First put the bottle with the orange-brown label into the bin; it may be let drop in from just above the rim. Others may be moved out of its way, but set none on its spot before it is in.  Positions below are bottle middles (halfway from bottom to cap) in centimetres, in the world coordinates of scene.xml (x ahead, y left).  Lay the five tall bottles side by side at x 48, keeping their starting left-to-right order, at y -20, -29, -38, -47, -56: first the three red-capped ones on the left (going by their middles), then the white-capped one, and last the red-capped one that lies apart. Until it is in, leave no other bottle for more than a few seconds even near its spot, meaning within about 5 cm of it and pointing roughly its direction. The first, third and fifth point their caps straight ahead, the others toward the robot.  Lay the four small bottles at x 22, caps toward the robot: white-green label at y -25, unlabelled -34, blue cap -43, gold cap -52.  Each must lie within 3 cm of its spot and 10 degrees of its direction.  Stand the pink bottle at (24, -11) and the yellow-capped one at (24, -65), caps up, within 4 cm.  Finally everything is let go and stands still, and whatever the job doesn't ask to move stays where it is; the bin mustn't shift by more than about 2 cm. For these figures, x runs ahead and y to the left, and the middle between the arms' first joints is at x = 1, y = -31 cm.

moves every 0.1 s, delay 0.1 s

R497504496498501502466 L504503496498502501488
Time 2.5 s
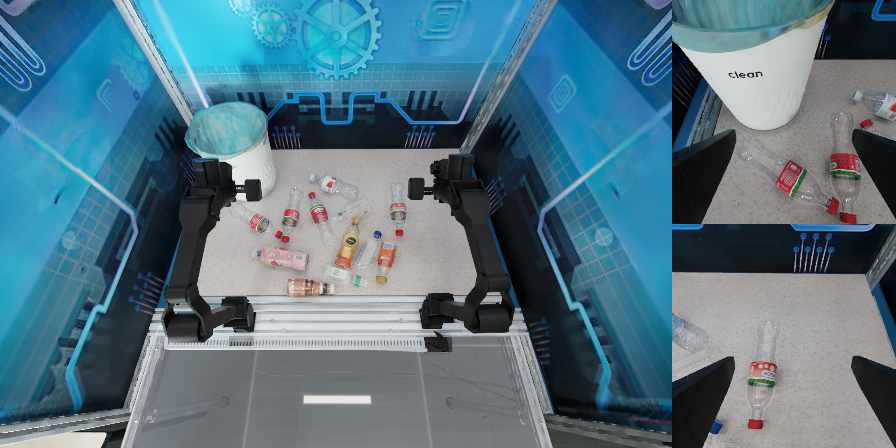C560 R577670390499566575600500501087 L424667389500563578600500500087

R495507491496501504466 L507507492496504502488
R485520475489503510481 L520518475490511504500
R476532461483505516500 L532529462484517507500
R469540450478507518500 L540536452481524510500
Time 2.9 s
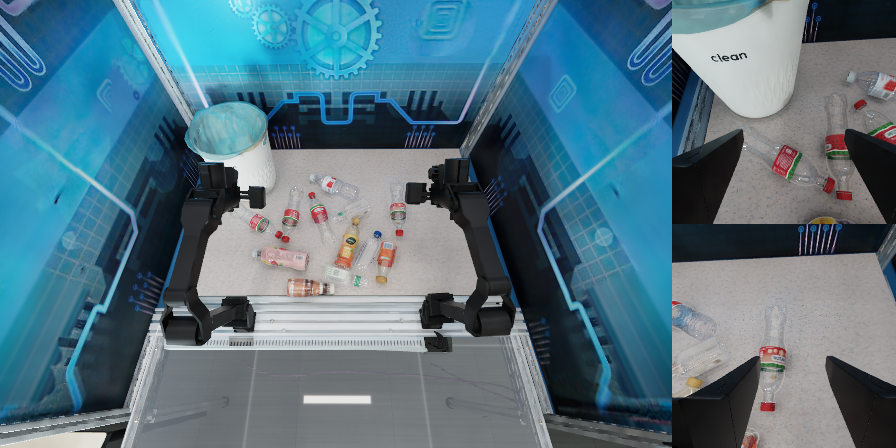C560 R572675383495573568600509498052 L430672383504570571599504490075

R468542447476507517500 L542537450480527512500
R468542446474507514500 L543538448480531513500
R468542446474507511500 L542537448481533513500
R468542446473505507500 L541538448482537514500
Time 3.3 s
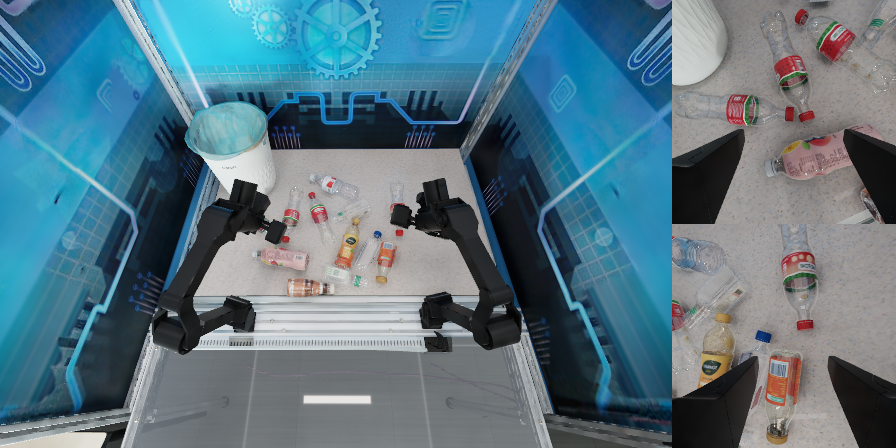C560 R559692362483590541595526481051 L447687362514588545586511451074

R467542446473504504500 L541537448483539515500
R469539448475502500500 L541537448484541516500
R472537451477500497500 L541536448485543517500
R481524467485499497500 L538535451488542517500
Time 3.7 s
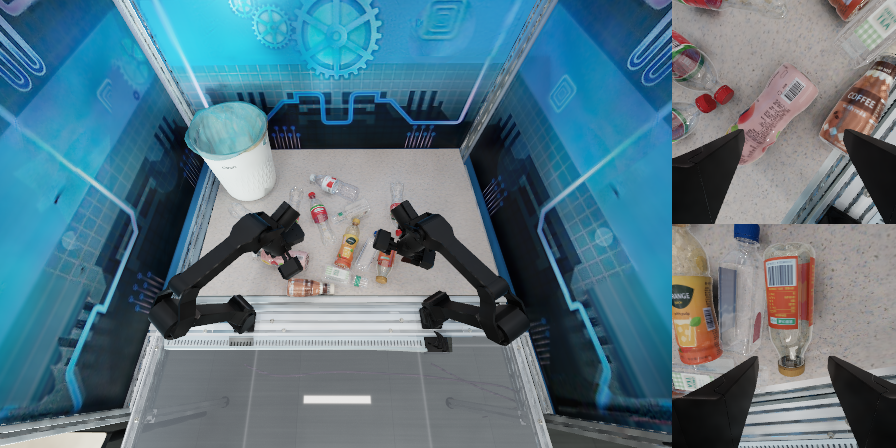C560 R547707341482598508593520468051 L464701341511598515544508411074

R489513482492500498500 L536532454490540517500
R496505494497500499500 L524521470493526512500
R499502498 L513511483496514506500
L504504495499504502500
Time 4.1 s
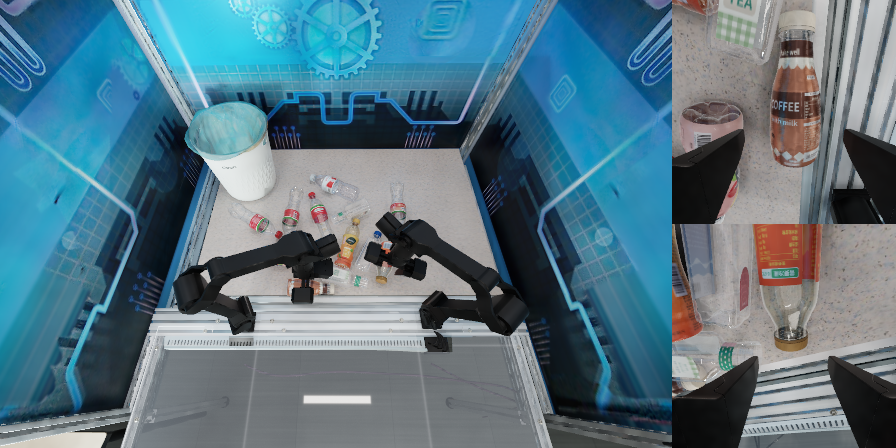C560 R543713334484599497593514467051 L476712326495600500498500400074

L502502498
hold
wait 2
R498506500501499497500 L499503500500499500500
R497512498501499494500 L499507500500498500500
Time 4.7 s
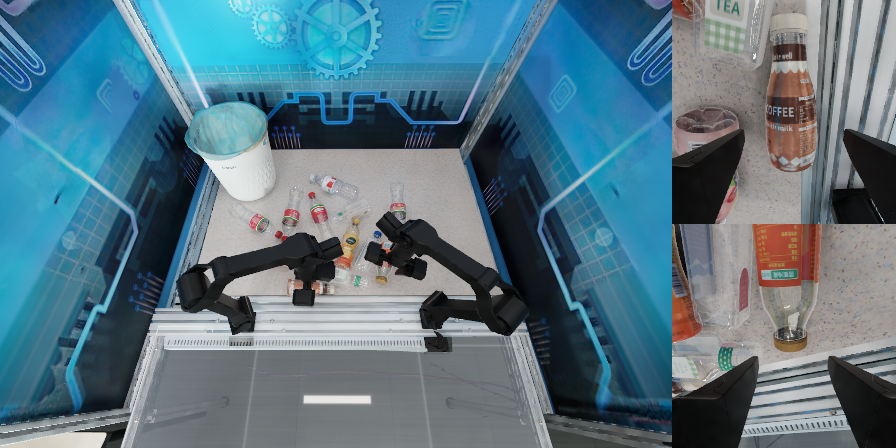C560 R542713334484599496594514467051 L477713325494600500496500400074

R494528497502497490500 L499521500500497500500
R492540498504497487500 L499533501
R494539499503497491500 L498539500
R498532500501500496500 L497538500
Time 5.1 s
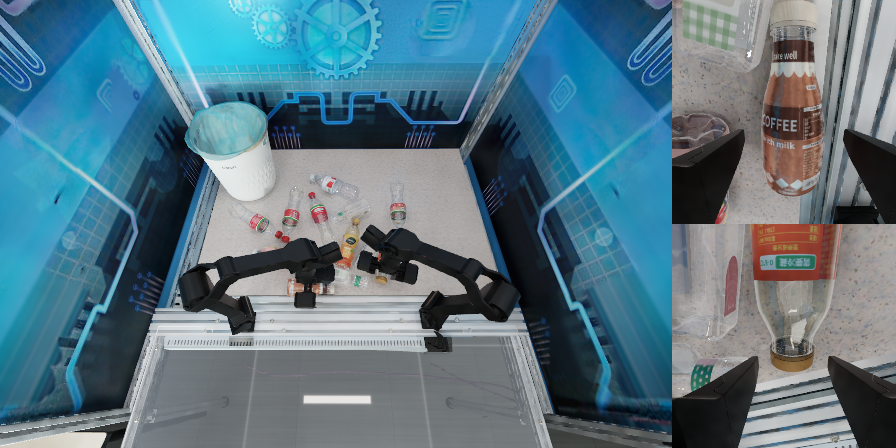C560 R540724333498600500596502471051 L476722325494600500499500400074

R500520500 L498526500
R500510500 L498515500
R500503500500500500492 L500505500500499500492
R500502500500500500492 L499502500500499501492
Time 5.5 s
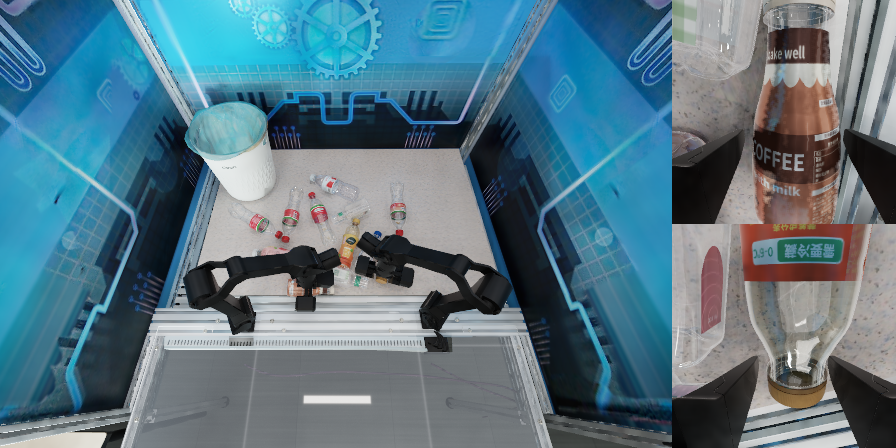C560 R540731333500600500596500471049 L476732325494600500499500400071

R500501500500500500484 L500500500500500500484
R500501500500500500484 L500500500500500500484
R500500500500500500484 L499501500499500500484
R500500499500500500484 L500500500500500500484
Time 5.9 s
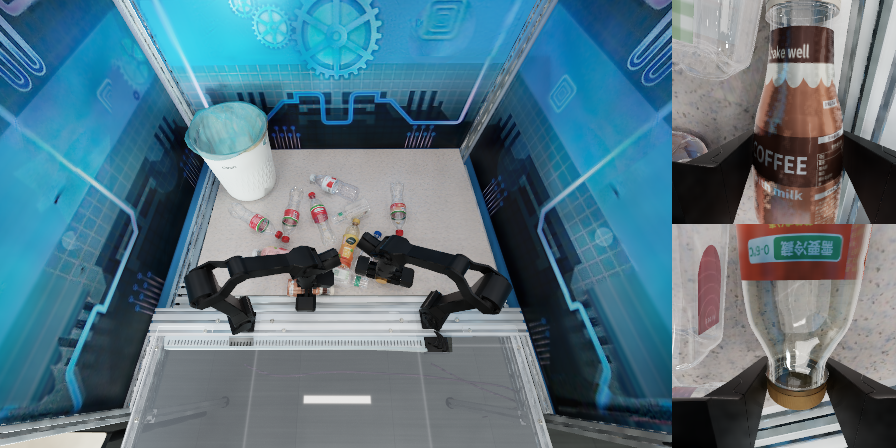C560 R540732333500600500596500471035 L476732325494600500500500400055

R500500499500500500484 L500500500500500500484
R500500500500500500492 L500500500500500500484
R500500500500500500492 L500500500500500500492
R500500500500500500492 L500500500500500500492
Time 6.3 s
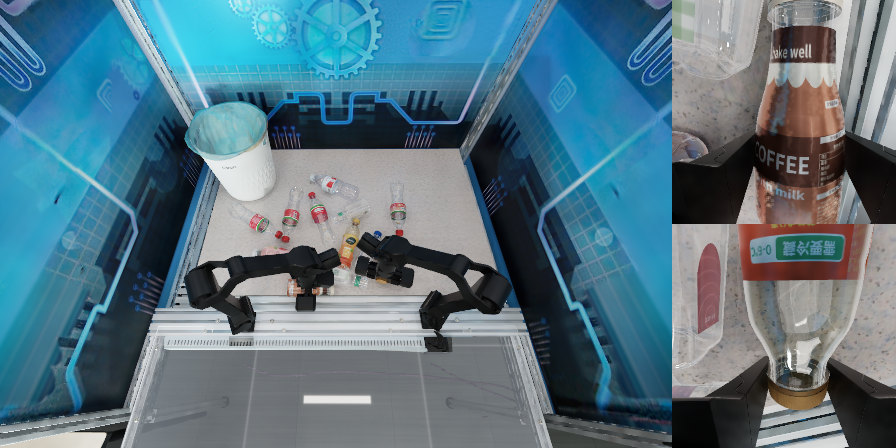C560 R540732333500600500596500472034 L476732325494600500500500400053

L500500500500500500492
hold
hold
R500496500 L500495500500500499490
R500491500 L500491500501500498490
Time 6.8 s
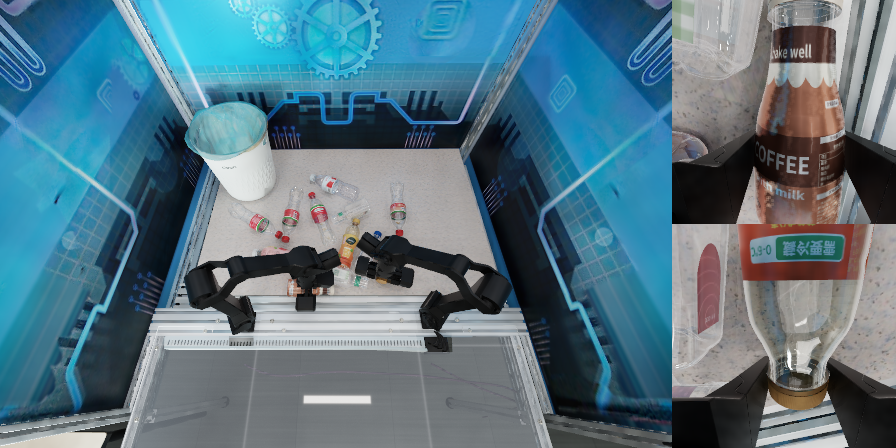C560 R540732333500600500596500472034 L476732325494600500500500400053

R503478500 L502472500503500494490
R506467500500499500490 L502457500505500490490
R527464503500497500490 L502445500506500487490
R547468505501496500490 L502442500507500487490
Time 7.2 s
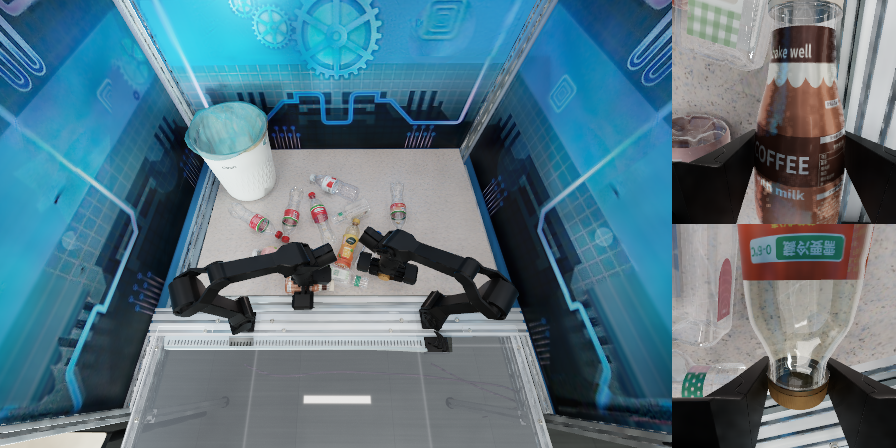C560 R542722333500600500596500471034 L476719325504600505500505400053

R560475507501500499490 L503440501507500486490
R563480507500504499490 L501441500507501487490
R545488505500505499490 L501440501506500487490
R525493503501503500490 L502439500506500487490
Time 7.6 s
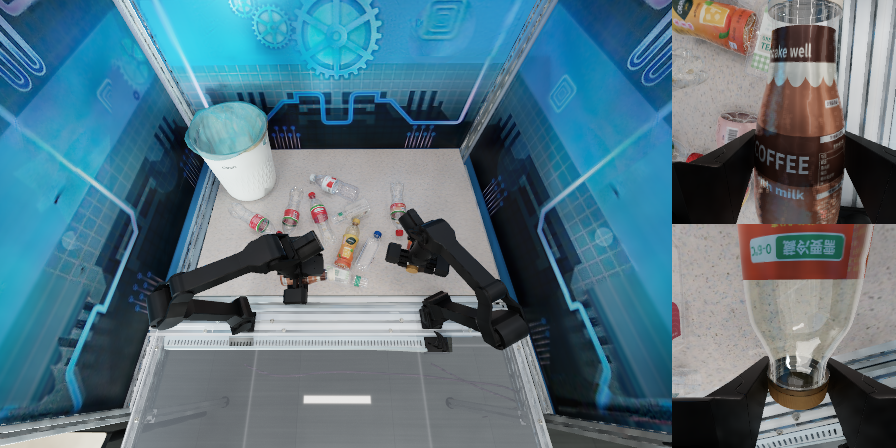C560 R564713335500600500596500471034 L477695326522596514502514401053

R509497501 L500439503507499486490
R503499500 L498439507508497485490
L486437524510487484490
L475434539511477482490
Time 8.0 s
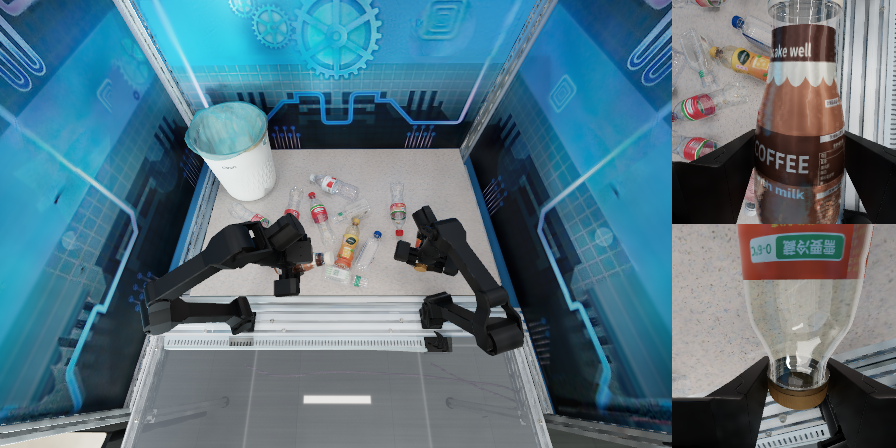C560 R569711336500600501595500469034 L477671328540588525510523403053

L466439552512470483490
L463447557513468485490
L460465560512469489490
L459479559510471492490
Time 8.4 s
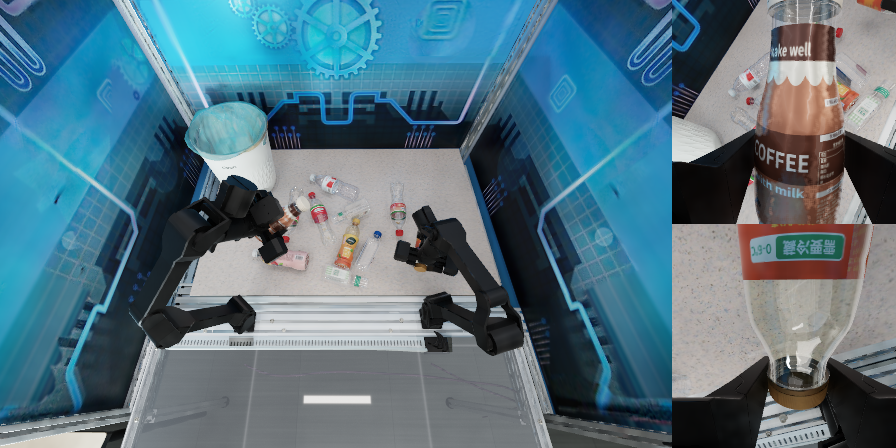C560 R569711336500600501595500469034 L463648349541572556552532421053

L459488559508473495490
L459490559508476496490
L459489559509479496490
L459489559509480497490
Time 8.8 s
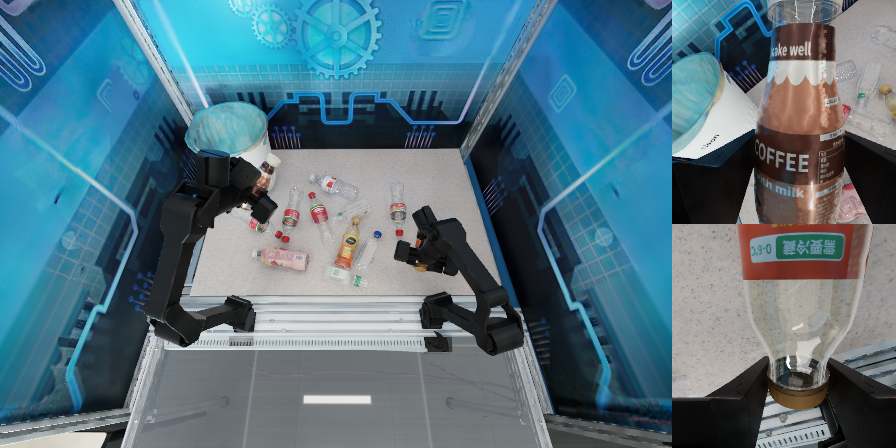C560 R569711336500600501595500469034 L447643373522561576579535449053

L460490558509483498490
L459489558510485498490
L458488558510487498490
L460488558510488498490
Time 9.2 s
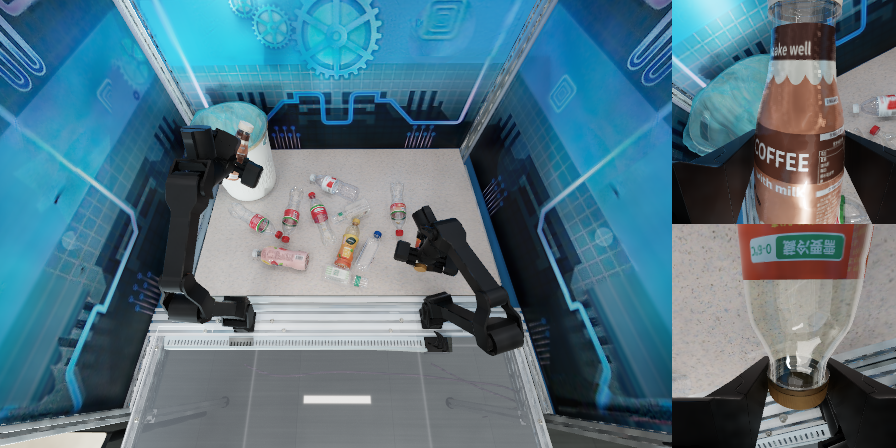C560 R569711336500600501595500469034 L430639397504550587589537474053

L460489559510490499490
L460490561510490500490
L465495563508493500490
L472501564506495500490
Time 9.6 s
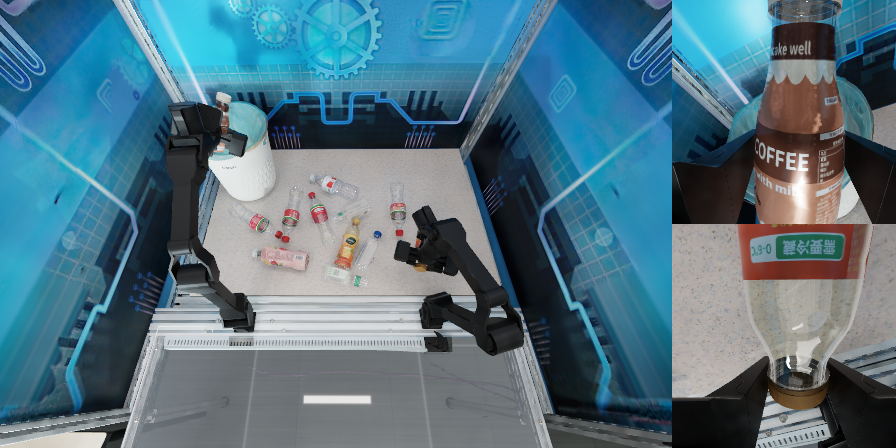C560 R569711336500600501595500469034 L414635422492538592592539492053

L482507554504497500490
L490511544
L496507527
L498504514
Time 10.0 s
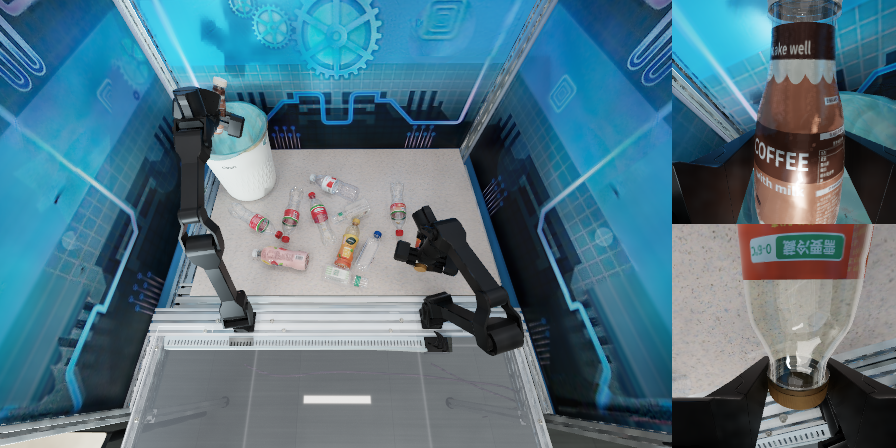C560 R569711336500600501595500469034 L408639442489534593592539497053

L499500504
hold
hold
hold
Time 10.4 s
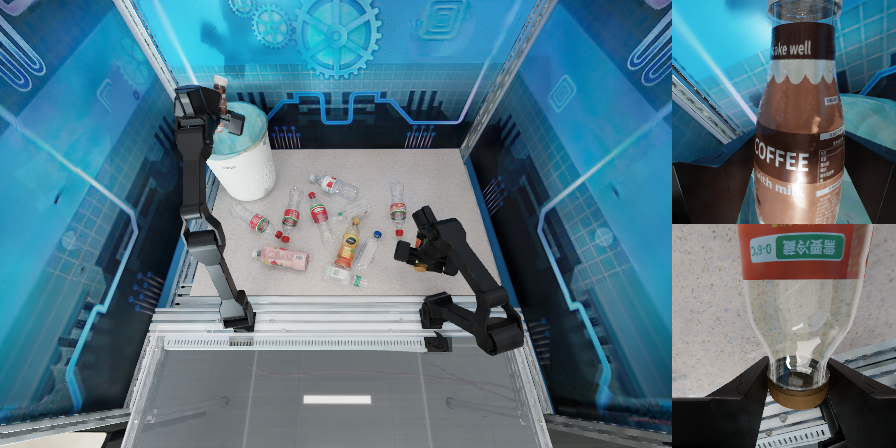C560 R569711336500600501595501469034 L407640444489534593592539497053

R496500500500497500490 L500500501500500500534
R492501500500495500490 L501499500500500500534
R480506500499486500490 L500499500500500500524
R469511500500479500490
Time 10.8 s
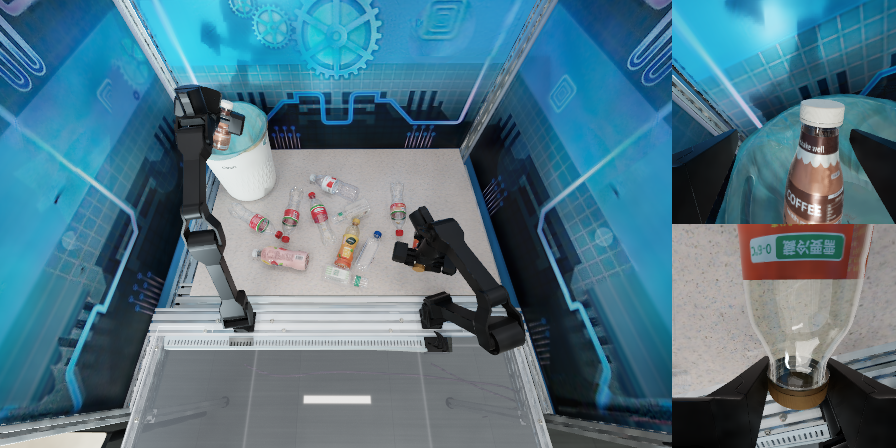C560 R566712336500600501597500474034 L407639444489534593592539497085

R469525500500480500490 L501498495
R474536501500485500490 L501498490
R486539501500492500490 L504493471
R495537501500497500490 L506487454499500499500
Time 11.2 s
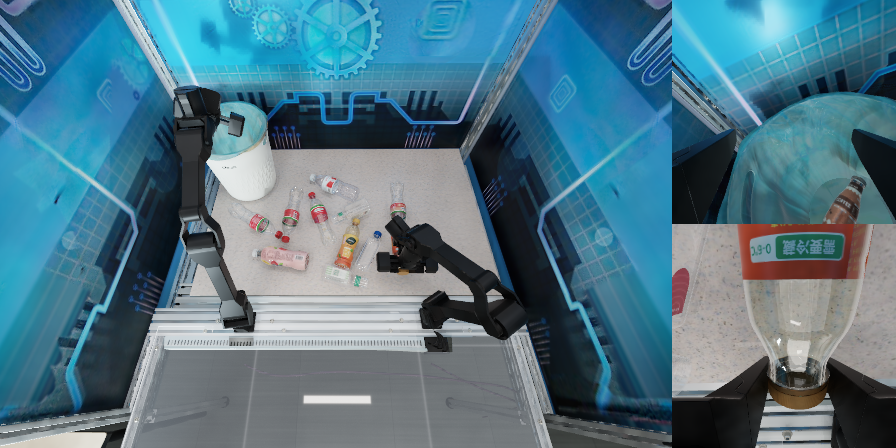C560 R555722336499600500600501498034 L408639441489534593592539497086

R500525500 L511500438493498488500
R500514500 L516515430488496478500
R500505501 L520540437482491467500
R500502499 L520553445478487462500
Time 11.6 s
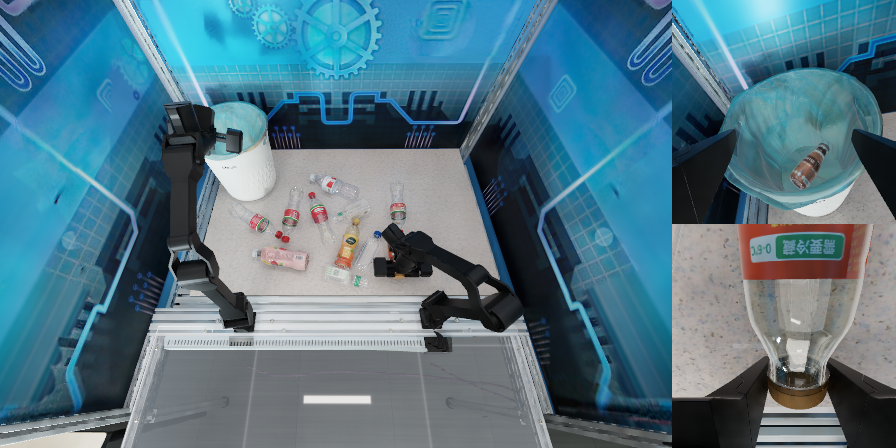C560 R555731336499600500600501499034 L413641416493546588598519498086

L520561451475482461500
L520561453474480463500
L520561454473477466500
L521560453471475467500
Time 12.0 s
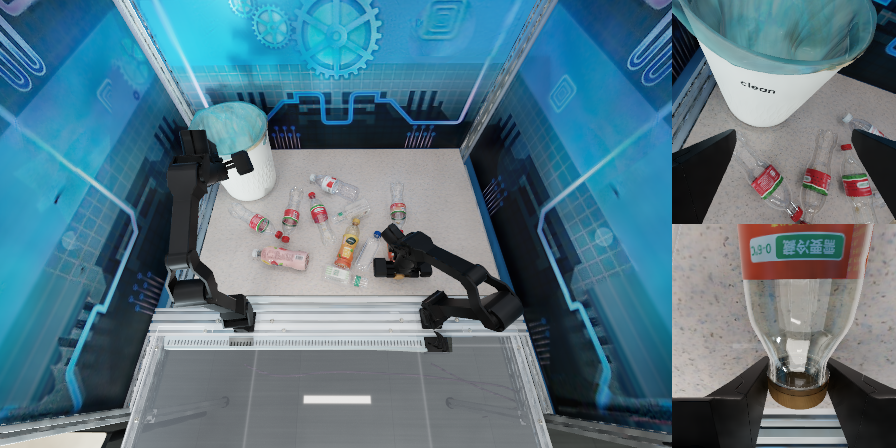C560 R555731336499600500600501499034 L421664396504574567592471526086

L521559453470472470500
L521560453469470473500
L520559452468468478500
L520559452467468481500
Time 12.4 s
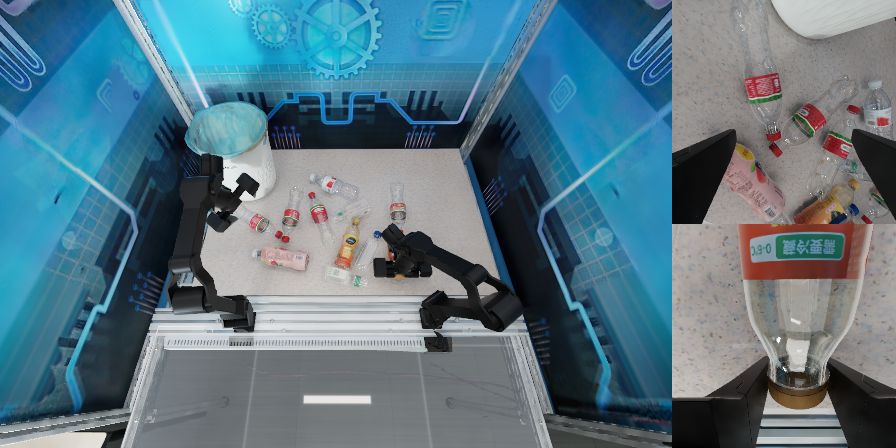C560 R555731336499600500600501499034 L429688377516592536557462573086

L519555455467469485500
L518553457468470489500
L512535471478479494500
L507520483487488497500
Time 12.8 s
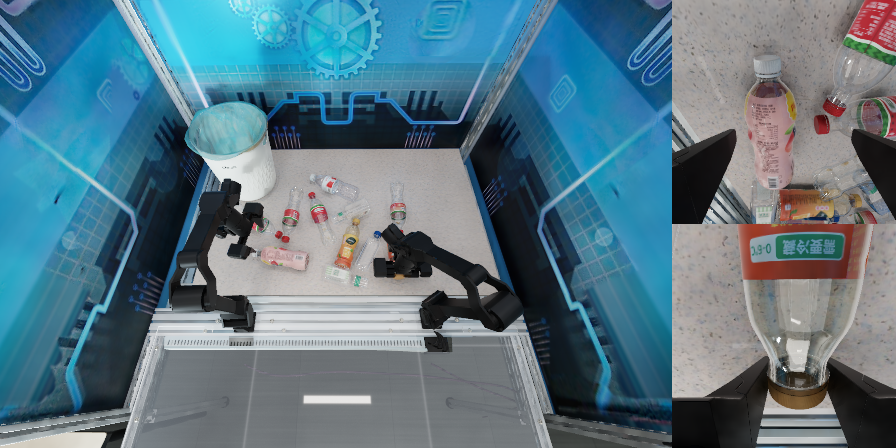C560 R555731336499600500600501499034 L436709359525597503515493599086

L502507494495496499500
L501502498
hold
hold
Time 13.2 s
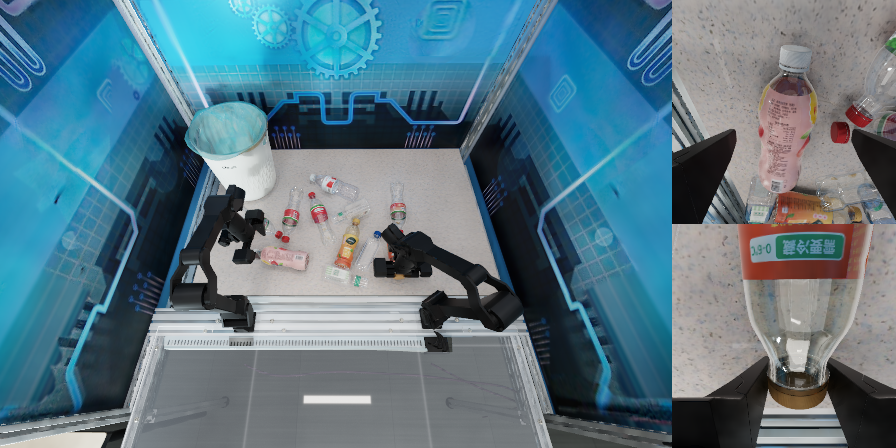C560 R555731336499600500600501499034 L437712356527596498508500600086

hold
hold
R500500500500500500526
R501500500500500500526
R500500500500500500519
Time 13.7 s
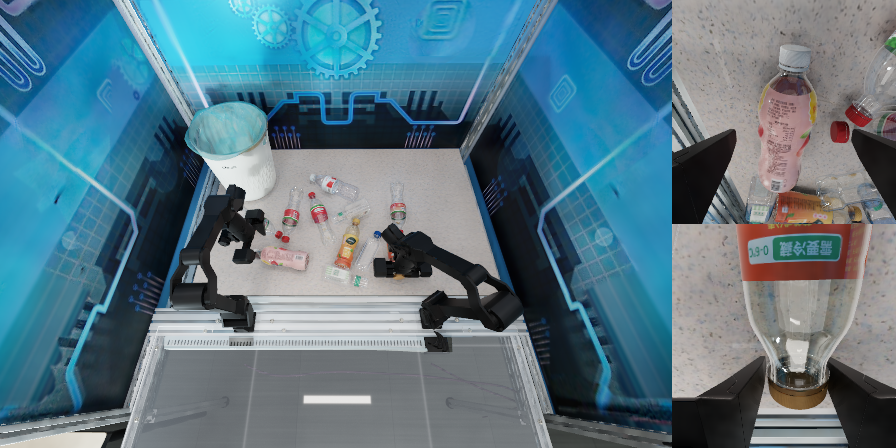C560 R555731336499600500600501499051 L437712356527596498508500600086

R500499500
R500495500
R500493500
R500481503
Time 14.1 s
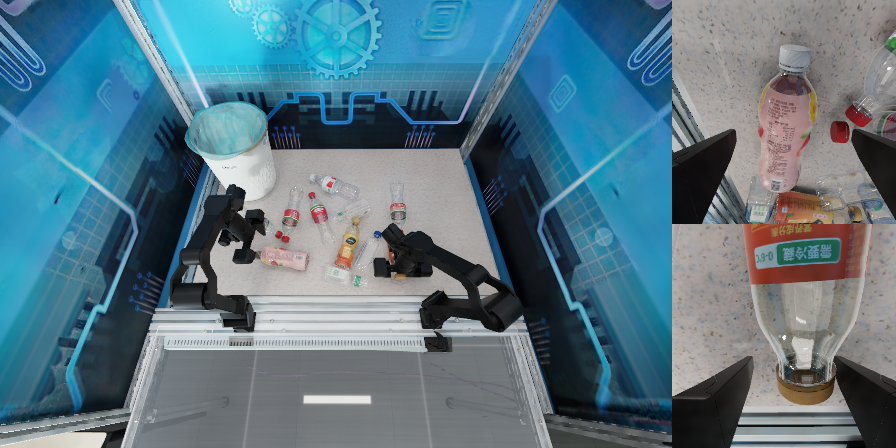C560 R555730336500600500600500499059 L437712356527596498508500600086

R500469504
R503468523501505500527
R505474541501508500527
R507482561501508500514
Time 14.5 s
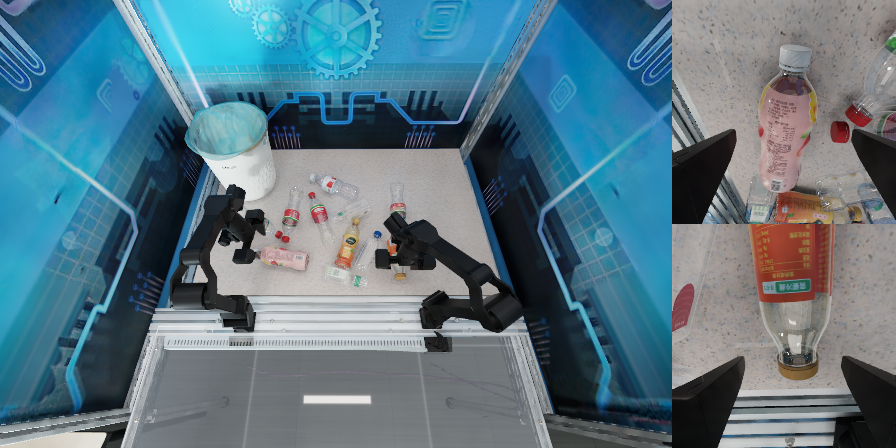C560 R555720342499600500600501495081 L437712356527596497508500600086

R507488568500506500500
R508492572500503500500
R508491572
R508490572501499500500
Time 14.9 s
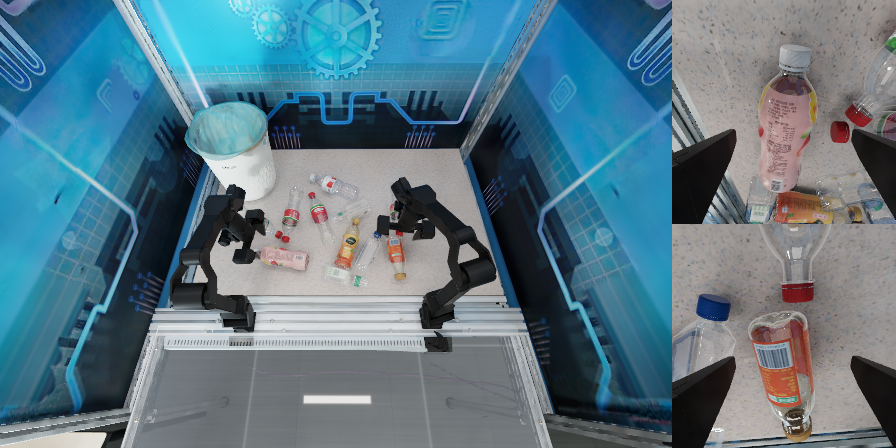C560 R559716369499600501599501487086 L437712356527596497508500600086

R508491572501497499500
R507491568500496499500
R507492563500496500500
R505494541
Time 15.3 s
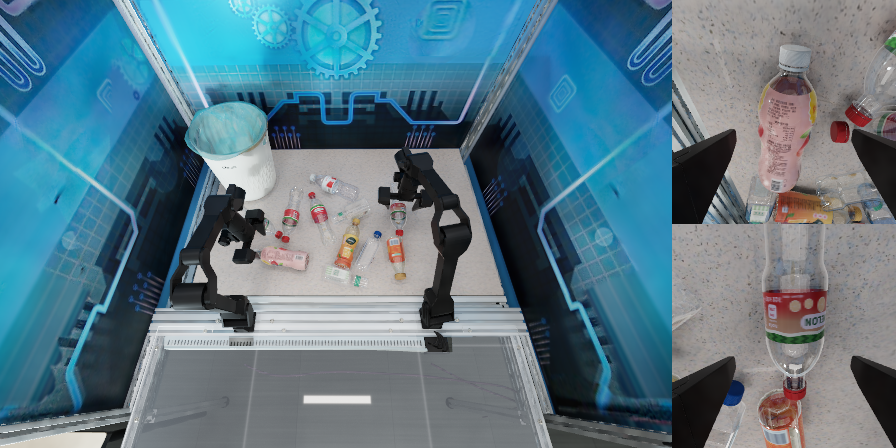C560 R562713398499600501600501491086 L437712356527596498508500600086

R503497522500498500500
R500498508
R500499503
hold
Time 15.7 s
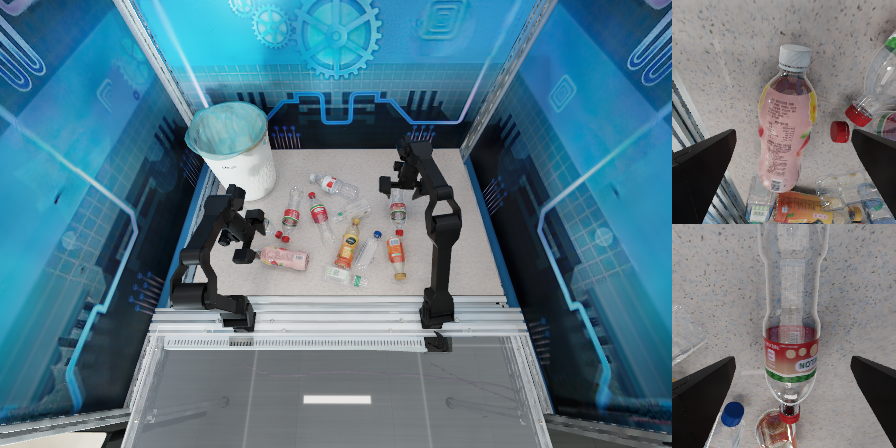C560 R563712406499600500600501493086 L437712356527596498508500600086

hold
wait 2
R501504499
R501508498
R500520499
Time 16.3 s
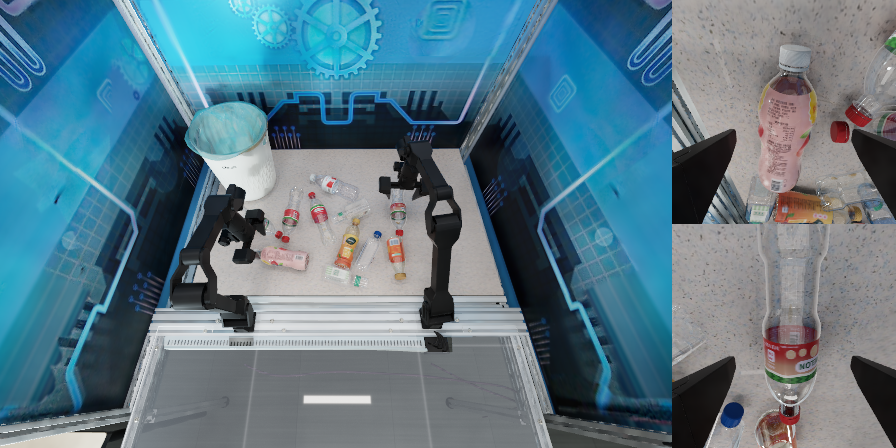C560 R563713406499600500600501494086 L437712356527596498508500600086

R500531500
R500537501
R499537501
R500525501
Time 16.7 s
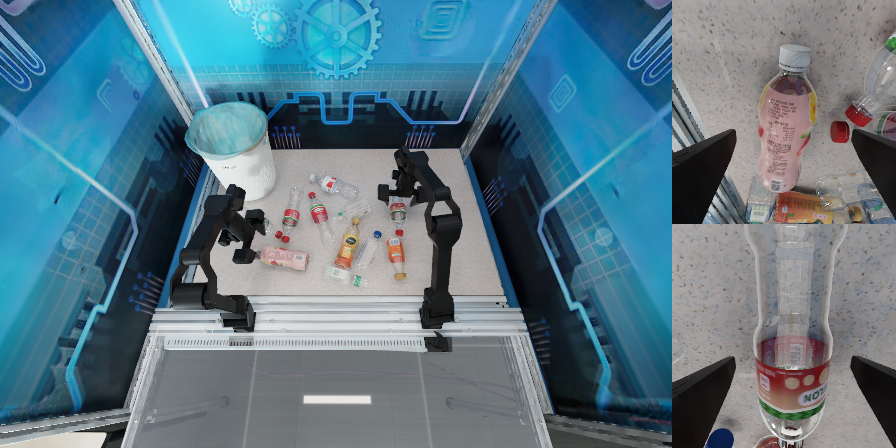C560 R563725406499600500600501493086 L437712356527596498508500600086

R500514500
R500503501501500500495
R500501500501500500495
R500500500501500500490
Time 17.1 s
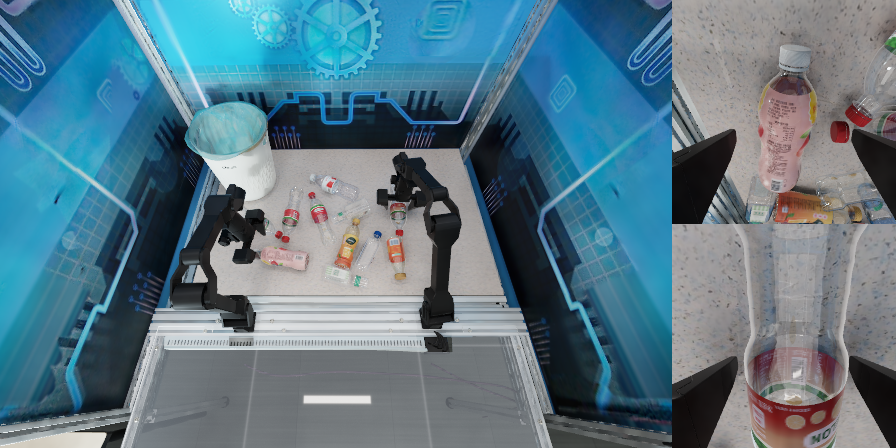C560 R563731406499600500600501494080 L437712356527596498508500600086

R500501500500500500490
R500500500500500500490
R500499500500500500490
R500500500500500500490
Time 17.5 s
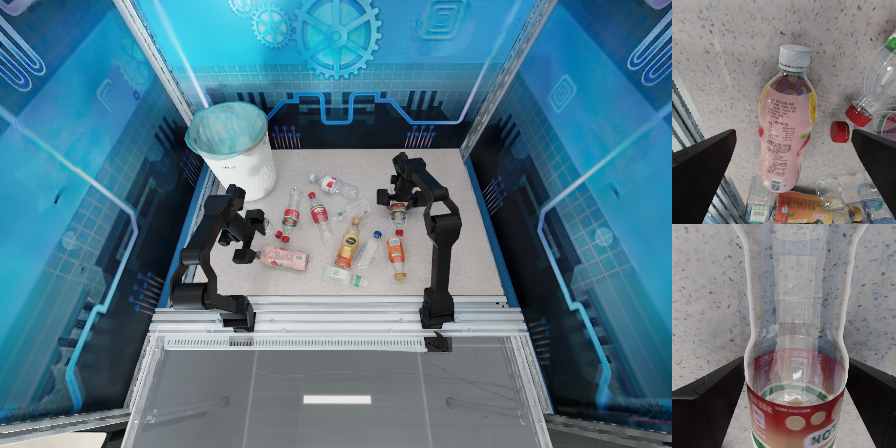C560 R563731406499600501600501494062 L437712356527596498508500600086

R500500500500500500490
R500500500500500500495
R501500500500501500490
R500500500500500500490
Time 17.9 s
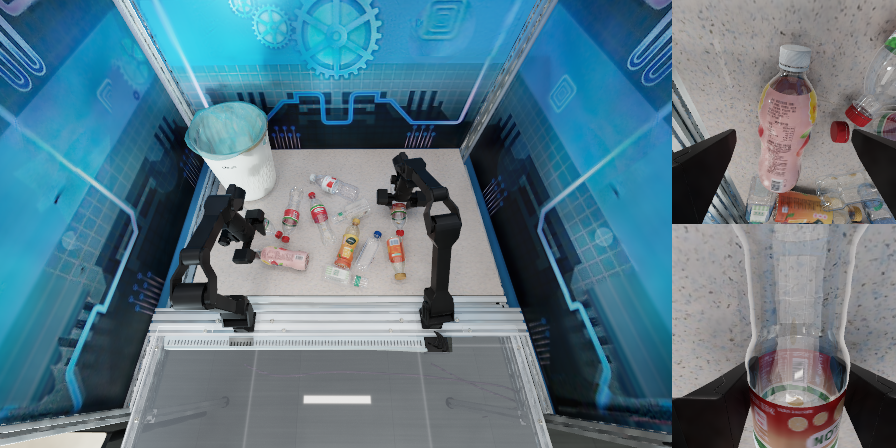C560 R563731406499600501600501494051 L437712356527596498508500600086

R500500500500500500495
R500500500500500500490
R500500500500500500495
R500496500500500500495
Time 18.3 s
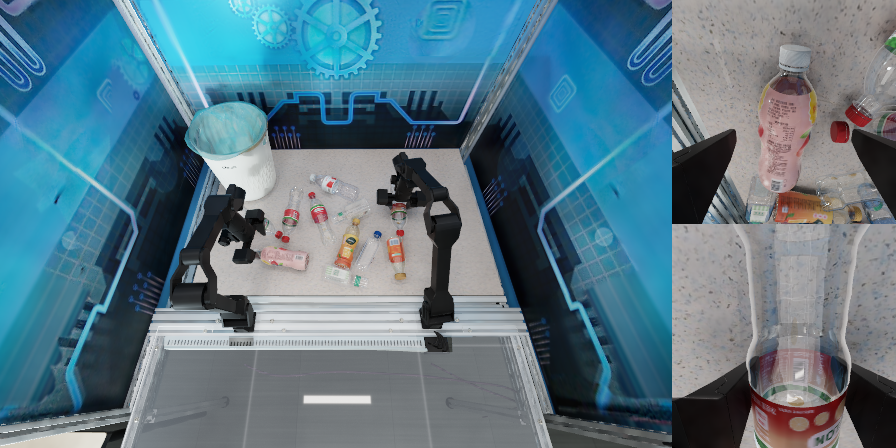C560 R563731406499600501600501494050 L437712356527596498508500600086

R500491500500500500495
R500474499500499500505
R500460499500497500500
R501458501501483499500
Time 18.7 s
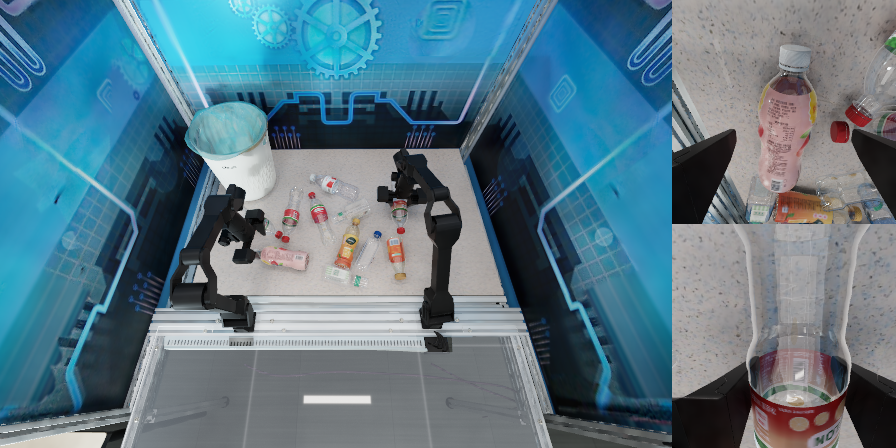C560 R563724406499600501600501494050 L437712356527596498508500600086

R500464502501470499500
R501478505502457498500
R502491506501450498500
R501499507501446497500
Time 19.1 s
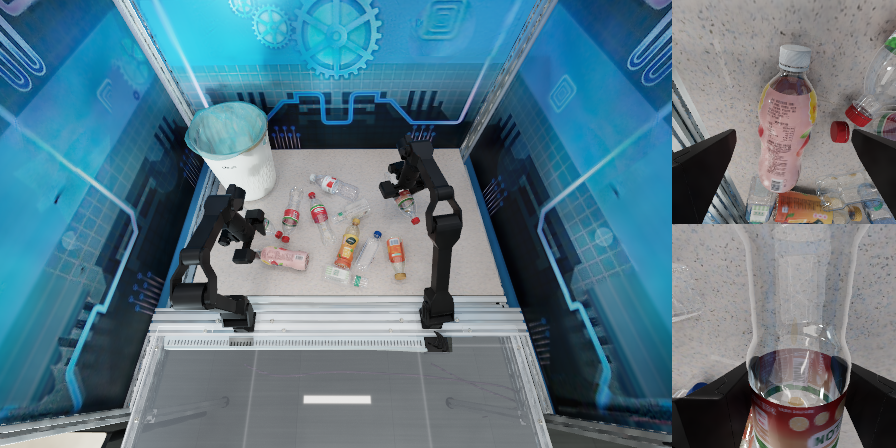C560 R563712407499600502592500539050 L437712356527596498508500600086

R501499507502446497500
R501499507502446497500
R501500507502446497500
R502500507502446496500
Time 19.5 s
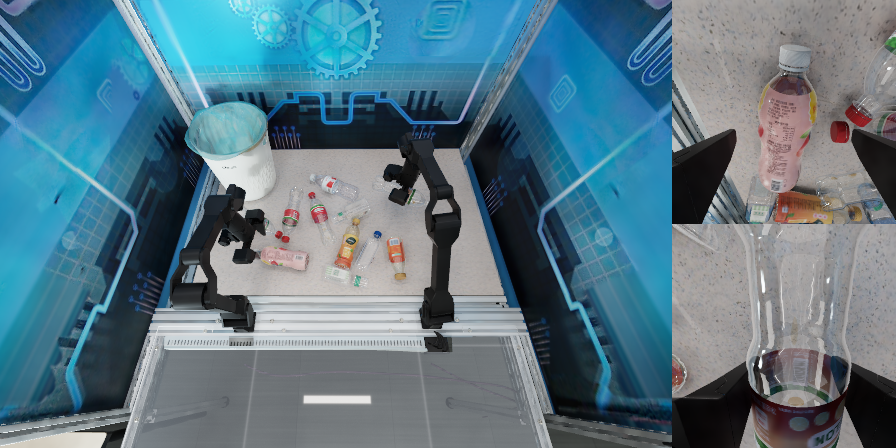C560 R564712410499600503540497592050 L437712356527596498508500600086

R501500507502447496500
R501499508502447495500
R501499507502447495500
R501500507502446495500
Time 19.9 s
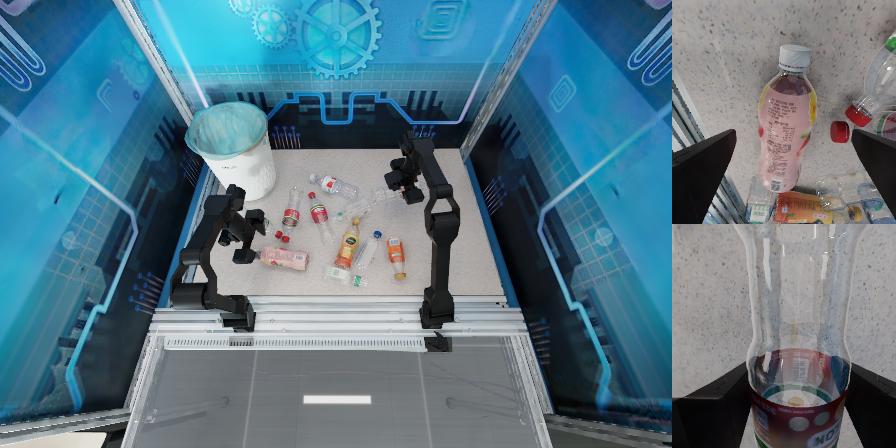C560 R565712413498600505467495594050 L437712356527596498508500600086

R501500507502446495500
R501500507502446495500
R501501507502447494500
R501514507500453495500
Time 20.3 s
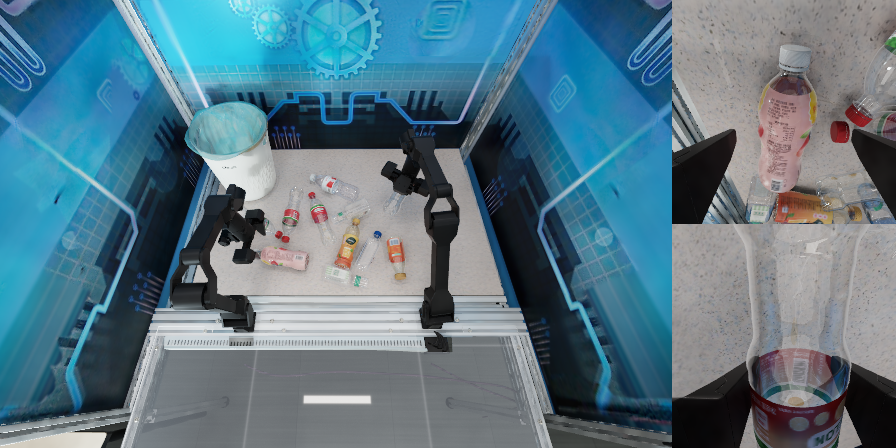C560 R566712415499600507411496545050 L437712356527596497508500600086

R501527506498460496500
R500539504496477498500
R500544502494490498500
R500532501496499499500
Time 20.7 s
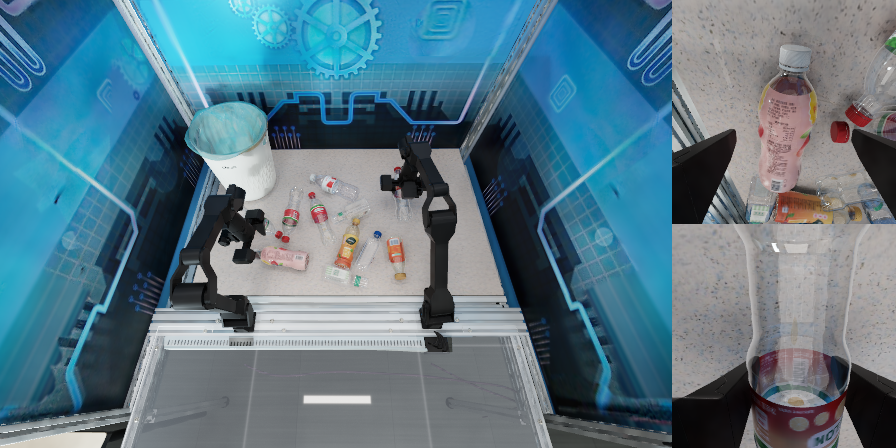C560 R566723417499600503400499500050 L437712356527596497508500600086

R500518500
R500506500
hold
hold
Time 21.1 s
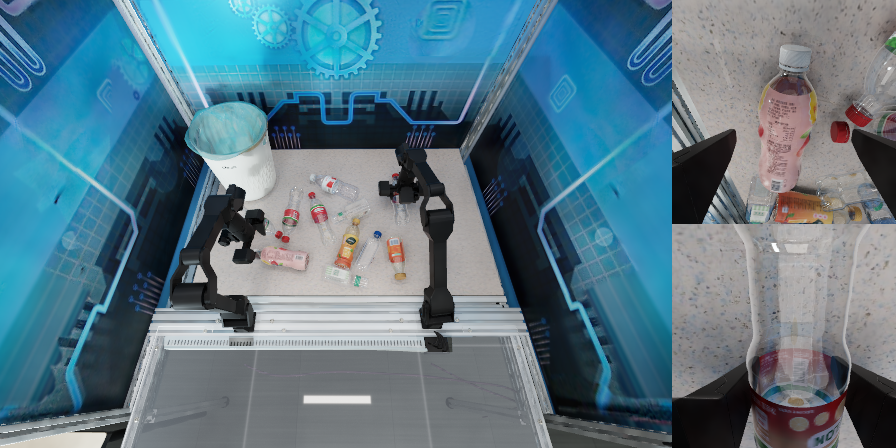C560 R566731417499600500400499500050 L437712356527596497508500600086

hold
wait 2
R500500500499500500534 L501504500
R500499500499500500534 L503507499501501500500
R499500500500500500522 L507521498501503500500
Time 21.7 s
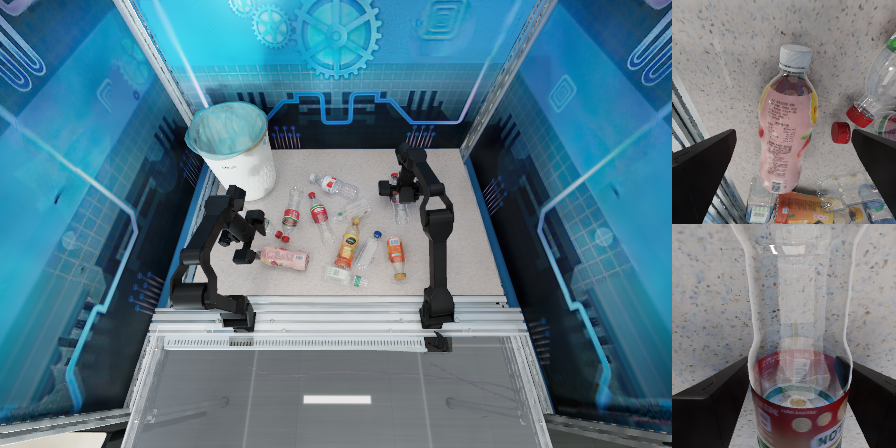C560 R566730417499600500400499500072 L438713356527596497508500600086

R500500500 L510532498500505500500
R500497500 L511538498500506500500
R500493500 L510537499500505500500
R500480500502500501500 L507526499500504500500
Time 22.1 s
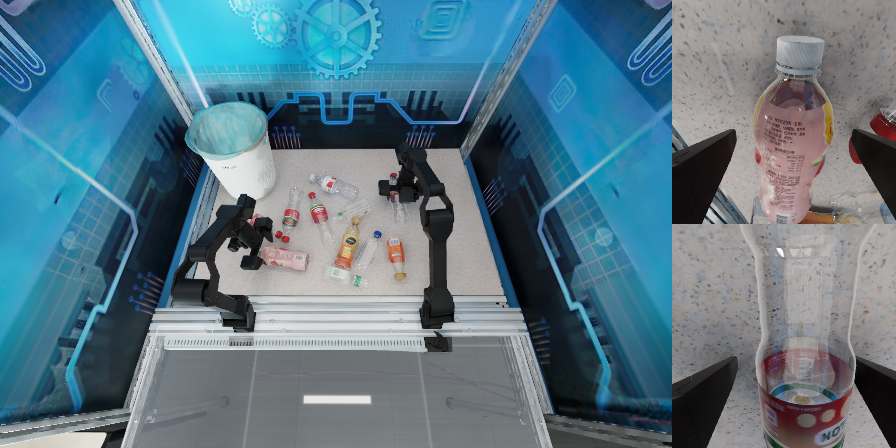C560 R566729417499600500400499500083 L441725355526596496515500599086

R500469499504500501500 L504514500
R500459499506500501500 L502505500500501500495
R500457499506500500500 L500502499500500500495
R500467500505500500500 L501500501500500500490
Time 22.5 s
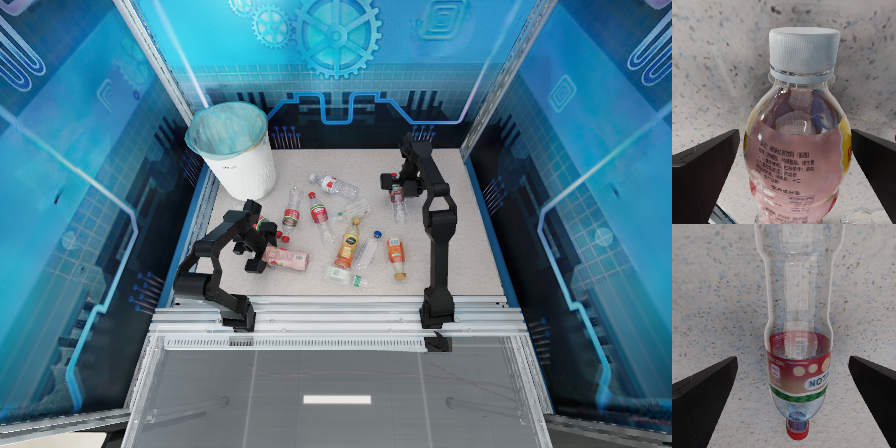C560 R566717417499600506400499500083 L443731355526596495518500598080

R500478500504500501500 L500500500500500500490
R499491499 L500500500500500500490
R500497500 L500500500500500500490
L500500500500500500490
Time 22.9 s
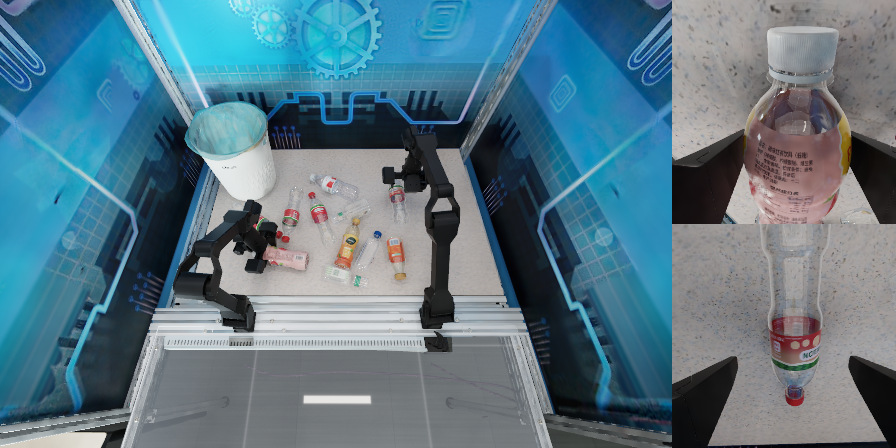C560 R566709417498599510400498500083 L443731355526596495518500598066

L500500500500500500490
L500500501500500500490
L500500500500500500490
L500500500501500499495
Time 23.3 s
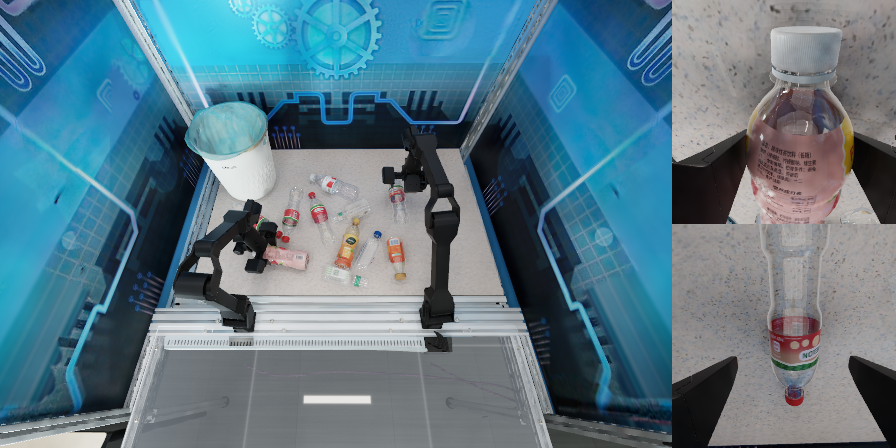C560 R566709417498599510400498500083 L443731355526596495518500598062

L500500500500500500495
L500500500500500500495
L500500501500500500505
hold
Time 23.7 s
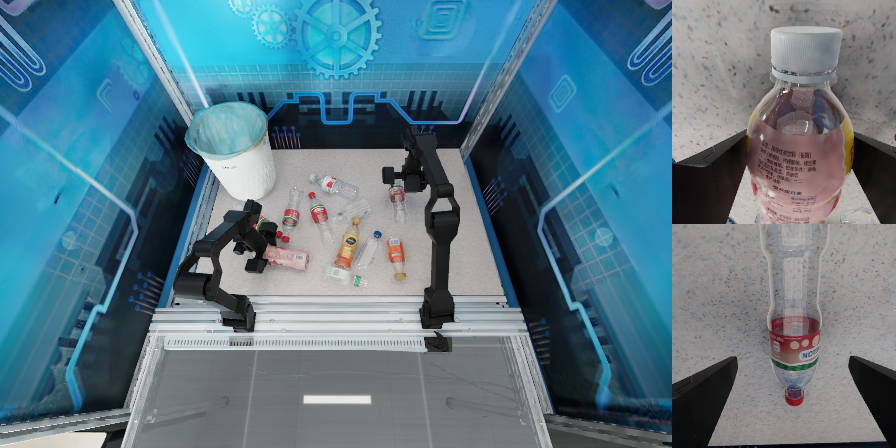C560 R566709417498599510400498500083 L443731355526596495518500598062

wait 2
R497499500500504501500 L500496500
R493500501501508502500 L500491500
R480500503503522506500 L501478499502502500500
R469500504504533511500 L501467500503503500500
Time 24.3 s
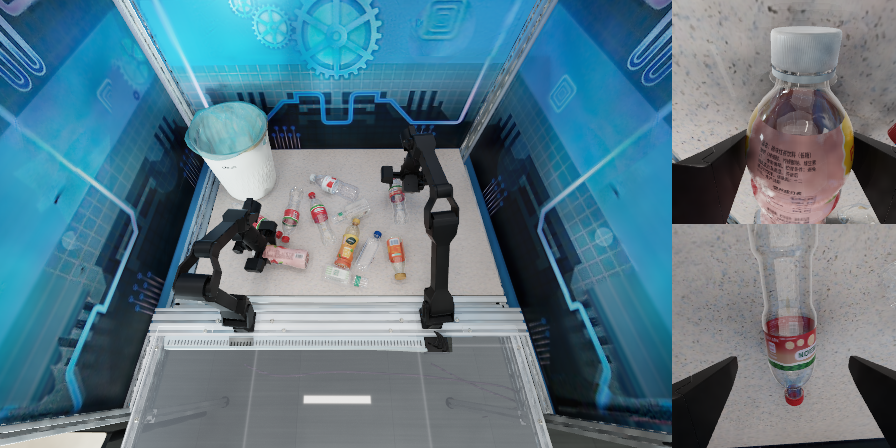C560 R564709417497599511400496509083 L443728355526596496518499598063

R460500504504542515500 L503465501514514501500
R457500504503545517500 L505468503524524503500
R456500505501546519500 L507474505532533505500
R456500505500545521500 L508478505536535507500
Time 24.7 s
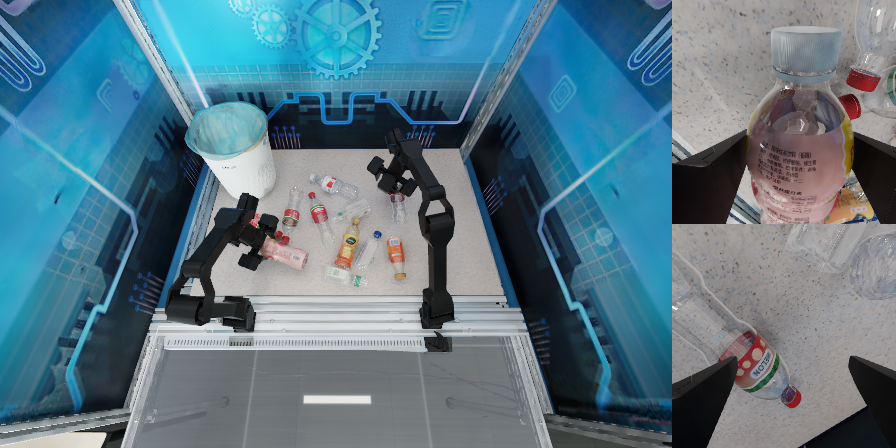C560 R548710419489597520424478562083 L444715356525596512540479589063

R457500505498544522500 L509480505538535510500
R457500504496544523500 L508479505538534511500
R457499504494544525500 L508479505538531513500
R457500504492543526500 L509479504539530514500
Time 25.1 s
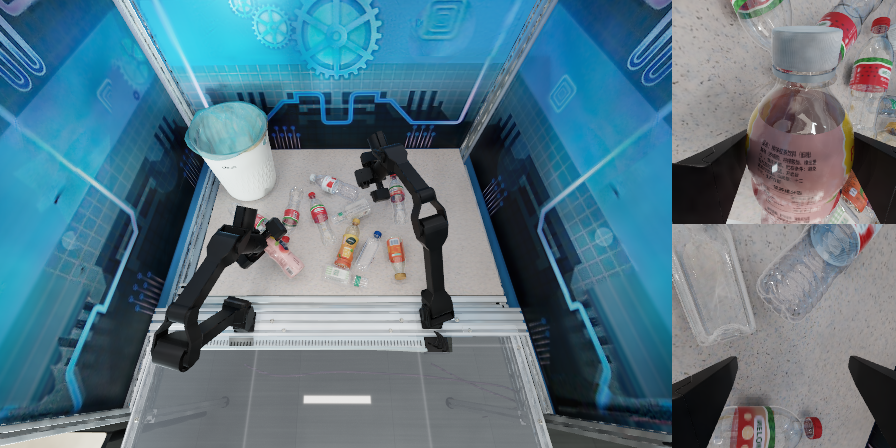C560 R530710421477593528483467593083 L448707358528584547578452540063

R460500505491539525500 L509479504539526515500
R462500504490536524500 L508478504540524517500
R475499503493524516500 L508479503539520518500
R486499502496513509500 L508479504540517517500
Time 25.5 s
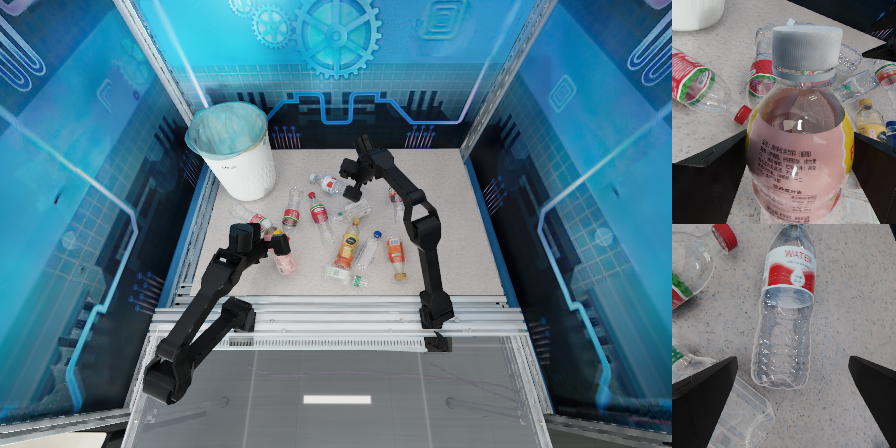C560 R515710423466588534542482589083 L452698360535557574592465483063

R496499501499504503500 L507492503534513515500
L506503502529509513500
L504517501516505507500
L501524501507501503500
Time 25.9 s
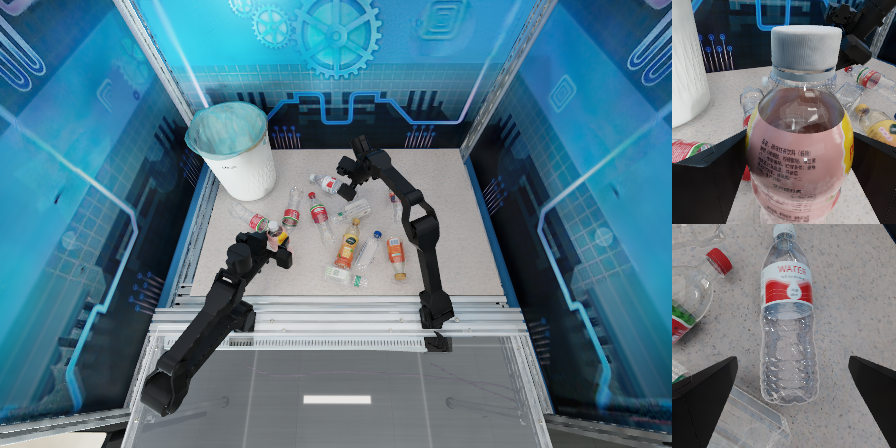C560 R513710423464587534550487586083 L454697361541529587591497458063

L500519500
L500512500
L499504500
hold
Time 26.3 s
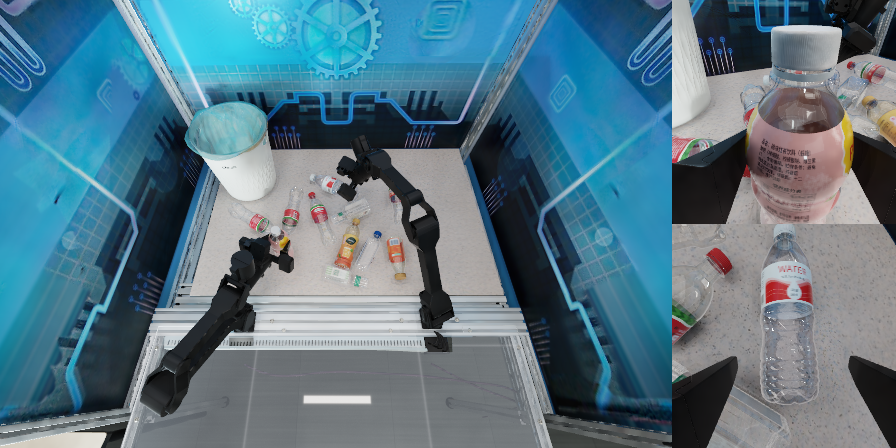C560 R513710423464587534550486586083 L454703361541526588591499458063

hold
hold
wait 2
R497506503 L500499500500500500524
R495512505 L500500500500500500524
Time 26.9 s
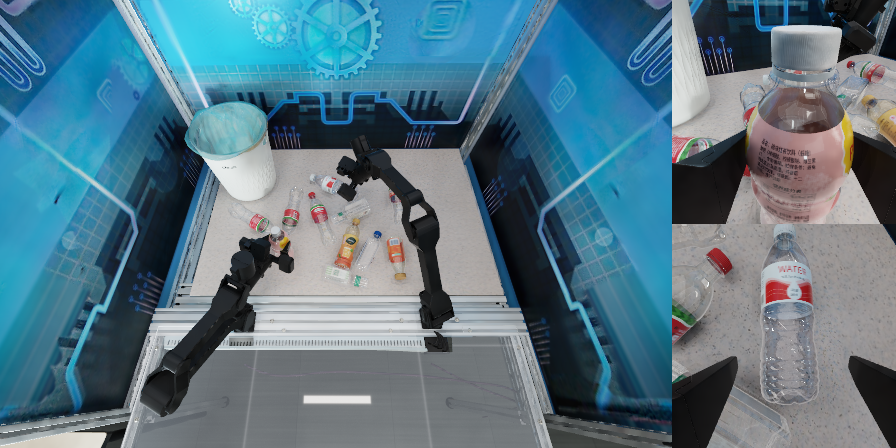C560 R513710424464587535550486586083 L454703361541526587591499458067

R489527511500499500500 L500499500500500500514
R483539515
R484538515500498500500 L500493500
R486531512 L500488500
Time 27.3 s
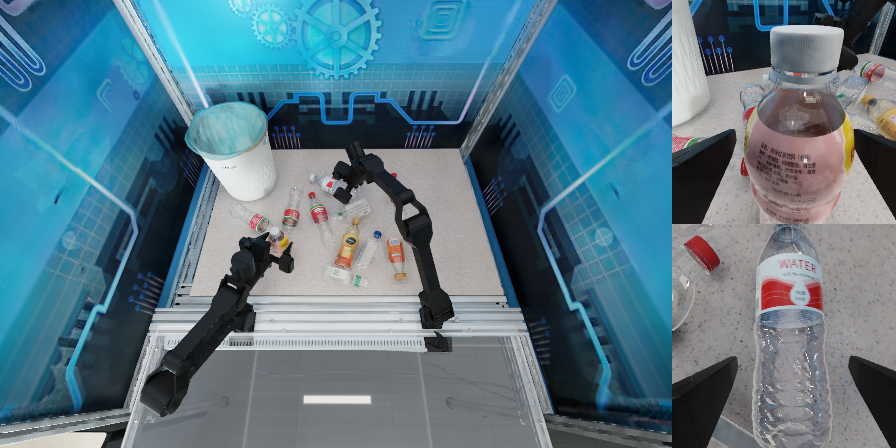C560 R508722428463587534548486587083 L454703361541526587591499458086

R492517508 L500466500
R495508505 L500447500
R497503502500500500495 L500435500
R500501501500500500495 L500435500
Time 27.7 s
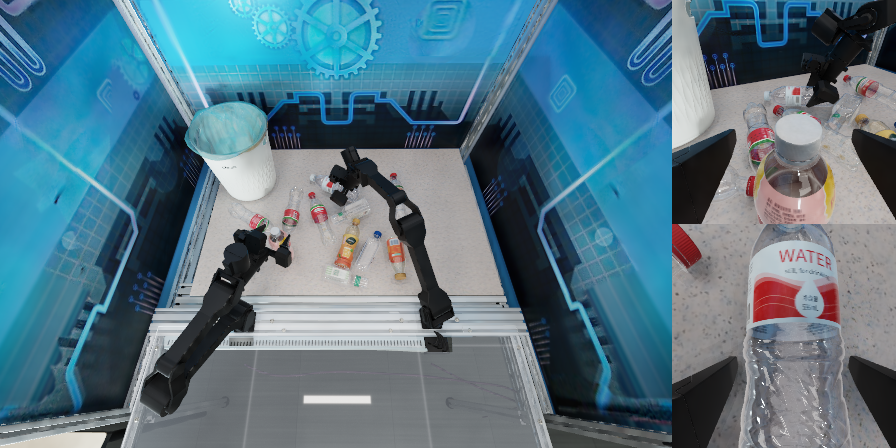C560 R505729430463587534547486587082 L454687361541525588591499458086

R501502500500500499490 L500449500
R501502500500500499490 L500463499
R500501500500500500495 L500483500
R500500500500500500490 L500495500
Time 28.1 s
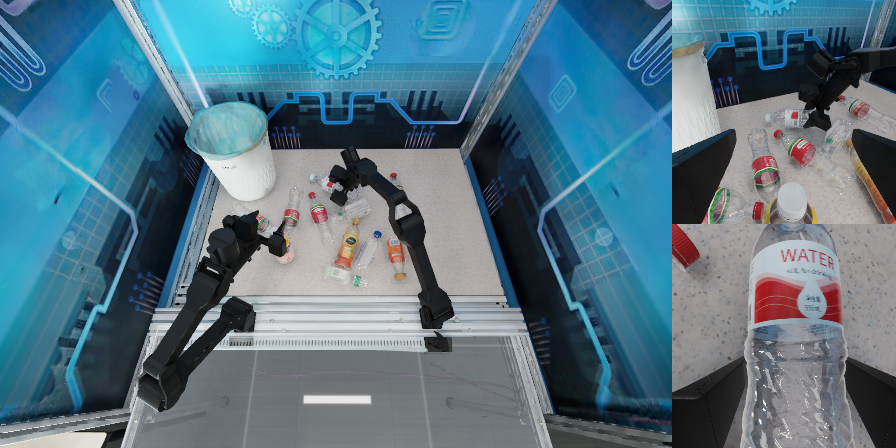C560 R505729431463587534547486587066 L454668360541524588591499458086

R500501500500500500490
R500501499500500500490
R500500500500500500490
R500501500500500500495
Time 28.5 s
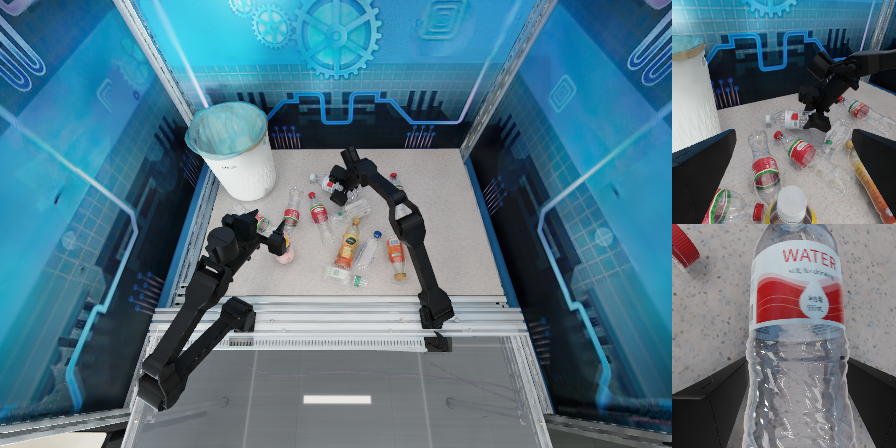C560 R505729430463587534547486587063 L454667360541524588591499458086

R500500500500500500495
R501495499500500500495
R502489498500500500505
R506471495501501501500
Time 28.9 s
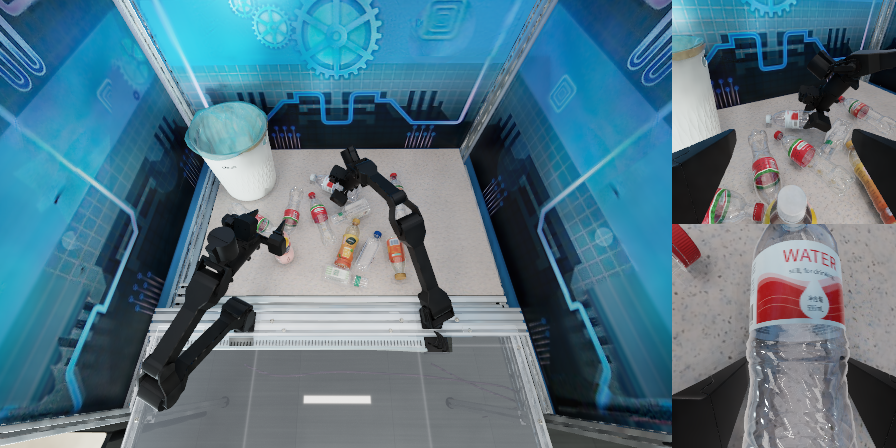C560 R505728430463587533547486587062 L454667360541524588591499458086

R509452493503501501500
R525445488502502501500
R539446485501503501500
R559465485499507501500
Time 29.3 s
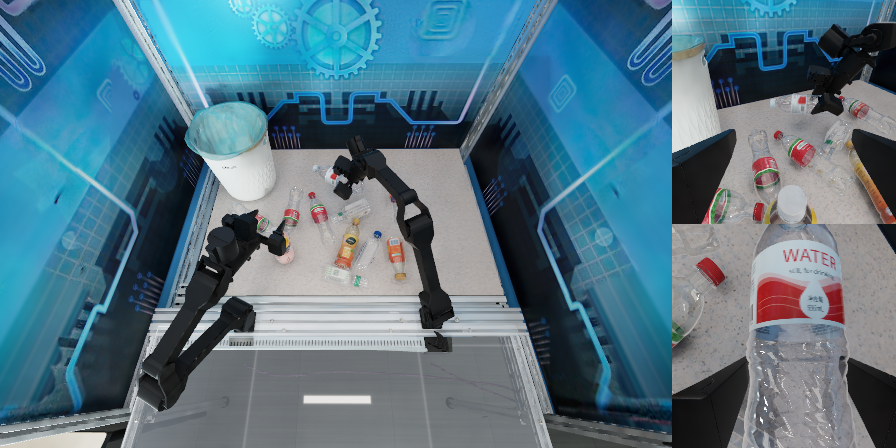C560 R511710427463586536549485586062 L454667360541524588591499458086

R571482485498509501500
R575500486496510501500
R575507488496510501500
R573510487496511501500
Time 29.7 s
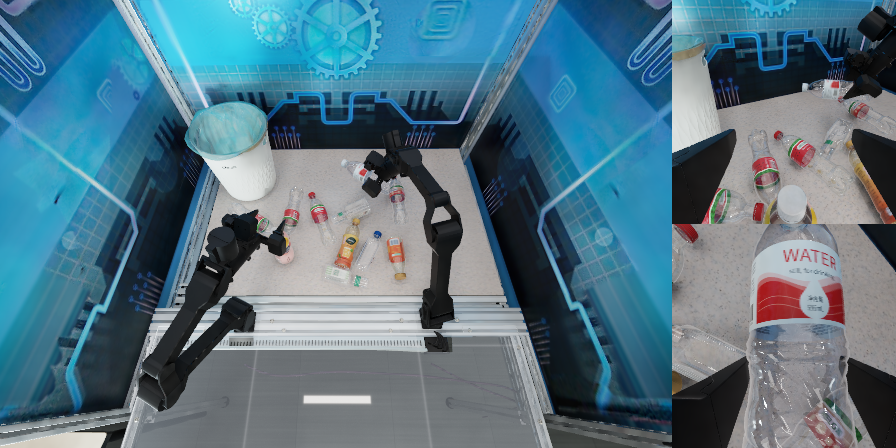C560 R539704421466586538560489579062 L454667360541524588591499458086

R573510487496512501500
R574509488497513502500
R574509488497514502500
R574510487497515503500
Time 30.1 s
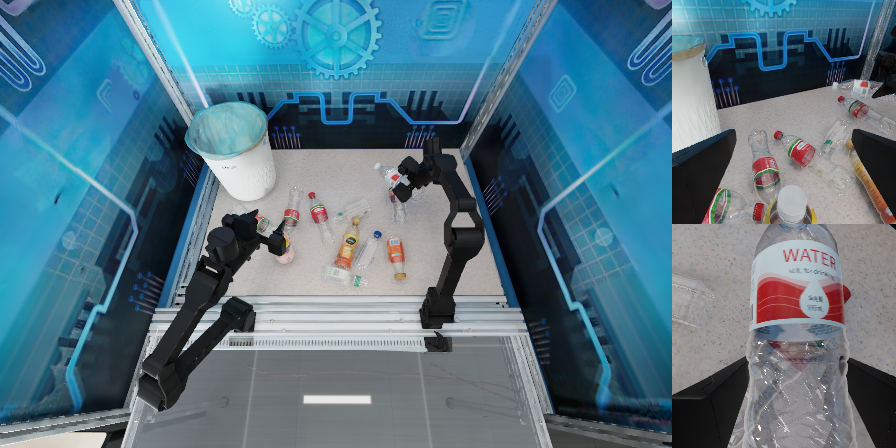C560 R569707416471588539573494568062 L454667360541524588591499458086

R573511488497515503500
R563523490498512503500
R553535492499510502500
R528543495499505501500
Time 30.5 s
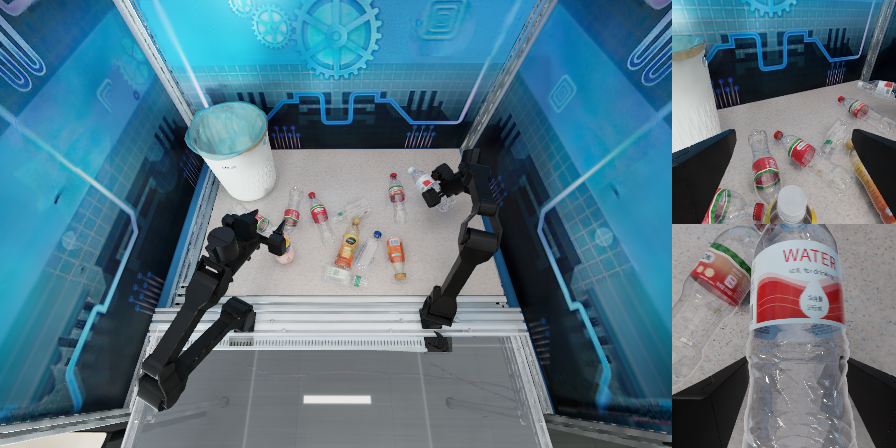C560 R597714411475588541585499552062 L454667360541524588591499458086

R512544499
R502530501
R501517501
R500505501
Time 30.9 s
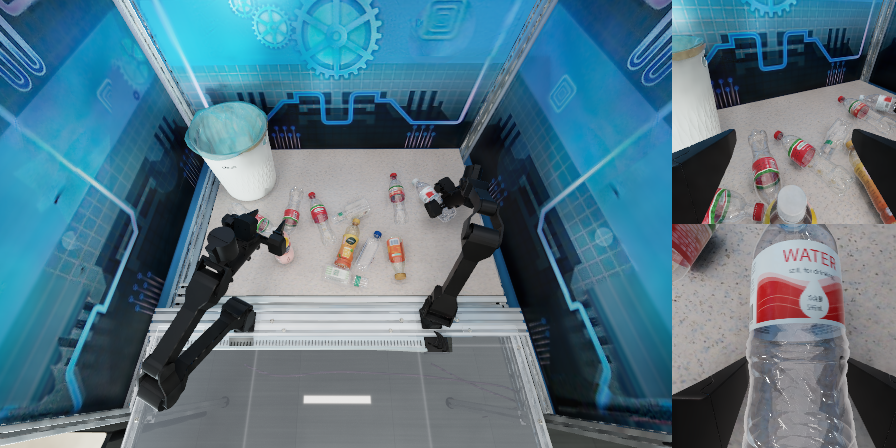C560 R602728410476588541587500550062 L454667360541524588591499458086

hold
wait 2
R500502499
hold
R500501499500501501524
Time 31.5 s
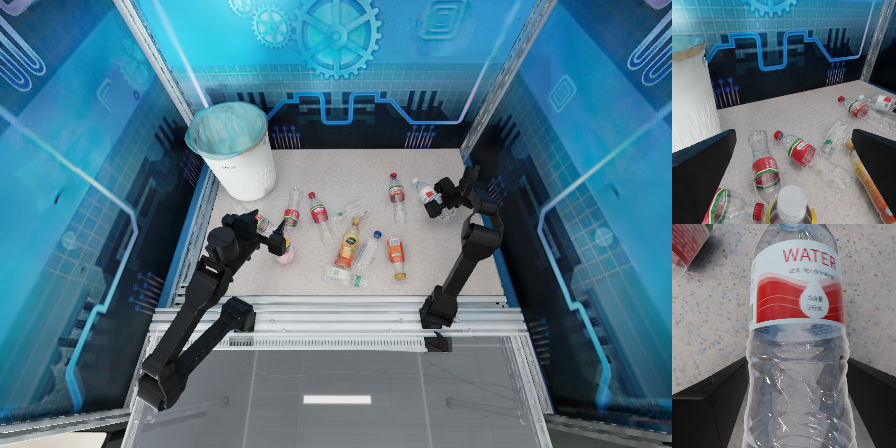C560 R602729410476588542587500550062 L454667360541524588591499458086

R500500499500501500524
R500500499500500500515
R501498501
R501494502498501498500
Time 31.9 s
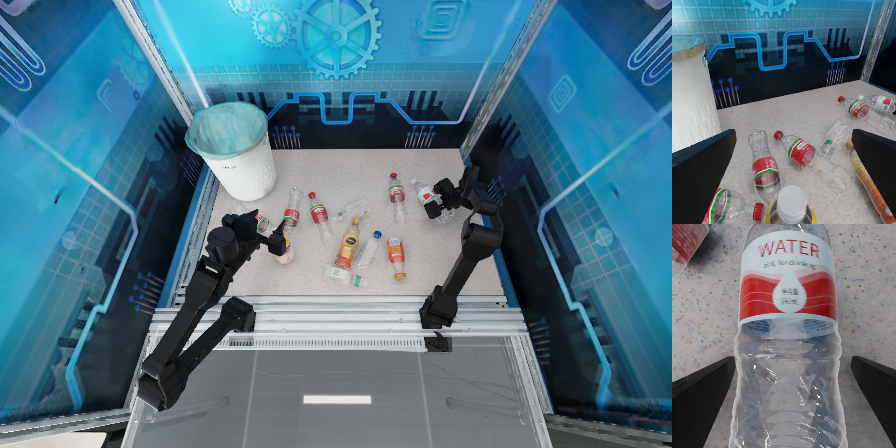C560 R601730410476588541587500550086 L454667360541524588591499458086

R499492502495501497500
R498479502486502490500
R498469502478503484500
R497461502476502479500
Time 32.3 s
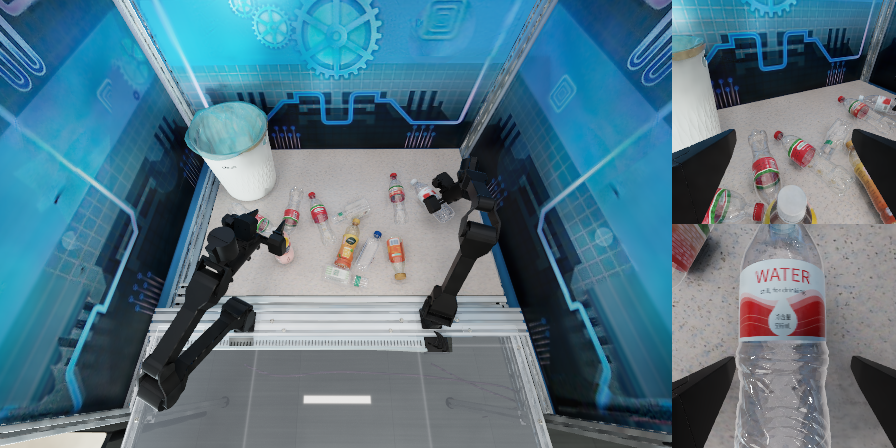C560 R601724411485594530587499549086 L454667360541524588591499458086

R498463501477501477500
R499475501485500483500
R500485500492500490500
R500496501497500497500
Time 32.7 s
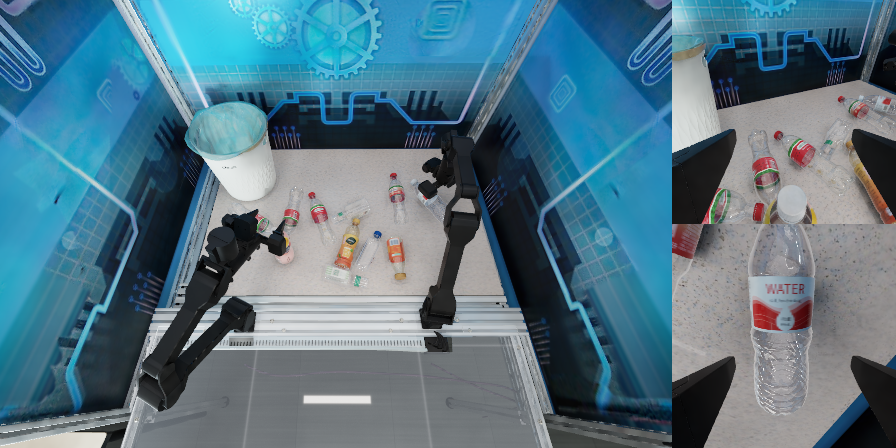C560 R600711412510599504586490550086 L454667360541524588591499458086

hold
hold
hold
hold
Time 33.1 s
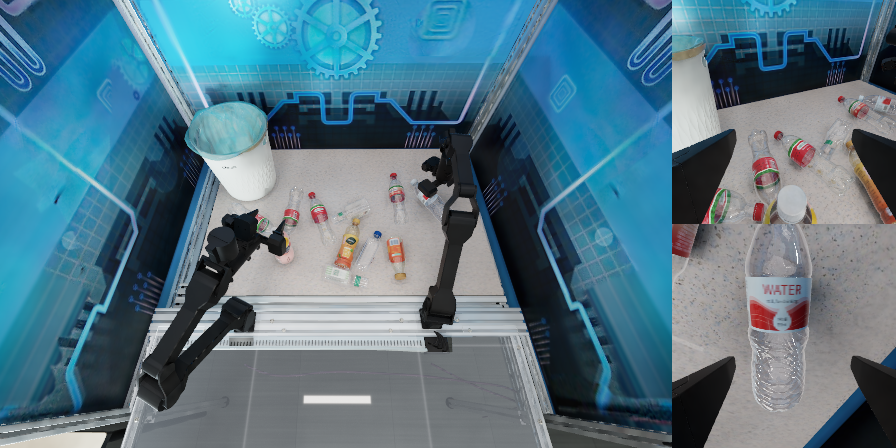C560 R600711412512599502585489551086 L454667360541524588591499458086

hold
R496502502501500499500
R493504505
R489517511500501497500
R487528514500502496500
R493537510498502497500
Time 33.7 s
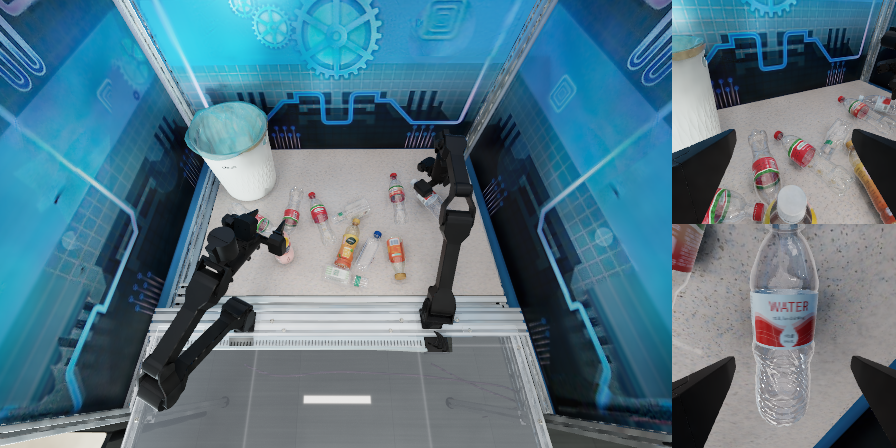C560 R597715415514599502585486550086 L454667360541524588591499458086

R501538504496502499500
R505526500496501500500
R503513500
R501504500499500500495
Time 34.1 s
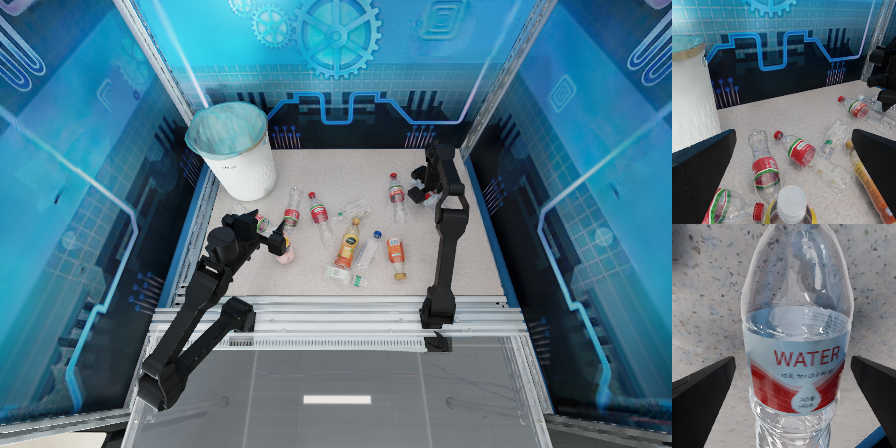C560 R596728416516599498586487549086 L454667360541524588591499458086

R501501501500500499495
R500501500500500499490
R501500500500500500490
R501500500500500500490
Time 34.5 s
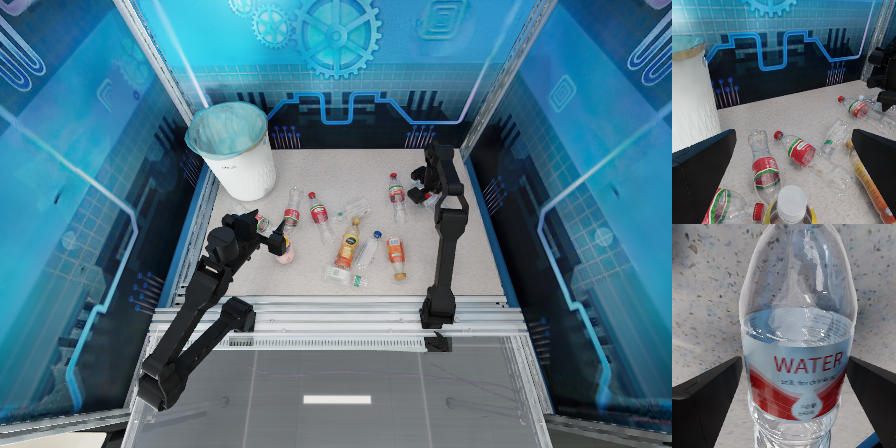C560 R596729417517599497586487549071 L454667360541524588591499458086

R500500501500500500490
R500500500500500500490
R500500500500500500490
R500501499500500500495
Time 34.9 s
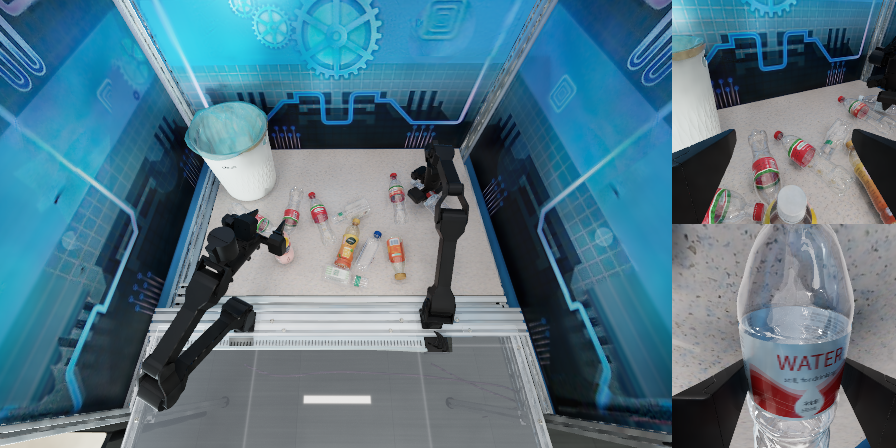C560 R597728417517599497586487549060 L454667360541524588591499458086

R501500500500500500490
R500500500500500500495
R500500500500500500495
R500500500500500500495
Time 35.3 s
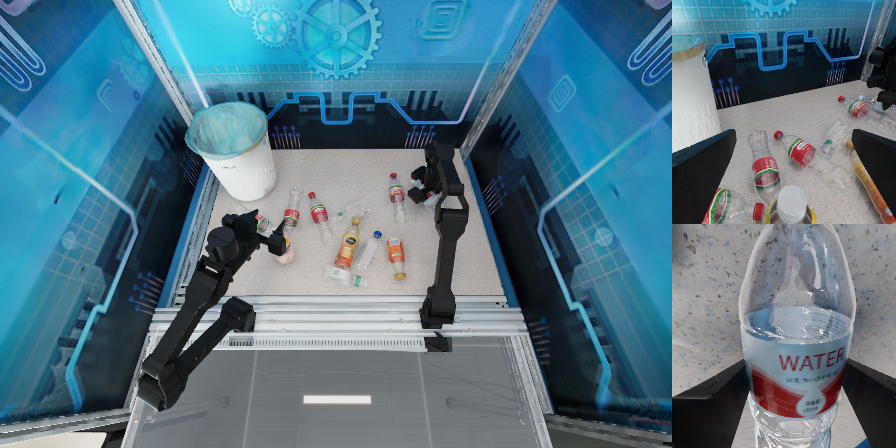C560 R597728417517599497586487549059 L454667360541524588591499458086

R500500500500500500505
R499495500501500500500
R500490499502500500500
R498471500506499500500
R497454500509498499500
R489448501509487498500
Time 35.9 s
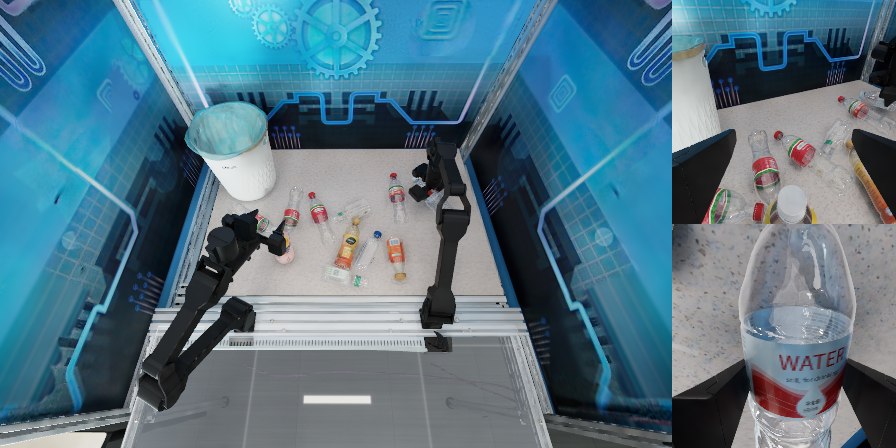C560 R596721417517599502586484549059 L454667360541524588591499458086

R482450500507476497500
R472470501501462495500
R468487501496454493500
R465500502494449491500
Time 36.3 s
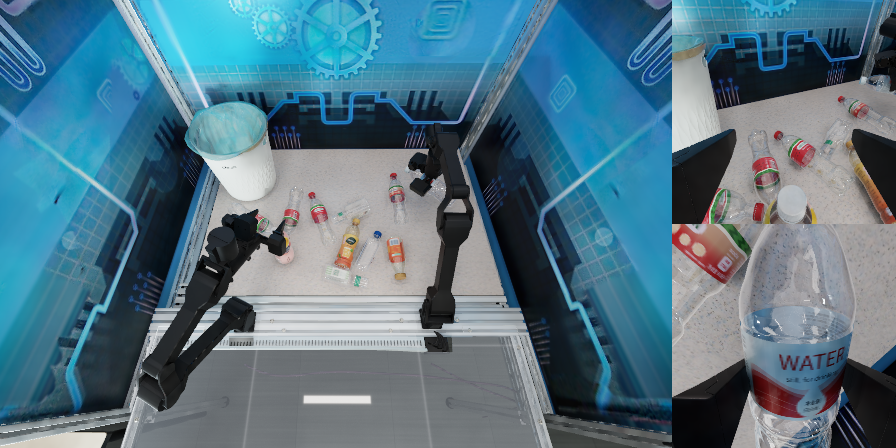C560 R588705417517597515560477577059 L454667360541524588591499458086

R466503501493449491500
R466503501494450491500
R466504502494450491500
R466504502494450490500
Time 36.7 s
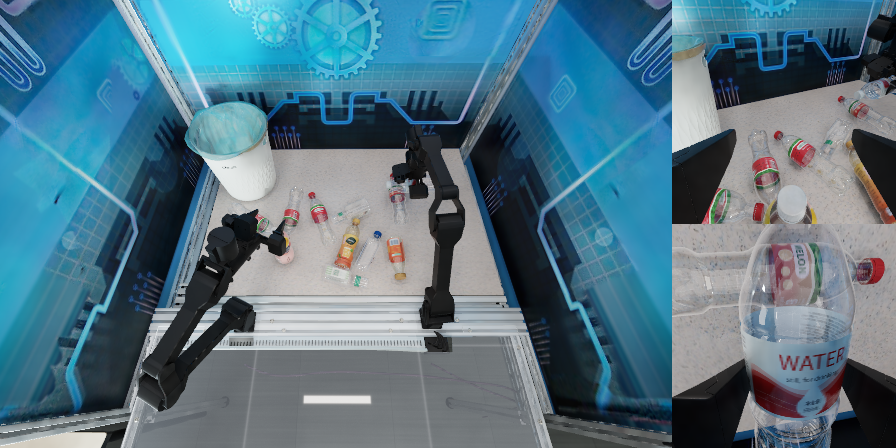C560 R574706418515597518492483598059 L454667360541524588591499458086

R465503502495450490500
R465503501495450490500
R466504501495450490500
R466505502495450490500
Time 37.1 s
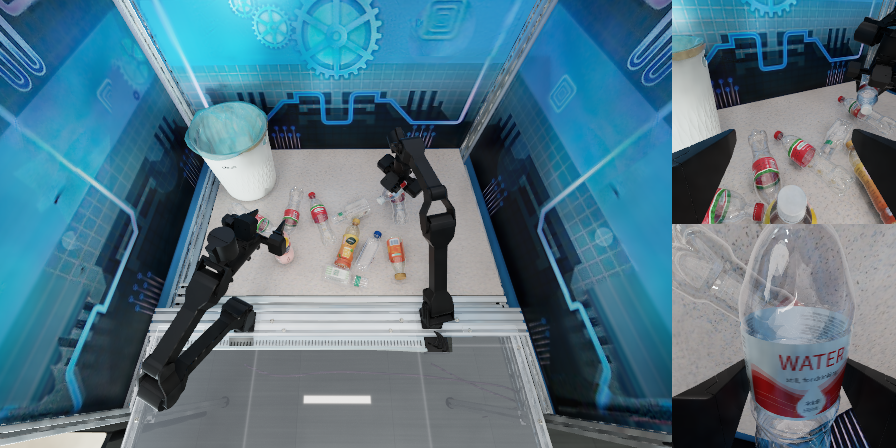C560 R561708418512597520429495570059 L454667360541524588591499458086

R466506502495451489500
R471519502494459491500
R476532501492466492500
R487541502492481494500
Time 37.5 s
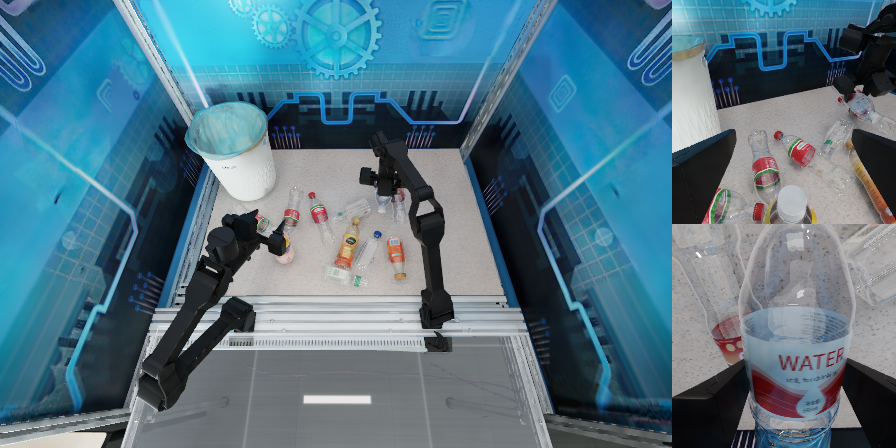C560 R548714419510598519401508513059 L454667360541524588591499458086

R495541502492493496500
R499529501495499498500
R500516500497500499500
R500504501
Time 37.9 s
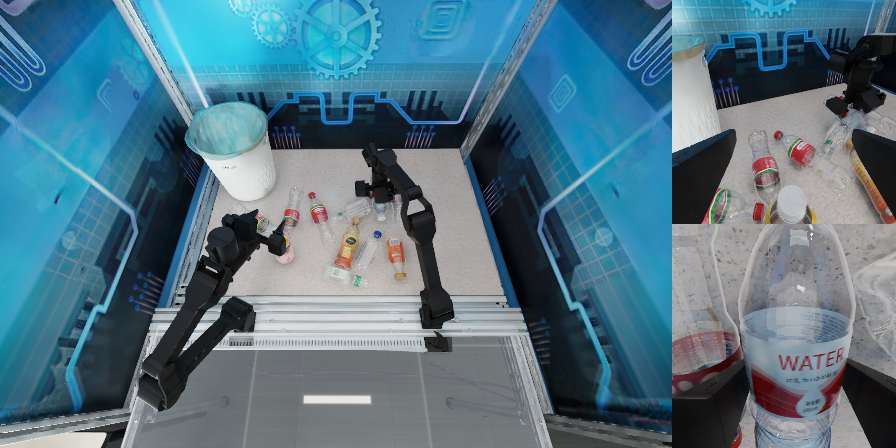C560 R546728419513599511401513500059 L454667360541524588591499458086

R500501501
hold
hold
hold
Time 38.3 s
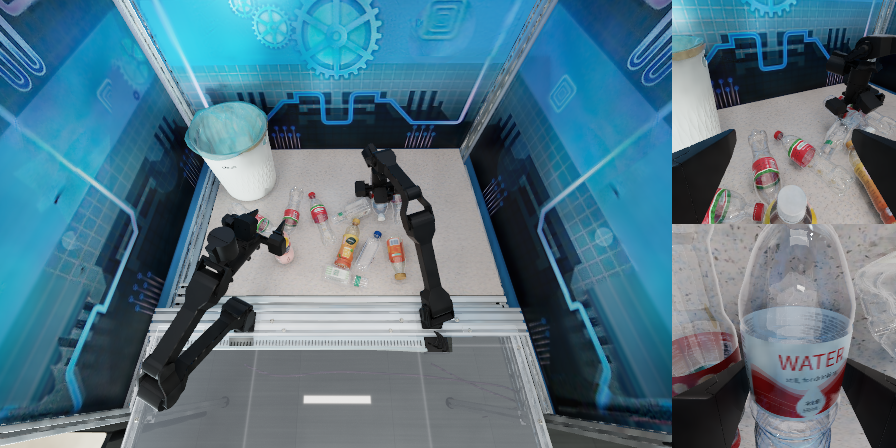C560 R546728419513599510401513500059 L454667360541524588591499458086

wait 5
R500501499500500500518
R499499500501500500518
R500499500500500500511
hold
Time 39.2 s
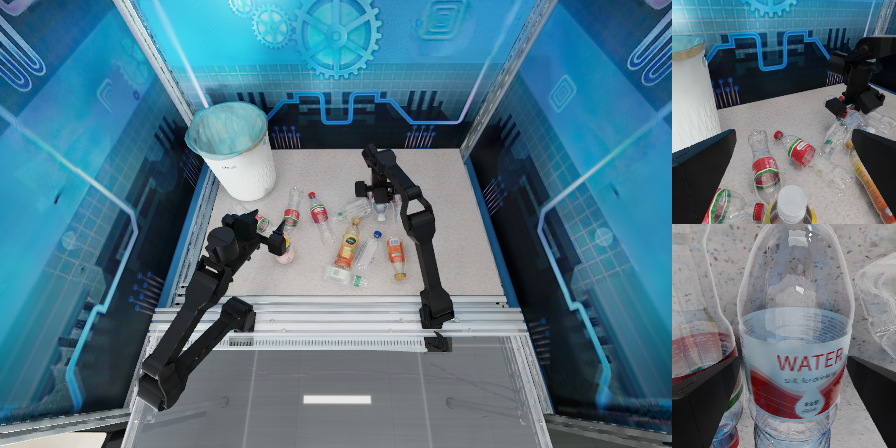C560 R546728419513599510401513500077 L454667360541524588591499458086

R500497499
R499494499501500500500
R497482495502500501500
R496471492503500502500
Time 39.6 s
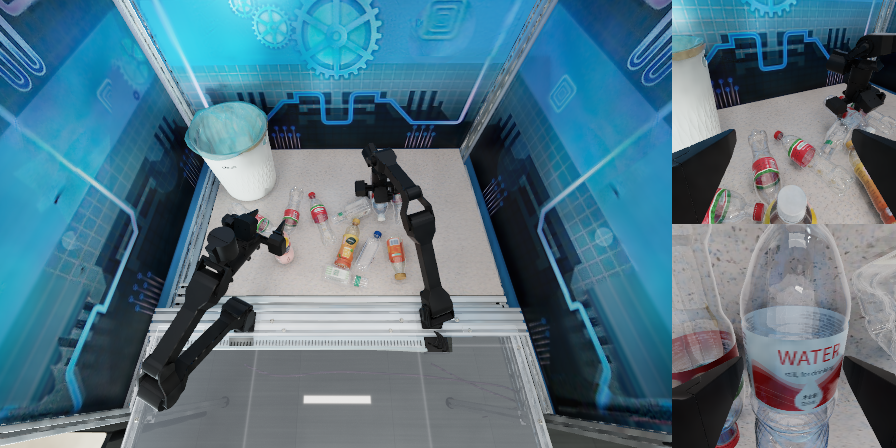C560 R545726419513599511401513500074 L454667360541524588591499458086

R493470475502505504495
R491476459500510506495
R488486443497515507493
R489491434495518508500
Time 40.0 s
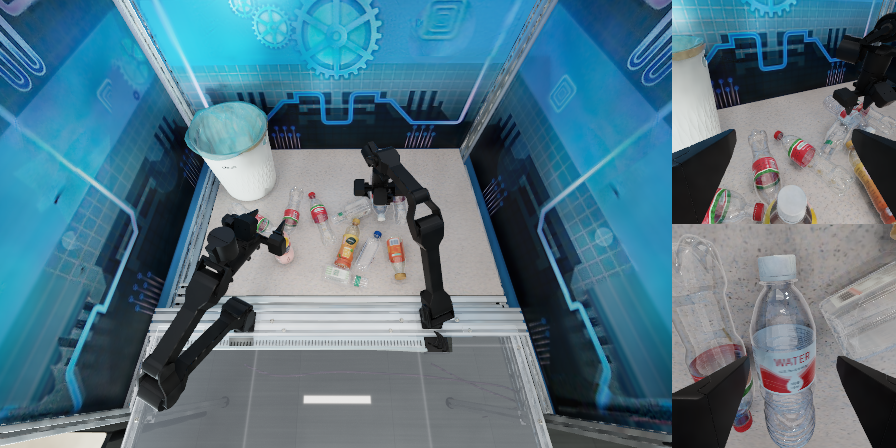C560 R542715407509599512401508510067 L454667360541524588591499458086

R489495429494519508500
R488495429493519507500
R489495434493516505500
R490495439493514504500
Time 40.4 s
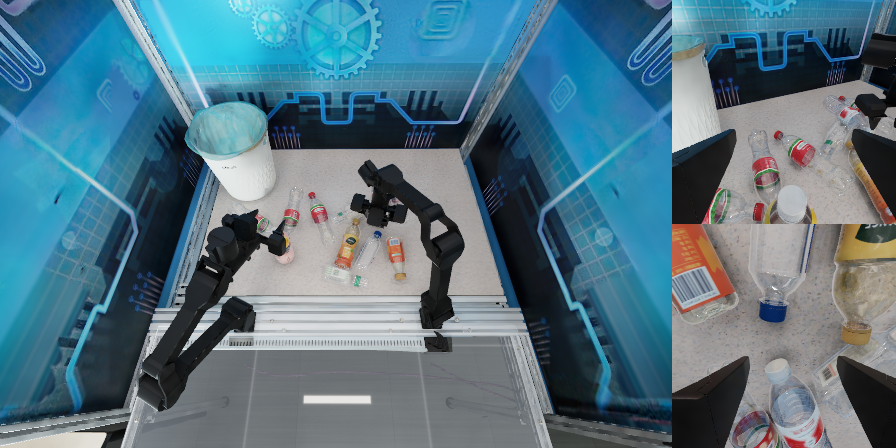C560 R537712380502600503406501535065 L454667360541524588591499458086

R494497458495509503500
R496497477498505502500
R499499493
R499499498
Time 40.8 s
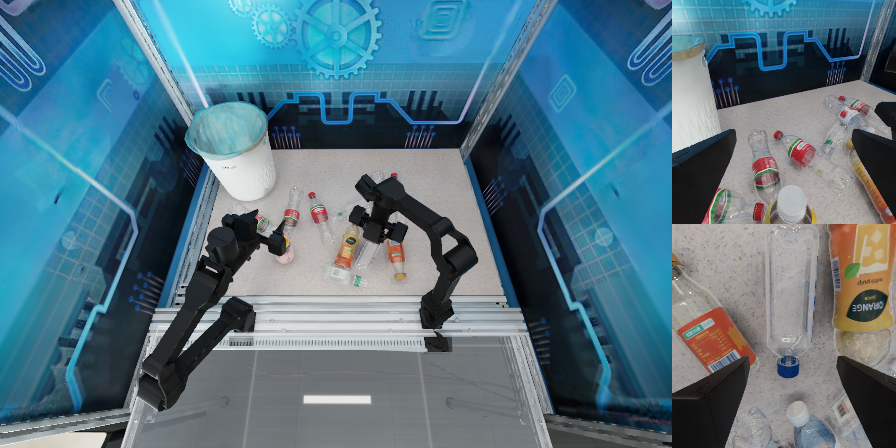C560 R535710365499600498411500545065 L454667360541524588591499458086

hold
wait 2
R498503496
R496508491
R492521485
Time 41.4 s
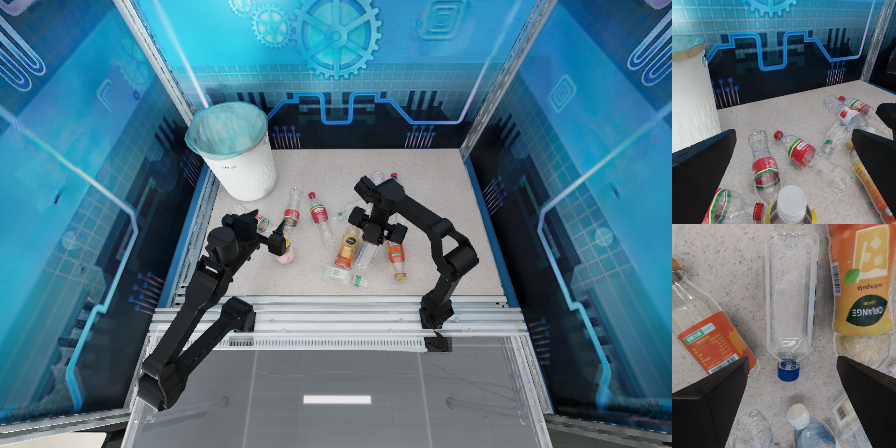C560 R534711364499600498411500545065 L454667360541524588591499458086

R490532482500501500500
R493539487
R497538495
R499525500
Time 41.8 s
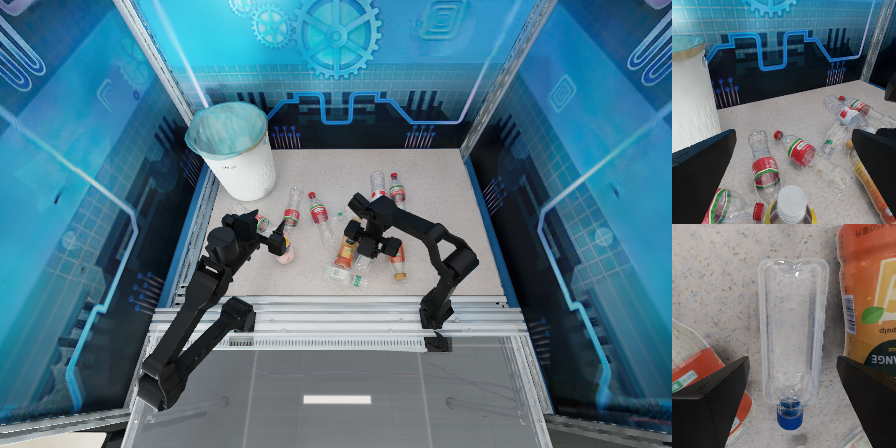C560 R531723358499600498411500546065 L454667360541524588591499458086

R499514500
R499505500500500500495
R501503498499500500495
R500500500500500500490
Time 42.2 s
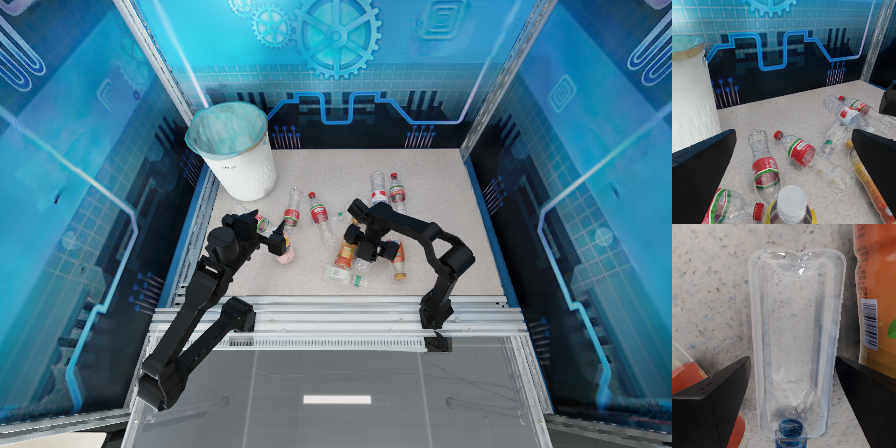C560 R531729358499600498411500546060 L454667360541524588591499458086

R500500500500500500490
R500500500500500500495
R500500500500500500490
R500500500500500500495
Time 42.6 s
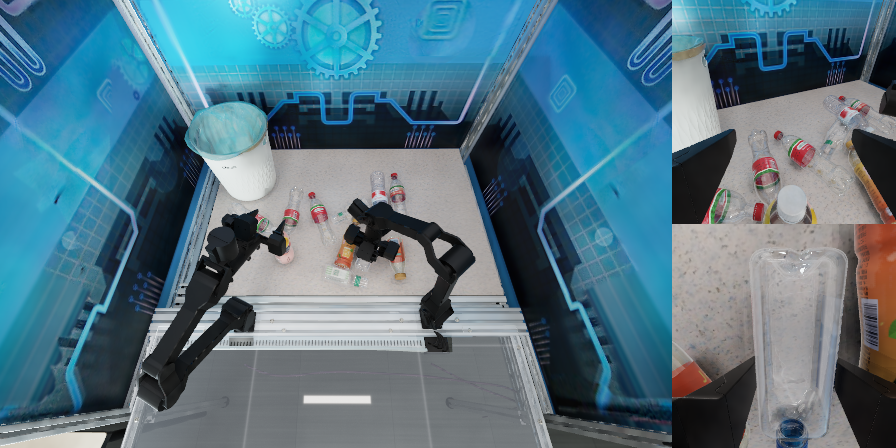C560 R531729358499600498411500546050 L454667360541524588591499458086

R500500501500500500490
R500500500500500500490
R500500500500500500495
R500500500500500500490
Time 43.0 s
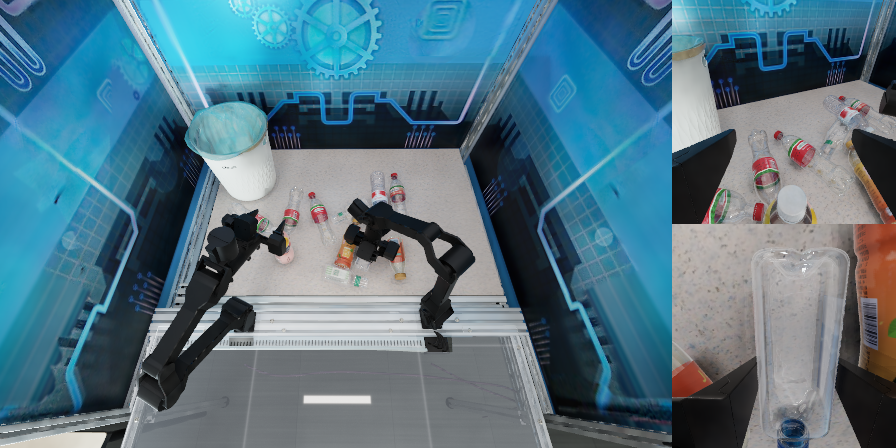C560 R531729358499600498411500546047 L454667360541524588591499458086

R500500500500500500495
R500496500500500500495
R500492500500500500495
R501476499500501500505
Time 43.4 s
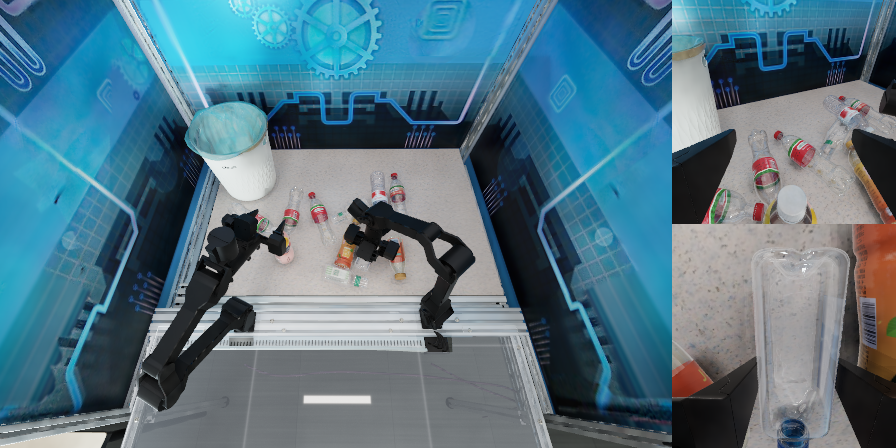C560 R531728358499600498411500546047 L454667360541524588591499458086

R501462499500502500500
R502459498500514500500
R502463499500527500500
R502477498500541501500
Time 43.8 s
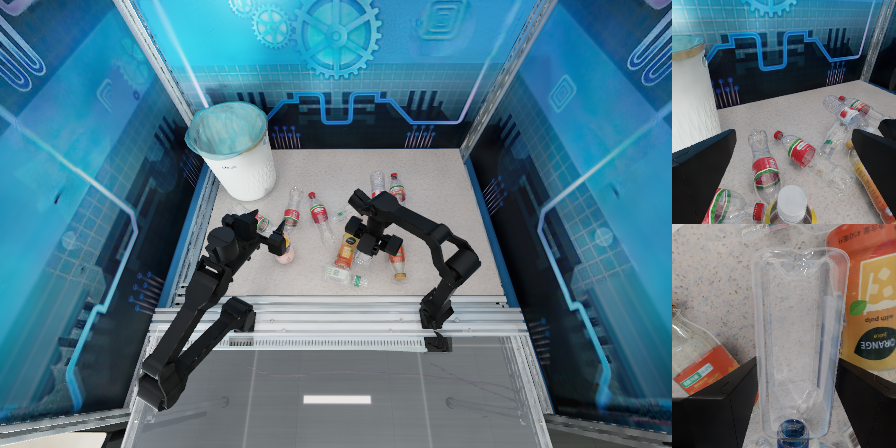C560 R531714358499600498417500556047 L454667360541524588591499458086

R503489498500548501500
R503497498499552501500
R503499498499552501500
R503500497499552501500
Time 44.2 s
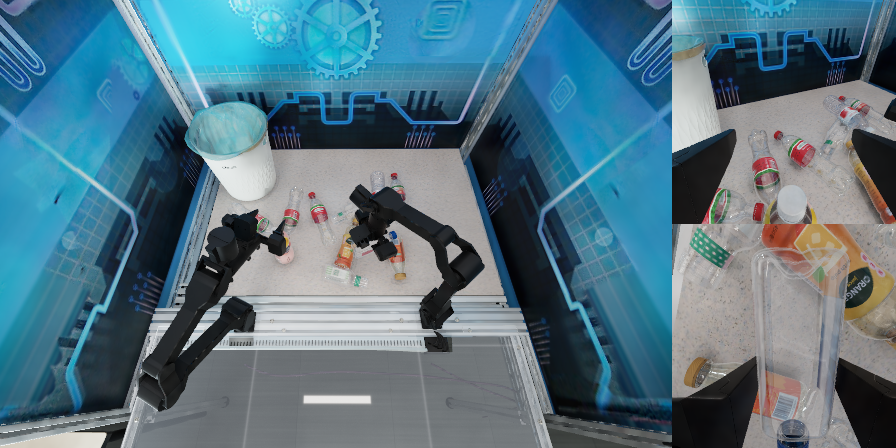C560 R532710357499600498470501595047 L454667360541524588591499458086

R503500497500552501500
R503500498500552501500
R503500498500552501500
R503500498499552501500
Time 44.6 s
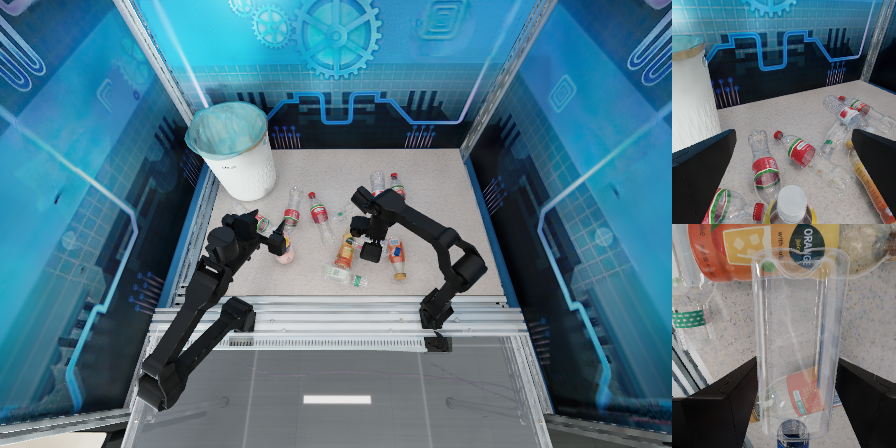C560 R533710356499600500541501591047 L454667360541524588591499458086

R503500497499552501500
R503501498500552501500
R503503498500551502500
R502516498500543502500
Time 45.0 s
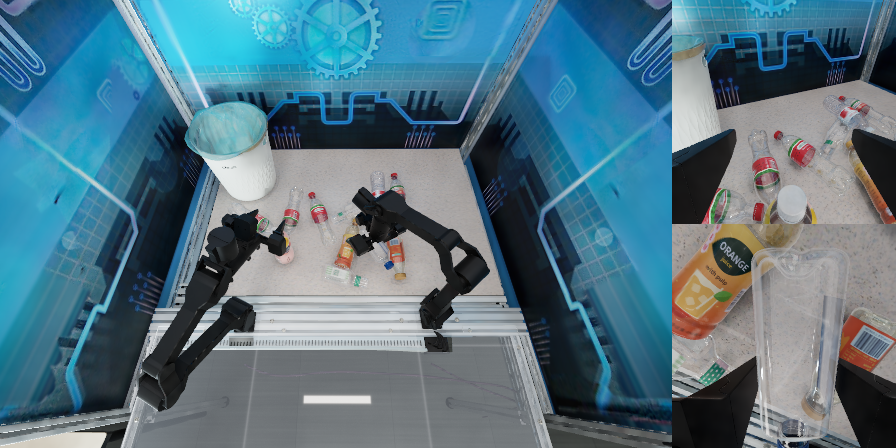C560 R534710355500600501591500541047 L454667360541524588591499458086

R501529499500536501500
R501539500500520500500
R500541501500508501500
R500530501
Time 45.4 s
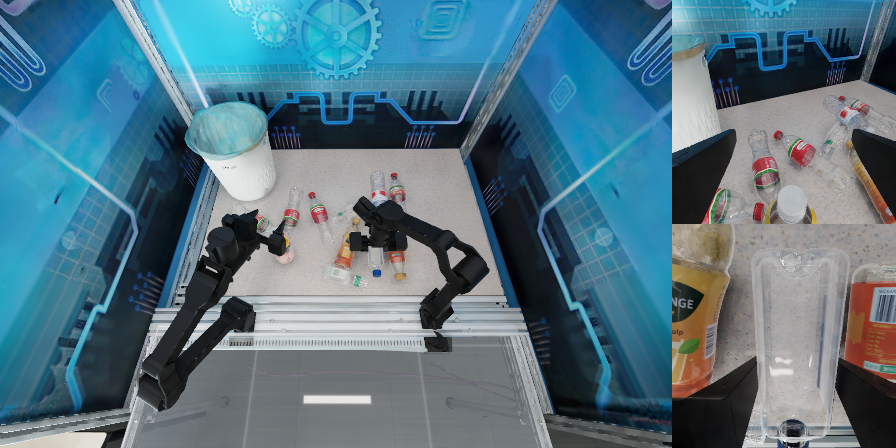C560 R535722355500600501600500500047 L454667360541524588591499458086

R499517501
R499505500
R501502498
hold
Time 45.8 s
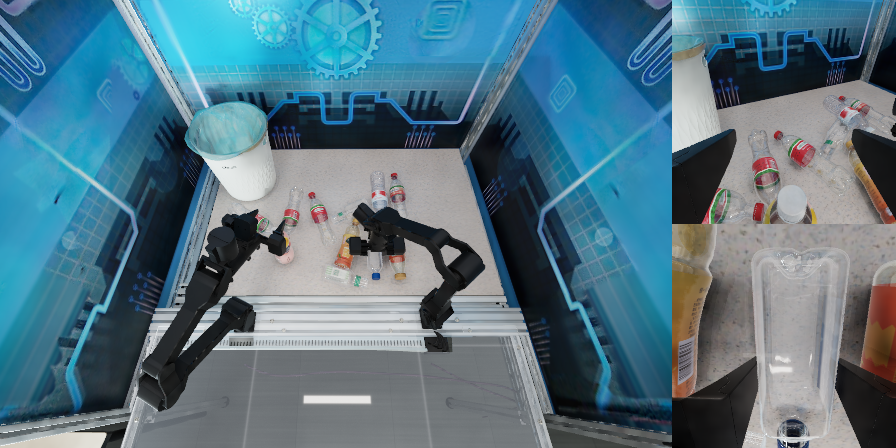C560 R535729355500600502600500500048 L454667360541524588591499458086

hold
hold
R500499500500500500523
R500500501500500500523
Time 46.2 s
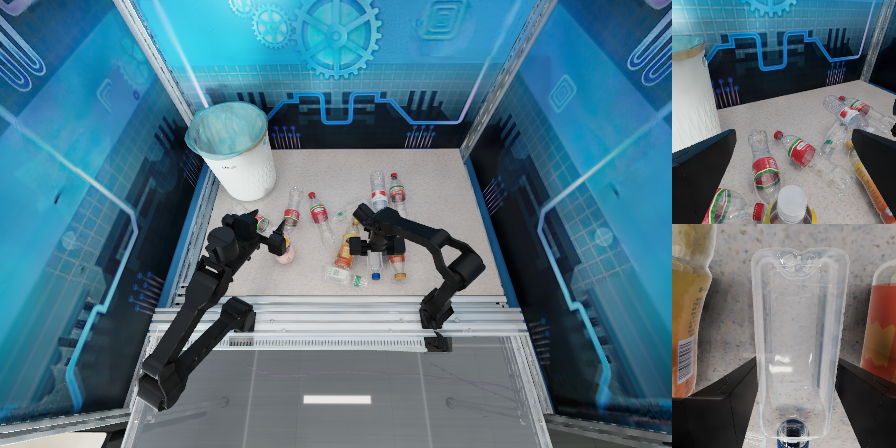C560 R535729355500600502600500500051 L454667360541524588591499458086

R499499501500500500514
hold
R500496500
R501494499
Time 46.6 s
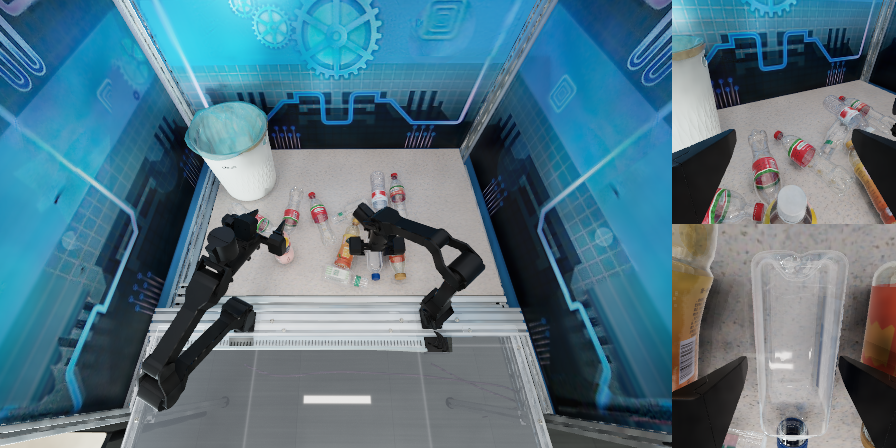C560 R535728355500600501600500500068 L454667360541524588591499458086

R499481501
R498470502500501500500
R489468515498506501500
R481473526496510502500
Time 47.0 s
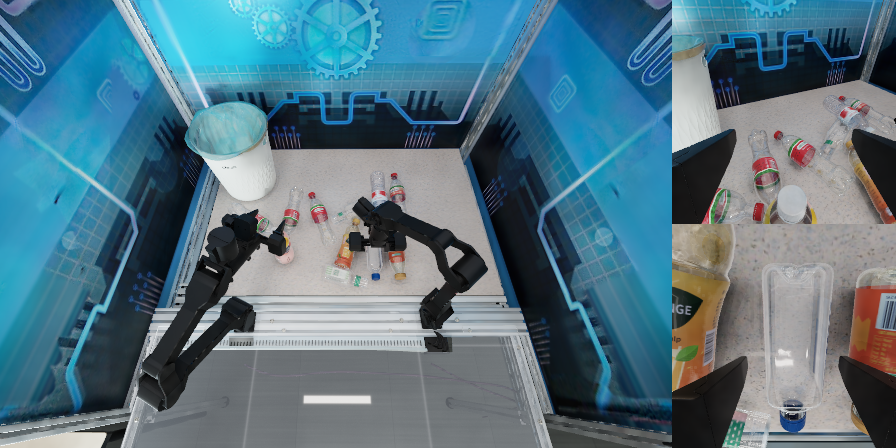C560 R534720356500600501600500499068 L454667360541524588591499458086

R471481540494514503508
R466486547492516503508
R465490547491516502500
R469491543492515502500
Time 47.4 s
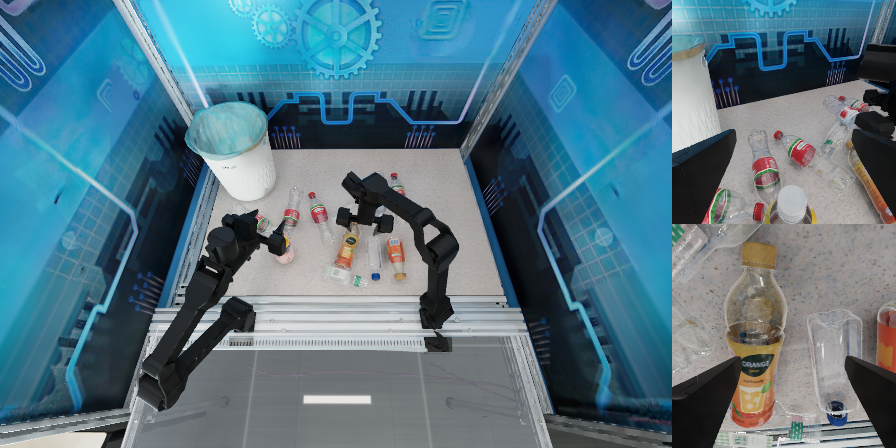C560 R522713373496600493598503479077 L454667360541524588591499458086

R479495528495509501500
R489497515497505501500
R496499506
R499500502
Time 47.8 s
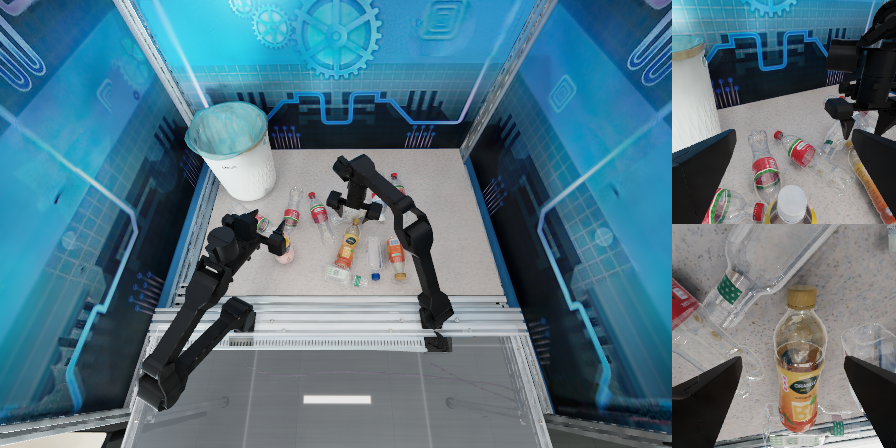C560 R515712383493599487594502467076 L454667360541524588591499458086

hold
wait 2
R500503498499499499500
R500507496
R501521492495499496500
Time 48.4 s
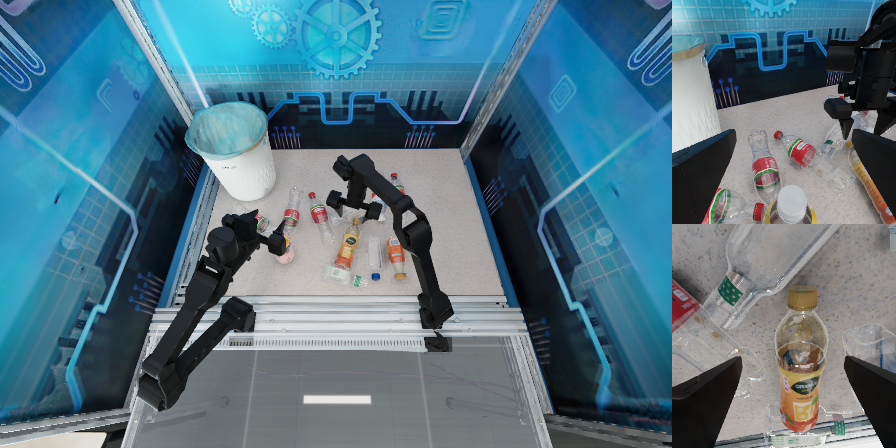C560 R515713383493599486594501467076 L454667360541524588591499458086

R502532490492499494500
R502538489491499493500
R503538489491499494500
R502526493494499496500
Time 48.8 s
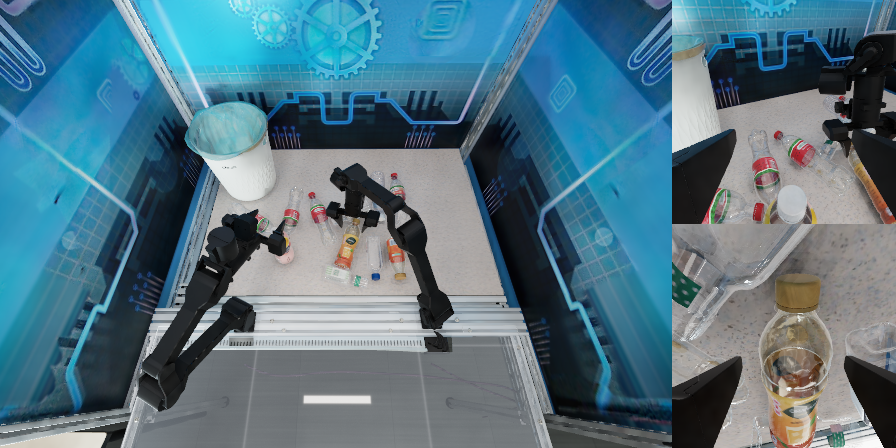C560 R516725378501597475595491469076 L454667360541524588591499458086

R501514495497499497500
R500504499499500499495
R501502500500500499495
R500501501500500500490
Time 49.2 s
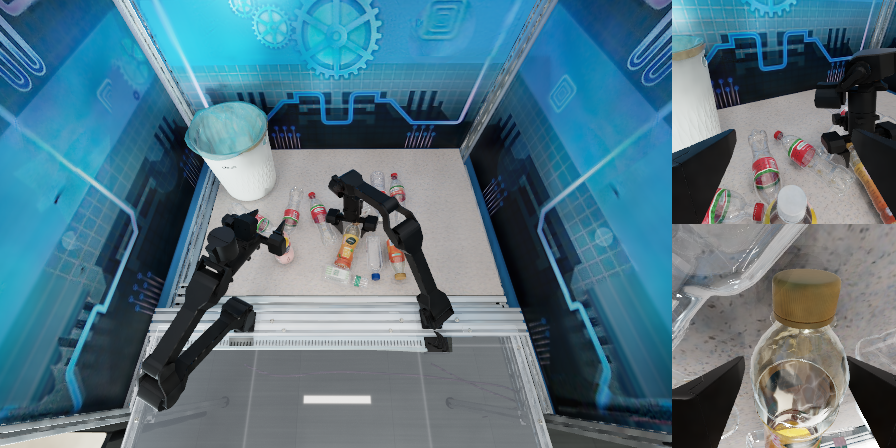C560 R516731377504596471595487470070 L454667360541524588591499458086

R500500500500500500490
R500499500500500500490
R501500500500500500490
R500500500500500500495
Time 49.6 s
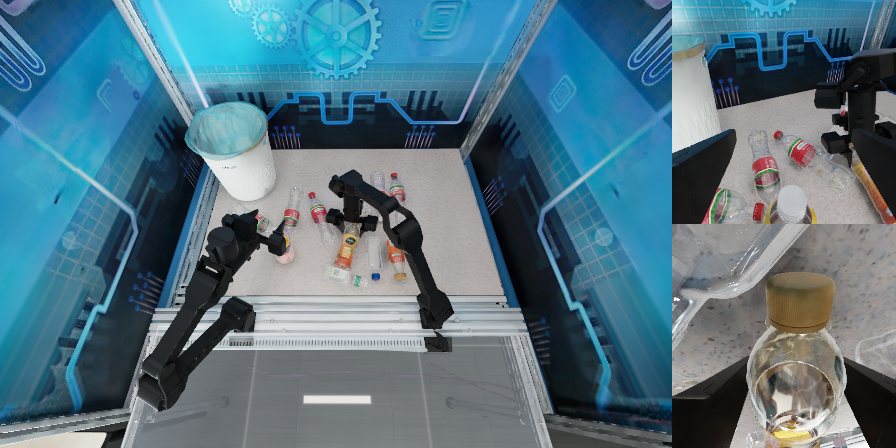C560 R516731377504596471595487470059 L454667360541524588591499458086

R500500500500500500490
R500499500501500500495
R500500500500500500495
R500500500500500500495
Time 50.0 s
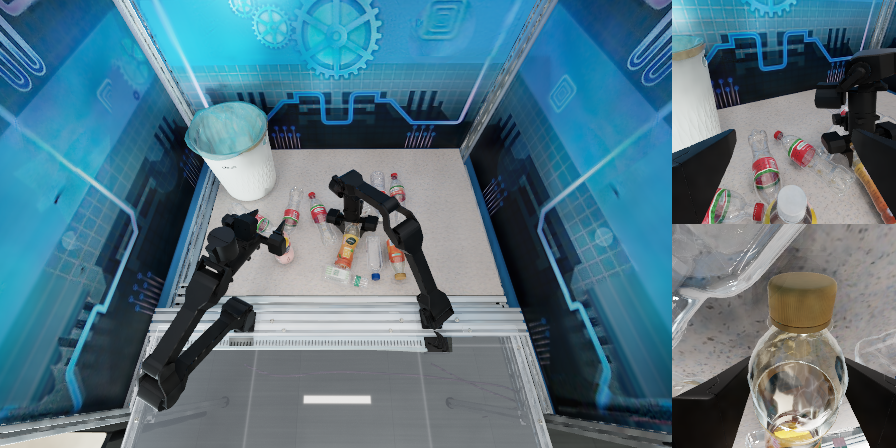C560 R516731377504596471595487470057 L454667360541524588591499458086

R500500500500500500505
hold
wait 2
R500495501501500501500 L498500497498500501495
R500489502503500502500 L497499494496500501495
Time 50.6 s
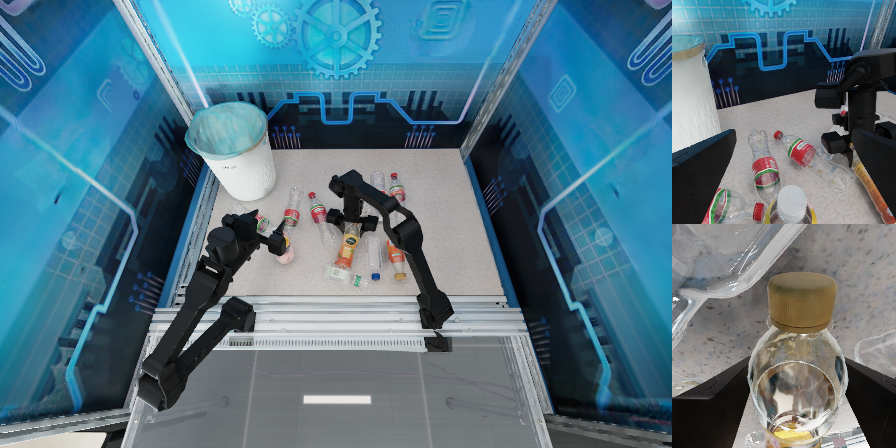C560 R516731377504596471595487470057 L454667360541525588591499458084

R499470506508501505500 L491496481488500505500
R499454509512501508500 L486493470482501508500
R500441511515501511500 L485495461476503514500
R502438510516501511500 L488498459474506517500
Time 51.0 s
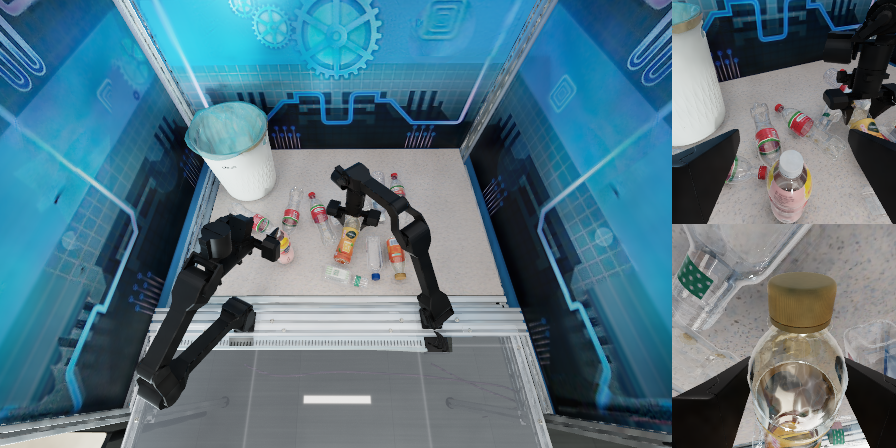C560 R516717379496598483595499468057 L450666352539545580590499457081

R519434504522497511500 L500512461473517525500
R535433498527494510500 L512524466473528530500
R551440492532492507500 L526535479479537530500
R561448487535492503500 L533539491486539527500
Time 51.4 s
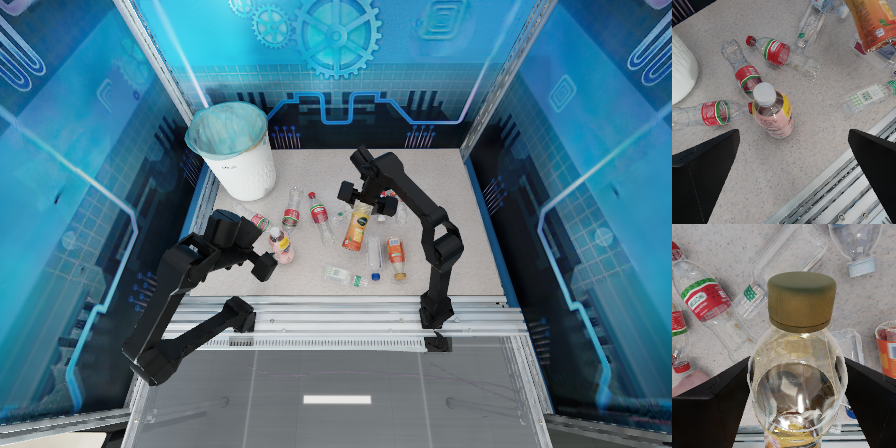C560 R525690380481597514595522476057 L452672337533581548573510432081

R565471482534494498500 L539543502491539522500
R566490480532497494500 L541544507494537520500
R567505478532501491500 L539540509495532516500
R567509478534505489500 L536537508495529514500
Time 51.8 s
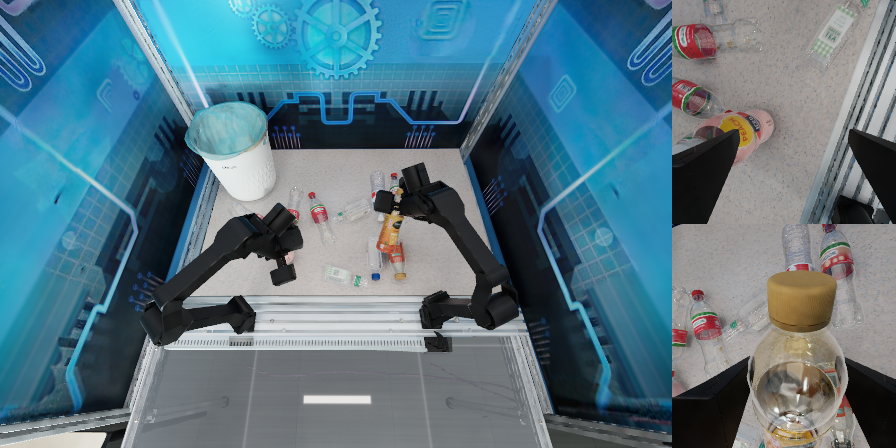C560 R551680372481581555597525495057 L467689338522596520524514404081

R568515477536510485500 L523525505497519509500
R568517477537514483500 L513513502498511505500
R559527479532516483500 L505504501499503502500
R549534482527516485500 L502501501
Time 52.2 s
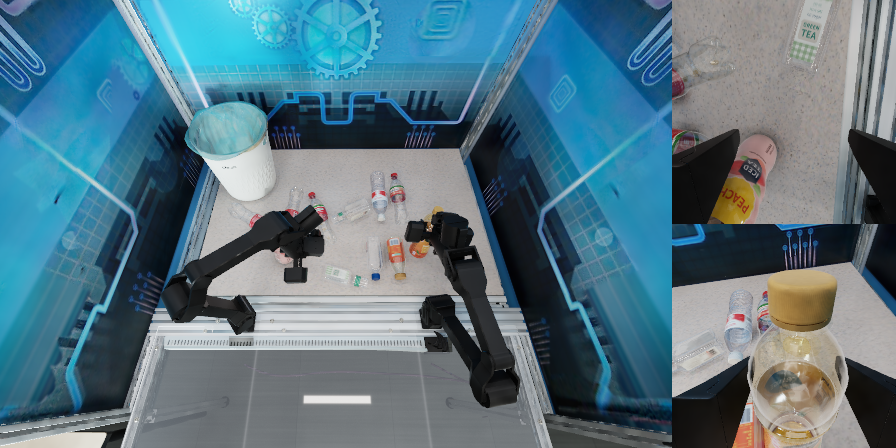C560 R578686363506546589599508490057 L476698340514598511499511401081

R527535490516510491500
R512532497506505496500
R502519500
R501511500
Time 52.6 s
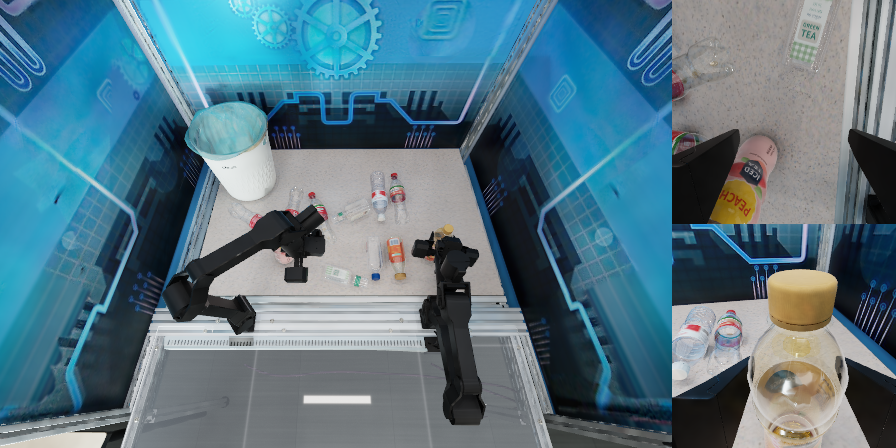C560 R588698359520525595598500479057 L476698340514599511499511401081

R500503500
hold
hold
hold
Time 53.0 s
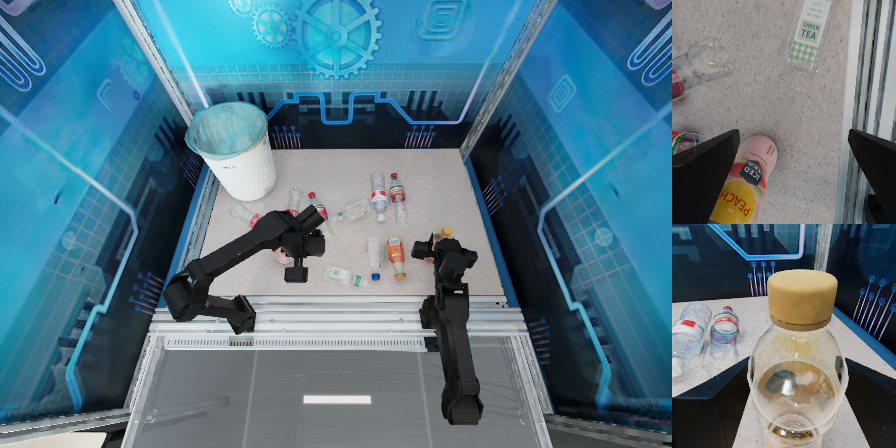C560 R588700359521525595598500478057 L476698340514599511499511401081

hold
R500499500501500500530 L506502499500502501500
R500499500500500500530 L511505498499504501500
R500499500500500500519 L532515494497509504500
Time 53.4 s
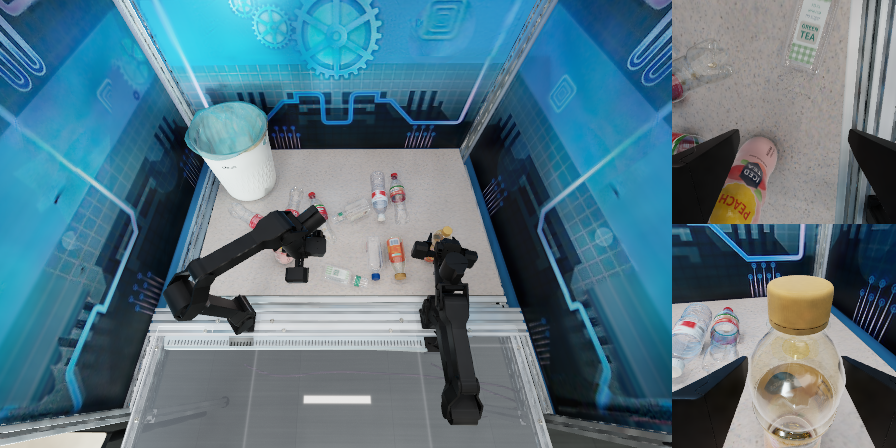C560 R588700359521524595598500478077 L477699340513599510497511401081

L549524491495514507500
R499496497498500500500 L559528489495516509500
R499493495496500500500 L557527490495514509500
R498476488488499500500 L539518493497508506500
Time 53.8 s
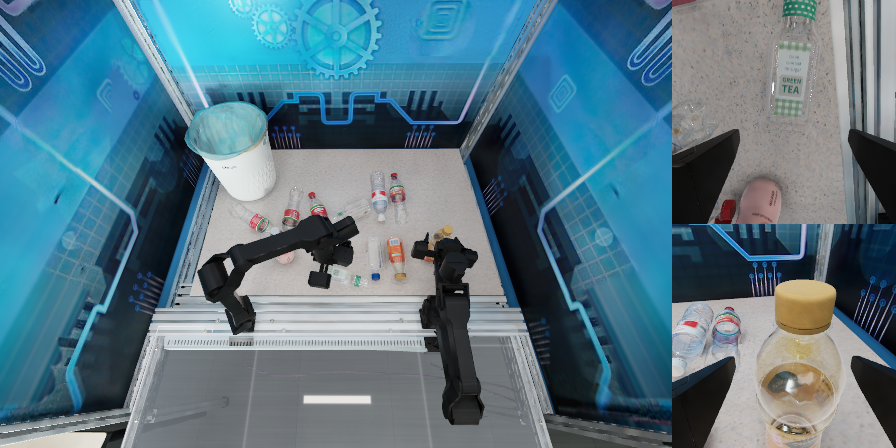C560 R588699358521526594598499479086 L496708336504600502479503402081

R496464481480498501500 L522510496498504503500
R494452475475497501500 L508504499
R493452473473496500500 L503501500
R493453475473496501495
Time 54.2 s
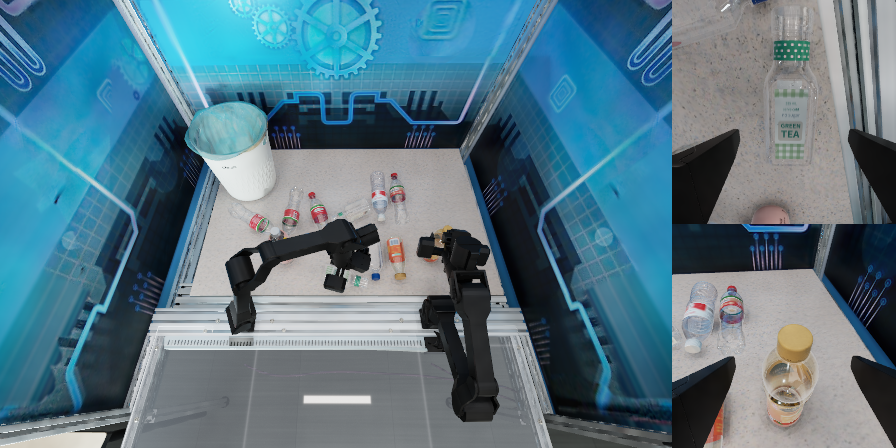C560 R586684350518551584598494482086 L505713335500600500473500404081

R491455477473496502495
R480475497478500510500
R470495516483505518500
R462514535487515525500
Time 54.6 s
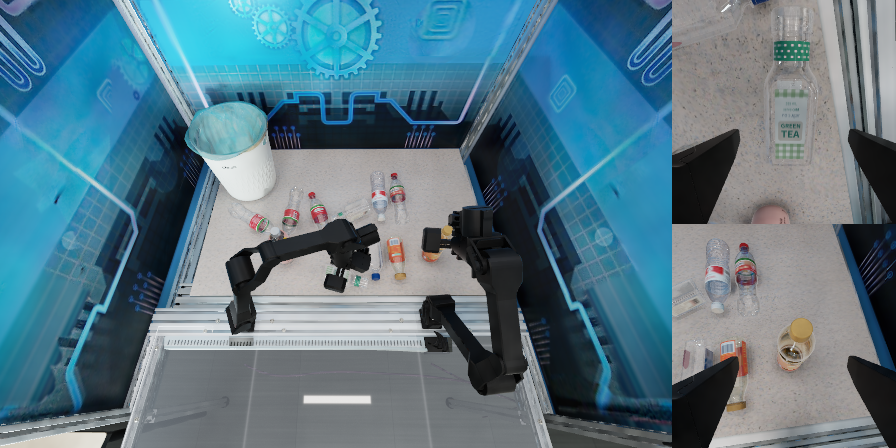C560 R580670345510577562599499486081 L505712335500600500473500404081

R458524544489521527500
R455530548489526526500
R456530549487528524500
R456529548486530522500
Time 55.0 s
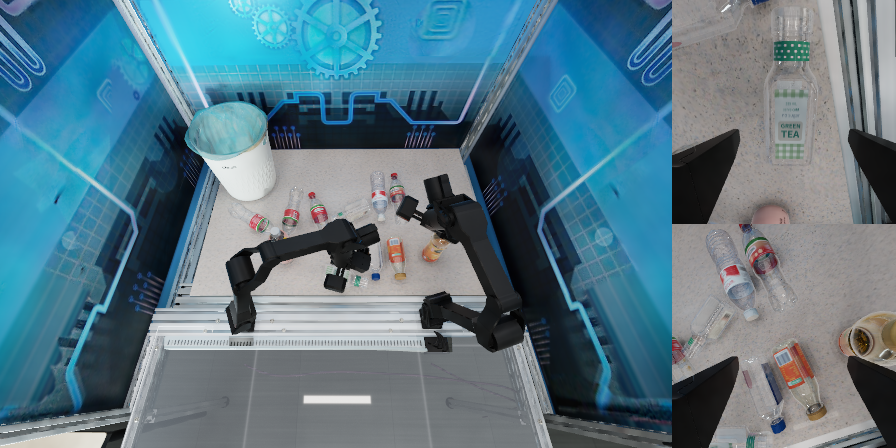C560 R564681364497589546585526455081 L505712335500600500473500404081

R456528548485533520500
R458526545486533517500
R462525542486532515500
R475517528490521509500
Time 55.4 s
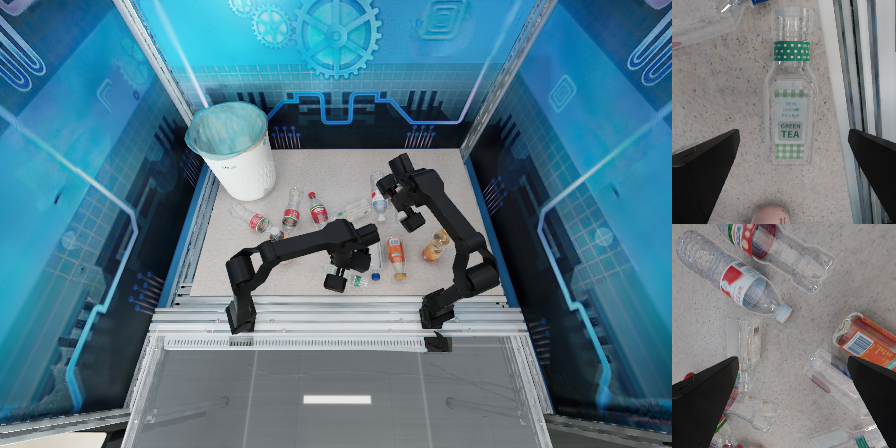C560 R547693382491595530548530417081 L505712335500600500473500404081

R486509516495512505500
R494503505498504501500
R498501502
hold
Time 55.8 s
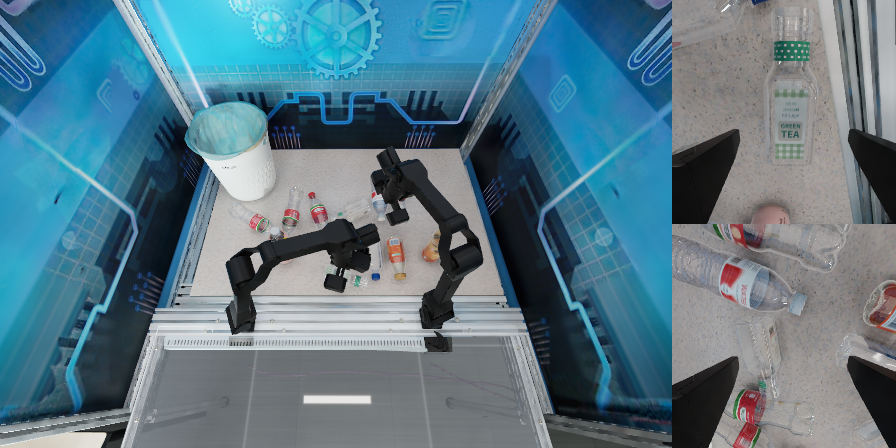C560 R542697388490596525532527409081 L505712335500600500473500404081

hold
hold
hold
L500504500
L500507501
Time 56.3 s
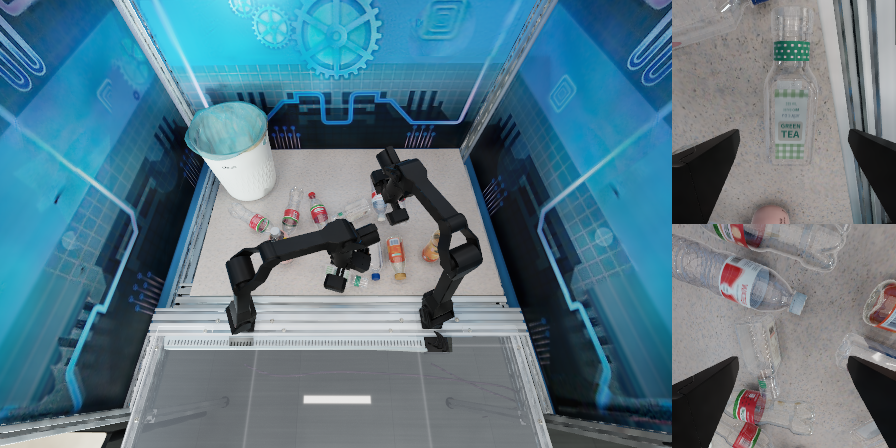C560 R542696388490596524532526409081 L505713335500600500473500404081

L501521500
L501532500
L500540500
L501538501
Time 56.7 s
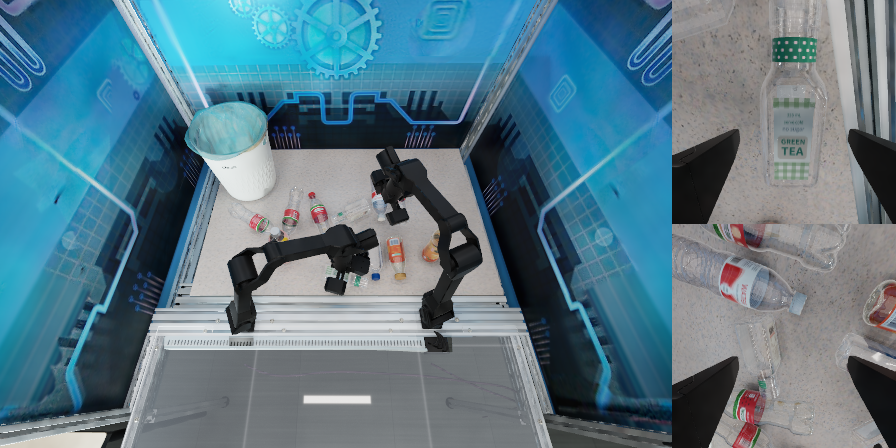C560 R542696388490596524532526409081 L505722335500600500473500404081

L500526500
L500514500
L500505500500499500495
L499503499500500500495
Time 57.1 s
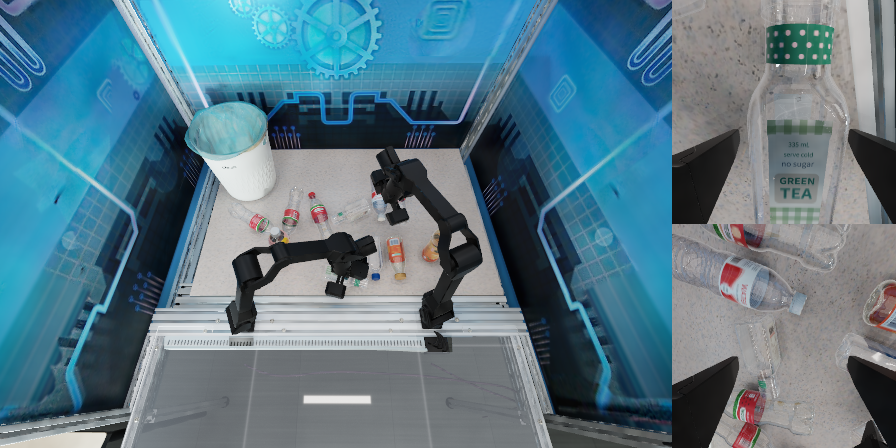C560 R542696388490596524532526409081 L505731335500600500473500404079

L500501500500500500490
L500501500500500500490
L500500501500500500490
L500500500500500500490
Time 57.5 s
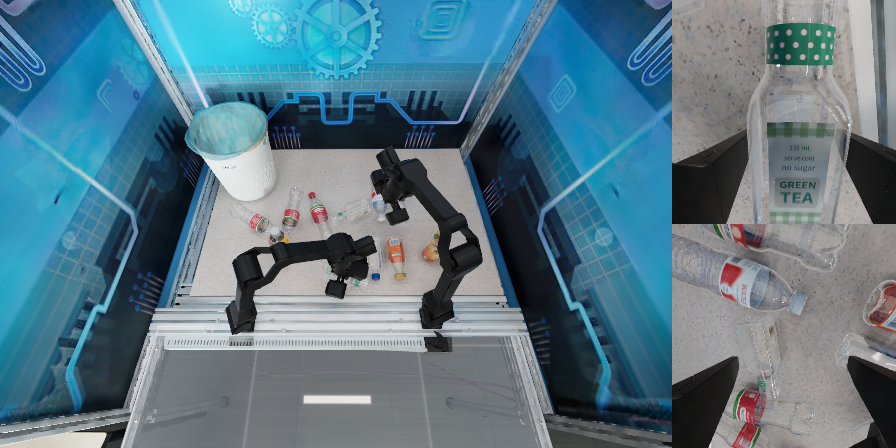C560 R542696388490596524532526409081 L505731335500600500473500404062

L500500500500500500490
L500500500500500500490
L500500500500500500495
L500501500500500501490
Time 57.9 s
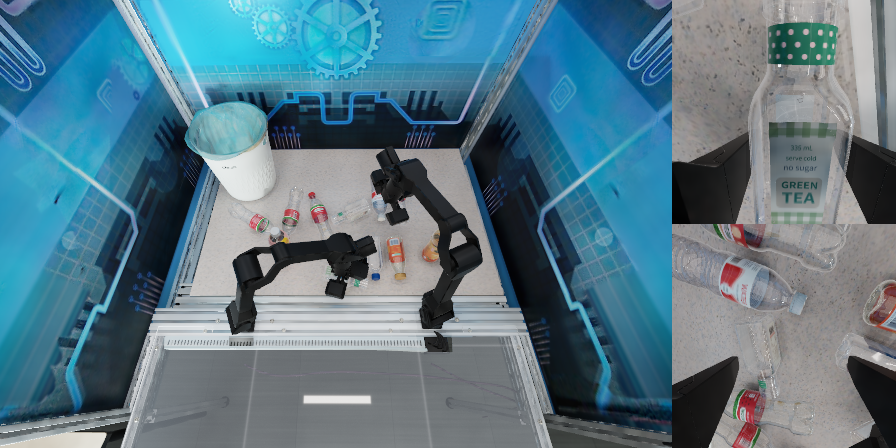C560 R542696388490596524532526409081 L505731335500600500473500404053

L500500500500500500495
L500500500500500500495
L500500500500500500495
L499501500500500500505
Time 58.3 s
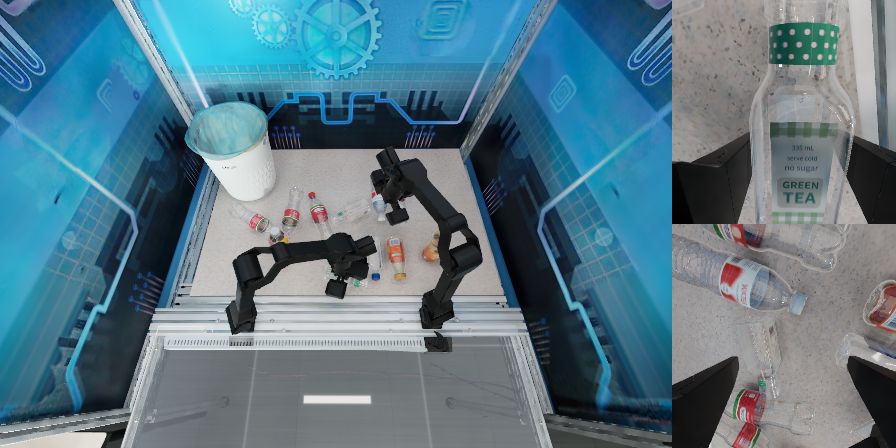C560 R542696388490596524532526409081 L505731335500600500473500404051

hold
L500495499
L500490499
L501470500502500497500
L501453501503500494500
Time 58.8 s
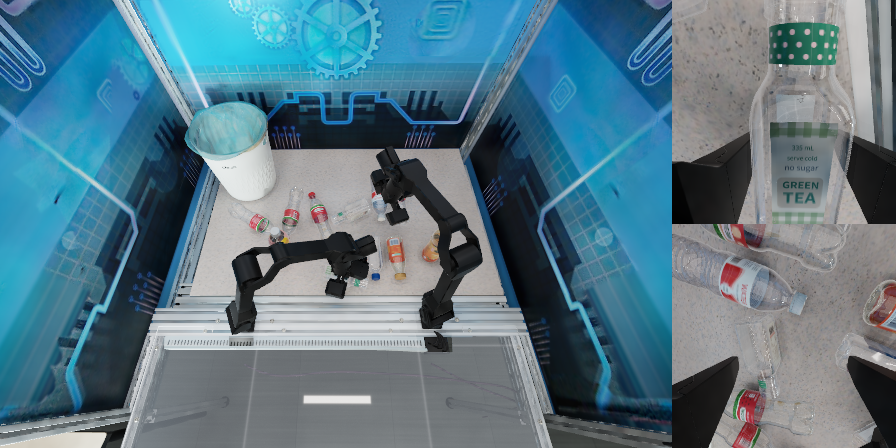C560 R542696388490596524532526409081 L505728335500600500473500404051

L501441501503500492500
L500439500503500493500
L496438499503500493500
L492439498504500493500
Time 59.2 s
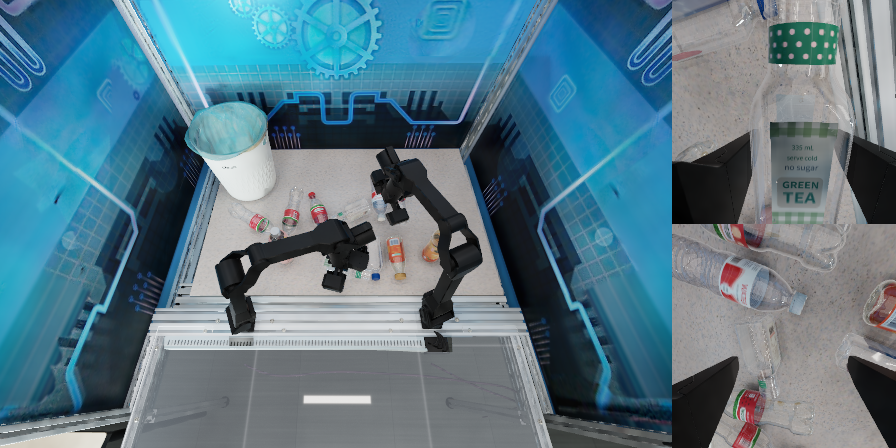C560 R542696388490596524532526409081 L505706335509600504473506404051

L470451491503500494500
L450461485503500495500
L436485482502501498500
L432502483
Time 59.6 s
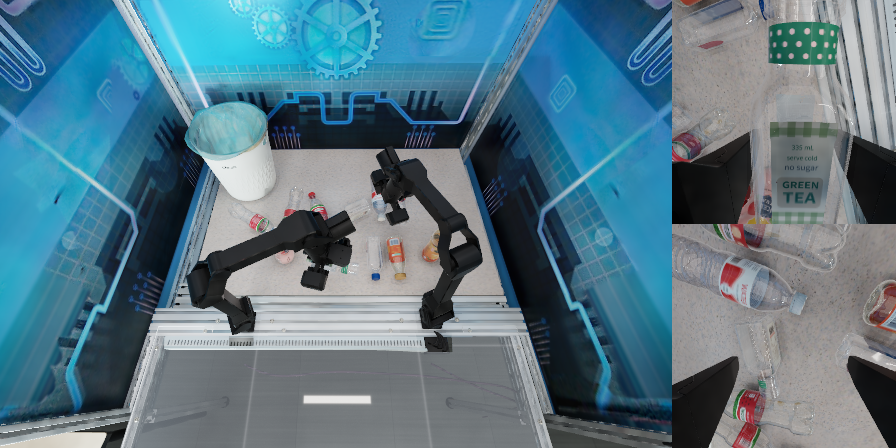C560 R542696388490596524532526409081 L491687330516598508474512404051

L433515486502501502500
L436517489502501503500
L440519494502500504500
L443519497501498504500
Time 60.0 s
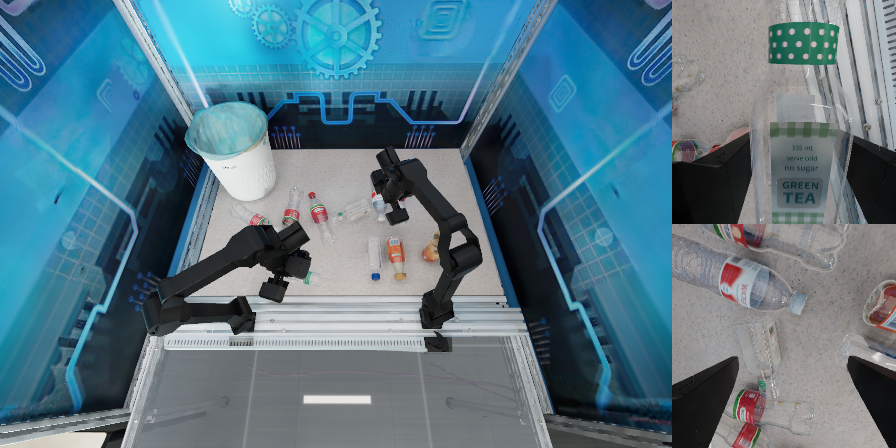C560 R542696388490596524532526409081 L464692325514599509472513405051

L448518502501495504500
L451518506500493505500
L454518510499493505500
L457518513499493505500
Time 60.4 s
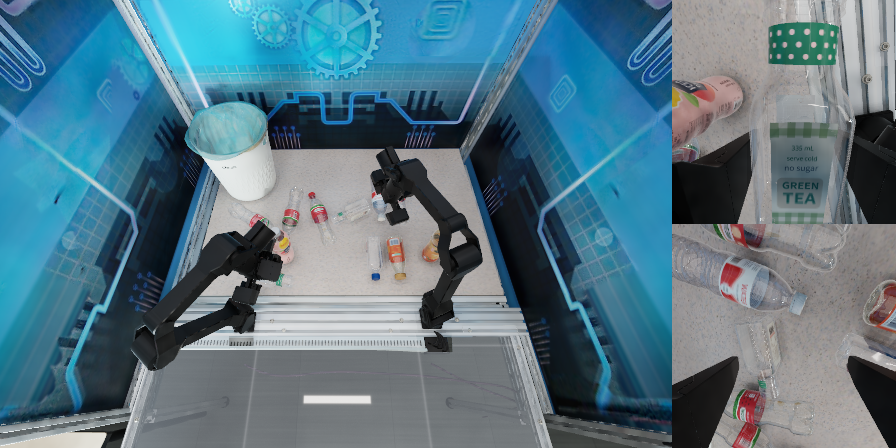C560 R542696388490596524532526409081 L443699326507599510479511403051

L461518518498498505500
L465517521497502505500
L469519526496512504500
L472521529495519503500
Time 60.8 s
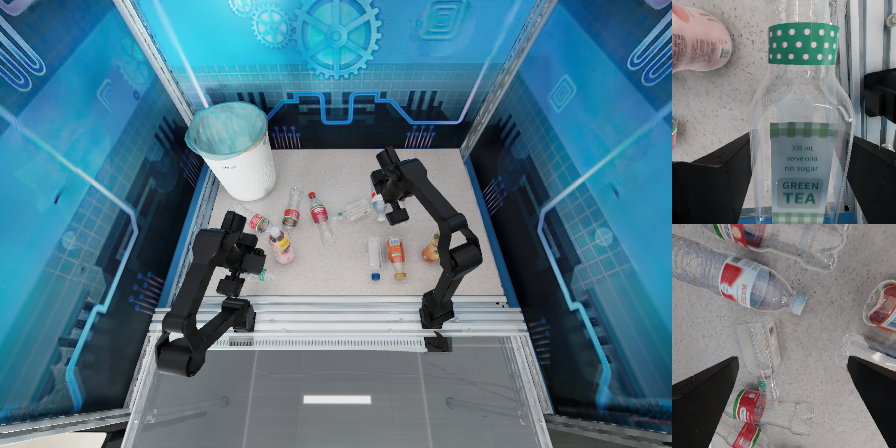C560 R542696388490596524532526409081 L428707333500600506479505402051

L479532528496523501500
L485542524497523500500
L492546514498514501500
L497544506499505500500
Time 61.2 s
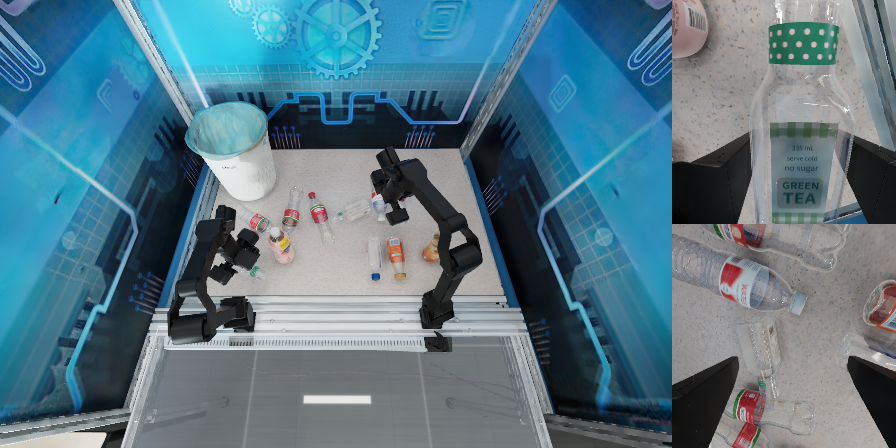C560 R542696388490596524532526409081 L420721343500600500452499412051

L499530502
L499516501
L499505501
hold
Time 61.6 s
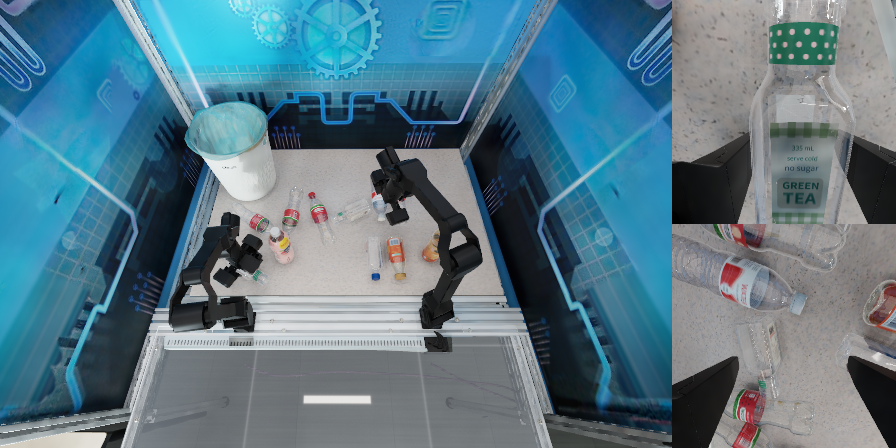C560 R542696388490596524532526409081 L420731344500600499450499413051

hold
hold
R496503502499499500500 L500500501501500501525
R492505506499498499500 L500499500500500501525
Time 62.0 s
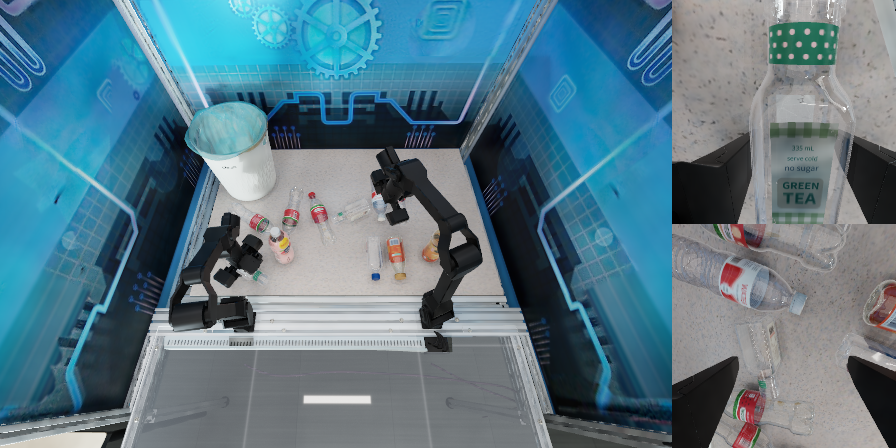C560 R541697389490596524532526409081 L420731344500600499450499413056

R475516516495495498500 L500499500500500500515
R460523525492493497500
R454528529491493495500 L500498500
R454528529491493495500 L500494499
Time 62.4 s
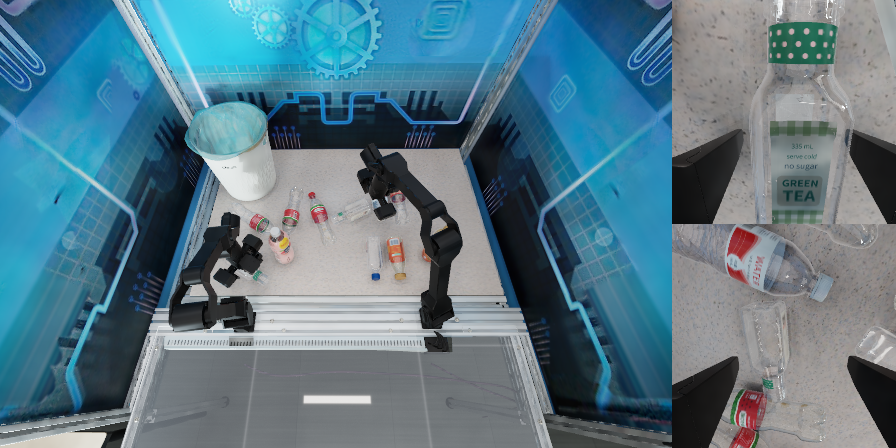C560 R530704396492598516539518410081 L420731344499600499450499413076

R469520520494496497500 L500479500
R483510511497498498500 L500467500
R495503505 L500459500
R498501501 L501458499
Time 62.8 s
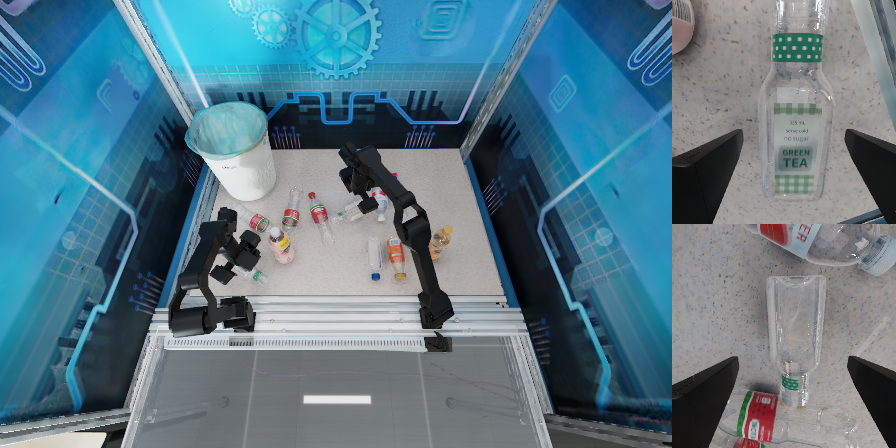C560 R519711403495600508545510411081 L420722344499600499450499413076

L500467500
L500478499
L500490500
L500496500
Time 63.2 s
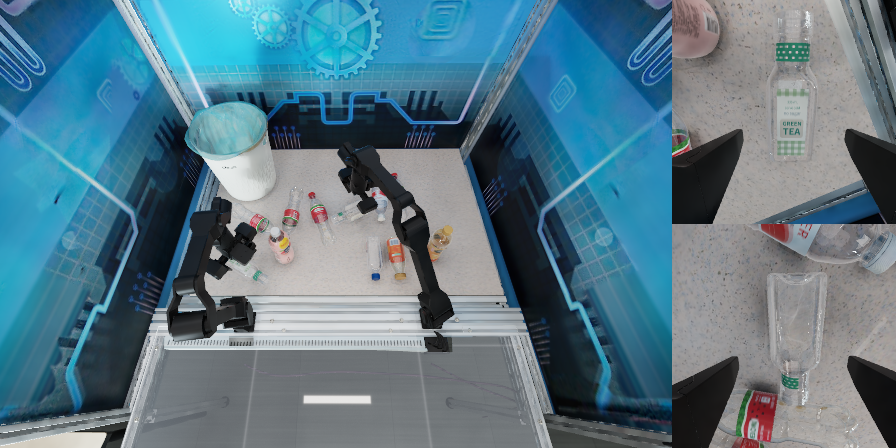C560 R519711403496600508545509411081 L420710344499600499450499413076

hold
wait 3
R501504501
R500507500499501500500
R500521500497501499500
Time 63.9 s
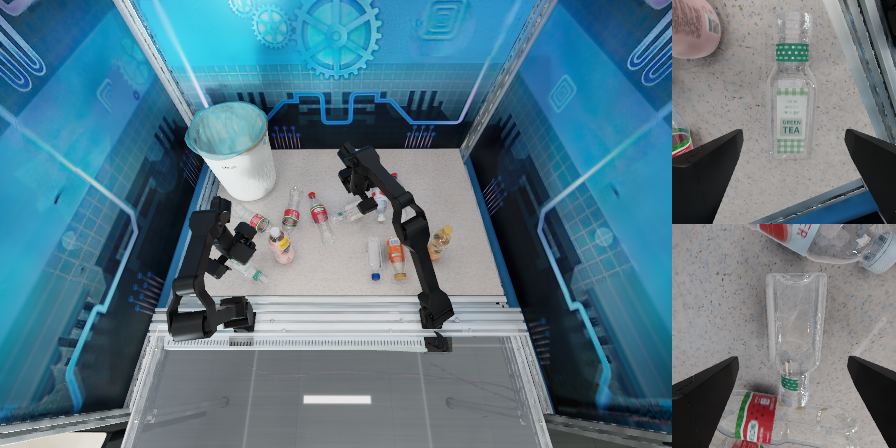C560 R519712403496600508545509411081 L420710344499600499450499413076

R501532500496500498500
R500539500495500497500
R499539501495500497500
R499526500497500498500
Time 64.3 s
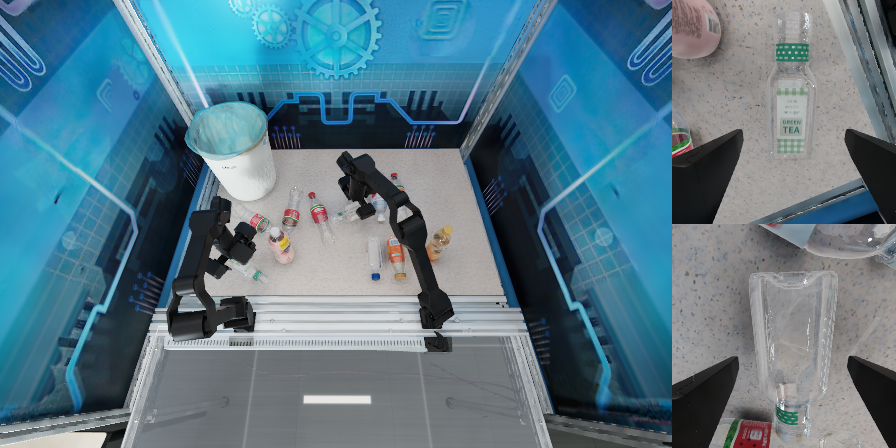C560 R519725403499600502544503410081 L420710344499600499450499413076

R500514500
R500504500500500500495
R500501500500500500495
R500500500500500500490
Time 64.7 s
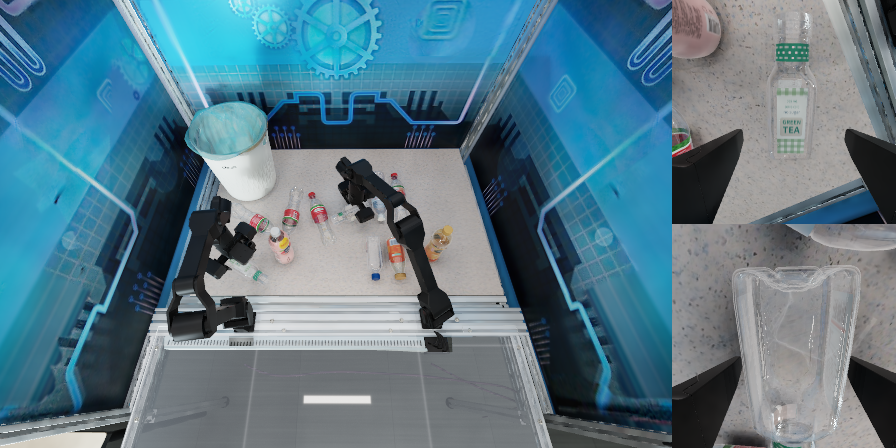C560 R519730403500600501544500410075 L420710344499600499450499413076

R500500501500500500490
R500500500500500500490
R499500500500500500490
R500501500499500500490
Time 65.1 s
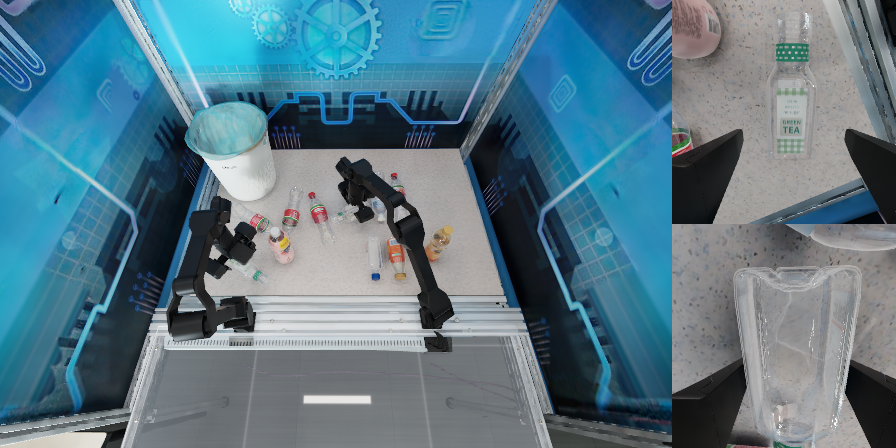C560 R519730403500600501544500410059 L420710344499600499450499413076

R500500500500500500490
R500500500500500500495
R499500500500500500495
R500500500500500500490
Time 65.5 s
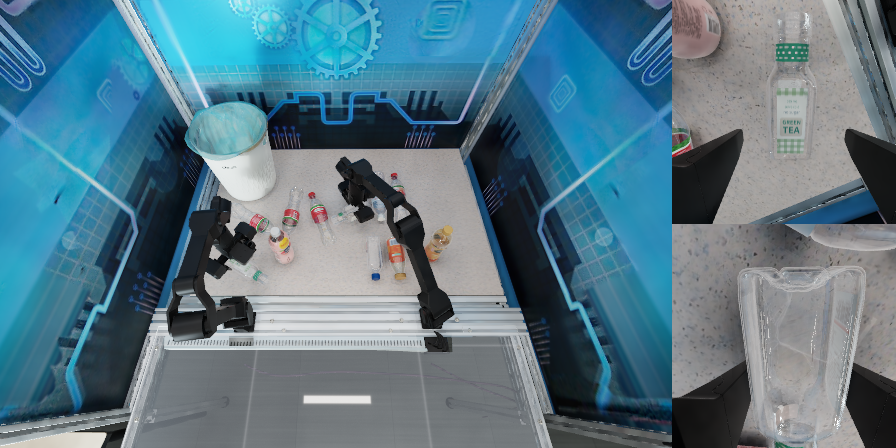C560 R519730403500600500544500410053 L420710344499600499450499413076

R500500500500500500495
R500501500500500500495
R500500500500500500495
R500500499500500500505
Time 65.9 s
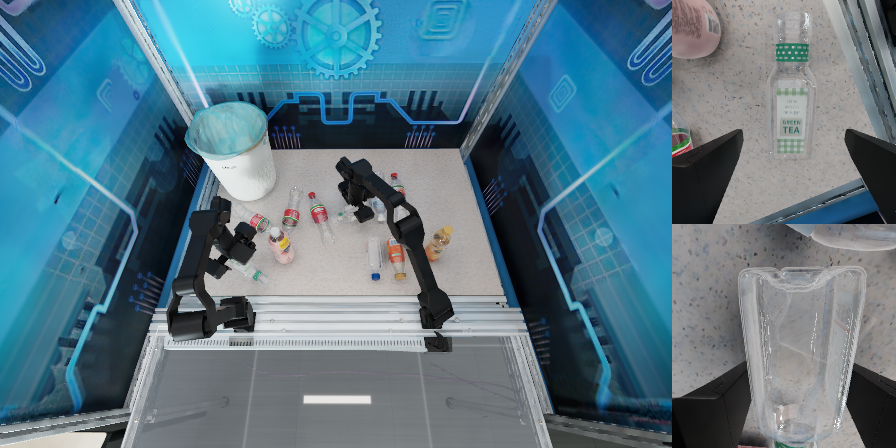C560 R519730403500600500544500410052 L420710344499600499450499413076

hold
hold
hold
hold
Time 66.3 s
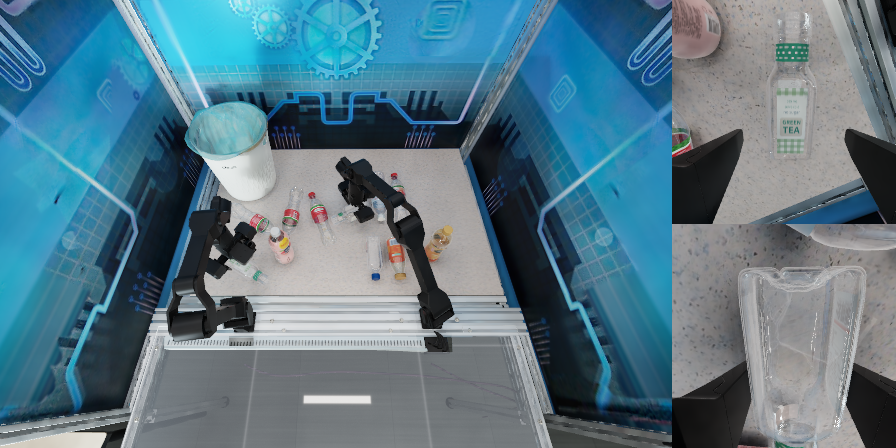C560 R519730403500600501544500410052 L420710344499600499450499413076

R501495500
R500490501501500501500
R501470499504499503500
R501454496506498504500
R497452481507489503500
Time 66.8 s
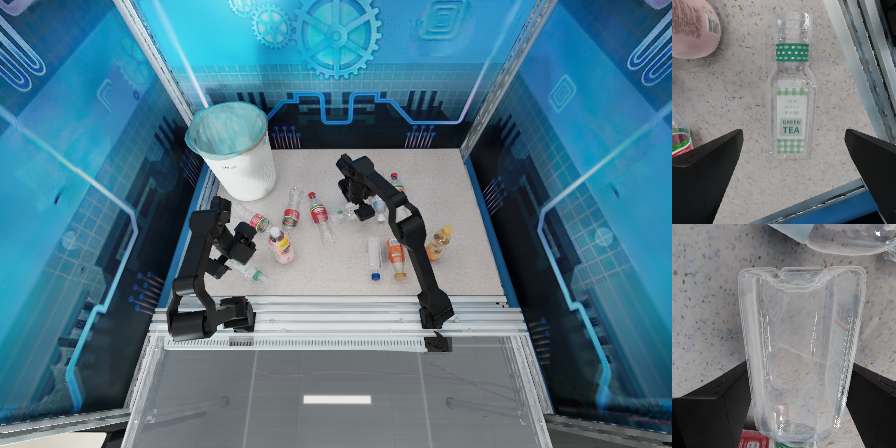C560 R519723403498600504545504411052 L420710344499600499450499413076

R494459466506479501500
R490484446502466497500
R488503436499457495500
R486518430498452494500
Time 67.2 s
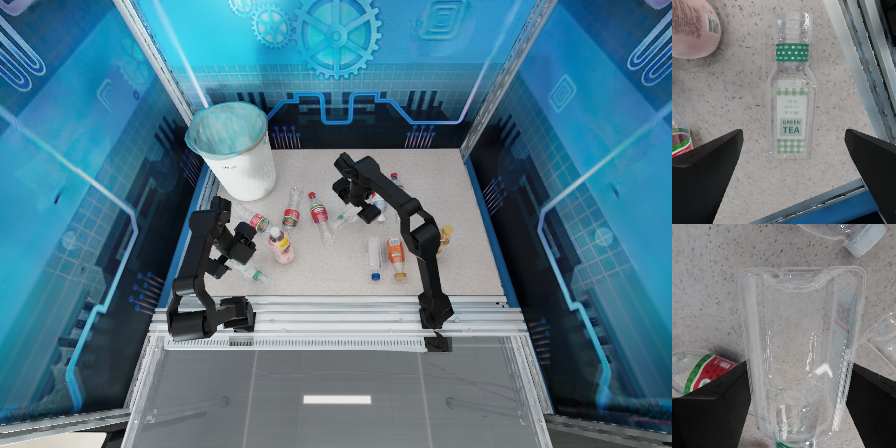C560 R516710387495600507572509431052 L420710344499600499450499413076

R486522429497451494500
R489528441498458495500
R491533452498465496500
R495532474499480498500
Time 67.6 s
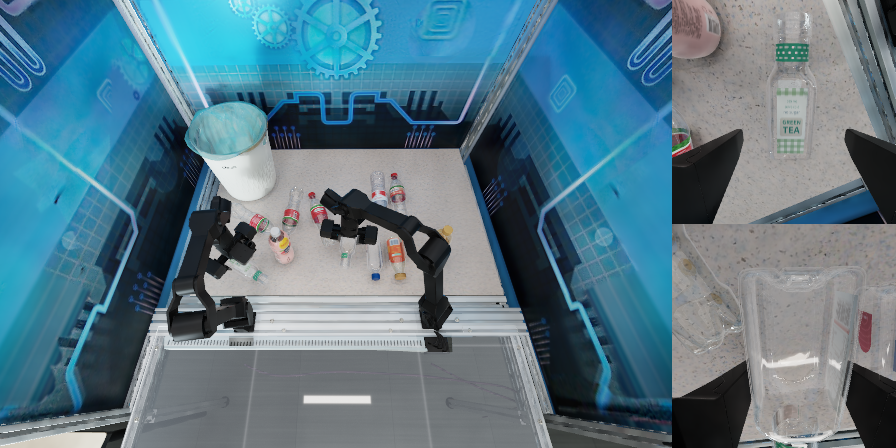C560 R511720361499600501599501487052 L420710344499600499450499413076

R497530490500492500500
R500520499
R500511500
R500503501
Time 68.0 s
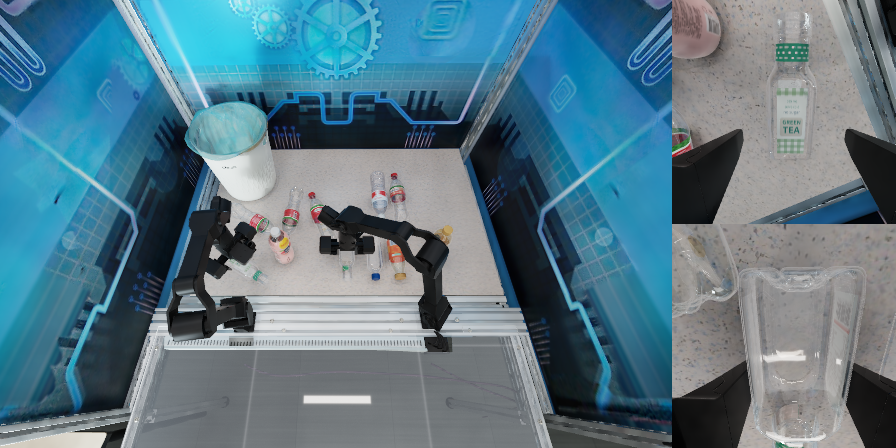C560 R510730356499600501600501500052 L420710344499600499450499413076

hold
hold
hold
R500500500500500500525
R500500500500500500525
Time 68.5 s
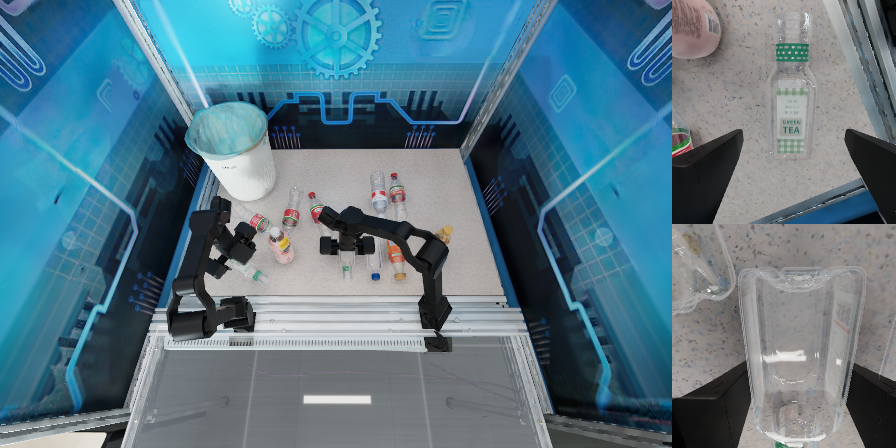C560 R510730356499600500600501500056 L420710344499600499450499413076

R500500500500500500516
hold
R500497499
R500494499
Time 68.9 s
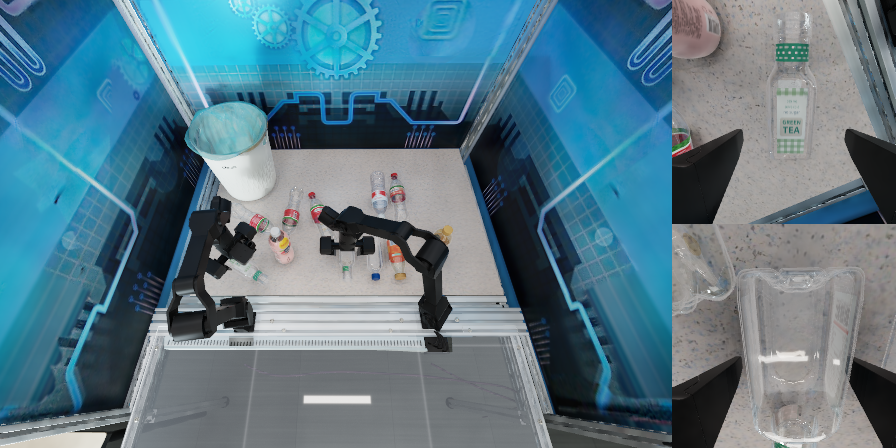C560 R510730356499600500600501500076 L420710344499600499450499413076

R499479500
R500467501
R492459511502496501500
R484459521503492502500
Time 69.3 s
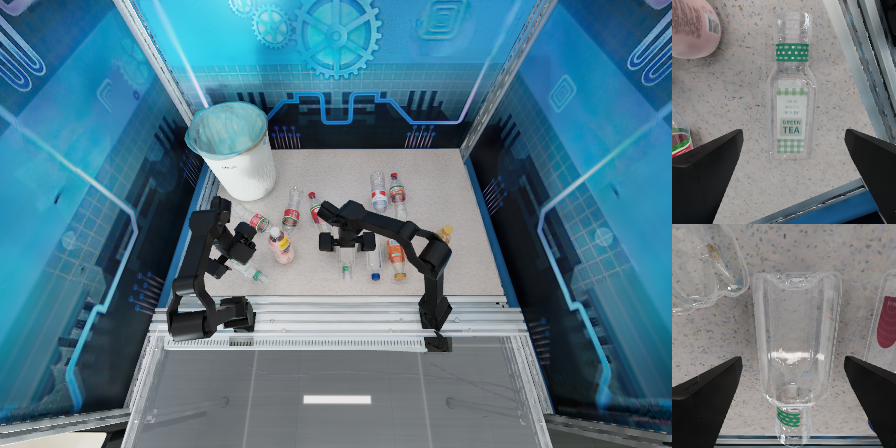C560 R509721357499600500600501500076 L420710344499600499450499413076

R471470537506486503500
R463482548508482503500
R462491550508482502500
R464494546508483502500
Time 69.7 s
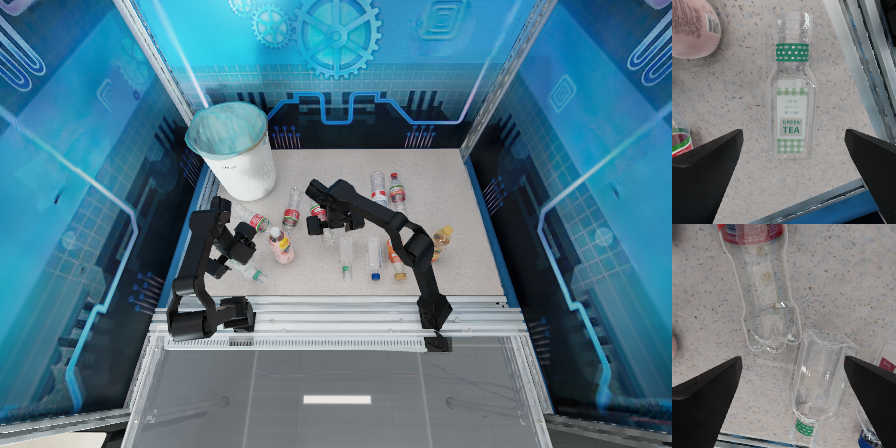C560 R497712372495600507598504520076 L420710344499600499450499413076

R477497530505489501500
R488499517503494501500
R496499506501497500500
R498499503
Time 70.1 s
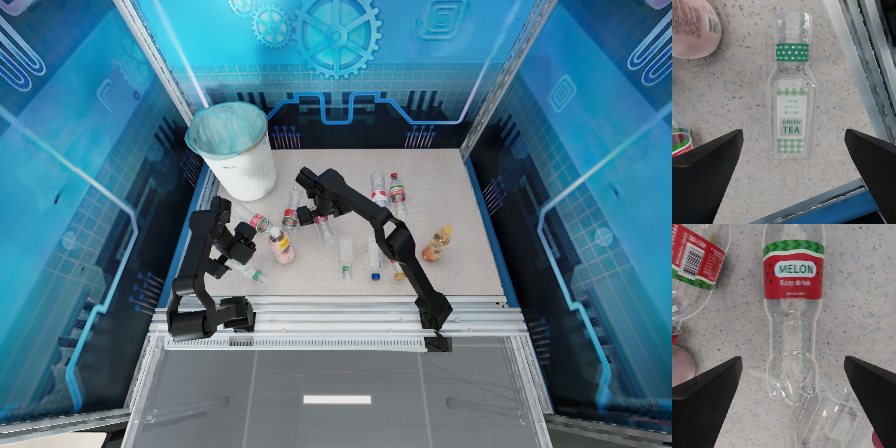C560 R489712383492599512594504534076 L420710344499600499450499413076

hold
hold
hold
R500503501
R500507501
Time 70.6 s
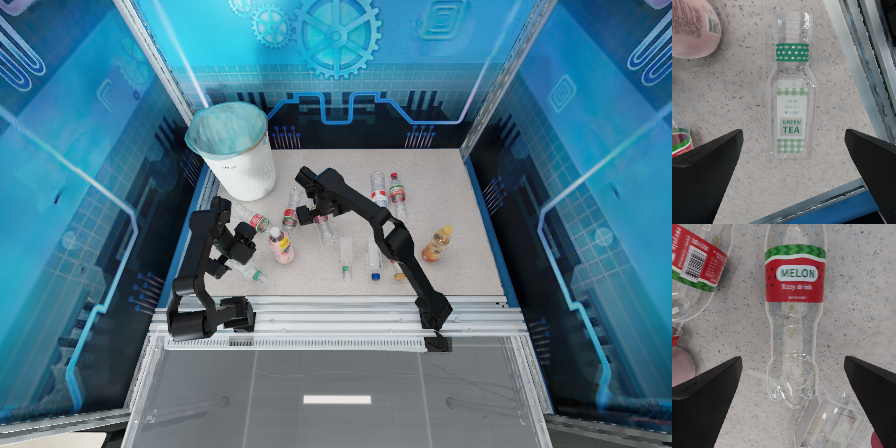C560 R489712383492599512594504534076 L420710344499600499450499413076

R500521503499501498500
R499532504498501497500
R498538504497501497500
R498539503497500497500
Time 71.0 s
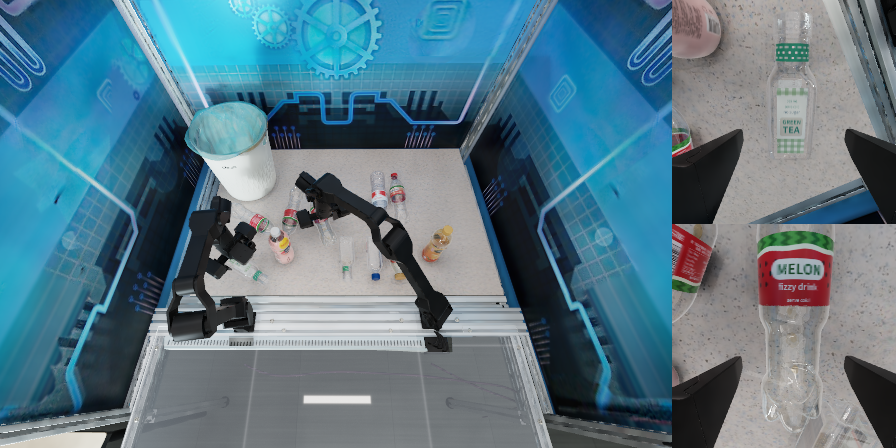C560 R489721384494599510594502534076 L420710344499600499450499413076

R499525503
R500513502
R500505501499500500495
R499502500499500500495
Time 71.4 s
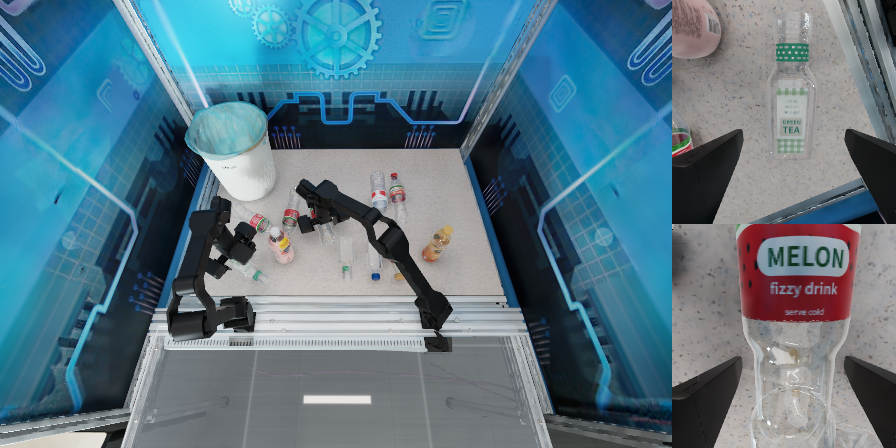C560 R489730385497600508594500534075 L420710344499600499450499413076

R499499501500500500490
R500500500500500500490
R500500500500500500495
R500500500500500500490
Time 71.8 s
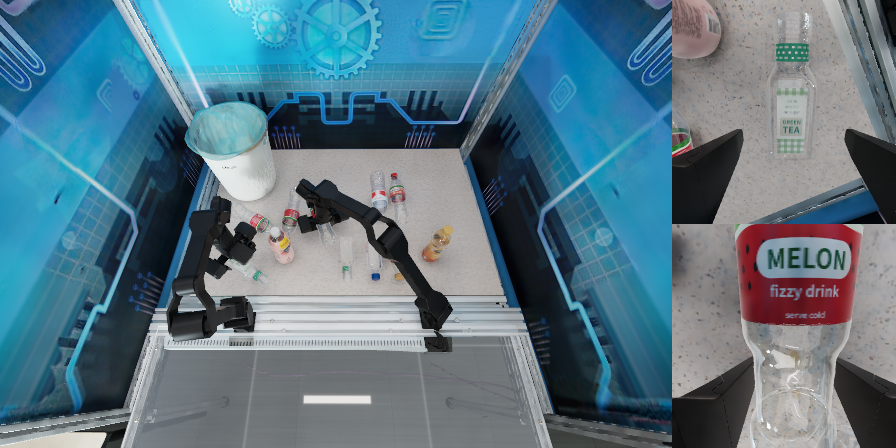C560 R489730385497600508594500534057 L420710344499600499450499413076

R499499500501500500490
R500500500500500500490
R500500500500500500490
R500500500500500500490
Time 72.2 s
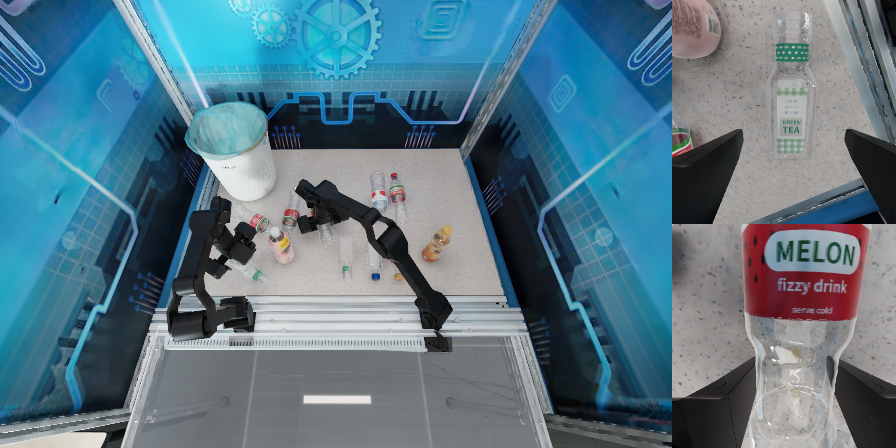C560 R489730385497600508594500534045 L420710344499600499450499413076

R500500500500500500490
R500500500500500500495
R500500500500500500495
R500496499501500501495 L498501501499500499500
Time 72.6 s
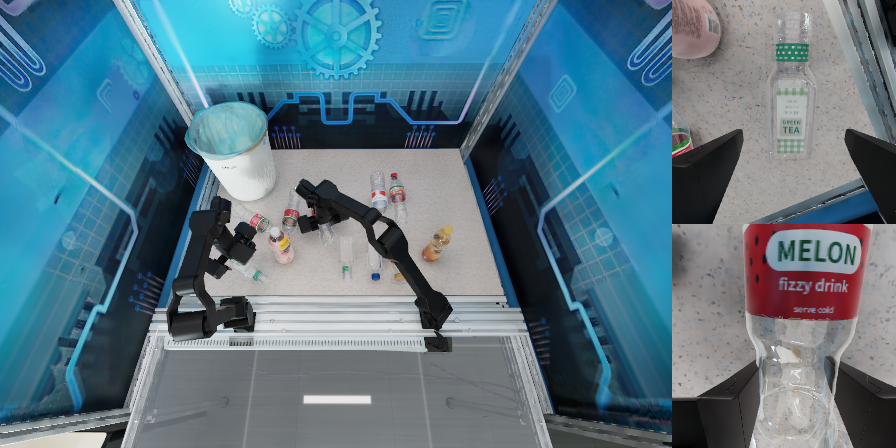C560 R489730385497600508594500534040 L420710344499600499450499413076

R500490500501500501505 L495501503498499498500
R501473500502500503500 L485502510495498494500
R501457500504500504500 L476503516493497490500
R515457509504505504500 L472504517493499487500
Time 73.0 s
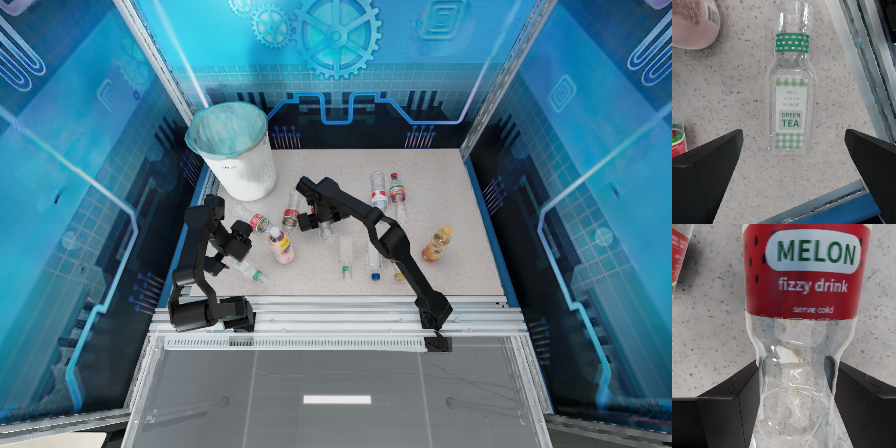C560 R489724385495599510594502534040 L416711347505600494452497412076

R528464519503509503500 L472504517494500486500
R549482533500515501500 L481503512497500490500
R561495542499519499500 L490501507499500495500
R560513541498519498500 L497500503
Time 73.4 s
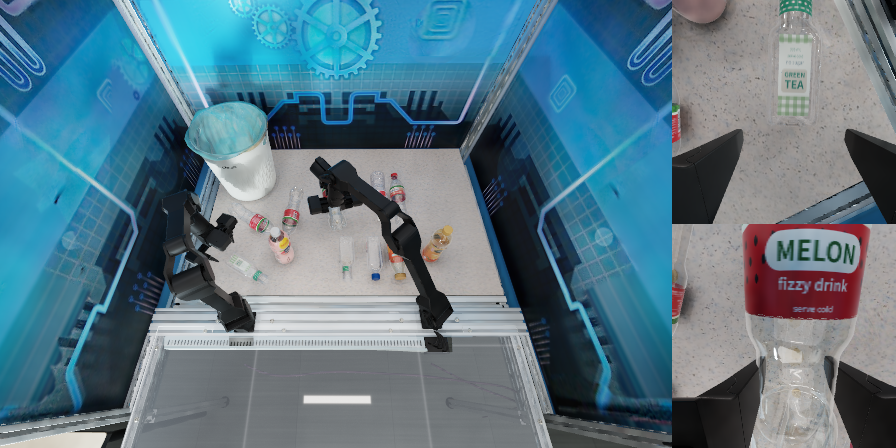C560 R502712395493599514598504520040 L406712352520597488452499412076

R553525536497517498500
R530538522496510498500
R513546511496504498500
R501535502497500498500
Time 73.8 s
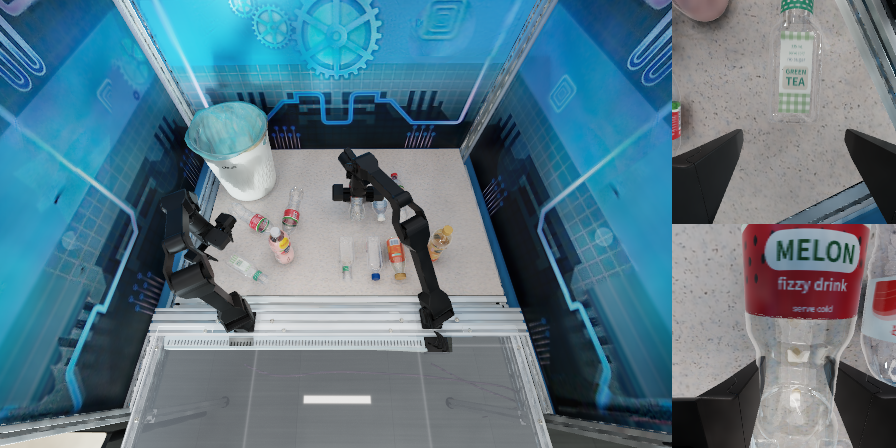C560 R521723407499599511600501500040 L406712353521597487452499412076

R500520501
R500506501
R500502500
hold
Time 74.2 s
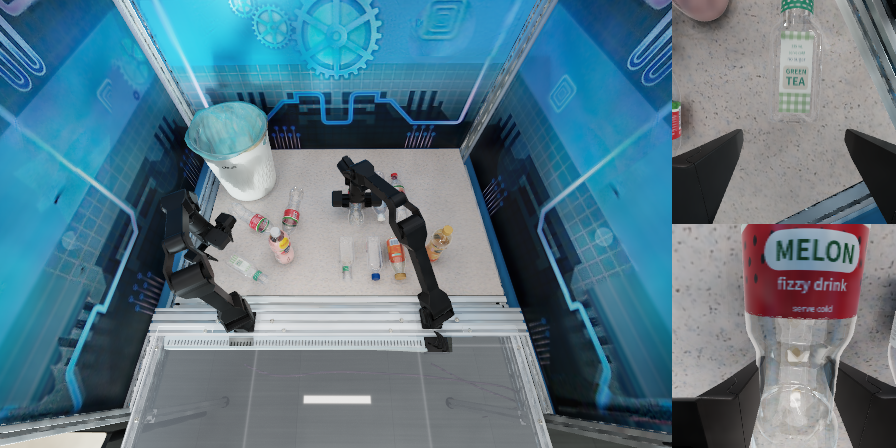C560 R520730407500600509600500500040 L406712353521597488452499412076

hold
R500500500500501500533 L502503497501499502500
R500500500500500500533 L504507495503498505500
R500499500500500501522 L507521493502499506500
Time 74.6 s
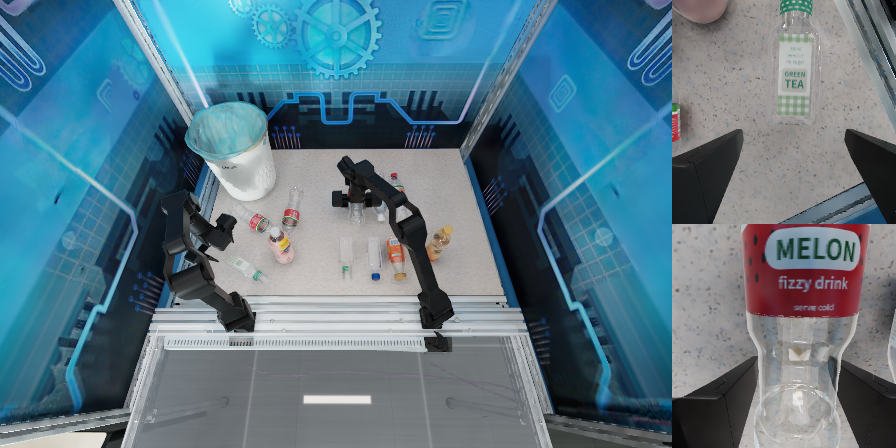C560 R520730407500600509600500500062 L407713352520597488453499412076

L508533494502500505500
R500496500 L507539495501502502500
R500494500 L506538496
R500480497501500500500 L504526497
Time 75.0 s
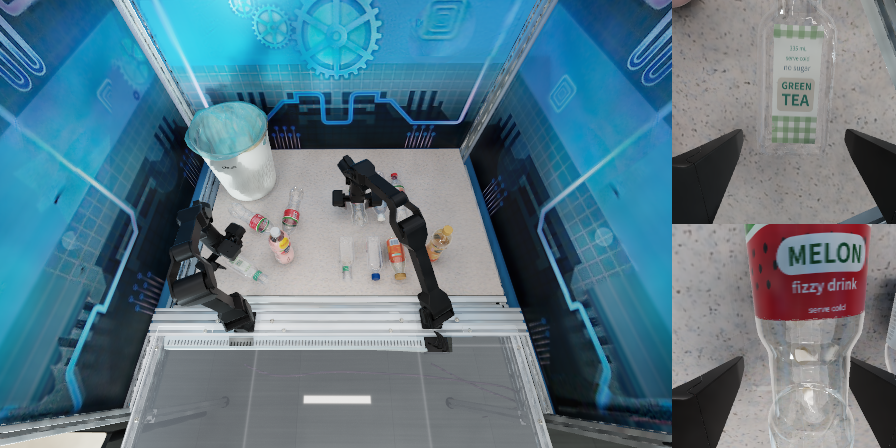C560 R521729407499600509600501500073 L409726350515598491452499412076

R501468496502500501500 L503515498
R500459496 L501505499500501500495
R501458495502499501500 L500502499500501500495
R501468496503500501500 L500501501500500500490
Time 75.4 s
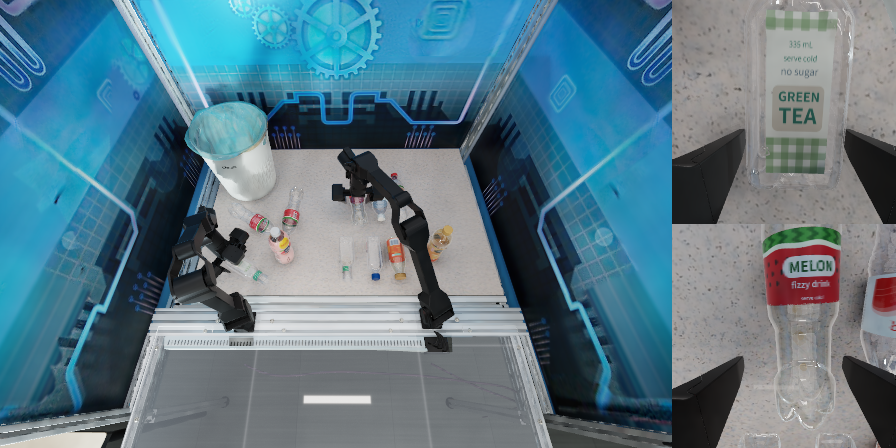C560 R520717406498599511600502500073 L410731349515598491451499413070

R500479497502500502500 L500501500500500500490
R500490499 L501501500500500500490
R500497499 L501501500500500500490
L500500499499499500490
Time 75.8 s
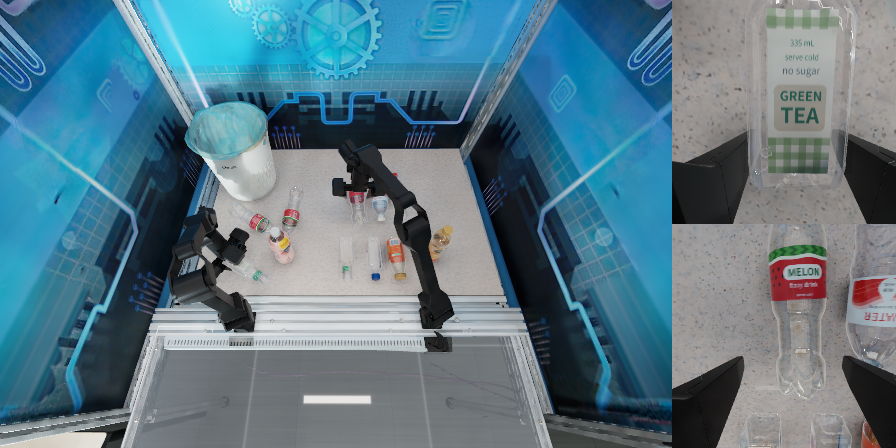C560 R521709405497599513600503500073 L410731349515599491451499413055

L500500500500500500490
L500500500500500500490
L500500500500500500490
L500500499500500500495
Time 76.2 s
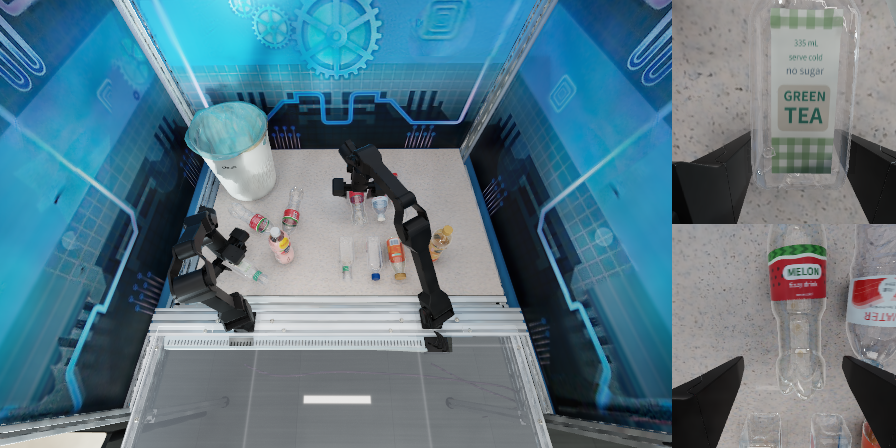C560 R521709405497599513600503500073 L410731349515599491451499413052

L500500500500500500495
R504497498501500500513 L500495500501500501495
R507494495502501501513 L500489500503500501505
R521482487506503503507 L499469501508500503500
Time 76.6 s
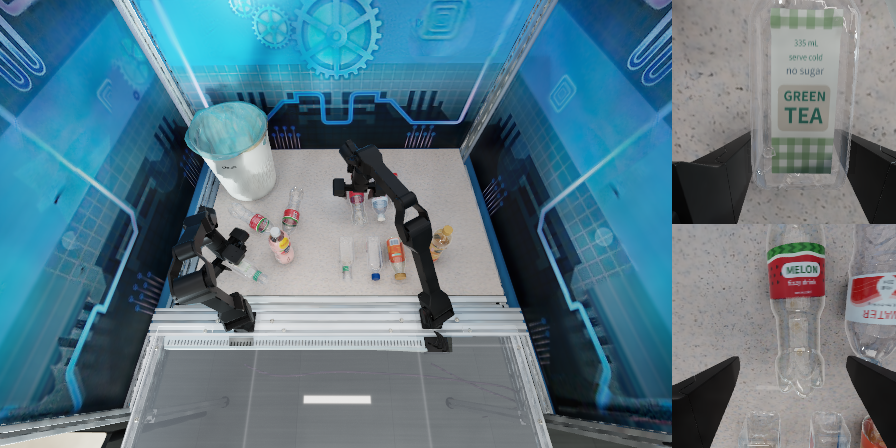C560 R521708404497599514600503500084 L410730349514599492451500413052

R532472478508505505500 L499452502512500505500
R541464472511506506500 L498440502515499506500
R544460469512507507500 L498437502515499506500
R546459469512508506500 L499436501515500506500
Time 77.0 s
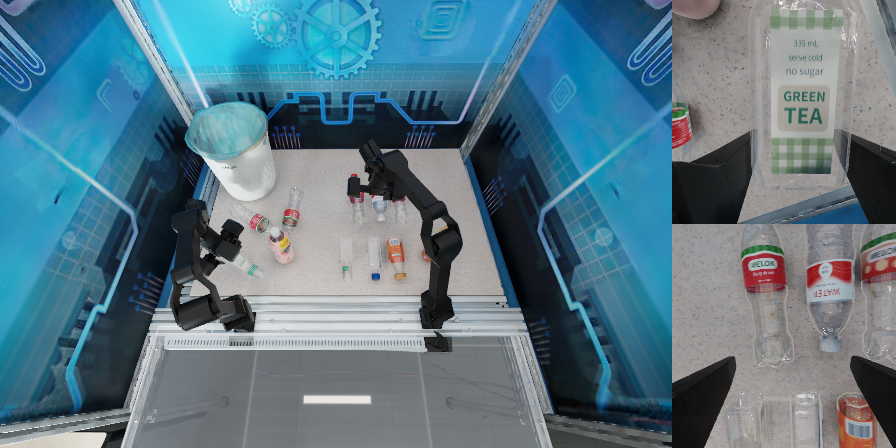C560 R535696395492596526599510494085 L410711350507599508451511414052

R546459469512509506500 L499436502516500506500
R543462471512509505500 L498436501516500507500
R540464472511509504500 L498436501516499507500
R526477482507506503500 L508439509515505506500
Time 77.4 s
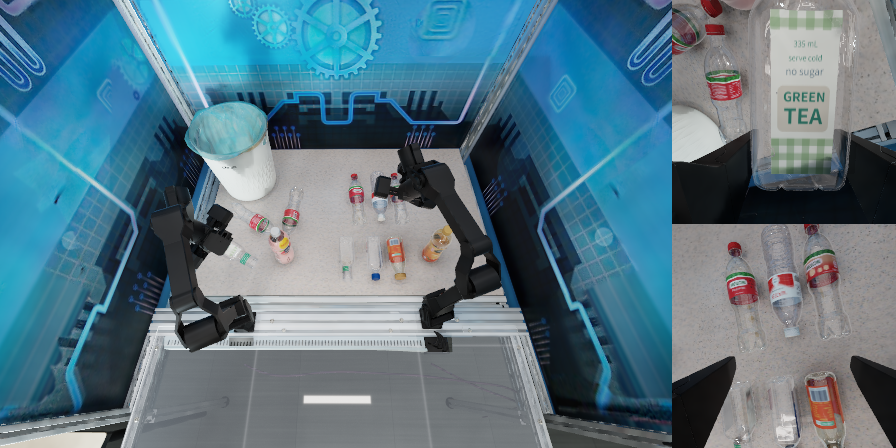C560 R552679383489589544597520484085 L409685351499595530450525417052

R514487490504504502500 L519441517515511505500
R504496496 L537454529513521503500
R502498499 L549466537510526502500
L555479539506527501500
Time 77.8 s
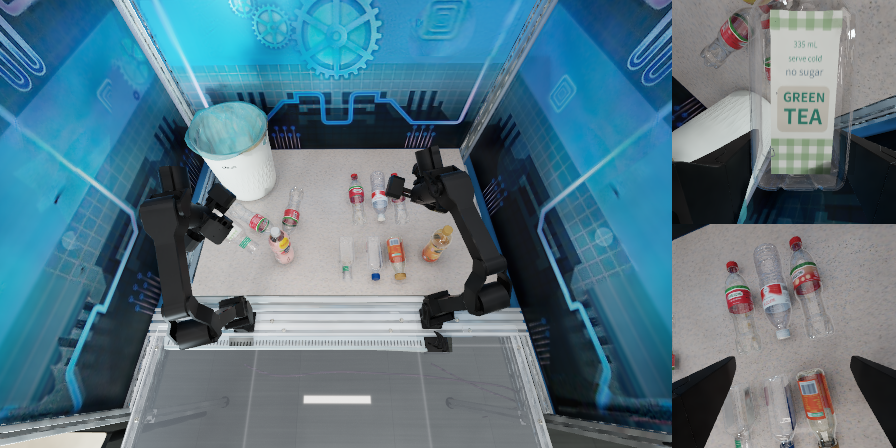C560 R558674379489586549595523481085 L419664359502588547433536435052

L555484536505524500500
L554492530502521500500
L552498526500519500500
L549506520497516501500
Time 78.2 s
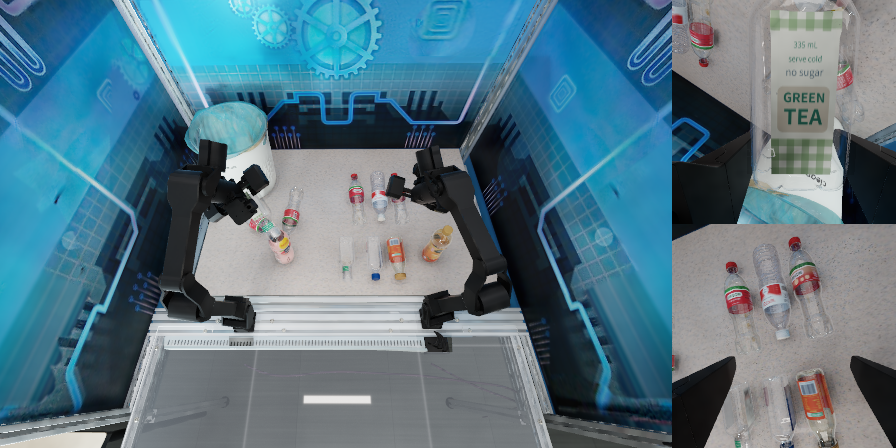C560 R558674379489586549595523481085 L442659373517586549416539462052

L547511517495515501500
L545519511492513502500
L543524507491512503500
L542532500489512505500
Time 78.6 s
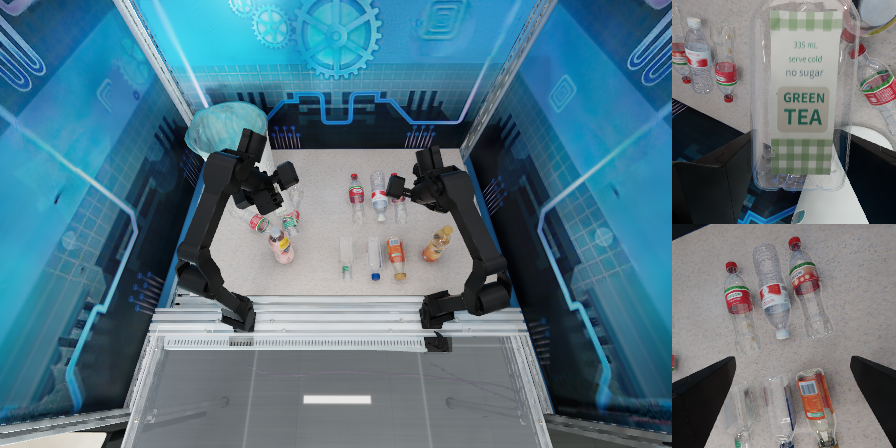C560 R558674379489586549595523481085 L461665379524590537409534478052

L540538497487512506500
L537545491485512508500
L535551487483511509500
L532558481481511511500
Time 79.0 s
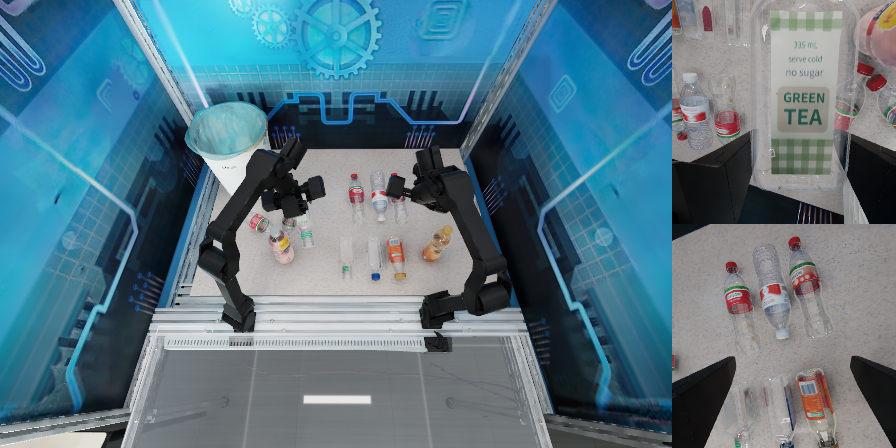C560 R558674379489586549595523481085 L476681377520597515403522488052

L530562478481511513500
L522550481485509511500
L515536486489506508500
L506525493494503504500
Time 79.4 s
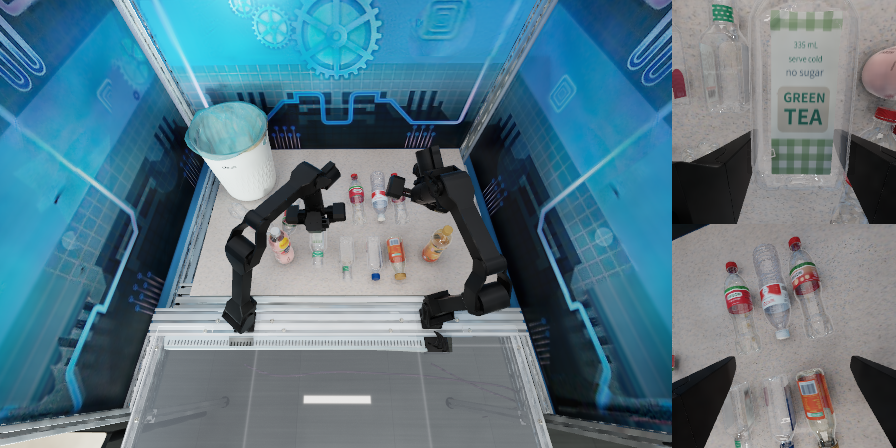C560 R558674379489586549595523481085 L487703369505599490400505499052

L502521498498501502500
L500531501499500501500
L501543501498500502500
L500548500497500502500
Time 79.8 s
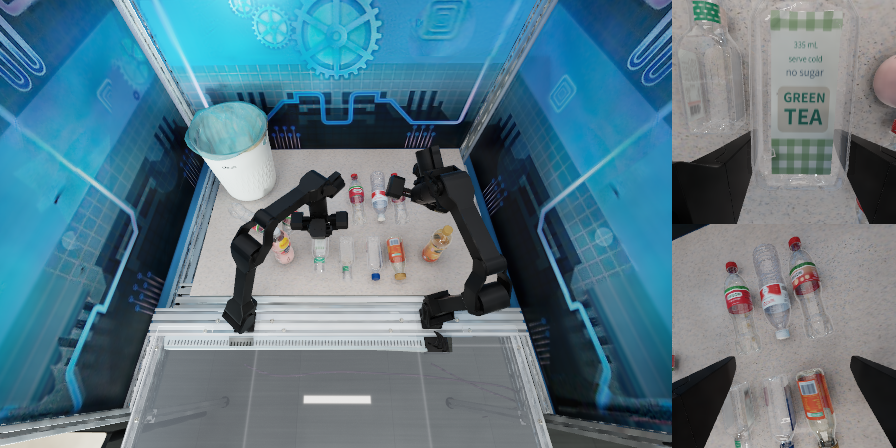C560 R558674379489586549595523481085 L488714367501599486400501500052

L500546501498500502500
L500531501
L500518500
L501505500
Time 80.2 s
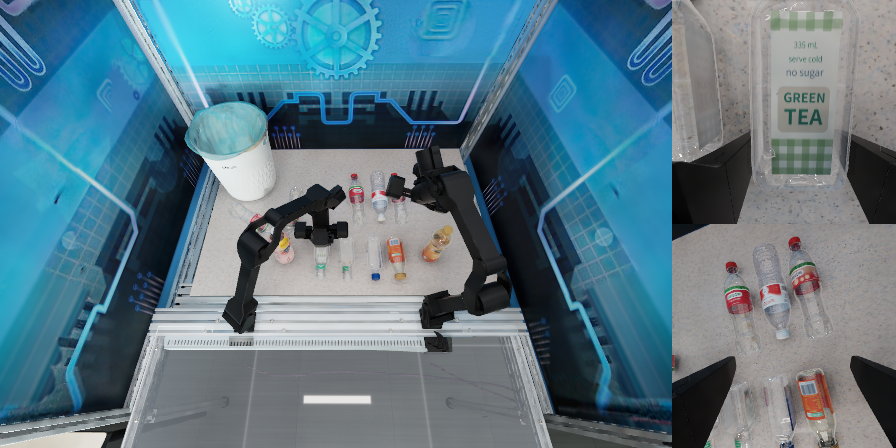C560 R558674379489586549595523481085 L488730368499599484400499500052

L500502501
hold
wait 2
L500500500499500500515
L501500500499500500515
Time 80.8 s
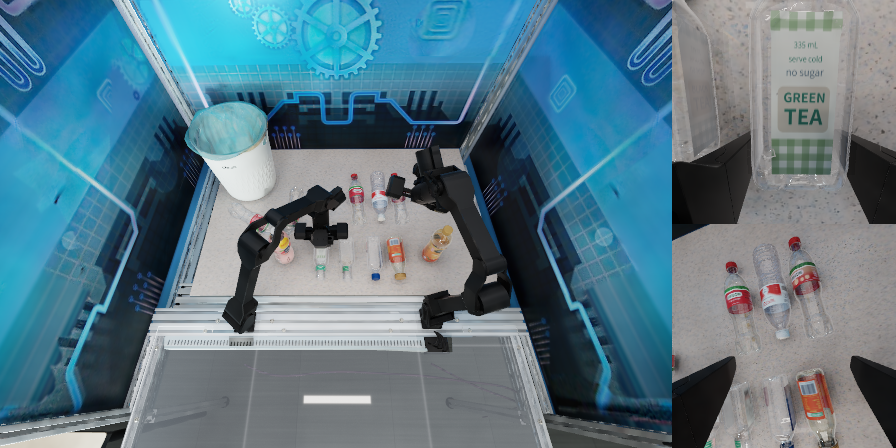C560 R558674379489586549595523481085 L488731367499599484400499500054

L500499500500500500509
hold
L500496500
L500492502
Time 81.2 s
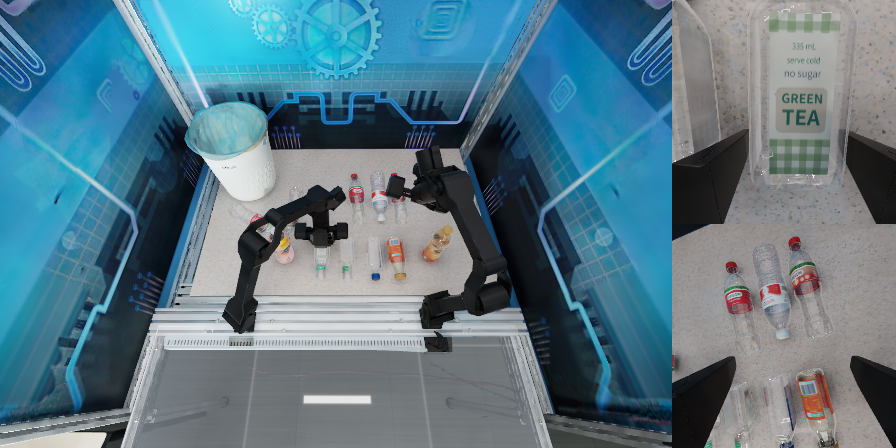C560 R558674379489586549595523481085 L488731368499599483400499500065

L500477504500499500500
L499463506
L491455513502499499521
L484454518505501498521
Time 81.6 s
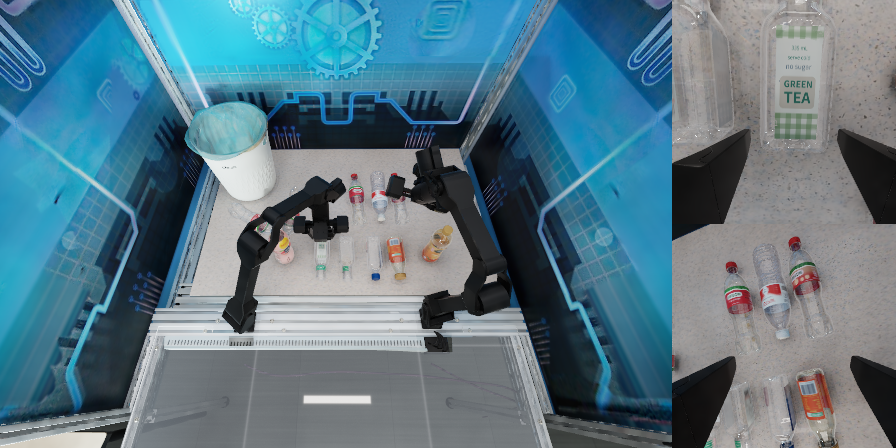C560 R558674379489586549595523481085 L488720370500599484400500499071

L468459529510503497508
L456464538515506497500
L448470542516507498500
L448472543517507500500
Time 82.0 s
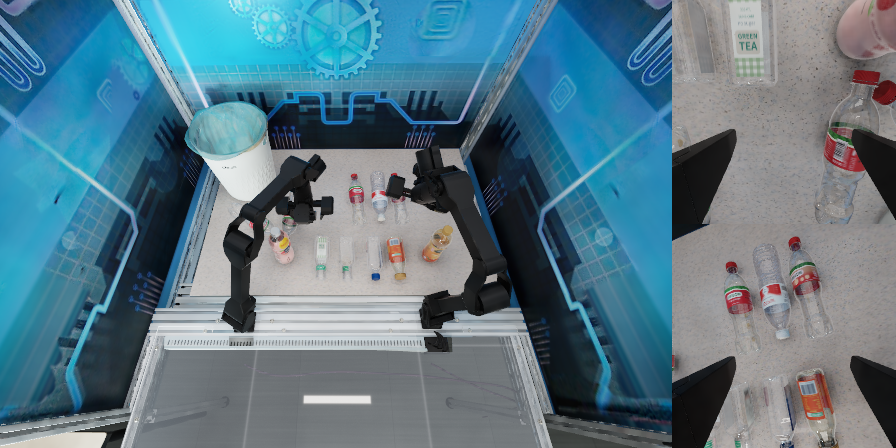C560 R558674379489586549595523481085 L474704382503600498400503504086

L456489537515506502500
L464507530512505503500
L480527517506503502500
L493537507
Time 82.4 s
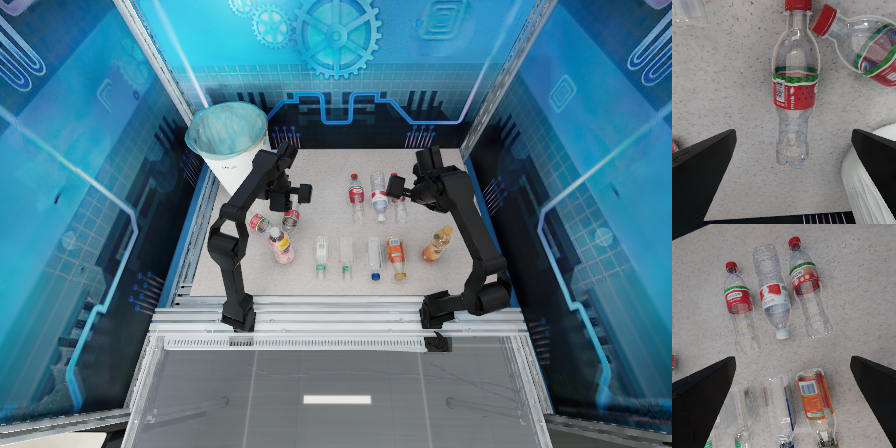C560 R558674379489586549595523481085 L457702396502599516401500513086

L500530501
L500517501
L501505501
L500502500
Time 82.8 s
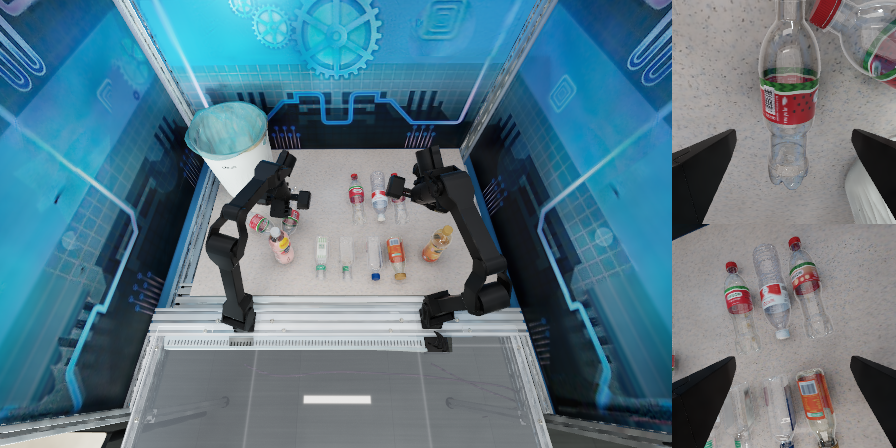C560 R558674379489586549595523481085 L456712397502599517401499513086

hold
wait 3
L502500502
L502500505
L503515507
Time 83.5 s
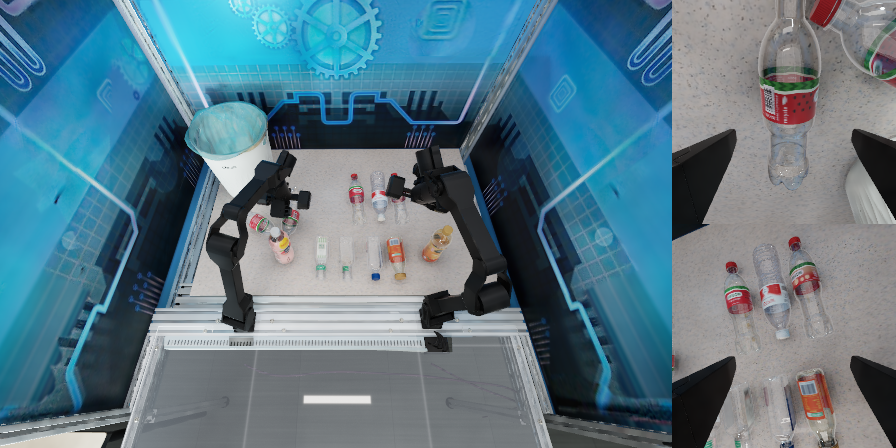C560 R558674379489586549595523481085 L456712397502599517401499513086

L502531508500499500500
L501543506
L501544505
L501530503
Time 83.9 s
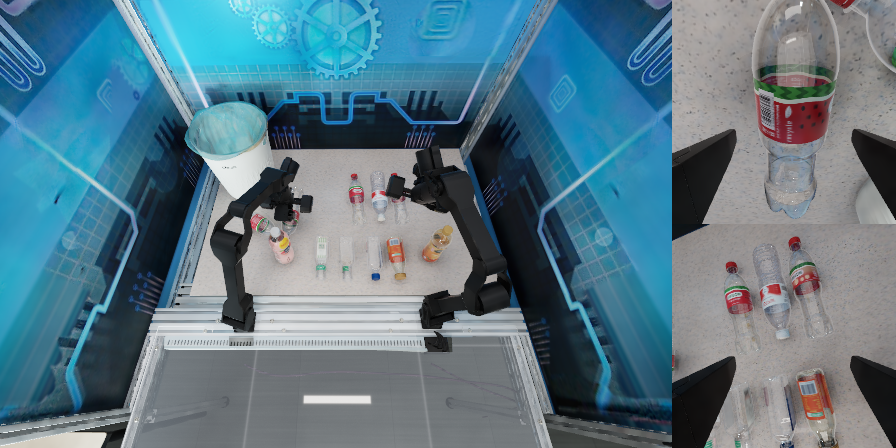C560 R558674379489586549595523481085 L457724400502599517401499513086

L500517502
L500505502501500500495
L500503501501500500495
L500501500500500500490
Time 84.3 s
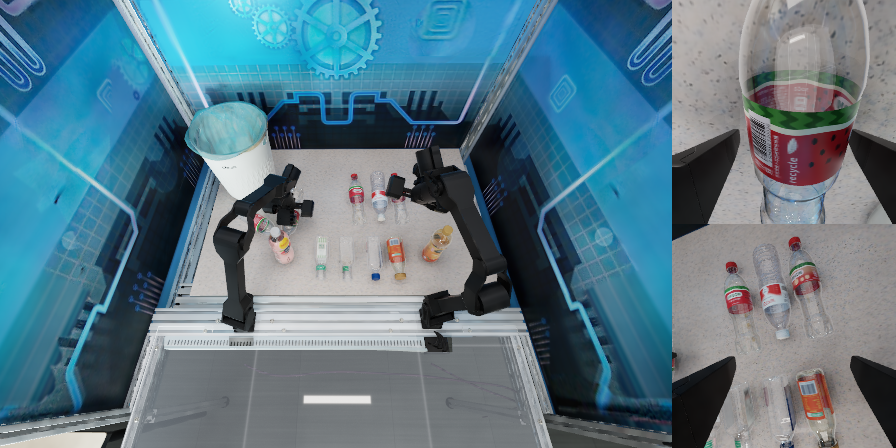C560 R558674379489586549595523481085 L457731400502598517401499513080

L500501500500500500495
L500500500500500500490
L500500500500500500490
L500500500500500500490
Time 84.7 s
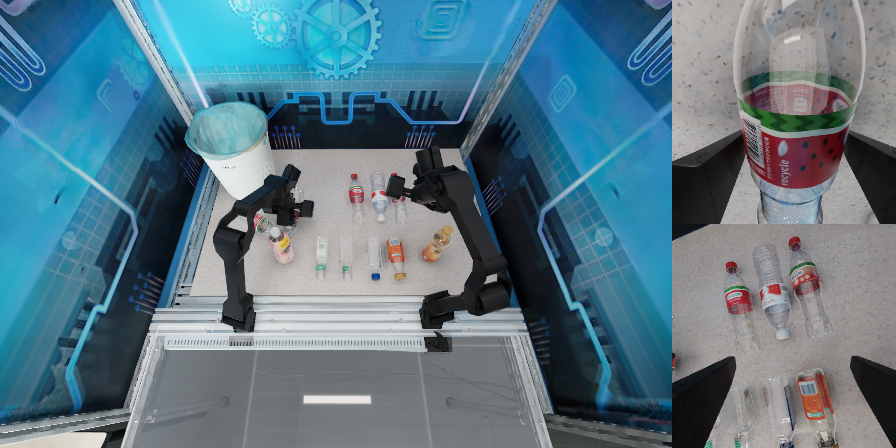C560 R558674379489586549595523481085 L457731400502598517401499513063

L500501500500500500490
L501500500500500500490
L500500500500500500490
L500500500500500500495
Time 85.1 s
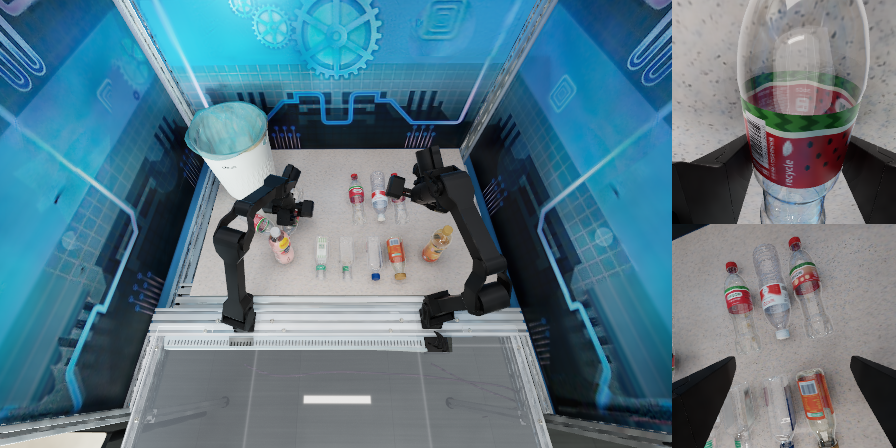C560 R558674379489586549595523481085 L457731400502598517401499513052

L500500500500500500490
L501500500500500500490
L500500500500500500495
L500500500500500500490
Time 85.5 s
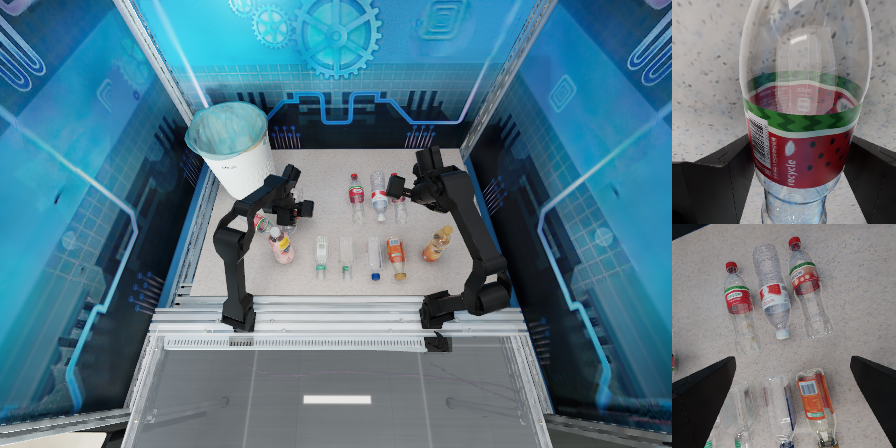C560 R558674379489586549595523481085 L457731400502598517401499513049

L499499501500500500495
L500495500500500500495
L500491500500500500495
L504478501500500499505
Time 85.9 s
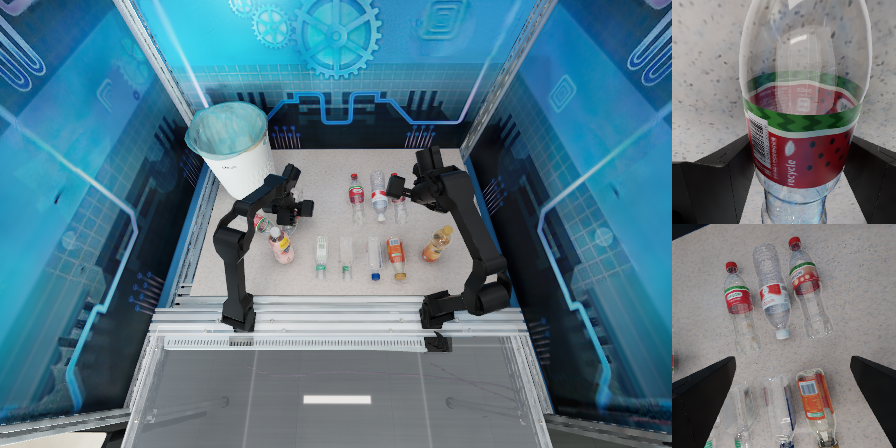C560 R558674379489586549595523481085 L457730400502599517401499513050

L508467502501499498500
L531470510502498493500
L552480518502497489500
L568490523501495486500
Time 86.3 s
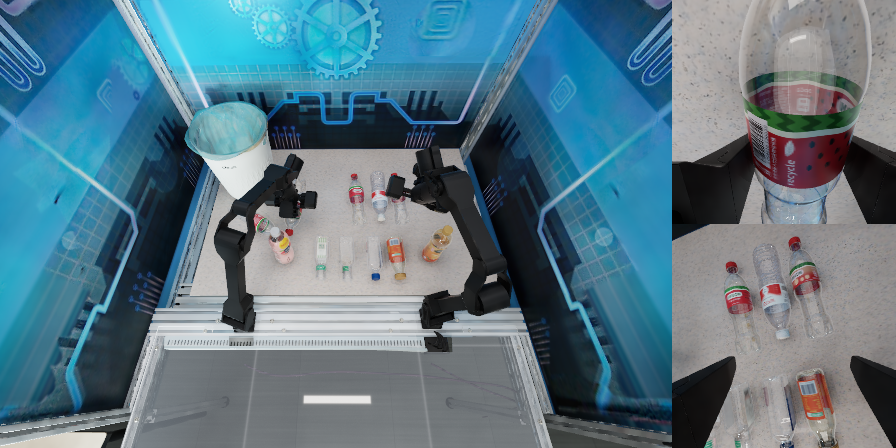C560 R558674379489586549595523481085 L465720404507598519401505511050

L573496525500494485500
L567507523499495486500
L560514520498495488500
L535524512497497493500
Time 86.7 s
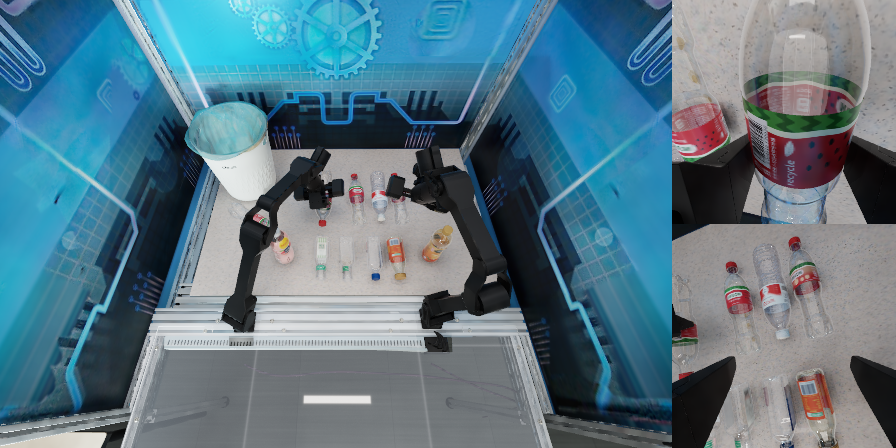C560 R558674379489586549595523481085 L493720413524595520403524503050

L515529506497499498500
L502523502
L501513501
L501504500
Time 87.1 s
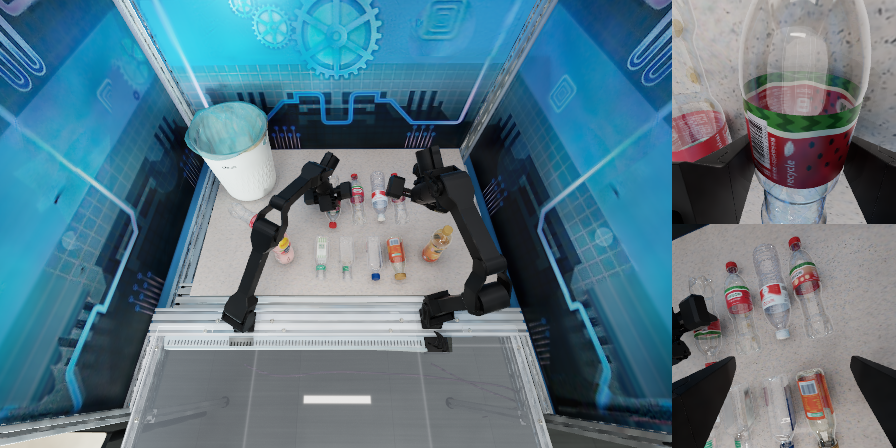C560 R558674379489586549595523481085 L499730415526595517404527500050

hold
hold
hold
hold
L500500500500500500533
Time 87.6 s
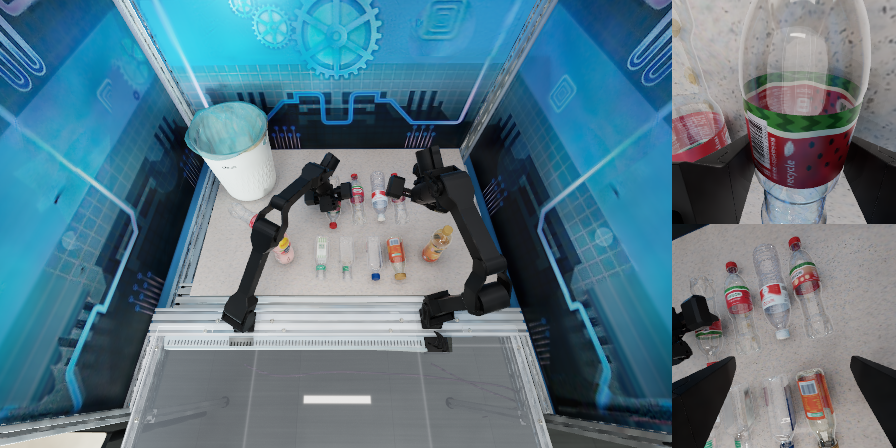C560 R558674379489586549595523481085 L499731415527595517404527500050

L500499501500500500533
L499500500500500500521
hold
L498496499
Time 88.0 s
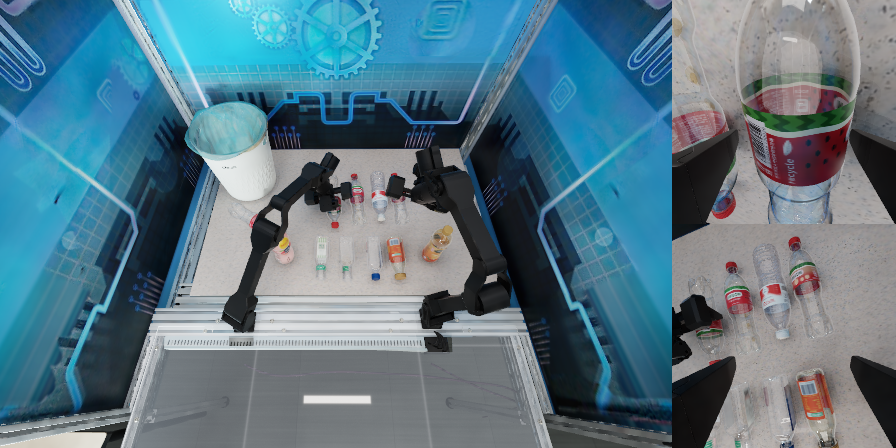C560 R558674379489586549595523481085 L499730415527595518404527500083

L497491498
L492473495502499499500
L487457492503498498500
L479448487503496498500
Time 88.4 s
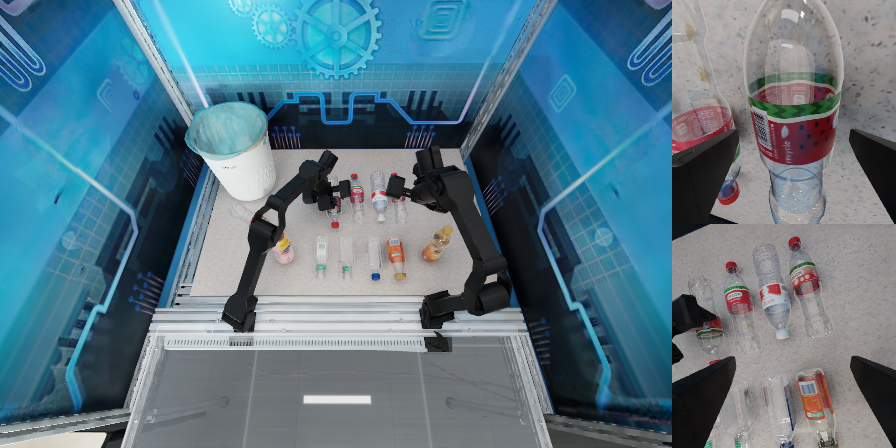C560 R558674379489586549595523481085 L497723414527594519404528500082

L472447485502495498500
L452454479499489496500
L434461475497483495500
L425479474495478494500
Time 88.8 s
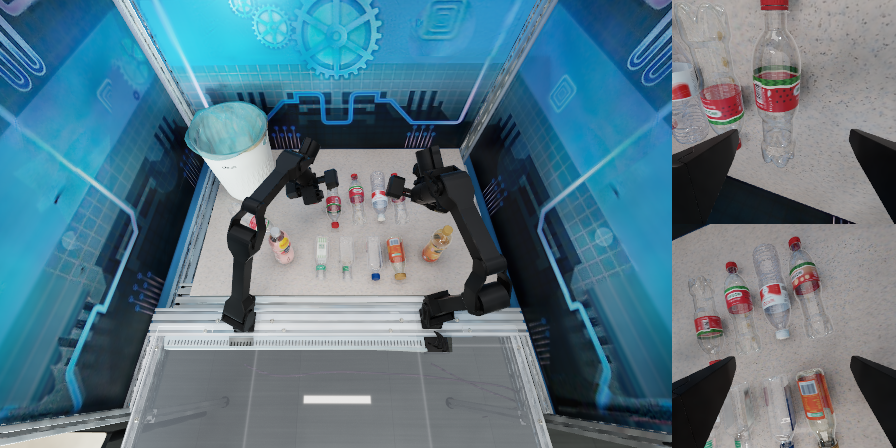C560 R558674379489586549595523481085 L482703407529593524406532490082

L425492474494476494500
L429508477493475494500
L432518479493474494500
L432523480493473493500
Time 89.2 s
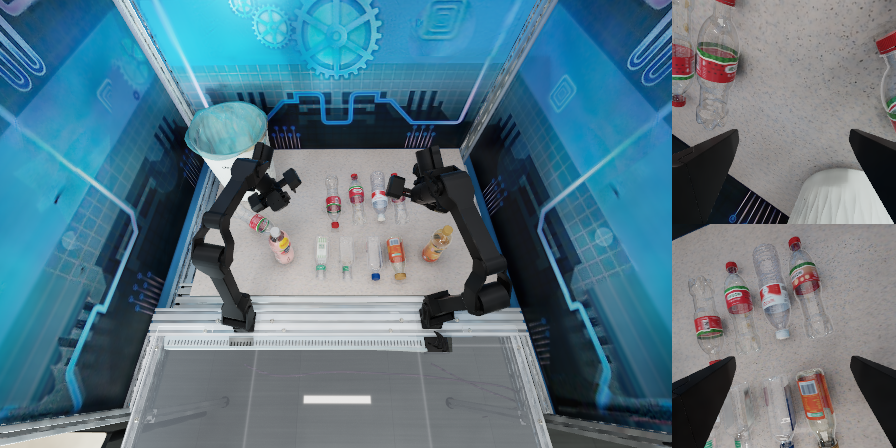C560 R558674379489586549595523481085 L452701397528592526418537456082

L433523480493472493500
L437521482494472493500
L440520483495473493500
L461513488497482495500
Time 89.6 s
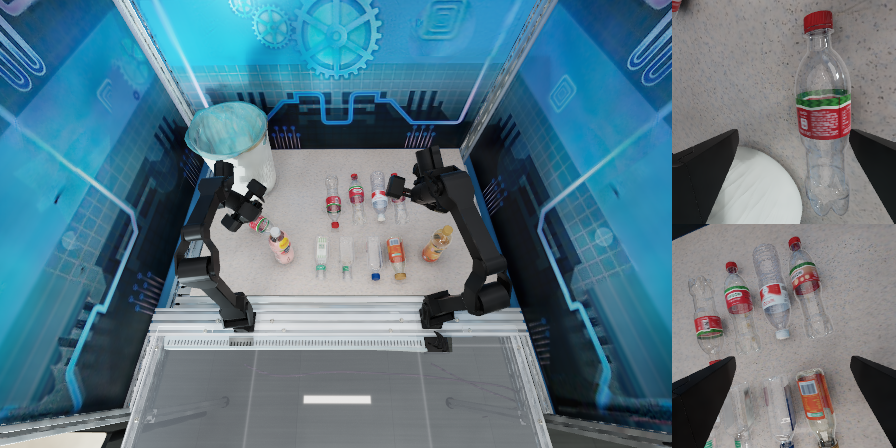C560 R558674379489586549595523481085 L426709390526592528445538426082

L479507493498490497500
L494502498499497499500
L497501499
hold
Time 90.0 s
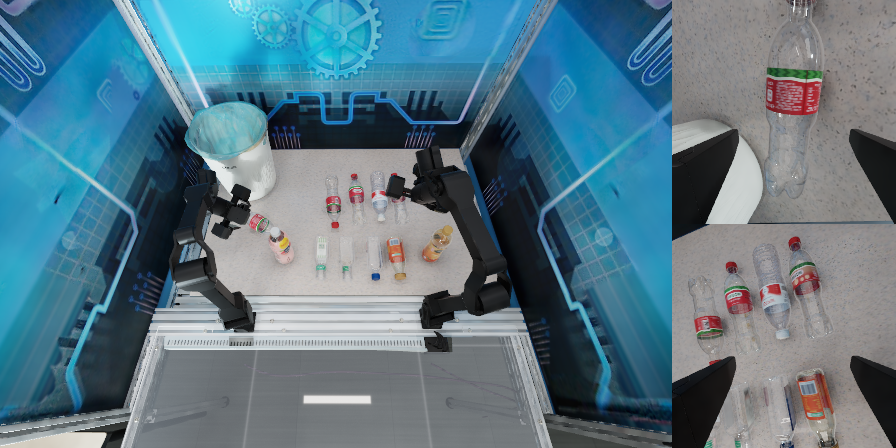C560 R558674379489586549595523481085 L418712387525592530457538418082

hold
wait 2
L501507502
L503513504500501500500
L508527508500503500500
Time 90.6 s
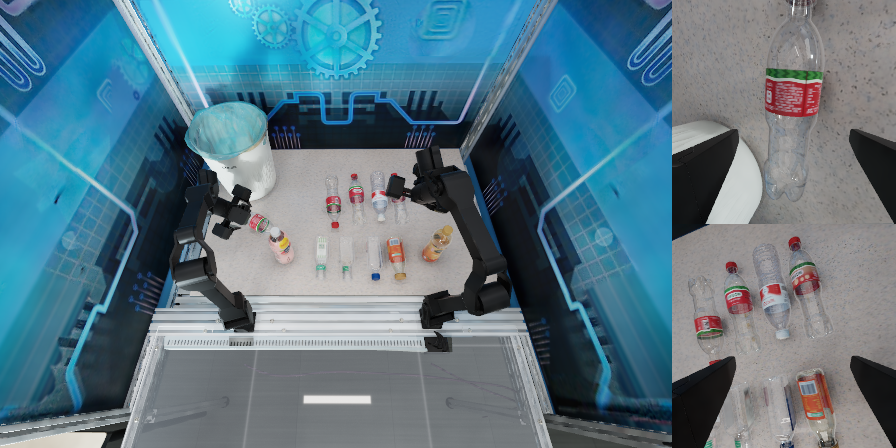C560 R558674379489586549595523481085 L418714388525592529456538418082

L512539512500505500500
L512539512500505500500
L510530510500503500500
L506518506
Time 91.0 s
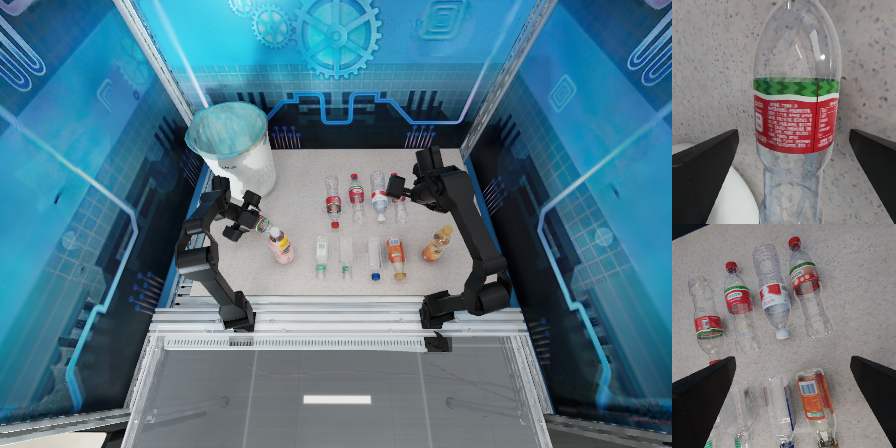C560 R558674379489586549595523481085 L422727392527592528452538421082

L503510503500501500500
L501503501501501500495
L500501500500501500495
L500500500500500500490
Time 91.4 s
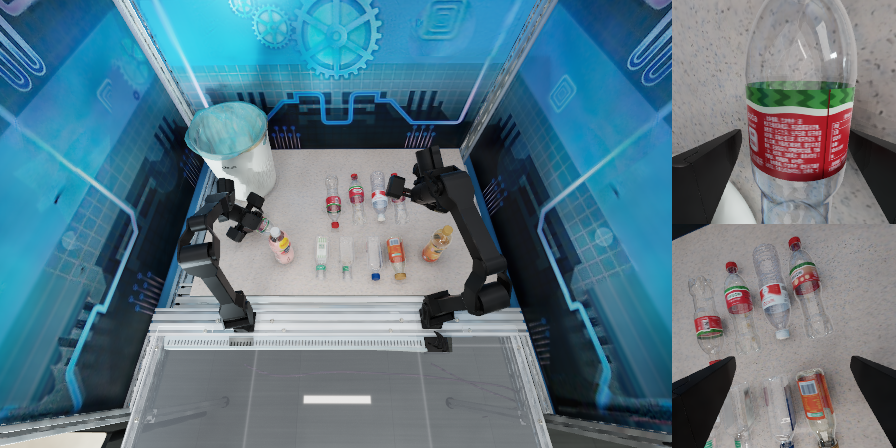C560 R558674379489586549595523481085 L423731393527592527451538421077

L500500501500500500490
L500500500500500500490
L500500500500500500490
L500500500500500500490
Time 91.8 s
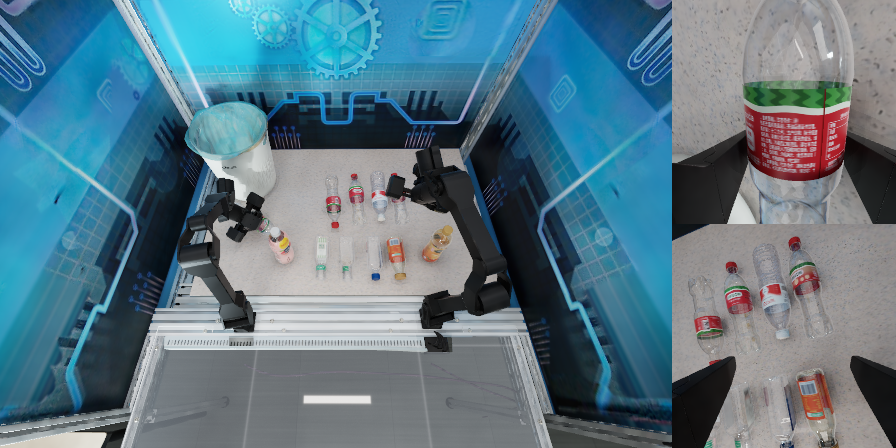C560 R558674379489586549595523481085 L423731393527592527451538422059

L500500500500500500490
L500500500500500500490
L500500500500500500490
L500500500500500500490
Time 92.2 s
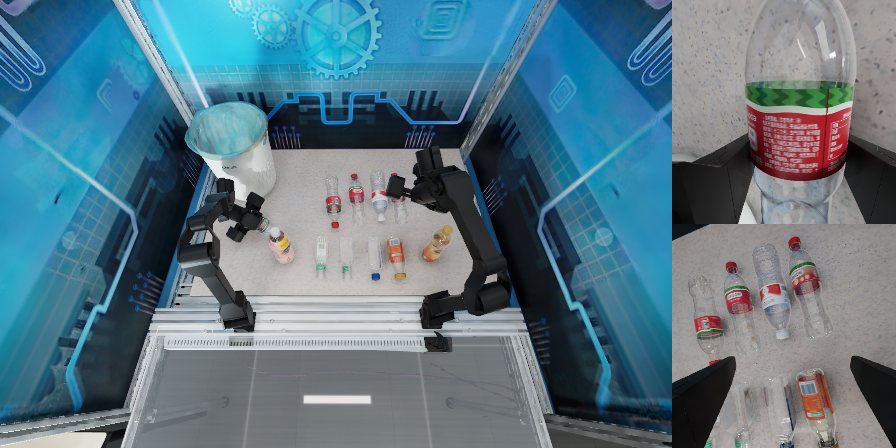C560 R558674379489586549595523481085 L423731393527592527451538422050

L500500500500500500495
L500501500500500500495
L500500500500500500495
L500500500500500500505
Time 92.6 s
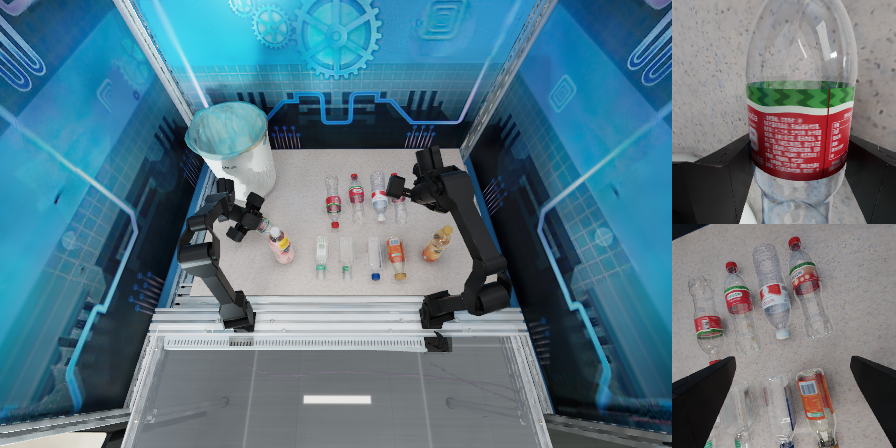C560 R558674379489586549595523481085 L423731393527592528451538422050

hold
L500494500
L499488499501499500500
L497467497502499500500
L496449496504498501500
L495437496505498501500
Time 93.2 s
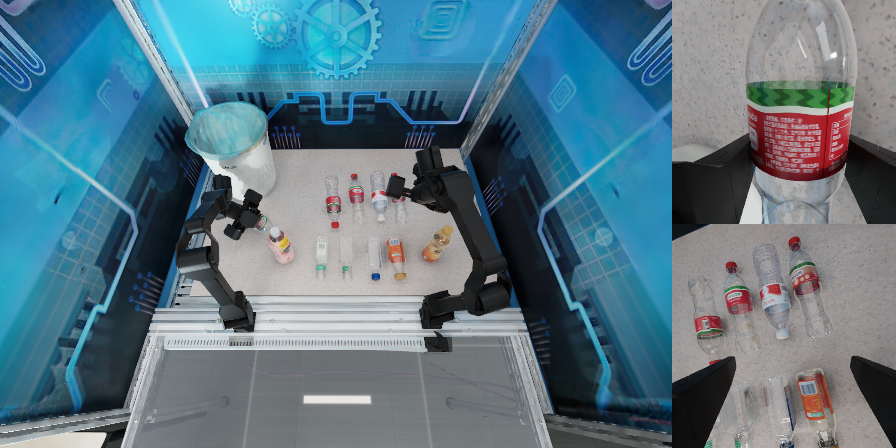C560 R558674379489586549595523481085 L423723392527592530451539422050

L495436495504498500500
L495434494504498501500
L496434493504498501500
L504443492500490497500
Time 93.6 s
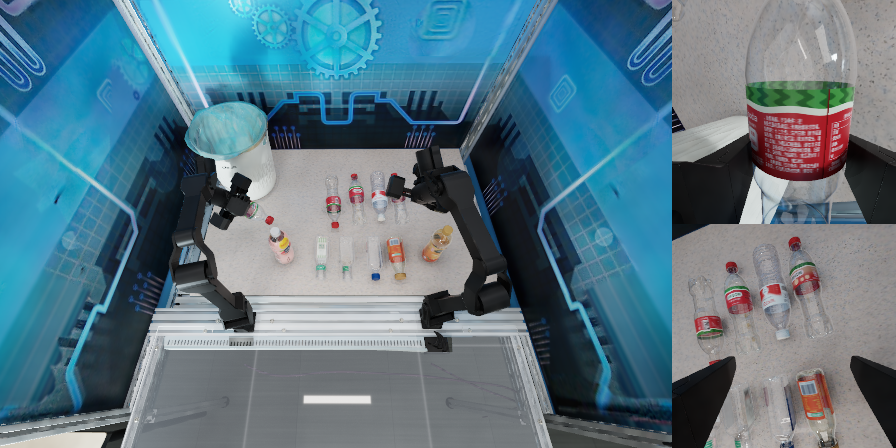C560 R558674379489586549595523481085 L421697390525590535453543423050

L511452491496482493500
L524470493489470487500
L533482495485462484500
L540506502482458483500
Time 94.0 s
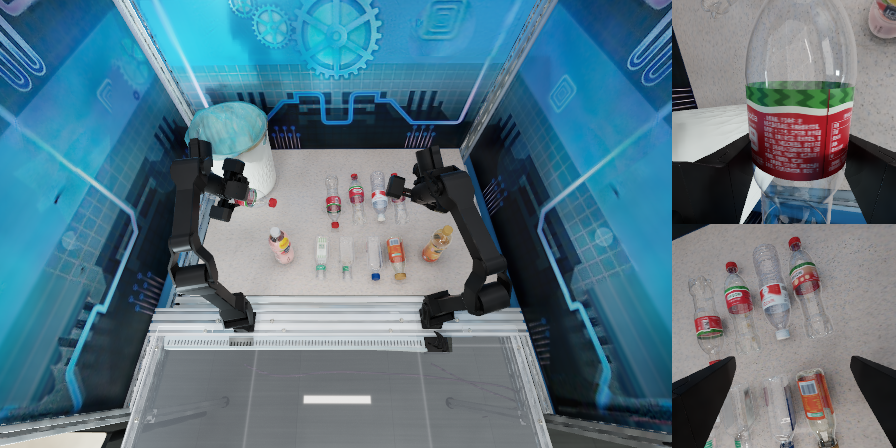C560 R558674379489586549595523481085 L427680387524590535484540410050

L542524507481459484500
L543538514480459486500
L544541518480458488500
L546542525481457491500
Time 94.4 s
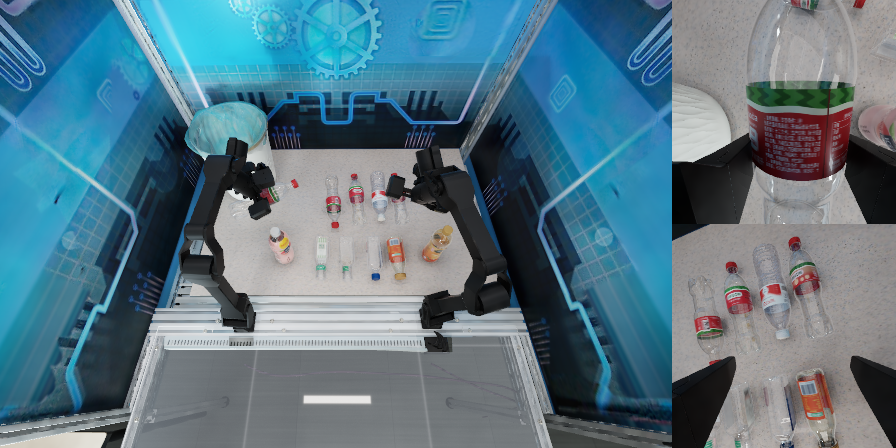C560 R558674379489586549595523481085 L444690391525594525544512411050

L548541529482456492500
L549541535483454494500
L549541539484452495500
L544545538486456497500
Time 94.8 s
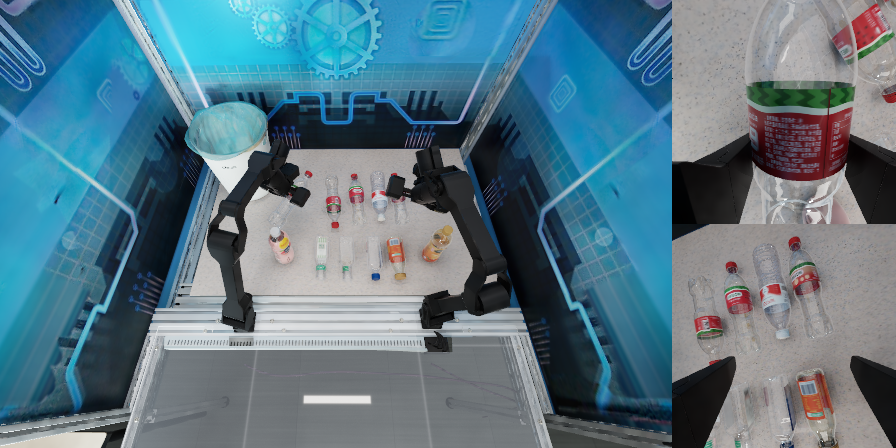C560 R558674379489587549595523481085 L464708403520597515588489454050

L540547536488461498500
L523543523492477500500
L509537510496490501500
L502523503
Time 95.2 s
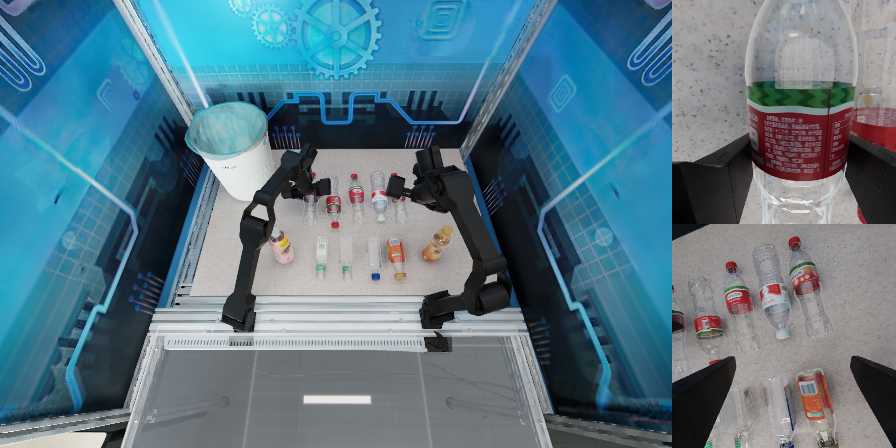C560 R558674379489587549595523481085 L476726414515598509599485499050

L501513502
L500504500
hold
hold
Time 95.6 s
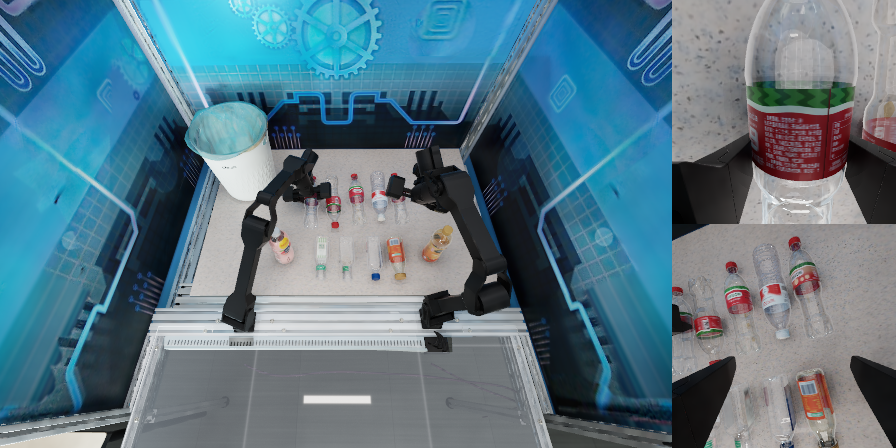C560 R558674379489587549595523481085 L476731415515599509599485500050

hold
hold
L500499501499500500530
L501499500499500500530
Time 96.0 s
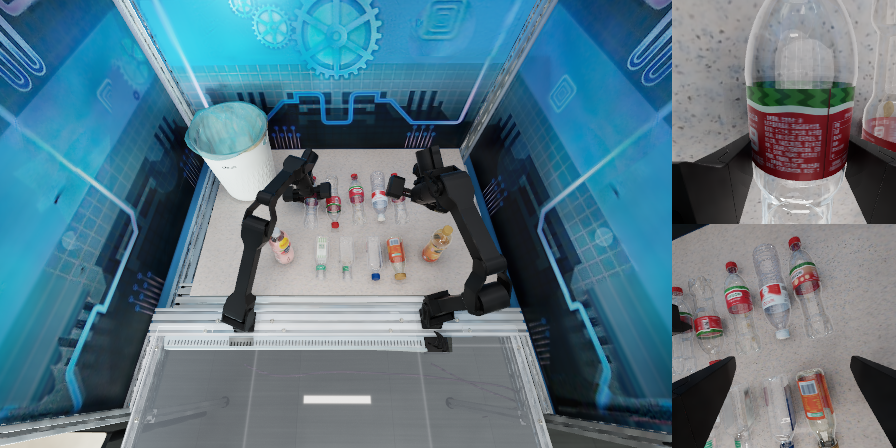C560 R558674379489587549595523481085 L476731415515599509599485500055

L500500500500500500519
hold
L499495499
L498488499501499500500
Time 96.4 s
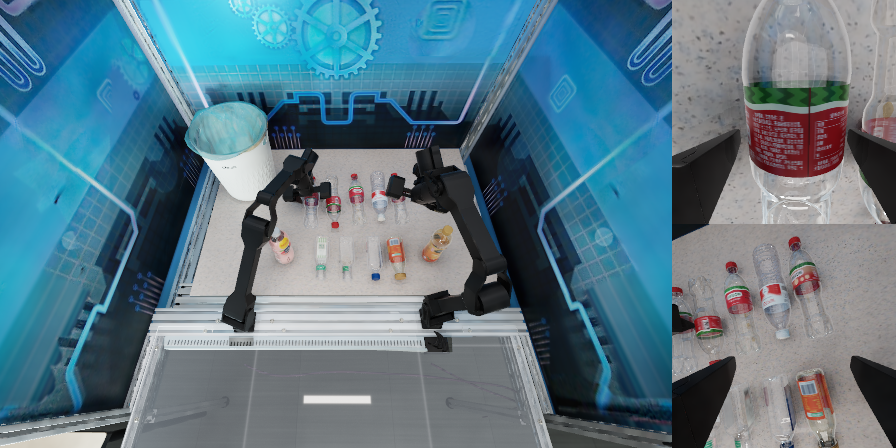C560 R558674379489587549595523481085 L476731415514599509599486500080

L493466496504499499500
L490447493505499498500
L475436478508496498506
L463435466511494497506
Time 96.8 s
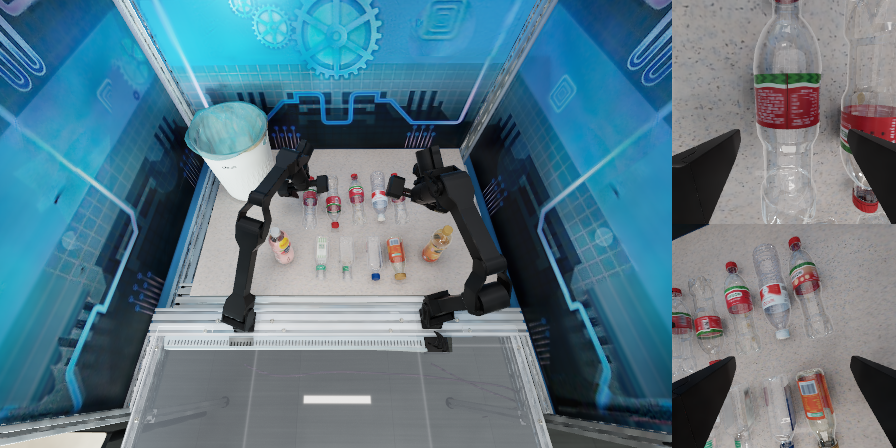C560 R558674379489587549595523481085 L473715412516598515599484501081

L453448456511492498500
L449459452511491499500
L450468452510491500500
L452471454510490500500
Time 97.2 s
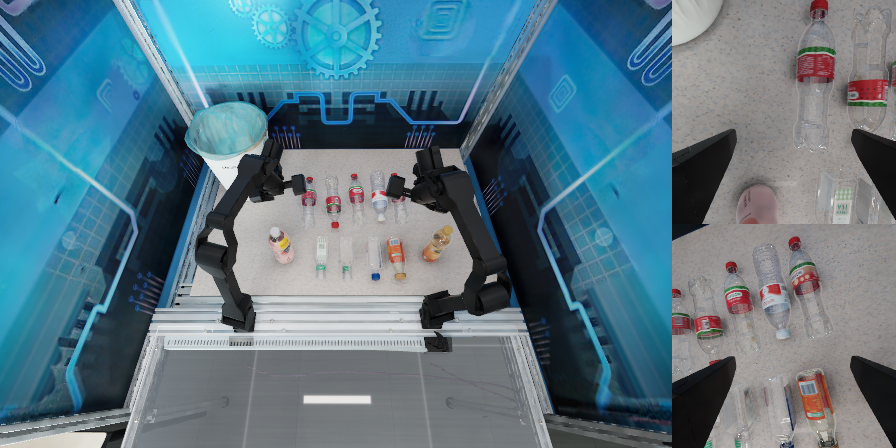C560 R558674379489587549595523481085 L454694395516594531598481509086

L468480469507492500500
L482489482504496500500
L494496493
L498498498
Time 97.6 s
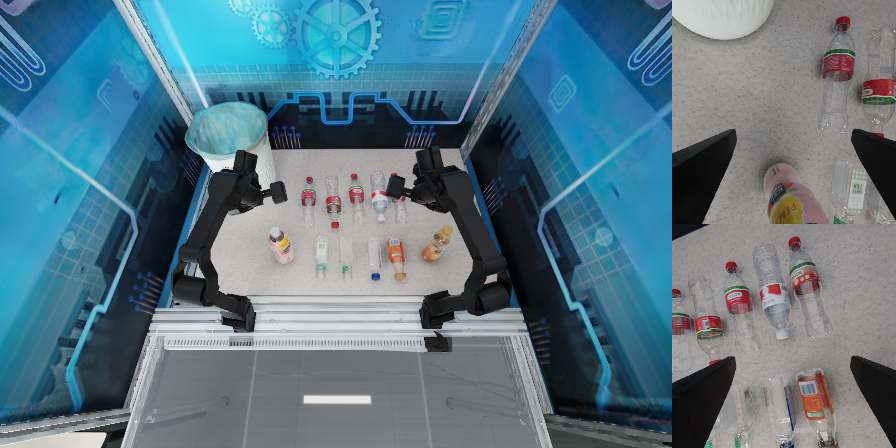C560 R558674379489586549595523481085 L442687384512591540597480516086

hold
hold
hold
hold
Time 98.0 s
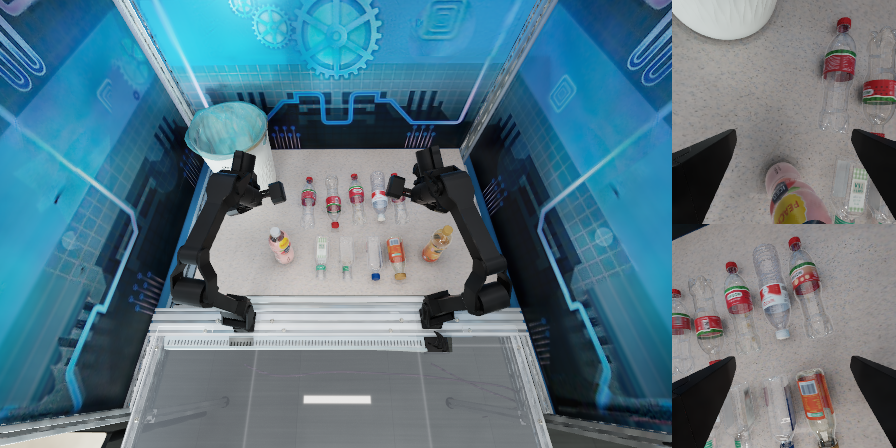C560 R558674379489586549595523481085 L442687384512591541597480516086

hold
hold
hold
hold
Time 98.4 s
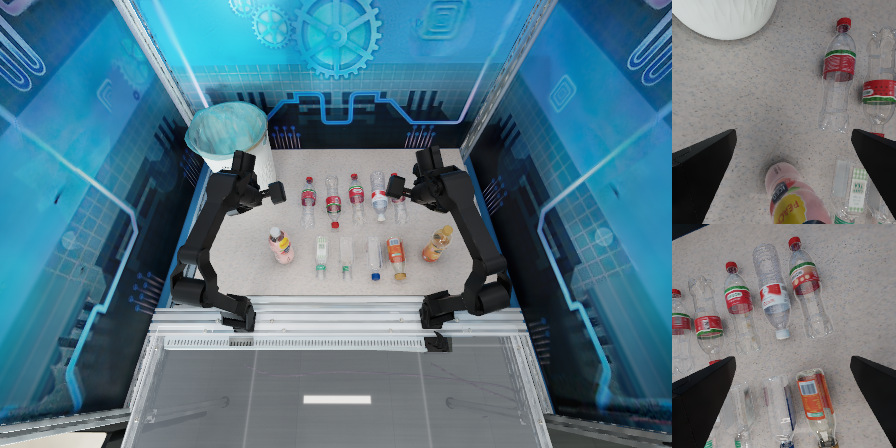C560 R558674379489586549595523481085 L442687384512591541597480516086

hold
hold
hold
hold
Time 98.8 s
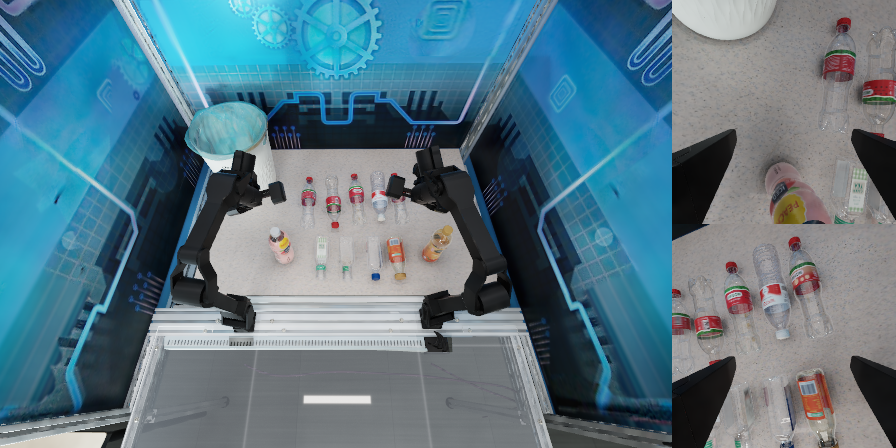C560 R558674379489586549595523481085 L442687384512591541597480516086

done
